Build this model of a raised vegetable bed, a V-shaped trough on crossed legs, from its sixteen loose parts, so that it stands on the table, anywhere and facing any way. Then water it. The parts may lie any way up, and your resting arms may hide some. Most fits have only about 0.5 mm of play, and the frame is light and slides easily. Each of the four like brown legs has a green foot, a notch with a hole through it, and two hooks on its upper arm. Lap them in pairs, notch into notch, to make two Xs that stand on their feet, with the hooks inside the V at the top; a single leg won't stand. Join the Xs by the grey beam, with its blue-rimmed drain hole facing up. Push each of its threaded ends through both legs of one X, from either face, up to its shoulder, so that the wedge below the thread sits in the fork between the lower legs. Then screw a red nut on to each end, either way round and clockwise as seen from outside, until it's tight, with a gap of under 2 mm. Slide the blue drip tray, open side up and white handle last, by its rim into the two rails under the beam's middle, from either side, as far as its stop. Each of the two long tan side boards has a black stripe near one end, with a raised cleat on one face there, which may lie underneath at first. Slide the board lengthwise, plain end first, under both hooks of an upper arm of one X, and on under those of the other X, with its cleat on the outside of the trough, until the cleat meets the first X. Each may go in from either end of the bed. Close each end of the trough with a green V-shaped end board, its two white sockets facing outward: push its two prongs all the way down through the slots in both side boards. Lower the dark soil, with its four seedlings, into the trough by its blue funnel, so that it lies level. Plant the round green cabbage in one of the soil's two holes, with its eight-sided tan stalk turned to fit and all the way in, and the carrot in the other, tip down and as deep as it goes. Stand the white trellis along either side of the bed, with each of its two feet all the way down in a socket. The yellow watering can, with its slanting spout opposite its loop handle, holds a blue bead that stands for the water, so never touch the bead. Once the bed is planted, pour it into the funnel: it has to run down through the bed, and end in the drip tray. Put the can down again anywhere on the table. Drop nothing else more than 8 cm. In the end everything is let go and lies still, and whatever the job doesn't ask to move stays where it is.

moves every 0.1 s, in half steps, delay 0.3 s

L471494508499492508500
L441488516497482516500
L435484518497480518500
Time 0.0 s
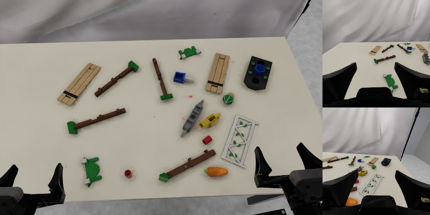C561 R572635292494521598600498507100 L425639282497530595600501503100

L422480521497478518500
L418478525497476520500
L414476527495476522500
L410476528493474522500
L412476530491476519500
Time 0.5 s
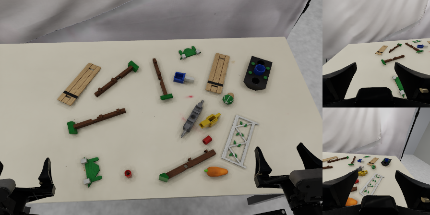C561 R572635292494521598600498507100 L415637285486532594599512511100

L412476532491476517500
L434482524493482512500
L438486530491484509493
L435488538489484509493
L425486547487482511500
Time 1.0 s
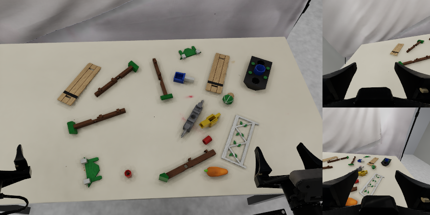C561 R572635292494521598600498507100 L398633291466534588593527525100

L444488534490486507500
L451494541488488503491
L453500553486490501491
L457502553486492501495
L464506558484494499493
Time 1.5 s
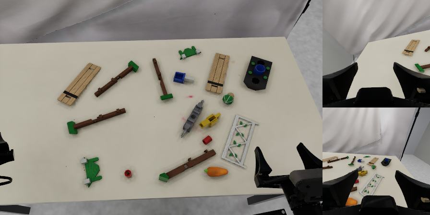C561 R572635292494521598600498507100 L385631298455538581588537531092

L472510562484496497493
L483520573482502495486
L495526580483506491489
L503530582483508489495
L504520560489506491500
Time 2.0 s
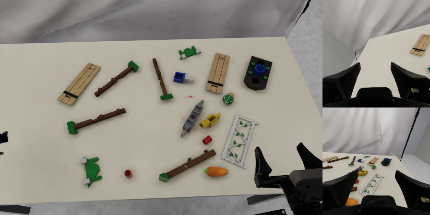C561 R572635292494521598600498507100 L377633309452548574586542529076

L514522557491508491491
L522526564491512489491
L531532574489516487500
L526522558493512490500
L533522554495514488492
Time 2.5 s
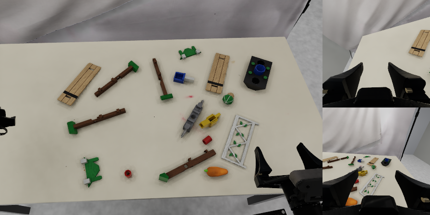C561 R572635292494521598600498507100 L377641324460559570590539518061

L538524559495516486492
L548530567495520486500
L541522553495516488500
L547522549497518488493
L553522551497520488493
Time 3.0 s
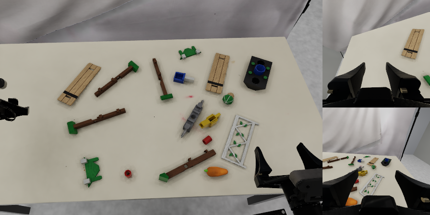C561 R572635292494521598600498507100 L383649336473567570594533505053

L560526560497524486500
L551520547499518488500
L557520544499518486493
L563520546501522486493
L573522553501526484500
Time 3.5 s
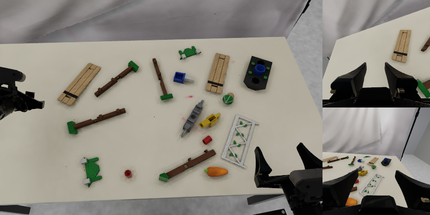C561 R572635292494521598600498507100 L391655345486571569596527492047

L559516542501520488500
L564514538501522486494
L570514541503524484494
L579516545503528482500
L564510532503522486500
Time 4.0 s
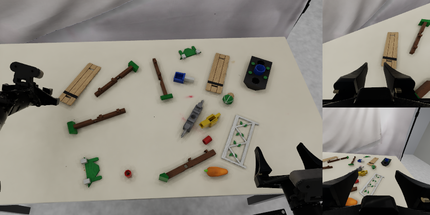C561 R572635292494521598600498507100 L402662353501573569596519478039

L570508529505524486500
L576508531507526484500
L584508535509528483500
L594508532509532481500
L598508528511534479500
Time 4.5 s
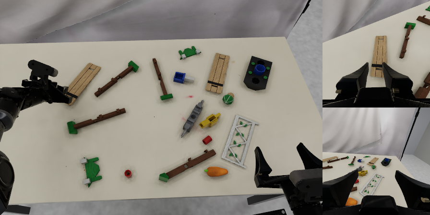C561 R572635292494521598600498507100 L413667360518571568592512464035

L589502524511532481500
L585496519513530479500
L579492515513528481500
L571488513515524481500
L559486510513520485500
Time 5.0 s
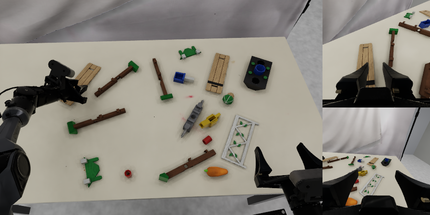C561 R572635292494521598600498507100 L429673365539565566584504446035

L552484509511518487500
L546482509511516487500
L540480507509514489500
L536480504509512489500
L534480504509510491500
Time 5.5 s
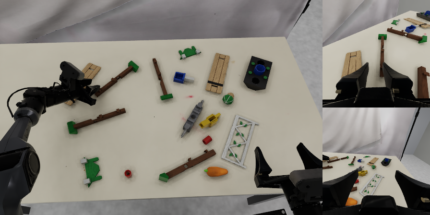C561 R572635292494521598600498507100 L439674367553557563576501435035

L534482504509510491500
L534482504509510491500
L530482504507510490500
L524480504505506492500
L518480503504504494500
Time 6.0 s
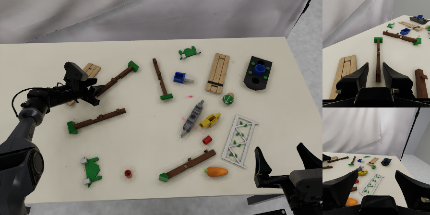C561 R572635292494521598600498507100 L443675368559552562572501431035

L516478503504504494500
L514480503504504494500
L514480503502502494500
L512484501
L508488501
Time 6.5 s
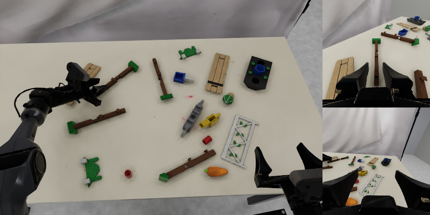C561 R572635292494521598600498507100 L445675368561550561571500429035

L504490500
L500492500
L498494502
L498494502
L498494502
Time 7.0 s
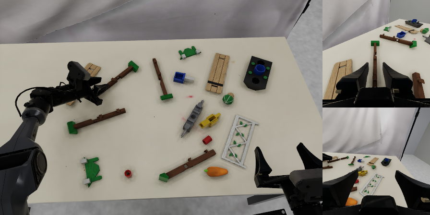C561 R572635292494521598600498507100 L447673368563549561570499429035

L498494502
L498494502
L498496500
L500500500
hold
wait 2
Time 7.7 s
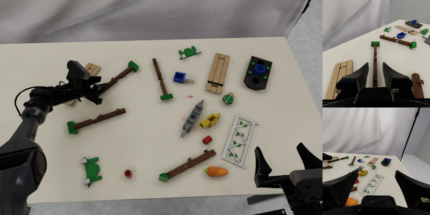C561 R572635292494521598600498507100 L447672368563548561570499429035

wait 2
L502518504
L505528508502500500500
L505534510
L507540508
L507536508
L507532508
L503524508
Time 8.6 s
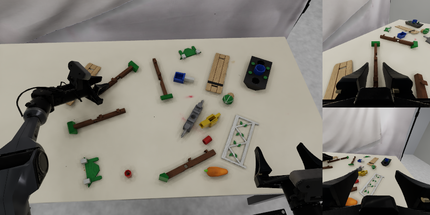C561 R572635292494521598600498507100 L448674369563548561570500428035

L503522508
L503524508
L503528508
L504526506
L502522506
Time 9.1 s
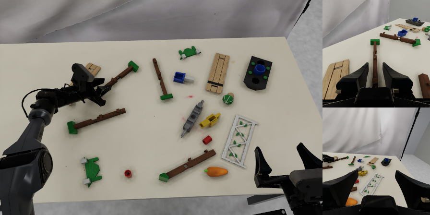C561 R572635292494521598600498507100 L449678370563547561569500428035

L500516504
L498512504
L498512504
L498512504
L500512502
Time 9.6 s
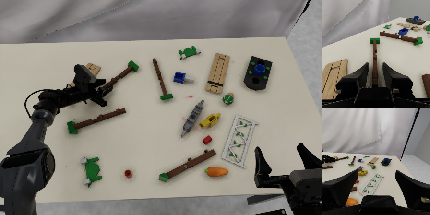C561 R572635292494521598600498507100 L450680371563547561569500428035

L500508500
L500504500
hold
L500502500500498498465
L500502500500498498465
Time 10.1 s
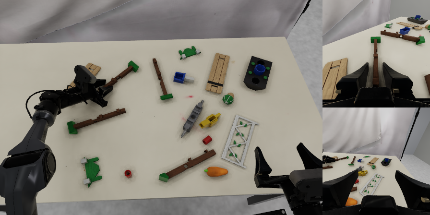C561 R572635292494521598600498507100 L449681371563548562570501429035

L500502498500500500480
L500504496500500500489
L502502496500502500489
L502502496500502500489
L502502498
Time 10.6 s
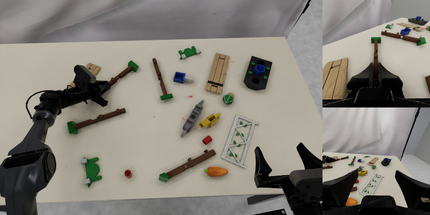C561 R572635292494521598600498507100 L449681372562547563571500429012

L500502498
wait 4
R492488503493492488500 L495482490
R483478509483486477500 L487460479500502504490
R475468516478480469500 L514450469501510510490
R473464520478476463500 L538442466507516516490
R481474515486482473500 L535448480509514513490
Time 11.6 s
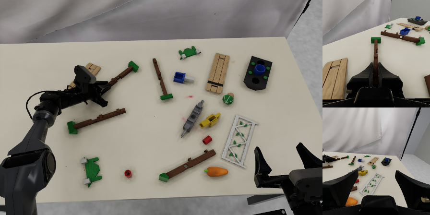C561 R572635293493523597600497508100 L450681370563547562570499429012

R479478523484482475494 L543452483511514513490
R474480530482478471494 L547456481509514515490
R465478540480472467487 L552454475509516517490
R463478544480466463490 L556450476511516519490
R461482546482466467485 L560446472511518521490
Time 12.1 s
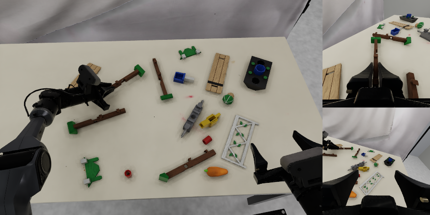C561 R567630296485538591595481523096 L455675364565552556563505423012

R459488543484466473489 L564444470513520523490
R466492536487474481495 L552450475511516519490
R470494534489478481490 L554450473511516519490
R472496534489478481490 L556450472511516521490
R468498538489476481495 L562448468511518523490
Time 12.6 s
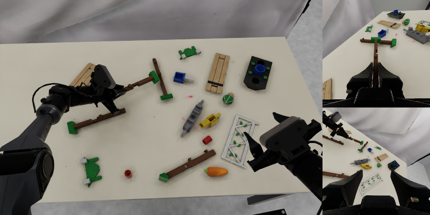C561 R559626305476554580580464548075 L469668356566558548548516414012

R478500527493480484500 L547456479509512515490
R472502528493480488490 L547456479509512515490
R468506532491478487490 L550454475509514517490
R464506538489476485495 L556448472511516521490
R472506528493482488500 L545454479509512515490
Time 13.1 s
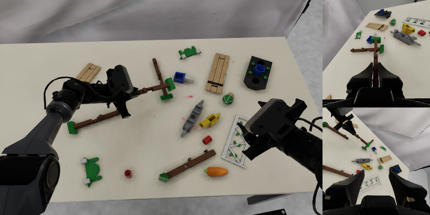C561 R554626311472562573568459560061 L481662350565564541533524409012

R470508528493480490490 L547454479509512515490
R468512532493478488490 L552452475509512515490
R462512538493474486495 L558446470511516519490
R470510528495480490500 L549448479511512513490
R462520534491474487490 L549446479511514513490
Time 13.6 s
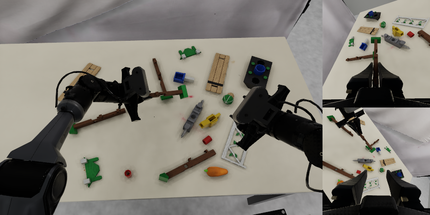C561 R549628317468569565555457572047 L491656343562571535518530406012

R451526543491468485490 L551444479511514513490
R458524537493472488495 L539448486511510509490
R454532535493470488500 L526456496510504505490
R449538539491468487500 L510464505508500501490
R454532535491472489500 L501468510508498499490
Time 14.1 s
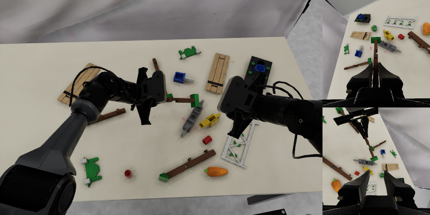C561 R542632324465575556539457582037 L501652338558576530505534406012

R454536531493470492495 L499468512508496497490
R456536527492472494495 L499468512508496497490
R456536525494472494500 L499472510506498496490
R463530520494478494500 L499482508
R469526516494482496500 L502490504
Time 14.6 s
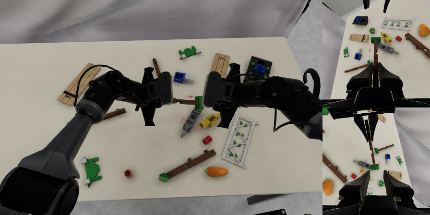C561 R534639331461581545519460589034 L503650336557577529501535406012

R475522512496484496500
R479520511496486498500
R480516507496488498500
R482514507496490500500
R482514505496490500500
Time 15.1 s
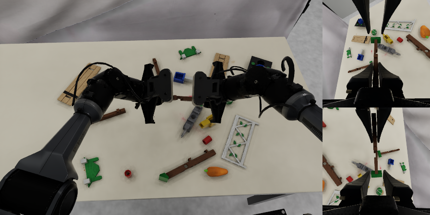C561 R528645335459583537506462592033 L504647337558576531502537407012

R484514505496490500500
R484512505498492498500
R488508503498494500500
R490504501
R494502502
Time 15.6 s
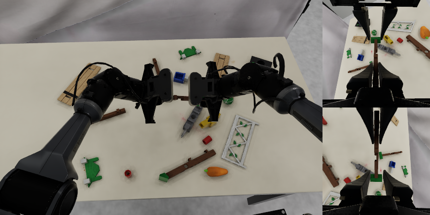C561 R526648337458585533499463593033 L504647337558575531502537407012

R494500500
R494500500
R494500500
R496500500
hold
hold
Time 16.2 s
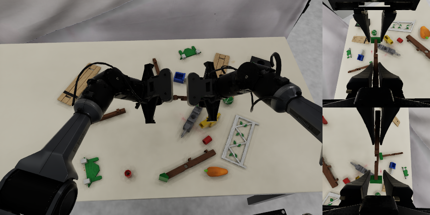C561 R525649337457585532498464593033 L504647337558575531502537407012

hold
hold
R494514504
R492526507502500498500
R491526509
R493524512
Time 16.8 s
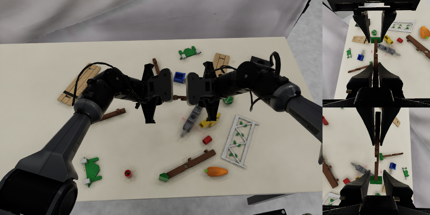C561 R525649337457585531498464593033 L504647337558575531502537407012

R495524510
R495522508
R498518504
R498516504
R498516506
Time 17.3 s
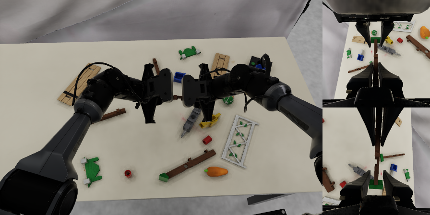C561 R522653339457585531497464593033 L504647337558575531502537407012

R495518508
R495516508
R497510508
R500504506
R502500506
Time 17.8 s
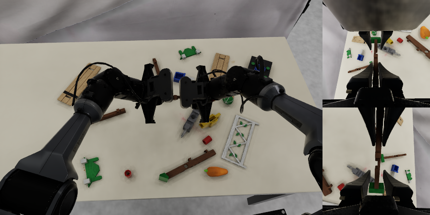C561 R521656339457585531497464593033 L504647337558575531502537407012

R502500506
R502500506
R502500506
R502500504
hold
hold
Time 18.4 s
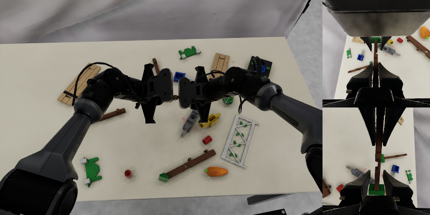C561 R521657340458585531497464593033 L504647337558575531502537407012

R502502498500502500468
R502502498500502500468
R502502498500500500483
R502500498500500498489
R502500498500500498489
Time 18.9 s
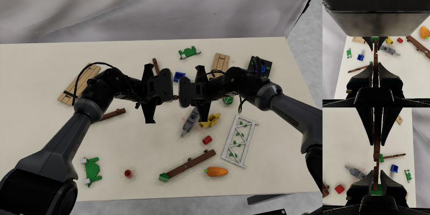C561 R521657340458585533497463593015 L504647337558575531502537407012

R502500498500500500489
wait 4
L500502498500500500521
L500500500500500500521
L498502500500500500516
R498494504 L498506500
R498494506 L500506498
R498494504 L498506500
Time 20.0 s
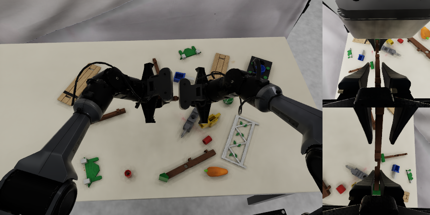C561 R521658339458585532497464593012 L504646337558575532503537407031

R498494504 L498506500
R498494504 L480488493
R498496504 L465472486498500502500
R492492494494514498490 L455456477498496500500
R489492483484528495490 L454448471496496498500
R491494483486526495490 L462450464493486492500
R497494488492516497490 L471452458487478485500
R495496486490518497490 L473456448483468477500
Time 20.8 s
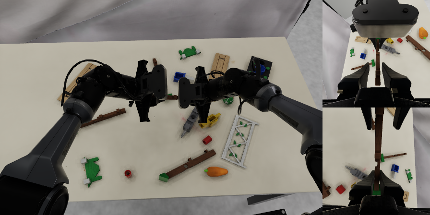C561 R520657340460586532500465594012 L499641336558574534504538408031

R491496479486526497490 L474456442484464473500
R484502471482536495490 L468462438484460471500
R482508465480538493490 L466468434484458471500
R480514463480540493490 L477482456489470481500
R482518463478540493490 L487492481495484490500
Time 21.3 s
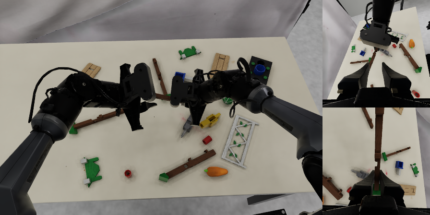C561 R518657336469590530516474595012 L493630323561569538526527407031

R482524463478538493490 L482496471493480488500
R482530463478538493490 L473496446489472481500
R490526471484528493490 L475496452491474483500
R490528471486528493490 L475496450489474481500
R486528471484528493490 L470500442487470479500
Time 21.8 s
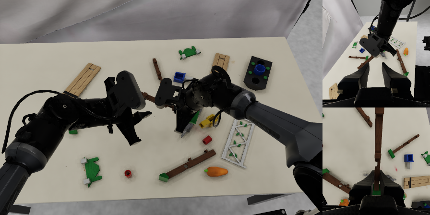C561 R513659328480595525538484591012 L489626314562565544545517412031

R489526477486526495490 L473504448489474483500
R488528473484526493490 L474506444489472481500
R488532469484528493490 L470508438487470479500
R492528475486524493490 L473508448489474481500
R490532471484526493490 L474510444489472481500
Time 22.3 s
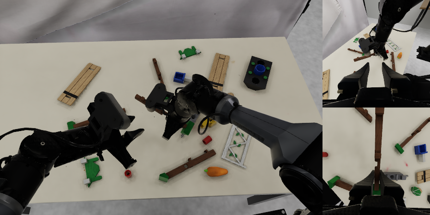C561 R510663323486597520552490585012 L485625303562560550559507420031

R488534469482530493490 L470514438487468479500
R490530475486526493490 L473514448489474483500
R490534473484528493490 L473516446487472481500
R488536471482532493490 L470518438487468477500
R493530478484526493490 L477516452489474481500
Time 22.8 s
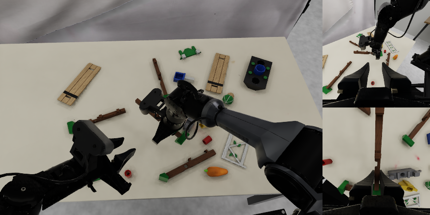C561 R506668318493599512567496574012 L479627288559556558574491434031

R494534476482528493490 L477518452489474481500
R494534476482528493490 L479518455489474483500
R496532476484526493490 L481518457489476485500
R497536480488520495490 L482516463489476485500
R499540486490514495490 L486516467489480487500
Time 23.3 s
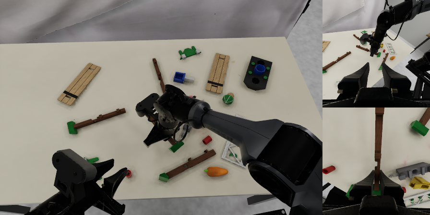C561 R503673315497600505577499564012 L475629279555552565582479447031

R501540488492512495490 L486518469491482489500
R501536490494510498490 L490516475493486492500
R500526494496506498490 L491516479492488494500
R500522496 L491514483494488494500
R502522494 L491514483494488494500
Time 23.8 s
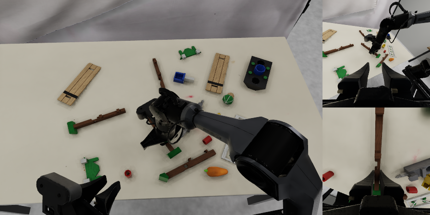C561 R503679312501600499584500555012 L472631271551551570586466463031

R502520496 L491512483494488496500
R502520496 L491512483494488496500
R502518494 L491512489494490498500
R502514494 L492510494496494500500
R505514492 L496506498
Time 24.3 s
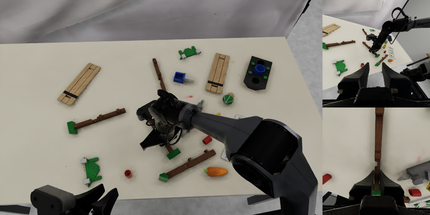C561 R503682313501600498584500554012 L471632267548550572586459471031

R505512492 L498506500
R505512492 L498506500
R505512492 L498506500
R505512492 L498506500
R504508496
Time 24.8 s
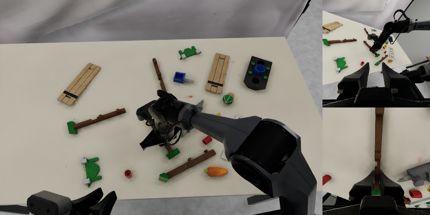C561 R503682313501600499584500554012 L470632266546550573586456475031

R502504498
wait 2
R502502498500502500521
R500502498500500500521
R500502498500500500516
hold
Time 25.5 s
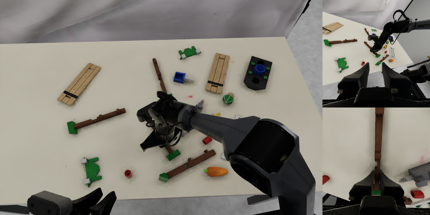C561 R503683312502600498585500553014 L470633266546550573587458475031

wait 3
R502470504
R504444506502500500500
R512428501504504506500
R518420495507506510500
R533430490511510517500
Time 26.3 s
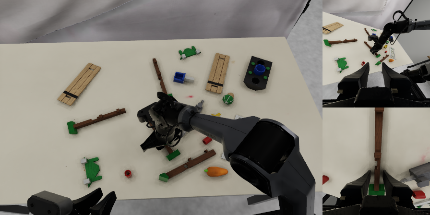C561 R503683312502600497585500553032 L470633266546550573587458475031

R547440483511512519500
R551446483513514521500
R549446485515514523500
R545446487517514523500 L506492528502498504500
R543448489517512523500 L514484557501498508500
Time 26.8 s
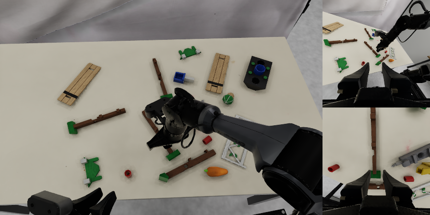C561 R510670308493600503588505548032 L470633266546550573587458475031

R533458492513508517500 L516476563503498508500
R528462494511508517500 L521470572506496506500
R531462492511508515500 L527476578506496506500
R535460490513508517500 L531478586505496508500
R526468494511506513500 L524480566506496504500
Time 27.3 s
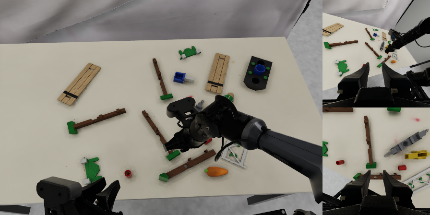C561 R517662305482598512590512542032 L471633273543554573589462476031

R528464494511506515500 L528484564508498505507
R533460492513508517500 L536492568508500506507
R541454489515510519500 L543494579507500508500
R531464492511506515500 L532492560508500506500
R535458488513508515500 L534496558510500507505
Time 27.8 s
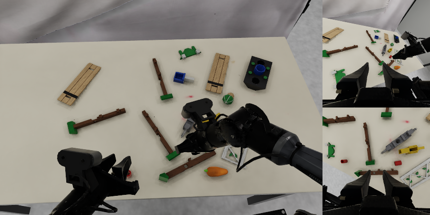C561 R524656302473595518591518537032 L477633287538557573592468478036

R543452485515510519500 L542502561510500507505
R553444479517512523500 L552508571510500507500
R539458482513508517500 L541502555508500505500
R537460480511506515500 L543506551510500505505
R543458479511508517500 L549512553510502505505
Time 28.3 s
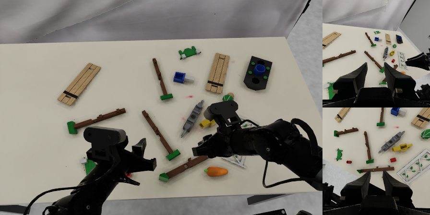C561 R533646299463588530591528531032 L485637301533558575594476477042

R552450475513510519500 L556518560512502507500
R535462478509506515500 L543508547510502505500
R529466478509504513500 L545512543510502505500
R531468480509504513500 L551518543512502505500
R535464478511506515500 L559528548512502507500
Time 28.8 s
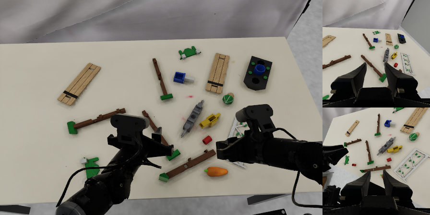C561 R541639296456581539589536527032 L493643309531558576595481475046

R523472481509502511500 L546516537510502505500
R509484487506498506500 L546518533510502505507
R501492492 L552524533512504503507
R498496494 L560536538512504505500
R500496496 L546524529510502503500
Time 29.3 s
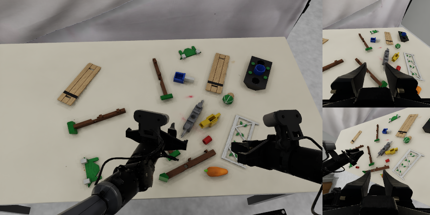C561 R547632293451574547587542525032 L502651317529557577595488473048

R500498496 L546524525512502503500
R500498496 L549524523512502501500
L549528521512504501500
L545524519510504501500
L533508516510502501500
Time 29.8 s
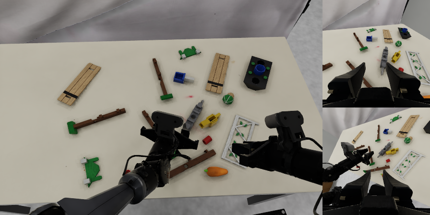C561 R547632292450573547587543526032 L511662321528555579595494470053

L529500514508502499500
L527496512508502499500
L523498512508502499500
L521498511508502499500
L519496511506502498500
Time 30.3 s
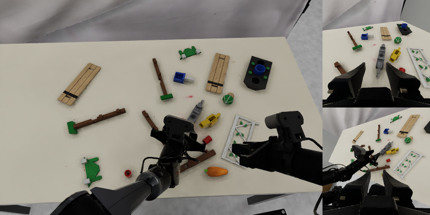C561 R547632292450573546586543526032 L517670323528553580595498468053

L521492509506502498500
L521492509508502499500
L521492509508502499500
L515488509506500496500
L513484509506500496500
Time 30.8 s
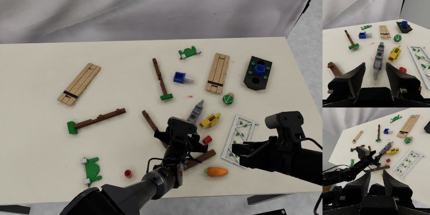C561 R547632292450573546586543526032 L520673324528553580594500467053

L511480509506500496500
L509478509504500496500
L509478509504500496500
L507478508504500494500
L506482506
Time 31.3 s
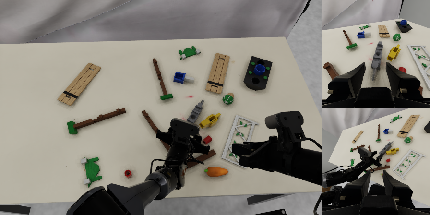C561 R547632292450573546586543526032 L521675324528552581594501467053

L504486504
L504488504
L504488502
L502490502
L500492502
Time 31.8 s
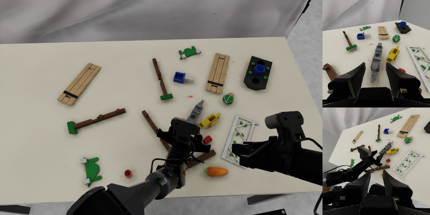C561 R547632292450573546586543526032 L522674324528551581594500467053

L500496500
hold
hold
hold
hold
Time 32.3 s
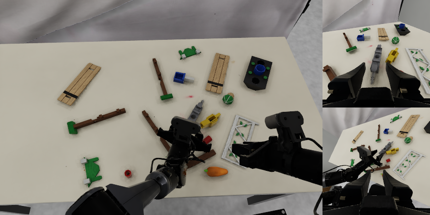C561 R547632292450573546586543526032 L522672325529550582594500466053

L497516508
L497526514
L497532516500498500500
L497538516
L495538514
L497534512
L495526510
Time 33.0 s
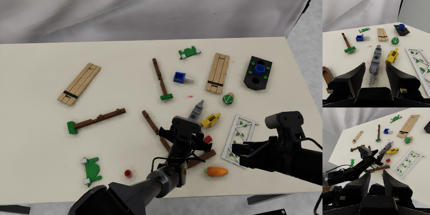C561 R547632292450573546586543526032 L523674326530549582594499466053

L495524508
L495526510
L495530510
L495528510
L494524506
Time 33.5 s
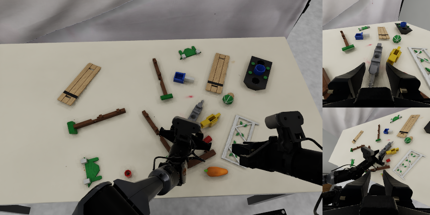C561 R547632292450573546586543526032 L524677328530549582594499466053

L494518504
L494516504
L494516504
L494516504
L494514502
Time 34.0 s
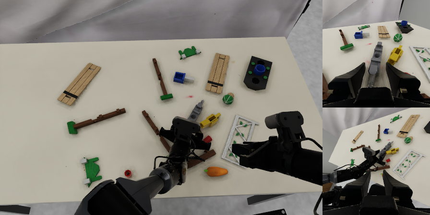C561 R547632292450573546586543526032 L524679328530549582594499466053

L496508502
hold
hold
L500498500500500500460
L502500500500500500460
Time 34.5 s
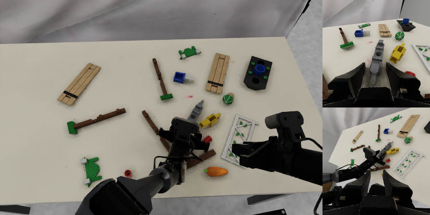C561 R547632292450573546586543526032 L523681329529550582594500467053

L500500500500500500461
L500500498500500500475
L500500498500500500474
L500500498500500500474
hold
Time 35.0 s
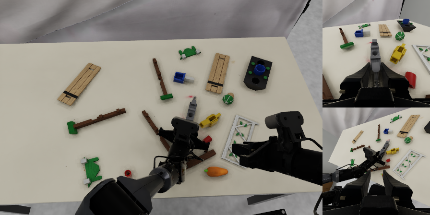C561 R547632292450573546586543526032 L523681329529550582594500467027

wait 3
L499480488498500500490
L495460478496498498490
L481450489491492489490
L472448504485484479490
R477494513490508507500 L461452516478480471490
R454488525479514517500 L451454521474476464490
R437478538472522524500 L447454521472474462490
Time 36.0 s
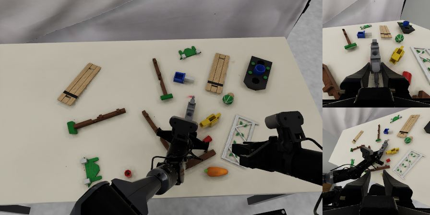C561 R547632292450573546586543526032 L522676327528551581595497469027

R435476548468526526500 L449454517472474460490
R435478548466526528500 L451454511472474460490
R435478548466526528500 L453454509472476460490
R433480548466526528505 L454452505474476460490
R429478548466526528505 L454450503475478458490
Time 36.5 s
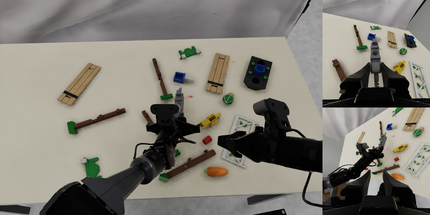C561 R537629296444573539582557510032 L513667332527557578595471488027

R427478547466526528505 L454450501475478458490
R427478545466526528500 L454450499475478456490
R427476545466524528500 L456448495477480458490
R429478546466524528500 L458448493477480456490
R431480544468524528505 L461446489477480456490
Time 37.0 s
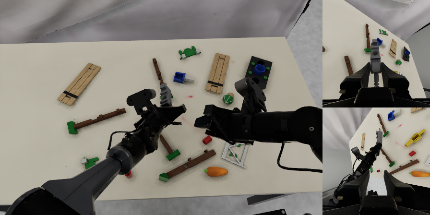C561 R523626304437571531569570481038 L503658334530562573583446511027

R433480542468522526505 L461446487477482454490
R435480540470522526500 L463444484477482454490
R437482538470520524500 L467444482477484454490
R440484536472520524500 L469442478477486452490
R440484536473520522500 L471442476479488453490
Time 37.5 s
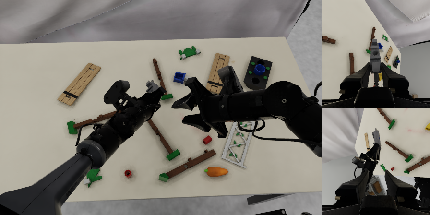C561 R510622312429565525551573455043 L494648334537563569562428533027

R439482538473520522500 L476440474479488453490
R439482538471520522500 L478440473479488453490
R437482538470520524500 L482438469479490451490
R435482538470520524500 L484438465479492451490
R454488527479516517500 L488436463479494451490
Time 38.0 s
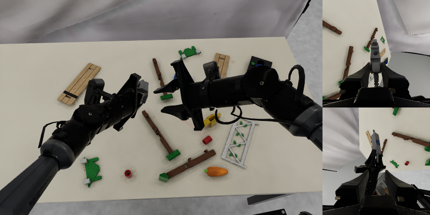C561 R498618319421558523531568434043 L485636331547559565529419552027

R475494516489510509500 L492436461479496451490
R489498509496504504500 L500454470484500465490
R492500507 L502458470486502467490
R494502506 L504460472488502469490
R494502506 L504456472488502469490
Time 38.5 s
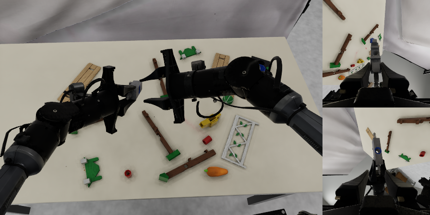C561 R491616323418552523518562423043 L481626327558553563503422563027

R496502504 L506462476492504475490
R496500504 L508468476493504478490
L507470478495504480490
L507470478495504480490
L507470480493504480490
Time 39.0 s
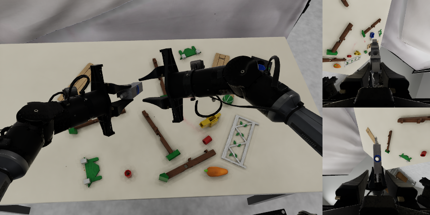C561 R490617323418552523518561423043 L480621323565547559489429569027

L507470478493504480490
L507470478495504482490
L509474483497504486490
L509478487499504490490
L509484489501506492490
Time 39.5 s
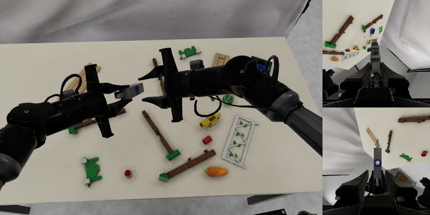C561 R490617324418552523517561423043 L480618321569543558481434572027

L509484489502506494490
L509484491502506494490
L509484491502504494490
L506486492502504496490
L504490494
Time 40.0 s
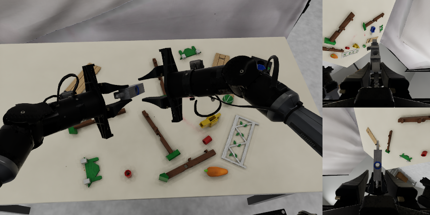C561 R490617324418552523517561423043 L480617320570542557480435573027

L502496496
hold
hold
hold
hold
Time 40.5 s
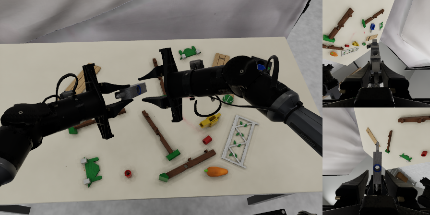C561 R490617324418552523517561423043 L481615319572540556480435573027

R490508503
R480516507502498500500
R480516507
R482514507
R484510507
R484508507
R488504503
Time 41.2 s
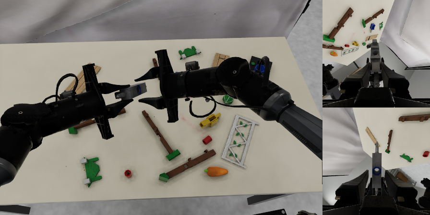C561 R487619325418552523517561423043 L481615319572540556480435573027

R490506503
R488506503
R486508503
R488506503
R492504501
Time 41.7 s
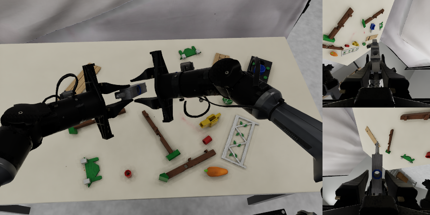C561 R484621325418552523517561423043 L481615319572540556480435573027

hold
hold
hold
R500498500502498498460
R500498500502498500460
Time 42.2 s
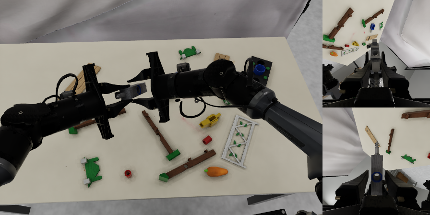C561 R482622326418552523517561423043 L481615319572540556480435573027

R500500500500498500472
R502500500500500500475
R500500500500500498475
R500500498500498498475
hold
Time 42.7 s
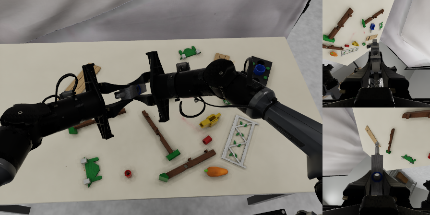C561 R482622326418552523518562423026 L481615319572540556480435573026

hold
hold
hold
L500502500500500500520
L500502500500500500520
L500502500500500500517
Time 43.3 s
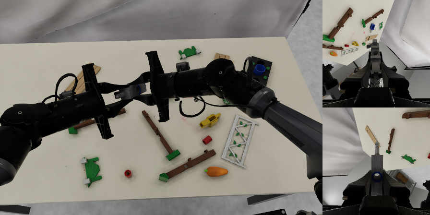C561 R482622326418552522518562423026 L481615319572540556479435573026

hold
hold
hold
hold
R524482496502502500490 L483490487
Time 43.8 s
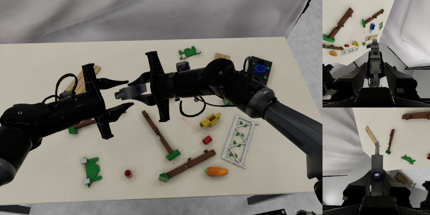C561 R482622326418553522519562424026 L481615319572540556479435573045

R549466491 L464482474
R569454484504502498490 L460482469502502504500
R578448479504502496490 L464488474501504508500
R570454476 L473496478501504510500
R572460471502504494490 L490512495505506516500
R576464467502504494490 L505524512509508523500
R570468470502504494490 L511530521508508525500
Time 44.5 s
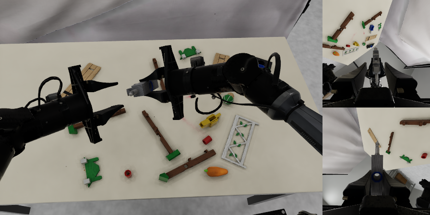C561 R493614324419553524519564425026 L474611315572540557481433572045

R566472470502506494490 L516538533512508531500
R562478470502506494490 L515544543516508537500
R543488479500504494490 L517548547519508541500
R525494488 L519548549519508543500
R512500495 L519548549519508543500
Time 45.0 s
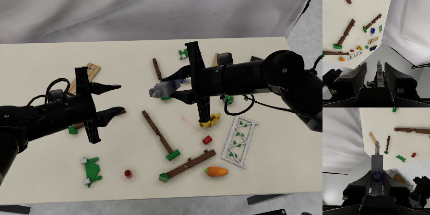C561 R506606318421555527520565427026 L476616318568548555496427568045

R508498497 L519548551519510543500
R506496498 L517546551521510543500
R506496498 L517546551521510543500
R506498498 L519544551521510541500
L519544551521510541500
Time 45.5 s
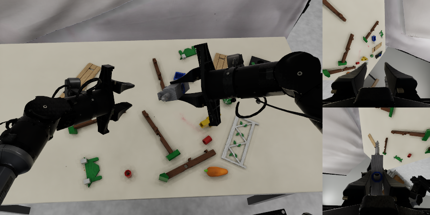C561 R508606317422557527522564426026 L480625325559557557519422559045

L519542551521510541500
L519542551523508544500
L521540551523508542500
L521538551523508542500
L523538554524510540500
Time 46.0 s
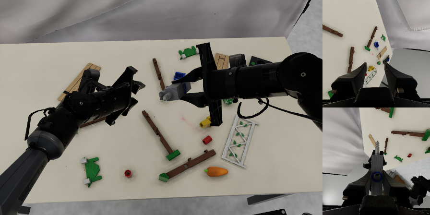C561 R509605316422556527521564426026 L485635333547565560544424547045

L523536554524510540500
L525536554524510540500
L527534552524510540500
L529534552524512538500
L531534550524514538500
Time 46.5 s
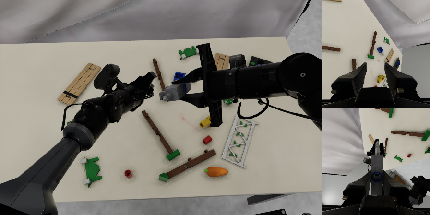C561 R509606316422557527521564426026 L488645341533568565568435534045

L531534550524514538496
L531534548524512538500
L531534548524512538500
L531536546522512537500
L529538546522512539500
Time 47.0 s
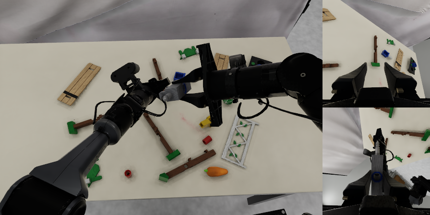C561 R509606316422557527521564426026 L492654350519567571586453521043

L527538546520512539500
L525534544520510537500
L522528537518508533500
L518522531516506527500
L516516527513506523500
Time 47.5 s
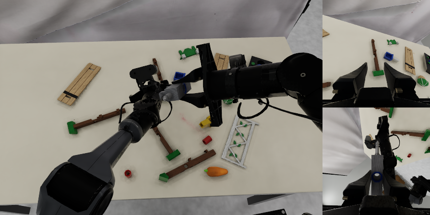C561 R509606316422557527521564426026 L497663358510561579596475508042

L515512523511504519500
L513510521511504517500
L511508517511504515500
L511508517509506515500
L513506517509504513500
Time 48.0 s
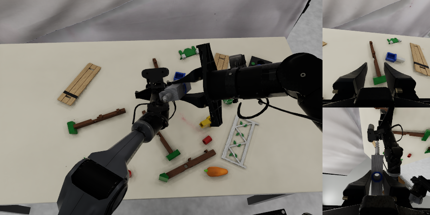C561 R509606316422557527521564426026 L500668363503556583599490503042

L513504515507504512500
L509500511507502508500
L508498506506502506500
L508496505
L506496504
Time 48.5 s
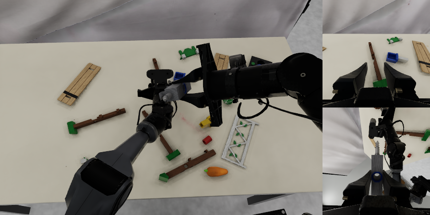C561 R509606316422557527521564426026 L501671366501553585600498500042

L506496504
L506496504
L506496504
L504498502
hold
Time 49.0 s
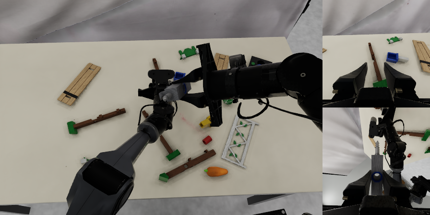C561 R509606316422557527521564426026 L501671366501552585600500499042

hold
hold
L498516506
L495528512498498498500
L493534514
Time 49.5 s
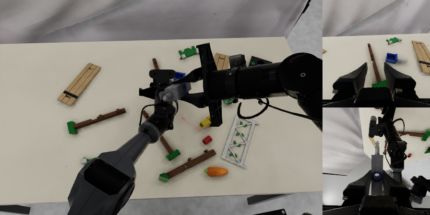C561 R509606316422557527521564426026 L502670366501551586600501499042

L491532513
L493526512
L493520512
L491514509
L494514508
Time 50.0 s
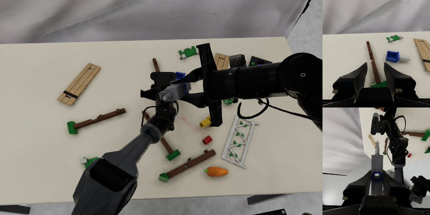C561 R509606316422557527521564426026 L503676368501551586600501499042

L493514510
L493516510
L491516509
L492512507
L492506505
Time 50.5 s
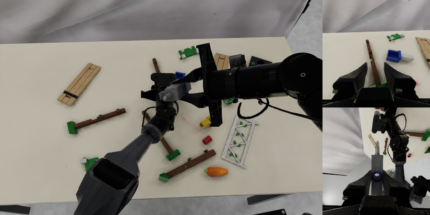C561 R509606316422557527521564426026 L503678369500551586600501499042

L494504504
L494504504
L494504504
L494504504
L494504502
hold
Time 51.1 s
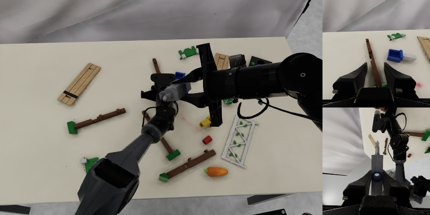C561 R509606316422557527521564426026 L502680370500551586600501499042

hold
hold
hold
L500502498500500500460
L500502498500500500460
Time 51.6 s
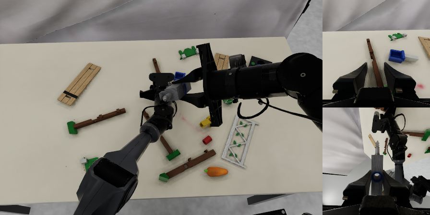C561 R509606316422557527521564426026 L501680370501552586600500499042

L500502498500500500473
L500500498500500502489
L500500498500500502489
L500500498500500502489
hold
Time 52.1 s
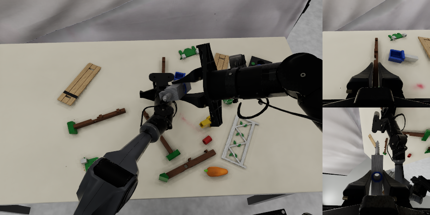C561 R509606316422557527521564426026 L501680370501552586600499499012

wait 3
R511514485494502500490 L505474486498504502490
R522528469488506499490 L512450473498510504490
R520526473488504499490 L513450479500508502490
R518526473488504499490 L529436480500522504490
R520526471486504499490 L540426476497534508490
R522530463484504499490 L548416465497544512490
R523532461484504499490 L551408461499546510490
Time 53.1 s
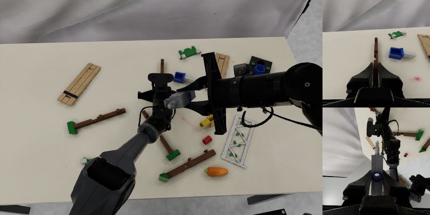C561 R512609313423558527520561423026 L500677367501555584600503497012

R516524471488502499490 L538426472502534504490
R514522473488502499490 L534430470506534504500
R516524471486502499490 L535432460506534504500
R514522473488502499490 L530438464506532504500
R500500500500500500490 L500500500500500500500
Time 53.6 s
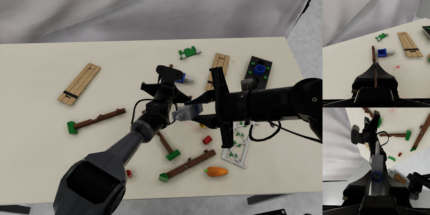C561 R516615307425561525517555418026 L507663359518558580595512470000

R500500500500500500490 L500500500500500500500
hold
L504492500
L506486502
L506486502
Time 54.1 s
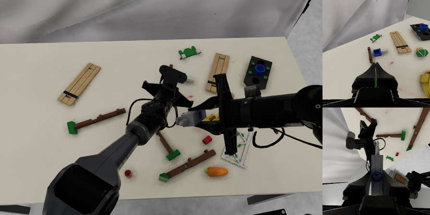C561 R518616305425562524516552416026 L509661356523559578591515462000

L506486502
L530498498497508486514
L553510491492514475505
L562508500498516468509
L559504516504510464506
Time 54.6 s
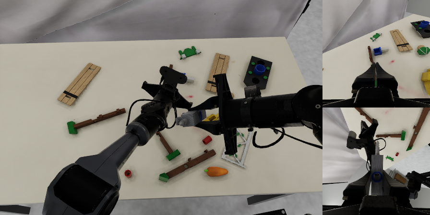C561 R518616305425562524516552416026 L509661355523560577591516461002

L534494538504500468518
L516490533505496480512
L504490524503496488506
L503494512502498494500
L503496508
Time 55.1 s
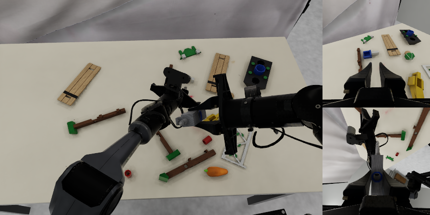C561 R518616305425562524516552416026 L518663357537555575590498456023

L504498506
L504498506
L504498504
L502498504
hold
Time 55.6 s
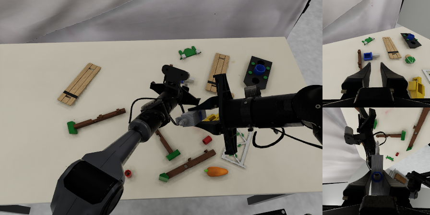C561 R518616305425562524516552416026 L518662358537554575591496458023

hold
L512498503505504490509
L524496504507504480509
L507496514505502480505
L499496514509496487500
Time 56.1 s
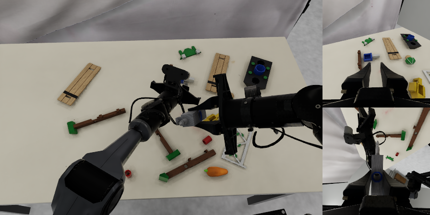C561 R518616305425562524516552416026 L518662359538553575590496457025

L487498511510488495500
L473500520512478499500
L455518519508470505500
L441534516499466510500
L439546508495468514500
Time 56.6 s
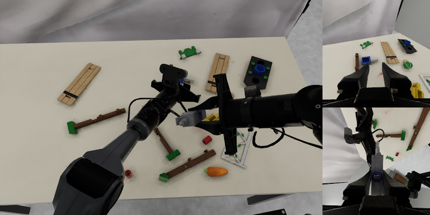C561 R518616305425562524516552416026 L519661361543546578590489457032

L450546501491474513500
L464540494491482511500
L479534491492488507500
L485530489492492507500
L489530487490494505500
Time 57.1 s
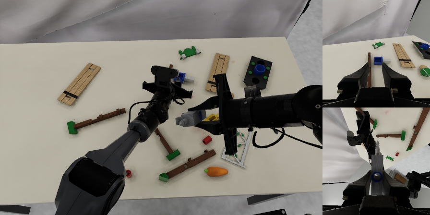C561 R518616305425562524516552416026 L509664365526546585596494474032

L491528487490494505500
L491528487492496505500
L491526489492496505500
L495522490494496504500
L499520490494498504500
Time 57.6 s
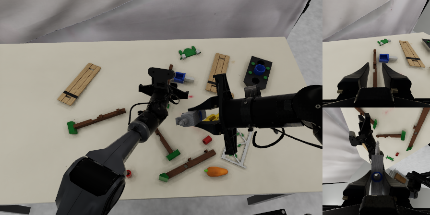C561 R518616305425562524516552416026 L504667365518550585598498481032

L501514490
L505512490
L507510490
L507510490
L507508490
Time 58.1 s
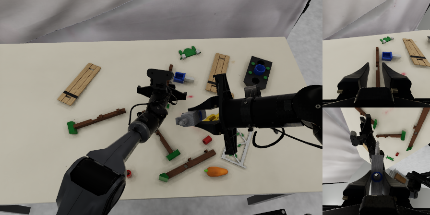C561 R518616305425562524516552416026 L503669365515551585598499483032

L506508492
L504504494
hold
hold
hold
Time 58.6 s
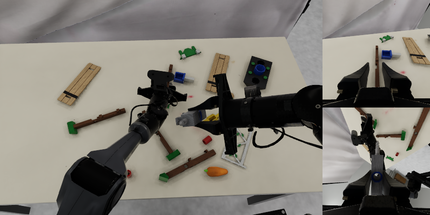C561 R518616305425562524516552416026 L503670364515552584598499482032

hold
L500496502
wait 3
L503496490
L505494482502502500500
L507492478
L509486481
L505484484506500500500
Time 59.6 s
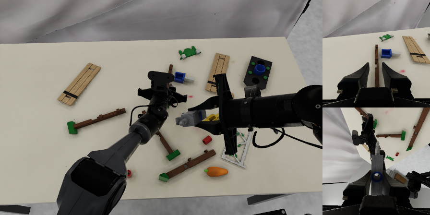C561 R518616305425562524516552416026 L503671363515553583598499482032

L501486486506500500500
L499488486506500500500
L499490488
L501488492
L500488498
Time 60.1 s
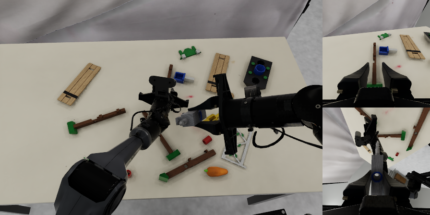C561 R518616305425562524516552416026 L505671359516553583598499481032

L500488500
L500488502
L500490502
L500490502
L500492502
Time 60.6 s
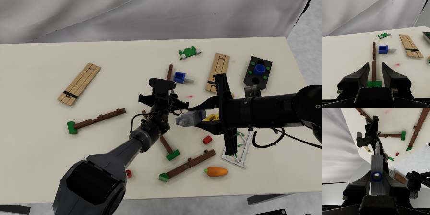C561 R518616305425562524516552416026 L505671357517552584598500481032

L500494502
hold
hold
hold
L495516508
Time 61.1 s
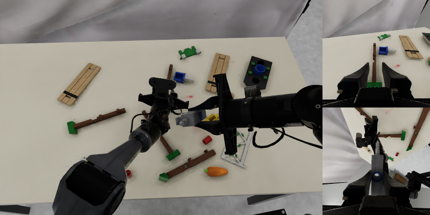C561 R518616305425562524516552416026 L505670357516551584598500481032

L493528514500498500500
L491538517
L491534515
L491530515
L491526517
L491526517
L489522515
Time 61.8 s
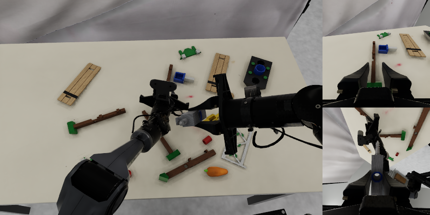C561 R518616305425562524516552416026 L505674358517551584598500481032

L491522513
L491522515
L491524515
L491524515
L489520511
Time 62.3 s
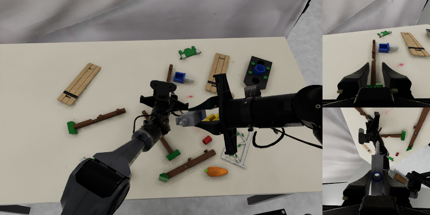C561 R518616305425562524516552416026 L505677360517551584598500481032

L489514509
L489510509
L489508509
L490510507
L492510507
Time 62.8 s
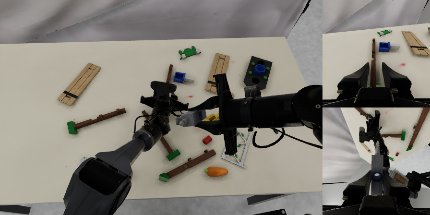C561 R518616305425562524516552416026 L505679361517551584598500481032

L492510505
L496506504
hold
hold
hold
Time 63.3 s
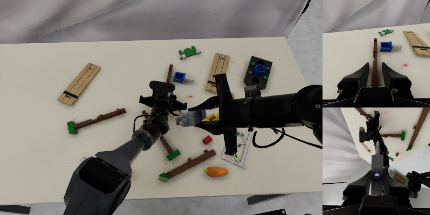C561 R518616305425562524516552416026 L504680362516551584598500482032

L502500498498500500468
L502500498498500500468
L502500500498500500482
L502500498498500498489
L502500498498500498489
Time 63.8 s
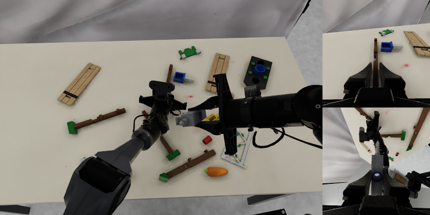C561 R518616305425562524516552416026 L504680362515551585598501482012

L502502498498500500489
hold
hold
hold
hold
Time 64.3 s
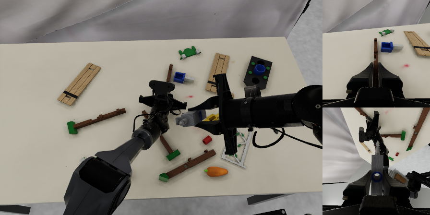C561 R518616305425562524516552416026 L504680362515552584598500482012

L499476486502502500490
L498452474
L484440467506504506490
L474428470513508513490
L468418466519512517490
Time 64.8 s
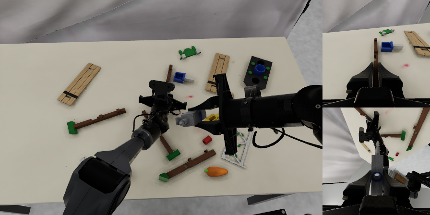C561 R518616305425562524516552416026 L503679361515552584598500482012

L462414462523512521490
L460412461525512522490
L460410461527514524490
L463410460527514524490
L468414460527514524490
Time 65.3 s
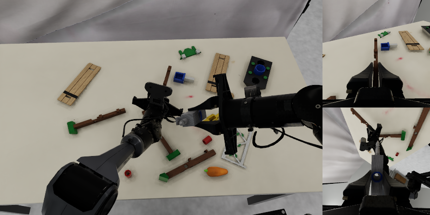C561 R518616305425562524516552416026 L499668352517551585596510474012

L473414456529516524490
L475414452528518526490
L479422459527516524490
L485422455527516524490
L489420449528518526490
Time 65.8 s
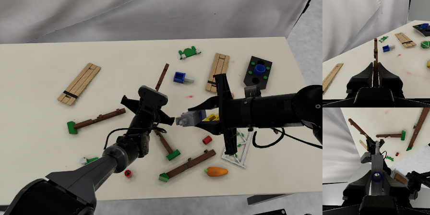C561 R518616305425562524516552416026 L493655342520543588590528466012

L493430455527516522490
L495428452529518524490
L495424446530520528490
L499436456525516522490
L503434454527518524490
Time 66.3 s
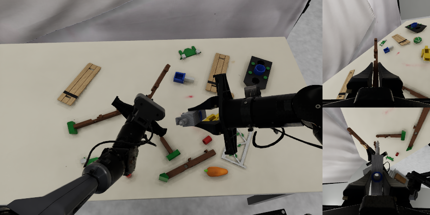C561 R518616305425562524516552416026 L489642332524535591579548461012

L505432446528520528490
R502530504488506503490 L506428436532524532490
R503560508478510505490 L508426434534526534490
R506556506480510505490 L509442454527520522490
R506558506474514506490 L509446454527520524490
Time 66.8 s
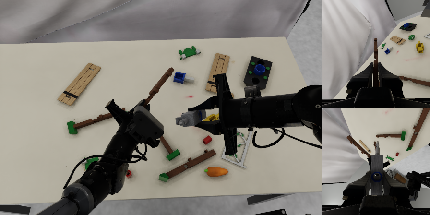C561 R518617305425562524516552416026 L488633323529528591565564459012

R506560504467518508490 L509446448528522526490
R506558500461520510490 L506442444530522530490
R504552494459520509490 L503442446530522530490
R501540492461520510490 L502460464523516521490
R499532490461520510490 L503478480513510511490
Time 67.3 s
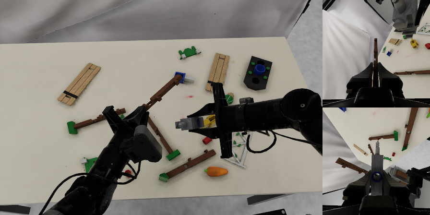C561 R519629305425564517509535407026 L489622311539520590543583463012

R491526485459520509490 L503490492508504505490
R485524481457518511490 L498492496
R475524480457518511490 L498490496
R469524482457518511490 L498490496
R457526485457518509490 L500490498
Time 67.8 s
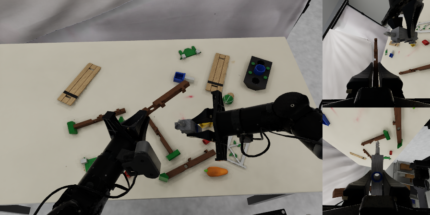C561 R518635305423563512497515401026 L490618307543517588532589467012

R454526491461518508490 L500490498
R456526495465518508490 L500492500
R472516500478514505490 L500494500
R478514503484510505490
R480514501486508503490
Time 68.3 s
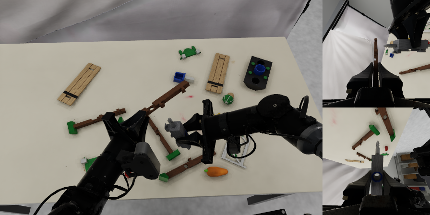C561 R510640302420560504486487402026 L490617307543516589532589468012

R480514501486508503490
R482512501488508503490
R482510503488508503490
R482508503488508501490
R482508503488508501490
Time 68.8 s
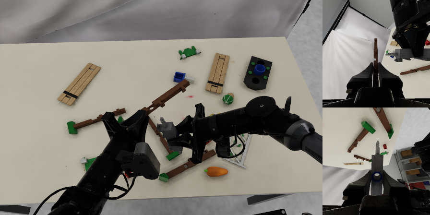C561 R507643302420559502483480404026 L490617307544515589532589469012

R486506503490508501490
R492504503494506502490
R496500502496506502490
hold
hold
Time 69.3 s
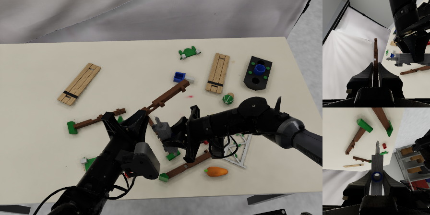C561 R504645302419559501481475405026 L490617307544515589532589469012

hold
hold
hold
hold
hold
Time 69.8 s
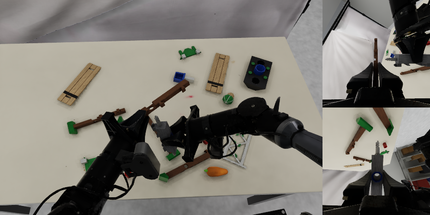C561 R503644303419559502479474406026 L490617307544515589532589469012

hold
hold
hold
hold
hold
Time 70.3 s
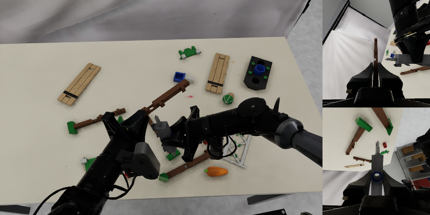C561 R503645303419559502478473406026 L490617307544515589532589469012

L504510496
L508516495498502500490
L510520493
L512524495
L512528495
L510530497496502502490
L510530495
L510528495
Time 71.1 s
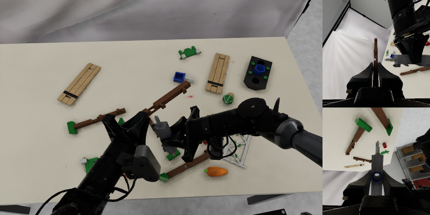C561 R503645302419559502478473406026 L490618306544514588533589469012

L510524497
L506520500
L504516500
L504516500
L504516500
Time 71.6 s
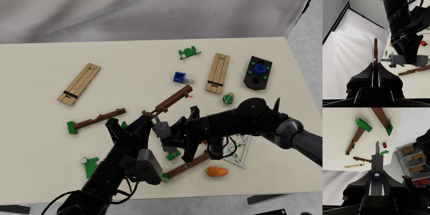C561 R503645302419559502478473406026 L491620305545514588532589469012

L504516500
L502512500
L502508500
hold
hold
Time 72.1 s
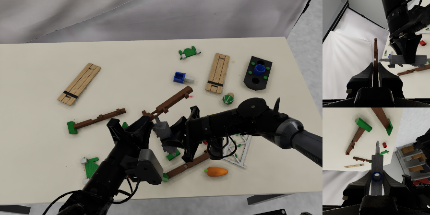C561 R503645302419559502478473406026 L492621305545515588532589468012

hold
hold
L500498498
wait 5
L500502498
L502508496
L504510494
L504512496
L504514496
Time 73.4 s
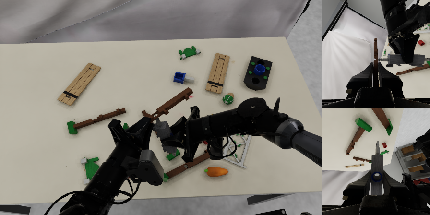C561 R503645302419559502478473406026 L492623305545516588532589467012

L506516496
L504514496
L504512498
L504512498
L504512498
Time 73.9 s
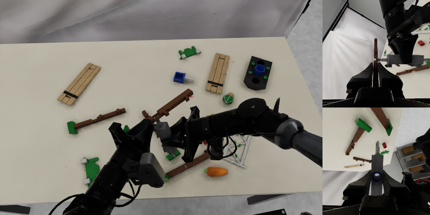C561 R503645302419559502478473406026 L492623304544515588533589469012

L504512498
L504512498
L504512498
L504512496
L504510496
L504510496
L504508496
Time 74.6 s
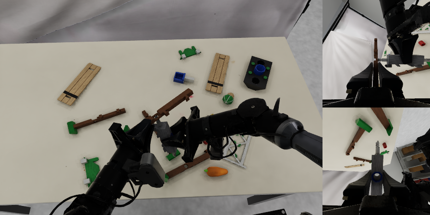C561 R503645302419559502478473406026 L492623304544514589533589469012

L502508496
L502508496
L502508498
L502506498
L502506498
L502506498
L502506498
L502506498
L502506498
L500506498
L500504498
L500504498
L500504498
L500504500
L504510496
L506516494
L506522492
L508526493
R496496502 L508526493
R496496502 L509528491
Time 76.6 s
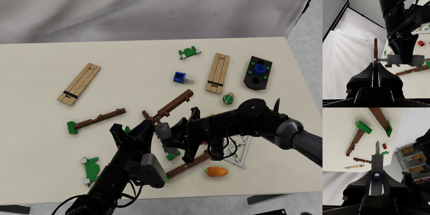C561 R504646302420559502478473406026 L493624304544514589534589469012

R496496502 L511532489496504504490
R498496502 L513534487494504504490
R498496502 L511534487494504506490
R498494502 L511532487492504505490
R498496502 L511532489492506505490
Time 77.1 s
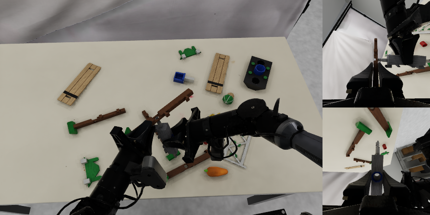C561 R504646302420560501478472407026 L493625304543510590536589473012

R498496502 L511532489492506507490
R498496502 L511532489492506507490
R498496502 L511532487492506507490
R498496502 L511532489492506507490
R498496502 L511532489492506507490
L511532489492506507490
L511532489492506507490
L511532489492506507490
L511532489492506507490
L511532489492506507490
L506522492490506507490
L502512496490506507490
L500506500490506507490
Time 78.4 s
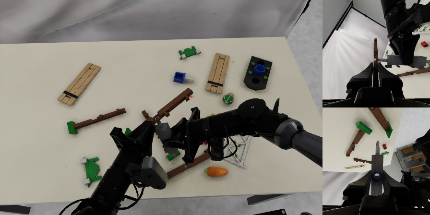C561 R504646302420560501478473406026 L493625304543509590537589474012

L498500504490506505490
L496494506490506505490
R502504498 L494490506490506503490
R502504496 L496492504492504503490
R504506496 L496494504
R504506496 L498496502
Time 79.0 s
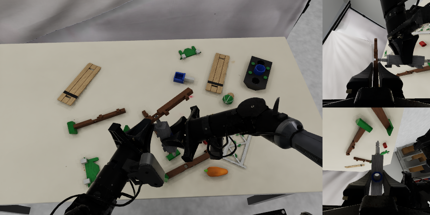C561 R503645303419559502478473406026 L492623305545513588534589469012

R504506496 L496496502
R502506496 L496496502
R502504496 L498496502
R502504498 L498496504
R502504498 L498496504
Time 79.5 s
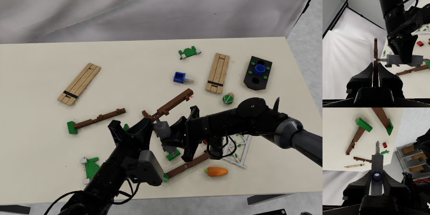C561 R503645303419559502478473406026 L492623305546516587533588466012

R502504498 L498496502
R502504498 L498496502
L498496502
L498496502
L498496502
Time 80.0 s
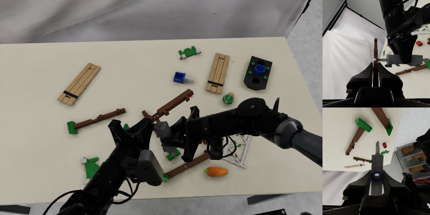C561 R503645303419559502478473406026 L492623305546517587532588466012

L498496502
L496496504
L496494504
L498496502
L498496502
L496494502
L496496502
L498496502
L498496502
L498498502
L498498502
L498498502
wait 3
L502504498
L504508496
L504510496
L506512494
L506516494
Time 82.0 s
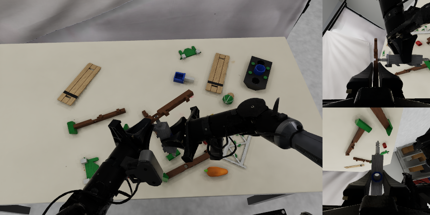C561 R503645302419559502478472406026 L492623305546518587531588465012

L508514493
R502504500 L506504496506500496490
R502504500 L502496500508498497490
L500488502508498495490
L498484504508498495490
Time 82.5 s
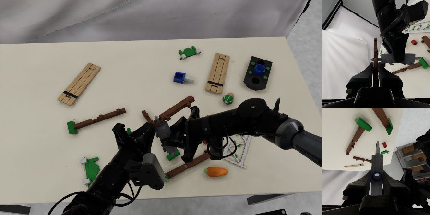C561 R503644302419558502478473406026 L494628303547521586529588462012

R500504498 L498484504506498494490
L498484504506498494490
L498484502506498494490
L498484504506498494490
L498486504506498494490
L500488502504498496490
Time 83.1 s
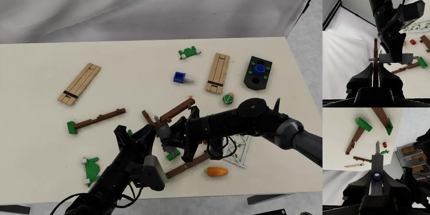C561 R503644302419558502478473406026 L494629303547521586528588463012

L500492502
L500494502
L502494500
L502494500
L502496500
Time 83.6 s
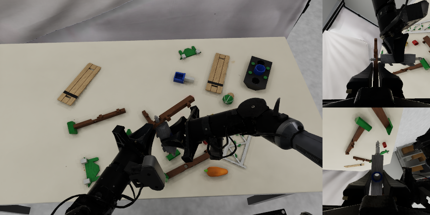C561 R503644302419558502478473406026 L493628303546519587531588465012

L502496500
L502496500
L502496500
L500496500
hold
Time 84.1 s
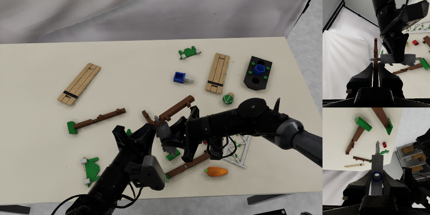C561 R503644302419558502478473406026 L493628303546518587531588465012

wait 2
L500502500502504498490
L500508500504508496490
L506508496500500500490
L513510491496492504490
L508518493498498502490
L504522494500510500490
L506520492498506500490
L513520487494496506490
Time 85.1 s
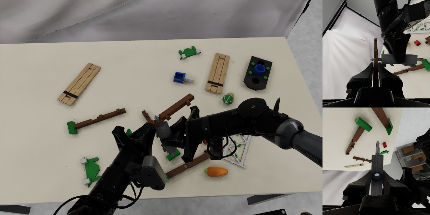C561 R503644302419558502478473406026 L493627304545517588532589467012

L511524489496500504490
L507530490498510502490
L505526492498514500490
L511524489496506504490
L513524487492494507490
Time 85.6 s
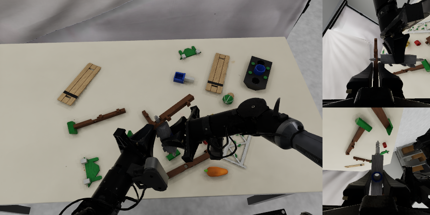C561 R503645303419558502478473406026 L494628303544515588533589468012

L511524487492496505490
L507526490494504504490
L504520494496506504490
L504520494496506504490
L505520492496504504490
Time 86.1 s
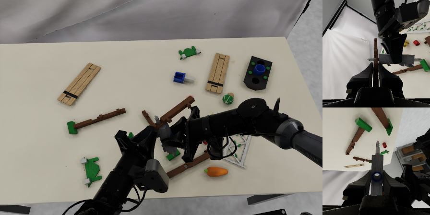C561 R503645302419558502478473406026 L494630303544516589534589468012

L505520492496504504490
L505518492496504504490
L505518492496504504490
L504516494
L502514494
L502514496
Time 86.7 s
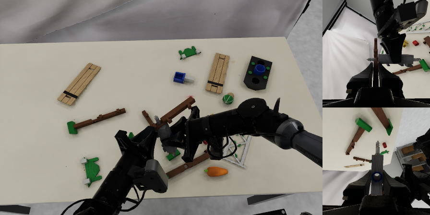C561 R503645302419559502478473406026 L494630303545516588533589467012

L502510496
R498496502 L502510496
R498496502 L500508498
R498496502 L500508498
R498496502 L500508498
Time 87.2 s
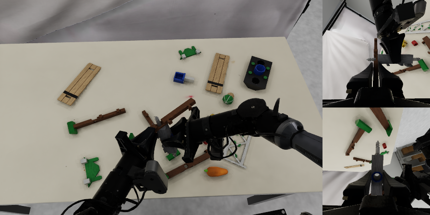C561 R503645302419559502478473406026 L495631302546516588532589467012

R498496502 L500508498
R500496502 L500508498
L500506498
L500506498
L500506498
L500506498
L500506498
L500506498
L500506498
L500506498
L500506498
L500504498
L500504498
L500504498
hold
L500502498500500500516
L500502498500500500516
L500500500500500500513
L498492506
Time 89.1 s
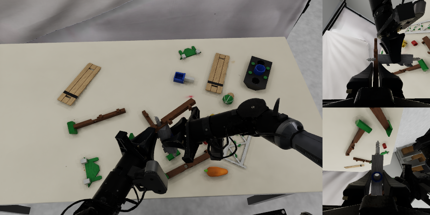C561 R504645302419559502478473406026 L495631302546516587532589467013

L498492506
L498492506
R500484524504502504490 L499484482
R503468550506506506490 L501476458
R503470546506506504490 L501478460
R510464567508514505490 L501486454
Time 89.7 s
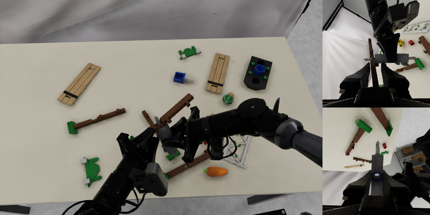C561 R503645302419559501479473406026 L495632301546518587531589465027

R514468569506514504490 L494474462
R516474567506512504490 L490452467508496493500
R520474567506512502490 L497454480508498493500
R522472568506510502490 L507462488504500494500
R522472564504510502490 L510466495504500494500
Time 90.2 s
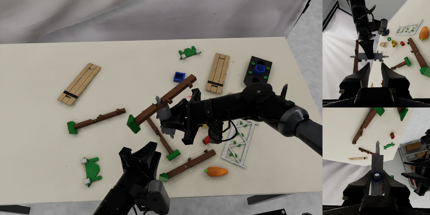C561 R503635314416553510476480405026 L496633292548523585526588461028

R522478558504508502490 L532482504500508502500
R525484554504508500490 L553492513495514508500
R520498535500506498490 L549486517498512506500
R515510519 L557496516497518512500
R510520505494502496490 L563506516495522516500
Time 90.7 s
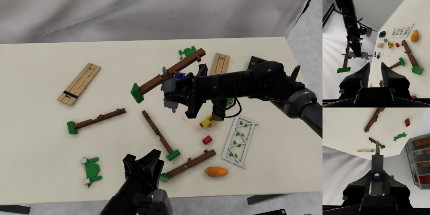C561 R506625328414547519471485406026 L499634288550529582521588457028

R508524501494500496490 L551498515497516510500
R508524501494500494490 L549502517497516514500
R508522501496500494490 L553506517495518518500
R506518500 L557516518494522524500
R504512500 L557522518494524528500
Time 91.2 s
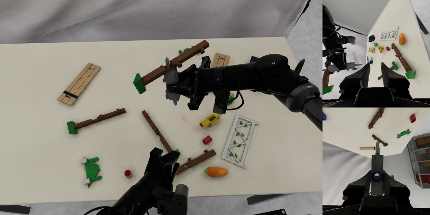C561 R507623331414546521469486406026 L510641288556543570502585447028

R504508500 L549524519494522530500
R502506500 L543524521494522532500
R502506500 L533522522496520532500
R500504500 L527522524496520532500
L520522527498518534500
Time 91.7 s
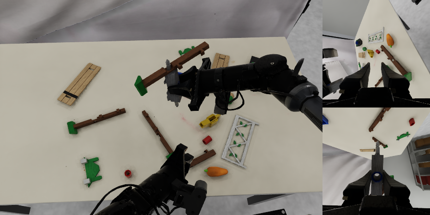C561 R508625331415548520469486406026 L519652289554563556474576440028

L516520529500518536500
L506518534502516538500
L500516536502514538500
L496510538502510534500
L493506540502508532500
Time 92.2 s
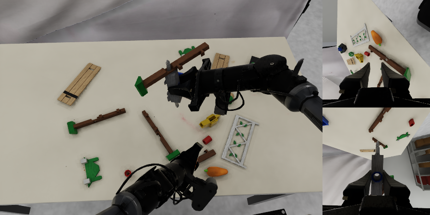C561 R508625331415549520469485406026 L521663291540581543444558441028

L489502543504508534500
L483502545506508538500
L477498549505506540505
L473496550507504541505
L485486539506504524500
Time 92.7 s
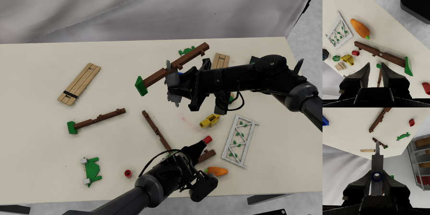C561 R508625331415549521469486406026 L517671296516591538425536445028

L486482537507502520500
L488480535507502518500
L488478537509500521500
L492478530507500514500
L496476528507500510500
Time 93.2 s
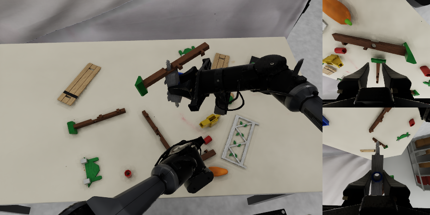C561 R508625331415549521469486406026 L511674303491592538416513447032

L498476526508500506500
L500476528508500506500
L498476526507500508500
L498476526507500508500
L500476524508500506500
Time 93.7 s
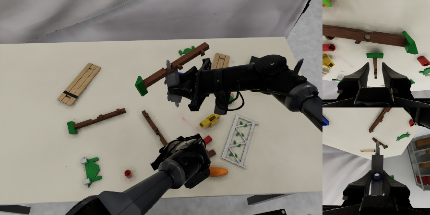C561 R508625331415549521469486406026 L507674305479590538416503447032

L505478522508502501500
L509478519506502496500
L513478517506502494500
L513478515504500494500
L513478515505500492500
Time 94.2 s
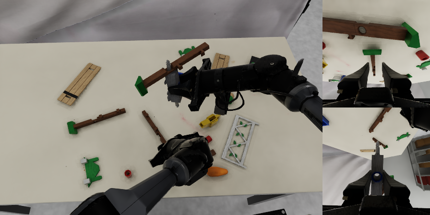C561 R508625331415549521469486406026 L504674307471587539416496446032

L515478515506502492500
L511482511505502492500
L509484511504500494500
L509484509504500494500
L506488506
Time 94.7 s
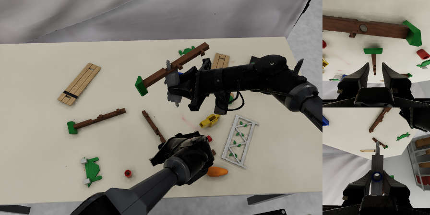C561 R508625331415549521469486406026 L505674308471587540416497446032

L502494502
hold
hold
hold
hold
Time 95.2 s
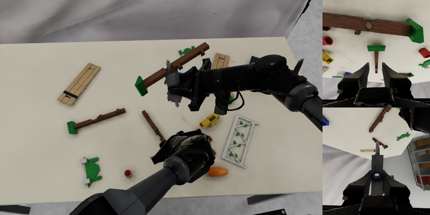C561 R508625331415549521469486406026 L506671309474587542415500447032

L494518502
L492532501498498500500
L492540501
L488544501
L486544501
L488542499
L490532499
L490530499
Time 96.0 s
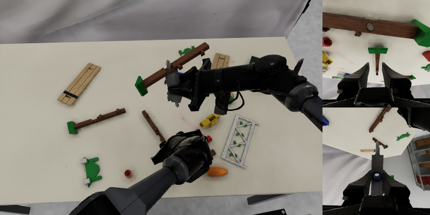C561 R508625331415549521469486406026 L506674310475587542415502447032

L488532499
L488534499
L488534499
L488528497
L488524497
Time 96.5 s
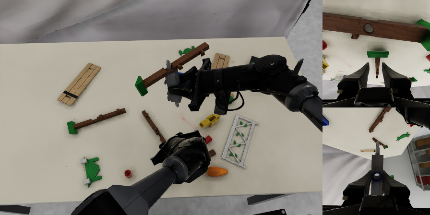C561 R508625331415549521469486406026 L506678310475587542415502447032

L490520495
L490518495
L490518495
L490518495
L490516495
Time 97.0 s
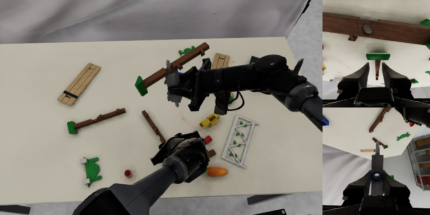C561 R508625331415549521469486406026 L506679311475587542415502447032

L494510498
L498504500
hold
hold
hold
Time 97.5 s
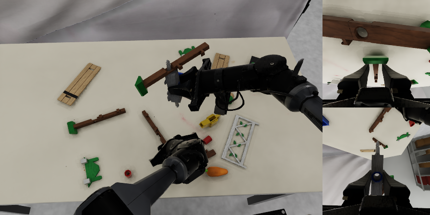C561 R508625331415549521469486406026 L505682310474587541415500447032

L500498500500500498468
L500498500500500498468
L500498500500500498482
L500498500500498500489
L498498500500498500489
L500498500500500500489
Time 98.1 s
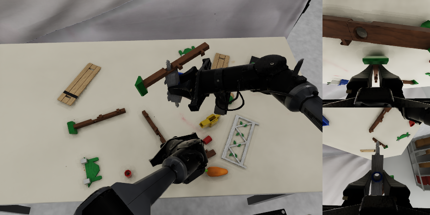C561 R508625331415549521469486406026 L505682310474587541416500447012

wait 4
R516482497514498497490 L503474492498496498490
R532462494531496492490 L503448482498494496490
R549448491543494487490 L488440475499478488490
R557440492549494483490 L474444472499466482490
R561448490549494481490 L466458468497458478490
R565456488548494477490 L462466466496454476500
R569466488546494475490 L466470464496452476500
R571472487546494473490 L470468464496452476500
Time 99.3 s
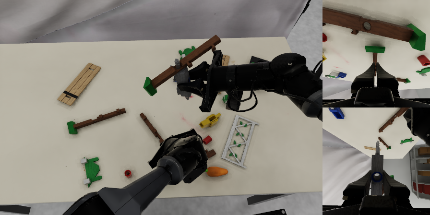C561 R515618330418549528471507405026 L503674308476589539422506437001

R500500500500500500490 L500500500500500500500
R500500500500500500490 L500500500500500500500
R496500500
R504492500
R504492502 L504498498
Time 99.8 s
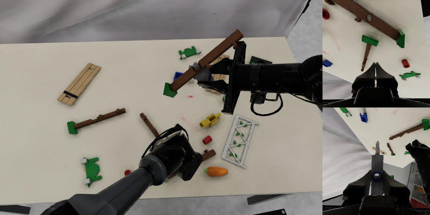C561 R525614329423552538476531408026 L497669304478592532440514421000

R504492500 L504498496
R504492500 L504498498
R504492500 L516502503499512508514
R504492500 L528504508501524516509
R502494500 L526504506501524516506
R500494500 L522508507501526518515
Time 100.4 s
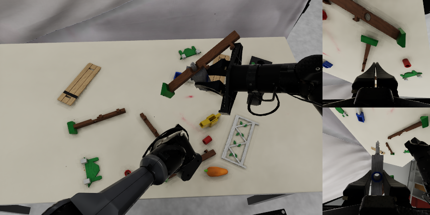C561 R524614330423552537475529408026 L497669304478592532440513421002

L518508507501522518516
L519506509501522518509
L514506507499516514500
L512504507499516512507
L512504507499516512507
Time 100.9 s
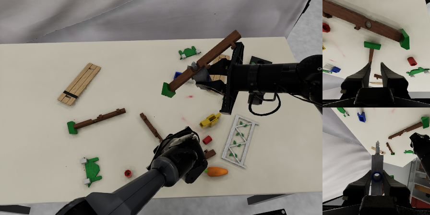C561 R524614330423552538475530408026 L502670305476590536429509430025

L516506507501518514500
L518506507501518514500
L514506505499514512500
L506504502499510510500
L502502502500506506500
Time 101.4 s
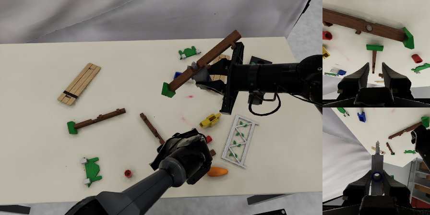C561 R524614330423552538475531408026 L505671306474588539422504438031

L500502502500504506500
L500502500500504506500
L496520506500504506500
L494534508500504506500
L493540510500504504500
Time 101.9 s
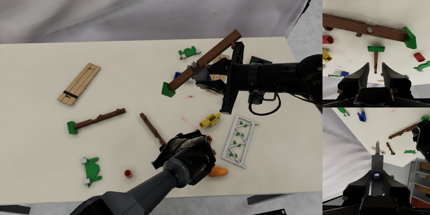C561 R524614330423552538475531408026 L506671307473588540419502441032

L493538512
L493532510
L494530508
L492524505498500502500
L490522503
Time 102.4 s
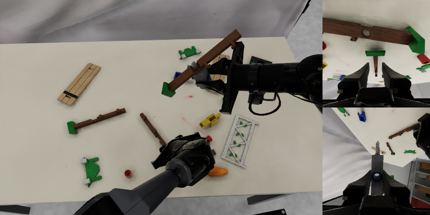C561 R524614330423552538475531408026 L506676307471587540417499444032

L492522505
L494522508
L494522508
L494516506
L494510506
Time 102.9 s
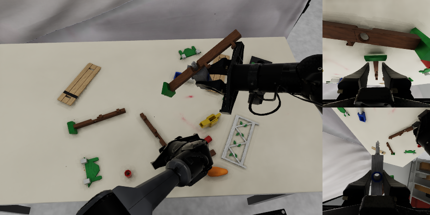C561 R524614330423552538475531408026 L505680308471587540417498444032

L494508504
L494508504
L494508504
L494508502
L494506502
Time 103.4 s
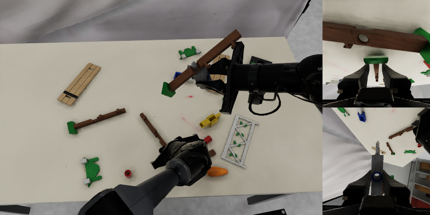C561 R524614330423552538475531408026 L505681308471587540417498444032

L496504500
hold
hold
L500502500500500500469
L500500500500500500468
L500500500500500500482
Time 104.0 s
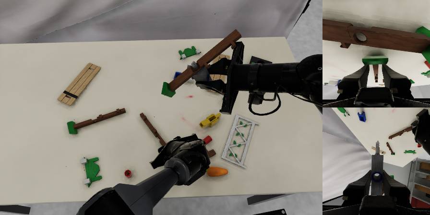C561 R524614330423552538475531408026 L504682309471587540417498444032

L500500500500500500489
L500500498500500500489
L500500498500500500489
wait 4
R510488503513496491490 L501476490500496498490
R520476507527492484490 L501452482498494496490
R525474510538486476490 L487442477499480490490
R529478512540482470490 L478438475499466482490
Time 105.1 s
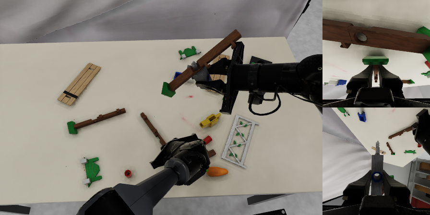C561 R524613330423552538476531408026 L504682309471587540417499444012

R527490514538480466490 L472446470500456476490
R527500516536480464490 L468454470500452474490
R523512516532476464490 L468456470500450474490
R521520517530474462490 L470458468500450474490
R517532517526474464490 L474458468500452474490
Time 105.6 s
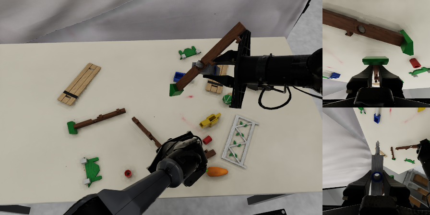C561 R528608332427554543491554416026 L501674304472590535427504431012

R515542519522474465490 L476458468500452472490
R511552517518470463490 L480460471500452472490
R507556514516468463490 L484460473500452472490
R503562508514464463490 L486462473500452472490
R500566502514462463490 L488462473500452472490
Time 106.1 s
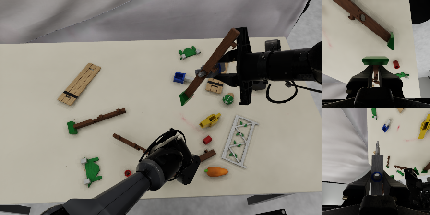C561 R531611334432561542518568429026 L493668297476594526455513412012

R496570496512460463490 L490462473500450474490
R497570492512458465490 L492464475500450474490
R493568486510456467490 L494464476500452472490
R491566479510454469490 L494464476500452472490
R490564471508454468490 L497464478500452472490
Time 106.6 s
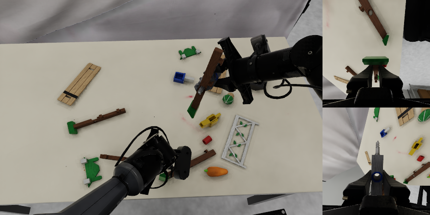C561 R531622334439573532552566446026 L488662291484597518491517402012

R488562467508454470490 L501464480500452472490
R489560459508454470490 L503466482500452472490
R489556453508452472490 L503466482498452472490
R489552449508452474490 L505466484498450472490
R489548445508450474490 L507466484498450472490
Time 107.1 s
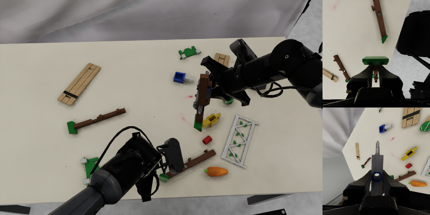C561 R528631329445581520576558471026 L485657285493599513525514404012

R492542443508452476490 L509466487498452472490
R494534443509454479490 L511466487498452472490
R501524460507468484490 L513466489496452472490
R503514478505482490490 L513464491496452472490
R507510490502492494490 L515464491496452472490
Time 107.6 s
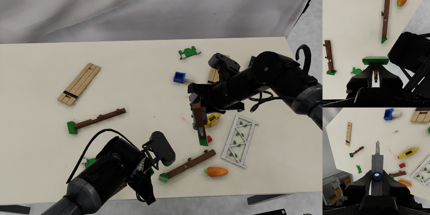C561 R524637320452587510587548497026 L484654281503600510553506416012

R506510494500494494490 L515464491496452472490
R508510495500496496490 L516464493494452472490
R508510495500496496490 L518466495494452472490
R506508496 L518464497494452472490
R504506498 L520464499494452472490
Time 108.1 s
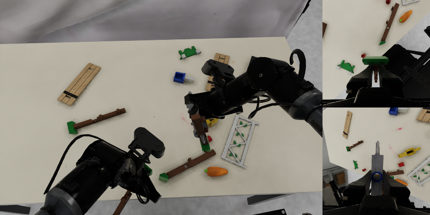C561 R524639316455589507589545507026 L485649277516598508579492440012

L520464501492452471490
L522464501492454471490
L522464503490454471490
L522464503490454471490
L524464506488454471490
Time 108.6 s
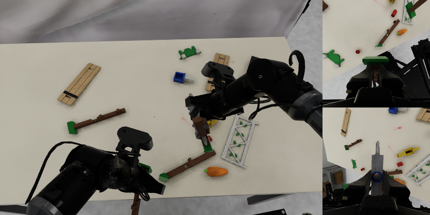C561 R524640316456589506590544508026 L487646275528596507592476469012

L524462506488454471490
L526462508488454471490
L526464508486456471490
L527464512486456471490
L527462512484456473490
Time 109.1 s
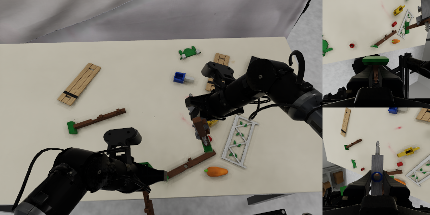C561 R524640316456589506590544508026 L490642274538592508593462498012

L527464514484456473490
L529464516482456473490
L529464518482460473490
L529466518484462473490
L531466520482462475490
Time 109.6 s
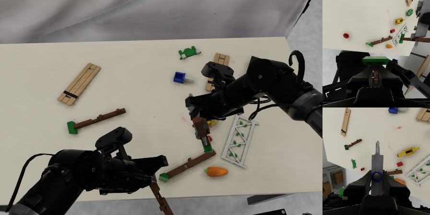C561 R524640316456589506590544508026 L494639275548587508582452531012

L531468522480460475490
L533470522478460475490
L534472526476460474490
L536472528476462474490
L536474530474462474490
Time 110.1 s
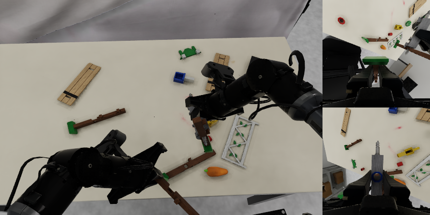C561 R524640316456589506590544508026 L499637275558581509561450561012

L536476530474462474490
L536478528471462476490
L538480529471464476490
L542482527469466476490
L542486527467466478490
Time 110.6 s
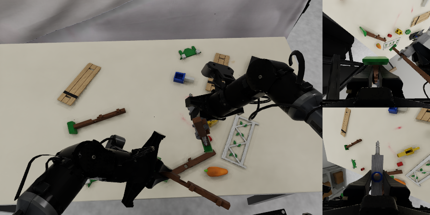C561 R524640316456589506590544508026 L504636278565575508537459583012

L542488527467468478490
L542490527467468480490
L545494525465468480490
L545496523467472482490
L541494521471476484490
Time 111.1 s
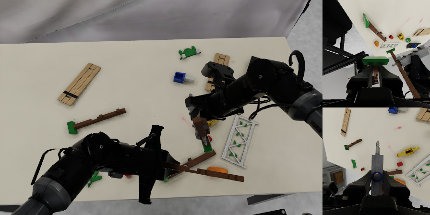C561 R524640316456589506590544508026 L509637281571570506515477596012

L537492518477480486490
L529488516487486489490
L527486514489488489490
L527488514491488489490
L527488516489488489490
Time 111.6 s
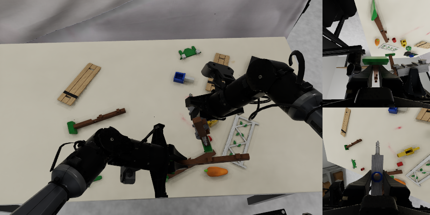C561 R524640316456589506590544508026 L514640284574567504496498600012

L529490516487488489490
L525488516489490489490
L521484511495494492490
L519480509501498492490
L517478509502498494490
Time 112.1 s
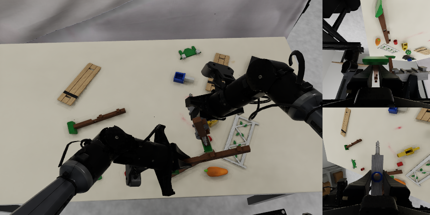C561 R524640316456589506590544508026 L517642285576565504488508599012

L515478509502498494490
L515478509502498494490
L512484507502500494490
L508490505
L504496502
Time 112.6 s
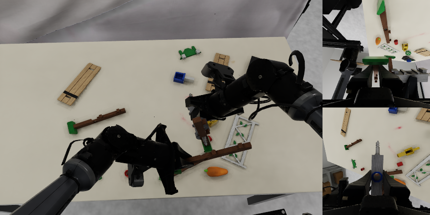C561 R524640316456589506590544508026 L518642286576564504486511598012

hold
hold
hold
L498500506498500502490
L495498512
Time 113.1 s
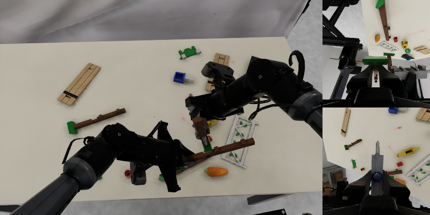C561 R524640316456589506590544508026 L519640287578563505486510598012

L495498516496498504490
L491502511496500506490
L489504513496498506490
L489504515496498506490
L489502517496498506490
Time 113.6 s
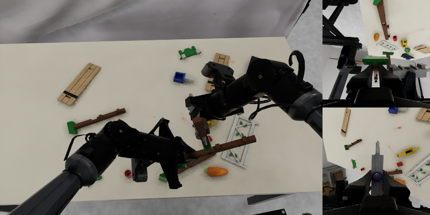C561 R524640316456589506590544508026 L520639288578563505486510598012

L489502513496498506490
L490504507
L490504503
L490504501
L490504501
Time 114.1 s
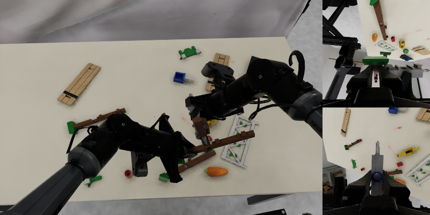C561 R524640316456589506590544508026 L520639291576565504485512598012

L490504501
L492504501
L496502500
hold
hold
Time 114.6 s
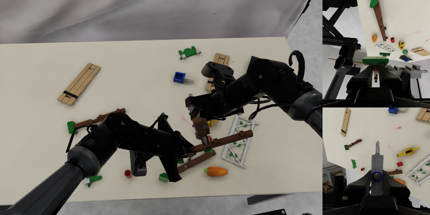C561 R524640316456589506590544508026 L519640291576565504484512598012

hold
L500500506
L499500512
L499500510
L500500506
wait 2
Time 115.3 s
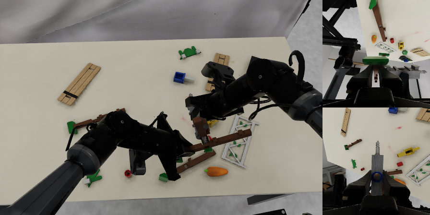C561 R524640316456589506590544508026 L519640293575566504484513598012

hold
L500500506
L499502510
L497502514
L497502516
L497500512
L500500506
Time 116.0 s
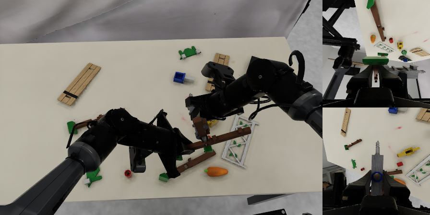C561 R524640316456589507590544508026 L519640294575566504484513598012

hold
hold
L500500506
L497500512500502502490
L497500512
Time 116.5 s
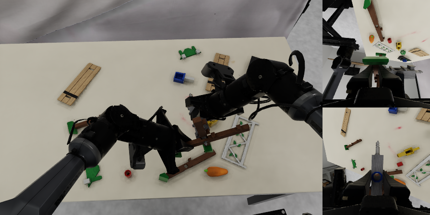C561 R524640316456589507590544508026 L518640295575566504484513598012

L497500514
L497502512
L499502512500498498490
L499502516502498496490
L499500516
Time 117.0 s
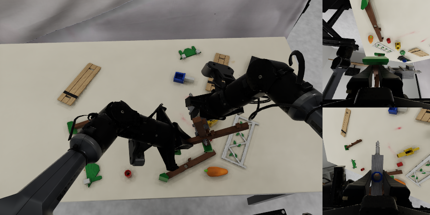C561 R524640316456589507590544508026 L518640297575566503485513598012

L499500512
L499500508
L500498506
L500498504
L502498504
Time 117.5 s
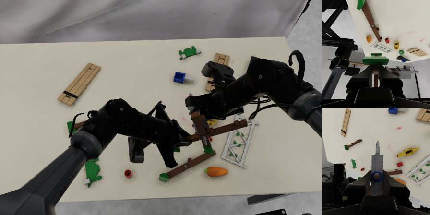C561 R524640316456589507590544508026 L518641299575566503485512598012

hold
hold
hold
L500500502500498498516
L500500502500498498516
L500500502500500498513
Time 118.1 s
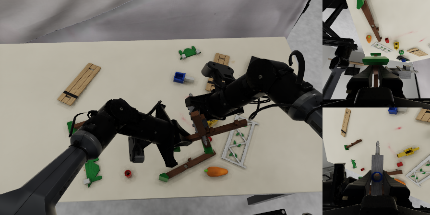C561 R524640316456589507590544508026 L518641299575566503485512598012

hold
L498504498
L500504498
R525512488496500498490 L490484497
R548524475494502498490 L480464497
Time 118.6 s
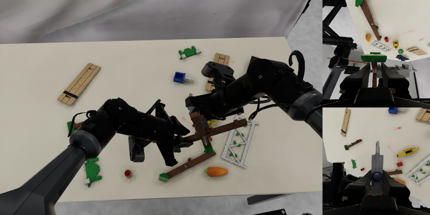C561 R525640316456589507590544508026 L518640300577564504484512598027

R552524475494502498490 L480458495
R558526472494502498490 L476442494
R560528468492500497490 L472434494504502502500
R546520475494500498490 L478446495
R546520475494500498490 L490468493510512505500
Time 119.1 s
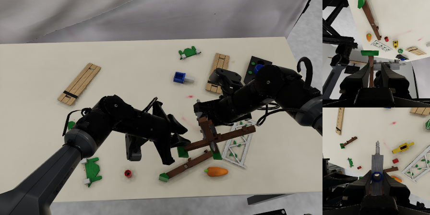C561 R531643312457590504590542506026 L516637300577564504484513598027

R552522471494500498490 L501488492514520507500
R562528466492500497490 L508502495521530509500
R565532462490498495490 L512512499525534512500
R565532462490498495490 L516522499527538512500
R564532464490498495490 L516526497527540512500
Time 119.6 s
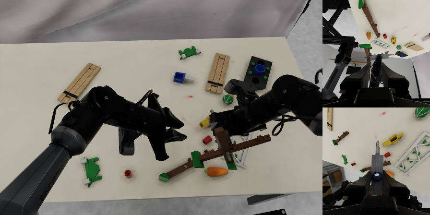C561 R542648307459591500591541503026 L513630301576565504488508599027

R565532462490498495490 L516526497529540512500
R563530462490498495490 L516524497529540512500
R561530462490498495490 L518524499529540512500
R559530462490498497490 L518522499529538512500
R563532460490498495490 L516524499529538512500
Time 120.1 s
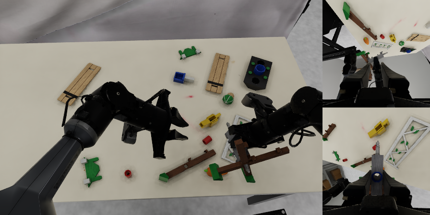C561 R554655300461592495592539500026 L515634302572570499511489599027

R567536458488498495490 L516522501529538512500
R548526469490498497490 L516522503529538512500
R525516480494496500490 L516522503529536512500
R509510489 L516522501529536512500
R503508490 L516522503529536512500
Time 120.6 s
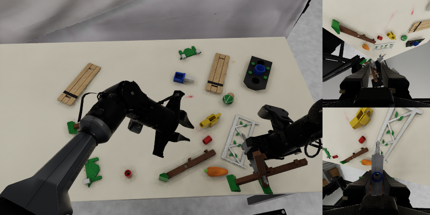C561 R567660293464593491593536497026 L518639303567575497535472589027

R503506492 L516522505529536512500
R501506492 L516522505529536512500
R501506492 L518522507531538512505
R500504494 L518520507531538512505
R500502496 L517520509533536512500
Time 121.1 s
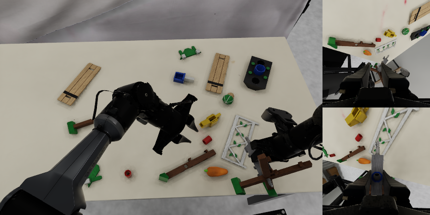C561 R569661292464593490593536498026 L520644304561579495557461572027

L517522509533536510500
L517522511533536510500
L519520511533538510500
L519520511533538512500
L519518511533536512500
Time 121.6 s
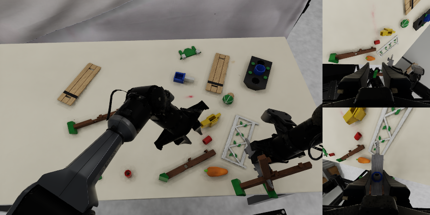C561 R569662291464592488593536498026 L523650305554584497576453545031

L519518511533536510505
L517518511533536510505
L517518513533536510500
L519518513531536510500
L519518511531536510500
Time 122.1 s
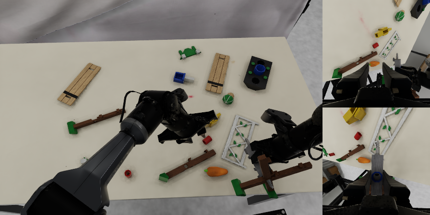C561 R569662291464592488593537498026 L526654307548588500586453519034

L519518511531536510500
L519518511533536510500
L519518511533534510500
L519518511533536510500
L517522509531536512500
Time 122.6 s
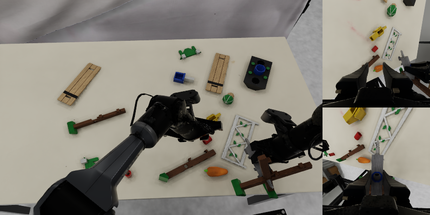C561 R569662291464592488593537498026 L528659308544590506590457490036

L516526507531536512505
L516526507531536512505
L518526507533538512500
L518526507533538512500
L518526505531538512500
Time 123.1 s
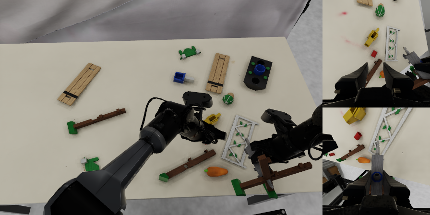C561 R569662291464592488593537498026 L532663311541590515585468459040

L518524505531536512500
L516522505529534512500
L516520505527530510500
L514516503522526507500
L514516503522524507500
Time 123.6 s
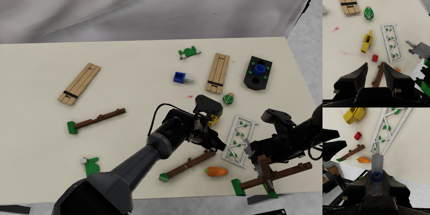C561 R569662291464592488593537498026 L535668313540589523574484435040

L512514503522524507500
L514516503522524507500
L512512501516520507500
L508508499510512505500
L506502496506506502500
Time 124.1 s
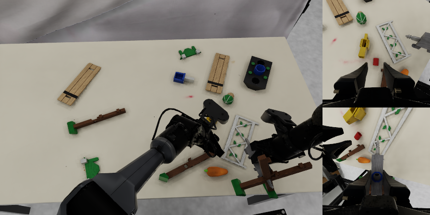C561 R569662291464592488593537498026 L536671314540587527564495423040

L506498498504504502500
L506500496
L504500496
L504498496
hold
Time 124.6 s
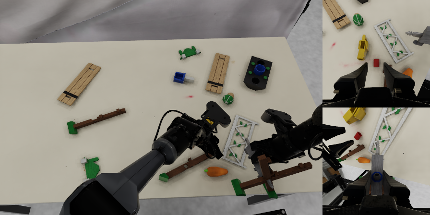C561 R569662291464592488593537498026 L537672315540587529559499420040

hold
hold
hold
L506514504
L508526506500500498500
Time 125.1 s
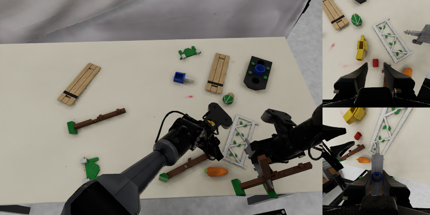C561 R569662291464592488593537498026 L537672314540587529558501418040

L510530507
L510526507
L512518507
L511512509
L512506507
L510506505
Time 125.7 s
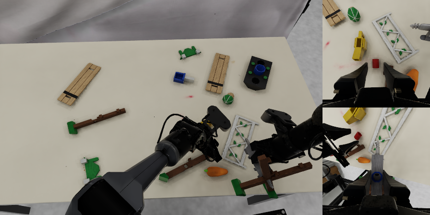C561 R569662291464592488593537498026 L538678314539588528558501418040

L510508505
L512510507
L512510505
L510504505
L508498503
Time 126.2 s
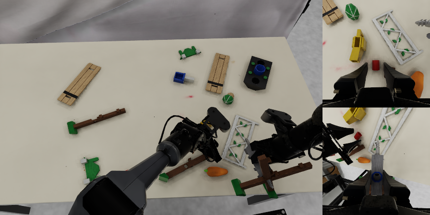C561 R569662291464592488593537498026 L538681315539588529558501418040

L508494505
L508494505
L508494505
L506496502
L506496502
hold
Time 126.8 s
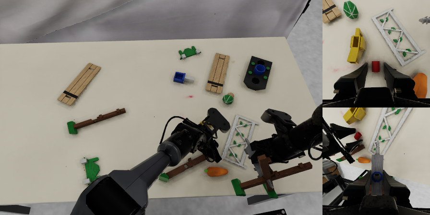C561 R569662291464592488593537498026 L539682315539587529558501418040

hold
L500500500500498498495
L498502500500500498495
L498502498500500500492
L496504498500500500492
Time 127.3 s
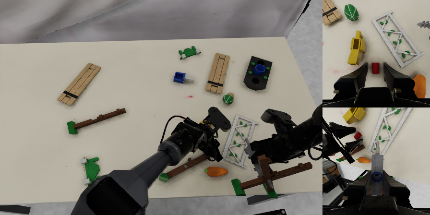C561 R569662291464592488593537498026 L540682316540587529558500419039

L494504498500498502492
L496504498500500502492
L498500500500500500492
L498498500500500500492
L498500500500500500492
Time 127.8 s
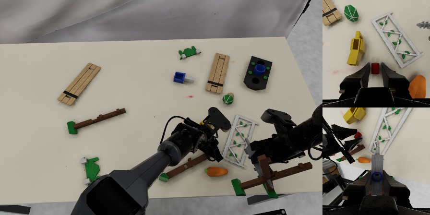C561 R569662291464592488593537498026 L540682316541586529558500419026

L498498500500500500492
L498498500500500500495
L498498500500500500495
L500498500500500500506
L500498500
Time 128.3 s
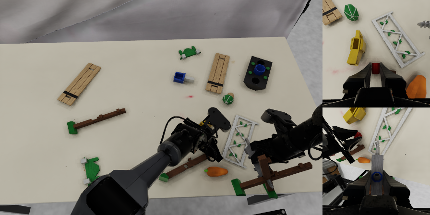C561 R569662291464592488593537498026 L540682316541586529558500419020

hold
hold
L490476497498498500500
L480452495496496500500
L467442490489488491500
L457442489481482485500
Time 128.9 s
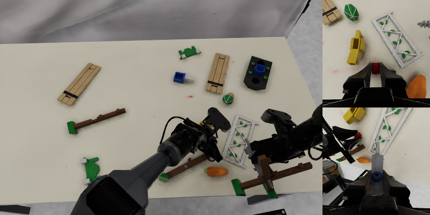C561 R569662291464592488593537498026 L539682315541587529558500419020

L447448487473474478500
L443452482469472476500
L441450478468470474500
L443446478468470472500
L445446478468472472500
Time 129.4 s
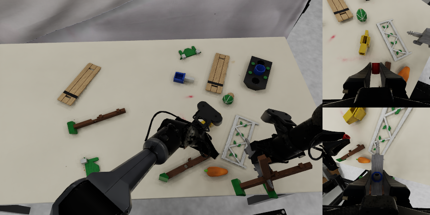C561 R569662291464592488593537498026 L531671312546586524567485428020

L445446478468472472500
L449448479470474472500
L451450479470474474500
R473494512500504500490 L459456479473478476500
R446486525500508502490 L463460480475480478500
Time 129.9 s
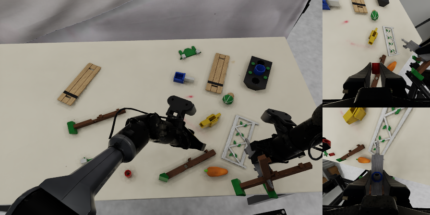C561 R569662291464592488593537498026 L520661309555581518575461447020

R442484530500510502490 L473468484479484483500
R434480536502514504490 L473468484479484483500
R427480539502516504490 L471466484479484481500
R429482538504514504490 L473468484481484483500
R427482541504516504490 L475468486481486483500
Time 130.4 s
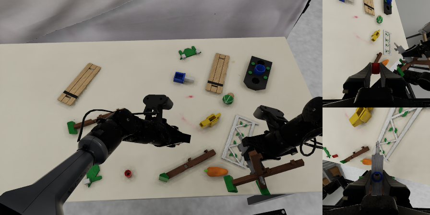C561 R561660294463592488593537495026 L511653306564575515575443468020

R423480545504516506490 L475468486481486483500
R419478547504516506490 L473468486479486483500
R415476549504518506490 L473466486479484483500
R413476549504518506490 L473466486479484483500
R413474549504518506490 L473466484481484483500
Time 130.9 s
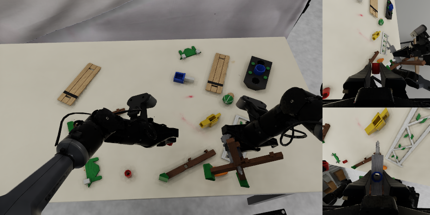C561 R547656301460591490592539489026 L505647303570570515572432483020

R438480536504514504490 L483476489485490485500
R438480536504514504490 L481474489485488485500
R431478540506514506490 L477470486483486483500
R419474547506516506490 L471464484479484481500
R438478536506514506490 L481470489485490485500
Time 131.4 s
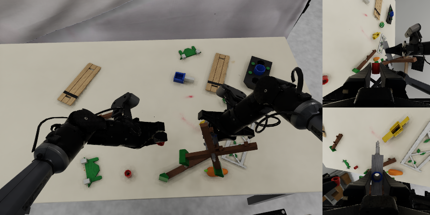C561 R534653307459591493590540482026 L500642301574566515567426497020

R436478536504514506490 L481470489485490485500
R429476538504514506490 L477470486483488483500
R421472545506516506490 L473466486481484481500
R417470545506516506490 L483474489485490485500
R421472543506516506490 L494482494491496491500
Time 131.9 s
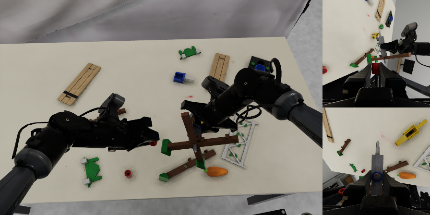C561 R521651313457590495588541476026 L494637299578561516559420512020

R431474540506514506490 L500490494494500494500
R444476534506512506490 L502492496
R462480526506510504490 L502492498
R467482522506508504490 L502492498
R469482520506506504490 L502494498
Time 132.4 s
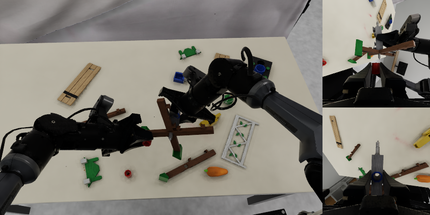C561 R508648319455589498585542469026 L492634298580558517555419520020

R469482520506506504490 L502496500
R471482518506506504490
R473482514506506504490
R475482514506506504490
R475482514506504504490
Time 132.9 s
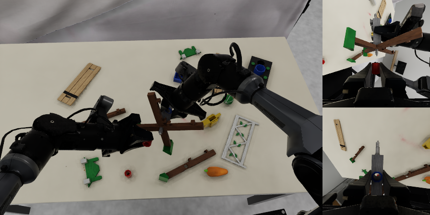C561 R502647322455589500584543466026 L492634298581557516553418520020

R477482515506504504490
R481484511506504504490
R488486507504504504490
R490486507504502504490
R490486507506502504490
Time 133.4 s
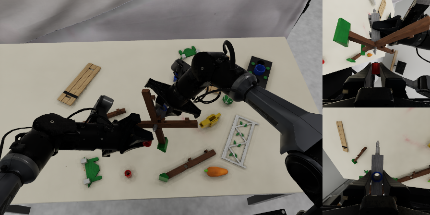C561 R499646324455589501583543465026 L492633298581557516553418520020

R490486507506502504490
R490484505506502504490
R492486507506502504490
R494486508504502504490
R496488506
R498492504
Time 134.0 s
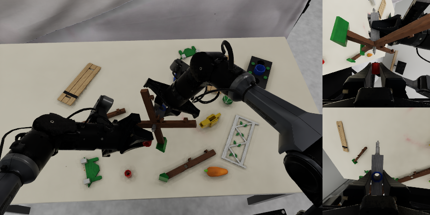C561 R498646324455589501583543465026 L492633298581556516553418520020

R498494500
R498494500
R500496498
hold
hold
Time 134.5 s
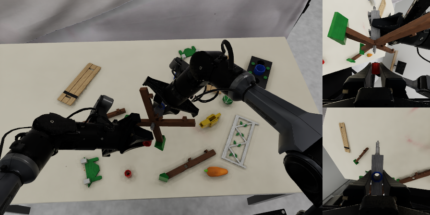C561 R498645325454589503582544465026 L492633298581556516553418520020

hold
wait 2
L501502508
L503506516
L505508518
L503510514
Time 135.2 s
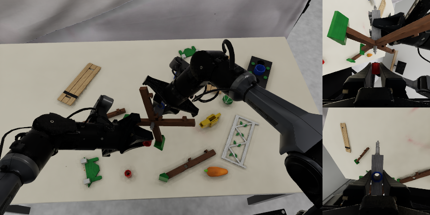C561 R498644325453588503582545465026 L492633298581556516553418520020

L505510514
L505510514
L507510516
L505510514
L505508508
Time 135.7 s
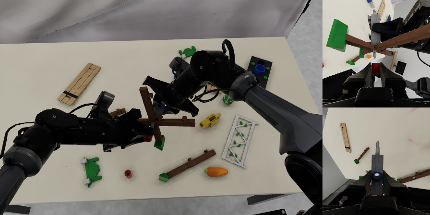C561 R498644325453588503582545464026 L492634301581556516553418520020

L506506504
L504506502
L504506500
L504506500
L504506500
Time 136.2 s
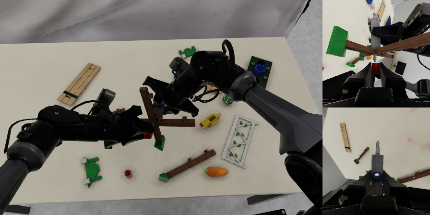C561 R498645325453588503582545464026 L493635303581556516553418520020

L504506500
L502504500
hold
hold
L500502502
L500504504
L500504502
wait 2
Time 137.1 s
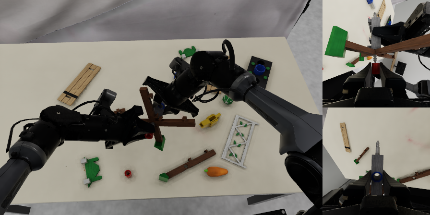C561 R498645325453588503582545465026 L493635303581556516553418520020

hold
L502500506
L501500508
L503502512
L503502512
L503502512
L501502514
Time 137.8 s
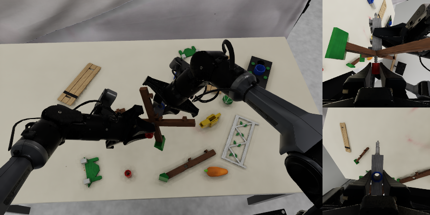C561 R498645325453588503582545465026 L493636304581557516553418521020

L501500510
L500500506
hold
hold
L500500506
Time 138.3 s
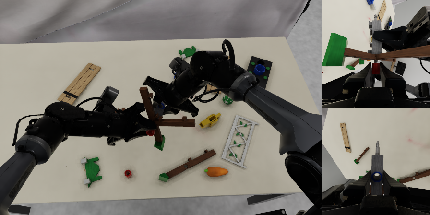C561 R498645325453588503582545465026 L494637306581556516553418520020

L499502510502502502500
L499502508
L500500504
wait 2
L498498502500500500516
L498498500500500500516
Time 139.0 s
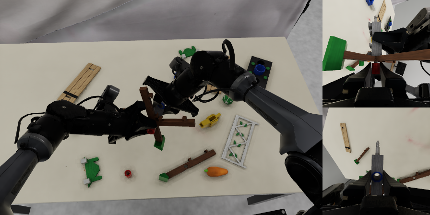C561 R498644325453588503582545465026 L494637307581556516553418520020

L498500500500500500509
hold
hold
hold
L476486494
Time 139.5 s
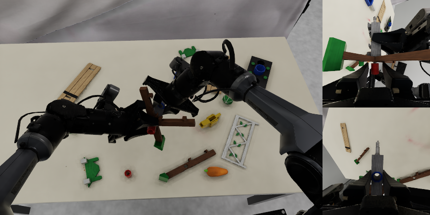C561 R498644325453588503582545465026 L494637308581557516554418520035

L454470491
L439458486
L435448484
L448460491498490502500
L462476498494478504500
L476490502488466503500
L484502503486458503500
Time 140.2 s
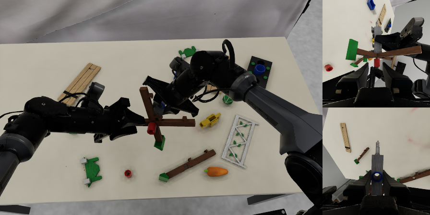C561 R498644325453588503582545465026 L485632307581557516553418521035

L488506503484454503500
L490504503484452503500
L496498500486450499500
L500496496488448497500
L505494490490448495500
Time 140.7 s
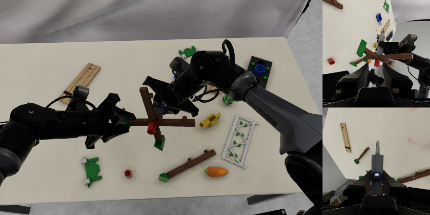C561 R498644325453588503582545465026 L480631308573561532546423543035

L509490489491448491500
L513484485493450488500
L517480479495450484500
L520478475495452480500
L520478475497454478500
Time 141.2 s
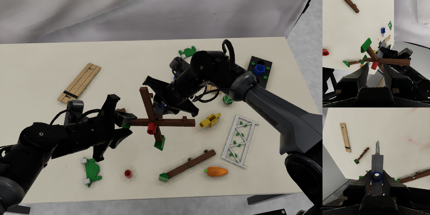C561 R498644325453588503582545465026 L482630306560562550525426562035

L522478475498456474500
L522478473498456472500
L520480473500456468500
L518482475500458466500
L513486479502460466500
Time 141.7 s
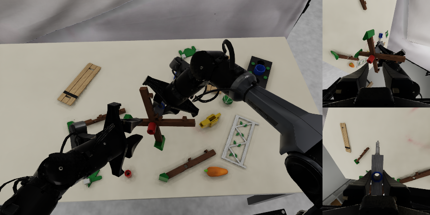C561 R498644325453588503582545465026 L487626301552557564498426568035

L513488483500462464500
L509496487500460462500
L509504491498460462500
L506510498500462464500
L504518506500462466500
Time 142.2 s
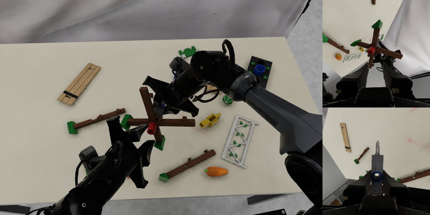C561 R498644325453588503582545465026 L493624297545547576463432563035

L497532514500462470500
L495534516502464474500
L495526512503476484500
L493522510503482490500
L493520510502486494500
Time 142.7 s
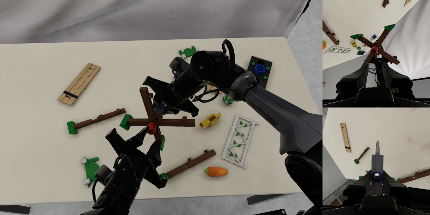C561 R498644325453588503582545465026 L495627298532538587430447548035

L493522510502486496500
L494520508502488496500
L494518508502488494500
L494516508500488494500
L496514506502490496500
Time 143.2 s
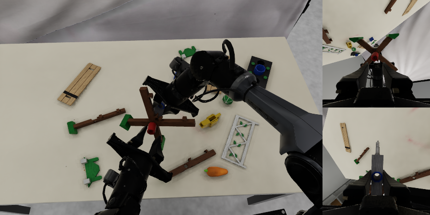C561 R498644325453588503582545465026 L494631301524536590422452540035

L498508504502494498500
hold
hold
hold
hold
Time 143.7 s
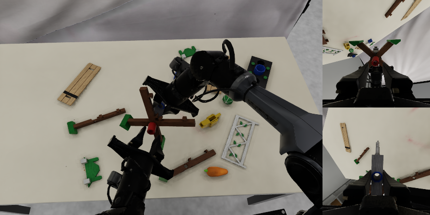C561 R498644325453588503582545465026 L493634302520535591419454536035

hold
hold
hold
hold
L501508512500502504500
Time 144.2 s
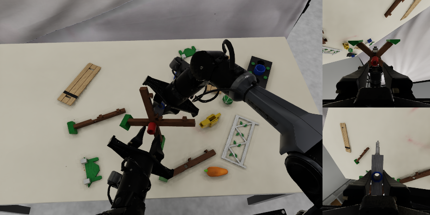C561 R498644325453588503582545465026 L493634302520534592418454535035

L502514524499502510500
L504516532501504512500
L506514536501506514500
L506508526501506510500
L505504514500504506500
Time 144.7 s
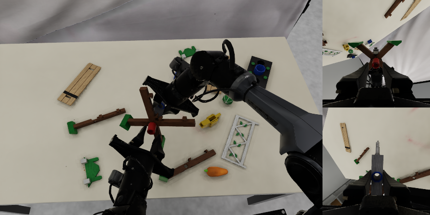C561 R498644325453588503582545465026 L494636304519535592419452535035

L504500506
L502498504
L500498504
hold
hold
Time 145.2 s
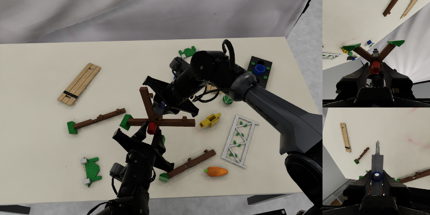C561 R498644325453588503582545465026 L494637307519535592422448536035

hold
hold
L502498500500502500495
L502498500500502500495
L500498500500500500492
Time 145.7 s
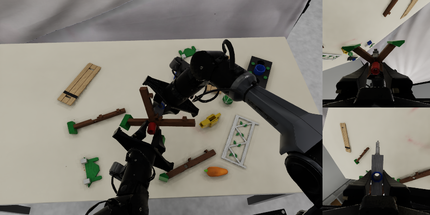C561 R498644325453588503582545465026 L494637307519536591423448537035

L500498500502500498492
L500498500502500498492
L498498500500498498492
L498500500500498500492
L498500500500500500492
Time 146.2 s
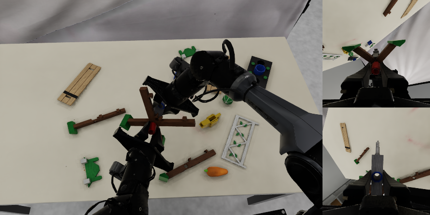C561 R498644325453588503582545465026 L495637308520536591423448538022

L498500500500498500495
L498500500500498500495
L498500500500498500506
hold
hold
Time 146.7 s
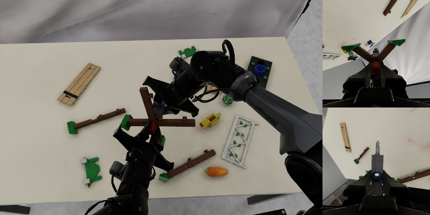C561 R498645325453588503582545465026 L495637308520536591423448537020

hold
L498500504509514541500
L499500508519530581500
L502502506525542614500
L502504504528548626500
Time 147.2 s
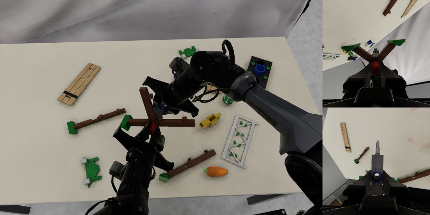C561 R498645325453588503582545465026 L494637308520536591424446537020

L502504504528548630500
L500504504528548632500
L500504504528550632500
L500504502528550632500
L500506502528550632500
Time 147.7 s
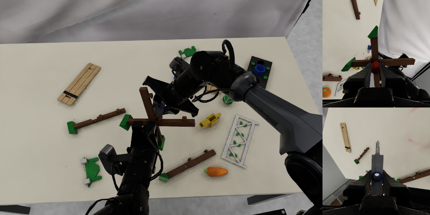C561 R497644325453588503582545465026 L494637308520536591493408538020

L500504502528550632500
L500504502528550632500
L500504500528550632500
L500504500528550632500
L500504500528550632500
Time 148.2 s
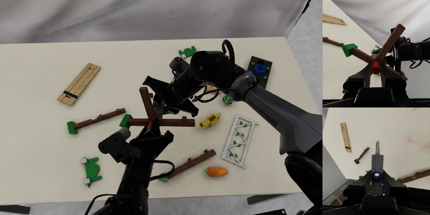C561 R497644325453588503582545465026 L494637309520537591577437509020

L500504500528550632500
L500504500528550632500
L500504500528550630500
L500502500528550630500
L498502502526550628500
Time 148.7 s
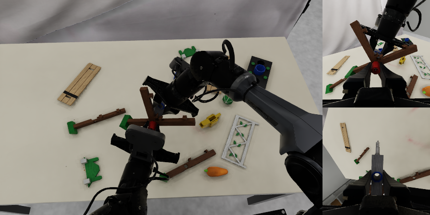C561 R498644325453588503582545465026 L494637309519537591593523471020

L498504502528550632500
L498504500518538597500
L500504498510524559506
L502504498504512526500
L502504498501506510500
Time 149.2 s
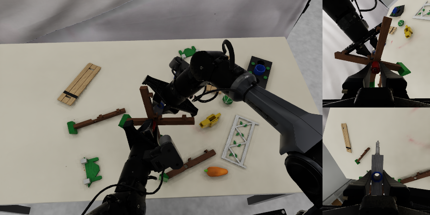C561 R497644325452588504581546464026 L493637310518536592534585460022

L502502498500504506500
L502502498500504504514
L502502498500504504513
L502502498498502500508
R496498506 L502502498
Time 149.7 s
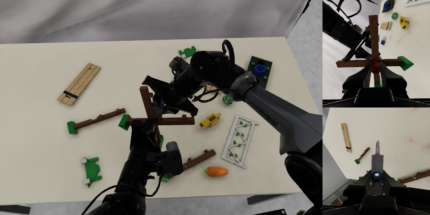C561 R497644325453588503582545465026 L493637310518536592514591462026

R496498506
R496498506
R496498506
R496498506
R498498504
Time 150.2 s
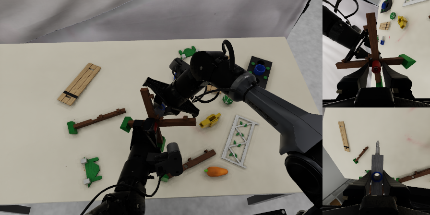C561 R498645324454589502583544465026 L494637309519537591512591461033

hold
hold
hold
hold
L495492478
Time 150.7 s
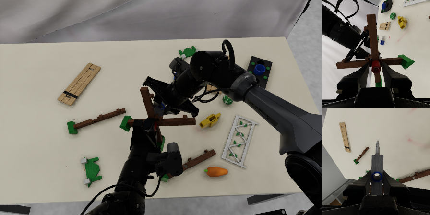C561 R498645325453588503582545465026 L494637309519537591513591461033

L493484453
L491472449500502496500
L495464456503502492500
R504496494512492497490 L494444476503500484500
R509494487524484496490 L493432488503500478500
R511494487524484494490 L492444494503500482500
R511496483525482492490 L488438503501500480500
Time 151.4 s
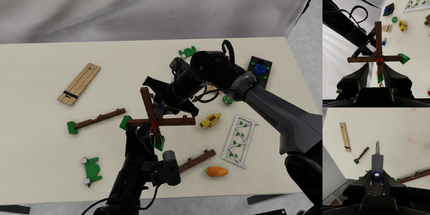C561 R498644325453588503582545465026 L492630303521534592517591462033

R513498485525482492490 L479428509502498474500
R515500485523482491490 L477426511502498474500
R517498483527480492490 L471438518500498476500
R517498481531478492490 L466452524495498480500
R517496479533476490490 L457476539487496485500
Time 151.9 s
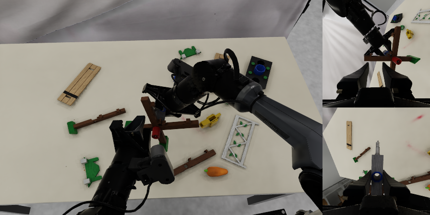C561 R499643322455588512586547481026 L489617302525529592531588464033

R517496481533478490490 L451494551483496489500
R515496487527482492490 L457504549484496493500
R515498489524484494490 L459524551480498497500
R513498489524482494490 L460542554476498498500
R513498487525482492490 L458550557472498498500
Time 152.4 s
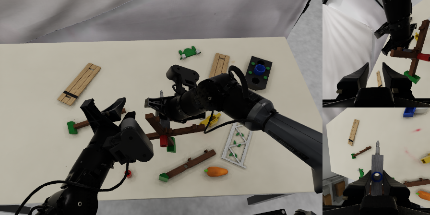C561 R501642318456587522589545503026 L479609309525531592544581461033

R513496487527482492490 L454558555472498498500
R513496489527482492490 L453562551470500500500
R513496489526482494490 L451566549470500500500
R510498493518488495490 L468552534478502499500
R510498493518488495490 L468552532478502499500
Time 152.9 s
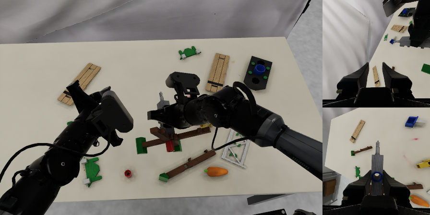C561 R503641314456584530590539521026 L468618321522547586547572449033

R511496491522486493490 L464558532476502498500
R511496489524482494490 L456568537472502498500
R508496493520486493490 L468554526478502499500
R508496493520486495490 L469556522476504498500
R511496491522486493490 L463562522474506496500
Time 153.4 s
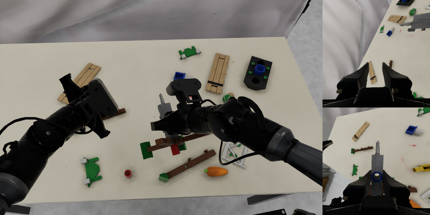C561 R504641312455582536588534532026 L460627327523558578548563439033

R511494489524484494490 L452574523470506496500
R508496495520488495490 L467558516476504498500
R508496495520486495490 L469560510476508498500
R509494491522484495490 L463564510474508496500
R509494489526482494490 L457574509468510494500
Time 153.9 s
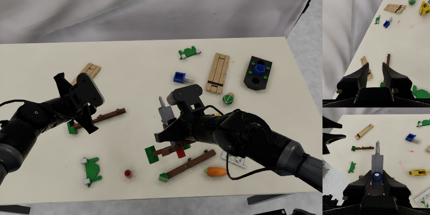C561 R506640310454578542585526545026 L450639332525571566549549428033

R509492487528480494490 L452582505466510494500
R509492487528480494490 L452584499464512492500
R509492489526482494490 L458578495468512492500
R509494487526482494490 L463574488469514490500
R507494488526482496490 L467568486471514490500
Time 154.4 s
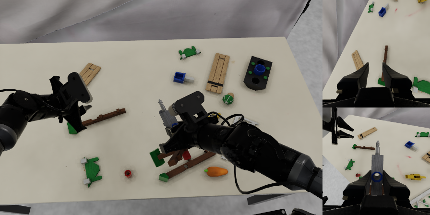C561 R508639307451574547581517557026 L441652334531581550547533418033

R505494488522484497490 L471560484472516492500
R503492490518488497490 L477552484478514495500
R503492490518488497490 L483544485482512495500
R505494492516488497490 L489536487484510495500
R503496492514490499490 L491532489486510495500
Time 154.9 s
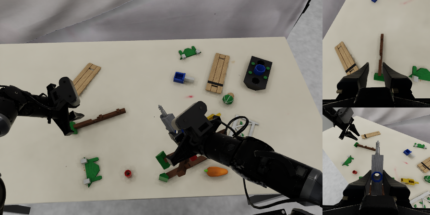C561 R510639304449569551574505567026 L433663333538586533544515411033

R502496494512490499490 L493528490488508495500
R500496494514490499490 L495526490490508495500
R500496494512492499490 L495526490490508495500
R501496492512492499490 L495524490490508497500
R500496494510492499490 L495524492490506497500
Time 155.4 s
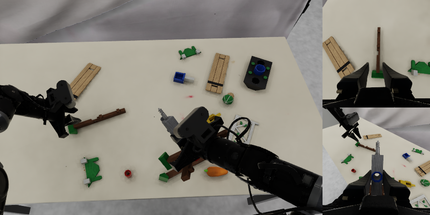C561 R510638303447566554571499571026 L430668331542588524540506409033

R500496496508494501490 L497518492494506498500
R498496496506496500490 L500514494496504498500
L502512496
L504510496
L504510496
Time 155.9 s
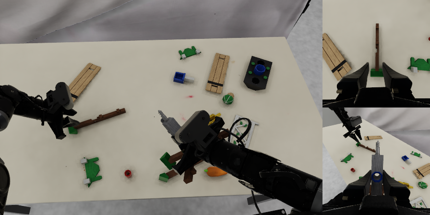C561 R511638302446563555568494573026 L429671330543588520539502408033

L504510496
L504508496
L502506498
hold
hold
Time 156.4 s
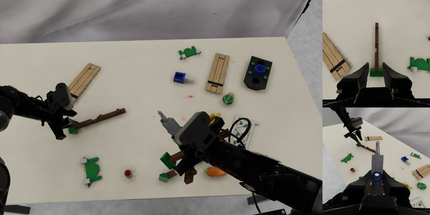C561 R511638302445562556567493574026 L429672330544588519538501408033

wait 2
L508514503
L512528503
L516534503500502500500
L514534505
L516532503
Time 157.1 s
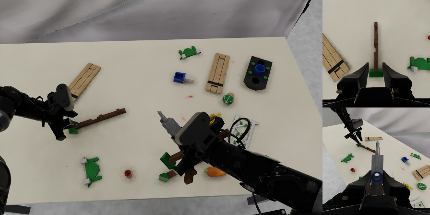C561 R511638302445562556567493574026 L429673329544588518537500407033

L514528501
L512520501
L512520501
L512520503
L512524501
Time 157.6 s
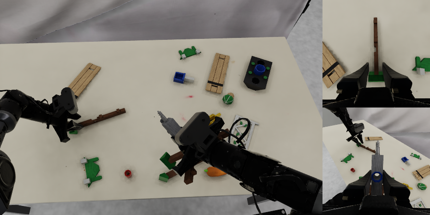C561 R511638302445562556567493574026 L430678330544588517536501407033

L510522501
L510516501
L508510501
L508508501
L508506501
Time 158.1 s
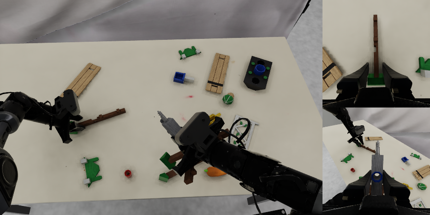C561 R511638302445562556567493574026 L431681330544588517536501407033

L508506501
L508506499
L504504498
hold
hold
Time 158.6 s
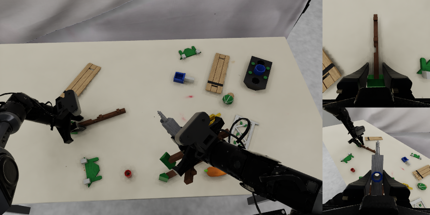C561 R511638302445562556567493574026 L431682330544588518536501407033

hold
L500500500500500500467
L500500500500500500467
L500500500500500500481
L500500500500500500489
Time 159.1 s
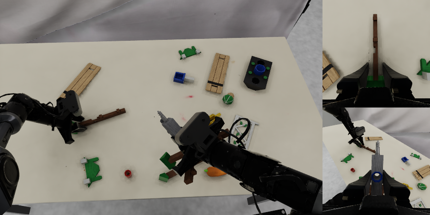C561 R511638302445562556567493574026 L432682330544588518536500407019

L500500500500500500489
L500500500500500500489
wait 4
L490476499500496504490
L480450497501494508490
L474444504507484518490
L471444514512478531490
L470450524520472537490
L474454530524470540490
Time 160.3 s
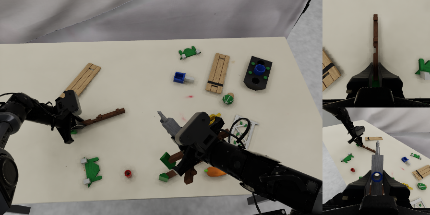C561 R511638302445562556567493574026 L431680330543589518538501408012

L482446531532472536490
L486436533536474534490
L496428534540478529490
L506424536543482525490
L522418535547486519490
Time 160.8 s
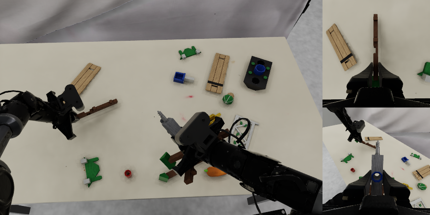C561 R511638302445562556567493574026 L427671333515592537552524418012

L534410534551490517490
L552402529556496510490
L564396526558500506490
L579396517558506496490
L590396510559510490490
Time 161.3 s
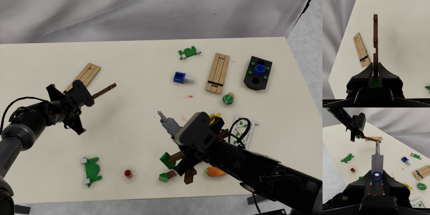C561 R511638302445562556567493574026 L432661337500581558554549432012

L588406500551516485490
L587414494545518483490
L579422491539518484490
L577426485535518482490
L576430477533520480490
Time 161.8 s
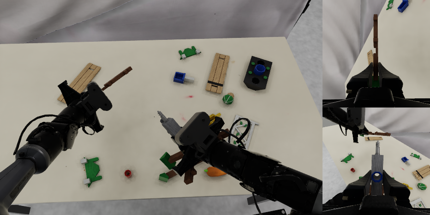C561 R511638302445562556567493574026 L450646337507556582553568449012

L574432475531520478490
L576436467528522476490
L577436461526524474490
L573440459524524475490
L571442454522526475490
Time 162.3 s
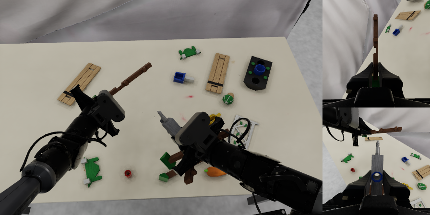C561 R511638302445562556567493574026 L463639333521542588555569454012

L565446452520524475490
L557450456518522477490
L549454461515520479490
L540458468513518483490
L534462472511514485490
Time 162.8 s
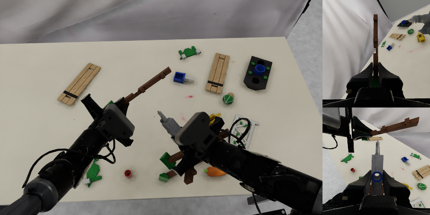C561 R511638302445562556567493574026 L476632323540528587559565452012

L528464476509512487490
L523466479509512489490
L521468483509510489490
L521468483509510491490
L521468483509510491490
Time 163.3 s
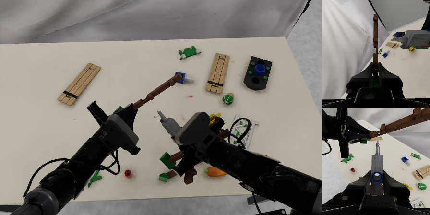C561 R511638302445562556567493574026 L482630318549522585561561449012

L521468483509510491490
L517470487509508491490
L513472491508506493490
L510474495508504495490
L508474495506504496490
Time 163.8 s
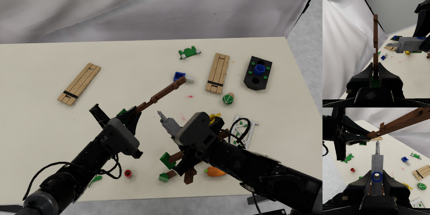C561 R511638302445562556567493574026 L484629316552519583561559448012

L508474497506504496490
L506476496506504496490
L506480498506502496490
L504486500
L502490500
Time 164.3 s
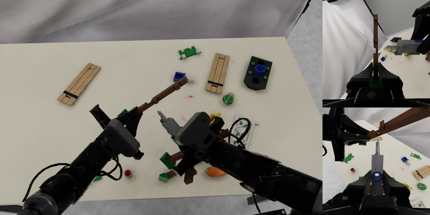C561 R511638302445562556567493574026 L485628315554518583561559448012

L500494502
hold
hold
hold
L504504496
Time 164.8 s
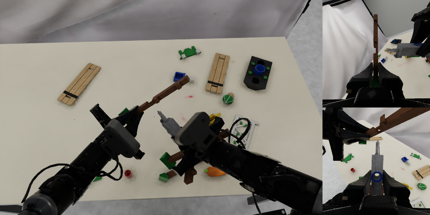C561 R511638302445562556567493574026 L485626315554515582561560448012

L508510493
L511516491
L507520490
L507524490
L507528490
L507530490
L507532490494498502490
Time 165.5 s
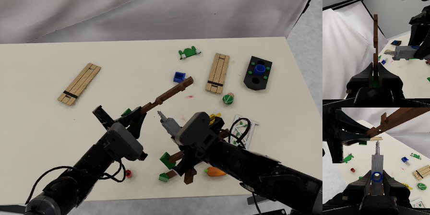C561 R511638302445562556567493574026 L487625313555513583562561450012

L502528494494498502490
L500524496
L498522498
L498522498
L498522498
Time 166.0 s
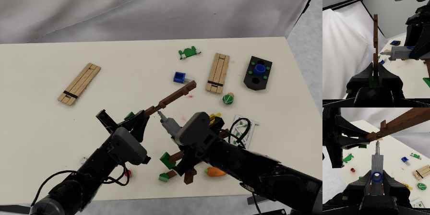C561 R511638302445562556567493574026 L489627312555513583562561450012

L498522498
L498518498
L498510500
L500504500
hold
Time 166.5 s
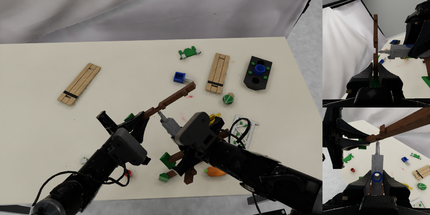C561 R511638302445562556567493574026 L489629312554514583562560449012

L498502502
hold
hold
hold
hold
hold
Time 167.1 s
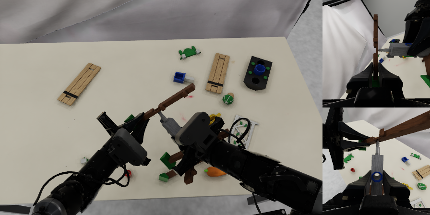C561 R511638302445562556567493574026 L489630312554515583562560449012

L502502498
L506506494
L508508493
L510508493
L511508491
L511508491
L508506493
L506506494
L502502498
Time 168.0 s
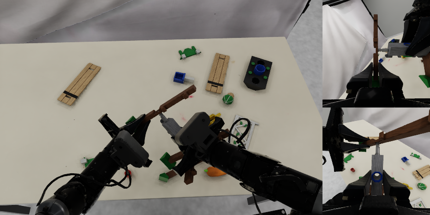C561 R511638302445562556567493574026 L490631311554515583562559449012

hold
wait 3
L506506494
L511510491
L513512489
L513510491
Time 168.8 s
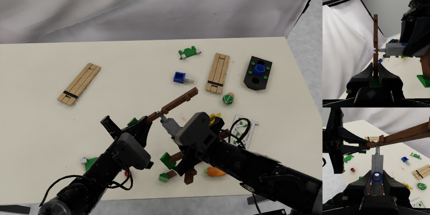C561 R511638302445562556567493574026 L491632310554515583562560449012

L510508493
L508508493
L508508493
L508508493
L506504496
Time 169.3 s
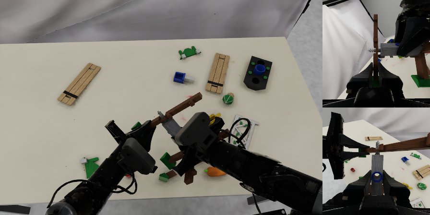C561 R511638302445562556567493574026 L493634308554515583562560449012

hold
hold
hold
hold
L502500498500500500516
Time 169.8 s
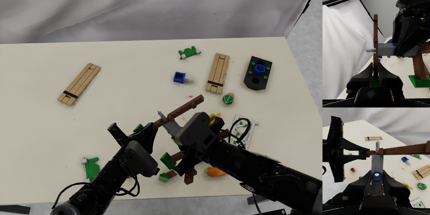C561 R511638302445562556567493574026 L494635307554515583562560449012

L502500498500500500516
L502500498500500500513
hold
hold
hold
R525490518504508500490 L483498483
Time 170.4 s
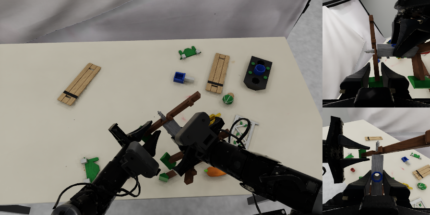C561 R511638302445562556567493574026 L495635307554514583562560449027

R548480533508516501490 L472494464
R548482531508514501490 L472490466
R558482536510518499490 L470480460
R566480538510520497490 L467478454
R570476541512522499490 L476490470496498502500
R570474541512520499490 L488500495488496505500
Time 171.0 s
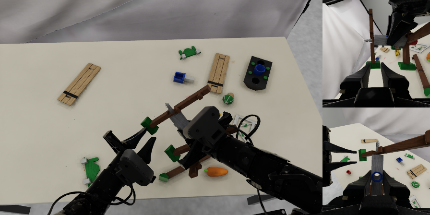C561 R516634306448559562572491569026 L491636302553516583562559449027

R562478536512518499490 L502518524477494513500
R556480534510516499490 L509530541467492516500
R552478531510516501490 L521534543461492516500
R550474531512516503490 L526540538457492515500
R552470533512516503490 L531548524453494517505
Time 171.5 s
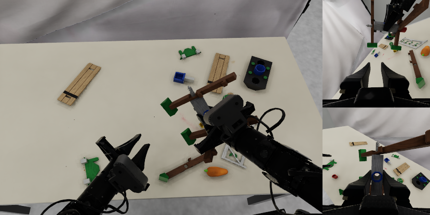C561 R529628314458553574581485557026 L488638300550528582559558444027

R554470536514516503490 L533554514451494517505
R537478524510510501490 L536554502451496517500
R517486513506506502490 L536554494451498517500
R504492504 L537554486451500517500
R500492502 L535552478451500517500
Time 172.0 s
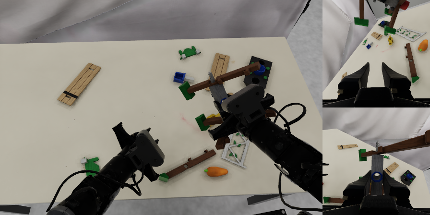C561 R539624320466548581586482547026 L494646305543554573556548432031

R500492502 L536552470453502519506
R500494502 L534550464453502519506
R500494502 L533548460453502519500
R500496502 L527546458453502519500
L518530469467502514500
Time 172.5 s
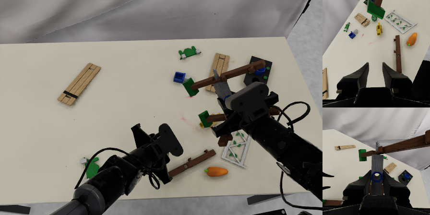C561 R540624321467547582587481546026 L501657301534579550551529419035

L514524469469502512500
L512522471473502510500
L514520471473502510500
L510514477479502509500
L507510480481502509500
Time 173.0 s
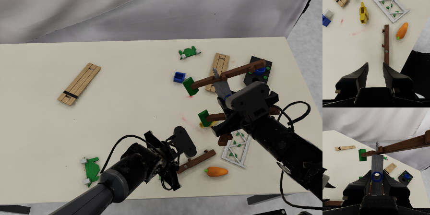C561 R540623321467546582587481546026 L506665294526593527547513413036

L507508484484502507500
L507508484486500507500
L505508484486500505500
L505506484486500505500
L505506484486500505500
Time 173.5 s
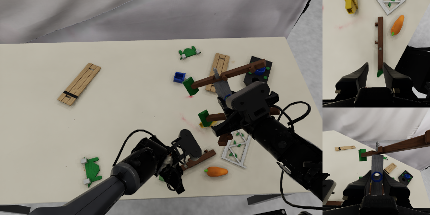C561 R540623322467546582587482545026 L507669290520597515546504411036

L505502486488502505500
L503498492492502503500
L502496496
L502494498
L502494498
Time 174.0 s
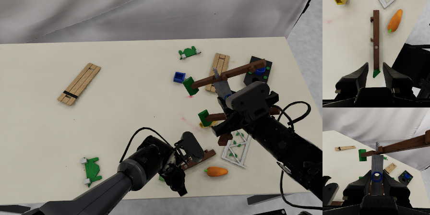C561 R540623322467546582587482545026 L508672287517598507546498411036

L502494498
L500496500
hold
hold
hold
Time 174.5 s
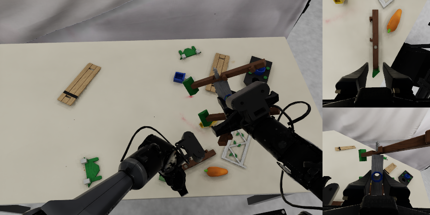C561 R540623322467546582587482545026 L508671287517598505546497411036

hold
L502516500
L504530502
L504534502
L504532502
L504528502
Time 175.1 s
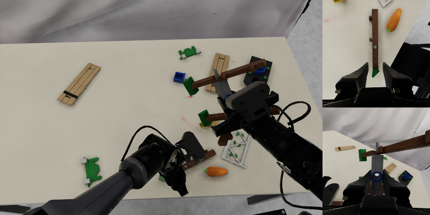C561 R540623322467546582587482545026 L508672287516599504546496411036

L502528498
L500522498
L498520496
L498520498
L498522498
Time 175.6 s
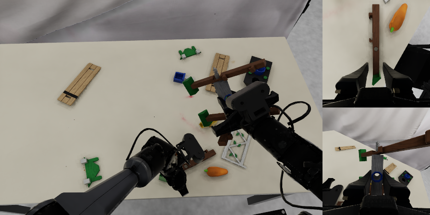C561 R540623322467546582587482545026 L509677288517598505546496411036

L498522496
L498516496
L498510496
L498506496
L498506496
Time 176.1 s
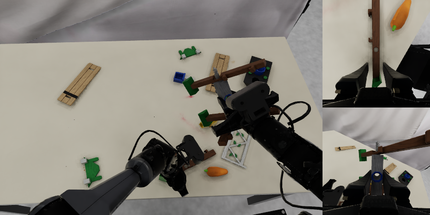C561 R540623322467546582587482545026 L509680288517598505546496411036

L498506496
L498504498
hold
hold
L500500500502502500464
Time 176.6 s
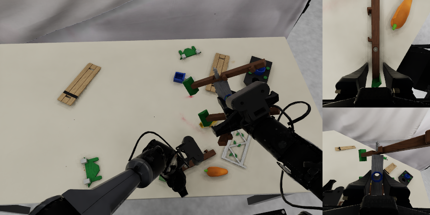C561 R540623322467546582587482545026 L509681287517598505546497411036

L500500500502500500464
L500500500502500500478
L500500500500500500483
L500500500500502502483
L500500500500502502483
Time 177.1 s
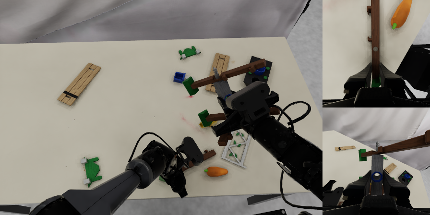C561 R540623322467546582587482545026 L509681287517598505546497411018

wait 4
L494476506502500500490
L487452511504500500490
L470442532518502501490
L454440555530504502490
L458456555528504500490
L452460559530504500490
L448458561534506500490
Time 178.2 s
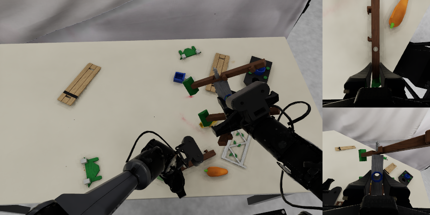C561 R540623322467546582587482545026 L507677288515599508543501410018

L450456561534508502490
L446450563538510502490
L442446562542512503490
L451450553536512502490
L449444553538514502490
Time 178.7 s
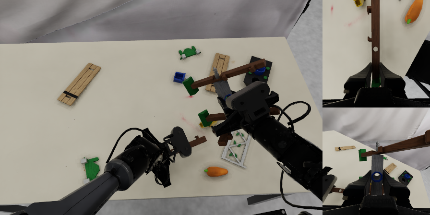C561 R540623322467546582587482545026 L498670298514596526538519409018

L447438553540516503490
L457448543534512502490
L455442539538514504490
L452434537542518505490
R484504507507488490490 L450424533546524505490
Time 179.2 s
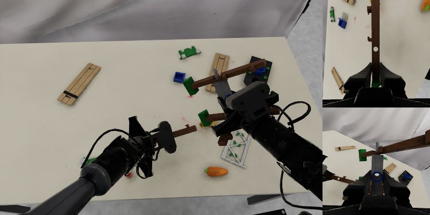C561 R540623322467546582587482545026 L488662308514588546527541413018

R467508514511476481490 L450418531546526505490
R453512517516466475490 L457420519546528509490
R447518517518462471490 L461422512546530509490
R445522515518462471490 L466424500543532511490
R443522512520460473490 L473428490543534511490
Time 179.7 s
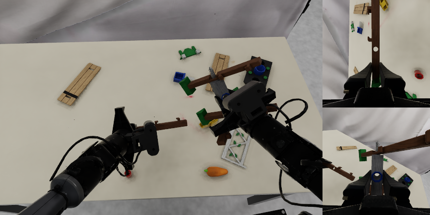C561 R537623323463544582583476550026 L479651313519575564511563423018

R443524506520458473490 L479432479539536511490
R442526502522458473490 L484436469537538510490
R442528498522458475490 L491446459533536510490
R442530496519458477490 L495452454532536508490
R443532490519458479490 L500460444529538510490
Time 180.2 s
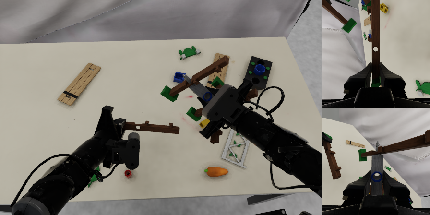C561 R526626325449541576561455566026 L473640311529558576488581442018

R443532484519456481490 L504466436527540512490
R443536478519456481490 L509474422525542514490
R445536476519456483490 L511482415523544514490
R446538470519454485490 L514490413519542511490
R446538466519452487490 L516496413515540511490
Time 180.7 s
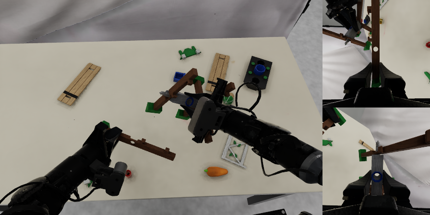C561 R514632323432539562529436572026 L473633299547547575466588466018

R450538461519452491490 L512494441512526507490
R453538457516454493490 L506492468506514502490
R457538451516454495490 L501492490504504498490
R459538447516454497490 L498492498
R474528460510466499490 L498490498
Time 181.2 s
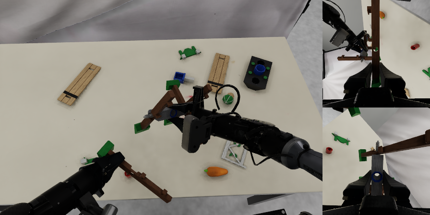C561 R503638316417537542500426567026 L476633285560545566453587484018

R478526463508470501490 L498490500
R482524463508472503490 L498492500
R482524463508474503490 L498494500
R488520471504480502490 L498496500
R492518473502484502490
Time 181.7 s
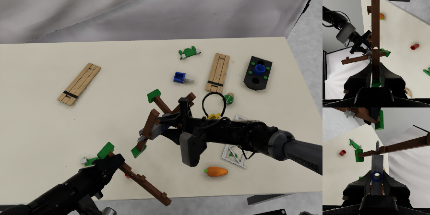C561 R498642309410535525485420558026 L476632285561545566453587485018

R494518476500486502490
R495516478500486502490
R495516478500486502490
R495516478500486502490
R495516478500488502490
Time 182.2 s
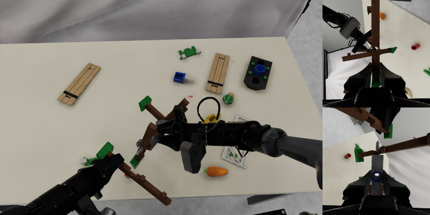C561 R495644304406532514480417552026 L475632285561544566454587485018

R497514482500490502490
R499512488498494500490
R499512490
R500512494
R500512494
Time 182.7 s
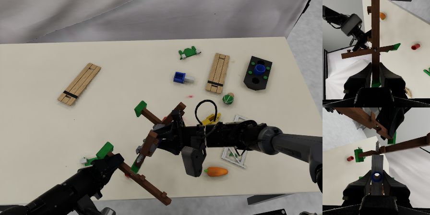C561 R494645301405530506477415547026 L475632285561544566454587485018

R500512494
R500512494
R500510494
R500506494
R500504496
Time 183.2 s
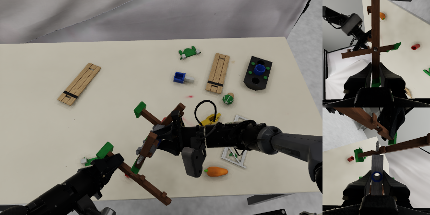C561 R494645301405530506476415547026 L475632285561544566454587485018

R500504496
R500502496
hold
hold
hold
hold
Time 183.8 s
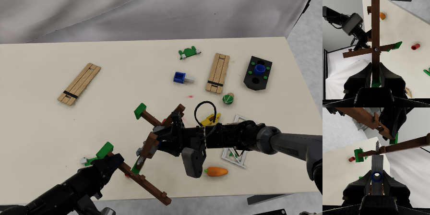C561 R495646300405530505476416549026 L475632285561544566454587485018

L506508506496498494490
L509514513493496488490
L509514513493496488490
L509518513493496488490
L509518511495498490490
L509518513495498490490
L509514509494500494490
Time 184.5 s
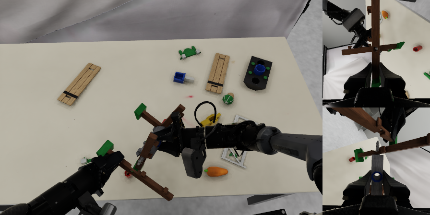C561 R495646300405530505476416549026 L475632287561541568461590481018

L509514509494500494490
L511516509495500492490
L511516511495498492490
L510512507496500494490
L508510503
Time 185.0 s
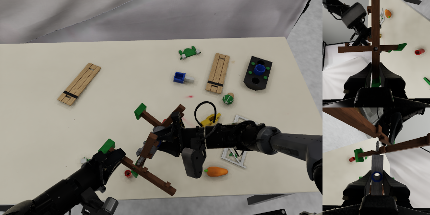C561 R495646300405530505476416549026 L476635289561540568466591477018

L508510499
L508508499
L506508498
L506508498
L506506498
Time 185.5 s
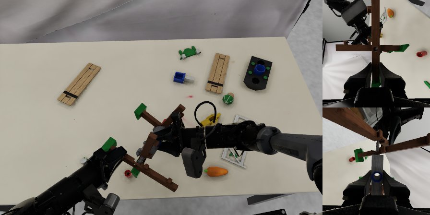C561 R495646300405530506476416549026 L476635290562538569470592476018

L504504498
hold
hold
hold
L502502506
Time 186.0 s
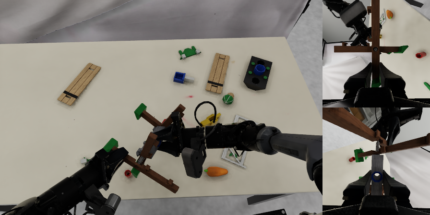C561 R495646300405530506476416549026 L477636290563539568469592475018

L503502510
L501502510
L501496510
L499492508
L499492508
L499492508
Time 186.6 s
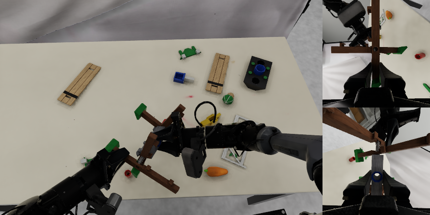C561 R495646300405530506476416549026 L478638290563540567470592474018

L499492508
L500494506
L498498504
hold
L500502506
L503504510
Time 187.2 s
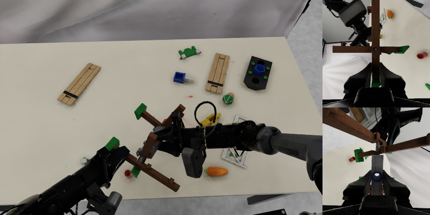C561 R495646300405530506476416549026 L478637291563539567470592475018

L505504512
L505506514
L503504510
R498498496 L504504506
R496498494
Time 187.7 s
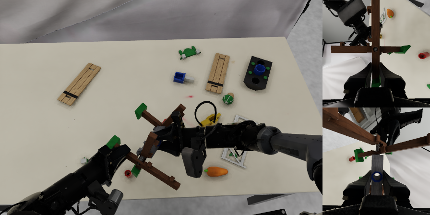C561 R495647301405531506476416549026 L478637292563539567469592475018

hold
hold
R502504504
R502502504
R502502502
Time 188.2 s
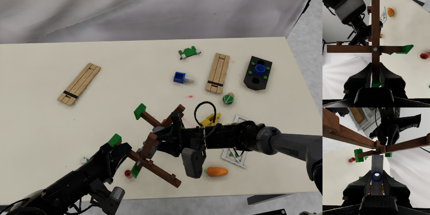C561 R494646300405530505476416549026 L479638293563539567470592475018

R502502502
hold
L502502504502500504490
L503504508504500504490
L505500508507504512490
L506494504511508521490
L506492504512510525490
L506488502514512527490
L506490502511508519490
L504494502507504510490
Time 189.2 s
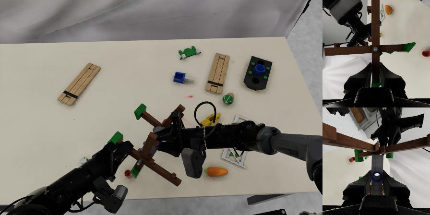C561 R494647300405531506476416549026 L480638295561541568463590479018

L506498506
L507500510502500498490
L505502510
L504502506
R496496496 L504498502
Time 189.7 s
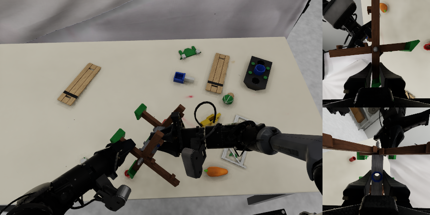C561 R495647300405531506476416549026 L481637296560543567454587485018

R496496494 L504498502
R496496494 L504498502
R496496494 L504498502
R496496494 L502498500
R496496494
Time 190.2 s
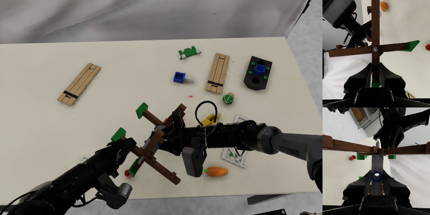C561 R495647301405532507476416549026 L481638297560543568455588484018

R496496494
R496496496
R496496496
R496496496
R496498496
R496498496
R496498496
R498498496
R498498496
R496498496
R496498496 L504500504502504502490
R498498496 L506500506504508506490
R496498496 L503504508498504498490
R496496494 L499508508495498490490
R495496492 L504506506498500496490
R495496490 L508500506503504508490
R493494488 L506500504502502506490
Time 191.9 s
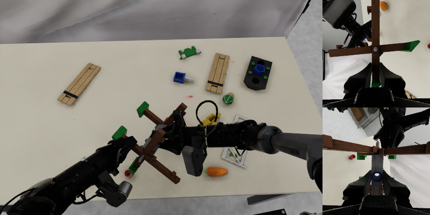C561 R496647302405532508476416549026 L482638298561543567455588486018

R493494488 L502504504498498500490
R493496486500494502490 L500506502
R493496486500494502490 L502504502
R493494486500494502490
R493494486500494504490
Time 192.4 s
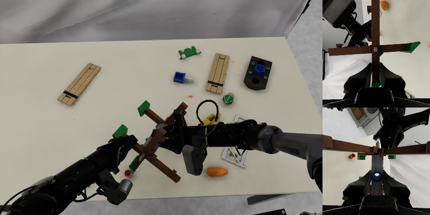C561 R496647303406532509477416550026 L482638299561542567455588485018

R493494484500494504490
R493494484500494502490
R493494484500494502490
R493494484500494502490
R493494484500494504490
R493494484500494504490
R493494484500494502490
R493494484500492502490
R493494484500492502490
R491494485500494502490 L504500502502502504490
R493494486500494502490 L510496503504504506490
R493494484500494502490 L508502506500500500490
R491494483500492502490 L505508508495496492490
R491494483500492502490 L504508506495496490490
R489490481500492504490 L510502507500500500490
R489488479502490504490 L514498507505506510490
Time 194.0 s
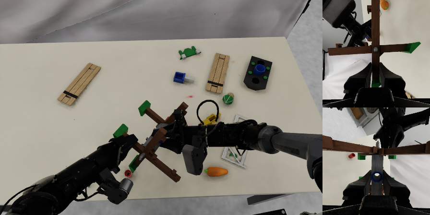C561 R496648303406532510477417550026 L482639300561542567455588485018

R491492483502492504490 L512498505505506512490
R491492481502492504490 L508500505502502504490
R489492481502492504490 L502504502496498496490
R489492479502490502490 L502504500
R489492479502490502490 L502504498
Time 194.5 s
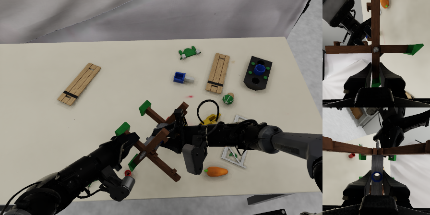C561 R496648304406532510477417551026 L483639301561542567454588486018

R489492479502490504490 L502504498
R489490479504490502490 L502504498
R489492479504490502490 L502504498
R489492479504490502490 L502504498
R489490479504490502490 L502504498
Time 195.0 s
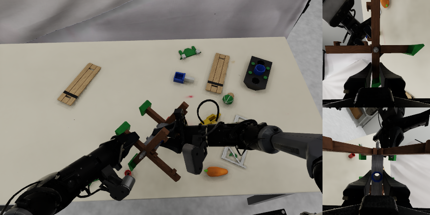C561 R496648304406532511478417552026 L483639301561542567455588486018

R489490479504490502490 L502504498
R489492479504490502490 L502504498
R489492479504490502490 L502504498
R489490479504490502490 L502504498
R489492479504490502490 L502504498
R489492479504490502490 L502504498
R489490479504490502490 L500500500500500500490
R489492479504490502490 L500496502502500500490
R489492479504490502490 L500496502502500500516
R489490479504490502490 L500496502502500500516
R489492479504490502490 L500498502502500500513
R507504510 L496502500
R514510527504510494490 L494504498
R512510525504508494490 L494504498
R519512545506512494490 L494502498
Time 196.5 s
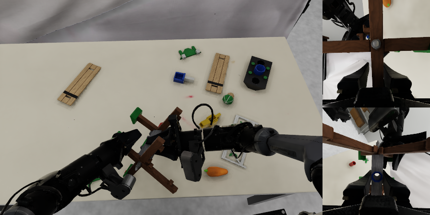C561 R493645297404528501476416550026 L484638302562541567455589488033

R526512566508516495490 L494502498
R533512582510518495490 L494502498
R537516587508518495490 L494502498
R533518574506514494490 L496502498
R535518572506514494490 L491500479
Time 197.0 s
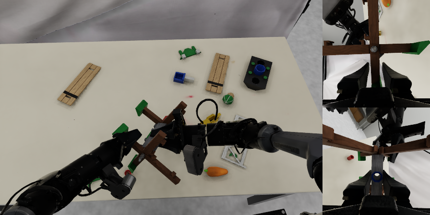C561 R496645306405529510479414546026 L484638302562540567455589488033

R539518575506514494490 L487496459
R538518567506514494490 L487496455496500500500
R536518562504512496490 L485494449
R534518556504512496490 L482492443
R524516538502508496490 L478494465498494506500
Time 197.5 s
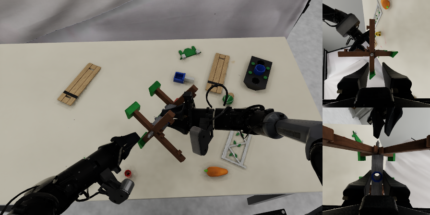C561 R503646319407530520481412543026 L482637298561541568455588488033

R513512521 L479500491497490508500
R503512508 L468514528495480514500
R502512504 L459524551493472518500
R502512504 L467518552495476514500
R502512504 L464526558491472517500
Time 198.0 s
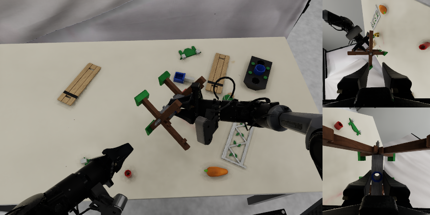C561 R508647327408531526482411541026 L478637292557544570452586484033

R502510504 L462534560487470519500
R502506504 L456544559479466523500
L455550553474466524500
L462554538473470522500
L468554526471474520500
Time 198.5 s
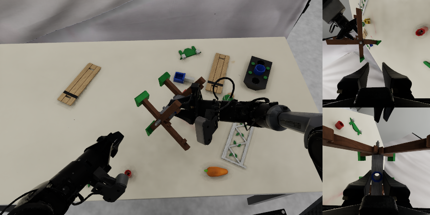C561 R508649327409532526481411542026 L470641302538554576447579470033

L477558513467476520500
L484560503463478520500
L493562492457482517506
L501564480455486515506
L512562467451490511500
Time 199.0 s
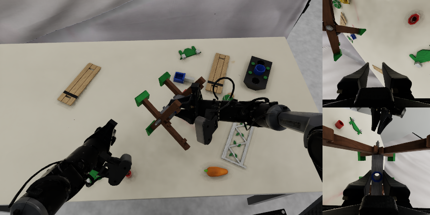C561 R508649328409532526481411542026 L463652308513572568445562445033

L519560459451490509500
L527554452449494507500
L532550446450496505500
L536542444452500503500
L535534448458502501500
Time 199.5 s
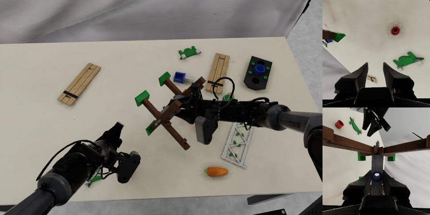C561 R508649328409532526481411542026 L463663303500590543446537424038

L533526456466502500500
L524518469476502500500
L520514475480502501500
L518512477482504499500
L517510479484504499500
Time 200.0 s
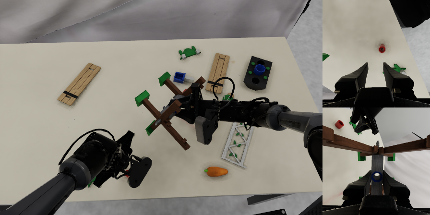C561 R508649328409532526481411542026 L469670294499598517447514416038

L517510479484504499500
L517510481486504499500
L517510483486504499500
L517510483486504499500
L513508487488504499500
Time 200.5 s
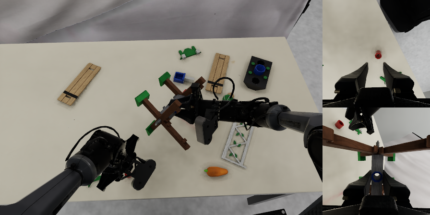C561 R508649328409532526481411542026 L472671290499600508447506415038

L509506491492502499500
L506504494
L504504496
L504504496
L504504496
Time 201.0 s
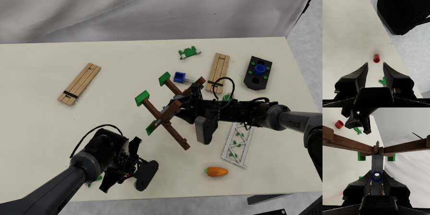C561 R508649328409532526481411542026 L474672288500600502447502415038

L504504496
L502502498
hold
hold
hold
L500518498500490500500
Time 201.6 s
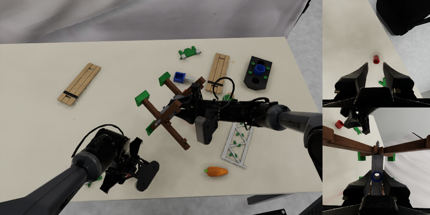C561 R508649328409532526481411542026 L474673288500600501446501416038

L500532498500482500500
L500536498500478500500
L500538496502482500500
L498532496502488500500
L498528496502492500500
L496520498
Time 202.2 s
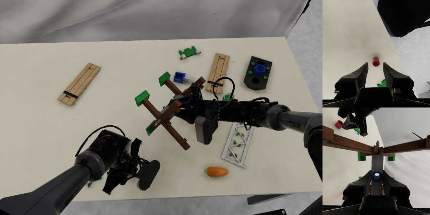C561 R508649328409532526481411542026 L474676288500600500452499412038

L496520498
L496520498
L496522496
L496522496
L496516496
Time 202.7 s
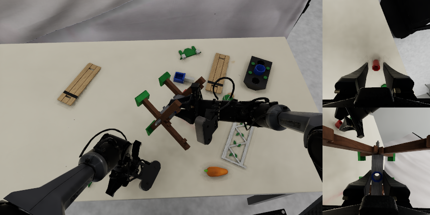C561 R508649328409532526481411542026 L475680287500600500456500410038

L496510496
L496506496
L496506496
L496506496
L496506496
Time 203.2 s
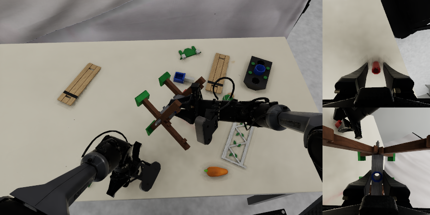C561 R508649328409532526481411542026 L475682287500600500456500410038

L496504498
hold
hold
L498500500500500500495
L498500500500500500495
L500500500500500500492
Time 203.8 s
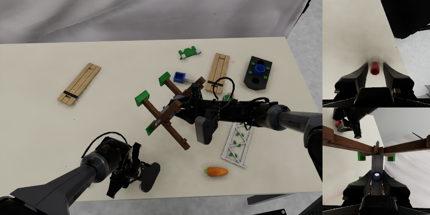C561 R508649328409532526481411542026 L474683287500600500457500410038

L500500502500500500492
L500500502500500500492
L500500502500500500492
L500500502500500500492
L500500502500500500492
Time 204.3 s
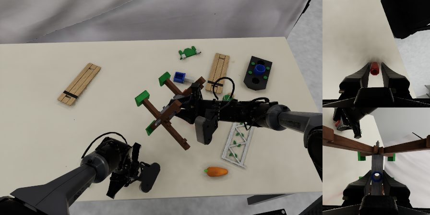C561 R508649328409532526481411542026 L474683287500600500457500410027

L500500502500500500492
L500500502500500500495
L500500502500500500495
L500500502500500500506
hold
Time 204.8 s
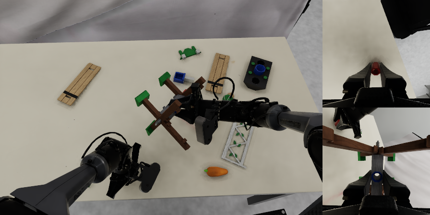C561 R508649328409532526481411542026 L474683287500600500457500410020

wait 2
L500474504502498500500
L498448506504494498500
L495442512510484497500
L495444516516472493500
L495450520521462489500
L495456518523458487500
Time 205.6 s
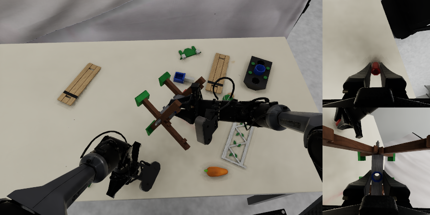C561 R508649328409532526481411542026 L475681287500600501458501409020

L495456518525456486500
L497456520525456484500
L497456520525456482500
L499456520523456479500
L499456520523456479500
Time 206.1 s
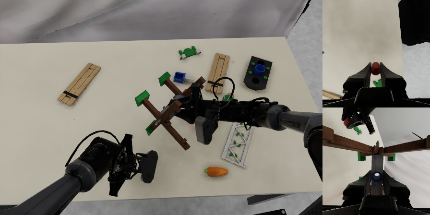C561 R508649328409532526481411542026 L474672291505599515482516403020

L499456522521458477500
L499454522522458475500
L501454522522458473500
L503452520522458471500
L503452520520460469500
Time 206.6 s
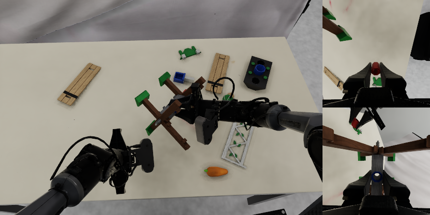C561 R508649328409532526481411542026 L474665295510594531513530405020

L505452520520462467500
L505452520518462467500
L505452520518462465500
L505452520516462463500
L505450518516464463500
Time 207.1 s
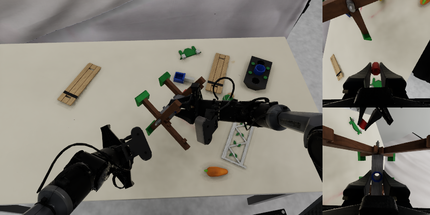C561 R508649328409532526481411542026 L475658299516587546543536417020

L505450518517464461500
L507450518515466459500
L509450519515468459500
L509450517513468457500
L507450516513466453500
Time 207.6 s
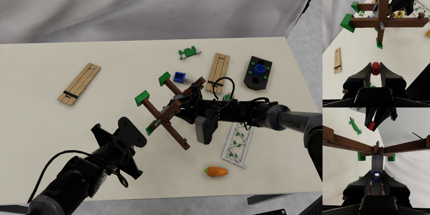C561 R508649328409532526481411542026 L477650303522578559569530434020

L507452514511468451500
L509452513511470451500
L509452513507472450500
L509452513507474448500
L509454511505476450500
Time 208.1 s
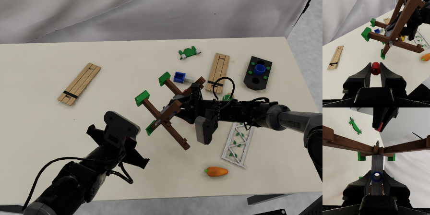C561 R508649328409532526481411542026 L479644307528567569587513452020

L512456507507480450500
L512460507505480450500
L512464507503480450500
L512466507501482450500
L510468505499482450500
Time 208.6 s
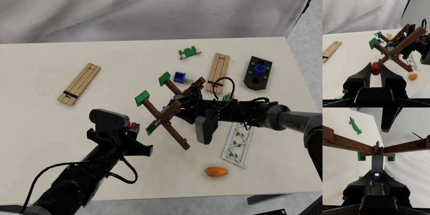C561 R508649328409532526481411542026 L481638309534556576594484469020

L512474503497484448500
L510478503495486450500
L510484501495488450500
L510488501493488451500
L510492499491490453500
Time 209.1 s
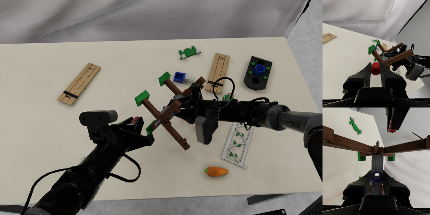C561 R508649328409532526481411542026 L484633311541544580587454482020

L510494499489490451500
L510496497489490451500
L510500495487492451500
L510502493485492451500
L510504493483494451500
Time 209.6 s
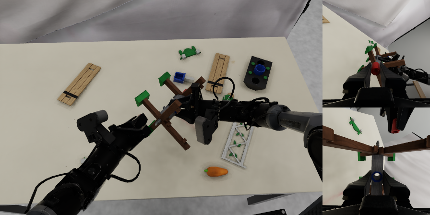C561 R508649328409532526481411542026 L487632311547535581566425494020

L509508491483494453500
L509512489481494453500
L507514486481494455500
L507516486479494455500
L505516484481496459500
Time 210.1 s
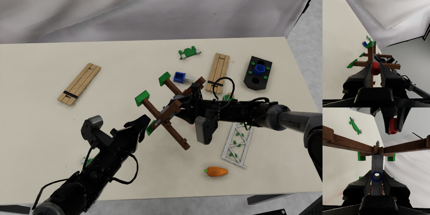C561 R508649328409532526481411542026 L490635310552529580538408508020

L505516484482496463500
L503512486484498469500
L501506490491498479500
L501506490491498481500
L501508490491498481500
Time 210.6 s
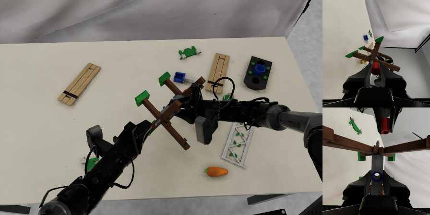C561 R508649328409532526481411542026 L491638308556526579514403522020

L501510488489498479500
L499508488489500481500
L499504490493500488500
L498500494498500494500
L498498494
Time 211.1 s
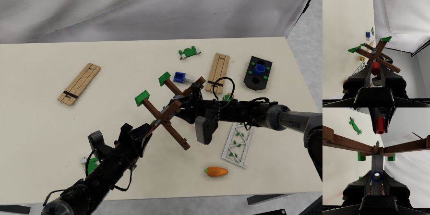C561 R508649328409532526481411542026 L492641307557525578501405530020

L498496496
L498496496
L498496496
L498496496
L498496498
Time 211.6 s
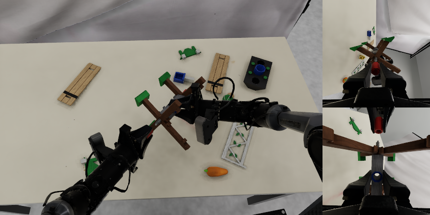C561 R508649328409532526481411542026 L492642307558525577498405533020

L498496500
L498496500
L498496500
L500496500
L498496502
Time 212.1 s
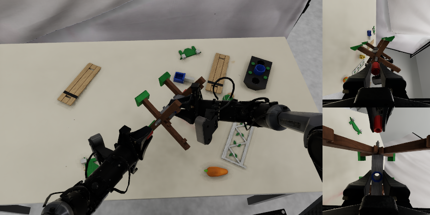C561 R508649328409532526481411542026 L492642306559525577498405532020

L500496502
L505498508
L509500515502502498500
L513500519
L515502519
L515504517
L517506517502504500500
L517508517
L517506515
L515504511
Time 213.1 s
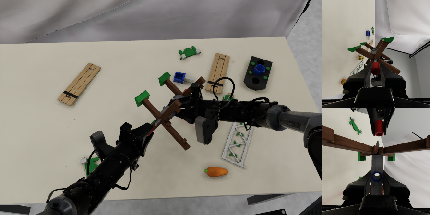C561 R508649328409532526481411542026 L493642308559524578497405531020

L514502507
L512502505
L512504505
L512504503
L512504503
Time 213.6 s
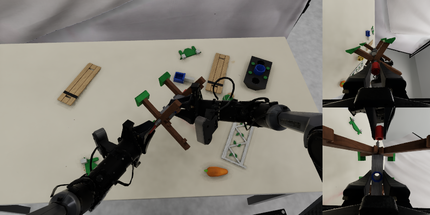C561 R508649328409532526481411542026 L494642310559523577497405531020

L508502503
L504500502
hold
hold
hold
L504502504
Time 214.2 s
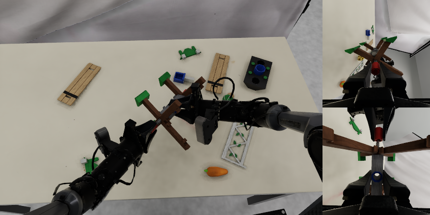C561 R508649328409532526481411542026 L495643311560523577497405531020

L505504508
L505504510
L505504508
L507502508
L507502510
L503502508
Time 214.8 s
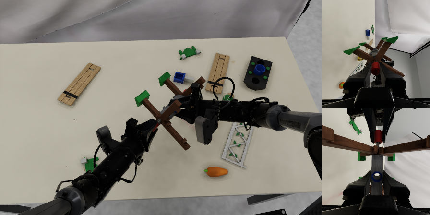C561 R508649328409532526481411542026 L496643312560523577497405531020

L500502506
hold
hold
hold
hold
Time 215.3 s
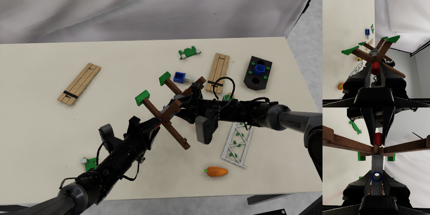C561 R508649328409532526481411542026 L497644313560523576497405530020

hold
hold
hold
L500502504
L503502508
L503502508
L502502506
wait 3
L502500506528510536500
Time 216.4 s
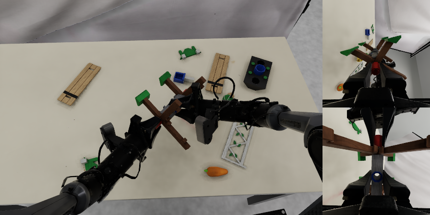C561 R508649328409532526481411542026 L498644314560523577498405531020

L505500508554518570500
L503498510574526597500
R498500496 L499498508581528605500
R496498494 L498498504583528608500
R494498494 L500498502583528608500
R494498494 L500498502585530608500
R496498494 L500498502583530606500
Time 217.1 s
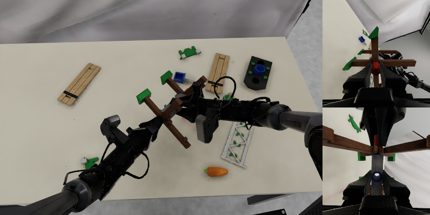C561 R509649329410532528481411543026 L498644315560524576548413490020

R496498494 L500498502583530606500
R496498494 L500498500583530608500
R496498494 L502498500583530608500
R496498496 L502496502583530608500
R498498496 L502496502583530608500
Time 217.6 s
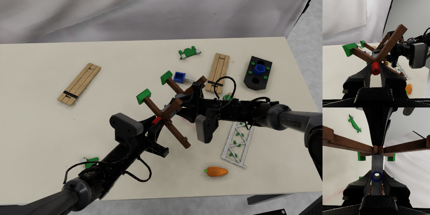C561 R509649329410532528481412543026 L498644316559524577580487442020

R498498496 L502498500583530608500
R498500496 L504498498583532606500
R498498496 L504498498583532606500
L504498498583532606500
L504498498583532606500
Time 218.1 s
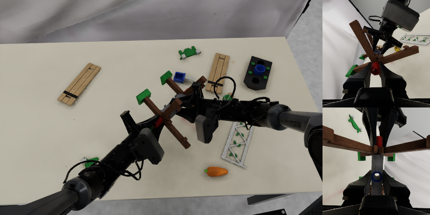C561 R509649329409532528481411543026 L499643316559524577535579449020

L504498500583530606500
L502498500581530605500
L502498500556520572500
L500496500530510538500
L500496500509504513500
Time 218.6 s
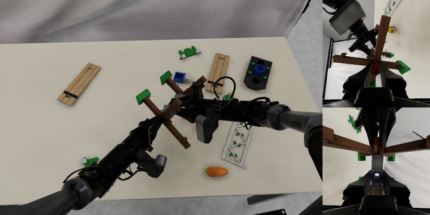C561 R509649329409532527481411542026 L499643316559523577460591503020

hold
L500496500
hold
hold
hold
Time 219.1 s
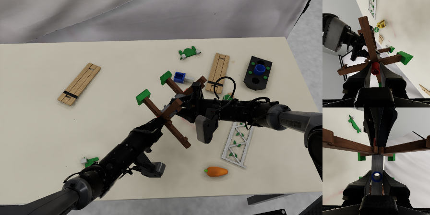C561 R509649329409532527481411542026 L499644316559523577446582517020

hold
hold
hold
hold
hold
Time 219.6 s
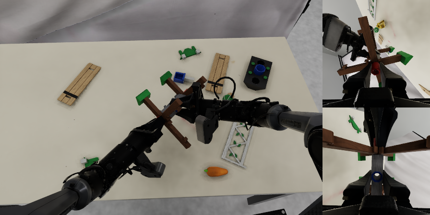C561 R509649328409532527481412543026 L499644316559524577445582517020

L502496500500500498515
L502498500500500498515
R502502504 L500500500500500500509
R502502506 L498504500
R502500504 L498504500
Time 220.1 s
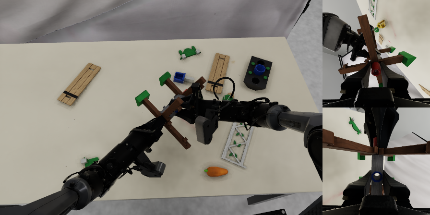C561 R508649328409532526481411543026 L500643316560523577446583517033

R502500504 L500504498
R502502504
R502502504
R502500504 L498504500
R502500504
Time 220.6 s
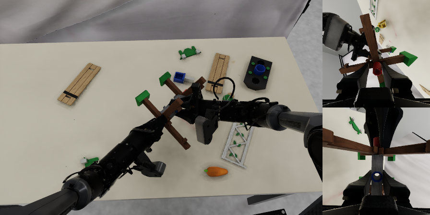C561 R508649328409532526481411543026 L500643316560523577446583517034

R502502504
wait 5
L496504500472490464500
L494506500444480430500
L494506498424472403500
L494504498417470392500
L494504496415470388500
L494504496415468388500
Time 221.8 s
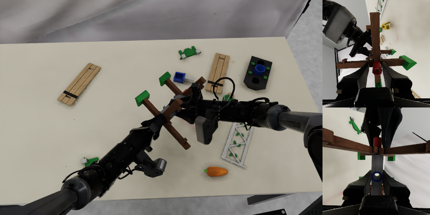C561 R508649328409532526481411542026 L499643316559524577463593499034

L499504492415470388500
L503500490417470388500
L501502492415470388500
L497508492413468390500
L495510492411468390500
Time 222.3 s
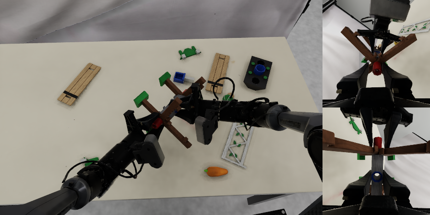C561 R508649328409532526481411542026 L498643316559524577538576447034

L497508492413470390500
L499508490413470390500
L499508490413470392500
L499508490413470392500
L499504490415470392500
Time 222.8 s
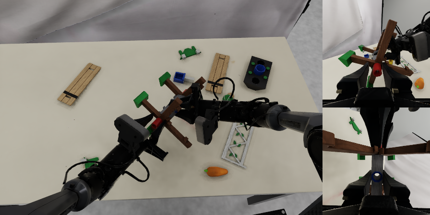C561 R508649328409532526481411542026 L498643316559523577581492441034

L501502490443480426500
L501498492470490460500
L501496492491496487500
L503496492
L503496492
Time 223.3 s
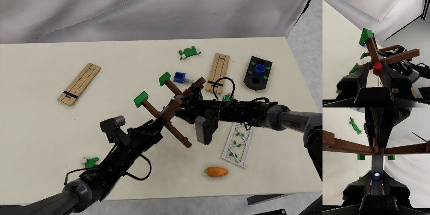C561 R508649328409532526481411542026 L497645315559525577558421482034

L503496492
L501496492
L500496496
hold
hold
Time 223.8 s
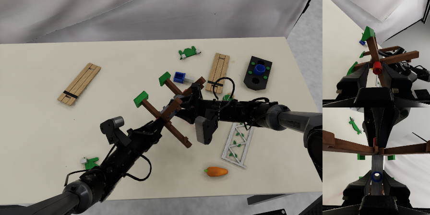C561 R508649328409532526481411542026 L498645315558525577556419484034

L500500500500500500495
L500500500500500500495
L500500500500500500492
L500500500500500500492
L500500500500500500492
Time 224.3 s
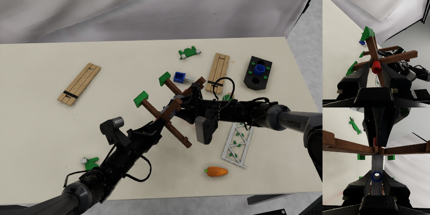C561 R508649328409532526481411542026 L498645314559525577556419484031

L500500500500500500492
L500502500500500500492
L498502500500500500492
L498502500500500500495
L498502500500500500495
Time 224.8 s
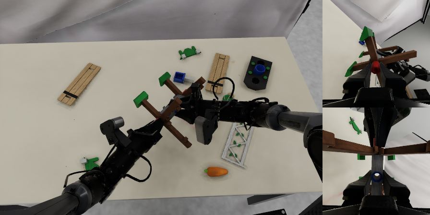C561 R508649328409532526481411542026 L498644314559525577556419484020

L500502500500500500506
hold
hold
hold
L498502504526510534500
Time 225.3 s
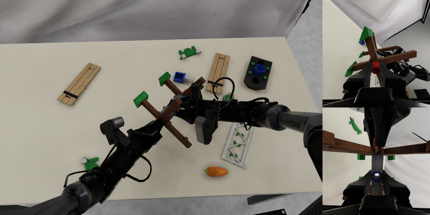C561 R508649328409532526481411542026 L498644314559525577556419484020

L498502506554520570500
L500500506574528597500
L500500506581530607500
L500502506583532610500
L502502506581532609500
L502502506581532609500
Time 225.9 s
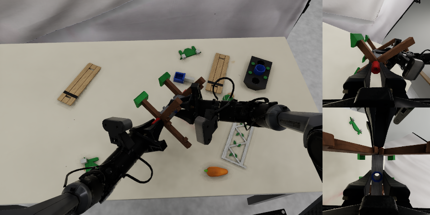C561 R508649327409532526481411542026 L498644315558525577578458454020

L502502506581532609500
L502500506583532610500
L501500508583532610500
L501500508585532612500
L502500506587534618500
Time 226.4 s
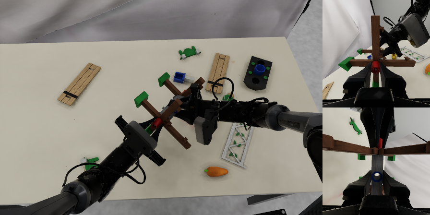C561 R508649327409532525481411542026 L498644315558525578563547438020

L506500504589536620506
L508502503589536620500
L508502503587536618500
L506500502583532614500
L504500502559524582500
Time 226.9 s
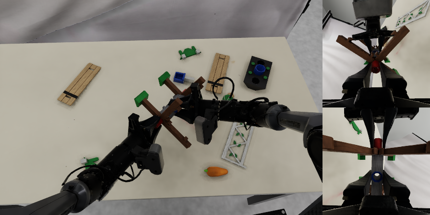C561 R508649328409532526481411542026 L498643315558524578503595469021

L504500502533514550500
L506502502513508521500
L506502500503504510500
L506502500502504506500
L504502502502502506500
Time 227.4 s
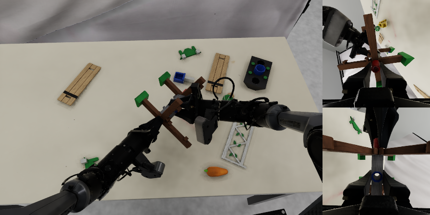C561 R508649328409532526481411542026 L498643315558523578449585512021

L504502500
L504502500
hold
R498498496
R498498496
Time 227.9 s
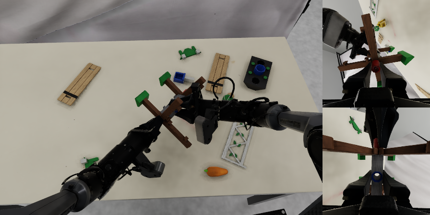C561 R508649328409532526481412543026 L498643316558524578448584513020

R498496498
R498496498
R498496498 L502500500500500498514
R498496500 L502498500500502498514
L500498500500500498509
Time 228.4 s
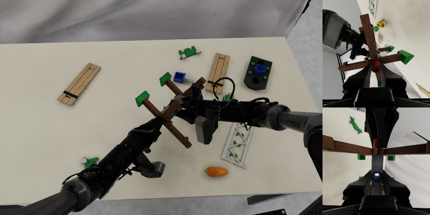C561 R509650328409533526481412543026 L498643316558524578446583514020

L498496502
L498496504
L498496504
L498496504
L498496504
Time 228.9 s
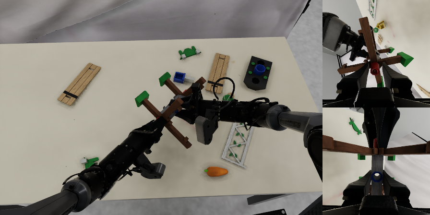C561 R508649327409532526482412543026 L499644315558525577446583514034

L498496502
L498496502
hold
hold
hold
hold
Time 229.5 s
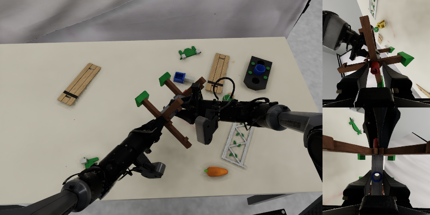C561 R508649328409532526481412543026 L499643315558524578446583514034

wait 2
R491496517490512499490 L483496481
R484494535480524499490 L466490462
R479494545472536500490 L450484461492492495500
R481490549468540502490 L446480470489486491500
R485488545466542504490 L441480484483476485500
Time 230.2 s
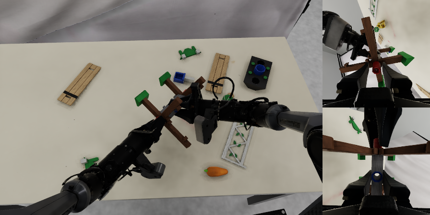C561 R508649329410533528481413545026 L498643314558524578447584514034

R487488543466542504490 L436484492477470481500
R488486535468542506490 L432486494473464476500
R488484531467542508490 L430488492472462474500
R488484525467542510490 L431490488472464472500
R490482523467542512490 L433492484474464472500
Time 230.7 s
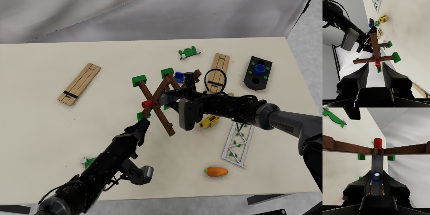C561 R504649337420542543496424565026 L487638311550525583455589500034

R493484518467542512490 L437494480474466470500
R493484514469542514490 L439496478474466468500
R494484508469542514490 L442498474474468466500
R494484504469540514490 L444500472474468466500
R496486500469540514490 L448502469476468466500
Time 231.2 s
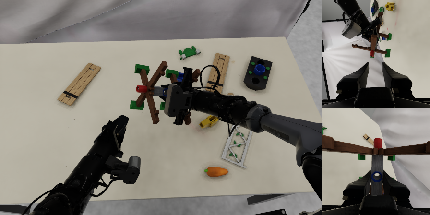C561 R501648342432549554520441578026 L475633310534530589477595477034

R496488496469540516490 L450504465476468464500
R499492492469540516490 L452506463476470462500
R499494490469540514490 L456506461476470462500
R499496486471540512490 L461506459478472463500
R501496482471540512490 L465508458478472461500
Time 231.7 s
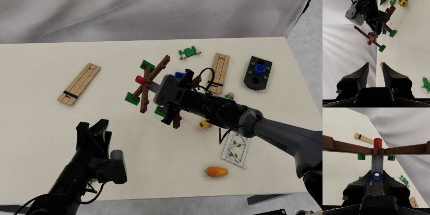C561 R500648341444557560546461580026 L464631305521536591507592462034

R502500476471540512490 L469512456479474459500
R502502474469540512490 L471512456479474459500
R504504470469540512490 L475514454479476459500
R504506468469540510490 L479514453479476459500
R506512464469542508490 L483514453479476457500
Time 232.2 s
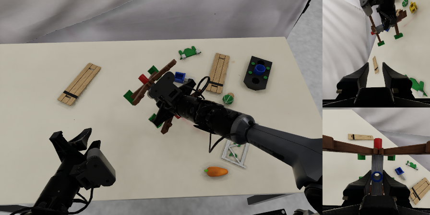C561 R499649337456566561570483570026 L457630298514542590539581456034

R506516462470542506490 L485514453481476457500
R509518458470542504490 L489516451481478455500
R511520455470542502490 L493516451481480455500
R513522453472540500490 L497516450481482455500
R513524453472538498490 L501516450481482455500
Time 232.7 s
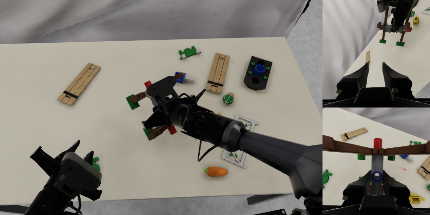C561 R499653329468577556587501549026 L453630290512547587568560458034

R515528451472538494490 L505516450481484453500
R515532447470540492490 L509516450481484453500
R520536441471542490490 L513514451481486453500
R522538437469542486490 L515514451481486453500
R524538433471542484490 L519514451481488453500
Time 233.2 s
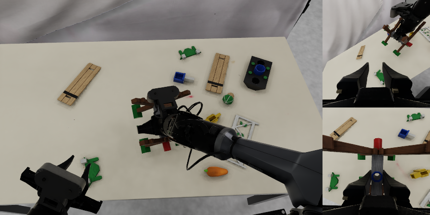C561 R500657318481587545598511519026 L453631281516552584590527466034

R526538432471542482490 L523514451481488451500
R528540442475536480490 L525512452483490453500
R527542452479530481490 L525510454483492455500
R524542471489518483490 L518512467488496471500
R521540489495510488490 L511512479491500485500
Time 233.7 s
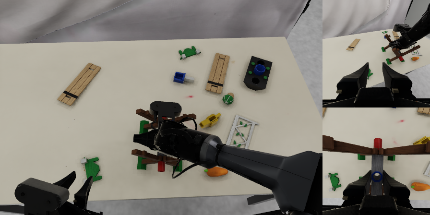C561 R501662305495595531599508493026 L456631274524553582596496474034

R520536499499504490490 L507512488494502496500
R520534501501502490490 L505510490
R520534501501500490490 L505510490
R520534501501500490490 L505510490
R520534501501498488490 L505510492
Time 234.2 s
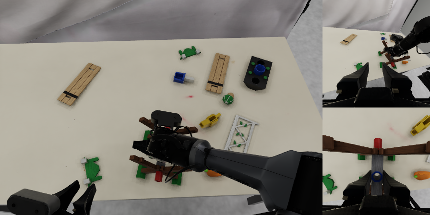C561 R502668301501597524598504482026 L458631270529551581595479478034

R520538501501498488490 L502506494
R520538501499498490490 L500504498
R522538501499498490490
R522532501499498490490
R520526501499498490490
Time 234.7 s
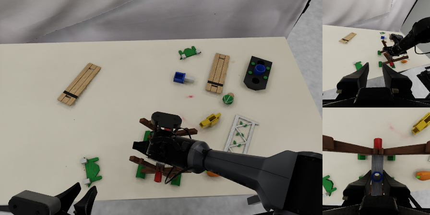C561 R501669301501597525598504481026 L458632269531552580595478478034

R522522501499498490490
R522516501499498490490
R522510503499498490490
R524506504499498490490
R524508504499500490490
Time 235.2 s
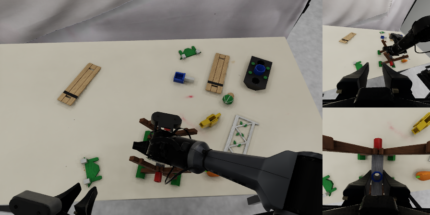C561 R501669301501597525598504481026 L458632269531553579595479477034

R522508503499500490490
R524508504499500490490
R524508504499500490490
R524508504499500490490
R522508503499500490490
R520508501499500490490
R516508499499500492490
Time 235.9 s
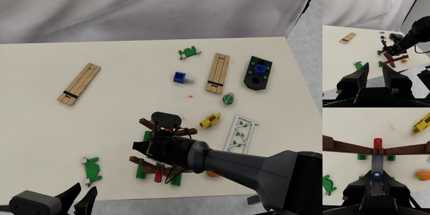C561 R501669301501597525598504482026 L458632269531552580595479477034

R512506499500500494490
R508504501
R506504500
hold
hold
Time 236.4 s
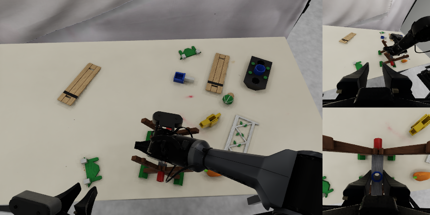C561 R503670301503597525598501481026 L458632269531552580595479477034

R500502498500500500517
R500502498500500500517
R500500498500500500514
hold
hold
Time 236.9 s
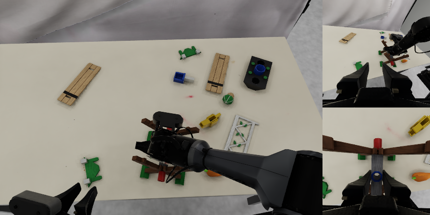C561 R504670301504597525598500482041 L458632269531552580595479477034

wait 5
R496478494
R497454486
R493434492504498502500
R486422501508496506500
R482428523513494513500
R481436541519490517500
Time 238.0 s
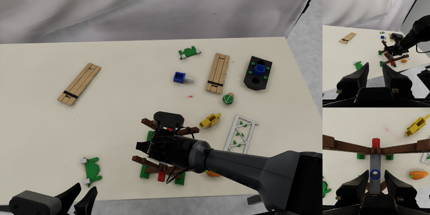C561 R505667300506597525598499482042 L458632269531552579595479477034

R476432563529484522500
R471422580536482526500
R468412590540480529500
R468408594542480527500
R472406596545480525500
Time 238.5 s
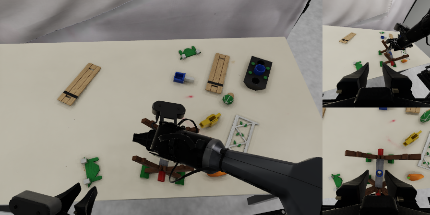C561 R501653307494593537599511488042 L458632269531552579595479477034

R474402599547480523500
R478398601549478521500
R481394603549478517500
R487398605551478513500
R491400606551478511500
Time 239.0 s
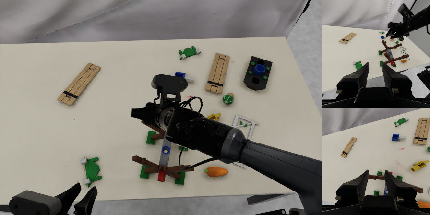C561 R498640323477579557597526502042 L458632269531552579595479477034

R496412600548478507500
R498424594544478503500
R499442580536482498500
R503458578534482494500
R507464583535480492500
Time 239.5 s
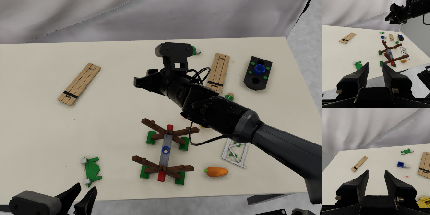C561 R497624343463557574593530523042 L458632269531552579595479477034

R509468579533482492500
R511476573529482492500
R514482569527482492500
R519496571525480490500
R525506576525478486500
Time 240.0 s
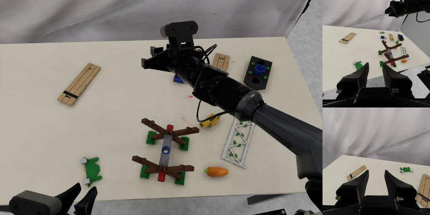C561 R500618359457542580590520538042 L458632269531552579595479477034

R522510564521480487500
R526520556517480487500
R529530552515478485500
R535540554515476483500
R524526540513482489500
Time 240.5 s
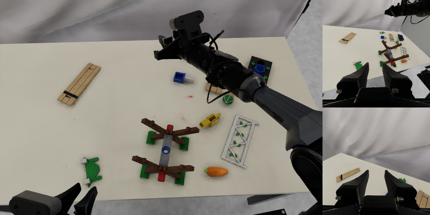C561 R505621372451536580586508550042 L458632269531552579595479477034

R524534532509482491500
R526540528507480490500
R534550530507478488500
R527538522507484490500
R527542516505482492500
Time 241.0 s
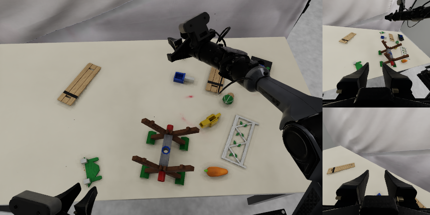C561 R512630380445536575580498560042 L458632269531552579595479477034

R527548512503480492500
R533560510501476492500
R528544508500484494500
R526546502500484496500
R526550496498480496500
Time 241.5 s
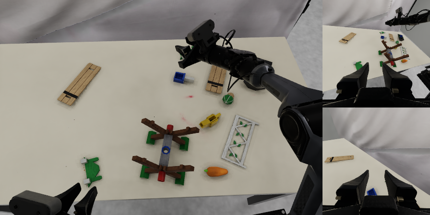C561 R518642383439540568572493569042 L458632269531552579595479477034

R531562490496476496500
R526546494498482496500
R525546488498484498500
R521542483496482500500
R519544479496482500500
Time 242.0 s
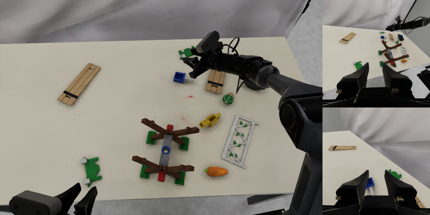C561 R525655382433546558563494577042 L458632269531552579595479477034

R519546481494484500500
R515532487498488500500
R511524487498488502500
R509518489500490502500
R509516491500490502500
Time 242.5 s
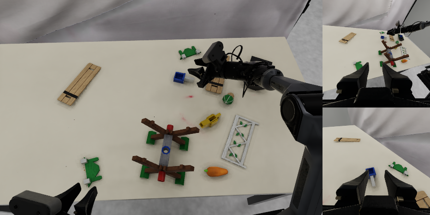C561 R529665378429550550556497583042 L458632269531552579595479477034

R508514493500492502500
R508512493500492502500
R508510495500492502500
R506510494500492502500
R506508496500494502500
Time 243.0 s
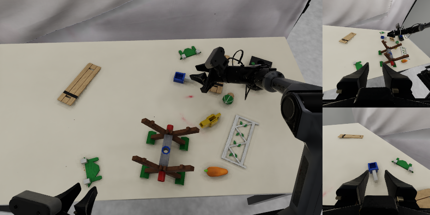C561 R531670375426551545551499586042 L458632269531552579595479477034

R504502498
R502496502
R502494504
R502494504
R502494504
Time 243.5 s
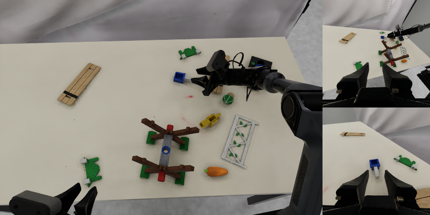C561 R532672374425552541549501587042 L458632269531552579595479477034

R502494504
R502494504
R502496502
hold
hold
hold
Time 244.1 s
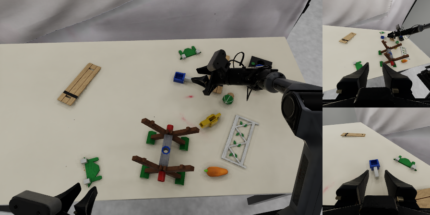C561 R532672374424551541548501588042 L458632269531552579595479477034

hold
R490514503
R482526507
R477532509
R479530509
R483526509
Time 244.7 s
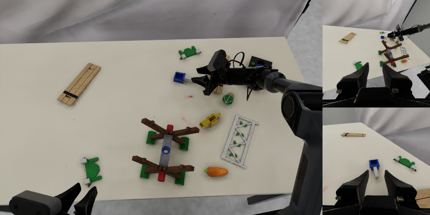C561 R532672374424550541548500588042 L458632269531552579595479477034

R487522509
R492514507
R492514507
R492514507
R492516507
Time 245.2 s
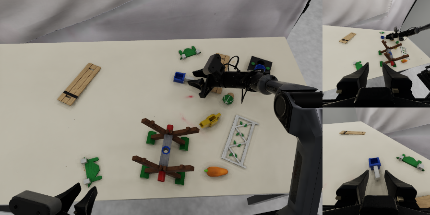C561 R529678375423550541547501588042 L458632269531552579595479477034

R492516507
R494512506
R494506504
R496502504
R496502504
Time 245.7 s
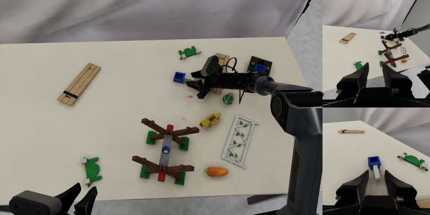C561 R528681376423550541547501588042 L458632269531552579595479477034

R498502504
R498502504
hold
hold
R498500500502500500460
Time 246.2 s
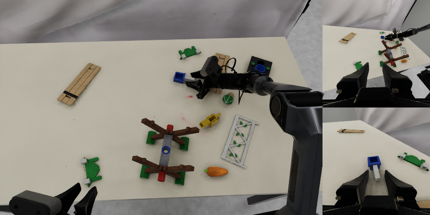C561 R528681376424550541548501588042 L458632269531552579595479477034

R500500500502500502460
R500500498500500500474
R500502498498500500489
R500502496498500500489
R500502496500500500490
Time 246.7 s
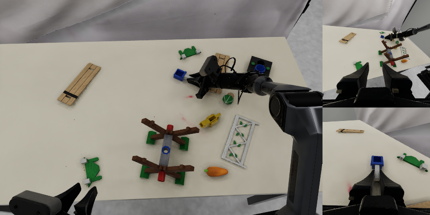C561 R528681377424550542548500588012 L458632269531552579595479477034

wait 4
R513480491 L482500523498488500500
R523458481 L463504548496476502500
R521458483 L463498546498476502500
R532446476508498501490 L459486551506474502500
R536440462512498501490 L456482555512472501500
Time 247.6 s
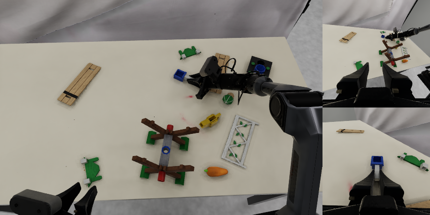C561 R528681376424550542548500588011 L457633270528554579596478481034

R535442456512496499490 L457482553512474501500
R535442450512498499490 L463474548518476497500
R534444442512500501490 L471468542522480495500
R532448436512500501490 L475466539527482492500
R528452432510500501490 L494470532527490486500
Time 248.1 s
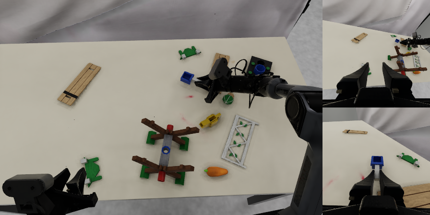C561 R534674368425551542547497588011 L449634279513554583598479499034

R527456430508500501490 L511476523525500484500
R523460429508500501490 L523480518523506483500
R517464425506500502490 L539490513517514481500
R513470423506500502490 L549496511513516479500
R511472423 L558502508512520477500
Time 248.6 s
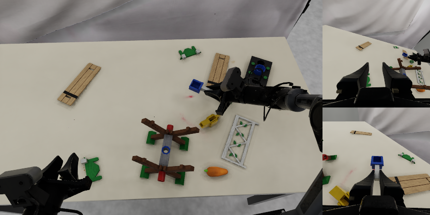C561 R541667353426551544548493588011 L446630286507540591595471506034

R505478422 L564512506505522478500
R499482422504498502490 L572520503499526478500
R495484422 L574524501495526480500
R491490421504496502490 L574528497491526481500
R487494421504494502490 L574532495489526481500
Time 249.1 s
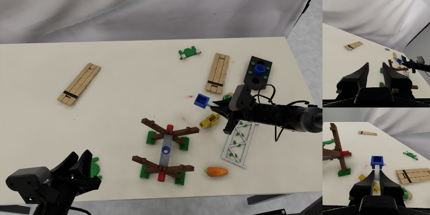C561 R543664335426551544547493588011 L454632288520533592590457496034

R483496425502494502490 L570534494487526483500
R477500426502490504490 L571538492485526483500
R471504428500488504490 L569538488483524485500
R465508426500486504490 L569538488483524485500
R475500452502490504490 L549520493491518489500
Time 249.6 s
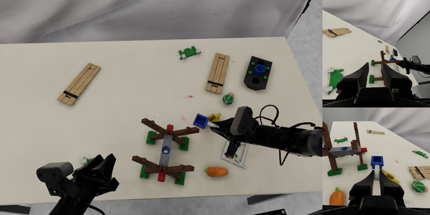C561 R540664317425552540544494590012 L467641288538538584582444488034

R471506458502484504490 L548520495491518489500
R466510462502482504490 L551520493491518489500
R463516460498480504490 L553524493489518489500
R466518462496482504490 L549520493491516491500
R476512474498488504490 L536508496496512494500
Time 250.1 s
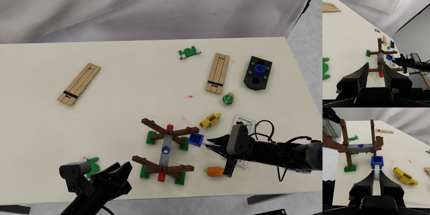C561 R536667305422553533536496593012 L476650285550545574576436488034

R479510483498490506490 L532504498498512494500
R481508487498490506490 L530504498498512494500
R481508489498490506490 L532504498496512494500
R482506493500490504490 L530502498498510494500
R482504497502492504490 L528500498498510494500
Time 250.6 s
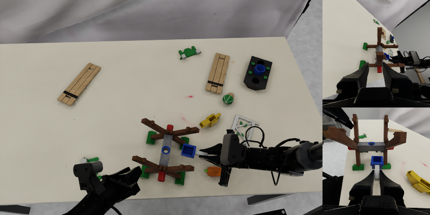C561 R531671298419553523527498596012 L482656284556549567573432489034

R484504499502492504490 L526500498498510496500
R484504501502492504490 L526500500498510496500
R486502503502494504490 L524500500500508496500
R490498505502496504490 L520496499502506496500
R492494507 L516492501504506496500
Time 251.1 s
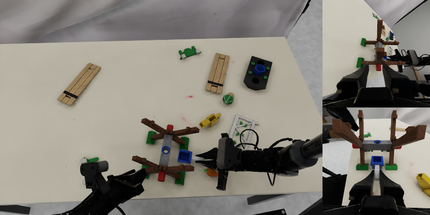C561 R528674295418554517521500598012 L485658283560551562570430489034

R494494508 L512488503504504496500
R494494508 L510488505504504498500
R495494508 L510490505
R495494508 L510490503
R498496504 L508492503
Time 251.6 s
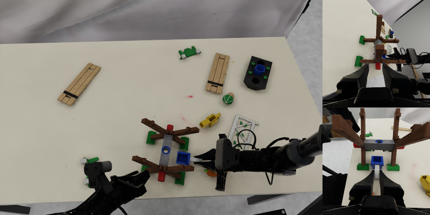C561 R527674295417554516519500598012 L487660282562551560569429489034

L506494500
L504494500
L504496500
L502496500
hold
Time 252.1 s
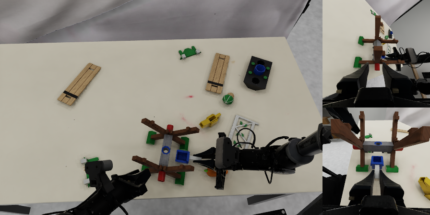C561 R527674296416552516518500598012 L488659283563550560569429487034

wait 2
L509502511
L517506519502498500500
L517508519
L513514519
L509516517
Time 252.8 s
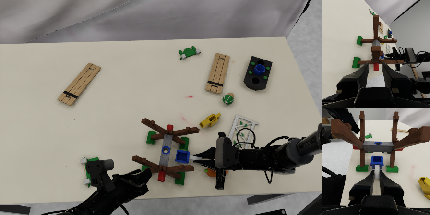C561 R527674296416552516518500598012 L490658284564549560568429485034

L509518515
L505514510
L503514510500498502500
L505514510
L507516512
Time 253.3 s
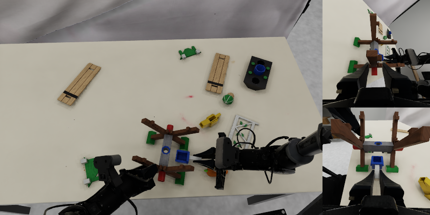C561 R527674296416552516518500598012 L493659287563549560569429485034

L505516512
L501514508
L498510504
L496508502
L496508502
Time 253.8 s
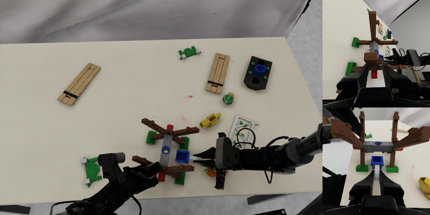C561 R527674296416552516518500598012 L494661288564548560569429485034

L496508502
L496508502
L498506502
hold
hold
hold
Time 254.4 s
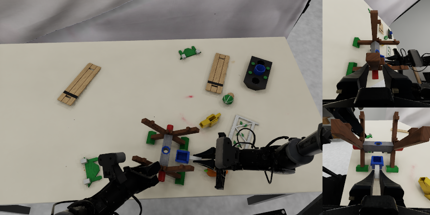C561 R527674296416552516518500598012 L494662289563549560569429486034

L500500500500500500466
L500500500500500500466
L500500500500500500480
L500498500500500500483
L500498500500500500483
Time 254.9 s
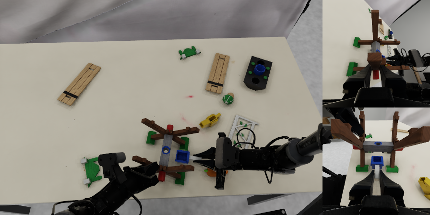C561 R527674296416552516518500598012 L494662289563549561569429486019

L500500500500500500483
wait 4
L498504498498500502490
L496510494498500504490
L495514492496500506490
L493520490494500506490
L491524487492500507490
L491524487492500507490
L491524487492500507490
L491524487492500507490
L491524487492500507490
L493522488492500507490
L493520488494500508490
L495518490494500506490
L495518490494502506490
L495516490494502506490
L495516490494500506490
L493516492494500506490
L493516490494500506490
L495516490496500506490
L495516492496500504490
L494512496
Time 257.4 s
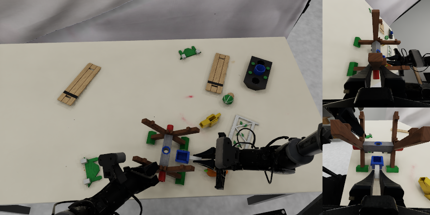C561 R527674296416552516518500598012 L494662289562550561570430486018

L496512494
L496512494
L494512496
L496512494
L496512494
L494512496
L496512494
L496512494
L494512496
R494500504 L496512494
R488500505 L496512494
R484500507 L494512496
R488500507 L496512494
R489500509 L496512494
R487500509500502500490 L494512496
R487500509 L496512494
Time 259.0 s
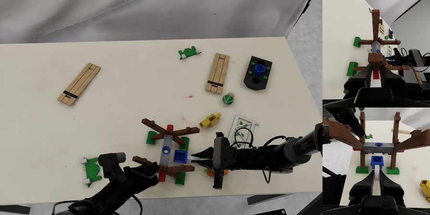C561 R525674296416552515517499598012 L494662289562550560570430486018

R494500508 L496512494
R498502506 L494512496
R500502504 L496512494
R500502504 L496512494
R500502504 L494512496
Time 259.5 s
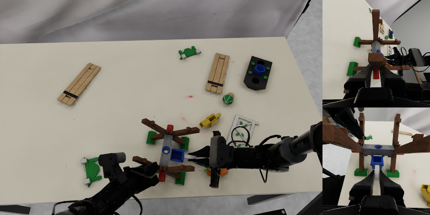C561 R523673297416552516517498599012 L494662289562550560570430486018

R502502504 L496512494
L496512494
L494512496
L496512494
L496512494
L494512496
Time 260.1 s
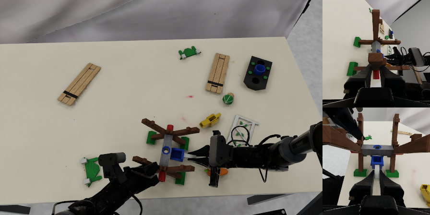C561 R522673297416552516518499598012 L494662289562550560570430486018

L496512494
L496512494
R498500496 L494512496
R498502494 L496512494
R498502494 L496512494
R498502494 L494512496
R498500494 L496512494
R500500494 L496512494
R500500494 L494512496
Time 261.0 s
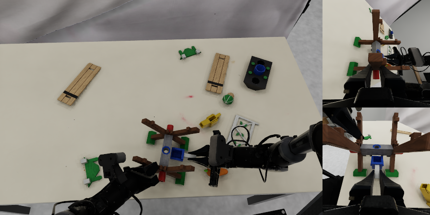C561 R523674297416552517519499598012 L494662289562550560570430486018

R500500494 L496512494
R500500494 L496512494
R500500494 L494512496
R500500496 L496512494
L496512494
L494512496
L496512494
L496512494
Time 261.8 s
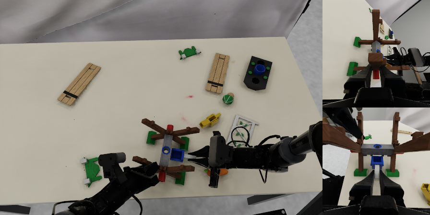C561 R523674297416552516519499598012 L494662289562550560570430486018

R496500500496498502490 L494512496
R494500500492498501490 L496512494
R494498502502498502490 L496512494
R492496505512500501490 L494512496
R492498507504500500490 L496512494
R494500508492502501490 L496512494
R492498505496502502490 L496512496
R488494505508500501490 L496512494
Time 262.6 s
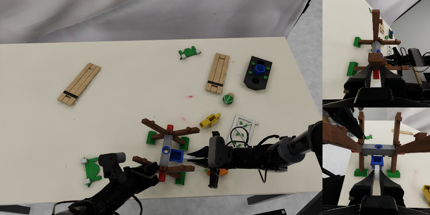C561 R522674297416552516517497598012 L494662289562550560570429487018

R488496507504498502490 L496512494
R488498507492500503490 L496512494
R486496505498500502490 L498512494
R482492505510498501490 L498512494
R486494505508498501490 L499512492
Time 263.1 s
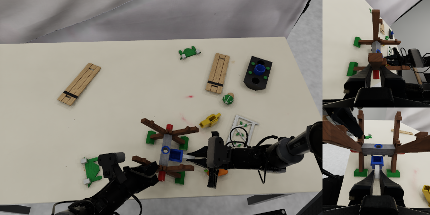C561 R522674297417553516519499598012 L494662289562550561570429487018

R490496505500498502490 L501512490
R492496503 L503512490498504504490
R492494505 L503512490498504504490
R492494505 L503512490498504504490
R492494505 L503512490498504504490
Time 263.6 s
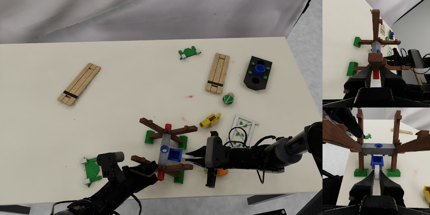C561 R521675297417553517519498598012 L493662289561550561570429488018

R492494505 L503512490498504504490
R492494505 L503512490498504504490
R492494505 L503512490498504504490
R492494505 L503512490498504504490
R492494505 L503512490498504504490
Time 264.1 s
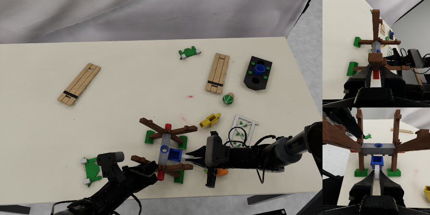C561 R521675297417553516519500598012 L493662289561550561570429488018

R492494503 L503512490498504504490
R492494503 L503512490498504504490
R492494503 L503512490498504504490
R492494503 L503512490498504504490
R498494506 L503512490498504504490
R504494506502496504490 L503512490498504504490
R510494507502494504490 L503512490498504504490
R510494505 L503512490498504504490
R510496503 L503512490498504504490
R506500504 L503512490498504504490
R506500504 L503512490498504504490
R504500504 L503512490498504504490
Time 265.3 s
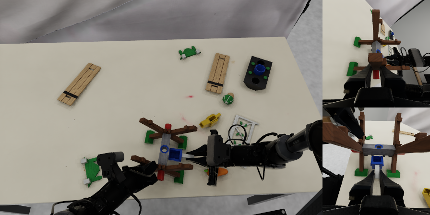C561 R521674297416552514515498599012 L493662289561550561570429488018

R504500504 L503512490498504504490
R504500504 L503512490498504504490
L503512490498504504490
L503512490498504504490
L503510490498504504490
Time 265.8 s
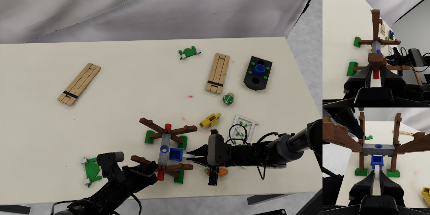C561 R522674298415552514515499599012 L493662289561550561570429488018

L503512490498504504490
L503512490498504504490
L503512490498504504490
L503512490498504504490
R498498502 L503512490498504504490
R494498502 L503512490498504504490
R494498502 L503512490498504504490
R496498502 L503512490498504504490
L503512490498504504490
L503512490498504504490
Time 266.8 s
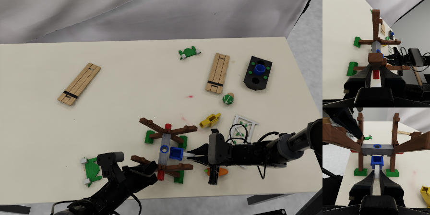C561 R522674298415551514516499599012 L493662289561550561570429488018

L503512490498504504490
L503512490498504504490
L503512490498504504490
L503512490498504504490
L503512490498504504490
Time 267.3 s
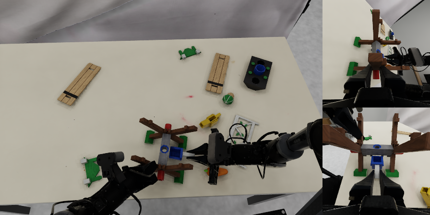C561 R521673298415551514516500599012 L493662289561550561570429488018

L503512490498504504490
L503512490498504504490
L503512490498504504490
L503512490498504504490
R498502500496500498490 L503512490498504504490
R494502498492500499490 L503512490498504504490
R494502500500500498490 L503512490498504504490
R494500500512500497490 L503512490498504504490
R496500502504500498490 L503510490498504504490
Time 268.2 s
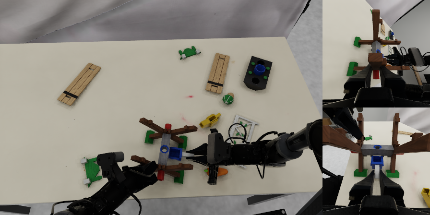C561 R521673298415552513516501599012 L493662289561550561570429488018

R498502500492500501490 L503512490498504504490
R496500498498502502490 L503512490498504504490
R492498499510500499490 L503512490498504504490
R492500499504500500490 L503512490498504504490
R496500502490502501490 L503512490498504504490
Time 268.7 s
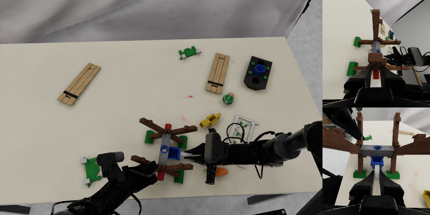C561 R520674298416552513516500599012 L493662289561550561570429488018

R496500500498500502490 L503510490498504504490
R492498501508500501490 L503512490498504504490
R494500500508500501490 L503512490498504504490
R498500500498502502490 L503510490498504504490
R500500500 L503512490498504504490
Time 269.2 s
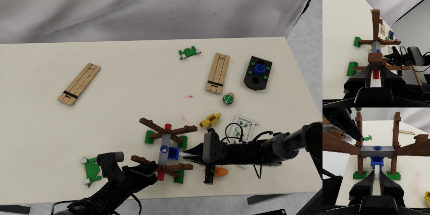C561 R519674299416552514516500599012 L493662289561550561570429488018

L503512490498504504490
L503512490498504504490
L503512490498504504490
L503510490498504504490
L503512490498504504490
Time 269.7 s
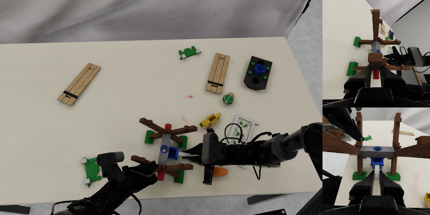C561 R518674299416552515517499599012 L493662289561550561570429488018

L503512490498504504490
L503512490498504504490
L503512490498504504490
L503510490498504504490
L503510490498504504490
L503512490498504504490
L503512490498504504490
R496500500496498500490 L503510490498504504490
R490500497492498499490 L503512490498504504490
R486500501502498498490 L503512490498504504490
R486498503512500497490 L503512490498504504490
R484498501504500500490 L503510490498504504490
R486500499492500501490 L503512490498504504490
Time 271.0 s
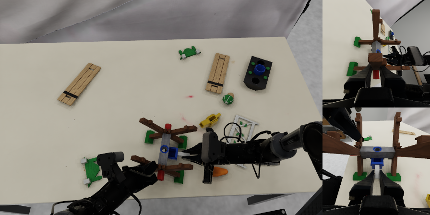C561 R518674299416552513516501599012 L493662289561550561570429488018

R486498499498500500490 L503512490498504504490
R486496501510500499490 L503512490498504504490
R484498501504500500490 L503510490498504504490
R484500501492498499490 L503512490498504504490
R486498501498500500490 L503512490498504504490
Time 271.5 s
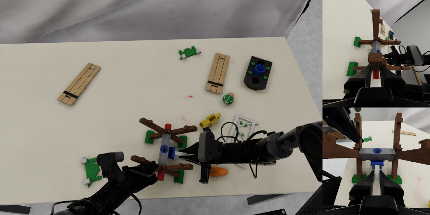C561 R515674299416552514516500599012 L493662289561550561570429488018

R486496503510500499490 L503512490498504504490
R486498501504500500490 L503510490498504504490
R488498501492500501490 L503512490498504504490
R490498499494500500490 L503512490498504504490
R490496501502500500490 L503512490498504504490
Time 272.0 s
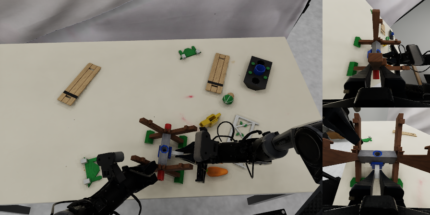C561 R513674300416552514516499599012 L493662289561550561570429488018

R490498499 L503510490498506504490
R492498499 L503510490498506504490
R492496499 L505512488498506504490
R492496497 L505512488498506504490
R492498497 L505512488498506504490
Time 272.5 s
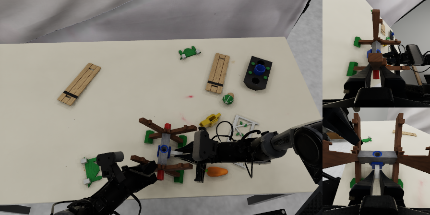C561 R512674300416552513516500599012 L493662290561550562570429489018

R494498498 L505512488498506504490
R494498498 L505512488498506504490
R494498498 L505512486498506504490
R494498498 L507512488498506504490
R494498498 L507512488498506504490
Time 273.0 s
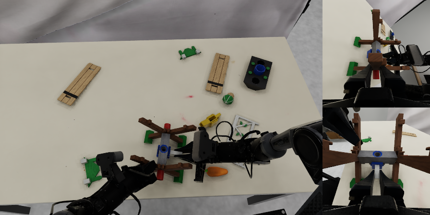C561 R512674300416552514516500599012 L493662290561550562570429489018

R494498498 L507510488498506504490
R494498498 L505512486498506504490
R494498498 L505512486498506504490
R496498498 L505508492500504504490
R498498500 L502504496500502502490
R498500500 L500500500
R500500500500500500490 L498498504500500500490
R502500502 L496496506500498500490
R502500502498502502516 L496496504502498500516
R502500502500500500516 L498496504502498500516
R502500502500500500513 L498496504502498500513
R504504500 L501486508504500494500
R504506498 L503484508506500494500
R504506498 L503484508506500494500
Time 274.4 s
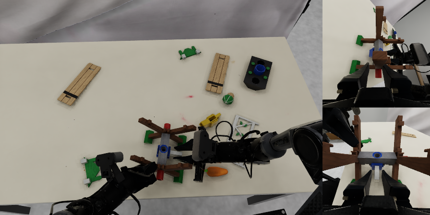C561 R512673300415551514516500599026 L492664289559553560572431491033

R504504498 L504486506506500494500
R502504498 L504486506504500494500
R502504498 L504486506504500496500
R502504498 L504488506504500496500
R502504498 L504488506504500496500
R502504498 L504488506504500496500
R502504498 L504490504
L504490504
L504492502
L502494502
L502496502
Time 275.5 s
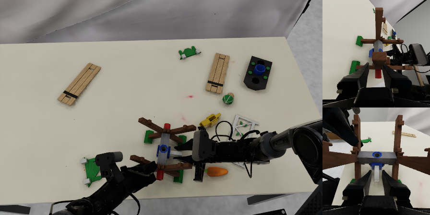C561 R512673300416552514516500599027 L492664289559552561571430490033

L502496502
L502496502
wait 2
R522486497 L489490487
R543474493 L478482473
R557462490 L468476464
R559458490 L465478460
R548468507504502496500 L476488472
R535478522506506494500 L485500483
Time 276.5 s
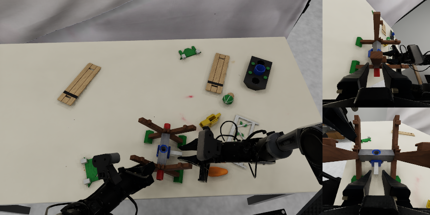C561 R516672300416552514517501599027 L490661288560551562570430489033

R523488552509514489500 L493506492496500504500
R519492579513522485500 L492508494
R517492581513522487500 L494508494
R516490587513524487500 L494508496
R516488591513524489500 L496506496
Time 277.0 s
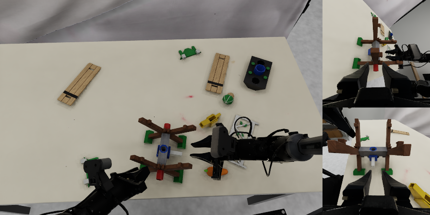C561 R525669303419556518521498598027 L487657284561550562570429488033

R518488597513526487500 L496504496
R513488575510522493500
R515488573508522493500
R517486579508524493500
R522484592509528491500
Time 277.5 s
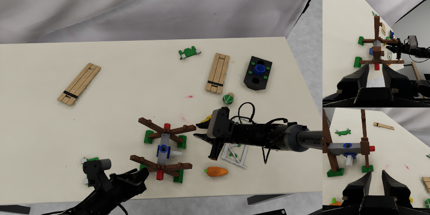C561 R529669319430562535536488593027 L486658284560551561571430489033

R515486573506522494500
R517486573504524496508
R519484577506526496508
R524480590506530494500
R519482571506522496500
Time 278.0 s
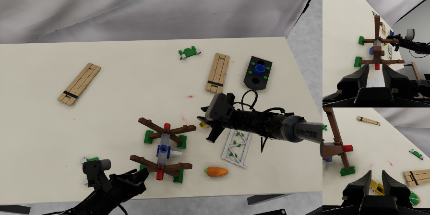C561 R534668334441564548549482585031 L486658283560552561571430490033

R521480572504524496507
R523478576504526498507
R529476586506532498500
R520480563504524500500
R522480564504526500506
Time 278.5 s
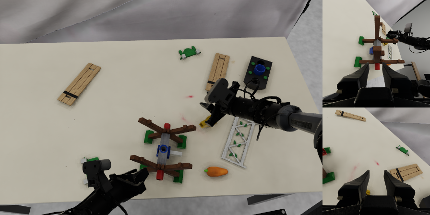C561 R539667347452566558560477576039 L486658283560552561571430490033

R525478572504528500506
R529474580504532500500
R533474582504536502507
R535474584502540502507
R530478570502534504500
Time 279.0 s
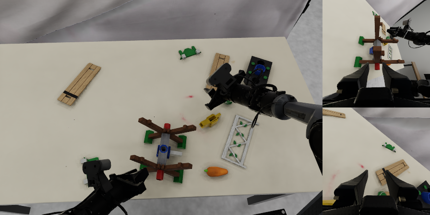C561 R545665360465566567573475563046 L486658283560552561571430490033

R534478570500536504507
R537480573500540506507
R526482556500532506500
R527484554497534508507
R528486556497538510507
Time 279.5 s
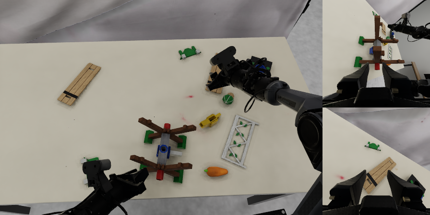C561 R553663375483566573587475543057 L486658283560552561571430490033

R530490558493546512510
R531494552491548515507
R524502540489548517510
R516506531487546519507
R505512518485544519506
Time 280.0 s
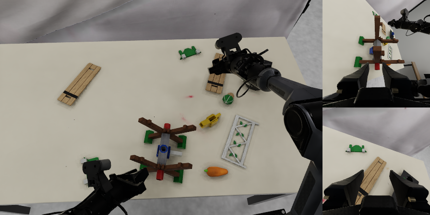C561 R560664386500569573596479519070 L486658283560552561571430490033

R497514510483544521500
R484516497481540521500
R479516489479536521500
R477508488485526517500
R477502488487520513500
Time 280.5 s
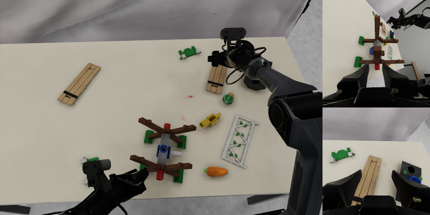C561 R564669391514578561599490489081 L486658283560552561571430490033

R479496491491514509500
R478494493494512508500
R478494493495510508500
R478494493495508508500
R478494493495508510500
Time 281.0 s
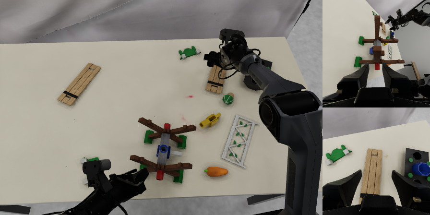C561 R562673388517586548596496473081 L486658283560552561571430490033

R480492497495508508500
R484488501500506506500
R486486503
R488486505
R490486505
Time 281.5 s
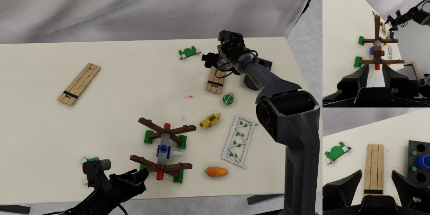C561 R559675385516589542595498468081 L486658283560552561571430490033

R490484505
R492486505
R494488504
R498492502
R500494500
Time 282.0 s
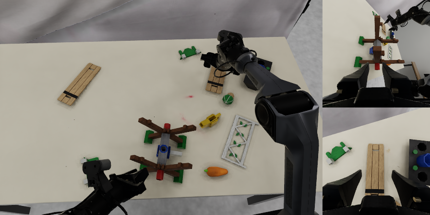C561 R558674386516589543594499467081 L486658283560552561571430490033

R500496500
R500496500
R500496500
R500496500
hold
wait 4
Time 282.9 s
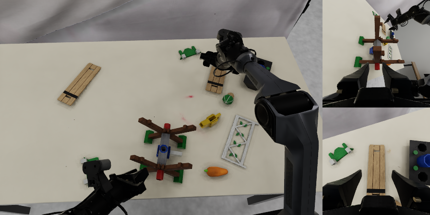C561 R558673386515589543594500467081 L486658283560552561571430490033

hold
R500516502
R498530504500498498500
R498536506
R499542508
R502544506
R504540504
R504532504
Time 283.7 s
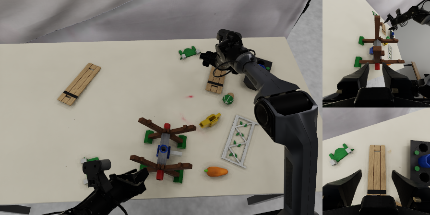C561 R557675387515588544594500467081 L486658283560552561571430490033

R506530506
R506530506
R508532506
R507528508500500498500
R507522508
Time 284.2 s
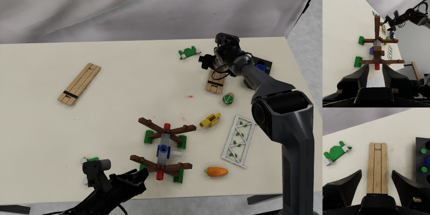C561 R557679387515589544594500467081 L486658283560552561571430490033

R506516506
R505510508
R505508508
R504508506
R504506504
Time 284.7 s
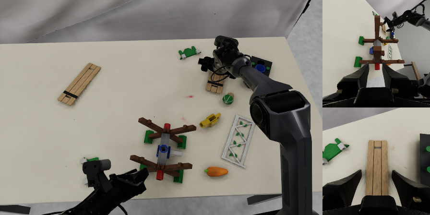C561 R558682387516589543594499467081 L486658283560552561571430490033

R504504502
hold
hold
hold
R500500500500500500460
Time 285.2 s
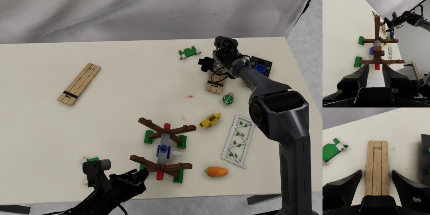C561 R558683388516589544595499467081 L486658283560552561571430490033

R500500500500500500460
R500500500500500500460
R500500500500500500460
R500500500500500500460
R500500500500500500460
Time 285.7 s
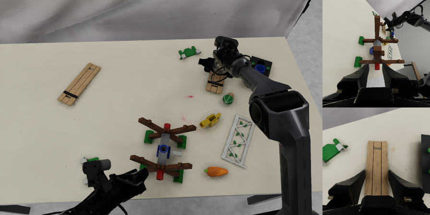C561 R558683388516589544594499467059 L486658283560552561571430490033

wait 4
R493474490500498502490 L523476489496504494500
R487450481 L544452477495508486500
R484430465504494506490 L552446477495508484500
R483416453505490512490 L549450487497506486500
R483424453505488512490 L538458496497504490500
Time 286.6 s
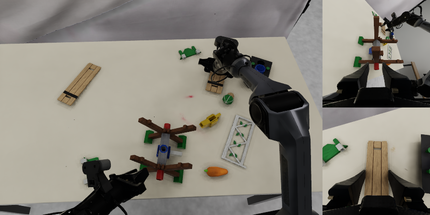C561 R558682388516589544594499467059 L487657282561551560570429490033

R468422438507482516490 L558448504495506486494
R459420419509480519490 L582432509491508483494
R459428413509482519490 L598438510489510483495
R461436421509484517490 L596450508489510487500
R465446428509486515490 L592466506489510491500
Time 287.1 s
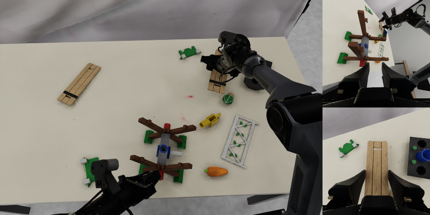C561 R555668378506588547596507473059 L497647280568547556562422491029

R471464448505488510490 L564484504490508495500
R469466446505488510490 L556496502490506497500
R468464436507488512490 L556500500490506499500
R465462426507486512490 L562500500490508499500
R463462421507486514490 L546500501494506500500
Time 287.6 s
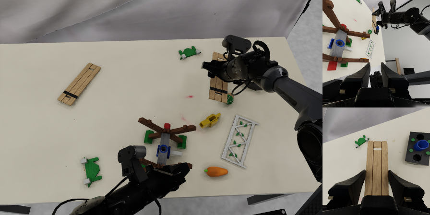C561 R550657364494586551597518481059 L513638281575544549554416492026

R461462419507486514490 L526502500
R463466419507486514490 L512504501
R463468417509486515490 L510502503
R463470415509486515490 L510502503
R463472417509486515490 L510502503
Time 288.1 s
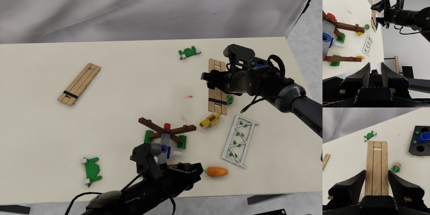C561 R545651349483583553596526489059 L521638281577545544553415494026

R463474417509486515490 L508502503
R463476415509484517490 L504500502
R465478416507484516490
R465480418507484516490
R469482424509486515490
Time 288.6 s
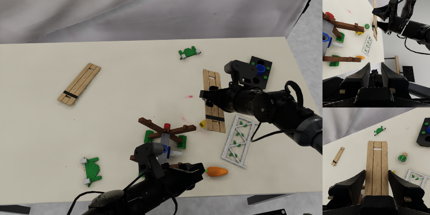C561 R539645333471578555593536499059 L522638281577546544553416494026

R472484432509488515490
R478486444507488512490
R482490461505492508490
R486492467505492508490
R488494469505492508490
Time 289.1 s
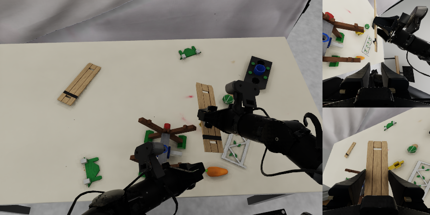C561 R533642318458572555589545509059 L522638281577546544553416494026

R488496471503492508490
R488496475504492506490
R489496477504494506490
R490496475504494506490
R492496475504494506490
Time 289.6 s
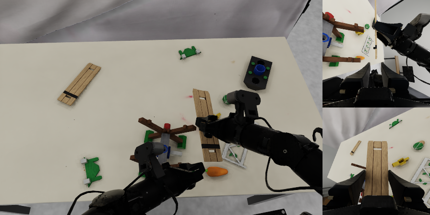C561 R531641312451568555586550514059 L522638281577546544553416494026

R491496479504494504490
R495496486504496504490
R497498492
R496498494
R496498494
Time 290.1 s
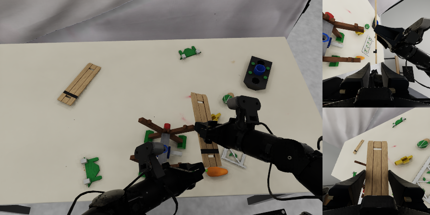C561 R529640309448566554584552517059 L522638281577546544553416494026

R498498494
R498500496
hold
hold
hold
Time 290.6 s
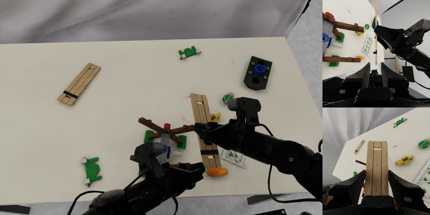C561 R529640308447565555583552518059 L522638281577546544553416494026

hold
hold
L514506507
L523510512
L523510512502500500500
L521510513
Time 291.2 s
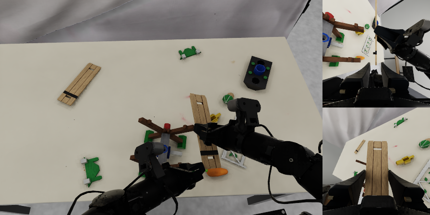C561 R529640308447565555583553518059 L522638281577546544553416494026

L517508513
L517508511
L512504507
L512502507
L511502509
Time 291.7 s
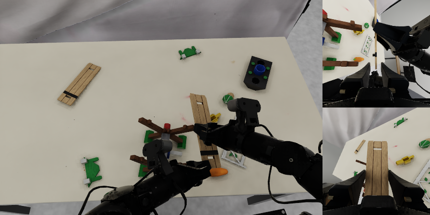C561 R529640308447565555583553518059 L526641283577546544554416493026

L513502509
L513502509
L510500507
L506498504
L504496502
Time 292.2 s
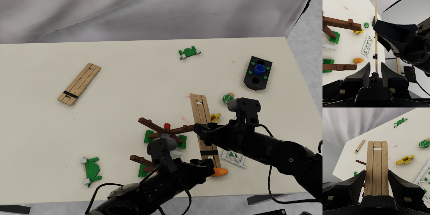C561 R529640308447565555583553518059 L528643285577547544555416494026

L504496500
L502494500
L502496500
L502496500
hold
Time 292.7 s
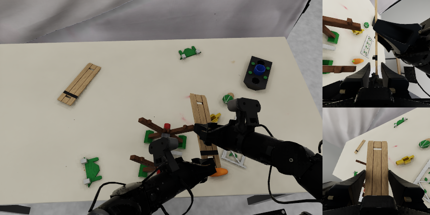C561 R529640308447565555583553518059 L529643285577547544555416494026

hold
hold
L500500500500500498474
L500500500500500500474
L500502500500500500488
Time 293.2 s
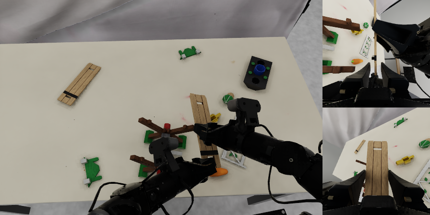C561 R529640308447565555583553518059 L530643285577546544554416494026

hold
hold
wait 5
R500500498498500500523
R500500498498500500523
R500500500500500500519
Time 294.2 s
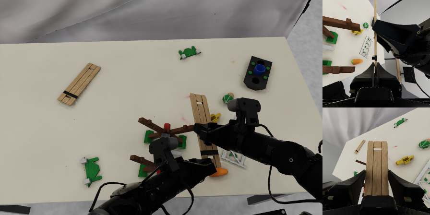C561 R529640308447565555583552519059 L530643285577546544554416494005

hold
hold
hold
hold
R515484487
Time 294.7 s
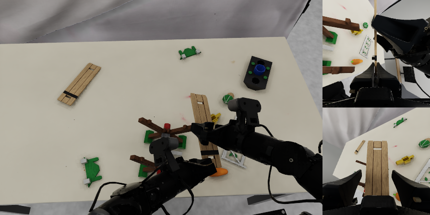C561 R529640308447565555583553518081 L530643285577545544553416493005

R528468474
R542454475504502496500
R549448481508506495500
R550448505519510489500 L473492514504492502496
R548452525527512488500 L448482529508484506496
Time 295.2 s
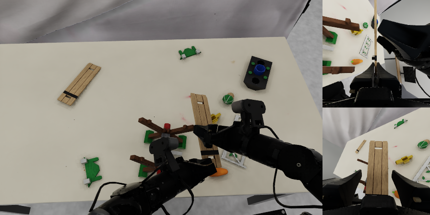C561 R531637305446564555583552520081 L530643285577545544553416493005

R540460533527512490500 L440480532510482507496
R540462537527512490500 L425474537509478509496
R538460536529512490500 L418474535509478511496
R540458539531512486500 L410472534509476511496
R530466530525510490500 L430480526507482508496
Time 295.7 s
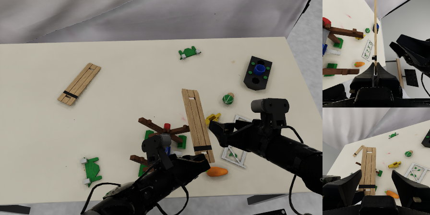C561 R540629306454560565587543522081 L524641288574545550555417494005

R530466530525510490500 L429482519507482508496
R532464528525510490500 L421480517507480510496
R538460530529512488500 L407476520507476512496
R531468524523510491500 L427482515505480508496
R531470524523510491496 L425486509505482508496
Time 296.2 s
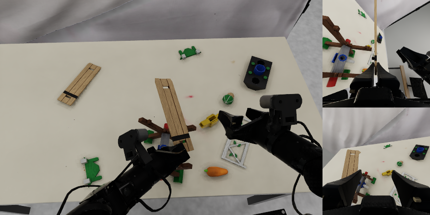C561 R546624311462553576592532524081 L511636294564546561560420496005

R533474524523510489500 L420486503503480510496
R539472525525510486500 L406484502503476512496
R531478518519508489500 L428488501503482510496
R529480516519508487492 L426494493501482510496
R529482518521506483492 L419496487499482510496
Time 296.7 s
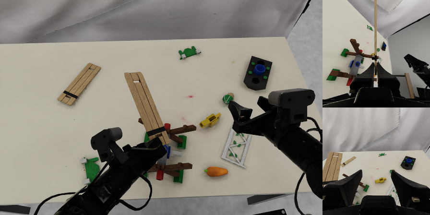C561 R552618316471543586596517523077 L494632296551547572566425503005

R533482520523506479500 L405496482499478512496
R525486516519506487500 L429498485499482508496
R521492515517504485490 L431504478497484510496
R517498515517502481490 L428510469495484510496
R519502517518500477495 L414514460493480512496
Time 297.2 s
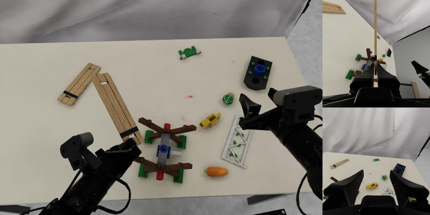C561 R558615319478535591598504522070 L479630294539549578569429511005

R513502513513500483500 L436512470493486510496
R507508512511496483491 L442518462492488507496
R501520512509494481491 L443526452490490507496
R499526514509492479500 L436534442487488509496
R499522512507494484500 L451528455490492507496
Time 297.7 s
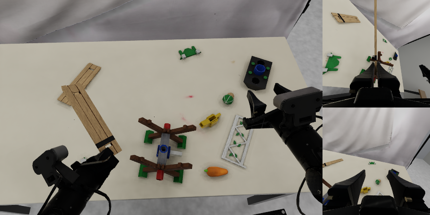C561 R560614321482527594597490522056 L467632288528554579572433520005

R489528509503488484491 L461534449486496505496
R480538507501482482491 L468540442484500505496
R472548506499478482495 L470548432482502505496
R456558499497470484492 L482548437482504503496
R444564492495464486492 L492544441484506501496
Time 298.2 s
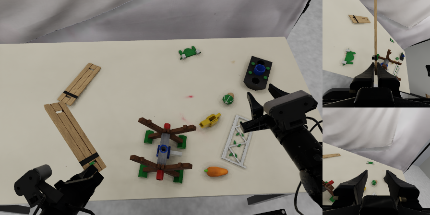C561 R560618322480526594593476527046 L458637279522560577573438528005

R452552491493472492500 L497532458488506501496
R449548485492472495495 L505536452486512501496
R445548478490470499495 L514544443482518499496
R443550476488468499500 L518548437480520499496
R436554468486464499500 L532548432480526495496
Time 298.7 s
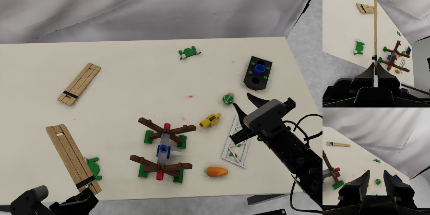C561 R552629321466531589582464544035 L456645267524569569575442532005

R434556462484462501500 L541544430480532493496
R446548466484470503500 L536534442484528495496
R445546458484468503500 L544526445486532493496
R441548452480466505500 L548524445487534489496
R451538457484470505500 L543520453489530491496
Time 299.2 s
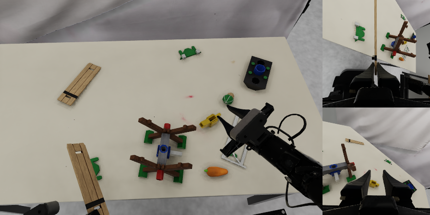C561 R540639316447539575567466566031 L461654254537576554579444524005

R449540449480468507500 L547516451489534487496
R448542441478466507500 L549512451489536485496
R457536449480472507500 L543510457491532487496
R458534441478470507500 L549504455491534485496
R456534435476466506500 L551500453491538483496
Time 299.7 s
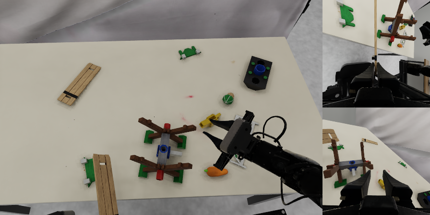C561 R532645309434544560553472580031 L468657247549576543580441513005

R464528444478472507500 L543498461493532486496
R466526444478474507500 L543496461493530486496
R469522446480476507500 L538496464493526486496
R471522446480478507500 L536496464493526486496
R477518454482482505500 L530496470493522488496
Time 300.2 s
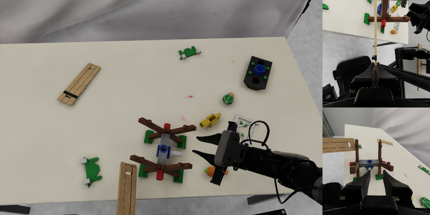C561 R524651298422549540536482592031 L476657241563573528576436497005

R480516461482484505500 L522498475495514492496
R484514465484486505500 L513498483494508494496
R484512467486488503500 L509500487494504496496
R484510471488488503500 L507500486494504496496
R486510473488490503500 L507500488494504496496
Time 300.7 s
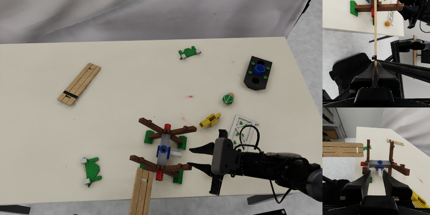C561 R520654290417550524523492597031 L481656237569569519572431488005

R488510473488490503500 L507500488494504496496
R486508473488490505500 L505500490496502496496
R487506477490490503500 L503500492
R491504483490494503500
R495502488492496503500
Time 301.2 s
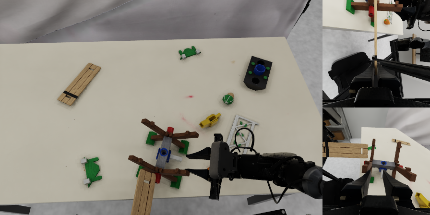C561 R518655287415550517517495598031 L482656236571569516571430487005

R495502490494498504500
R495502492494498504500
R497502492494498504500
R496500494494498502500
R498500496
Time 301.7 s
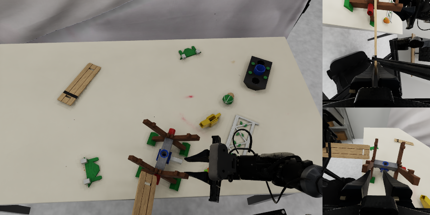C561 R517655285415550515515497599031 L482657236571568516570430488005

hold
hold
hold
hold
R483502487500516500500
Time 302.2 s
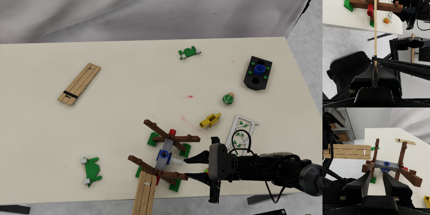C561 R517656285414550513515500599031 L482657236571568516570430488005

R471506476502528500500
R473508478502532500500
R480512493502530498500
R482512497502522498500
R484512495502516498500
R490512495502512498500
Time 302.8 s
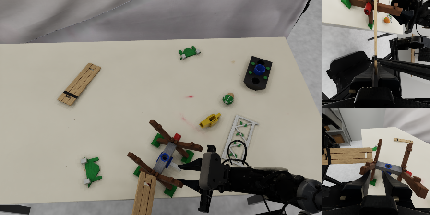C561 R512657281416550522525501597031 L482657235571568515570430489005

R492514499500508498500
R492514501
R490512501
R486508503
R484508503
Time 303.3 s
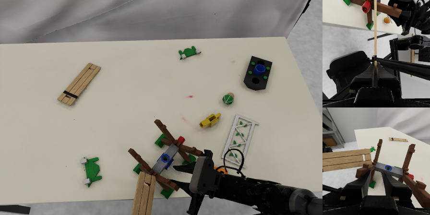C561 R508658281419550530535501594031 L482657235571568516570430489005

R488508499
R492506495
R496506494 L504498498
R496506494 L504498498
R496506494 L502498498
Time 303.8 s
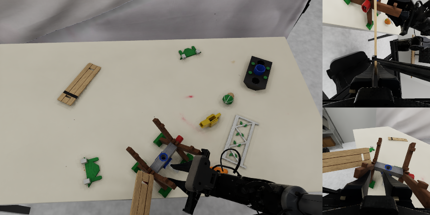C561 R507659282419549532537500593031 L482657236571569517571430490005

R496506494 L502496498
R496506494 L502496498
R496504494 L502498498
R496506494
R496506494
R496504494
R496506494
R496506494
R496504494502496498470
R496504494502496498470
R498504496502496498484
L498504502494494502496
L496506502494494502496
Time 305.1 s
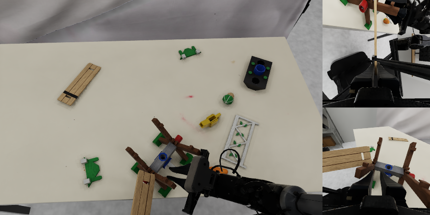C561 R506660282419550531536500593008 L482656236571568516570430486005

L496506502494494502496
L496506502496494502496
L496506502496494502496
L496506502496496502496
L496506502
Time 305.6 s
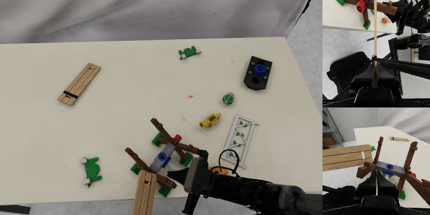C561 R506660281419550530535499594000 L483656236572568516569429485005

L496506502
L496506502
L496504502
L498504500
hold
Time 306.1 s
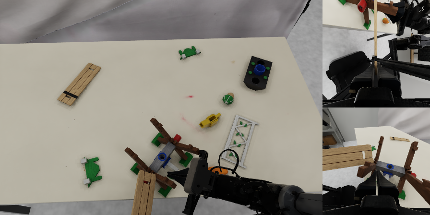C561 R506660281419550530534499594000 L482656236572568516569429488005

hold
hold
hold
hold
R518492501 L498494496
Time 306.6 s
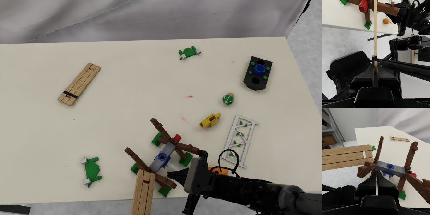C561 R506660281419550530534499594000 L482656236571568516570430488005

R536484500498502500500 L495486492502498500496
R557468492 L495480486
R571464483496502496500 L499476482
R573460483498504494500 L501480488
R569460486498506494500 L502484496
R547460517504514494500 L502486502
R525456548510522495500 L504486506
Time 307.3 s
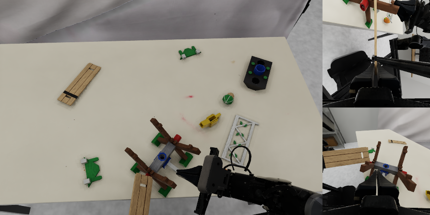C561 R513653281417548530533498594000 L481655233570569516571430489005

R509464549510520499500 L504486506
R500460560510526499514 L504486506
R492458566510530499508 L502490506
R489452579510536497500 L502494502
R485456573503540492505
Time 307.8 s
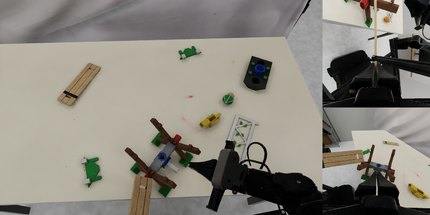C561 R519645284421549538539492592002 L481654233571569516571430490005

R482466559493542488508
R480486525481540483513
R482502499471536478509
R486524461462524471509
R488534433456516467505
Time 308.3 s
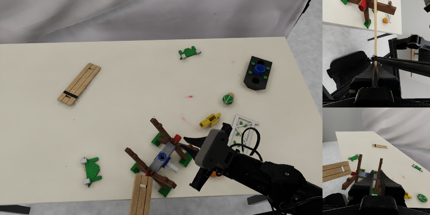C561 R514635296432549555555486582016 L481654233571568517570430489005

R497528446467508476500
R504526442473504478500
R506524442475500478500
R504522440477498479500
R505518450481500483500
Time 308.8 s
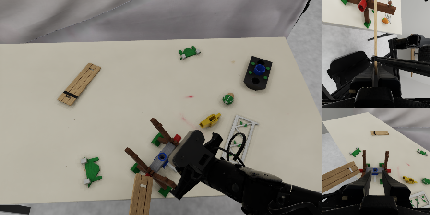C561 R509638288449571548564494577027 L481654233571568517570430488005

R507516458483500485500
R506512466485500487500
R506510470487500489500
R508510474491500489500
R508510476491500491500
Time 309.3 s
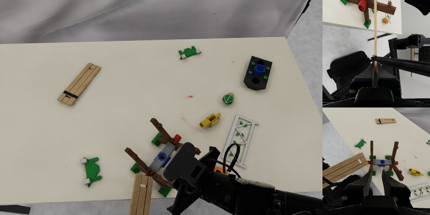C561 R508640279455580539562497579027 L481654233571568517570430488005

R507510478493500492500
R507508478491500491500
R507508478493500492500
R507506484494500494500
R507506490496502494500
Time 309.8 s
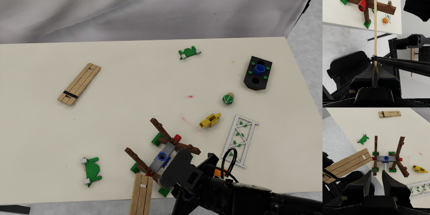C561 R508641274458584533560499580027 L481654233571568517570430488005

R508504497496502496500
R508504497
R508504497
R508504499
R506504498
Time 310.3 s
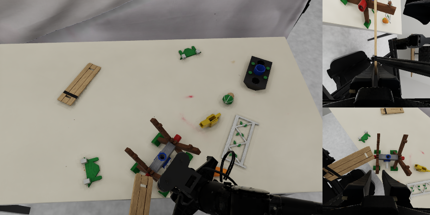C561 R508641272459586531559499581027 L481654233571568517570430488005

R504502498
hold
hold
hold
hold
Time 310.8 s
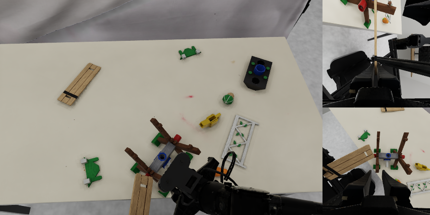C561 R509642271461587531560499580027 L481654233571568517570430488005

R493516510
R485534519
R479550523
R477556521
R479546517
R483538517
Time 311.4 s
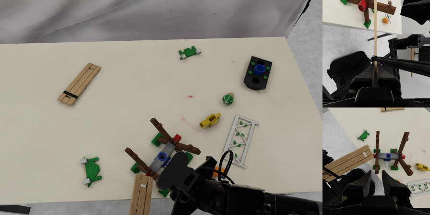C561 R507646273461587530560499580027 L481654233571568517570430488005

R485532515
R489530513
R491524509
R493520510
R493520510
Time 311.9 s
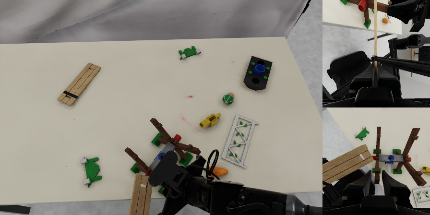C561 R504653276461587530559499580027 L481654233571568517570430488005

R495520510
R495522510
R495518508
R498512506
R500508504
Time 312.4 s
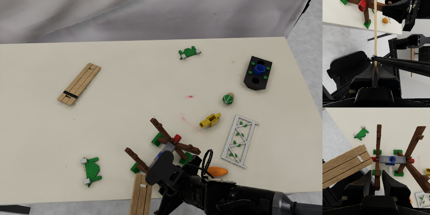C561 R502656277461587530560499580027 L481654233571568517570430488005

R502506502
R502506502
R502506502
R502504502
R502504502
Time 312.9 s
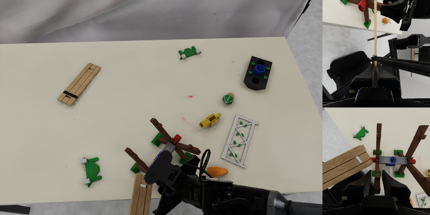C561 R501657277461587530560499580027 L481654233571568517570430488005

hold
R500502500500502500473
R500500500500502500473
R500500500500500500487
R500500500500500498489
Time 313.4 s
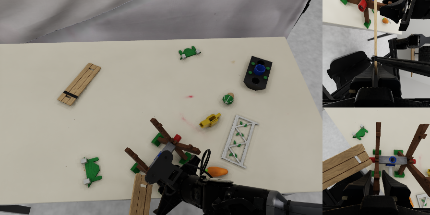C561 R502658278461587530560499580020 L481654233571568517570430488005

R500500500500500498489
R500498500500500500489
R500500500
R500500500
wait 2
R508496505500492500490 L500500502
R513494509500484500490
R521494513500478500490 L500500502498502500496
R525494514502474500490 L500502504
R527496512502474500490
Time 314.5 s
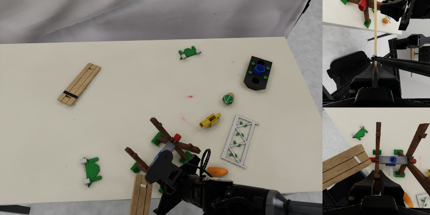C561 R502658279460587529558499581012 L481653233571568517570430488005

R527496512502474500490
R525496510502474500490 L500502502
R525498510502474500490
R525498510500472500490 L500502502498502500496
R526498508500472500490
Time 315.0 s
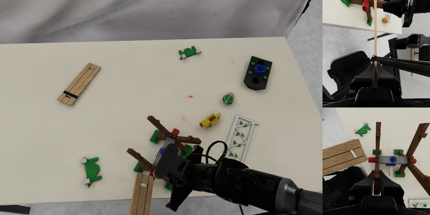C561 R506658281456587523546500589012 L481654234571568516570430488005

R526498508502470500490 L500504504498506500496
R526498508502472500490 L500506506498506500496
R522502499500478498490 L499506508498508500496
R518506495498482498490 L499506508498506500496
R515510491498488496490 L499506508498506500496
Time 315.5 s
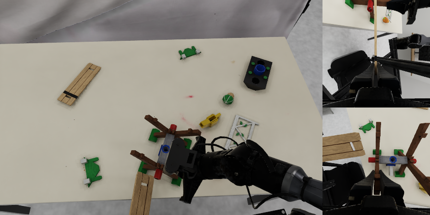C561 R511658285453587514528500596012 L481654235571569514570430487005

R513514489496490496490 L498506506
R513518485494492494490 L497506508500506500496
R515522483495492492490 L497506508
R515520483495492492490 L500504504
R513520483494494494490
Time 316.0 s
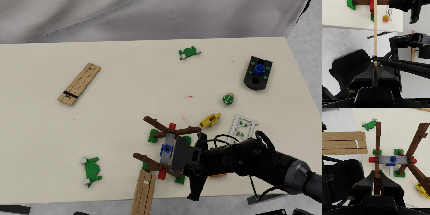C561 R513658285452587511522500597012 L481656236571569511570430486005

R513520483494494494490
R513520483494494494490
R513520483494494494490
R513520483494494494490
R513518483494494494490
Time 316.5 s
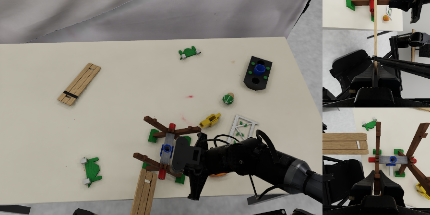C561 R513658285452587511522500598012 L481656237572569510570430484005

R511518485494494494490
R511516485496496494490
R511514487496498494490
R511514487494498494490
R511514489494498494490
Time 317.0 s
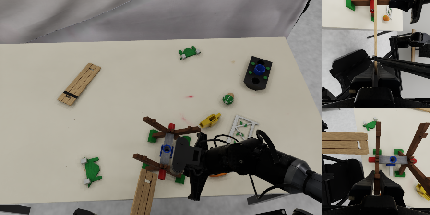C561 R513658285452587511521499598012 L481656237572569509570430484005

R511512491496498496490
R511512489496498496490
R509512489496498496490
R509510491496498496490
R509510489496498496490
R509510489496498496490
R509512489496498496490
R509512489496498496490
R509512489496498496490
R509512491496498496490
R509512491496498496490 L501502508498502500496
R509512491496498496490 L503502514498502498496
R509510489496498496490 L505500518
R509510489496498496490 L505498518504502498496
R509510491496498496490 L503496518
R509512491496498496490 L505498518
R509512489496498496490 L505498520504502498496
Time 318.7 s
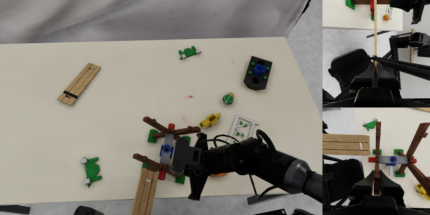C561 R513658285452587511521499598012 L481657238573568508569429486005

R507510490 L503498516
R507510490 L503496510
R509510491 L502496506
R509508491 L502498506
R509508491 L500498506
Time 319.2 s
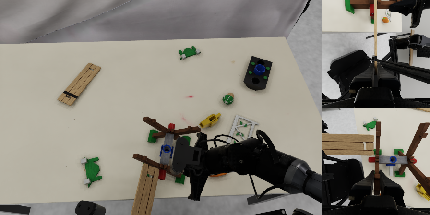C561 R513658285452587511521499598012 L482657241574567508568428485005

R507510490 L500498504
R507510490
R507510490
R509510491
R509508491
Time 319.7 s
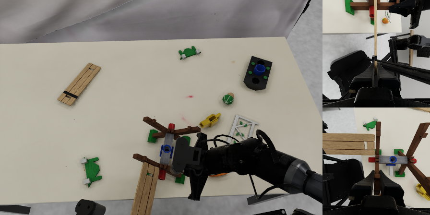C561 R513658285452587511521499598012 L482657242574567509568428484005

R509508491
R509510491
R509510491
R507510490496498496490 L502502500
R507510490 L502504498
R507510490
R509508491
R509508491
R507508490
R507510490
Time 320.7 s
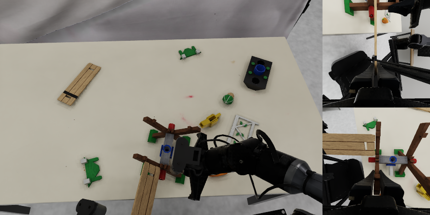C561 R513658285452587511521499598012 L482657242573568509568429483005

R507510490
R509508491
R509508491
R507508490
R507510490
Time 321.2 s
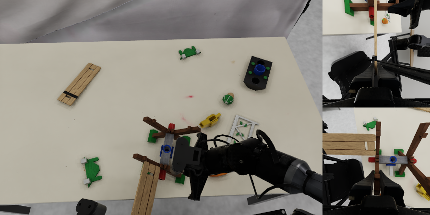C561 R513658285452587511521499598012 L482657242573567509568428483005

R509510491
R508508493
R509508491
R507510490
R507510490
R507510490 L500502500
R507508490
R509508491
R509508491
R509508491
R507510490
R507510490
R509510491
R508508493
R509508491
R507508490
R507510490
R507510490
R507508490
R509508491 L502498506
R509508491 L501498512
R509510491 L503498516
R507510490 L503496520
R507510490 L503494522
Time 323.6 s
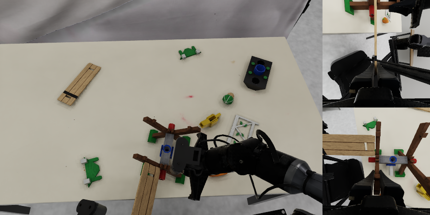C561 R513658285452587511521499598012 L482657242573567508568428484005

R509510491 L502492524
R508508493 L502492524
R507508490 L500490524
R507508490 L501490522
R507508490 L499492522
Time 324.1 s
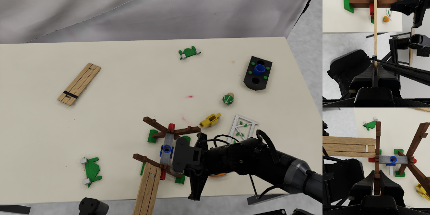C561 R513658285452587511521499598012 L483658242574568506568428485005

R508508493 L499492522
R507510490 L499492522
R507510490 L499492520
R507508490 L499492518
R507508490 L499492516
R507508490 L499494514
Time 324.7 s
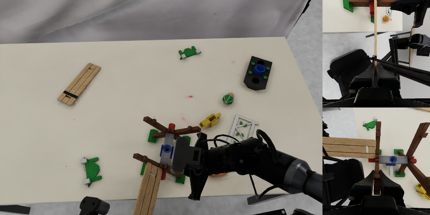C561 R513658285452587511521499598012 L483658242574568505567428485005

R507508488 L499494514
R505508488 L499496512
R505508488496496496490 L499496510
R505510486496496496490 L499498508
R505508486496496496490 L500498506
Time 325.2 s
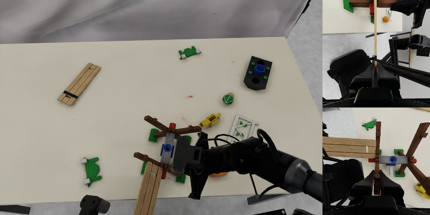C561 R513658286452587511522499598012 L483658243574568505568428485005

R505508486496496496490 L500498504
R503508486498496496490 L500498504
R503508486498496496490
R503508486496494496490
R503508484496494496490
R503508484498494496490
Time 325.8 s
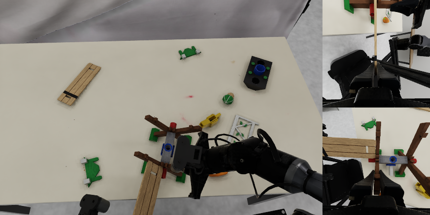C561 R514658286452587512523499597012 L483658244573568506568428485005

R503508484498494496490
R503508484496494496490
R503508484496494496490 L496496498502500498496
R503508482496492496490 L492494494504500498496
R503508482498492496490 L489492491506500496496
R503508482498492496490 L491494487506500496496
R503508482496492496490 L495496484
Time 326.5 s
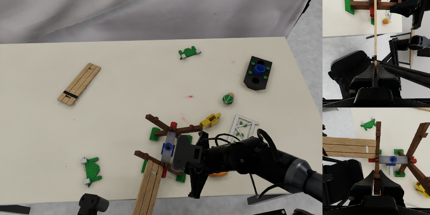C561 R514658287452587512524499597012 L482657245573567508568428484005

R503508482496492496490 L501500482
R503508482496492496490 L505500480496504498496
R503508482498492496490 L505502478494504498496
R503508482498492496490 L505502478494504498496
R503508480496492496490 L505502478494504498496
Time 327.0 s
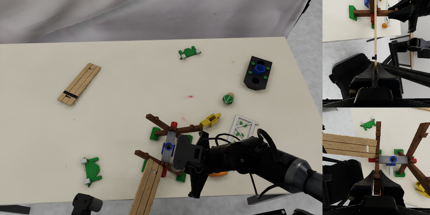C561 R514658287452587512524499597012 L480656246574566513568429482005

R503508482496492496490 L505504480494504498496
R503510482496492496490 L505504482494504500496
R503510480496492496490 L503506482494504500496
R503508482496492496490 L503506484494502500496
R503508482496492496490 L503506484494502500496
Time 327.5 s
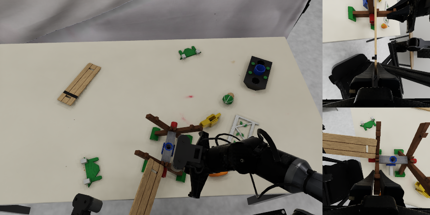C561 R514658287452587512524499597012 L481655246574566513567428481005

R503508482496492496490 L501506486494502500496
R503508482496492496490 L501506490
R503508482496492498490 L498506494
R503508482496492498490 L498506496
R503508482496494496490 L498504496
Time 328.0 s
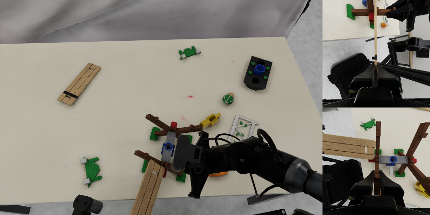C561 R514658287452587512524499597012 L481655245575565512566427482005

R503508484496496496490 L498504498
R503508484496498498490 L498504498
R503508484494498498490
R503508484494498496490
R505508484494498496490
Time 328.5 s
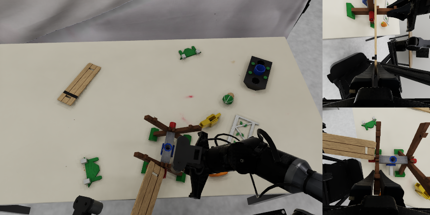C561 R514658286452587512521498598012 L481656244575565511566427482005

R503508484494498498490
R503508484496498498490 L502502498506494500496
R503508484496498498490 L504506494512488499496
R503508484494498496490 L504506494516484499496
R505510484494498496490 L504502500518482497496
R503510484494498498490 L502498506514486499496
R503508484494498498490 L501496508510492499496
R505508484496498496490 L499494510508496499496
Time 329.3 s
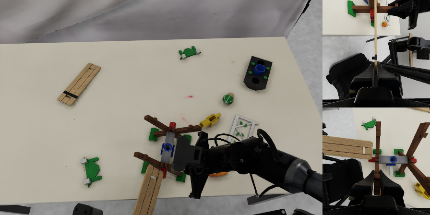C561 R514658286452587512521498598012 L482658241574565518567428483005

R503508484496498498490 L499494510506498500496
R503508484494498498490 L499494508
R505510484494498496490 L499494508
R505510484494498496490 L499496508
R503510484494498498490 L500496506
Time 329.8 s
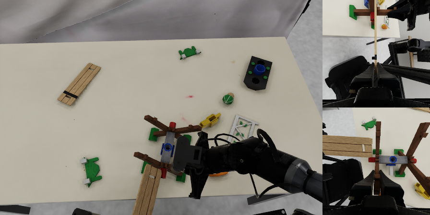C561 R514658286452587512521498598012 L482658241574564522567428483005

R503508484494498498490 L500498504
R503508484496496496490 L500498504
R503508484496498498490
R503508484494498498490
R503510484494498496490
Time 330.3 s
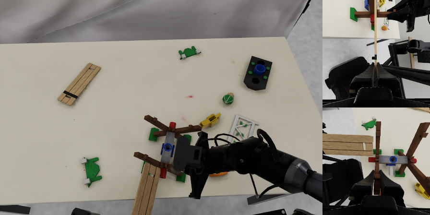C561 R514658286452587512521498598012 L482657242573564523568428483005

R505510484494498496490 L502496506
R503508484494498498490 L501496508
R503508484496498498490 L501494510
R503508484496498498490 L501496512
R503508484494498498490 L499498508
R503510484494498496490 L500498504
R505510484494498496490
R503508484494498498490
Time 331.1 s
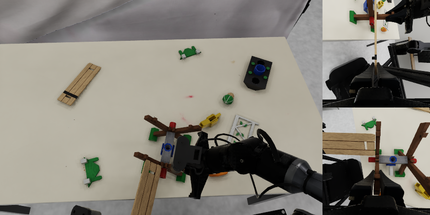C561 R514658286452587512521498598012 L482656244574563524568429481005

R503508484496498498490
R503508484496498498490
R503508484494498498490
R505510484494498496490
R505510484494498496490
R503508484494498498490
R503508484494498498490
R503508484494498498490
R503508484496496498490
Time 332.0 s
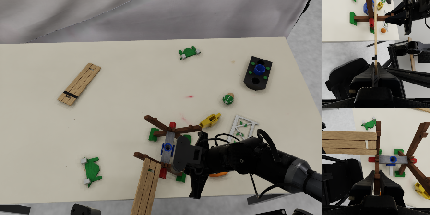C561 R514658286452587512521498598012 L482656244574563524568429481005

R503508484496498498490 L498504498
R505508484494498496490 L498506496498498498496
R505510484494498496490 L498506496
R503510484494498498490 L498504496
R503508484494498498490 L500504494
R503508484496496496490 L500504494
R505508484494498496490 L500504494
R503508484494498498490 L500504496
R503508484494498498490
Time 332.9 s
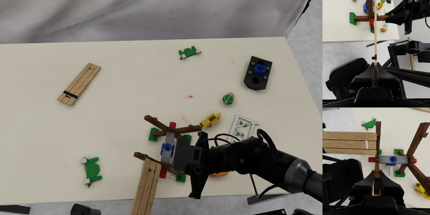C561 R514658286452587512521498598012 L482656244574563524567429481005

R503508484494496498490
R503508484496498498490
R505508484496498498490
R505508484494498498490
R505510484494498496490
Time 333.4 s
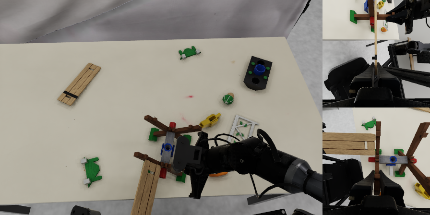C561 R514658286452587512521498598012 L482657244574563524567428483005

R505510484494498496490
R503510484494498498490 L500498500
R503510484494498498490 L502496500502502502496
R505510484494498496490
R505508484494498498490
R503508484494498498490
R503508484494498498490
R505508484494498498490
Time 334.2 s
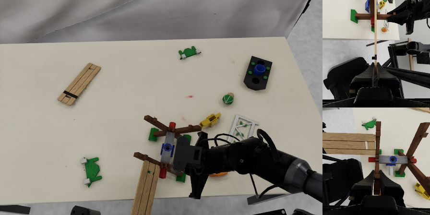C561 R514658286452587512521498598012 L482657244574563524567428485005

R505508484494498498490
R505508484494498496490
R505510484494498496490
R503508484494498498490
R503508484494498498490
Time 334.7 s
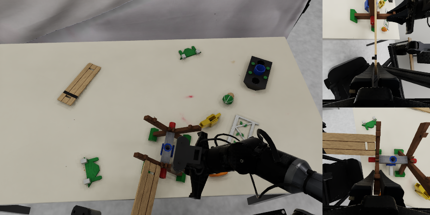C561 R514658286452587512521498598012 L482657244574563523567428484005

R505508484494498498490
R505508484494498498490
R503508484494498496490
R505510484494498496490 L500500504
R505508484494498498490 L501500508
R503508484494498498490 L503500512
R503508484494498498490 L503498514
R503508484494498496490 L505496518
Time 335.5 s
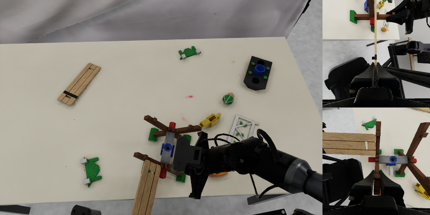C561 R514658286452587512521498598012 L482656244574563524568428483005

R503508484496496496490 L505496518
R503508484496496498490 L505496514
R503508484496496498490 L503496510
R503508484496496496490 L503496508
R503510484496496496490 L503496508
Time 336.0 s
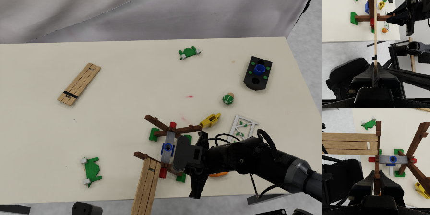C561 R514658286452587512522499598012 L482657246573564524568429483005

R503508484496496496490 L504496506
R503508484496496498490 L504496506
R503508484496496498490 L502496506
R503510484496494496490 L502496504
R503510484496494496490 L502496504
R503508484496496496490
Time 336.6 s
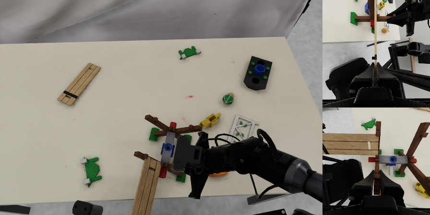C561 R514658286452587512522499597012 L482657246573564524568429483005

R503508484496496498490
R503508484496496498490
R503508484496494496490
R503508484496494496490 L502496506502502504496
R503508484496496498490 L499494514501502508496
R503508484496496498490 L499496520500500498496
R503508484496494496490 L499500522499500486496
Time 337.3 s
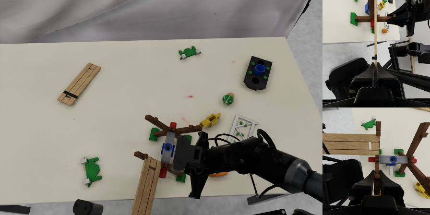C561 R514658286452587512522499597012 L482657247573564524568429483005

R503508484496494496490 L501498520502500496496
R503508484496496498490 L503494520507500512496
R503508484496494498490 L505494520502496502496
R503508484496494496490 L501498518499496488496
R503508484496494496490 L501498516502500496496
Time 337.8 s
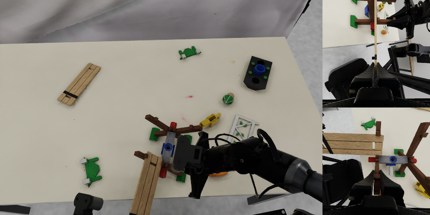C561 R514658286452587512523499597012 L483657250574563523567428482005

R503508484496494498490 L505496514505500512496
R501508482496494498490 L505494516500496502496
R503506484496494496490 L501498516497496488496
R503508484496494496490 L501498514502500496496
R501508484496494498490 L505496514505500510496
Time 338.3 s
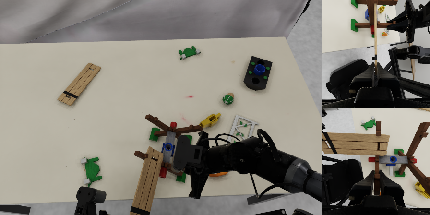C561 R514658286452587512523499597012 L483656254573564524568429483005

R503508482496494498490 L505496516500496502496
R501506482496494498490 L503498516497496488496
R501506482496494496490 L503498514502500498496
R503508484496494496490 L505496514505500512496
R501508482496494498490 L503494512502496506496
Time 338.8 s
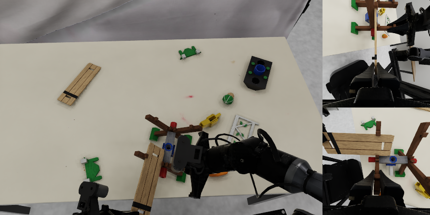C561 R514658286452587512523499597012 L484656256573564524568429483005

R501508482496494498490 L500498506498496498496
R501508482496494496490 L496500502
R501508482496494496490
R501506482496494498490
R501506482496494498490
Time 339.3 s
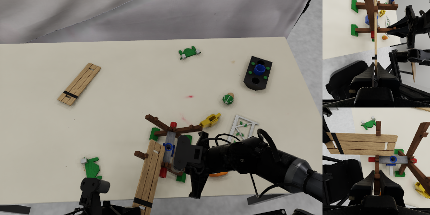C561 R514658287452587512523499597012 L485656259573564524568429483005

R501506484496494498490
R501508482496494496490
R501508482496494496490
R501508484496494498490
R501506482496494498490
R501506482496494498490
R501506484496496498490
R503508484496496496490
R501508484496496496490
R501508482496496498490 L504498506504498502496
R501508482496496498490 L507496514506496506496
R503508484496494498490 L505498520504496496496
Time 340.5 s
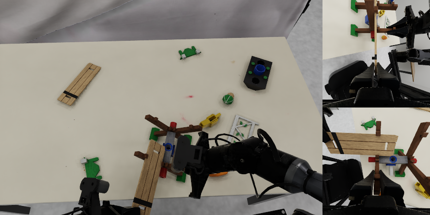C561 R514658286452587512522499597012 L485656258573563524568428483005

R503508484496494496490 L500498524501496486496
R503508482496494496490 L502496526504500496496
R501508482496496498490 L504492526505500510496
R501508482496494498490 L506492528502496502496
R501508482496494496490 L502494528499496488496
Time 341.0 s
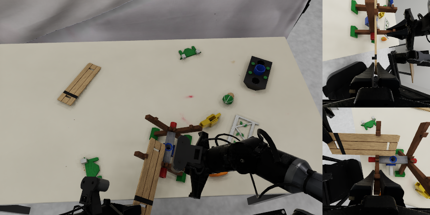C561 R514658286452587512523499597012 L485657260574562526566427482005

R503508482496494496490 L502496524502500498496
R501508484496494496490 L504492524505500512496
R501508482496494496490 L506492526500498502496
R501508482496494498490 L502496526499498488496
R503508482496494498490 L502496524502500498496
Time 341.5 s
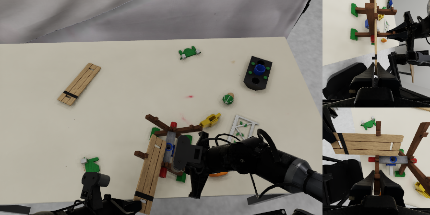C561 R514658287452587512523499597012 L486656263574562526567427483005

R501508482496494496490 L506494524505500512496
R501508482496492496490 L508492527500496502496
R501508482496494498490 L502496526499498488496
R501508482496494498490 L503496522502502498496
R501506482496492498490 L506494524505500512496
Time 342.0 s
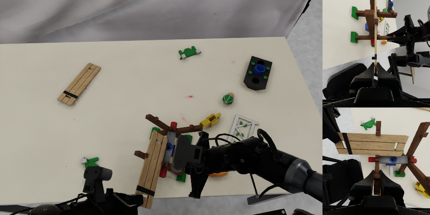C561 R514658287453587512523499597012 L486656266573563527567428484005

R501508482496492496490 L508492529500496502496
R501508482496494496490 L502496528499498488496
R501506482496494498490 L503496518501502492496
R501506482496494498490 L503496514504502502496
R501506482496494498490 L507492512
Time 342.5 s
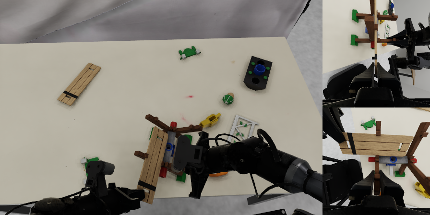C561 R514658287452587512523499597012 L487656269573562527567428484005

R501508482496494496490 L505494512
R501508482496492496490 L503494510
R501508482496494498490 L501494510
R501508482496494498490 L501494510
R501508482496492496490 L501496510
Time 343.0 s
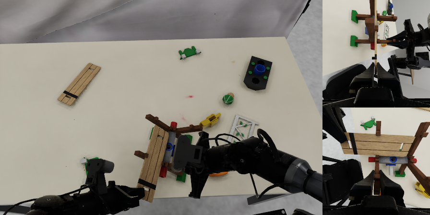C561 R514658287452587512523499597012 L487656270574562527566427483005

R501508482496492496490 L501496508
R501506482496494498490 L502496506
R501506482496494498490 L502496504
R501506482496492498490
R501508482496494496490
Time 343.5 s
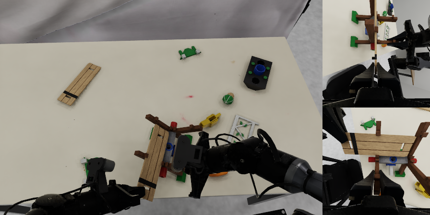C561 R514658287452587512523499597012 L487656271574562527567428484005

R501508482496494496490
R501506482496494498490
R501506482496494498490 L502500500502498498496
R501508482496494498490 L502504498504498498496
R501508482496494496490 L502504498
R501508482496494496490
R501508482496494498490
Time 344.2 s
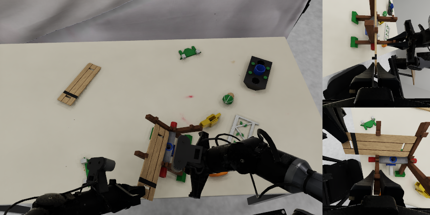C561 R514658287453587512523499597012 L487656271573562527567428483005

R501506482496494498490
R501508482496494498490
R501508482496494496490
R501508482496494496490
R501508482496494498490
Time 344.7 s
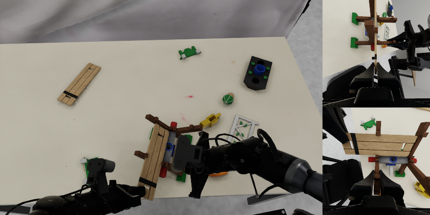C561 R514658287453587512523499597012 L487656271573562529567428482005

R501508482496494498490
R501508482496494496490
R501508482496494496490
R501508482496494498490
R501506482496494498490
R501506482496494498490 L502498504502500504496
R501508482496494498490 L503496510503500510496
R501508482496494496490 L501498516500498498496
R501508482496494496490 L499498520499498488496
R501508482496494498490 L501496518502500498496
R501508482496494498490 L503494518505500512496
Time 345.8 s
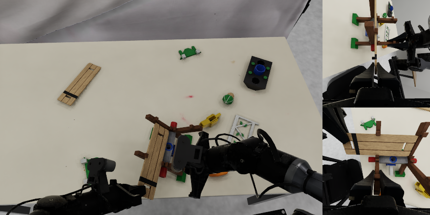C561 R514658287453587512523499597012 L488656272573562529568429483005

R501508482496492496490 L503494520500496502496
R501508482496494496490 L499498520497496490496
R501508482496494498490 L501496518500500498496
R501506482496494498490 L505494518503500512496
R501508482496492498490 L503494516501496508496
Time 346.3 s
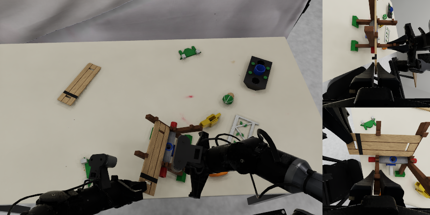C561 R514658287453587512523499597012 L488656274573562530567428482005

R501508482496492496490 L497498514498496498496
R501508480496492496490 L497498512498496496496
R501506480496492498490 L499496510
R501506480496492498490 L499498510
R501508480496492496490 L499498510
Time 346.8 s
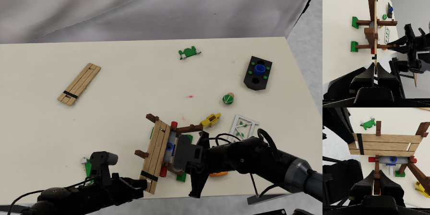C561 R514658287453587512524499597012 L488656275573562529568429482005

R501508480496492496490 L499498510
R501508480496492496490 L499498510
R501508480496492496490 L499498510
R499508480496492498490 L499498508
R499508480496492498490 L497498508
R501508480496490496490 L497498508
R501506480496490496490 L497498508
R499506480496490498490 L498498506
R501508478496490498490 L498498506
R501508478496490496490 L498498506
R499506480498490496490 L498498506
R499506480496490496490 L498498506
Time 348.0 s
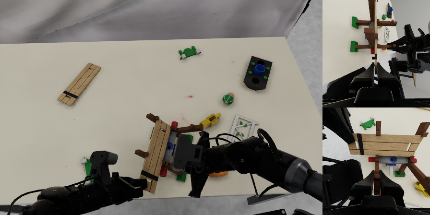C561 R514658287453587513524499597012 L489656275573561529567428482005

R499508480496490496490 L498498506
R501508478496490496490 L498498506
R501508478496490496490 L501496510502498504496
R501508478496490496490 L505494514503500510496
R501508478496490496490 L505496522502500498496
R499508478496490496490 L502496528499498486496
R499508478496490496490 L502496524502500496496
R500506476498488496490 L505494520505498512496
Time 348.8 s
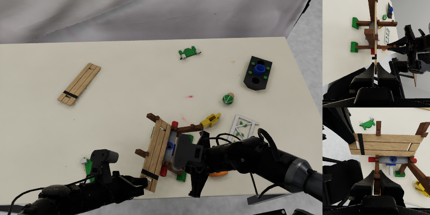C561 R514658287453587513525499597012 L489656277573562529568429482005

R500508474498486496490 L504494524502496504496
R500508474496486496490 L500496524499496490496
R500508476496488496490 L503496520500500498496
R500506476498488496490 L507494518503500510496
R500508474498486496490 L507494522502498504496
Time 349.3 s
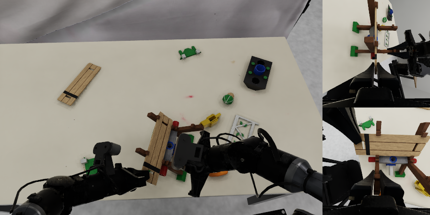C561 R514658288453587513526500597012 L490656282574561529567428482005

R500508474496486496490 L501496520499498492496
R500508474496486496490 L501496516499498488496
R500508474496486496490 L503496514500498500496
R500508474496486496490 L507492516503498512496
R500508474496486496490 L505492516503496514496
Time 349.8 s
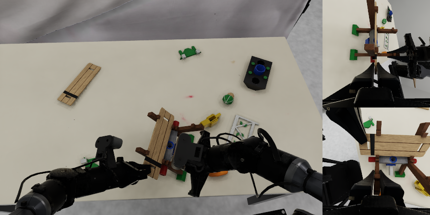C561 R514658288453587513527499596012 L491656285575560528566427481005

R500508472496486496490 L499496510502496504496
R498508474496486496490 L496498504500496496496
R500508474496486496490 L496498504
R500508474496486496490
R498508474496486496490
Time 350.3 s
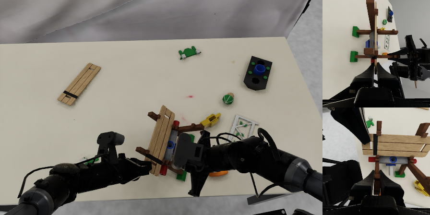C561 R514658288453587514526499596012 L491656287573562529568429481005

R498508474496486496490
R500506474496486496490
R498506474496486496490
R498506474496488496490
R500506474496488496490
R500506474496488496490
R500508474496488496490
R498508474496488496490
R498508474496486496490
R500508474496488496490
R499504482498490498490
R499504488498494498490
R499502492500496498490
R498502498500498500490
R500500502500502500490
R500500506
R500500504500502500516 L498498500500498500516
R502500504500502500516 L498498500500498500516
R500500504500502500513 L498500498500498500512
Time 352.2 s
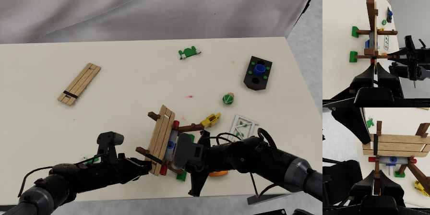C561 R514658288453587514526499596012 L491656287574561529567428481005

R487478521507508508500 L499516484496504506500
R478468533511512513500 L499520480496508506500
R478466535511512513500 L499518480496506506500
R480468531511512513500 L499516482498506506500
R480470529509510511500 L499514486496504504500
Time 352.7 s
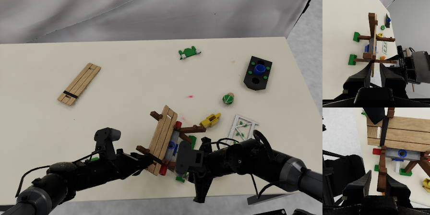C561 R518664283458591506522503598027 L491653290574558534565426483020

R484476523507508508500 L499510492
R491484513504504506500 L500506496
R498494506 L500506498
R500498502 L500504498
hold
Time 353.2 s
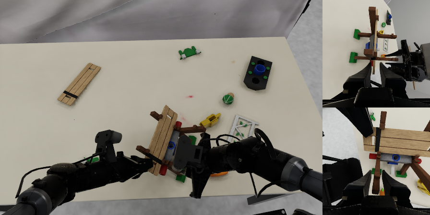C561 R515661287455589511525501597027 L491654288574560531566427482020

hold
hold
R514478497 L482486493
R525454492 L465470486
R535440486 L449456483502500502500
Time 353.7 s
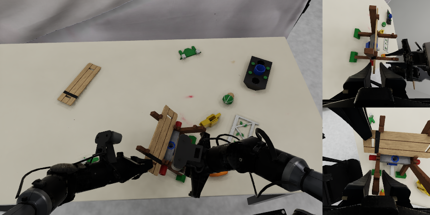C561 R515660287454588512526501597027 L491655288574560531566427483020

R541438483 L443448482
R543442483496500496500 L446466497504504504500
R541442485 L449484511504506506500
R529464488496500496500 L448496535505506510500
R517486491496500496500 L445502553509506515500
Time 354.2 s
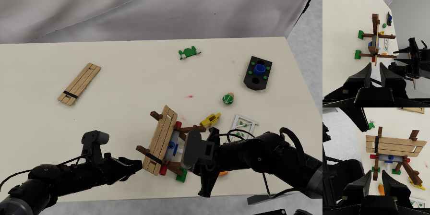C561 R519649286452587513526499597027 L483650286572562531568429483020

R508502493496500496500 L444512561507506516500
R506504494 L444514561507506516500
R506504496 L446514559507504516505
R506504496 L446512555507504516505
R504502496 L446512555509504517508
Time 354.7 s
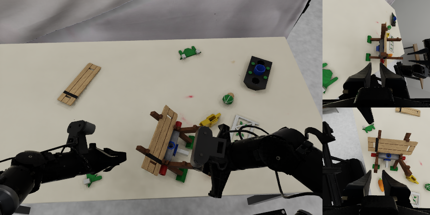C561 R523643285453587513525499597027 L472651293568567531574436479020

L444514559509504517506
L440516562509504519510
L436516566509504521508
L434516566509504521511
L436514564509502519507
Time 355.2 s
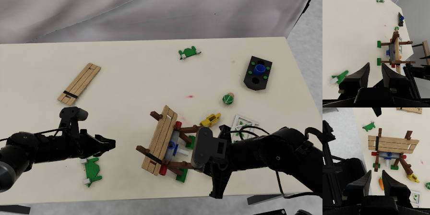C561 R524644285454588512526500597027 L462654303561573531579445474031

L438514560509502519509
L440512558509502517506
L440512560509502519510
L438512562509502519508
L434514564509502519511
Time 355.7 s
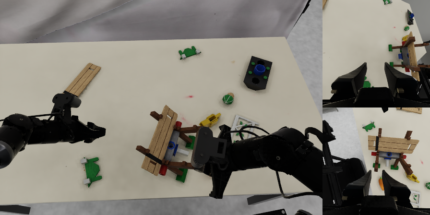C561 R524644285454588512526500597027 L451659315553578532584456469047

L432514566509502519508
L432514564507502518510
L436512562507502518507
L440510556507502518509
L443510552507502516506
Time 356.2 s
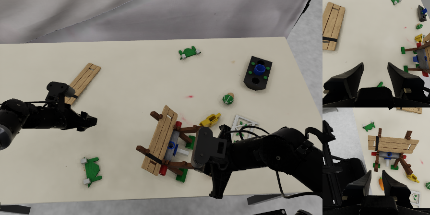C561 R524644285454588512526500597027 L440663326545583534587468464064

L442510554507502516508
L438510556507502516506
L436510558507502518505
L434512558507502518500
L451506541505500512500
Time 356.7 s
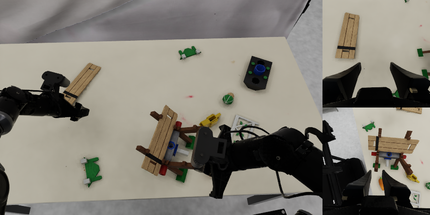C561 R524644285454588512526500597027 L430667338535586537590480460077

L456504537503500512500
L458502535503500510500
L458502535505502510500
L460500530505500510500
L464500526503500508500
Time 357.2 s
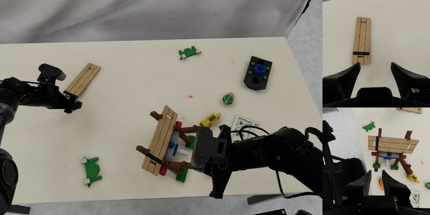C561 R524644285454588512526500597027 L421670347527588539590491458080

L468496524503500508500
L473496518504500506500
L475494516504498506500
L475494516504498504500
L475494516504498504500
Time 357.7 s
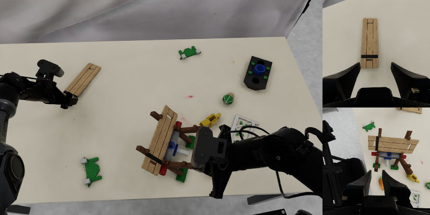C561 R524644285454588512526500597027 L416672352523589540590496456080

L475494514
L479494511
L484492507
L488490503
L488490503
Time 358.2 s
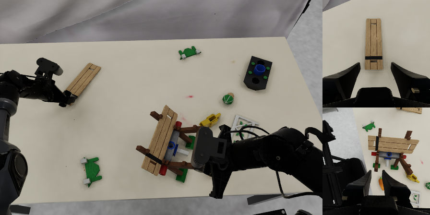C561 R524644285454588512526500597027 L413673355521589541589499455080

L488490503
L488490503
L490490503
L494494502
hold
hold
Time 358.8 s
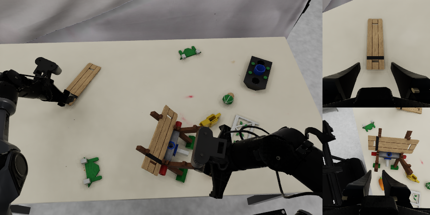C561 R524644285454588512526500597027 L412673355521589541590499456080

hold
L506516502
L510528505
L512538507500502500500
L512542507
L512540507
L511530509
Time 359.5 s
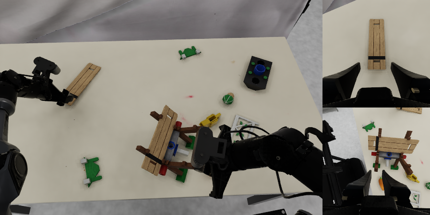C561 R524644285454588512526500597027 L411673356520589542590500457080

L511518511
L513512513
L513510513506502500500
L513512515506502500500
L513514513
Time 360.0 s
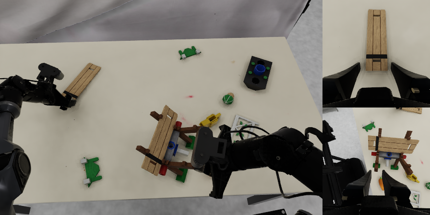C561 R524644285454588512526500597027 L411680355520590540590499457080

L513516509
L514510507
L513504509
L513500509
L513500509
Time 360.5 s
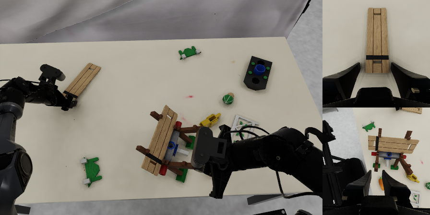C561 R524644285454588512526500597027 L411683356520589540590500457080

L513500509
L512500507
L506500504
hold
hold
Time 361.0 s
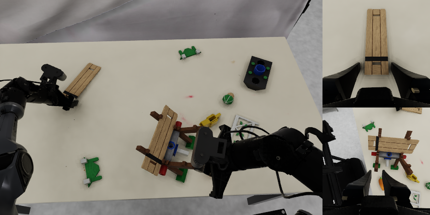C561 R524644285454588512526500597027 L412683357520589541590500456080

hold
L498500500500500500460
L498500500500500500460
L498500500500500500460
L498500500500500500460
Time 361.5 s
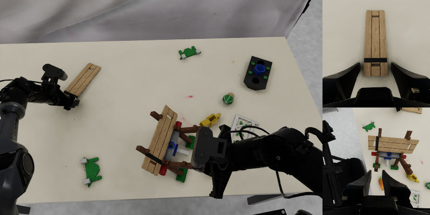C561 R524644285454588512526500597027 L413683357521589542590500456073

L500500500500500500460
L498500500500500500460
hold
hold
hold
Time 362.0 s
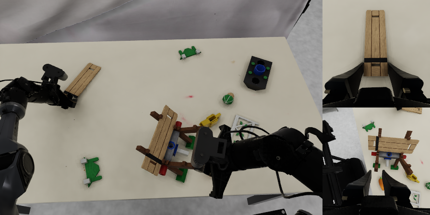C561 R524644285454588512526500597027 L413683357521588542590500456060

hold
L503478492500498500490
L501458486500494502490
L514460475500482500490
L524464471502470500490
L536476468502462502490
L544486467502458502490
L546488467502456502490
L542488467504456502490
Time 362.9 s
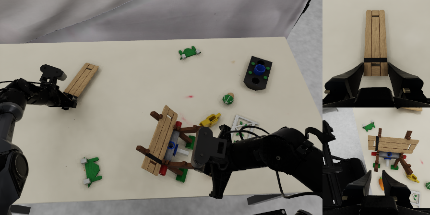C561 R524644285454588512526500597027 L416679352516589543595498468060

L540486467504456502490
L540484467506456502490
L542484467506456500490
L542484465506458500490
L542486465504458500490
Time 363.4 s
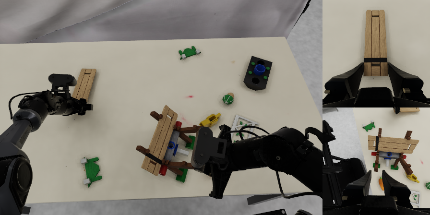C561 R524644285454588512526500597027 L426679344501590544600499498060

L542488463502458500490
L542488463504458500490
L543488461502458500490
L541490459500456502490
L539490456500456502490
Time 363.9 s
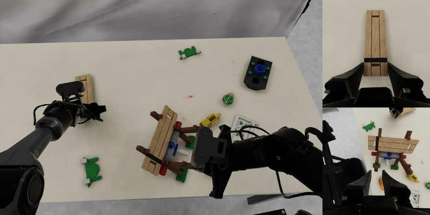C561 R524644285454588512526500597027 L435678337488589543596499528060

L539490456500456502490
L537488456502456502490
L535490454500456502490
L535492454500456504490
L533492452498456504490
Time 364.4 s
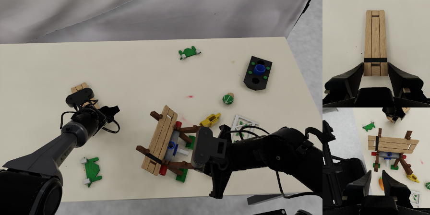C561 R524644285454588512526500597027 L444678330477589538585499553060

L535490454500456504490
L537490458500456504490
L534494462500458502490
L526498468498464502490
L512508477498476502490
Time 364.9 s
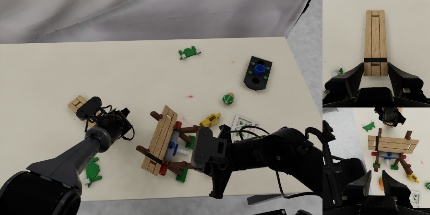C561 R524644285454588512526500597027 L454677322466589530565499576060

L501516486500486504490
L497520492500490504490
L496518494500494504490
L492516497
L490512499
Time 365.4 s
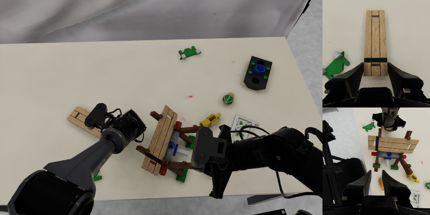C561 R524644285454588512526500597027 L459678317462590523550499587060

L490514501502500504490
L486514501
L486510499
L488506497
L490506497
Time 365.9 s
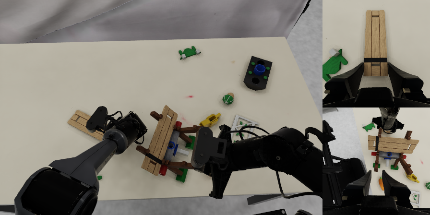C561 R524644285454588512526500597027 L459682317462590522548499588060

L490506495
L490506495
L490506495
L490504495
L494502498
L496502498
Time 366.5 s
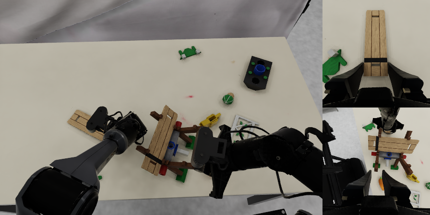C561 R524644285454588512526500597027 L458682317461589523548499588060

hold
hold
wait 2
L498500500498498500522
L498500500498498500522
L498500500498498500519
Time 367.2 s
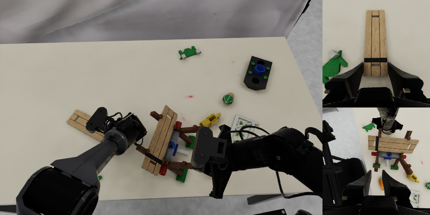C561 R524644285454588512526500597027 L458683317460589523549500587060

hold
L502496500
L502496502
L502496502
L508474501
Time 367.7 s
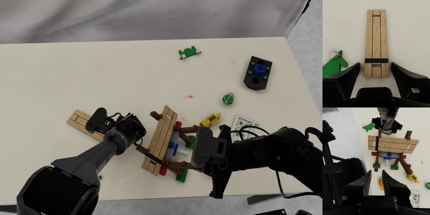C561 R524644285454588512526500597027 L457683317460589522548500588081

L514452495502502500500
L508442499500502498500
L502438504
L483456517499502488500
L464472526497502482500
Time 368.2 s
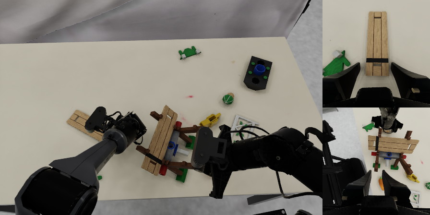C561 R524644285454588512526500597027 L457680316459589520547502588081

L452484531495500480500
L454488533495500480500
L464488532497502482500
L470490528497504484500
L475496520497504488500
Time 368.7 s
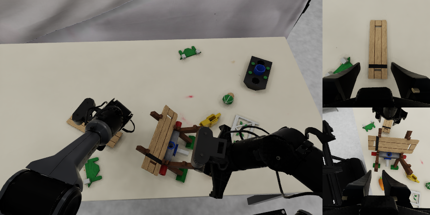C561 R524644285454588512526500597027 L451675319467593516546502589081

L479498515497502490500
L483500511497502492500
L485500509497502492500
L487500509496502494500
L487500509496500494500
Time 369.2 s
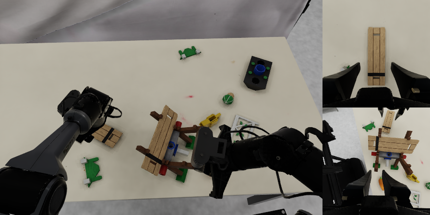C561 R524644285454588512526500597027 L444673324477596513547499588081

L487498511498500494500
L489498509
L494498506
hold
hold
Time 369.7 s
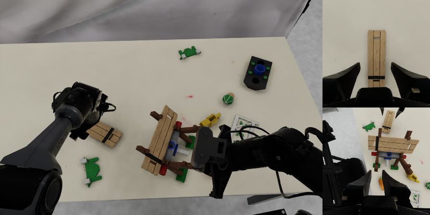C561 R524644285454588512526500597027 L442673325480597511547500588081

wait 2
L500518504
L500530506500502500500
L498536506
L497534508
L497528508
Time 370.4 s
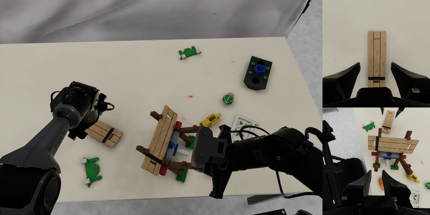C561 R524644285454588512526500597027 L441674325481598510547500588081

L498524506
L500518506
L498518504
L498520502
L496520502
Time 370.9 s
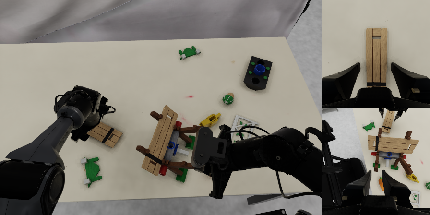C561 R524644285454588512526500597027 L441679326481598509548501588081

L496520500
L496516500
L496512498
L496508498
L496506498
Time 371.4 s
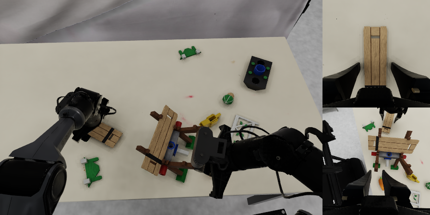C561 R524644285454588512526500597027 L441682327482598510548500588081

L496506498
L496506498
L496504500
hold
hold
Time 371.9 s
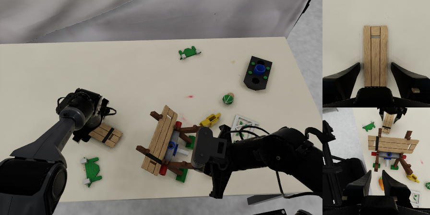C561 R524644285454588512526500597027 L441683326482598510548500588081

hold
L500502498500502500460
L500500498500502500460
L500500500500502500460
L500498500500500500460
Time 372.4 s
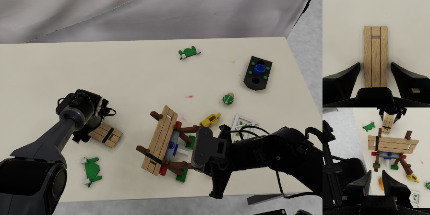C561 R524644285454588512526500597027 L440683326481598510548500588074

L500498500500500500460
L500498500500500500460
hold
hold
hold
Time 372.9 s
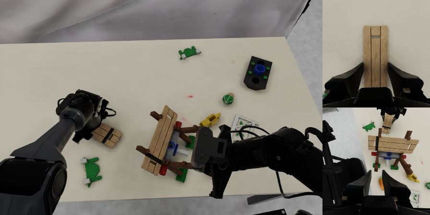C561 R524644285454588512526500597027 L440683326481598510548500588060

hold
L504472498502498496490
L508444499503494492490
L516436501507482482490
L524436504512472473490
L531442512514466467490
L539444519516462463490
L546448525515464461490
L554446532517464461490
L558448540517468461490
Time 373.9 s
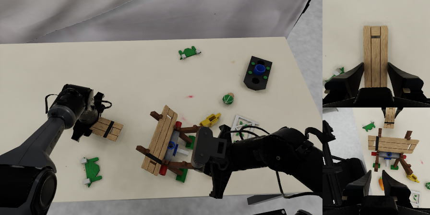C561 R524644285454588512526500597027 L444674327494599514533489594060

L559450542516470463490
L569448551517472461490
L575446555517472459490
L559456544514480469490
R493500520510512503500 L561464544512480469490
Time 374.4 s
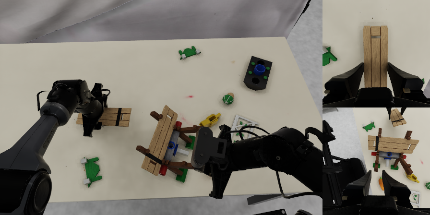C561 R524644285454588512526500597027 L453668331511597520510478597060

R485502539518522507500 L569466547510480465490
R488502537518522507500 L562470538508484470490
R485494551519526509500 L568466540508484466490
R480486565519528513500 L575464545508482462490
R482486555515524511500 L564470538506484468490
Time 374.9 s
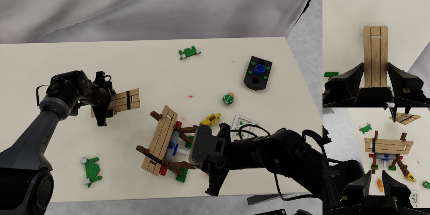C561 R522643288454586519532496595027 L462662339527592530490472595060

R478484563515524513500 L566470536506484468490
R473476570517524517500 L566468536504484466490
R473476570517522517500 L562468536504486468490
R473470574517522519500 L564468534502486466490
R475468579517524519500 L562468532502486466490
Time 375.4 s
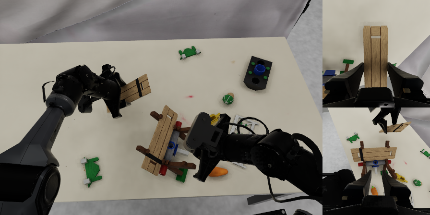C561 R519641298452580537547489587027 L473658345540584536474473593060

R477466581517524519500 L562470532502486466490
R477464585517524521500 L558470530500486466490
R474464587517522523500 L554472528500486468490
R477464585514520525500 L548472525498486470490
R476464587514520527500 L547472523498486468490
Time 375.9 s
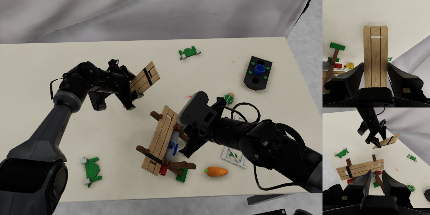C561 R514635312450569552562486577027 L482655351552576540460480589060

R478464589514520527500 L547472523496486466490
R478466587514520527500 L545474523494484466490
R480468587514518531500 L537476522492484465490
R480468589512518533500 L531476522492482465490
R485472583512514531500 L525476522492482467490
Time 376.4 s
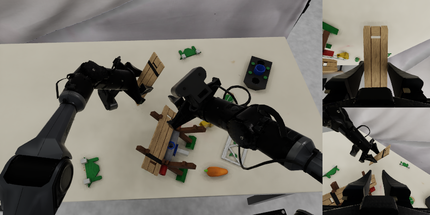C561 R508627330448553566574490566027 L489653355562566543447493585060

R486476587512512535500 L519478521490482467490
R487482583510508535500 L515480519490482469490
R485486571508506533500 L513482515492484471490
R486494559506504530500 L507482512495488480490
R489498549504502528500 L503486508497492488490
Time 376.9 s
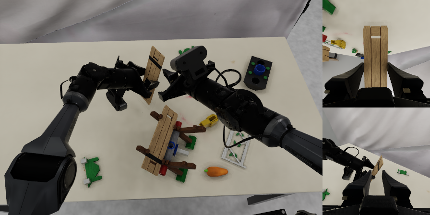C561 R506623345447539575582501557027 L493652357567558545439509579060

R491502544504502526500 L504490506499496492490
R492502534503500522500 L504492504498496494490
R492506524501498518500 L504492504500498494490
R495508518501498518500 L504492504500498494490
R495512514499496518500 L504492504
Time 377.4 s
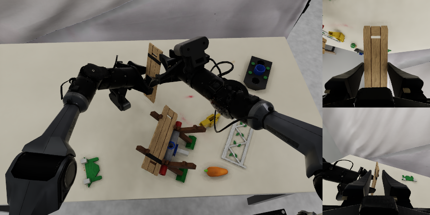C561 R503623357443526578582516555027 L493650359569554548436516575060

R495514514499496516500 L502494504
R495516512497496516500 L500496502
R495516510499496514500 L500494502
R497512508499498510500 L500494502
R500508504500498506500 L500496502
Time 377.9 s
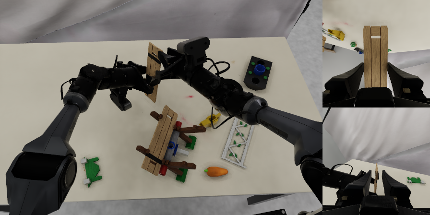C561 R502625359440521577580525555027 L494650359570553548436518575060

R500506502 L500496502
R500504502
R500504502
R502504502
R502504502
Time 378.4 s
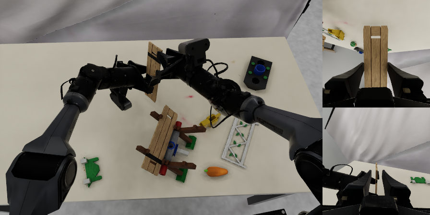C561 R502626360438519576578529556027 L494650359570552548436517575060

hold
hold
hold
hold
R485504509500498500500
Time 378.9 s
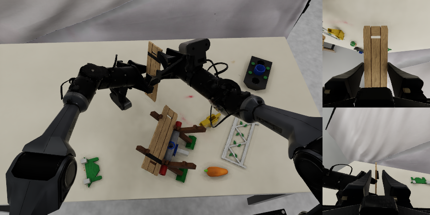C561 R502626361438518576577529556027 L494649359570552548436517575060

R475506518502496500500
R471506522
R471500520
R473496516
R475496514
R481496509
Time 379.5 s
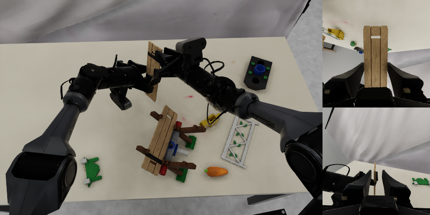C561 R499629364437518576577529557027 L494649359570552548436517575060

R485498509
R485500511
R485500513
R483502513
R488500507
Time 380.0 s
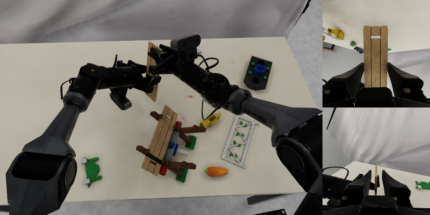C561 R496628367436517575576529558027 L494649359570552548436517575060

R490500503
R494498500
R494498500
R494498500
R494498500
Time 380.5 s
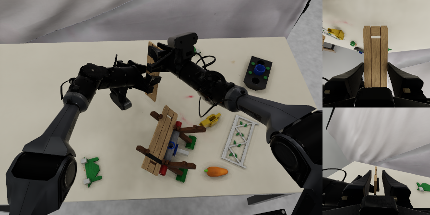C561 R495629369437517575576529558027 L494649359570552548436517575060

R494498498
hold
hold
hold
hold
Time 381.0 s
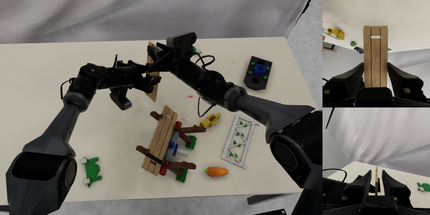C561 R494629369436517575576529558027 L494649359570552548436517575060

R502498502500500500473
R502498502500500500473
R502498500500500500487
hold
hold
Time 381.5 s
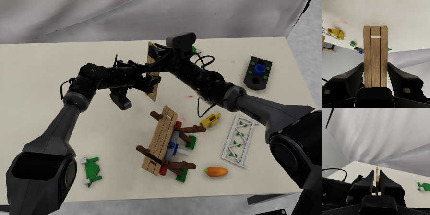C561 R494629369436518575576529558009 L494649359570552548436517575060

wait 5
L500500500500500500522
L500500500500500500522
L500500500500500500519
hold
hold
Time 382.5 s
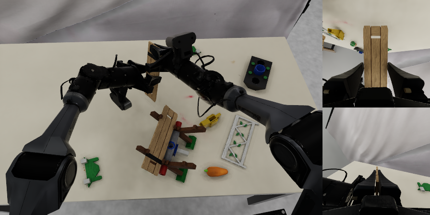C561 R494629369436518575576529558004 L494649359570552548436517575070

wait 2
R521506521494510498497 L487488489
R541514541488520495497 L473476478
R545514545488522493497 L471474476
R563516548486526493497 L468468474502502500500
R573520549482530493497 L468470466500506502500
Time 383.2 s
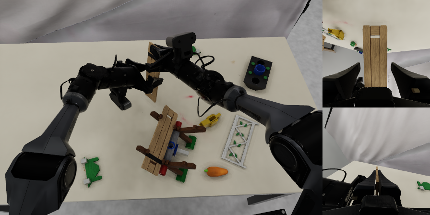C561 R495629369438520576577530556004 L493649359570552548436517575081

R569522543482526495497 L474476464498506502500
R576520535480526497497 L483482459500514506500
R582522529478526497497 L489490453499520510500
R581518523478524497497 L493496449499524512500
R585512517478524499497 L502498438499528514500
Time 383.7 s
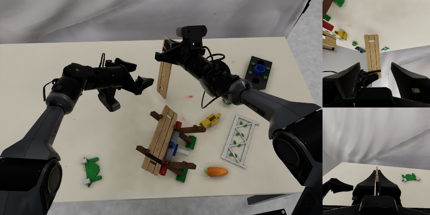C561 R508633378454532583588531537004 L486643354570553548436515575081

R589508512478524501497 L511496425501532516500
R586506507478524501497 L517494421501532516500
R584510499476522502497 L524492413501532516488
R583512491474522506497 L528492408501532516488
R579514489474520506497 L534494404499532516493
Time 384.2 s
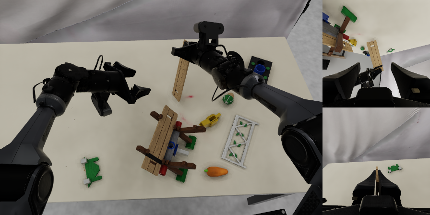C561 R523638380467546582593532519004 L485642345572558538448510585081

R575516483473516508497 L538494402499532516489
R570518478471514510497 L538494402499532516490
R566520474471512510497 L540494400501532516495
R556520470471510512497 L542496401501532516489
R548520469471508512497 L542496403501530516489
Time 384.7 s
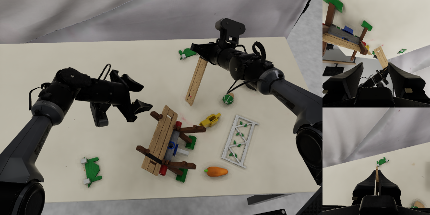C561 R540642378477561576592538497004 L491640328572565524466504594060

R542520469473506514497 L542498403499530516495
R532520470473504516497 L544500403499530516490
R524518473475502518497 L544502403499532516490
R516518475475500518497 L544504405499530516494
R505518478477496521497 L546506407499532518490
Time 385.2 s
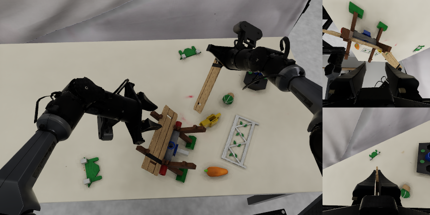C561 R549646372476572565589543484004 L498638312569571513482499598047

R497520482474494524497 L548510409499534520490
R493524486477494523497 L541510422499530518495
R479530489474490526497 L541518430499532520500
R467534490472486530497 L542524437499536522500
R472526494480488525497 L531520454499526516500
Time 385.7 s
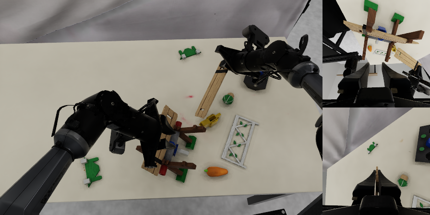C561 R551648368466578553582552477004 L508638296562578500504497600031

R464526498482484525497 L526528470499526516500
R460526501484484525497 L521532479499524516500
R460526503484484525497 L519532485499526516500
R462524502486486523497 L511524485499518512500
R468518500489488517497 L505516488497512508500
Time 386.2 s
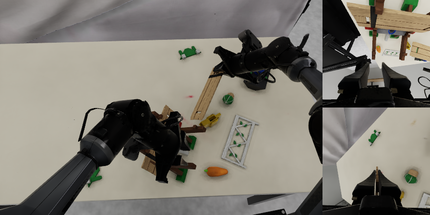C561 R546653367450578539575561475005 L515641288553584490523497597031

R474514500493490516497 L501510490498506504500
R478512501493490512497 L499508492498504504500
R478510501495490512497 L499508492
R478510501495492512497 L499508490
R478510499495492512497 L499506492
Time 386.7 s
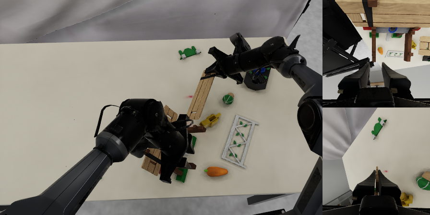C561 R540657368439574529570567475005 L517644287548587486531498595031

R480510499495492510497 L498504494
R484506497495494508497 L498504496
R488504497496496506497
R492502497
R492502497
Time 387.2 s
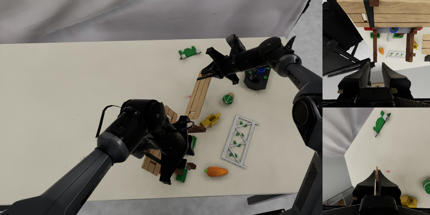C561 R537659368434571525567570476005 L517644286547587485532499595031

R492502497
R492502495
R494502498
R496502498
hold
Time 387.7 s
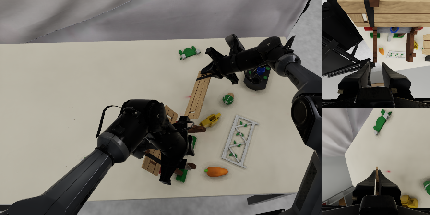C561 R537659368434571524567571477005 L517644286547587485532499595031

hold
hold
hold
L506514498
L510526497
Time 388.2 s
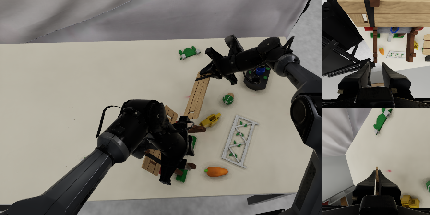C561 R536659368433570523566571476004 L517644286547587485532499595031

L512526499
L514524501
L514518503
L514516503
L514512503
L514510503
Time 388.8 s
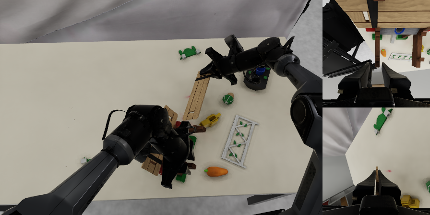C561 R536659368433570523566571476004 L518649284545588483533501594031

L514510503
L514512503
L514510503
L512506503
L510500503
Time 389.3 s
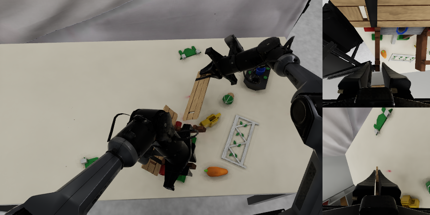C561 R536659368433570523566571476004 L519652284545588484533501594031

L508498503
L508498505
L508498505
L508496505
L506496504
L504498502
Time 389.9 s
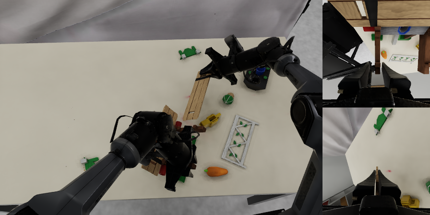C561 R536659368433570523566571476004 L520654284545588484533501594031

hold
hold
L500500500500502500470
L500500500500502500470
L500500500500500500484
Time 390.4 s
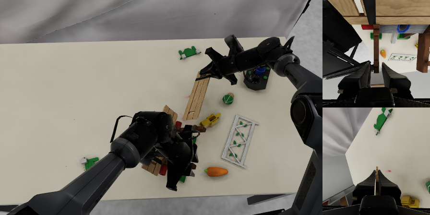C561 R536659368433570523566571476005 L521653284546587484532500595031

L500498502500500500489
L500498500500500500489
L500500500500500500489
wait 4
L498504500500500502490
L494510498498502504490
L492514497
L490520497498502506490
L490520497498502506490
L490520497498502506490
L490520497498502506490
L490520497498502506490
L490520497498502506490
L490520497498502506490
L490518497498502506490
L492518497498502506490
L492516497
L492516497
L492516497
L492516497
L492516497
L492516497
L492516497
L492516497
L492516497
R497500492 L492516497
R495500486 L492516497
R493498484502500502497 L492516497
R495490492 L492516497
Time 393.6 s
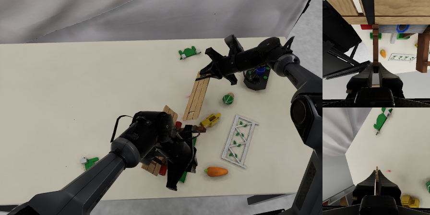C561 R536660368433570523566571476005 L521654284546587484533500594012

R494486496506502500497 L492516497
R494486496506502500497 L492516497
R495488492506502500497 L492516497
R494488494 L492516497
R496488498 L492516497
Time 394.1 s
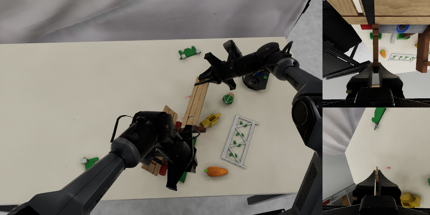C561 R535661364432570521565572475005 L521654284546587484533500594012

R498488504 L492516497
R500486506 L492516497
R500488506 L492516497
R500488506 L492516497
R500490504 L492516497
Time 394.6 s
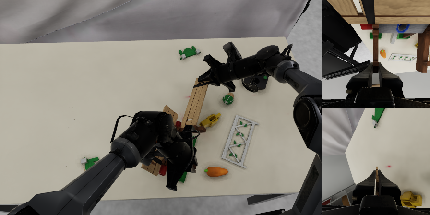C561 R534661362431569522565572475005 L521654284546587484533500594012

R500494502 L492516497
L492516497
L492516497
L492516497
L492516497
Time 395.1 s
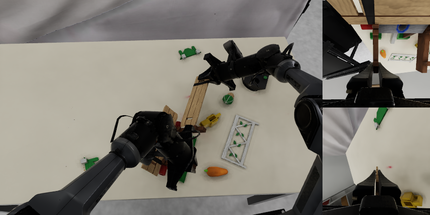C561 R534660363432569524565572476005 L521654284546587484533500594012

L492516497
L492516497
R500498498 L492516497
R500498496 L492516497
R500498496 L492516497
L492516497
L492516497
L492516497
L492516497
L492516497
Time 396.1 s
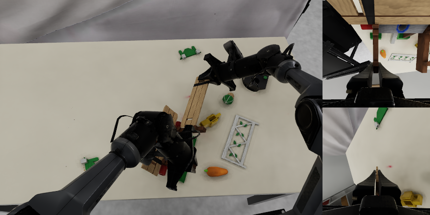C561 R534660362432569523565572476005 L521654284546587484533500594012

L492516497
L492516497
L492516497
L492516497
L492516497
L492516497
L492516497
R498500494 L492516497
R495500490 L492516497
R495500490 L492516497
R495500490 L492516497
R495500488 L492516497
R495500490 L492516497
R496500494 L492516497
R496500496 L492516497
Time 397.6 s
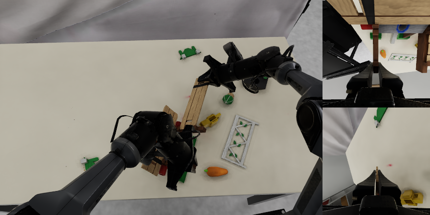C561 R534660360432569524565572476005 L521654284546587484533500594012

L492516497
L492516497
L492516497
L492516497
L492516497
L492516497
L492516497
L492516497
L492516497
L492516497
R497502492496500496497 L492516497
R493504482495498490497 L492516497
R491502477498498502497 L492516497
R494500476501500514497 L492516497
R490504469498498506497 L492516497
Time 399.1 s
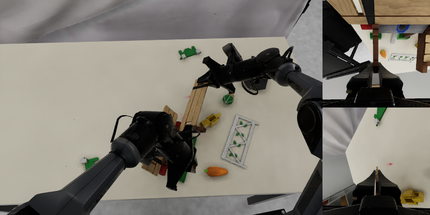C561 R533660359433570523566571477004 L521654284546587484533500594012

R488502473495498492497 L492516497
R490498475496498498497 L492516497
R490500473499498512497 L492516497
R492502475498500506497 L492516497
R489502477496500494497 L492516497
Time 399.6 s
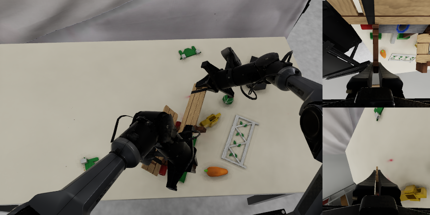C561 R531660355432570523566572477004 L521654284546587484533500594012

R493498484495498488497 L492516497
R493500482498498498497 L492516497
R495500482499500512497 L492516497
R493500480501500516497 L492516497
R495500488499498508497 L492516497
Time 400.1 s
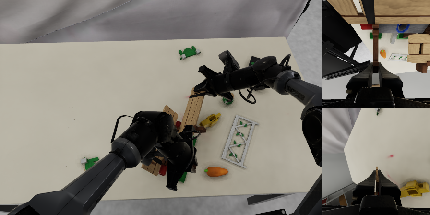C561 R530660351433571522567571477004 L521654284546587484533500594012

R494498494498498496497 L492516497
R494496496498498494497 L492516497
R496496496 L492516499
R500496502 L492516497
R502496504 L492516497
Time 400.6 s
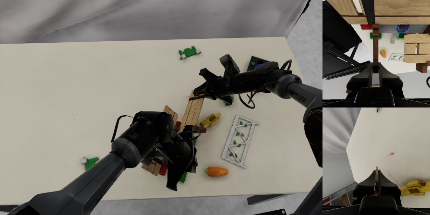C561 R529660348431568522564573477004 L521654284546587484533500594012

R502496506 L492516497
R502496506 L492516497
R502496504 L492516497
R502496504 L492516497
R502496504 L492516497
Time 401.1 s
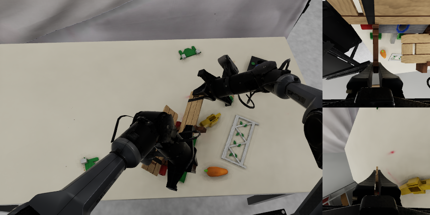C561 R528660348431569521565572477004 L521654284546587484533500594012

R502498504 L492516497
R502498504 L492516497
L492516497
L492516497
R501498490498504498497 L492516497
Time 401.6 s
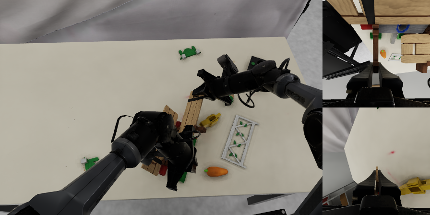C561 R528660348432570521566572477004 L521654284546587484533500594012

R501498480498508494497 L492516497
R498498474500506504497 L492516497
R494500470501504518497 L492516497
R484504463495498508497 L492516497
R480506463492496494497 L492516497
R482504461494496500497 L492516499
R483504459497496514497 L492516499
R483506459495496510497 L492516497
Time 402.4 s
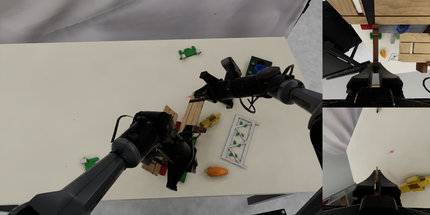C561 R529659345433569526565572476004 L521654284546588484533500594012

R480506463492496495497 L492514497
R484504469491496489497 L492514499
R484504465494496502497 L492516497
R486504467499496516497 L492516497
R484504467499496520497 L492516497
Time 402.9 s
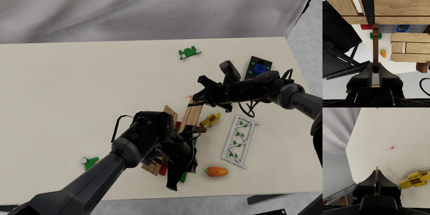C561 R528659342433570526566572476004 L521654284546588484533500594012

R486504475497496510497 L492516499
R487502479494494498497 L492516497
R487504479492494497497 L492516497
R487502481494494498497 L492516499
R491502485496496500497 L492516499
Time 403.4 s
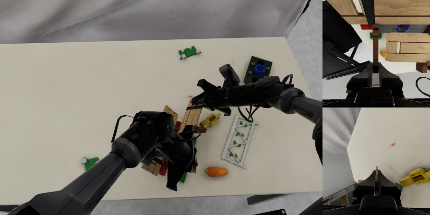C561 R527659339431567527563574477004 L521654284546588484533500594012

R491500487 L492514497
R491500487 L492514497
R491500487 L492516497
R491500487 L492516499
R493502488 L492514499
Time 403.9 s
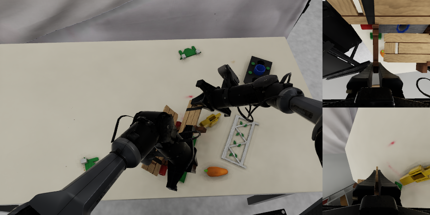C561 R526660339432569525565572476004 L521654284546588484533500594012

R493502490 L492516497
R495502490 L492516497
R496502494 L492514499
L492514499
L492514497
L492516497
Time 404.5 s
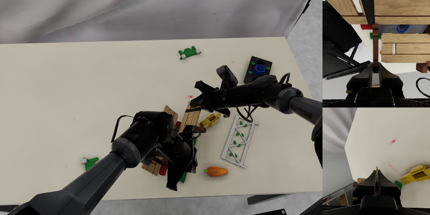C561 R525660337432569524565572477004 L521654284546588484533500594012

R498498496498500496497 L492514499
R495498492497500490497 L492516497
R495498488500500500497 L492514497
R495498488503500514497 L492514499
R491500483502498504497 L492516497
R493498490499498490497 L492514497
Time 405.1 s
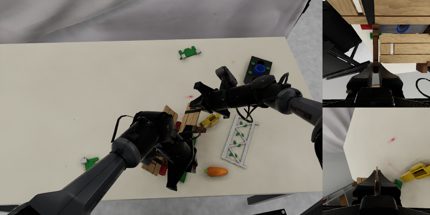C561 R525660336433571523566571475004 L521654284546588484533500594012

R495498490498500498497 L492516499
R497500490503502512497 L492516499
R497500490502500504497 L492514497
R495500490497500490497 L492514497
R497500492495502492497 L492514499
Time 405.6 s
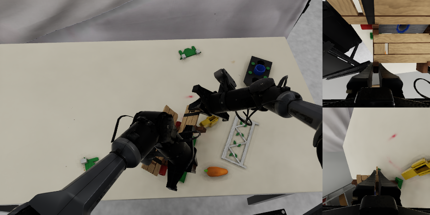C561 R524660333432569523565572477004 L521654284546588484533500594012

R500502498498502502497 L492516499
L492514499
L492514497
L492514497
L492516499
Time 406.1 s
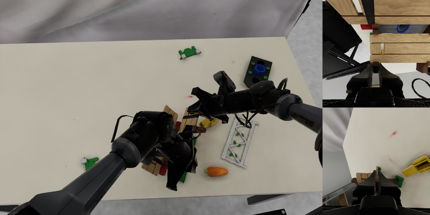C561 R523660332432570522566571476004 L521654284546588484533500594012

L492514499
L492514499
L492516497
L492514497
L492516497
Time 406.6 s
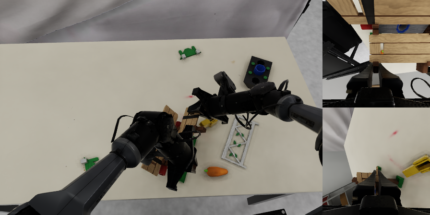C561 R523660332432569522565572477004 L521654284546588484533500594012

L492514499
L492514499
L492516497
L492514497
R498500494498500494497 L492516497
R495500486497500490497 L492514499
R493498482500500500497 L492514499
R491498477503500512497 L492516497
R490500473502498504497 L492516497
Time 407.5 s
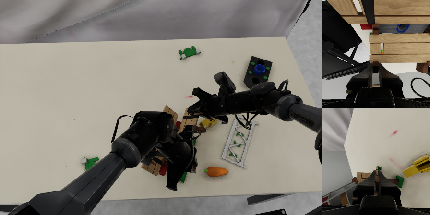C561 R523660331432570522566572476004 L521654284546588484533500594012

R488498473497498490497 L492514497
R488500467496498496497 L492514499
R488500469501498510497 L492514497
R490500471502498502497 L492516497
R488498471499498490497 L492516497
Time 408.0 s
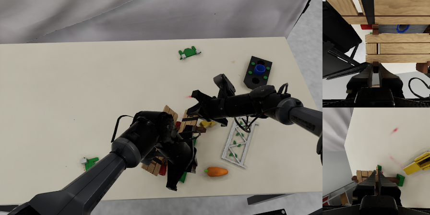C561 R522660329432570522565572476004 L521654284546588484533500594012

R490500473495498486497 L492514499
R492500473498498500497 L492514497
R490500475503496514497 L492516497
R490498475503496510497 L492516497
R491498479502496498497 L492514497
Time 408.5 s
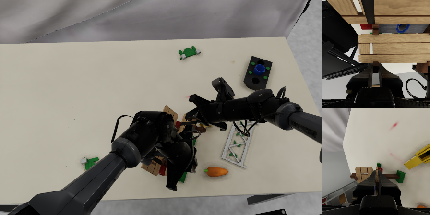C561 R521660326433571523566571475004 L521654284546588484533500594012

R491498481498496496497 L492514497
R491498481498496496497 L492516497
R493498486 L494514500
R493498486 L492514497
R493498486 L492514497
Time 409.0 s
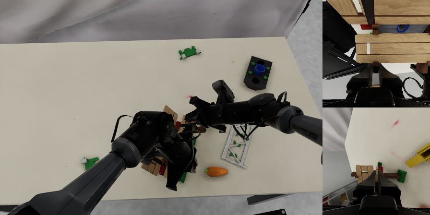C561 R521660325431569524564573476004 L521654284546588484533500594012

R493498488 L494514500
R495498488 L494514500
R495498490 L492514497
R497498492 L492514497
R496498494 L494514498
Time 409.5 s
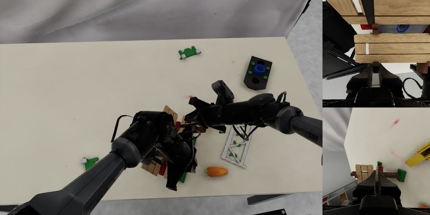C561 R520660324432569523565572476004 L521654284546588484533500594012

R496498494 L494516498
R496500494 L494514498
R498500494 L492514497
R498500494 L494514498
R498500496 L492514497
R498500496 L492514497
R498500496 L494514498
R498500496 L494516500
R498500496 L492514499
R498500496 L494514500
R498500496 L494516498
L494514498
L494514500
L492514497
L494514498
L496510500
L498504500500500500490
L500498500
L502494500500502498490
L502494500
R498500500500498500517 L502494502502502498516
R500500500500500500517 L502496502502502498516
R502500504500500500512 L502494504502502498513
R517510521505508492500 L504484506
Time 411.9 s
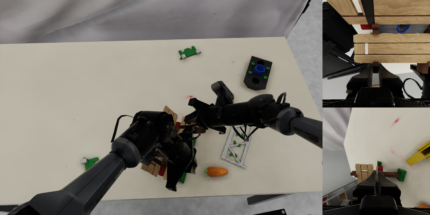C561 R520659323431569523565572476006 L521654284545588483534501594013

R518510527505510492500 L505480508506498496500
R518510525505508492500 L505480508506498496500
R517508523505508492500 L505480508504498496500
R515506521504506494500 L506482506504498496500
R511504517504504496500 L504484506
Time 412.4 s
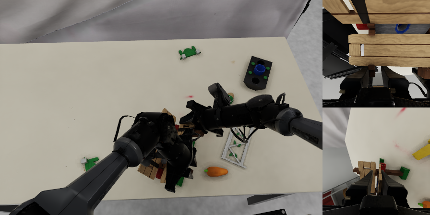C561 R517658320428567518563574477020 L520656283543588480536503593027

R505502510 L504486504
R503502508 L504492502
R502502504 L502496502
hold
hold
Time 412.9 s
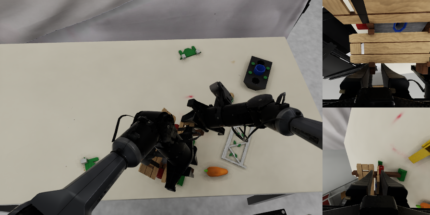C561 R519659322431569521565572476020 L521654283544588482536501593027

hold
hold
R513494513 L488480505
R529488524498502500500 L475460512500498500500
R538480532 L465446516502498502500
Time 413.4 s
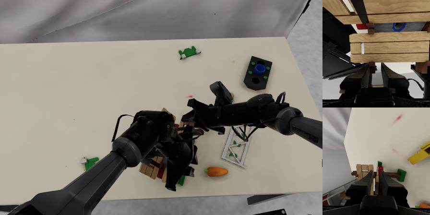C561 R519659322431569521565572477020 L521654284545588482535501594027

R538478530 L459442515504496502500
R534480526 L448452525510492505500
R531482524 L440464530514486507500
R519488511 L428480535515480511506
R508494501 L417490537513478513506
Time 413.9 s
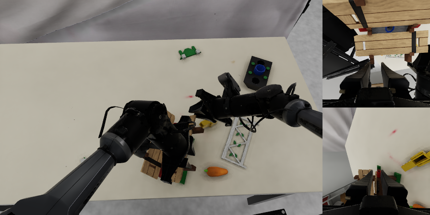C561 R526656330432569524565572477020 L517643288547588489532495595027

R499498492 L413502537511476515500
R497500492 L410512530507476514514
R497500492 L408520526505474514514
R496500494 L406524522503474514507
R498500496 L405532518499476516513
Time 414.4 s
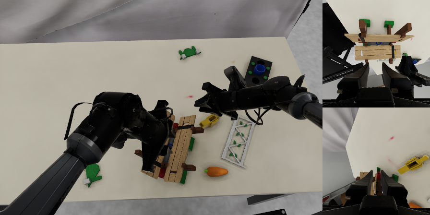C561 R529654332431569523565572476020 L504638296543590505519486597036

L403534512497476516513
L403538508495476516507
L404542502495478516513
L406546496493478516512
L406548492493478516506
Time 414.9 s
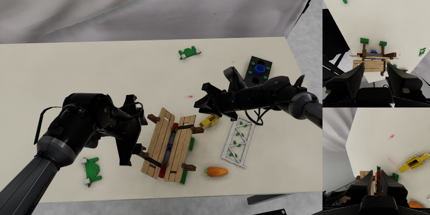C561 R529654332431569522565572476020 L486640302534593515503483598058

L409550488491478515513
L409552482489480515513
L411554478489480515507
L414558472487482515514
L418562467485482515514
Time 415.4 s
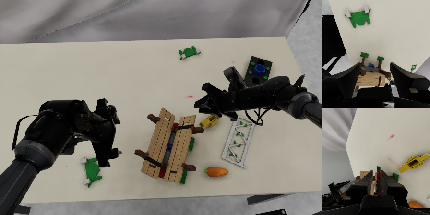C561 R529654332431569522565572476020 L467647303522596518486485598082

L420564463483484515507
L444550470485490511500
L450556465483492513500
L454562461483492513500
L453568457481492513500
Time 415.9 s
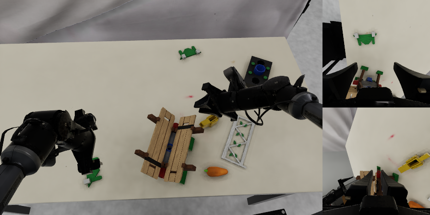C561 R529654332431569522565572476020 L453655299513598516476488596095

L457564457481494511500
L466552466483496509500
L476546466484498507500
L480544469486500507500
L482544467486500507500
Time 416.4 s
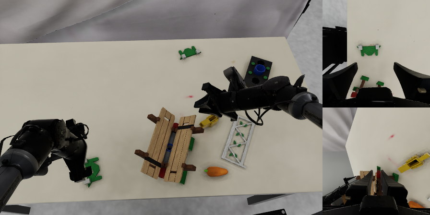C561 R529654332431569522565572476020 L445663295506599510471492595095

L484542469486500505500
L486538469486500505500
L486536469486500505500
L486536469486500505500
L486536469486502505500
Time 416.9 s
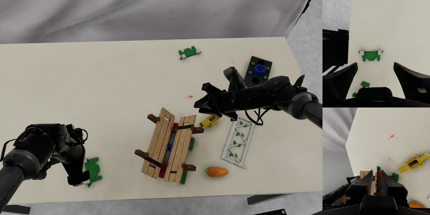C561 R529654332431569522565572476020 L443666293503600508470494595095

L488532473488502505500
L492526475488502503500
L494524476488500503500
L494522476488500501500
L493522478490500501500
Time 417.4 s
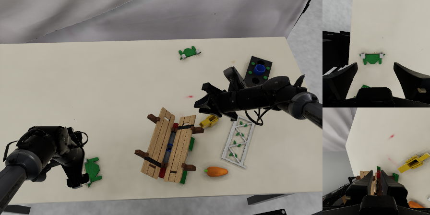C561 R529654332431569522565572476020 L441669292501600506471495595095

L493520478490502501500
L495518480492502501500
L497510486494502502500
L498506494
hold
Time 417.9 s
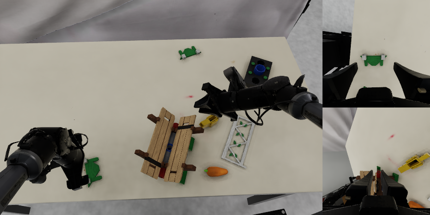C561 R529654332431569522565572476020 L441670290501600503470497595095

hold
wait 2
L498516498
L496530498
L496534500498502502500
L498530502
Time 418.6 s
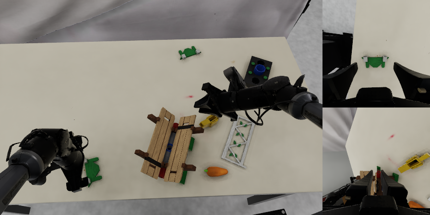C561 R529654332431569522565572476020 L441672289500600501470499596095

L498526504
L500522502
L500514502
L502512502
L502514502
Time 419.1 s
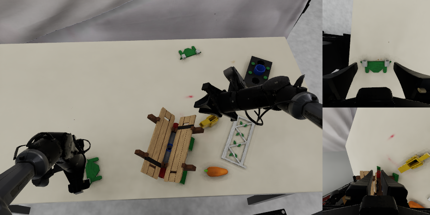C561 R529654332431569522565572476020 L440678288500600499471500596095

L502518502
L502518502
L502510502
L502504500
hold
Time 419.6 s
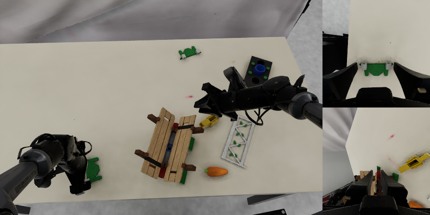C561 R529654332431569522565572476020 L440681288499600499471501596095

hold
L502500502500500500460
L502500502500500500460
L500500502500500500460
L500500502500500500460
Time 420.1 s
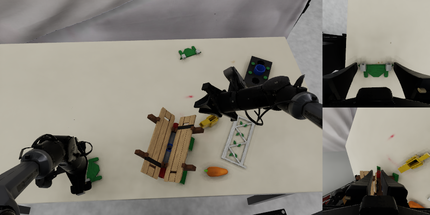C561 R529654332431569522565572476020 L440682288499600500471500596088

L500500502500500500460
L500500502500500500460
hold
hold
hold
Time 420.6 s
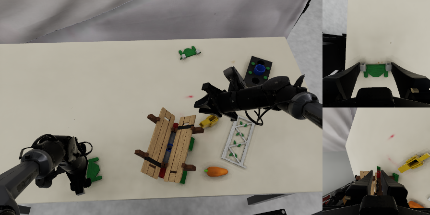C561 R529654332431569522565572476020 L440682288499600500471500596079

hold
L504474502502504500490
L508450503504508502490
L514444501508522506490
L522446503513534513490
L524458502515540515490
L522466495513540515490
L520472495513540515490
L522472499515540515490
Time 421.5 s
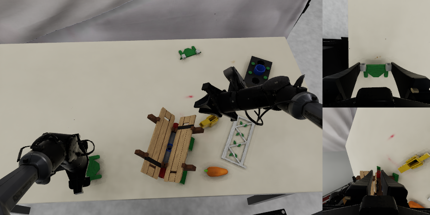C561 R529654332431569522565572476020 L442675289494600505485495599079

L522470499515540513490
L522470499515540513490
L522470499515540513490
L524470500515540515490
L524470500515540515490
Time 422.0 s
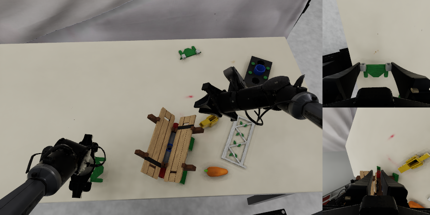C561 R529654332431569522565572476020 L446671288487598513510488599078

L524470498515540513490
L524470498515540513490
L524470498515540513490
L524468498517542515490
L524468498517542515490
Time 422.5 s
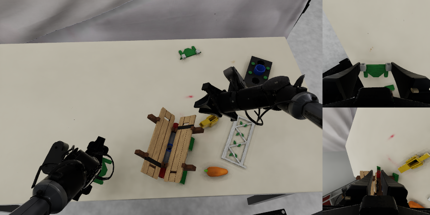C561 R529654332431569522565572476020 L450666288483595526540483590078

L524470498515542513490
L524470498515540513490
L524470498515540513490
L524470498515542513490
L524470498515542513490
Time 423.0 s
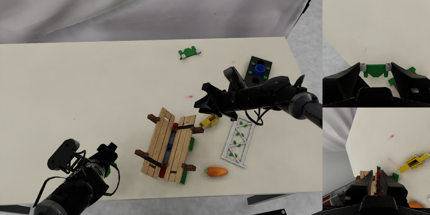C561 R529654332431569522565572476020 L454662288482591538563481575078

L524470498515542513490
R476482496510488501500 L526470498515540513490
R454466491520476501500 L526470496513540515490
R435454484528466502500 L526470496513540515490
R427444479532462504500 L524472496513540513490
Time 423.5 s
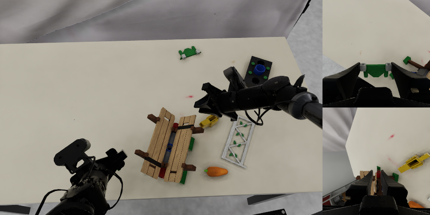C561 R529654332431569522565572476020 L458657288485585550582482554078

R423442475532460506500 L524472496515540513490
R422444471530462506500 L524472496515542513490
R445458478522474505500 L518478495511530509490
R446460472520474505500 L518478495509530509490
R440458466520470507500 L520476493511532509490
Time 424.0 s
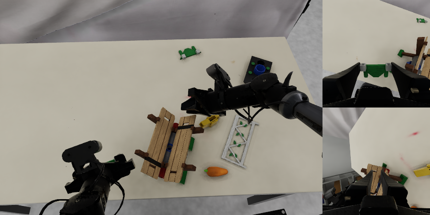C561 R517648327426566515567574503020 L462653288491580560595488529078

R450460473518476507500 L518478493509528509490
R444460464520472507500 L520478495511528509490
R441460458520470507500 L520476495511532511490
R450464467518476507500 L518480493509528509490
R447462457517472509500 L518478493509528509490
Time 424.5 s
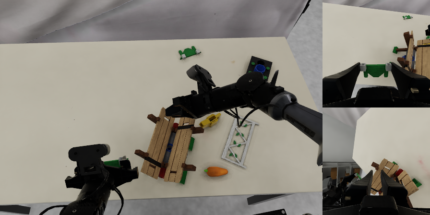C561 R505644321423563507563574525020 L465649288498575566599494510078

R443462450519470509505 L516476495511530509490
R453466457517474509505 L514478495510526507490
R451466449517472509500 L516478495511528509490
R450468441517468509500 L516478495511530509490
R457470451515474509500 L512480495509526509490
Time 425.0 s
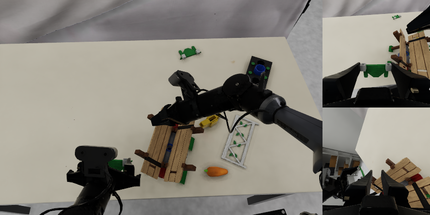C561 R494640311420560497552572546025 L469646288507571570599502489078

R459474449513474509500 L512480495510524507490
R465478452511476509500 L512480495510522507490
R469478456511476509500 L510482495508520505490
R472480462509480509500 L508484495508518505490
R478484469508484506500 L508484495506516502490
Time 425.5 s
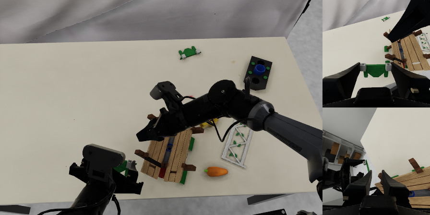C561 R487638301420559487541569559025 L472643288514569571596509473078

R484488473506486506500 L508484495506514500490
R485490477506488506500 L506484494506512500490
R487490479506490506500 L506484496506510500490
R489492481504492504500 L506486496504508498490
R491494481502492504500 L506486496504508498490
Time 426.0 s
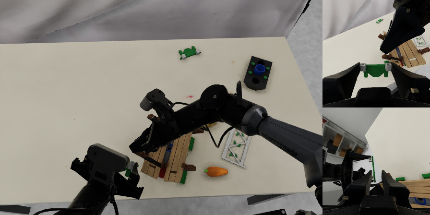C561 R483637294421557480532567567025 L474641288519567572591515462078

R491496481502492504500 L506484496504508498490
R493496484502492502500 L506484496504508498490
R495496488 L504484498504504496490
R497496492 L502486498504502494490
R496496496 L502486498503500492490
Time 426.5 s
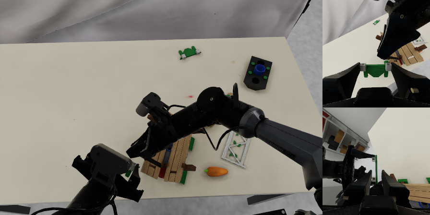C561 R482637291421557477526565571025 L475640288522566572588519456078

R498498496 L502486498502500494490
R498498498 L502488498
R498496498 L500490498
R498496498 L500494500
hold
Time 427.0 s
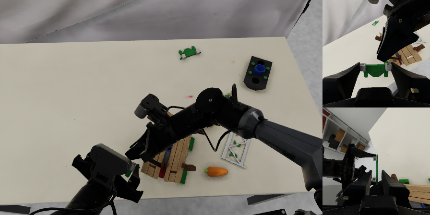C561 R481637290421557476525565571025 L475639287523565572587519454078

hold
hold
hold
R484504499502502502500
R474510498
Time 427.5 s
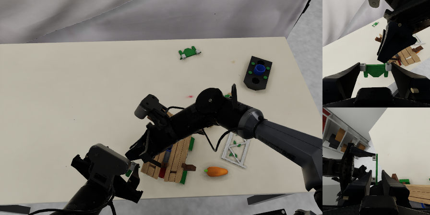C561 R481637289421557475525566571025 L475638287524565572587518455078

R474512500
R476516504
R478514507
R480514507
R486510507502504502500
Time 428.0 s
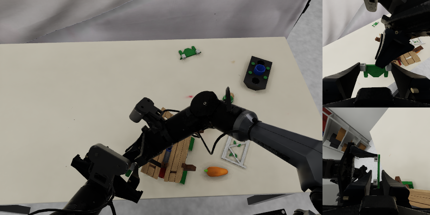C561 R478638288421556474524566571025 L475638287524565572587518455078

R486510507
R486512507
R484514505
R486514505
R490510505
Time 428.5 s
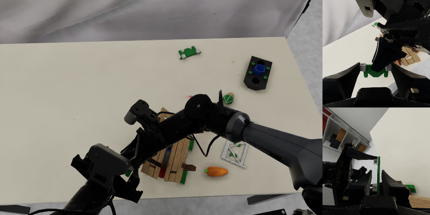C561 R475639287420555475523566572025 L475638287524565572587518455078

R494506508
R495504508
R497504510
R497504510
R499502508
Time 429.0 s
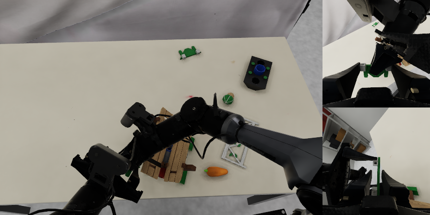C561 R473641287420555475523566571025 L475638287524565572587518455078

R500502504
hold
hold
hold
R500500500500500500476
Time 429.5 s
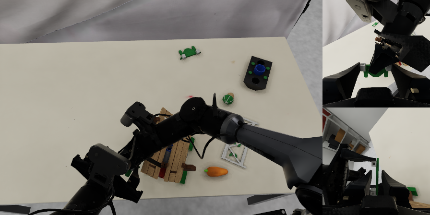C561 R473641288420555477524565572025 L475638287524565572587518455078

R500500500500500500476
R500500500500500500489
hold
hold
hold
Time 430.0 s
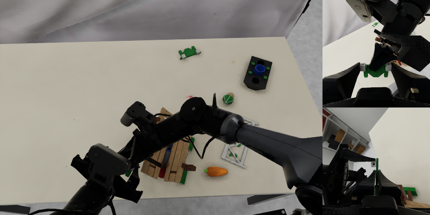C561 R473641288420555477524565572005 L475638287524565572587518455078

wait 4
L502500500500500500522
L502500500500500500522
L500500500500498500518
hold
hold
hold
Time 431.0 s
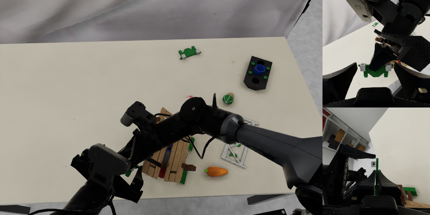C561 R473641288420555477524565572005 L475638287524565572588517455098

hold
R512488499513498491496 L495488482
R524476498523498483496 L490476465
R536470498531498480496 L487464455
R540468499535498480496 L483464451
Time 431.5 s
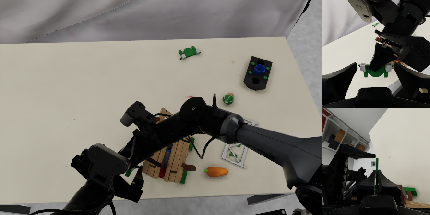C561 R473641288421556477525565572005 L475638287524564573588517456099

R544476501533498480496 L475482456490496493500
R548482501533500478496 L468494462485492485500
R550488501533500480496 L466504466481490479500
R552492501533500480496 L462510466478488475500
R554502499533500480496 L464512466478486473500
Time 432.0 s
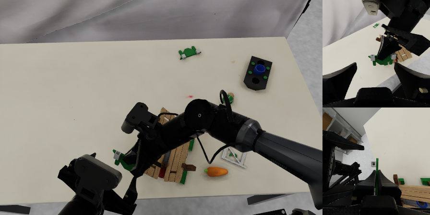C561 R481637286431571487530545584006 L471631279524565572589514457099

R552506499533500480496 L466512466478486473500
R536506502523500485496 L479508477485492481500
R532506504523502487496 L483508479487494483500
R530508504521502487496 L483506479487494483500
R530508504523502489496 L481506479487492483500
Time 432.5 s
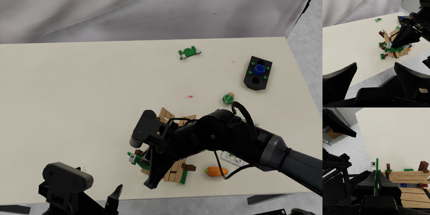C561 R489637285441581500532524591006 L464632273529570565593495464099

R524508504521500491496 L485506481489494483500
R518508505518500493496 L487506483491494485500
R514506505516500493496 L489504485491494487500
R514506505516502493496 L491504487493496488500
R516506505516502495496 L491504487493496488500
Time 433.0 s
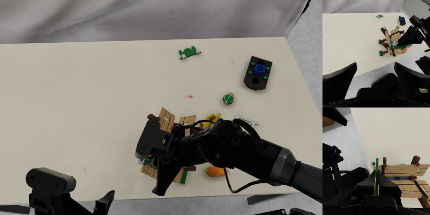C561 R495640285449585510533509594006 L460633269533573560594482470099

R514502505514502497496 L493502490495496490500
R508498506510500499496 L498502494496498494500
R504494506506500500496 L500502496
R502494504
R500492504
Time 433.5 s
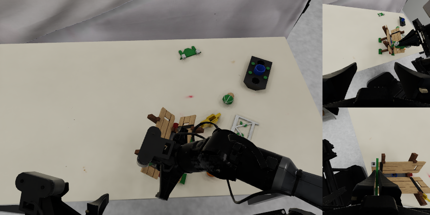C561 R497643284453587515533501595006 L458634267536574558593475474099

R502492504
R500494504
R500496504
hold
hold
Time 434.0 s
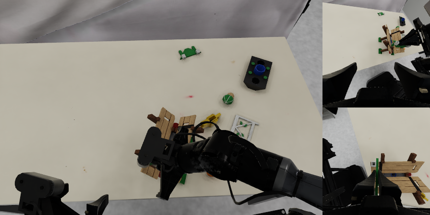C561 R497642285453587516532499595006 L458634266536574557593475474099

hold
hold
R504508500500498500496
R506512502500496500496
R506516502498494500496
R504514502
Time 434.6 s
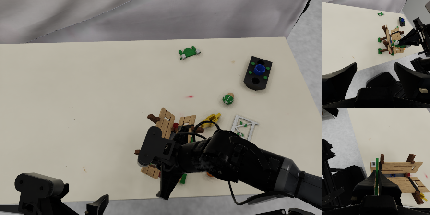C561 R497642285453586517533499595006 L458634266537573557593474474099

R504514502498494500496
R504518502498494500496
R504520502498494498496
R502516502
R502512502
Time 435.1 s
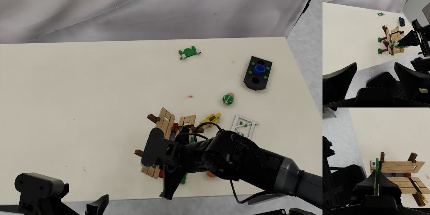C561 R498644285452586516529499596006 L458634266537573557593474474099

R500510502
R500510500
R500510500
R500510500
R500508502
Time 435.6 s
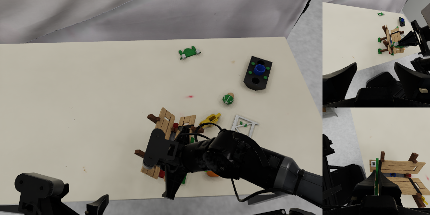C561 R499645285452586515527498596006 L458634266537573557593474474099

R500506500
hold
hold
hold
R500506500
R500512498500498500496
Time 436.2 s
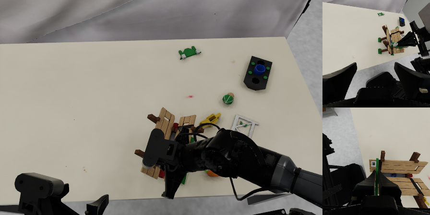C561 R499646285453587514527499596005 L458634266537573557593474474099

R500510498
R500506500
hold
hold
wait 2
R500506500
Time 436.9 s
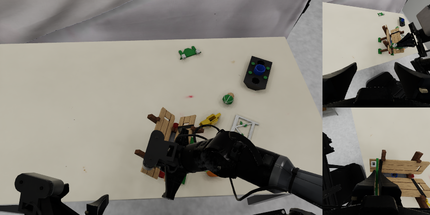C561 R499648285452587513526499596005 L458634266537573557593474474099

R500510500
R500514500
R500514500500498502496
R500512500
R500506500
hold
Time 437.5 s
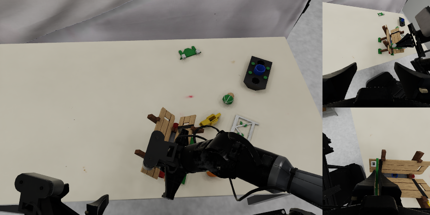C561 R499649285452587514527499596005 L458634266537573557593474474099

hold
hold
R500506500
R500514500
R500518500502498498496
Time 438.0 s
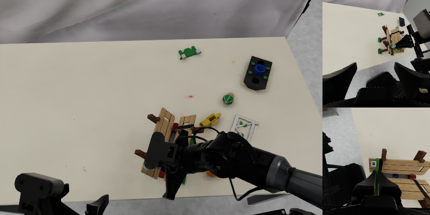C561 R499650285452586513526500597005 L458634266537573557593474474099

R500520500
R498514500
R498514500
R500516500
R500514500
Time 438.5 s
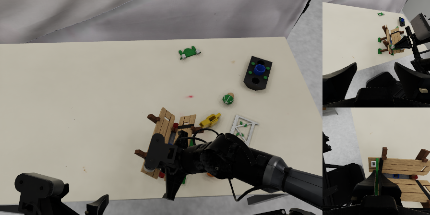C561 R499653285452587514526499597005 L458634266537573557593474474099

R500510498
R500506498
R500506498
R500506498
R500508498
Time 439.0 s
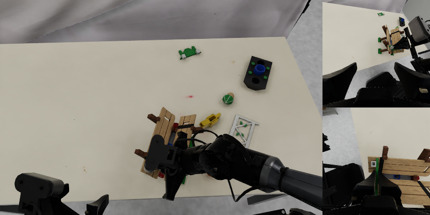C561 R499654286451586514525499597005 L458634266537573557593474474099

R500506498
R502506498
R502506500
R502506500
R502506500
R502504498
R502504498
R502504498
R502504498
R502504500
R502504500500498500517
R502504500500498500517
R500504498500498500512
R498490500
R500492498
R500492498
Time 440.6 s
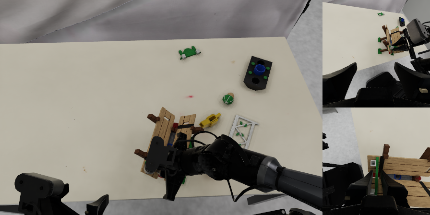C561 R499656286452587514524498597021 L458634266537573557593474474099

R506468498
R512444497
R516424495
R516414499
R507426512506504504500
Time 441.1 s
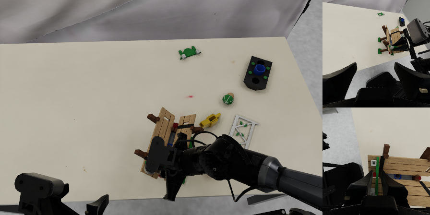C561 R500655285452587513524499597021 L458634266537573557593474474099

R498440524508506506500
R483452549513512511500
R470456568517516515500
R470462566517516513500
R465466576519518515500
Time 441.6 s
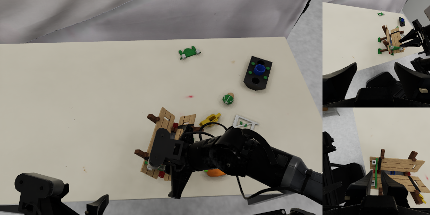C561 R501644286451586514525498597021 L458634266537573557593474474099

R465468582519520515500
R462464592519520517500
R472470568515516513500
R475470571515514513506
R475470579515516515506
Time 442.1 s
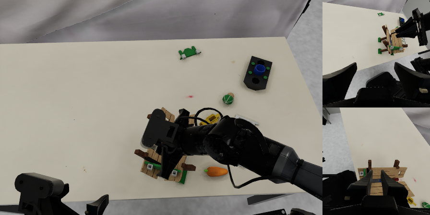C561 R496639298447580528535491593021 L458634266537573557593474474099

R472468594517518517500
R477472571513514513500
R481472573513514513509
R483472579515516513509
R482472595517518515500
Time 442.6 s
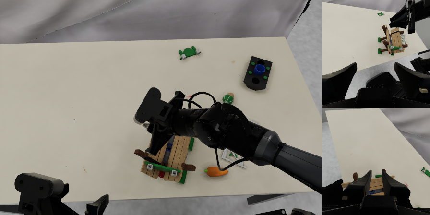C561 R491636314445573540547487587026 L458634266537573557593474474099

R485476571513514513500
R489476573513514513509
R491478582513514513509
R492476596517518515500
R493478572513512513500
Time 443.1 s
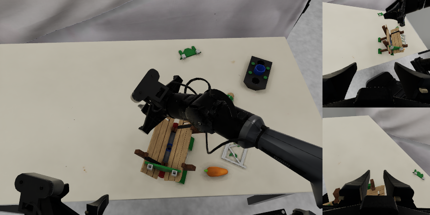C561 R489635326446568549555484582037 L458634266537573557593474474099

R495480572513512513509
R499482580513512513509
R500482594515516515500
R500482570513512511500
R504484570513512513509
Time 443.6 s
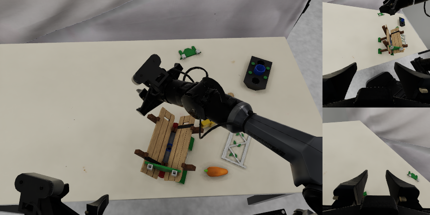C561 R489635340447562558563483576050 L458634266537573557593474474099

R507486577513512513509
R512490591515514515500
R510488569511512511500
R512490567511510511508
R515490573513512511508
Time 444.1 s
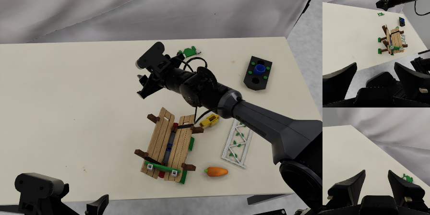C561 R491637357450555567571483568060 L458634266537573557593474474099

R521494585515514513500
R516490565511510511500
R520494561511510511509
R524496568513510513509
R531498580513512515505
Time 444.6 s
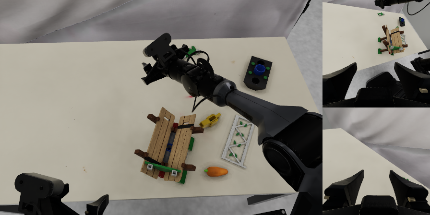C561 R495641369453550573577482562068 L458634266537573557593474474099

R524494560511510511500
R526498556511508511509
R530500560513508511509
R538506571513510513505
R529498554511508511500
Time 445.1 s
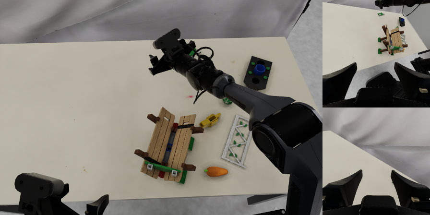C561 R501645381457545578582484555079 L458634266537573557593474474099

R531502550511508511509
R535504552513506511509
R544510561513508513505
R535504546511506511500
R537508542509506511505
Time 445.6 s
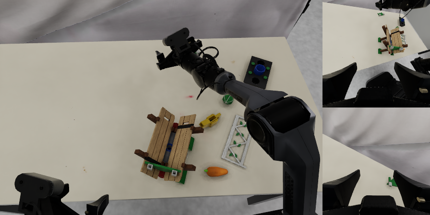C561 R508651391460541582586486549092 L458634266537573557593474474099

R539510543511506511505
R547516547513506513500
R536508536511504511500
R540512531509504513500
R538512527509504513500
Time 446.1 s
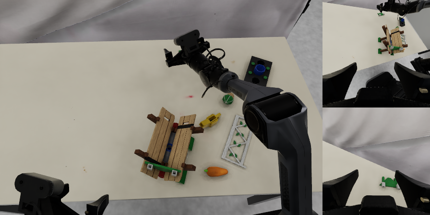C561 R517659399463536586589489544099 L458634266537573557593474474099

R538512527509502513500
R537510524509502513500
R523498519509500509500
R515494515509500509500
R511492511507500508500
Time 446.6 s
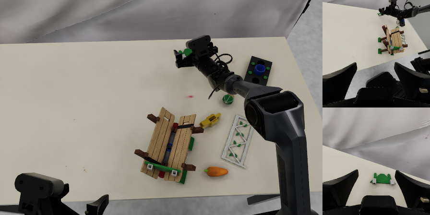C561 R527667404464532588592494539099 L458634266537573557593474474099

R509492509507498508500
R510492507508498506500
R510494507506498506500
R508494506506500506500
R508496505506500506500
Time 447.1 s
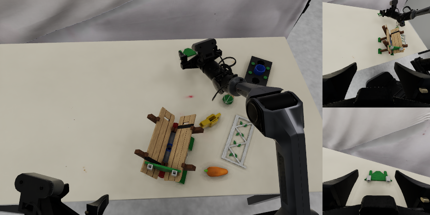C561 R532671406464530589592498538099 L458634266537573557593474474099

R508496505506498506500
R506494504506498504500
R502490502
R498488502
R496486502
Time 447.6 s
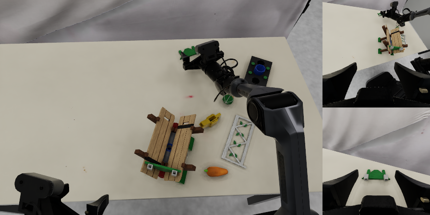C561 R533673406464528589593499538099 L458634266537573557593474474099

R496486502
R496486502
R496488502
R498490502
R498492502
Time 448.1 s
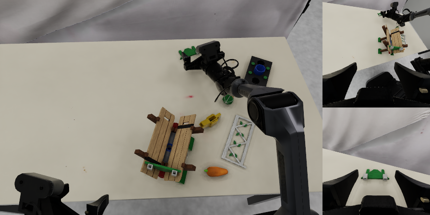C561 R534672406464527589593500538099 L458634266537573557593474474099

R500494502
R500496502
R500496502
R500496502
R500496502
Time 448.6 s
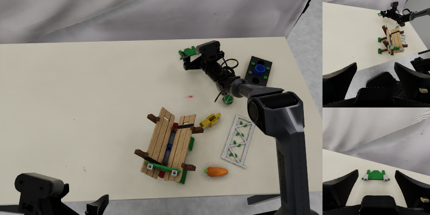C561 R534672406463526589592500538099 L458634266537573557593474474099

R500496502
R500496502
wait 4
R494512506
R487524511
R483530513
R485538509
R488538507
R488534505
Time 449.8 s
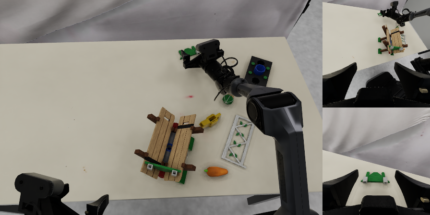C561 R533672408463524590592500538099 L458634266537573557593474474099

R492526503
R492526501
R492526503
R492530503
R492530503
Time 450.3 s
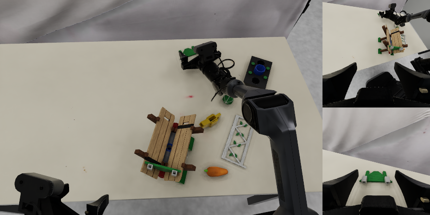C561 R532676410463524590592500538099 L458634266537573557593474474099

R494526500
R494520498
R494516498
R494514498
R494514496
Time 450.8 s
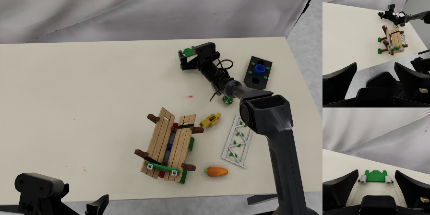C561 R531678411463524590592500538099 L458634266537573557593474474099

R494514496
R498512498
R500508498
hold
hold
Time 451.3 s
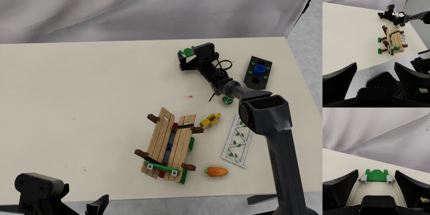C561 R531679411463525589592500538099 L458634266537573557593474474099

hold
R500498500500500500460
R500498500500500500460
R500500500500500500460
R500498500500500500460
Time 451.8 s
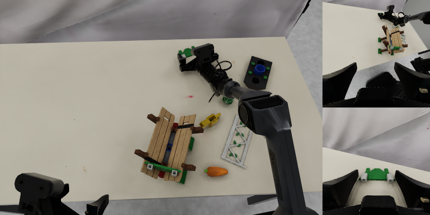C561 R531680411463526589592500538085 L458634266537573557593474474099

R500498500500500500460
R500498500500500500460
hold
hold
hold
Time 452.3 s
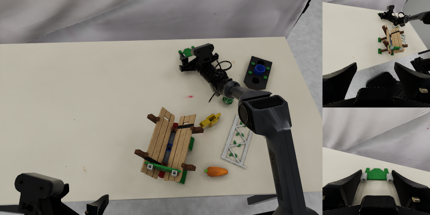C561 R531680411463526589592500538078 L458634266537573557593474474099

hold
R505476488498502498490 L479518513499498512500
R512454477496506496490 L456536525496498526500
R509456479496504496490 L458532525498498524500
R503452480495508490490 L448538529498498532500
R497456478489512483490 L440540534500500538500
R495470478487512483490 L446536531500500534500
R482470461481506483490 L446532531502502534500
R474472442473502482490 L444528532506504536500
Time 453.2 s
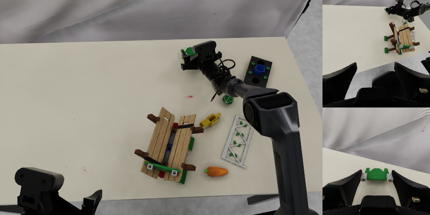C561 R532674407468532589594497535078 L451638270525578558596487476099

R475476446475500484490 L452524529506504532500
R464476442477496490490 L456516527506506530491
R458478437478490495490 L458512527506506530491
R454480429476486494490 L456510529508506531495
R465484448482490497490 L466508524506506524500
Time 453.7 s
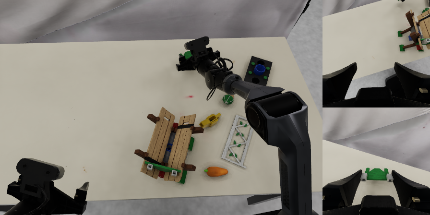C561 R527668397476550583594491533078 L440644276507580560596510475095

R461480447484488499490 L473504522507506522492
R456478441486486501490 L473502522509508523492
R450476433484482503490 L470500526510508525500
R459480447488484503490 L477502523507506520500
R457476447490482505490 L478498525509508521491
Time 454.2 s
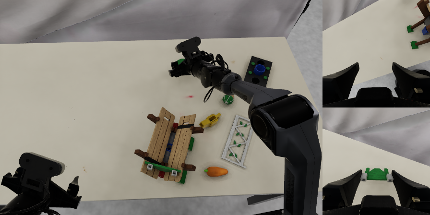C561 R520666386471561574591494541078 L435645280498578562593525472085

R454474443490480507490 L480494527511510523491
R448470437489478509490 L480490533512512525495
R459474449492482507490 L484494525511510521500
R455472447494480508490 L488492525511512519491
R454470443494480508490 L490488529513514519491
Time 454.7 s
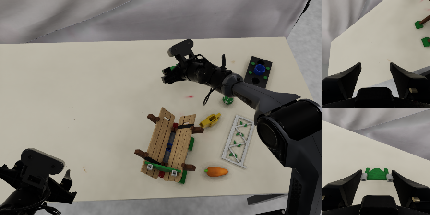C561 R511661375461566564586501552078 L430644284490573567587540469075

R448464435493476510490 L490484533515516523500
R461470449495482508490 L492488526511512519500
R459466447497480510490 L496484528513514519492
R458464443497478512490 L498482530513516521492
R452458435497476514490 L498476534517518523495
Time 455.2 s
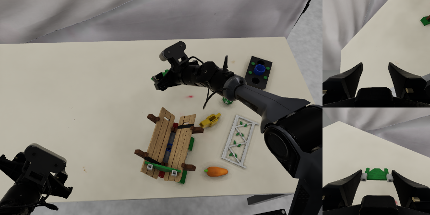C561 R502655364449566554577509563078 L428641289487566574578553466067

R461464449497482512490 L498480528513514519500
R459462447497480512490 L504478530513514517492
R460458443499478514490 L508478533515516517492
R456452435499476516490 L512472537517520519495
R465460448501480512490 L510474531515518515500
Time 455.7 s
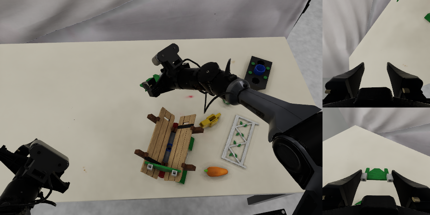C561 R493648354437563546568515572078 L427638294487558580568564464057

R465456446501480514490 L516472531515518515492
R464452442503478516490 L518468533517520515492
R460444435503476518490 L522464537519522515500
R467454448503480516490 L518470533515518513500
R469450446503480516490 L524470532515520511492
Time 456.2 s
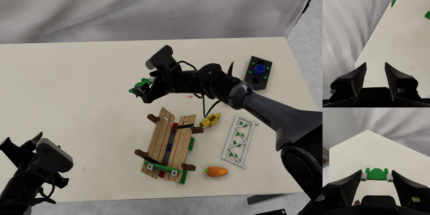C561 R486640344426556537556521580078 L429635298490551585557574463045

R472446442505480518490 L528470534515522511492
R468438436505478520490 L534468536517526513500
R475450448505482516490 L528474530515520511500
R473448446505480518490 L538470532517526511493
R476444442507480520490 L550464537521532515493
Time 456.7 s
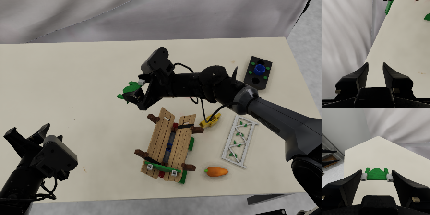C561 R480630334416547528542524587078 L433630303498543590544581463036

R481456455505484516490 L565460542523542518494
R488470471503490510490 L574462541525544518500
R495486486500496504490 L582468537523548516500
R499494492 L584472533521548513500
R498496494 L563480524515536509500
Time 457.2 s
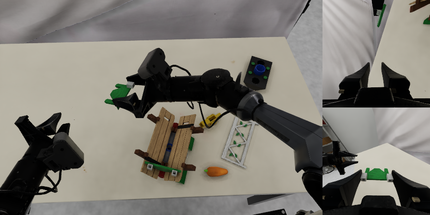C561 R475621325409536520530524592078 L440625309511533594529589465028

R500496494 L561486518514532507500
R500496494 L557490516512530505500
R500496496 L559490516512532507500
L547490513508526505500
L541494511508522505500
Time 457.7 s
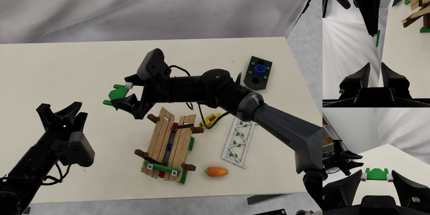C561 R475620324408535519529524593078 L452622314532525592514594470027

L538496508506520502500
L538496506506518500500
L536496506506518500500
L534496506506516500500
L532496506504516502500
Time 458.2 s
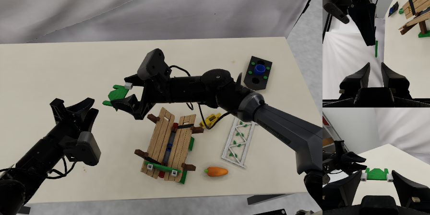C561 R475620323408535519528525593078 L459621316544522587507596472027

L532496506504516502500
L526496504504514500500
L520496503502510498500
L516496503502508498500
L514496503502506498500
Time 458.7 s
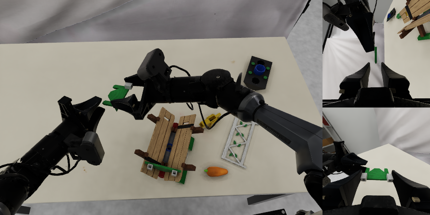C561 R475620323408535519528525593078 L462621317549522585503596474027

L512496503
L512496503
L510496501
L508498501
hold
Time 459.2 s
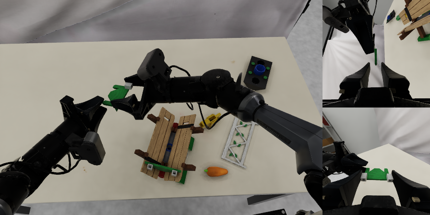C561 R475620323408535519528525593078 L464621317551521584503597474027

hold
hold
hold
L505506512
L511510523498498500500
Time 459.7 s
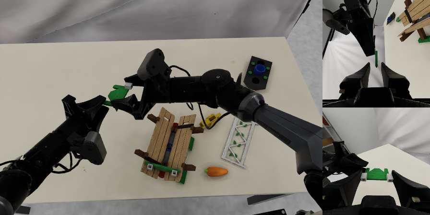C561 R475620323408535519528525593078 L465621317552520583503597475027

L511508523
L506506524
L503506522
L503508522
L499506516
L497506516
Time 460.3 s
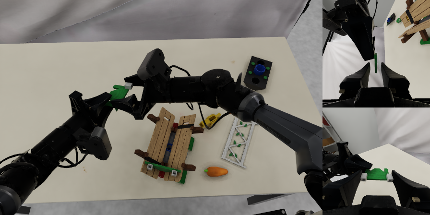C561 R475620323408535519528525593078 L468622320554520582503597474027

L499506516
L501506518
L501506518
L497504512
L494504508
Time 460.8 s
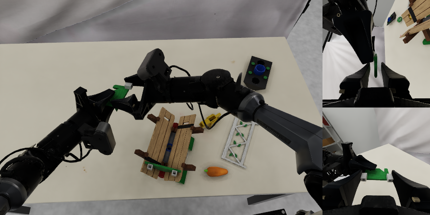C561 R475620323408535519528525593078 L470623323554520582503597474027

L492502505
L492504505
L492504505
L492504503
L494502504
L496502502
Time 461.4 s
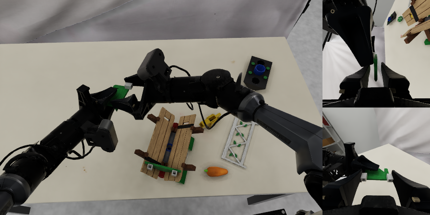C561 R475620323408535519528525593078 L470623325553520582503597474027

hold
hold
L500500500500500500473
L500500500500500500473
L500500500500500500487
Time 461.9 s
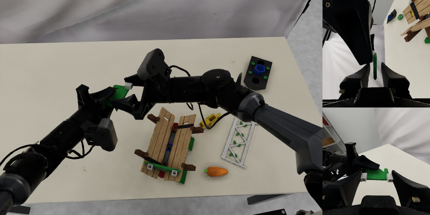C561 R475620323408535519528525593078 L469624325552521583503596474027

L500500498500500500495
L500500498500500500495
L500500498500500500495
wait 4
R500500500500500500522
R500500500500500500522
R500500500500500500518
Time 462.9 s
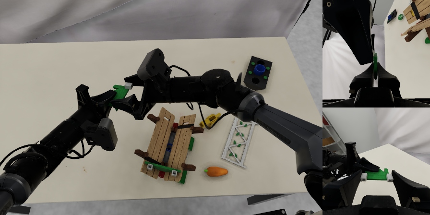C561 R475620323408535519528524593078 L469623325552521583503596474005

hold
hold
hold
hold
L499502484501504492495
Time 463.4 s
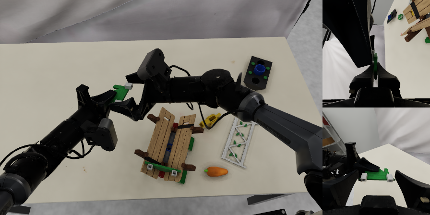C561 R475620323408535518528525593099 L469624325552521583503596474006

L498504468501508486495
L499502458503510482495
L499498456503512482495
R524494498 L502494470505510488495
R548486495 L503492484505508492495
R567490494500502496500 L503490492504504496495
R572500495501504492500 L500492496
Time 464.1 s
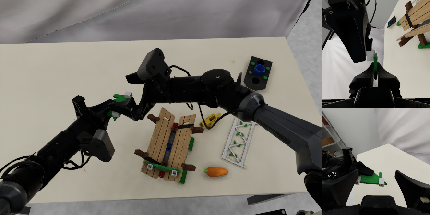C561 R475619323408534518528525593099 L469626318557517580511596473006

R566526504501510482500 L500496496
R559546516504514474500 L500494498
R560562528508518466500 L500496498
R568570538513522461500
R558556536510520469500
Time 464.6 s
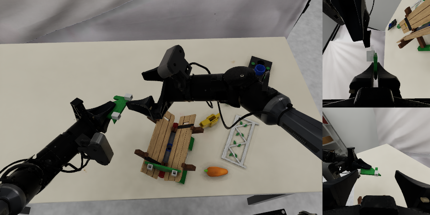C561 R487617322410539522531520593099 L469625318558515580512596474006

R562552538512522469500
R569550543514522467500
R560544536512520473500
R567540542516520471500
R573540545520522469500
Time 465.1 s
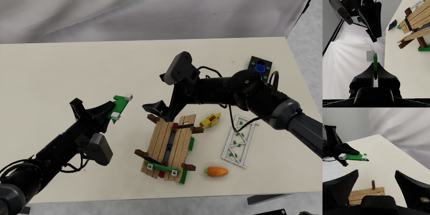C561 R497626327422553533542506590099 L469625318559514580512596474006

R564532538518520475500
R569526543520520473494
R575524547524520471494
R562518540519516477500
R565512544524516473492
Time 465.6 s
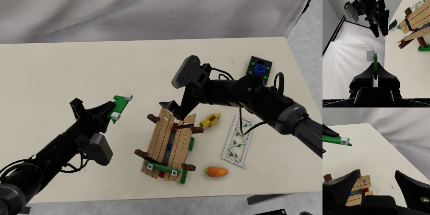C561 R509632334438562548552486584096 L469625318559514580512596474006

R571506547530518472492
R579498553538518468489
R579492557542516469492
R567480554544510471488
R555472552546506473491
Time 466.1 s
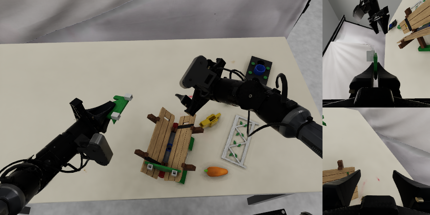C561 R520634341453563562554465576084 L469625318559514580512596474006

R539468545546500477489
R530466540543496479493
R512462531545490481488
R498460526545484483491
R477462517543476487488
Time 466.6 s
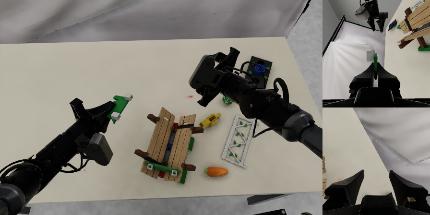C561 R530630350466550580547435560066 L469625318559514580512596474006

R465464510541472489492
R446474497537466490489
R435482486535462492492
R425490475528458494489
R418494465526454496493
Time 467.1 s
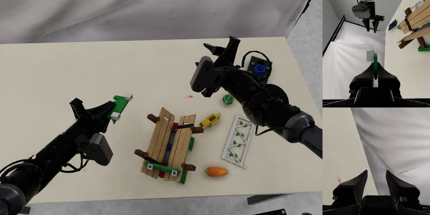C561 R528620354459529587531415543047 L469625318559514580512596474006

R415500454520452497492
R413504448518450497495
R436508460510464499500
R439514454506464500500
R435514448506460500500
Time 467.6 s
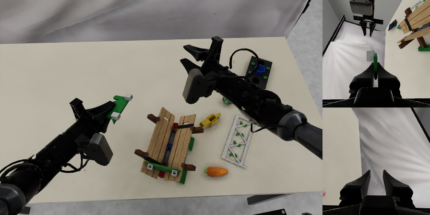C561 R515616350437514576516406531031 L469625318559514580512596474006

R443512454504466500500
R441516446504462500500
R440516440502460500500
R447516449502464502500
R448518441500462500500
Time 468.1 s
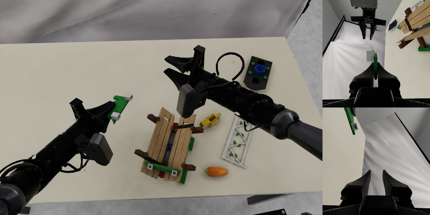C561 R503617340420512559506404527030 L469625318559514580512596474006

R446520432498458500500
R454518441498464500500
R458520437496464500500
R464522440496466500500
R466522442494466500500
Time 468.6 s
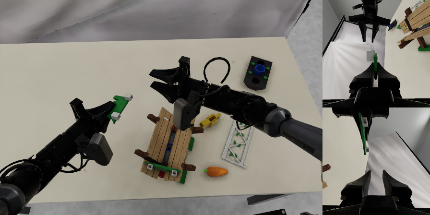C561 R494619331409512541499403526030 L469625318559514580512596474006

R471520452494472500500
R477516458494476500500
R480516463494480502500
R482514467494482502500
R484514471494484502500
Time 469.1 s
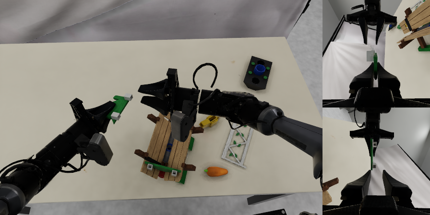C561 R488621321404514523492403525030 L469625318559514580512596474006

R486514473494484500500
R488514473494486500500
R488514473494486502500
R490514475494486502500
R491512481494490502500
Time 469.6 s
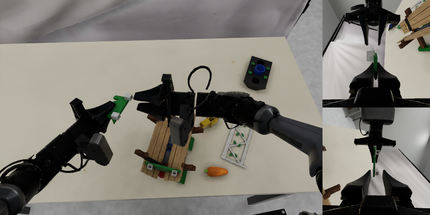C561 R485622317402515514489404524030 L469625318559514580512596474006

R493510486494492502500
R495508490494494502500
R495508492494494502500
R497508492494494502500
R497510490494494502500
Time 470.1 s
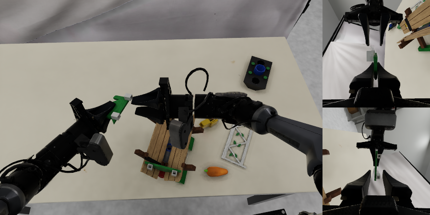C561 R484623315402515511488404524030 L469625318559514580512596474006

R497508492494496502500
R498506494
R500504496
hold
hold
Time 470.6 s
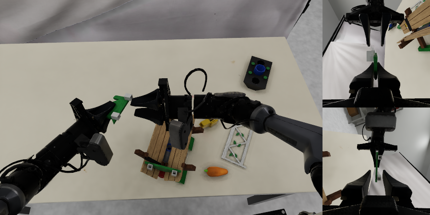C561 R484623314401514508488404525030 L469625318559514580512596474006

hold
R486504503
R472504506500502500500
R471502508
R473498512
R475496514504506500500
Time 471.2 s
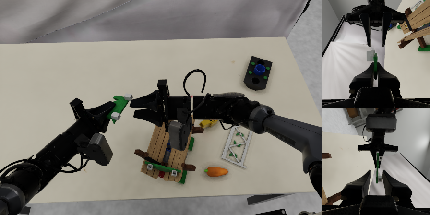C561 R483624313401514507488404527030 L469625318559514580512596474006

R477496515504504500500
R483496513504504500500
R485496513504504500500
R485496513504504500500
R483496513506504500500
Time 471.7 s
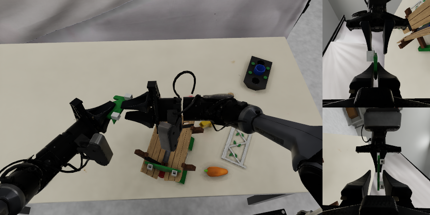C561 R478625313401514507488405528030 L469625318559514580512596474006

R483496513506504500500
R487496511506504500500
R493494512504504500500
R497494512
R497494512
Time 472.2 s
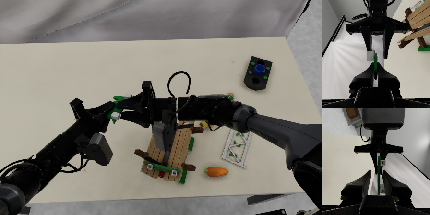C561 R474626313401514507489405528030 L469625318559514580512596474006

R497494512
R497494512
R499494508
R500498504
hold
hold
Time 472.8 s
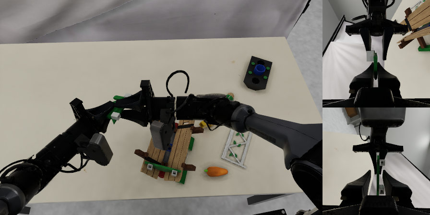C561 R474625314401514508489404527030 L469625318559514580512596474006

R500498500502500500470
R500498500500500500470
R500498500500500500485
hold
hold
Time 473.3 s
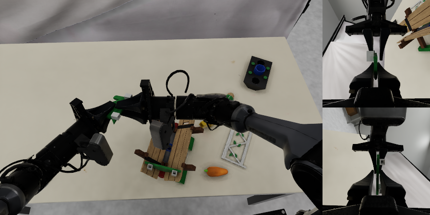C561 R474625315401514509489404526011 L469625318559514580512596474006

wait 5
L500498500500500500521
L500498500500500500521
L500498500500500500515
hold
hold
hold
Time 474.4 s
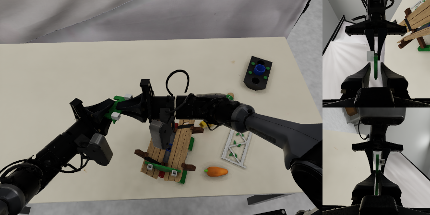C561 R474625315401514509489404527006 L469625318559514580512596474025

R506494528502514498496 L487498481
R512488559502528498496 L472496464
R512488559502528498496 L474498464
R510486539502518500496 L468498466496496500500
R505488518502508500496 L458498465496490502500
R514486539502518500496 L445496482492476499500
R522482566500532498496 L438496502490466497500
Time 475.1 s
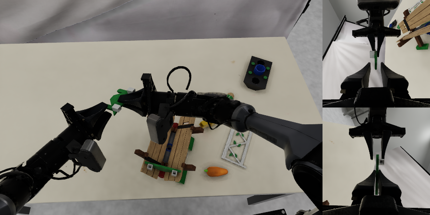C561 R475626321403516519490405529006 L466623314558514580512596475025

R522482564500532498496 L449502511490470497500
R529482572498536498496 L441504514488464495500
R535484576496540496496 L435504514486458493500
R530486562496532498496 L447504511488466493500
R538486565494536496496 L441506506487464491500
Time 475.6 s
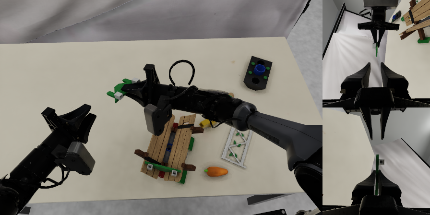C561 R477625329407519533492405531006 L456620312546515588516595475025

R546488569492540495496 L438508500485460489500
R557490574486546495496 L428510493481454485500
R564492572484548495496 L427514487479452481500
R568498562480548495496 L433520480477456479500
R571500555478546495496 L438524472475456476500
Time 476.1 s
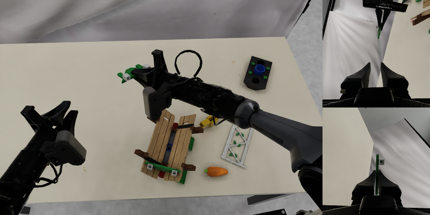C561 R483624342419525553496407537006 L444619313523520595528593474025

R571506543474544494496 L446528466476460472500
R570508535472542496496 L452530461474460470500
R569512522470542496496 L463536456474464468500
R567516514468540498496 L469540450472466466500
R564518500464536498496 L481542449474470464500
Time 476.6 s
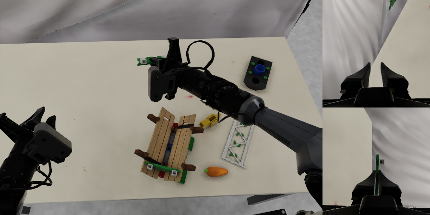C561 R496626353441538571505414551006 L431620309497530595548584475025

R559520490462534500496 L491540449474474464500
R552522477458528497496 L501542446474476462500
R546522469458526499496 L510544444472478460500
R539520460458522499496 L520546441473480456500
R531518454460518499496 L530544440471482454500
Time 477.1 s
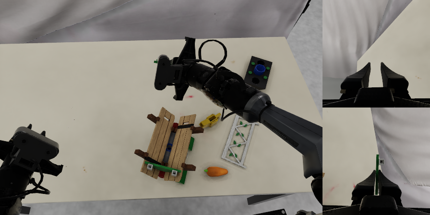C561 R508631353462558572519429568006 L425625299485546587571567477025

R526516444458516501496 L542542439473488452500
R520514433454514503496 L552540437473492452500
R513510423452510503496 L564536438473496452500
R507506416450506505496 L570532438473498450500
R502500412452502505496 L578526439475502450500
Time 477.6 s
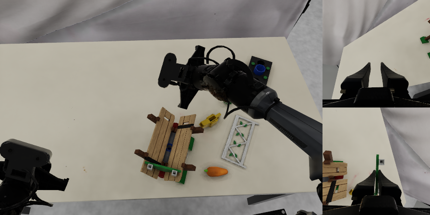C561 R514636344472578556530452582005 L429631288489563577590539481025

R498496408451498507496 L584520437475504448500
R500492436468498504496 L563514456482506465500
R497500458478496501496 L559510460484508469500
R494508474484494499496 L556506464486508471500
R491512479486494497496 L559504462486510471500
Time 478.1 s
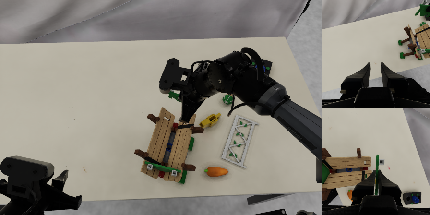C561 R514637327471592528535483592005 L442634277510573568598505480025

R491516483488494497496 L548506467487508477500
R491520487488494495496 L542506473489508479500
R491522489490492495496 L538504476491508483500
R493522490490492495496 L536504476493508486500
R493520492492494495496 L529504478493508488500
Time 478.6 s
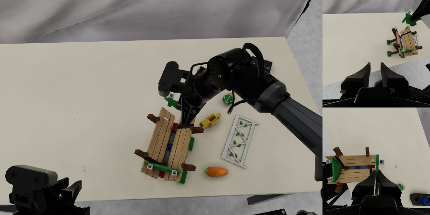C561 R514637323471594518534492594005 L450634272524574563597487478025

R494518494492494495496 L529504480493506488500
R492516494492494495496 L527504482493506488500
R494516494492494495496 L527504482493506488500
R495516492492494495496 L525506482493508490500
R496512494494496498496 L521506485493506492500
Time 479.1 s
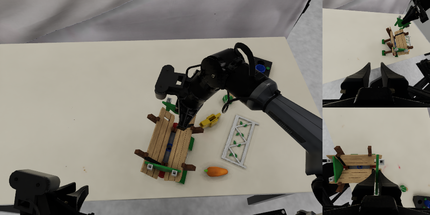C561 R512640321473596513532496595005 L455633269531573561595479476025

R496510496 L515506489494506496500
R498506496 L511506491496504496500
R498506496 L511506491496506498500
R498506498 L511506491496506498500
R498506498 L508506493
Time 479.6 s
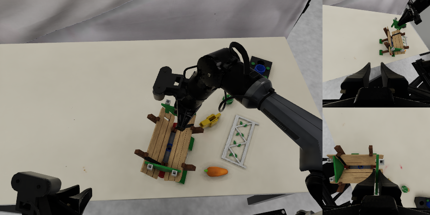C561 R512642321475596510531498595005 L457633268535573559594475476025

R498506498 L504504496
R500504498 L502504498
hold
hold
hold
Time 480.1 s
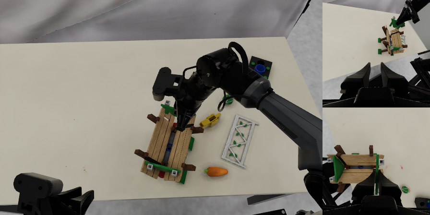C561 R512642321475596509531499595005 L458633266537573558593474474025

hold
R500508500500496498496
R500516502500494498496
R500520502500494498496
R500518502
R498518502500496498496
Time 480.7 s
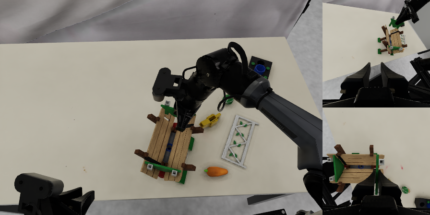C561 R512643321475596508529499596005 L458634266537573558593474474025

R498520504500494498496
R498522504500494498496
R500516504
R500510504
R500506502
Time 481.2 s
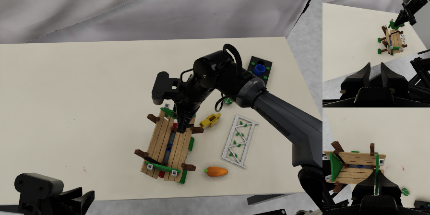C561 R512646320476597506525500597005 L458634266537573558593474474025

R500506502
R500506502
R500504502
hold
hold
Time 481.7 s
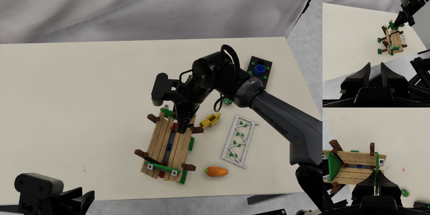C561 R512647321477597506524500597005 L458634266537573558593474474025

hold
hold
hold
R502504502
R506510502
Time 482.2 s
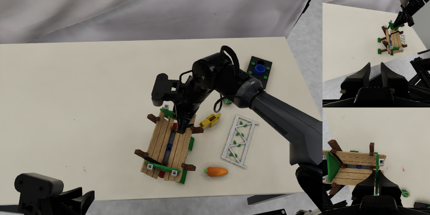C561 R511647321476597507524499597005 L458634266537573558593474474025

R504508502
R502506502
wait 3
R504496502
R504492502
R504492502
R504492502
R504494500
R502494500
R502494500
R502492500
R502494500
R502494500
R500496500
R500496500
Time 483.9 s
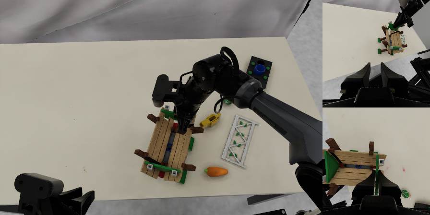C561 R512649321477597506524499597005 L458634266537573558593474474025

hold
R500504500
R498510500
R498510500
R498512500
R498516500
R498520500
R498522500
R498520500
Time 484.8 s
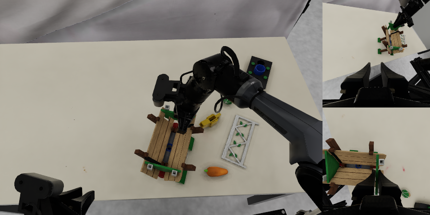C561 R512649321477597506524499597005 L458634266537573558593474474025

R498516500
R500516500
R500516500
R500516500
R500514500
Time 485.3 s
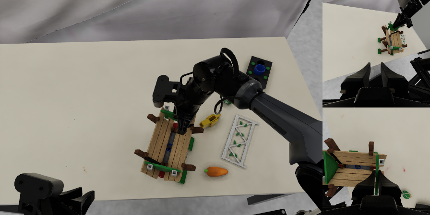C561 R512649321476597507524499597005 L458634266537573558593474474025

R500512500
R500510500
hold
hold
hold
hold
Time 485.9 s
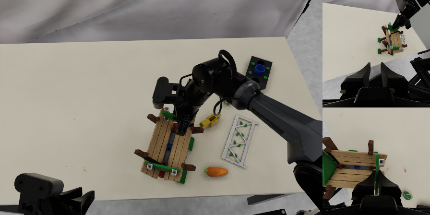C561 R512651321476597506524500597005 L458634266537573558593474474025

R500506500
R498512500
R498510500
R498514500
R500516500500498500496
R500514500
R500514500
R500518498
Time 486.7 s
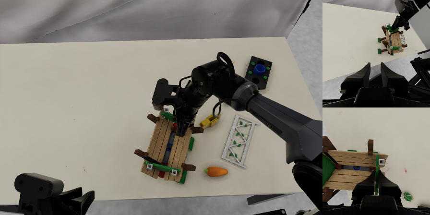C561 R512653321476597506524499597005 L458634266537573558593474474025

R500518498
R500516498
R502514498
R502514498
R500514498
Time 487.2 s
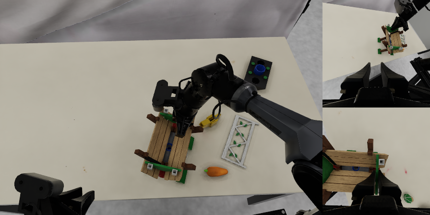C561 R511654321475597507523499597005 L458634266537573558593474474025

R500514498
R502512498
R502512498
R502510498
R500510496
R502508496
R502506498
R502502498
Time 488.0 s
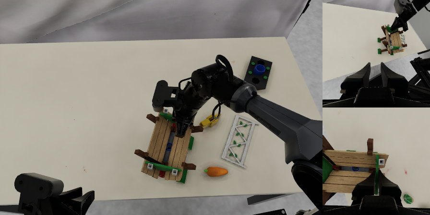C561 R511655321475597508523498597005 L458634266537573558593474474025

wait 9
R502502498500500498517
R502502498500500498517
R502500498500500498512
R498482502
R498480502
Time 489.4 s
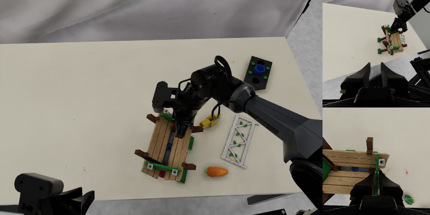C561 R511657321476597506523499597015 L458634266537573558593474474025

R498480504
R504456504
R510434503
R512420501
R514418501
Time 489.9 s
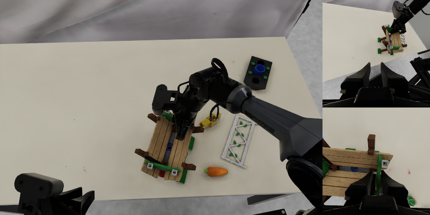C561 R512658321477597506522499598021 L458634266537573558593474474025

R518434505502508502500
R523448510502512502500
R542468529504522506500
R559478544505528508500
R553486541505526508500
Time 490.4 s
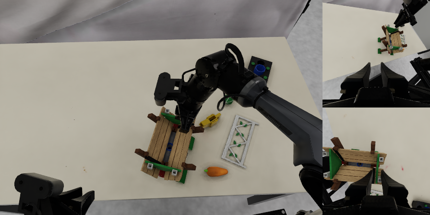C561 R514645321477597507523499597021 L458634266537573558593474474025

R555494544505524508500
R557500548505524508500
R565500554505526508500
R567504556507524508506
R567508556507522508506
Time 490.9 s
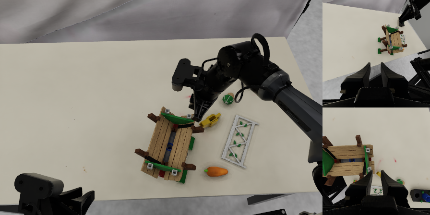C561 R525642328476596513538497593021 L458634266537573558593474474025

R567512554505522508500
R544512539504514506500
R546516539502514506500
R551518545504514506500
R563518556506518506500
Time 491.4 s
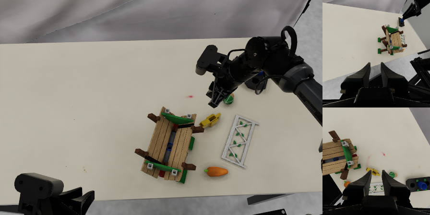C561 R539643339475595521553495585027 L458634266537573558593474474025

R545512545506514504500
R545512547506514504508
R551512551506516506508
R562516558505518508500
R570518563508520506500
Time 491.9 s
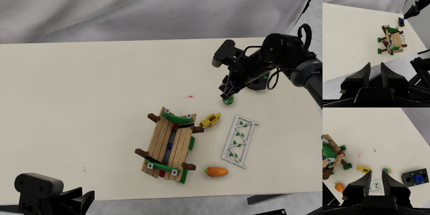C561 R550646346476594525562496578031 L458634266537573558593474474025

R570520563508520506500
R568520562508520506500
R568522562508520506507
R570522563508520506507
R570522563508520506500
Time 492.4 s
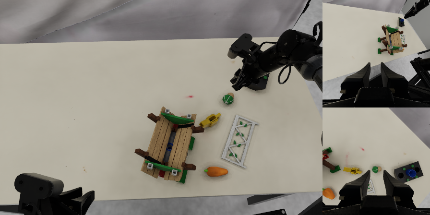C561 R564650356476592530572496569034 L458634266537573558593474474025

R570524561508520506500
R570524561508522506500
R568524560508522506500
R568526558507524508505
R563526554507526508505
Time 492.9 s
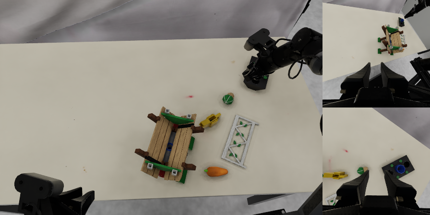C561 R576655366478591535580497559041 L458634266537573558593474474025

R555524548507524508500
R547518541508522506500
R534512532506516504500
R528508528506514504500
R522508525506512504500
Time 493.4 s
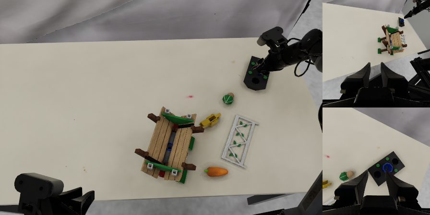C561 R588661375480589541588498547045 L458634266537573558593474474025

R523508523506512504500
R521508521506512504500
R521508521506512504500
R521506521506512504500
R519506519506512504500
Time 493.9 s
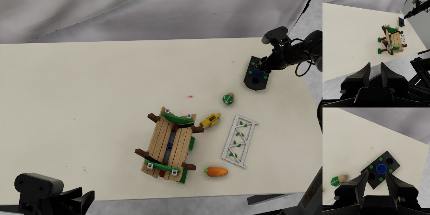C561 R593664379482588543591499541045 L458634266537573558593474474025

R517504517506510504500
R513502515504508502500
R509500513504506502500
R507498510504506502500
R507498508
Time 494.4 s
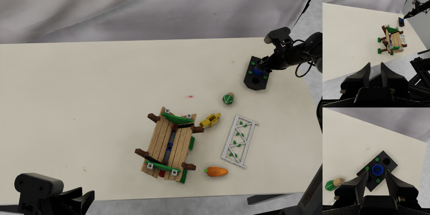C561 R595665381483588545593499537045 L458634266537573558593474474025

R507498508
R507498508
R506500506
R504500506
hold
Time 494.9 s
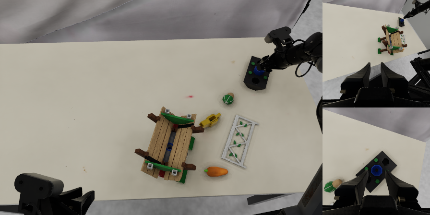C561 R596665381483587546594500535045 L458634266537573558593474474025

hold
hold
hold
R494516502
R488528503500498500500
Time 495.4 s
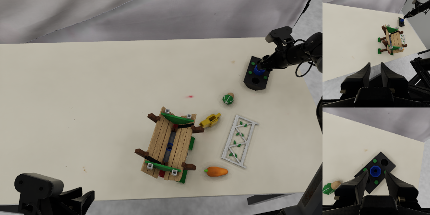C561 R596665382483587547594500534045 L458634266537573558593474474025

R484536505
R486540501
R484538499
R486532499498494498500
R488522499498494498500
R488520497
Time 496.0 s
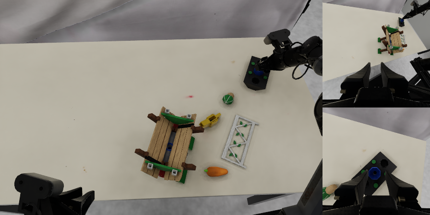C561 R596670384484586548595500532045 L458634266537573558593474474025

R488524497
R488530499
R488532497496496500500
R488532495496494498500
R490532493494494498500
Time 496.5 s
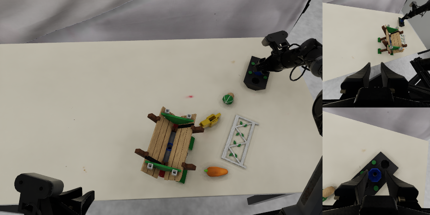C561 R596671385484585549595499532045 L458634266537573558593474474025

R491532491494494498500
R493532490494494498500
R493532490492496497500
R493532490492496497500
R495530488492496499500
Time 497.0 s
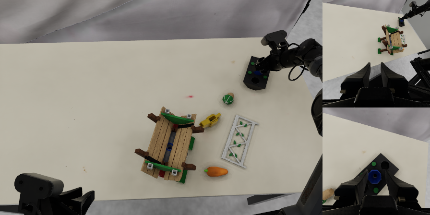C561 R595671386484585550595499532045 L458634266537573558593474474025

R497526488494496500500
R499526486492498499500
R501524486492498499500
R501522486494498500500
R503522486494498500500
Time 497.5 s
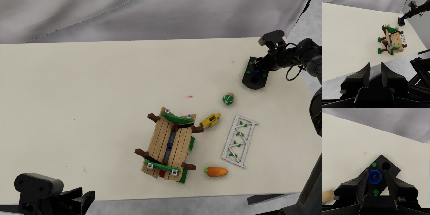C561 R594672387483584551594498534045 L458634266537573558593474474025

R503522486492498499500
R505522484492498499500
R503520484492498501500
R505520484492500501500
R505520484492500499500
R505520486494500500500
R505522484492498501500
R505522484492498501460
R505520486494498500460
R513520489494500498470
R500500500500500500488
R500500500500500500489
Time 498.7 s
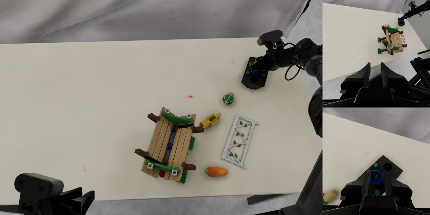C561 R593673386482585550594499535013 L458634266537573558593474474025

R502502498500500500489
hold
R506500496500502500514
R512498495
R516500493500502500505
R515500489498500502494
R519498487
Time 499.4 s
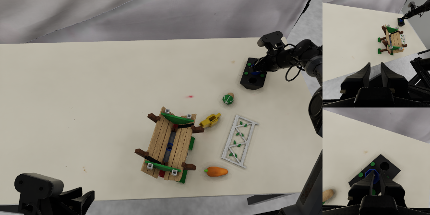C561 R594673386483585550594498535019 L458634266537573558593474474025

R525496486
R519480485
R507460488
R497450484500500500513
R489438483500500500513
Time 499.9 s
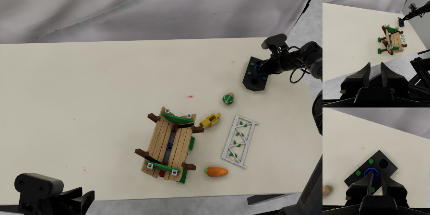C561 R597674384483586548594499535019 L458634266537573558593474474025

R481432483498500500523
R477424484500502502516
R480430495504502502508
R482436503508500503500
R485440509510500503500
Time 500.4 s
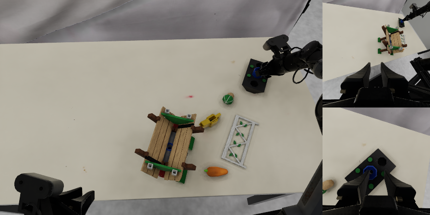C561 R598673380484589544594500535047 L458634266537573558593474474025

R487442511510502501500
R487442513510502501500
R489442513512502501500
R491448513512502501500
R499462512510502501500
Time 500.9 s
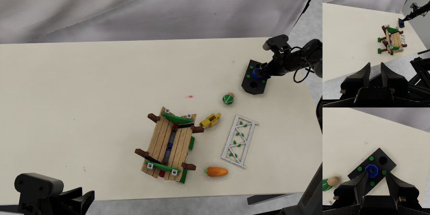C561 R596671378483589542593501536047 L458634266537573558593474474025

R499480510
R502492506
R502496506
R502496504
R502498504
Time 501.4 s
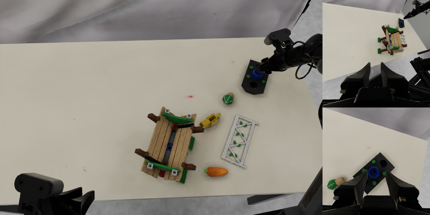C561 R595665379483588545593500536047 L458634266537573558593474474025

R504498504
R502498504
hold
hold
hold
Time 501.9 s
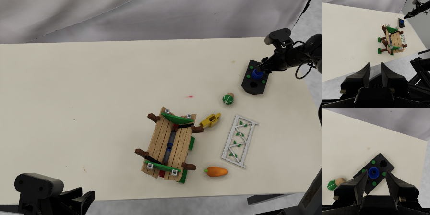C561 R595665380483587546594500535047 L458634266537573558593474474025

hold
R492514495
R487526491502502500500
R485528491
R486530493
R490526495
R492524495
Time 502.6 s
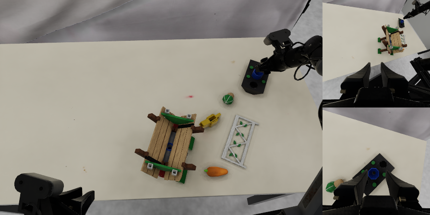C561 R594667380483587547594500533047 L458634266537573558593474474025

R492528495
R492530495
R494530496
R494536496
R494538494
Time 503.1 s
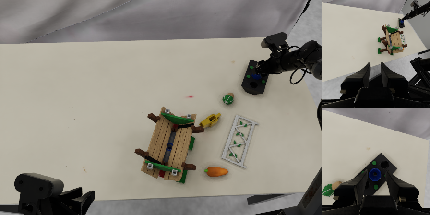C561 R593669380484586549595499533047 L458634266537573558593474474025

R492536494
R492528494
R495524492
R495524492
R495522492
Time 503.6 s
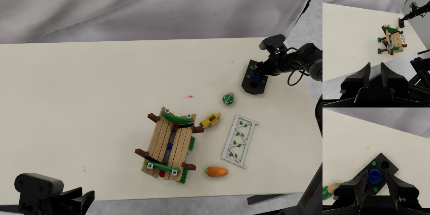C561 R593671381484585549595499533047 L458634266537573558593474474025

R495522492
R495518492
R496512494
R498504498
hold
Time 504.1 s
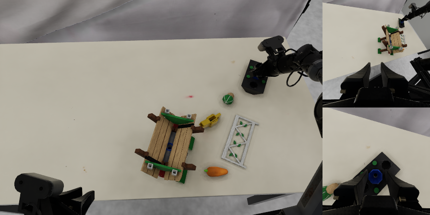C561 R593673380484586548594499533047 L458634266537573558593474474025

hold
hold
R502500500500502500460
R500500500500502500460
R500500500500502500466
R502500500500500500465
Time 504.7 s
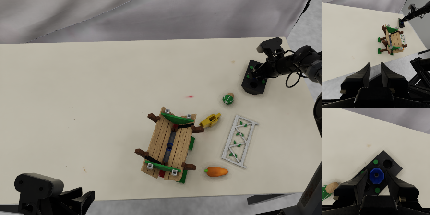C561 R592674380483587547594500534041 L458634266537573558593474474025

R502500500500500500465
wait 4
R504478494 L527494514494510506500
R507458486 L552488527487520511500
R505458486 L546486529489516511500
R493456484 L550492535489514513494
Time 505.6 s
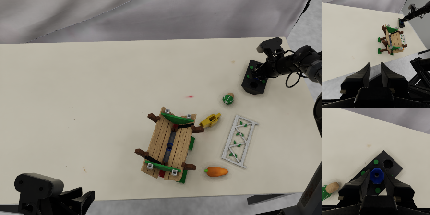C561 R592674380483587547594500534036 L459634266538573556592474472025

R485456483 L558500538489516513494
R475460478 L573502543487518513500
R479464487 L552500535493514510500
R467460480504498498490 L554504536493512510492
R458452471506498496490 L562506536493516510492
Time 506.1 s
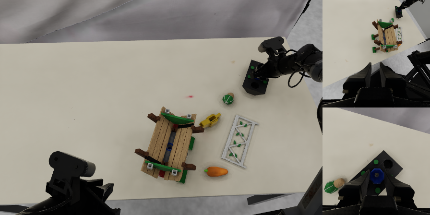C561 R591671376483587546594501534036 L470633271539581544590477462020

R450446463506498498490 L578510541489518511500
R461454475506498498490 L556508532493514510500
R462454473506498498490 L556514530491514509495
R458452469506498498490 L560518530491516511495
R450448461506498498490 L574522537489518511500
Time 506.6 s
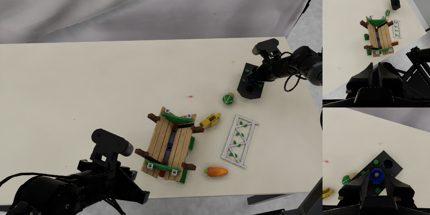C561 R582666369482588544593501536036 L485635279538587532586480454013

R462454473506498498490 L554518528491514509500
R460454471506498498490 L554522526491516509495
R456454467506500498490 L558526528489518513495
R449450459506500500490 L570532533487522515500
R460456471506498500490 L551524523491518511500
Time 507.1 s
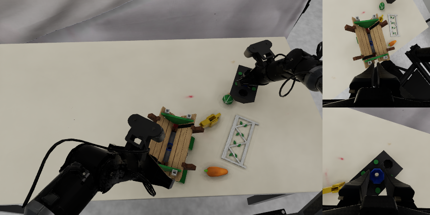C561 R574661362481588544593501537036 L495639284536591523583481447003

R458456469506498500490 L543526519491518511500
R452454463 L541528519489518511500
R453454459 L541528519489520511500
R451454459504498500490 L525520510493514510500
R456456463 L512510503498508506500
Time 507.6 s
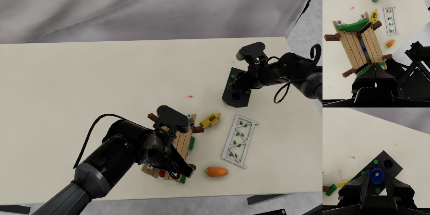C561 R564655354481587545592501538036 L506644289531594512578481440000

R462462466 L504502500500504504500
R472468474
R477472479
R481474481502498500490
R483476483
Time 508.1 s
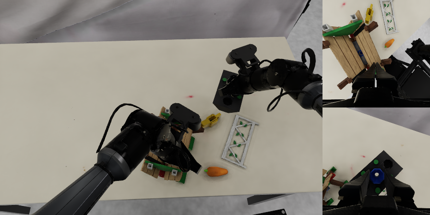C561 R554649346480587545592501539036 L510647291529596506575481436000

R487476485
R489478487
R489478487
R489478487
R489478487
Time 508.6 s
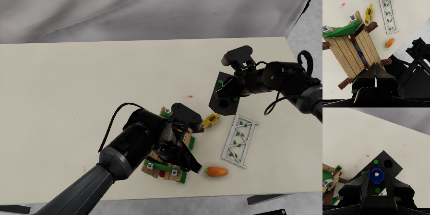C561 R551647344480587545592501540036 L511648291528596506574482435000

R495480492
R498484496
R500484498
R500486498
R500486498
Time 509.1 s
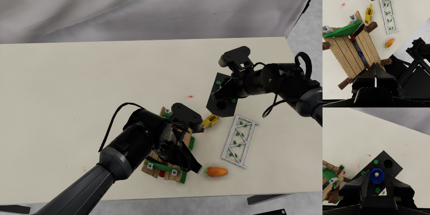C561 R549646342480587545592501540036 L511648291528596506574483435000

R500486498
R500486498
R500490500
R500494500
hold
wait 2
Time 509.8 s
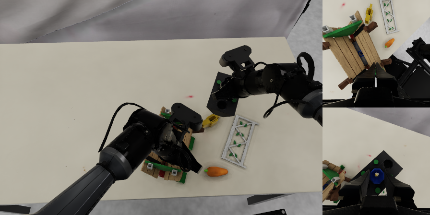C561 R549644341480587545592500540036 L511648291528596506574483435000

L500510498
L500520496
L500530494
L501536492
L500528494
L499516492502500498500
L497508488
L497506484
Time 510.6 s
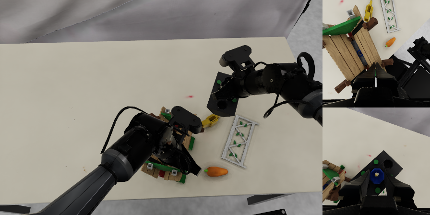C561 R549644341480587545592500540036 L510651290527596506574483435000

L497498484
L499494486
L499492488
L499494486500500496500
L497496484498500498500
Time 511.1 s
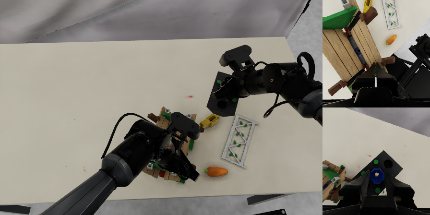C561 R549644341480587546592500540036 L509654288526596505574483435000

L499496488
L501496490
L501496492
L499496492
L501496492
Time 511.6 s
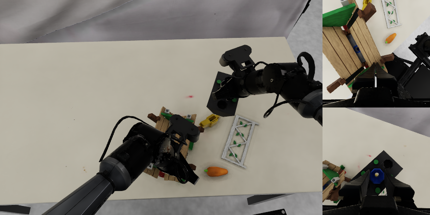C561 R549644341480587546592500540036 L509654287526596505574483435000

L500496494
L500498496
hold
hold
hold
hold
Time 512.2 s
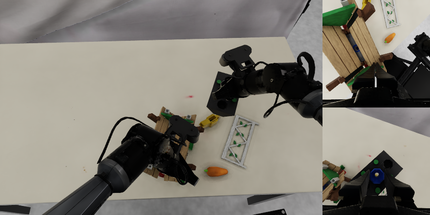C561 R549644341480587546592500540036 L509653286527596505574482435000

L501498514
L500496530504498500500
L500474534
L498454534
R492482494500498500490 L490442529502496500500
R485462487 L482438525
R468452472502496500490 L469454512506492498500
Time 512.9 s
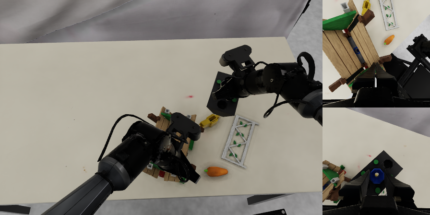C561 R549644341480587546592500540036 L510650288528596506573482434000

R455452459 L460466503508488495500
R457464459 L462478502510486495500
R451476455498498500490 L460490499510484495500
R447482451 L460492497510484493500
R445486448 L458490497510484493500
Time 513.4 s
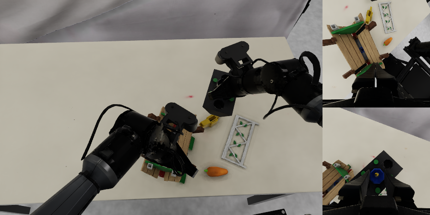C561 R543636337479586546591500542036 L507642288530595508574482436000

R443492446498498500490 L454488495513482491500
R443498444 L450488493513482491500
R447502445 L450488493513480491500
R445506444498500500490 L441486488515478489500
R445510444 L429486481517474487500
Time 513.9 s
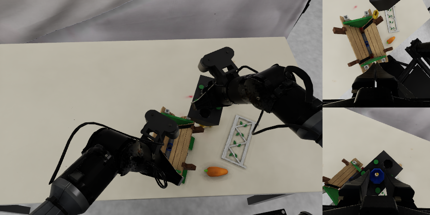C561 R531631327477586546590500544036 L498640284533593516579482441000

R445512446498500498490 L425484481519474485500
R447516447498498498490 L425484481519474485500
R447520447 L423482479521474485500
R447524449 L421482477521472485500
R466522466 L445486488515480491500
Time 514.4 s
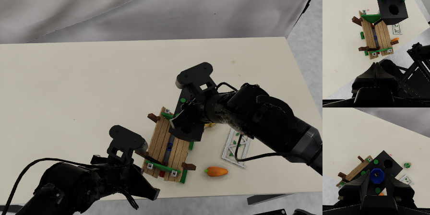C561 R518630316476585546589500546036 L485639278536589529585481452000

R476528474496500496490 L447486489515482491500
R481532481496500494490 L443486486515482491500
R481534483498498494490 L439486484515480491500
R483534483 L447488487513482491500
R491530491 L464492492508488495500
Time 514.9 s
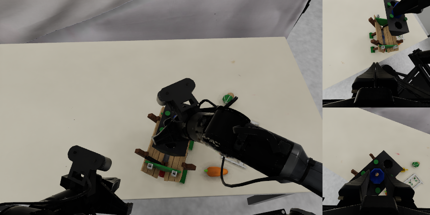C561 R508631307474585546588502547036 L472636272538582543590478462000

R494524498 L471494490506492496500
R498520502 L473494490504492496500
R500518502 L473494490504492496500
R500518502 L478496493504492496500
R500518502 L480496495502494498500
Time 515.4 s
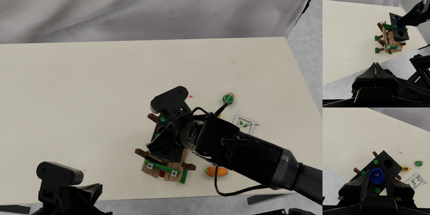C561 R506633304475585546588501547036 L464635269538576552592475469000

R500516502 L480496495502494498500
R500510502 L480496495502494498500
L482496495502496496500
L488498497
L494498498
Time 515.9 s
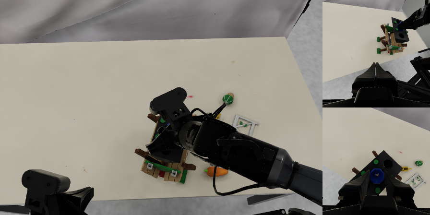C561 R506635305476586546588500547036 L460634267537574556593474473000

hold
hold
hold
hold
hold
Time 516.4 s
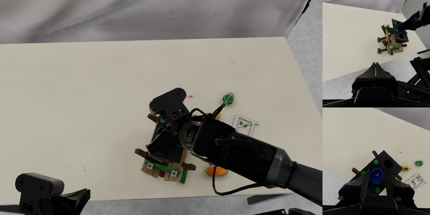C561 R506635305476586545588499548036 L458634266538573557593473473000

hold
hold
hold
hold
hold
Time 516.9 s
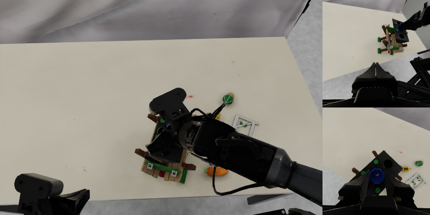C561 R506635305476586545588499548036 L458634266537573557593473474000

hold
R500510498
R500518498
R500522498
R500518498498500502490
R500516500
R498514500
R498518498
R500518498
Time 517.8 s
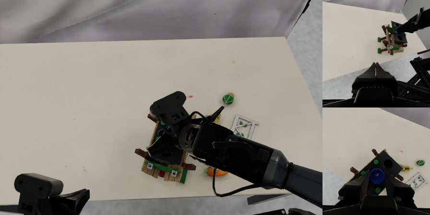C561 R506639305476586545588499548036 L458634266537573557593473474000

R500512498
R500506500
hold
hold
hold
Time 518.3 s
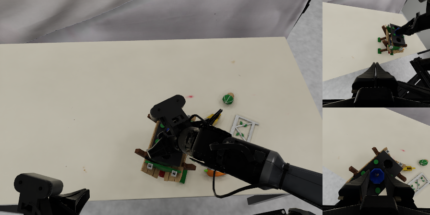C561 R506642304475586545588500548036 L458634266537573557593473474000

hold
R500504500
R500510500
R500512500
R500514500
R500514500
R498512500
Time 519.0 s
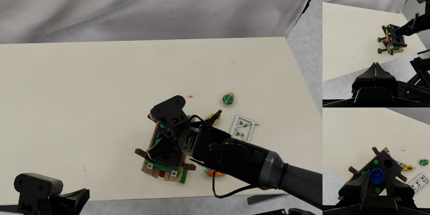C561 R506642304475586545588500548036 L458634266537573557593473474000

R498508500
hold
hold
hold
hold
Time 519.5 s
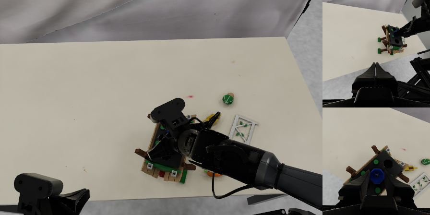C561 R506645304475586545588500548036 L458634266537573557593473474000

R500508500
R500518500
R500522500
R500522500
R500516500
R500516500
R498516500
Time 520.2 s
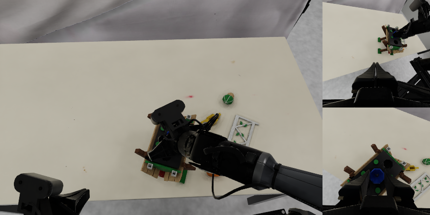C561 R506648304476586545588500547036 L458634266537573557593473474000

R498516500
R500510500
R500504500
hold
hold
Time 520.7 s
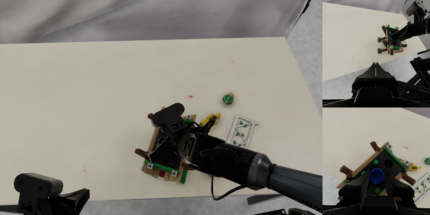C561 R506651304475586545588500547036 L458634266537573557593473474000

R500502500500500500514
R500502498500500500506
R500502500500500500505
R502504498
R504504498
R504504498
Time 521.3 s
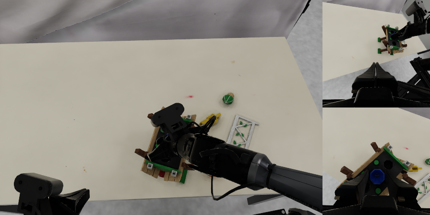C561 R505651305475585545588501548043 L458634266537573557593473474000

R502502498
R509480487
R516458477
R522438469
R522426467
R521428479500490494500
R523438491499482488500
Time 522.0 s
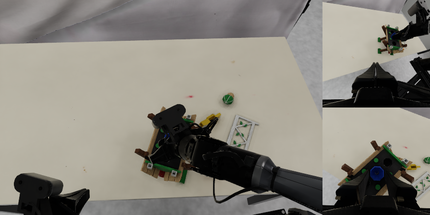C561 R507649303476586545588500547042 L458634266537573557593473474000

R522452503499472480500
R525460512498470476500
R527466516500466476500
R529472520498466476500
R531482524498464474500
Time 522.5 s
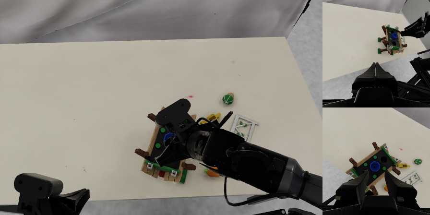C561 R511638300478588542582494556042 L458634266537573557593473474000

R532486526498464474500
R536492530498464474500
R536494532498464474500
R538500536498464474500
R540502539496464474500
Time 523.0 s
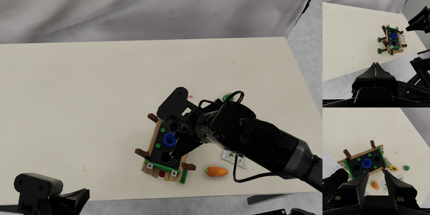C561 R518633305485592537562480576042 L458634266537573557593473474000

R543506541496464474504
R545510545498464472500
R547514549498462472505
R549518553498460472500
R555520556498458470500
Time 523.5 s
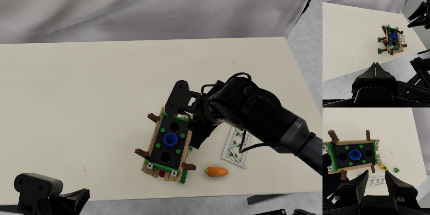C561 R525634313493594533540473588045 L458634266537573557593473474000

R556522558500458470500
R554526560500458470500
R552528561500458470500
R550532563500458470505
R552534563502458470505
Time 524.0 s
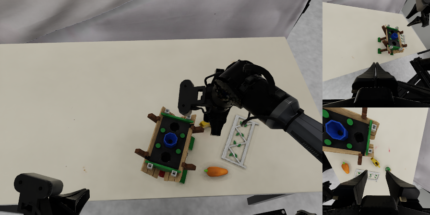C561 R535640323503596529509471595048 L458634266537573557593473474000

R550536561502458472505
R550538559500458472500
R549544555500458470500
R547546553498458470500
R543548549498458470500
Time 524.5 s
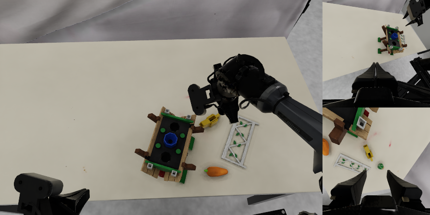C561 R547649335514594531472474593055 L458634266537573557593473474000

R543550547498458470500
R537548540498460472500
R534546536500462474500
R523530523499474482500
R519526519499478484500
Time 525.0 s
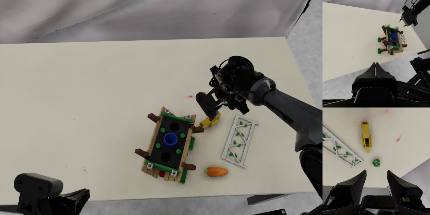C561 R554658344523591534445483582055 L458634266537573557593473474000

R517524517499480484500
R519526515499480484500
R515520511499484488500
R514518507499486490500
R512516507499488490500
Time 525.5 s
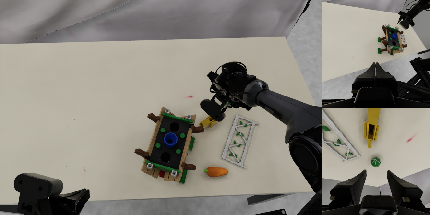C561 R558665349528588539428492569055 L458634266537573557593473474000

R510518507499488490500
R510518507499486490500
R510518507499486490500
R508516505499488490500
R508510503498492494500
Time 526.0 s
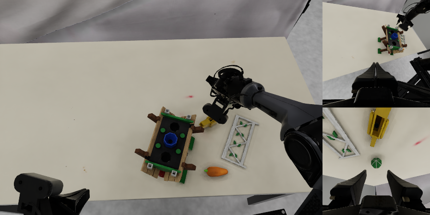C561 R560668350530586541423496564055 L458634266537573557593473474000

R504506502498496496500
R504502500
hold
hold
hold
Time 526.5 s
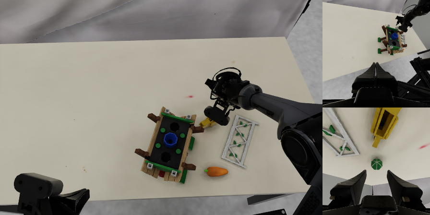C561 R560671350530585542419500559055 L458634266537573557593473474000

hold
R506516504
R506530506
R508536506500504502500
R506534504
R504528502
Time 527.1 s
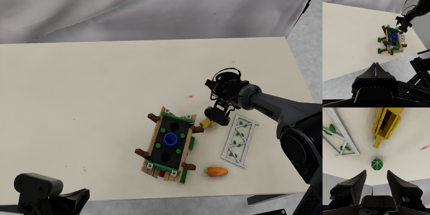C561 R561672351531585542418501558055 L458634266537573557593473474000

R504524502
R502516500
R504516500
R504516502
R504518502
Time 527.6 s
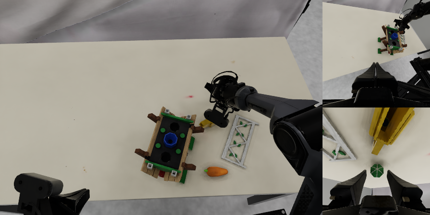C561 R562678352531585542419501558055 L458634266537573557593473474000

R504518500
R502512500
R502508500
R502504498
hold
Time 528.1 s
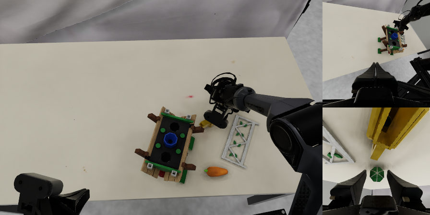C561 R562681352531585542419501558055 L458634266537573557593473474000

hold
R502502498500502500460
R502500498500502500460
R502500500500502500460
R500500500500500500465
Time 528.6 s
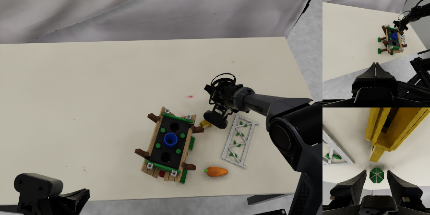C561 R562681352531586542419501558048 L458634266537573557593473474000

R500500500500500500465
R500500500500500500465
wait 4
R494474496502502502490
R489446491502504504490
R493430490507516510490
R497422492511526517490
R494424494515532523490
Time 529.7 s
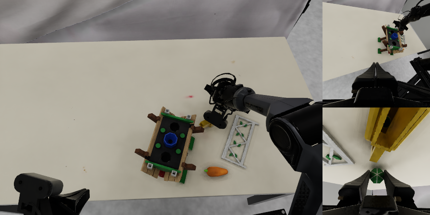C561 R562680352531586542419500559036 L458634266537573557593473474000

R488426495514536527490
R480428493516536529490
R476428492516536529490
R475432490516536529490
R473434490514536529490
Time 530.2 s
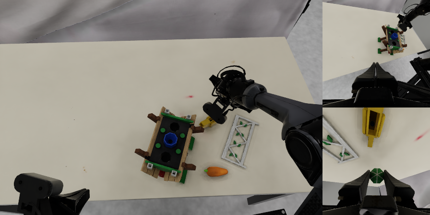C561 R560668350527587542434485574036 L458634266537573557593473474000

R469438488514534529490
R467440486514534527490
R465442486514534527490
R463442486516534527490
R461444483516534529490
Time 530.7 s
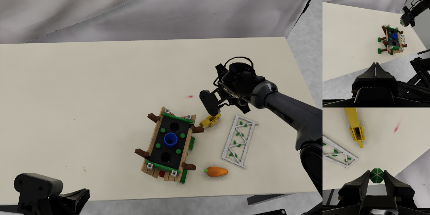C561 R557658347523587543458469585036 L458634266537573557593473474000

R459446483516534529490
R457448481514534529490
R455450481514534529490
R455450481516534529490
R455450481516534529490
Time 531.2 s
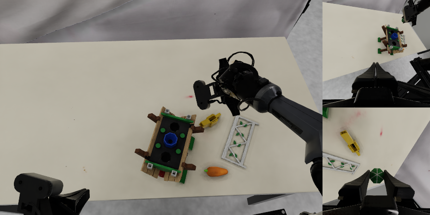C561 R551651344520587545482458589036 L458634266537573557593473474000

R453452481516536529490
R453454479516536529490
R453456479518536529490
R453456479518536529490
R453458479518534529490
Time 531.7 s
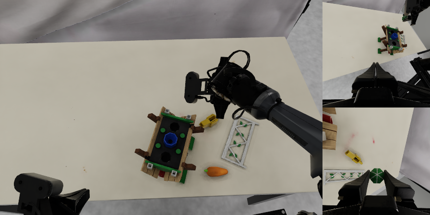C561 R543645340517586548511450586036 L458634266537573557593473474000

R455460477516534529490
R455462477516534529490
R455464479516534529490
R455466479516534527490
R457468479516534527490
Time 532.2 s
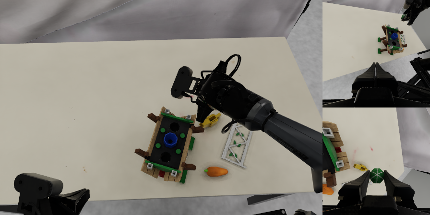C561 R534641335514584552540447575036 L458634266537573557593473474000

R459470477516534527490
R459472477516534529490
R459474477516534529490
R461476479516534527490
R463478480516534527490
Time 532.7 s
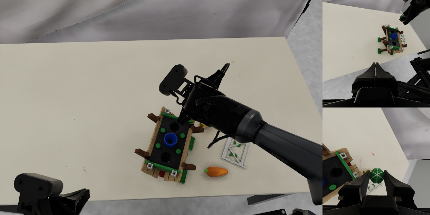C561 R525638330514581557567450555036 L458634266537573557593473474000

R465482480514536527490
R467488480514536527490
R467492478514536527490
R469494478514536527490
R471494478514536527490
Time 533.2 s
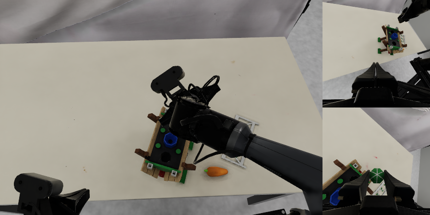C561 R518636326513578561584458535036 L458634266537573557593473474000

R475496480514536527490
R477498481514536525490
R481500481514534525490
R485500481514534525490
R491498487511524517490
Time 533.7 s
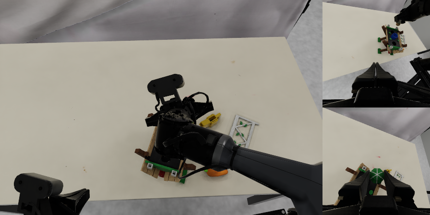C561 R513637322515575564596473509036 L458634266537573557593473474000

R495500490509522515490
R497504488509522513490
R499504488509520513490
R501506488509522513490
R503508488509524515490
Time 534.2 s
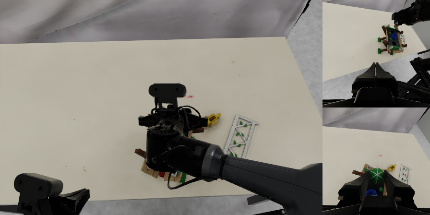C561 R510638319517573566599487489036 L458634266537573557593473474000

R503508488509524515490
R503504490507516508490
R502500494504508502490
R504496496
R504496498
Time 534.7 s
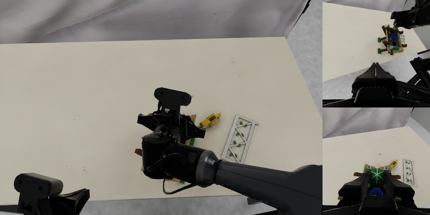C561 R510640317520571567596499473036 L458634266537573557593473474000

R504496498
R502496498
R502496498
hold
hold
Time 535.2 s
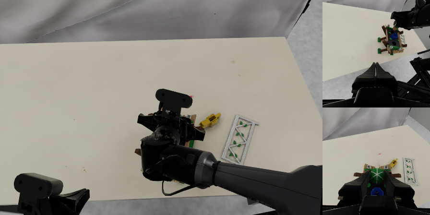C561 R510640317521571568596500470036 L458634266537573557593473474000

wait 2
R498508500
R498514500
R498520500500498502490
R498518500
R496520500
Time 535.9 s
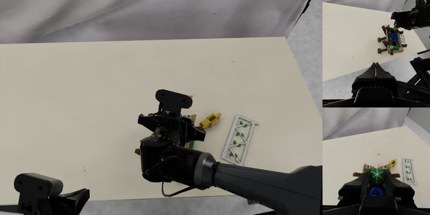C561 R510641316522570568596499470036 L458634266537573557593473474000

R494520500
R496522500
R496518500
R496514500
R496508500
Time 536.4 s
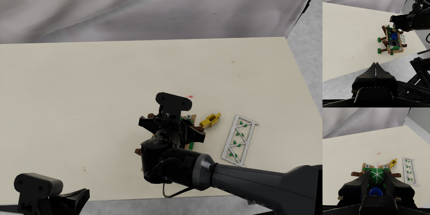C561 R511643316522570568596499471037 L458634266537573557593473474000

R496506500
R496506500
R496506500
R498504500
hold
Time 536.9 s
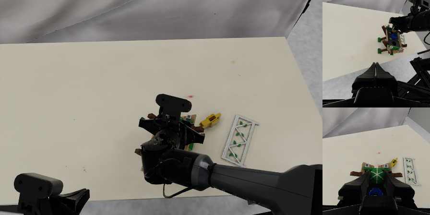C561 R511645316521570568596499471037 L458634266537573557593473474000

hold
hold
hold
R500504500
R500510500
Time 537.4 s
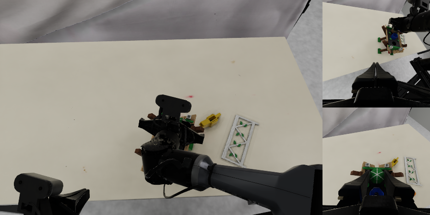C561 R510645316520570568596500471037 L458634266537573557593473474000

R500512500
R500514500
R500514500
R500516500
R500510500
R500506500
hold
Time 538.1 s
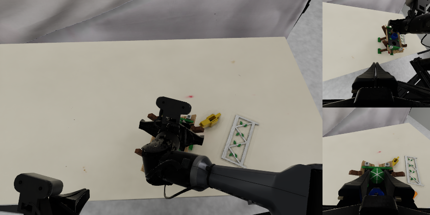C561 R510648316520570568596500471037 L458634266537573557593473474000

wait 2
R500506500
R500512500
R500514500
R500516500
R500516500
R500514500
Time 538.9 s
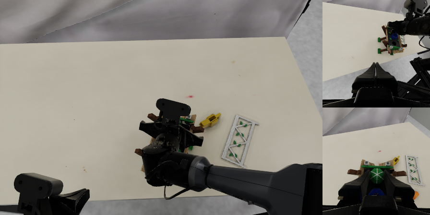C561 R510650316520570568596500471037 L458634266537573557593473474000

R500508500
R500504500
R500504500
R500504500
R500504500
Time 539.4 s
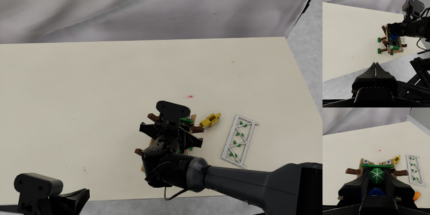C561 R510652316520570568596500471037 L458634266537573557593473474000

R498504498
R498504498
R500504500
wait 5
R500502498498500500517
R500502498498500500517
R500502500500500500515
R502494500
R504496498
R504496500
R502496500
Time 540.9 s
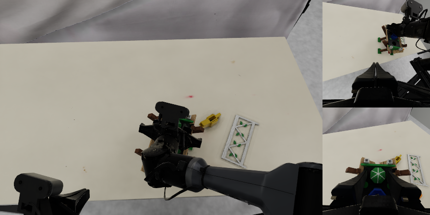C561 R510653316520570568596500472052 L458634266537573557593473474000

R506468500
R508442501500504500500
R508420503
R504406504
R516422505497506510500
R526442506491510517500
R544462505484516527500
R556472502482522533500
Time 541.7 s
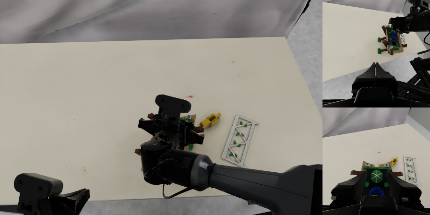C561 R510644316521571567596500471052 L458634266537573557593473474000

R558482496480522537500
R559492492480522535500
R559504484478522535500
R562510478478524537500
R560518470478526537500
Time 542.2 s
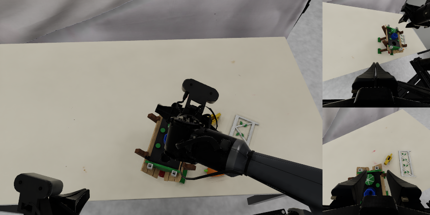C561 R521639316517582555589512456052 L458634266537573557593473474000

R558524466478526537500
R553530459478528535500
R549536457478528535500
R541540455480530533500
R535542454480530533500
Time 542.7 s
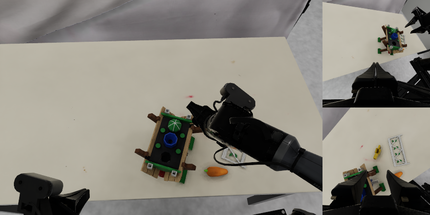C561 R537645309506594535572520434052 L458634266537573557593473474000

R525542455480532531500
R519542457480532531500
R510540463482532529500
R508540466484532529500
R502540472484534527496
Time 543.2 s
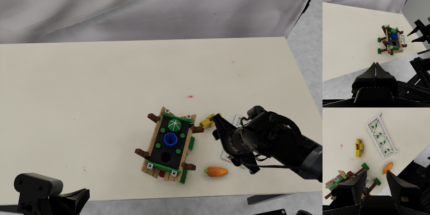C561 R545655298495598519552518416052 L458634266537573557593473474000

R499536478484534525500
R497524490491526519500
R494522494491524515500
R494522498491522513500
R496522500491522513500
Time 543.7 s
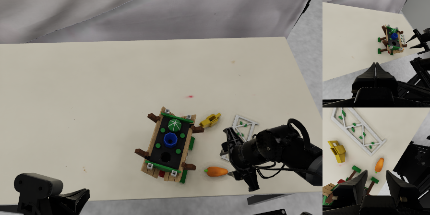C561 R548664290482598507527511404049 L458634266537573557593473474000

R494518502493518512500
R494514504493514510500
R494514506494514508500
R495514508494516508500
R495516508494516508500
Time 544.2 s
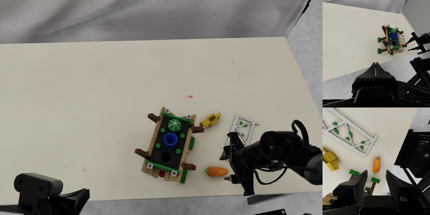C561 R547669288475597502512505401049 L458634266537573557593473474000

R495514508495514508500
R495508508498510506500
R497502508502506504500
R499500508
R499500508
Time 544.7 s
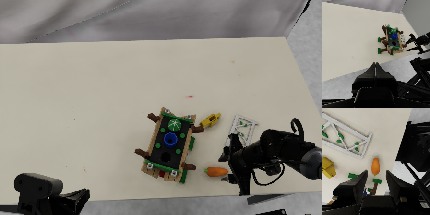C561 R546672287471596499501499400049 L458634266537573557593473474000

R499498510
R499498508
R500498506
R500498504
hold
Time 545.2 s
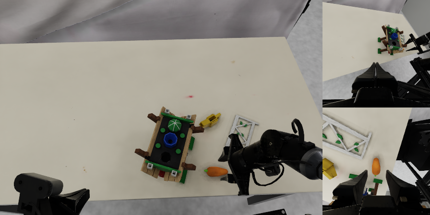C561 R546672288470595500500500400049 L458634266537573557593473474000

hold
R496516502500496500500
R492530501
R492534499500494500500
R492532495
R494528494
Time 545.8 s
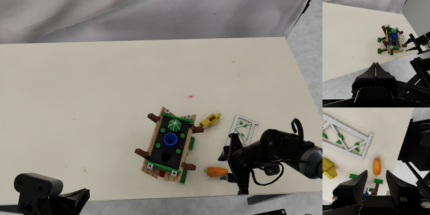C561 R546673289470595500500500400049 L458634266537573557593473474000

R496526494
R496518494
R496516494
R497518492
R499520490
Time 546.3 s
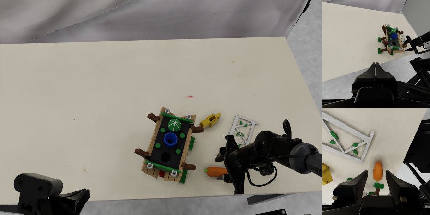C561 R545679289469595500501500400049 L458634266537573557593473474000

R499520492
R499514492
R499508492
R499504490
R499504490
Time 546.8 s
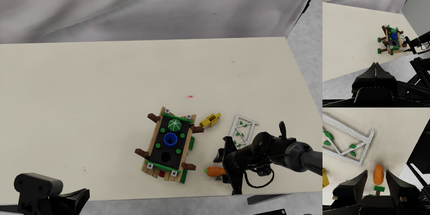C561 R545682289469595500501501400049 L458634266537573557593473474000

R499504490
R501504490
R501502492
R500502494
hold
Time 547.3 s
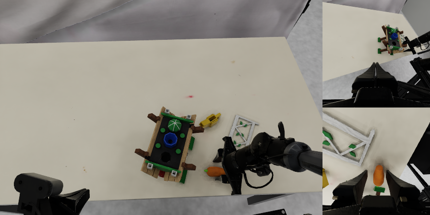C561 R545682289470595500502501400049 L458634266537573557593473474000

R500500500500500500460
R500500500500500500460
R500500500500500500466
R500500500500500500474
R500500500500500500475
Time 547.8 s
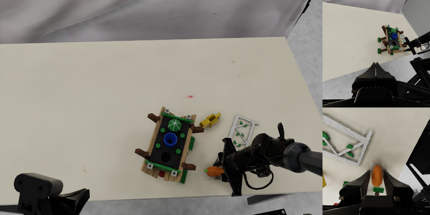C561 R545683289470595500502500400031 L458634266537573557593473474000

R500500500500500500475
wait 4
R502470502 L497472510514492501500
R506442504502500502490 L493444520528486500500
R496402506507500514490 L488422527540480499514
R483376509512498525490 L484412529544478497505
R463364512514496533490 L488404531545478493500
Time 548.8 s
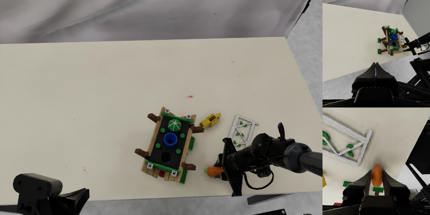C561 R545681288470595499502500400026 L458632267537571560593473475000

R449362515516494535490 L490400531545480489500
R431368518516492537490 L500394536545482483511
R419372519516492539490 L505394542542484477512
R417390519516494535490 L513412541534488476515
R421406517514494531490 L516432537523492479509
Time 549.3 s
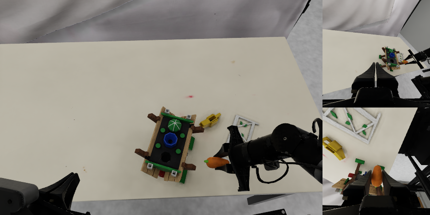C561 R539659291454588506503508400026 L457615272530548582595475480003

R427418517514496529490 L518454535517496481505
R449440513509498521490 L512472527511498489500
R447444517511498523490 L520478529509498489511
R439444520512498525490 L532480536507500484510
R426438523514498529490 L541480543507502480505
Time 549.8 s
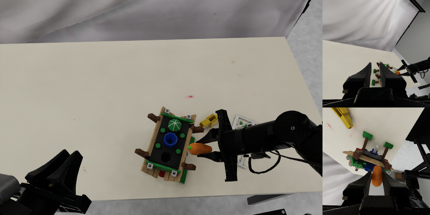C561 R524641294436576510505517402026 L460600279530527591591464481020

R447452521513500521490 L530484532505500486500
R449460521513498523490 L540498535503502488512
R445466521512498525490 L554510540499504484512
R436466522514496529490 L565518544497504482507
R445476521514496531490 L568530538497504482507
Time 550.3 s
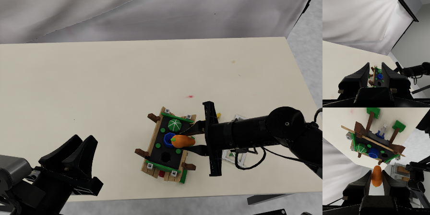C561 R513633296425565513504523403026 L466598285534521592587455478033

R455486517514498531490 L568540530495504484507
R461494514514498529490 L569548524495506488500
R473496510511498521490 L549542515496504494500
R486492507507500512490 L544548505496504496500
R494492506504500506490 L542552499496506498500
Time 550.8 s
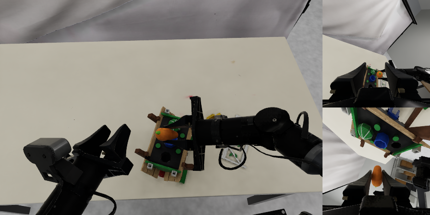C561 R502630300413547516500532405026 L481605293540522589579443478048

R498492502 L544558497494506500500
R498494500 L538554496494506500500
R498492500 L528538498
R498494500 L522532495498504500500
R498494500 L518528495
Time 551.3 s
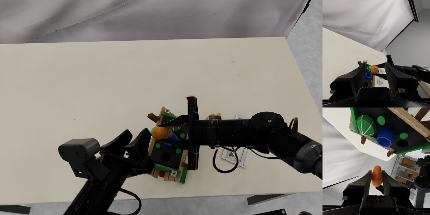C561 R500630301411543517499534406026 L488613294543524587577439479048

R498494500 L516530493
R498496498 L516528493500504502500
R498496498 L514526493
L514524493
L514524493500504504500
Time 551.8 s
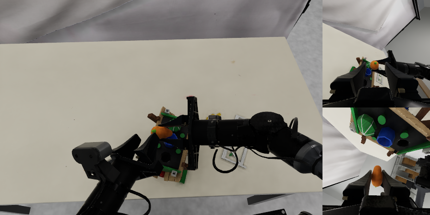C561 R500630301411543517499534406026 L492619293544525586575438480048

L512522495
L508518495
L506512494
L504510494
L504510496
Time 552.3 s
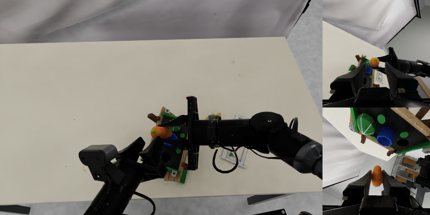C561 R500630301411543517499534406026 L494622293545526585575437480048

L504510496
L504510496
L502508496
L502504498
hold
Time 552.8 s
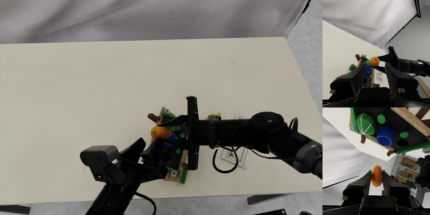C561 R500630301411543517499534406026 L494623292545527585575437479048

hold
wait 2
L505502514
L508506527498498498500
L508502529
L506494530
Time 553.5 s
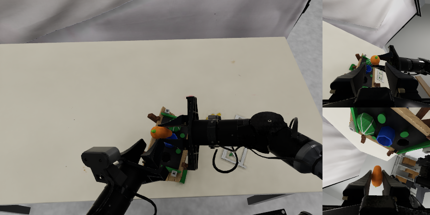C561 R500630301411542517499534406026 L495624292546527585576439479048

L506492528
L506492528
L503490522
L503488520
L505488522
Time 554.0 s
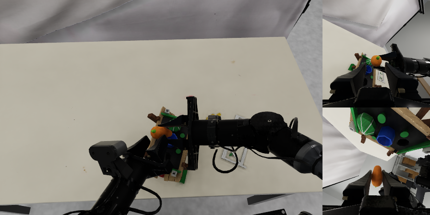C561 R500630301411542517499534406026 L497627296546529584576438479048

L504490524
L504490524
L501490518
L499488514
L497486510
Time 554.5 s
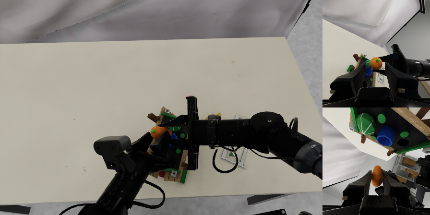C561 R500630301411542517499534406026 L498627299546529584576438480048

L497486510
L497486510
L497486510
L497488510
L498492506
L498496502
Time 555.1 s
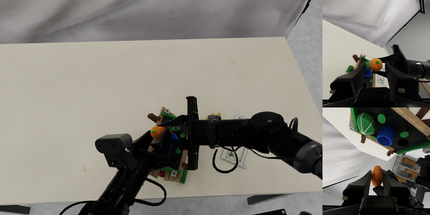C561 R500630301411542517499534406026 L499627300546528584576438479048

hold
L498500500500500500460
L498500500500500500460
L498500500500500500466
L500500498500500500473
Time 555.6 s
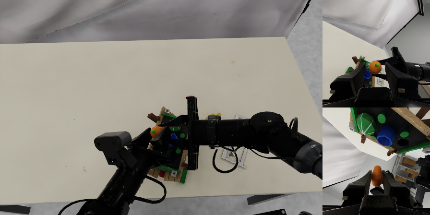C561 R500630301411542517499534406026 L499626301545527585576438479034

L500500498500500500473
L500500498500500500473
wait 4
R500500500500500500523
R500500500500500500523
R500500500500500500519
hold
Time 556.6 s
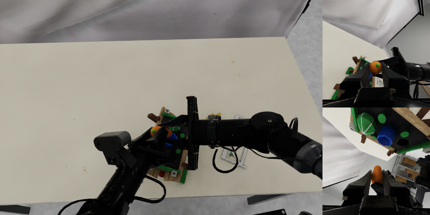C561 R500630301411542517499535406030 L498626301545527585576438480027

hold
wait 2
R524490498
R549478493
R565474488502498494500
R573482485505496488500
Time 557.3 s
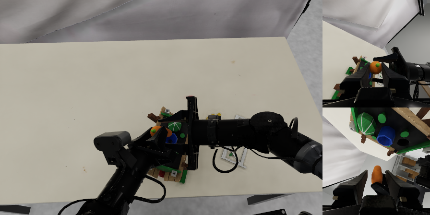C561 R500630301411542517499535406048 L498626301545527585576438480027

R563500484511490481500
R555510485518484473500
R549516489522482469500
R547518491524482467500
R547518493524482467500 L527500486496514504490
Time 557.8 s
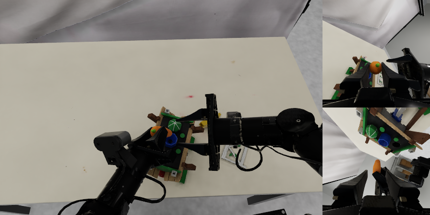C561 R511625298412546516504540408048 L498626301545527585576438480027

R547518493526482468500 L554498469492528505490
R534512496519486477500 L552500471492526505490
R534512498519486477500 L560498464489530509490
R538514498522486473500 L565498458487534513490
R546516497526484470500 L565502448485538521490
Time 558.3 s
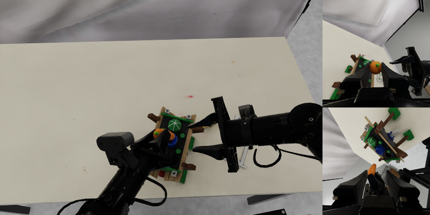C561 R519627296421560512525550417048 L501626298550530581575439476027

R548516497526482468500 L560510446484538527490
R548516495526480468500 L539516452488530533490
R547516493526480466500 L523520461490522535490
R548516495528480466500 L504524476493514542490
R548516495528480468500 L493528488495508546490
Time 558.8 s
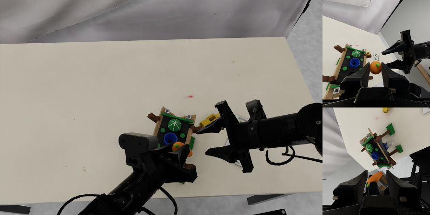C561 R526630294431571513544555429048 L512628290562543565575445465027

R548516497528480468500 L480528503499500548490
R548516497528480468500 L471530514503494548490
R548518497526480466500 L464530530507488549490
R548518495526480466500 L460532537509484549490
R548520495526480466500 L459530543511482547490
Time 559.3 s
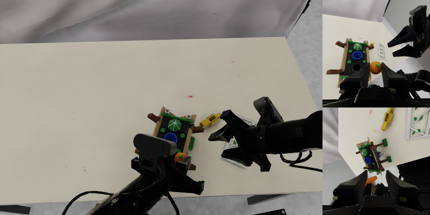C561 R535632293445581518564555447048 L511632286552562558585466460027

R548520497526482468500 L459528547513480545490
R548518499528482468500 L474518534510486531490
R548516501530482468500 L485508521505492516490
R548516503530480466500 L495500512504496506490
R550516503530480466500 L499500510
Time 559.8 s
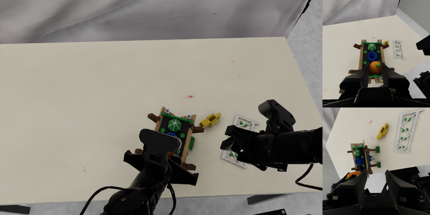C561 R544635290461589525583546468048 L503638292525570567595498468027

R548514503530480468500 L499500508
R548514503530480468500 L499500508
R546512505528482470500 L498500506
R540510507526484472500
R534508506522486475500
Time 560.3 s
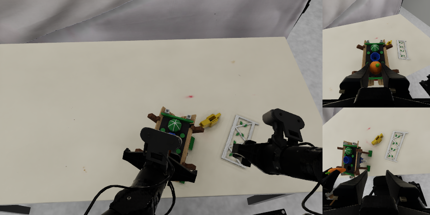C561 R552637288474590535593533486048 L503638293524570567595499468027

R521506509515492485500
R519504509515494489500
R517504509515494489500
R520504507515492485500
R522504507515490485500
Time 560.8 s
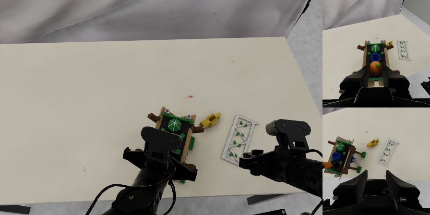C561 R558639287483588544598519499048 L503638294522570568595500469027

R522502507515492485500
R514502507513496491500
R509500509510498495500
R505500510506500498500
R503500510
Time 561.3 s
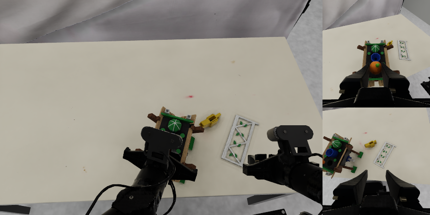C561 R562639287488586550599510507048 L503638294522570568595500469027

R501500510
R499500508
R500500506
R502500504
R502502502
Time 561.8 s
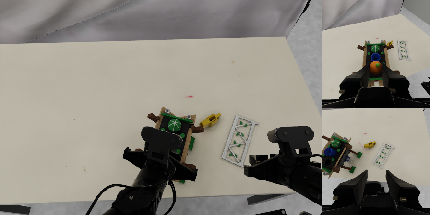C561 R562639287489585551599509507048 L503638294522570568595500469027

R502500502
hold
hold
hold
L500508500500500504490
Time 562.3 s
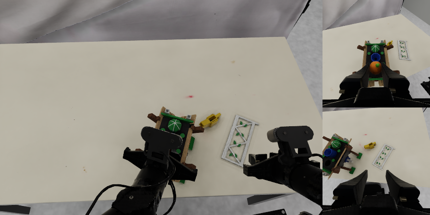C561 R562640288489585552599509507048 L503638294522570568595500469027

L500514500500500506490
L498518500501500508490
L498514500502500506490
L498514500502500506490
L496520500499498508490
L494522498499498508490
L494518498
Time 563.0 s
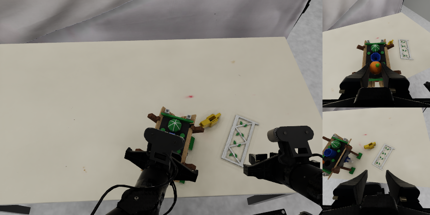C561 R562640288489585552599509507048 L503640294521570569595503468027

L494510498
L494510498
L494510498
L494510498
L494508496
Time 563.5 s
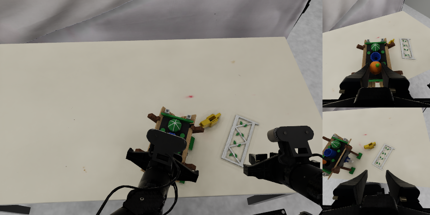C561 R562640288489585552599509507048 L503641294518570569595506469027

L494508496
L494506498
L498504498
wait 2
L498506502
L498510502500500498490
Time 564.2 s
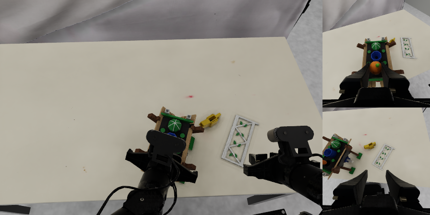C561 R562640288489585552599509507048 L503642294517570569595507469027

L498514502
L500514502498500496490
L502514502
L504516502
L502512502
L500506504
L500502504
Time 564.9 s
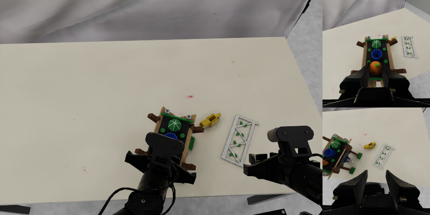C561 R562640288489585552599509507048 L502645294517571569595507469027

hold
hold
L502506500500500496490
L506512498
L506510498
L506512498502502496490
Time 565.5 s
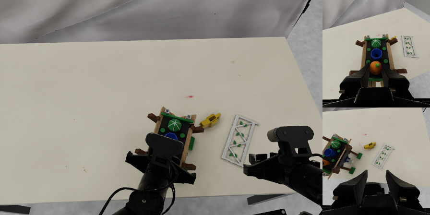C561 R562640288489585552599509507048 L502646294518570569595506469027

L504512498
L504508498
L504504500
L504502498
L504502498
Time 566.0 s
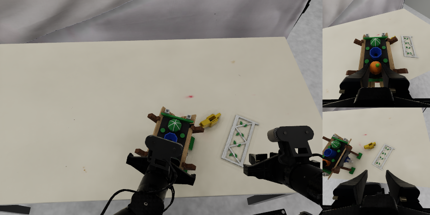C561 R562640288489585552599509507048 L503649294519569569595504469027

L504502498
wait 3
L502502498500500500518
L500502500500500500518
L502502500500500500515
L500498500
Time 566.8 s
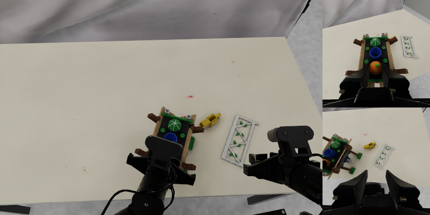C561 R562639288489585552599509507048 L503649294520569570595504469028

L500496500
L500496500
R505520522492508501500 L495482488
R511540543482518501500 L490470475
R507536541484514501500 L489470477
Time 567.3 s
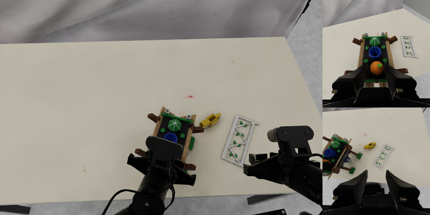C561 R562639288489585552599509507048 L503649294520569569595504469044

R505540544482514503509 L488468475
R507544553480516503509 L486466473
R505540548482514503505 L486468473
R505540548484516505509 L486468471
R505542550482516505509 L484466469
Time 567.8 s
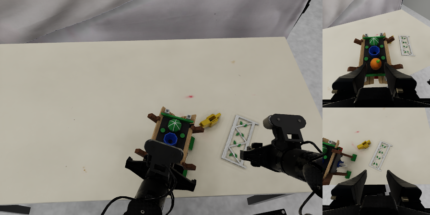C561 R565647296495591541599508493057 L503645289521569569594504468044

R507544553480518505512 L487474477
R507544551480518503508 L489484487
R507542547482518503512 L492492494
R507542545482520503508 L494494496
R507542545482520503510 L494494498
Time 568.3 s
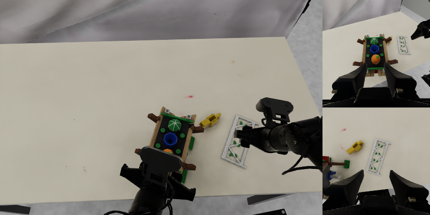C561 R567656305498596528598507482071 L501640285521569569595504468044

R507542545480520503507 L494494498
R507540543482518503507 L496494498
R506536534482518503500 L496496500
R503528522484514503500
R503524514486512503500
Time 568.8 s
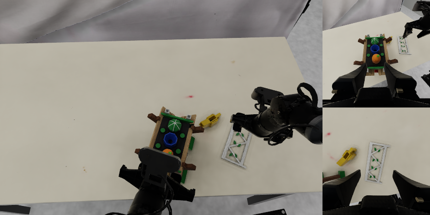C561 R569665315501599515595504469087 L501640284520569569595504469044

R501520510486510503500
R501516508488510503500
R500514506490510501500
R500514504490508501500
R500514502490508501500
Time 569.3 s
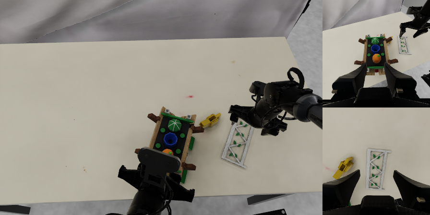C561 R570670322501600506593501462090 L500639284520569569595504469044

R500512502490508501500
R500510500492506501500
R498506496494506502500
R496502494496504502500
R497500492
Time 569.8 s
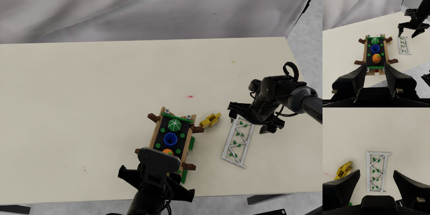C561 R571673324501600502591500458090 L500639284520569569595504469044

R497500492
R497500492
R496500494
R498500496
hold
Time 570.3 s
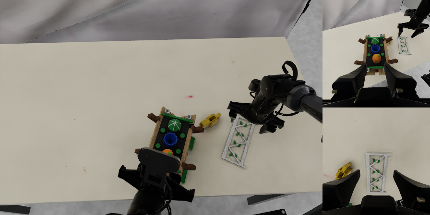C561 R571673324501600501590499457090 L500639284520569569595504469044

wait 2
R498518500
R496530500500498500500
R494536500
R494536500
R496532500
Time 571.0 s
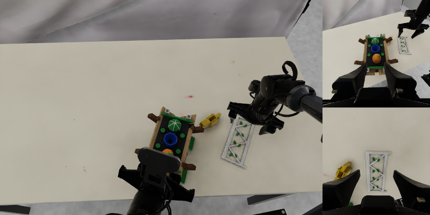C561 R571675324501600499590499456090 L500639284520569569595504469044

R496528500
R496520500
R496518500
R496520500
R496522500
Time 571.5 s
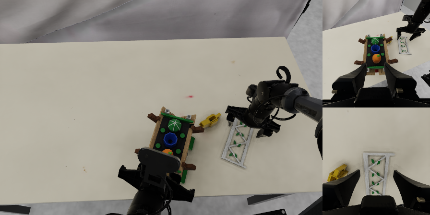C561 R571680323501600499590499456090 L500639284520569569595504469044

R496522500
R496514500
R496510498
R496506498
R496506498
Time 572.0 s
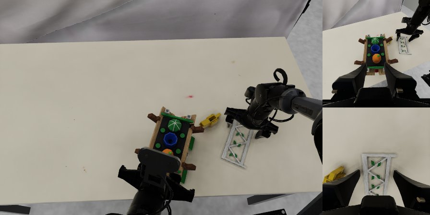C561 R571683324501600499590499456090 L500639284520569569595504469044

R496506498
R496506498
R498504500
hold
hold
hold
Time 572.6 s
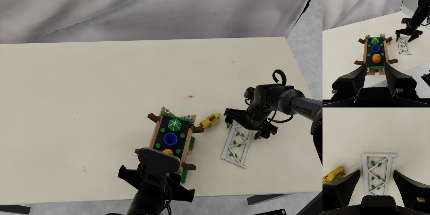C561 R570683323501600499590499457090 L500639284520569569595504469044

R500500500502500498460
R500500500500500498460
R500500500500500500460
R500498500500498500460
R502498500500498500460
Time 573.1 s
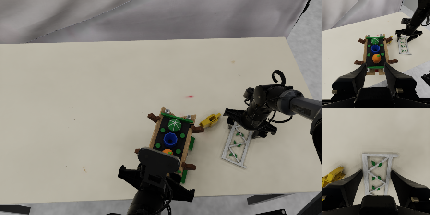C561 R570684323501600499590499456072 L500639284520569569595504469044

R502500500500500500460
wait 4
R500472500 L475482512498490498500
R498446500502500502490 L450464525496482494500
R492436501504500506490 L434450534495476492500
R486436505507500510490 L428446535494474494500
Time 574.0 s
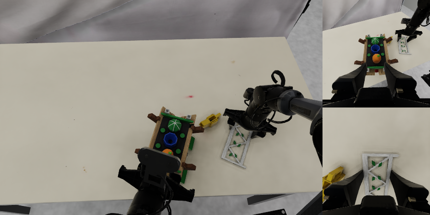C561 R570684323501600499590499456069 L500639284520569569595504469044

R482444507507500514490 L430448532494476494500
R465424508511502523490 L424436535493474492500
R449400509514502531490 L415424539491472487500
R427384509516500537490 L417410541491476481492
R415380509518498539490 L423404541491480479492
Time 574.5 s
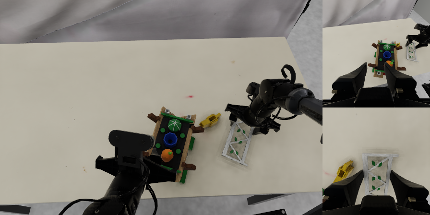C561 R567673323494600502590506457069 L486628291511571570599497486044

R407384506517498541490 L445404547492492475491
R403386506517498541490 L465404552492500475495
R407398506516498537490 L489428543493508480494
R416410505514498533490 L506458534495512486500
R424420505512498529490 L512480529495514490500
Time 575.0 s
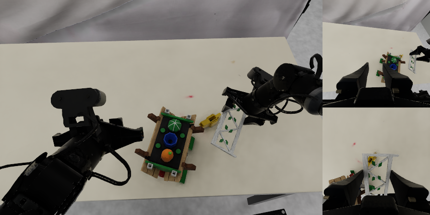C561 R552652325470594513584533457069 L471607301514572568598481500033

R426424505512500529490 L526486536495518490500
R425422507514500529490 L535484542495522488500
R423422507514500529490 L543484545495526488500
R423422507514500531490 L551494543495528488500
R421424509516502531490 L558502540497530490500
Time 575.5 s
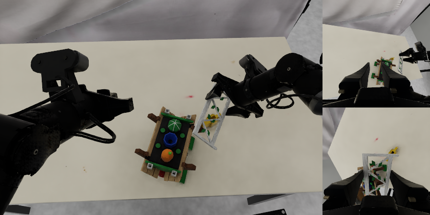C561 R539640326453587518577550461069 L473599307526571565596472492029

R423424511516502531490 L560510538497530490500
R421424511518502533490 L560512534497528490500
R419424511518502535490 L560514530495526490500
R427430509518502533490 L553514523495524492500
R435436510516502531490 L535512514496516496500
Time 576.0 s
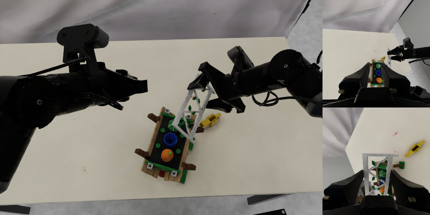C561 R522628327437574524565567465069 L485597316546569556589463473029

R443444508516502529490 L520510507498508498500
R451452507514500527490 L510508505
R460460503513500523490 L506506504
R474470502509500515490 L506506504
R480476503509500515490 L506506504
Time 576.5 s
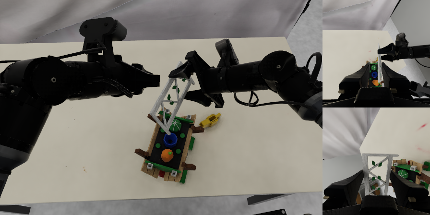C561 R509619329424558530550581470069 L490599319553568550585460465029

R482478503507500514490 L504506504
R480478501509500515490 L504504502
R480478501507500514490 L502500502
R480480501507500514490
R482480503507500514490
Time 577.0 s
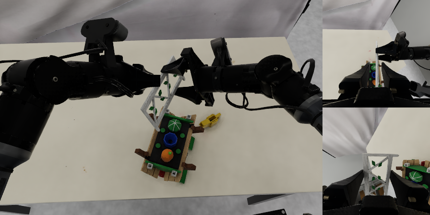C561 R505616329419550532543586474069 L491599319553569550585459465029

R484482503507502510490
R490486501506502506490
R494492502
R498492502
R498492500
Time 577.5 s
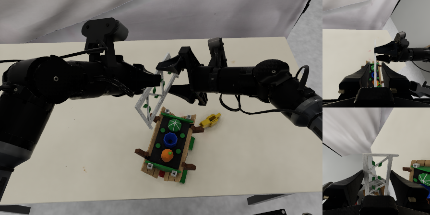C561 R502613330416542534536590477069 L491599319553569550585459465029

R498492500
R498492500
R498492500
R498494500
R500496500
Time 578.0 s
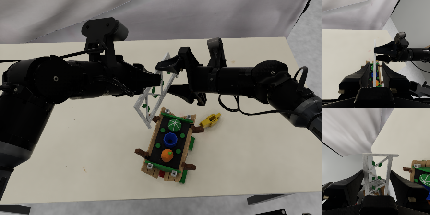C561 R502613330416542535535591477069 L491599319553569550585459465029

R500496500
hold
hold
L505514508
L509524515
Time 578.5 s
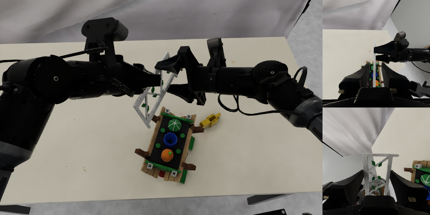C561 R502613330416541535535591477069 L491599319553568550585459465029

L511528517500502500500
L511530513
L511528511
L509526509
L506522504
L506520504
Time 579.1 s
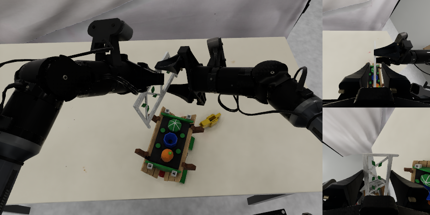C561 R502613330416541535535591477069 L493602322554567550584460464029

L508518505
L510520507
L508520506
L504514504
L502508502
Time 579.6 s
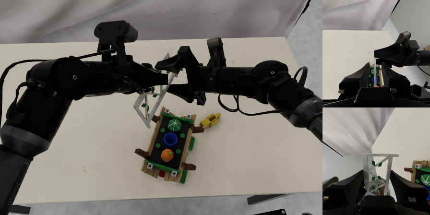C561 R502613330416541535535591478069 L495605324554568550584460464029

L500504500
hold
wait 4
L498502498500500500471
L498502498500500500471
L498502498500500500486
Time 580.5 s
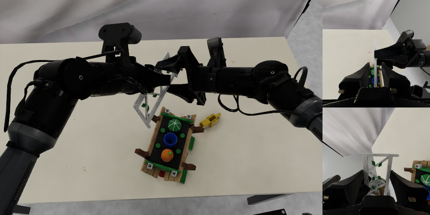C561 R502613330416541535535591478069 L496606325554568549584459464029

L500502498500500500495
L500502498500500500495
L500502498500500500495
hold
hold
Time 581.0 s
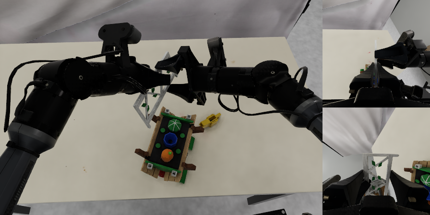C561 R502613330416541535535591478069 L496606325554568550584459464006

hold
hold
R500500500498500502522
R500500500498500502522
R500500500498500500518
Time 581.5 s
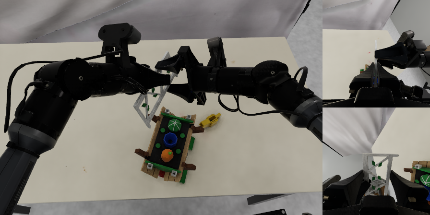C561 R502613330416541535535591478069 L496607325554568550584459464006

L500496500
L500496500
L500496500
L500496500
R521492491 L501514484505496510495
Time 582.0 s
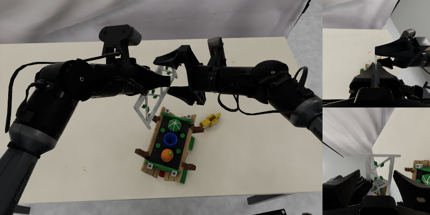C561 R502612330416541536534591476090 L496607325554568549584459465006

R543482483 L502532468513492519495
R558476476 L505550454518490527495
R562476474502500498500 L503562450520488533495
R556502468503500488500 L503562452522486533495
R552524463503498478500 L505558454524486534495
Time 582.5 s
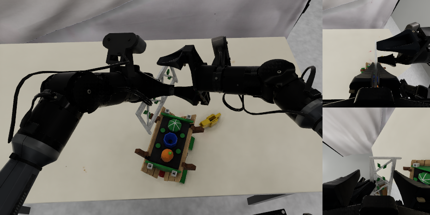C561 R505610329416541535535591478090 L497610320549570552587466464006

R555540459504498470500 L505550460524486530495
R559546458504498466500 L504544462522488525495
R559546460506498464500 L503522480515492515495
R557546460506498466500 L500504494510496505495
R555544461506498466500 L500492502506500498495
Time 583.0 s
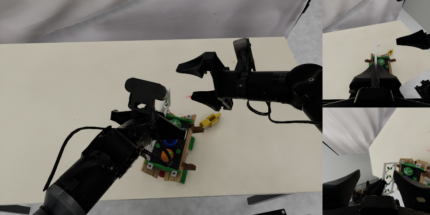C561 R516610322420548537545588483090 L498625309526573564595494468006

R553544461506498468500 L500494502
R552542463506498468500 L500494502
R552542463506498468500 L500496502
R552542463504498468500 L500496502
R550542463504498468500
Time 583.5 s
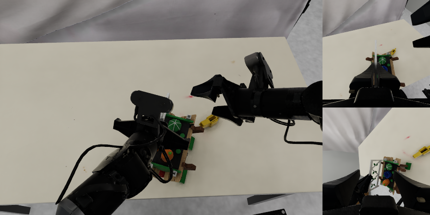C561 R527617313433564538566575490090 L498627307521570568595500470006

R550540463506498468500
R550540463506498468500
R550540463506498468500
R550542463506498468500
R553542461506498468500
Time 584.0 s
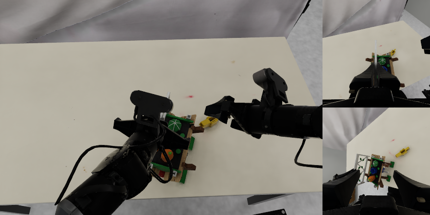C561 R537623306448575541581559496090 L498626307522570568595499470006

R555542461506498468500
R552540463506498468500
R552540463506498468500
R552540463508498466500
R550538465506498468500
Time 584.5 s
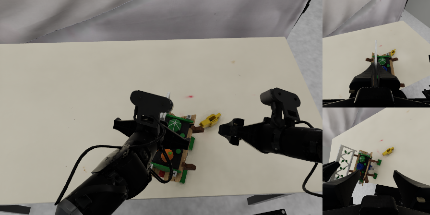C561 R546629299462581545591542501090 L498626307522570568595499470006

R546534471506500472500
R535528478503500480500
R529524482503500482500
R525520486503500486500
R521520485501500486500
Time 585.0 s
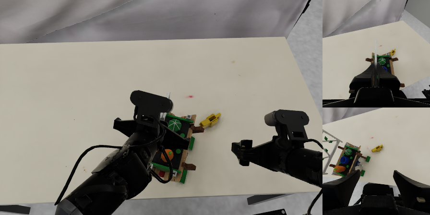C561 R556636292479585549598521505090 L498626307522570568595499470006

R519518487501502488500
R519518489501502490500
R519516489501502490500
R519516489501500490500
R515516491501500492500
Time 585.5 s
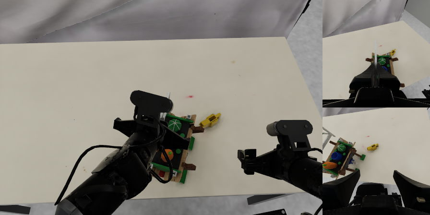C561 R560638289485585551599513506090 L498626307522570568595499470006

R510512495
R506510496
R504508498
R502508498
R502510498
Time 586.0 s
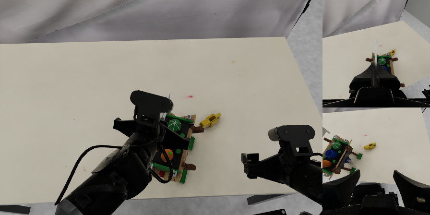C561 R562639288488584552599509507090 L498626307522570568595499470006

R502508498
R502504498
hold
hold
hold
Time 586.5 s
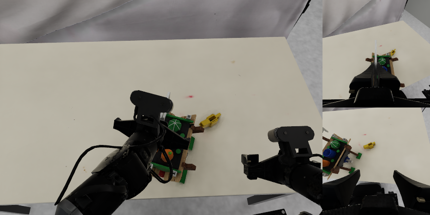C561 R562640288489585552599509506090 L498626307522570568595499470006

L500508502
L500514502
L502518502500498500495
L502518502
L502520504
L502526504
L502526502
L502522502
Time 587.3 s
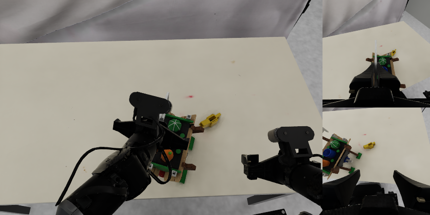C561 R562640288489585552599509506090 L498627307522569569596499471006

L502518502
L502514502
L502514502
L502514502
L502512500
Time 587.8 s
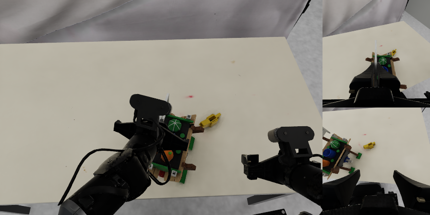C561 R562640288489585552599509506090 L498629307522568570596499471006

L502506500
hold
hold
hold
hold
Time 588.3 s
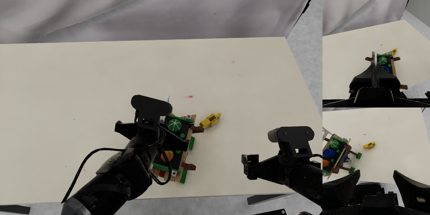C561 R562640288489585552599509506090 L498630307521569569596499471006

L500504500
L500508500
L500512500
L500514500
L500516500
L500516500
L500510500
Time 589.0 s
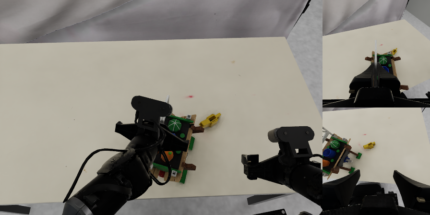C561 R562640288489585552599509506090 L498632308521569569596499471006

L502506500
hold
hold
hold
L498506502
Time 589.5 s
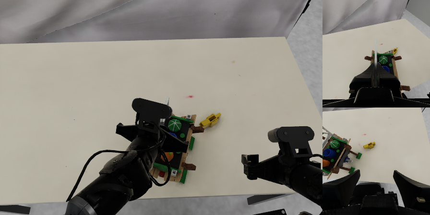C561 R562640288489585552599509506090 L498634308521569569596499471006

L496510504
L498510504
L498506502
L498504502
hold
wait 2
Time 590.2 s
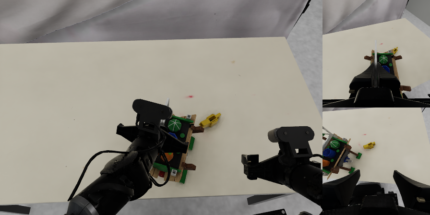C561 R562640288489585552599509506090 L498635308521569569596500471006

L498502502498500500516
L500502502498500500516
L500502500498500500512
hold
hold
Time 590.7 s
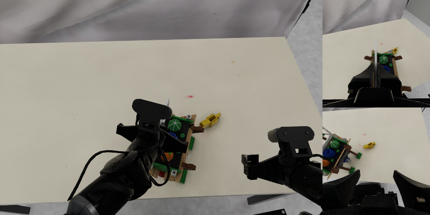C561 R562640288489585552599509506090 L498635308521569569596500470020

hold
R493514522490512505500 L501476492
R485526541479524509500 L499458484
R478532555475530512500 L495442478
R474530560475532516500 L494430476
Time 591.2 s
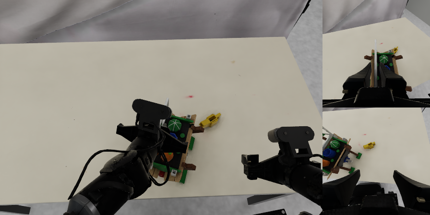C561 R562640288490585551599508505090 L498636308522570568595499470020

R474528560477532517495 L496432476
R476530559477532517495 L496436476
R476530557477530517491 L497456482
R476530557475530514494 L499472488
R476530557475532514491 L500482494
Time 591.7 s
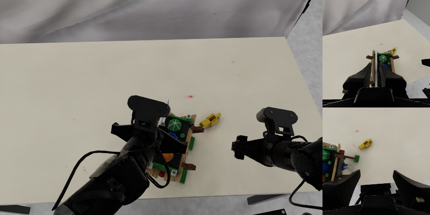C561 R559648297493593535597514482085 L497626304521570568596499471020

R476532555475532514494 L502486494
R479532553473532514491 L502484496
R479534553473532514493 L502486496
R479534551471532514490 L500490498
R479534549471532514494
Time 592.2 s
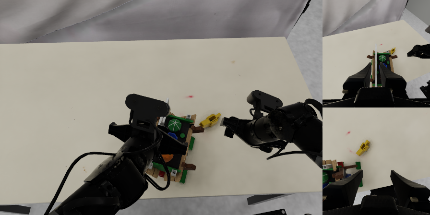C561 R555654307492598520591516463073 L497624303521571568596500471020

R481534547471532514491
R481536545471532512494
R479536545469532512492
R479536547469532514495
R481532545471532514500
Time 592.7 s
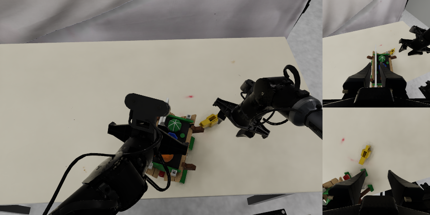C561 R551660318486599505580514442058 L497622303521570568596499471020

R483528539473528512500
R486524531477524511500
R488520523481520509500
R491516519484516507500
R491514517486514505500
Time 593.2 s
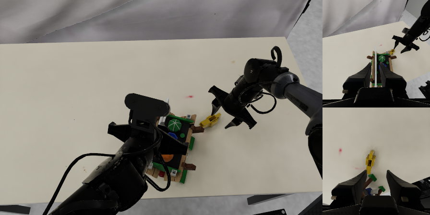C561 R548667327479597490566507425052 L497622303521570568596499471020

R493512516488512505500
R493512514490512505500
R493512514490512507500
R493510512490512505500
R495508508492508505500
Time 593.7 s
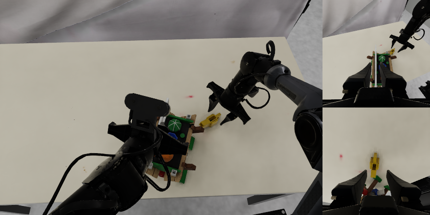C561 R546670331475596484559502420052 L497622303521570568596499471020

R498506504494506504500
R500504500496504504500
R500502500496504504500
hold
hold
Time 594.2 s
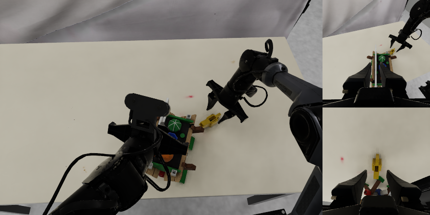C561 R545671333473595482556500417052 L497622303521570568596499471020

hold
hold
hold
hold
hold
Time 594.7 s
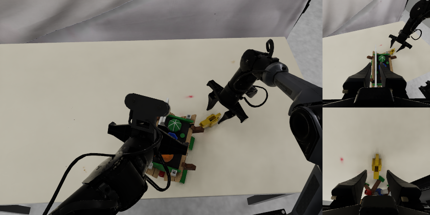C561 R545671333471594481555500416052 L497622303521570568596499471020

R496518500
R492530497500502498500
R490538497
R492538497
R492534497
R492528497
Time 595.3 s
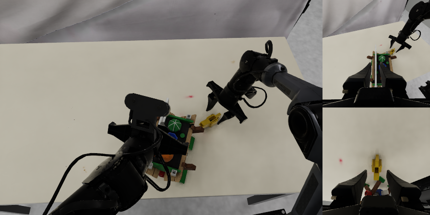C561 R545674333471594481554499416052 L497622303521570568596499471020

R492520497
R494520496
R494520496
R494524496
R494522496
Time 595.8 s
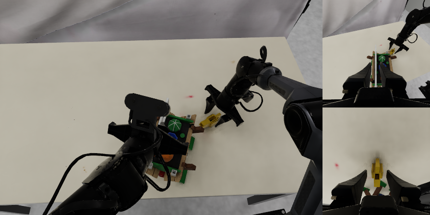C561 R545679333471594481552499415052 L497622303521570568596499471020

R494516496
R494510496
R496508498
R496508498
R496506498
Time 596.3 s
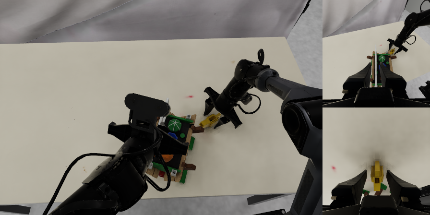C561 R544681332471594481552499415052 L497622303521570568596499471020

R498504498
hold
hold
R500500500500500500460
R500500500500500500460
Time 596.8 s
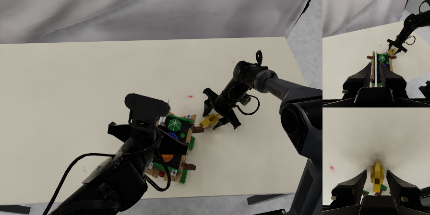C561 R544682332472594481553499415052 L497622303521570568596499471020

R500500500500500500463
R500498500500500500471
R500498500500500500472
R500500500500500500472
hold
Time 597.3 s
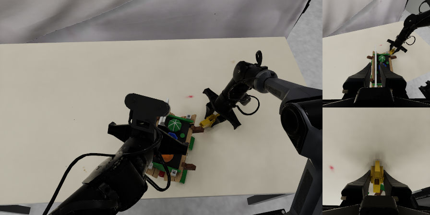C561 R544682332472594481553499415030 L497622303521570568596499471020

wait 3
R506472504502500498490 L479508483498500496500
R512446507504502498490 L456516465497498492500
R505422512512500499490 L439524450495500490500
R499404520522498497490 L433528446493498490500
R495406522524498498490 L439526448493500492500
R489406517528496498490 L441526448493500492500
R485404515528496496490 L441526448493500492500
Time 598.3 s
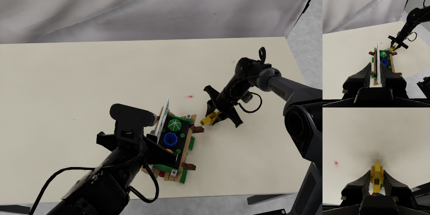C561 R544676332471594484554502416030 L490623297524570567596495471020

R483404513530496496490 L441526448493500492500
R478408505528494496490 L441526446493500490500
R472408496528492498490 L439528444493500490500
R468412492528490498490 L441526446493498490500
R461418481526488498490 L441528446493498492500
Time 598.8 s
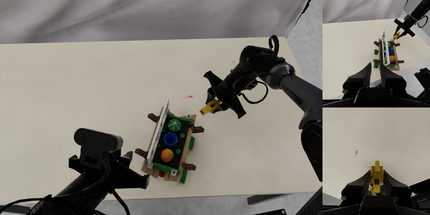C561 R540658335473596501557517420030 L476627284529572563595486472020

R456426473524486496490 L440530442491500491500
R454434469522486495490 L444532442488502493500
R450446461520484495490 L455528447490502493500
R447456455518482495490 L463526454490502493500
R447462455516482495490 L468524460492502494500
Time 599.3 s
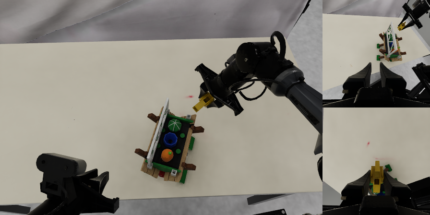C561 R532644331474596512565527428030 L465630275533572561594479474020

R453474459514484495490 L482520473492502495500
R460484467512486493490 L495516484494502498500
R470492474510490493490 L501512490
R475492480508492495490 L500512494
R483492487508494497490 L500512494
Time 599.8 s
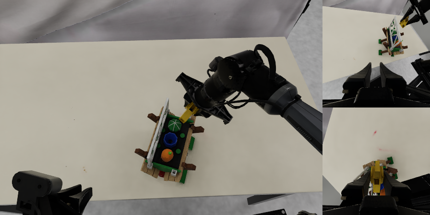C561 R520639321475596517575530441030 L458632268536572559593475474020

R488494493508496497490 L500514494
R492498497506498496490 L500512494
R494500500506500494490 L500508496
R494504502506500494490
R494508502504500494490
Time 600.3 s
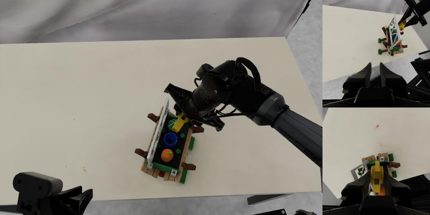C561 R516640316479596517580527447030 L458633267536573558593475474020

R496510504504500494490
R498506506
R500502506
R501498508
R501498508
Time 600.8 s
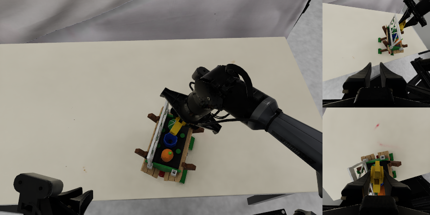C561 R514642315482597518582525448030 L458633266536573558593474474020

R501498508
R501498508
R502498506
R502498504
hold
hold
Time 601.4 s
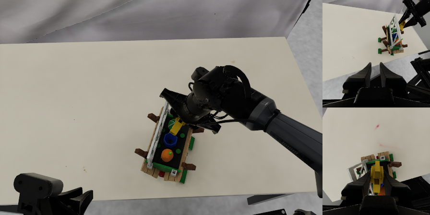C561 R514642315483597519582525448030 L458633266536573558593474474020

hold
R500504500508502497490
R502508500517504491490
R502506498523506487490
R502498498525506488490
R502488500523506489490
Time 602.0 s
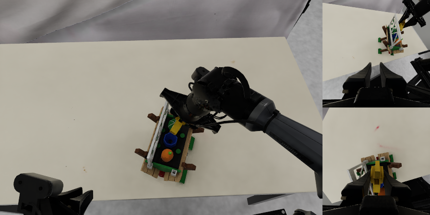C561 R514643316485596522582524448030 L458633266536573558593474474020

R502486500521506491490
R504486498516504493490
R506486496512504495490
R506486496512504495490
R504486496512504495490
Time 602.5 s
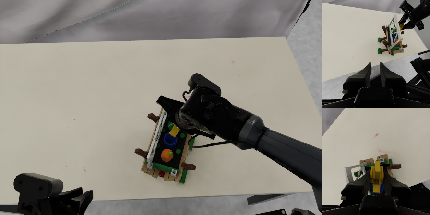C561 R514644315495593536582524449030 L458633266536573558593474474020

R504486496510504495490
R506486496510504495490
R508488495512504493490
R508488495513506491490
R510488495515506489490
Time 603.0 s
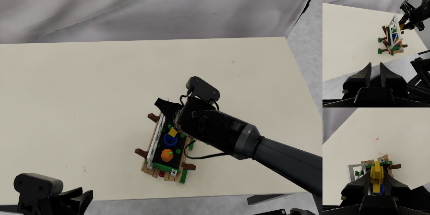C561 R514643315498591542582525449030 L458633266536573558593474474020

R510486495515508489490
R512490497511506491490
R512494497506504494490
R512498497
R512498497
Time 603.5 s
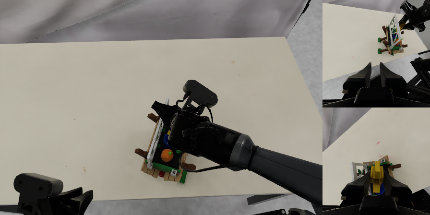C561 R513641315503586551582526450030 L458633266536573558593474474020

R510496499
R510496499
R508496499
R506496498
R504496498
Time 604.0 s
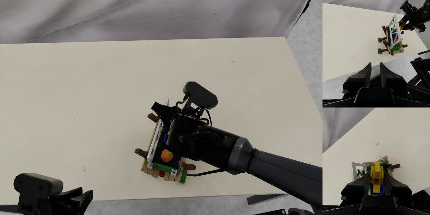C561 R514641314505585552583526450030 L458633266536573558593474474020

hold
hold
hold
hold
R500496504488496507490
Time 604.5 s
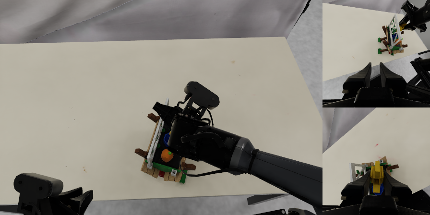C561 R515641314506585552582525449030 L458633266536573558593474474020

R499490510475492516490
R497488510467490522490
R495486508464490524490
R506474502469498522490
R520462499471506520490
R546474495469514518490
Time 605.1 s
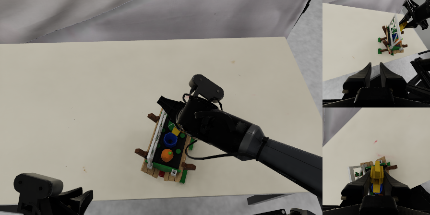C561 R516640315499591541582524448030 L458633266536573558593474474020

R567486492469518518490
R549496493477514515490
R549514493479512513490
R552530495479512513490
R562540496479514515490
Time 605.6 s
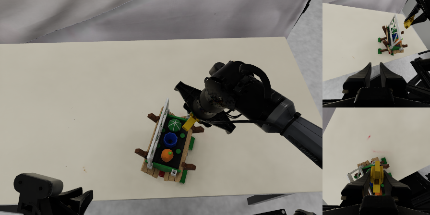C561 R525636315491597521574521436030 L458633266536573558593474474020

R562548496479512513490
R558552498481512513490
R556554502483512513490
R536538506489508511490
R532544506489508511490
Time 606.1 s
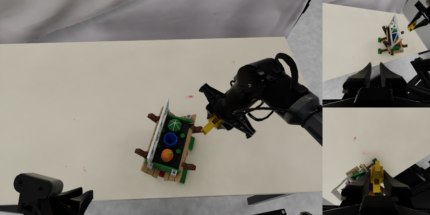C561 R538643313486599507566514426030 L458633266536573558593474474020

R536556506487510511490
R546570505485512513490
R532552506489510509490
R528554506489510509490
R530562506487510511490
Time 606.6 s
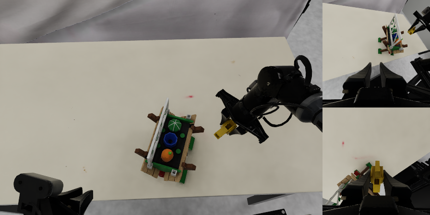C561 R549652312481598498560510420030 L458633266536573558593474474020

R538576506483512511490
R526558506487510509490
R520558505489510509490
R516560505489512509490
R516564505487512509490
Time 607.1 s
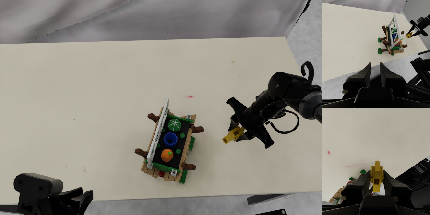C561 R558665312476596489553504415030 L458633266536573558593474474020

R512556505489510509490
R506546504494508508490
R500540504498506506490
R496536504
R496532504
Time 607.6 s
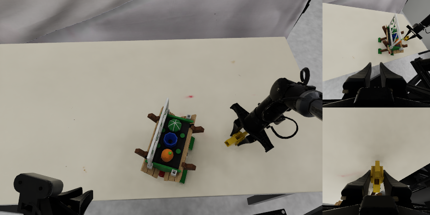C561 R561673312471594484548500413030 L458633266536573558593474474020

R496528504
R496528504
R494526504
R492526501498502502490
R492520501
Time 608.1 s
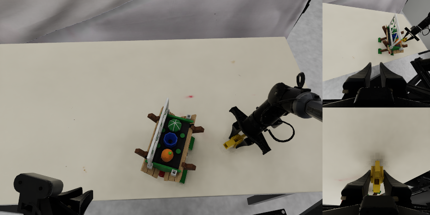C561 R561678312470594484548500412030 L458633266536573558593474474020

R494516502
R494512502
R494510502
R494510502
R494510502
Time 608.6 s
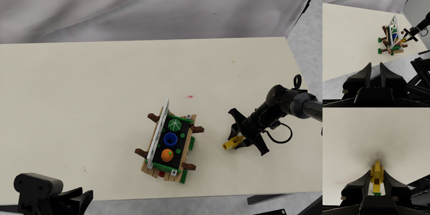C561 R561681312470594483547499412030 L458633266536573558593474474020

R496508502
R496504502
hold
hold
hold
hold
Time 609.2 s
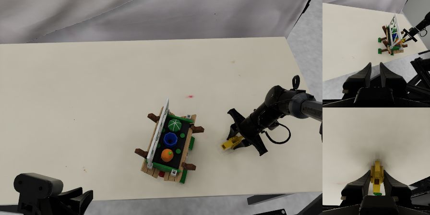C561 R560682312469594483546499411030 L458633266536573558593474474020

R500500500500500500522
R500500500500500500521
R500500500500500500518
hold
hold
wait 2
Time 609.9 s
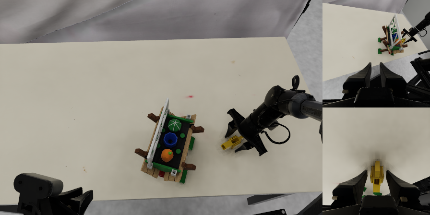C561 R560682312469594483546499411050 L458633266536573558593474474020

R506474502
R512450505
R506436502502500498500
R500434500506498494500
R483434489515496485500
R465432480524494475500
R457434475528494474500
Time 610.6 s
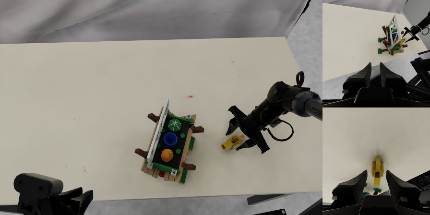C561 R560675312469594484547500412050 L458633266536573558593474474020

R461440477528494474500
R469448482526496476500
R473450484523496477500
R473450484523498477500
R471446484525496478500
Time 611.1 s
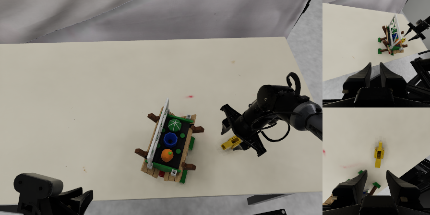C561 R552664308483599496553505415050 L458633266536573558593474474020

R483460491519500485500
R496474498511502491500
R506484502506502496500
R506488504
R506488504
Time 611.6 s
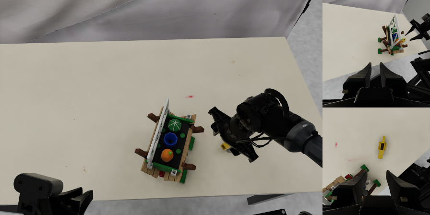C561 R545657305496599509557510419050 L458633266536573558593474474020

R506488504
R504490502
R502494502
R502496502
hold
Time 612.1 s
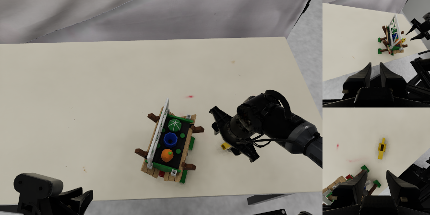C561 R546655305498599511557511419050 L458633266536573558593474474020

hold
hold
hold
hold
hold
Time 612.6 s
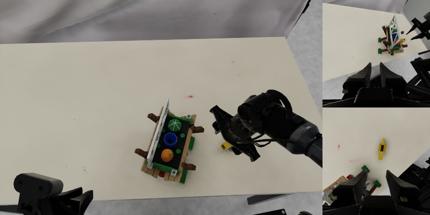C561 R546655305498599512557511419050 L458633266536573558593474474020

hold
hold
hold
hold
hold
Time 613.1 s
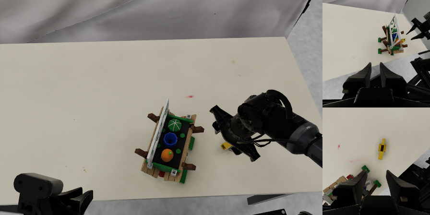C561 R546655305498599512557511419050 L458633266536573558593474474020

hold
hold
hold
hold
hold
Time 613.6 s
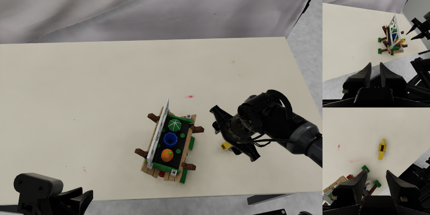C561 R546655305498599512557511419050 L458633266536573558593474474020

done
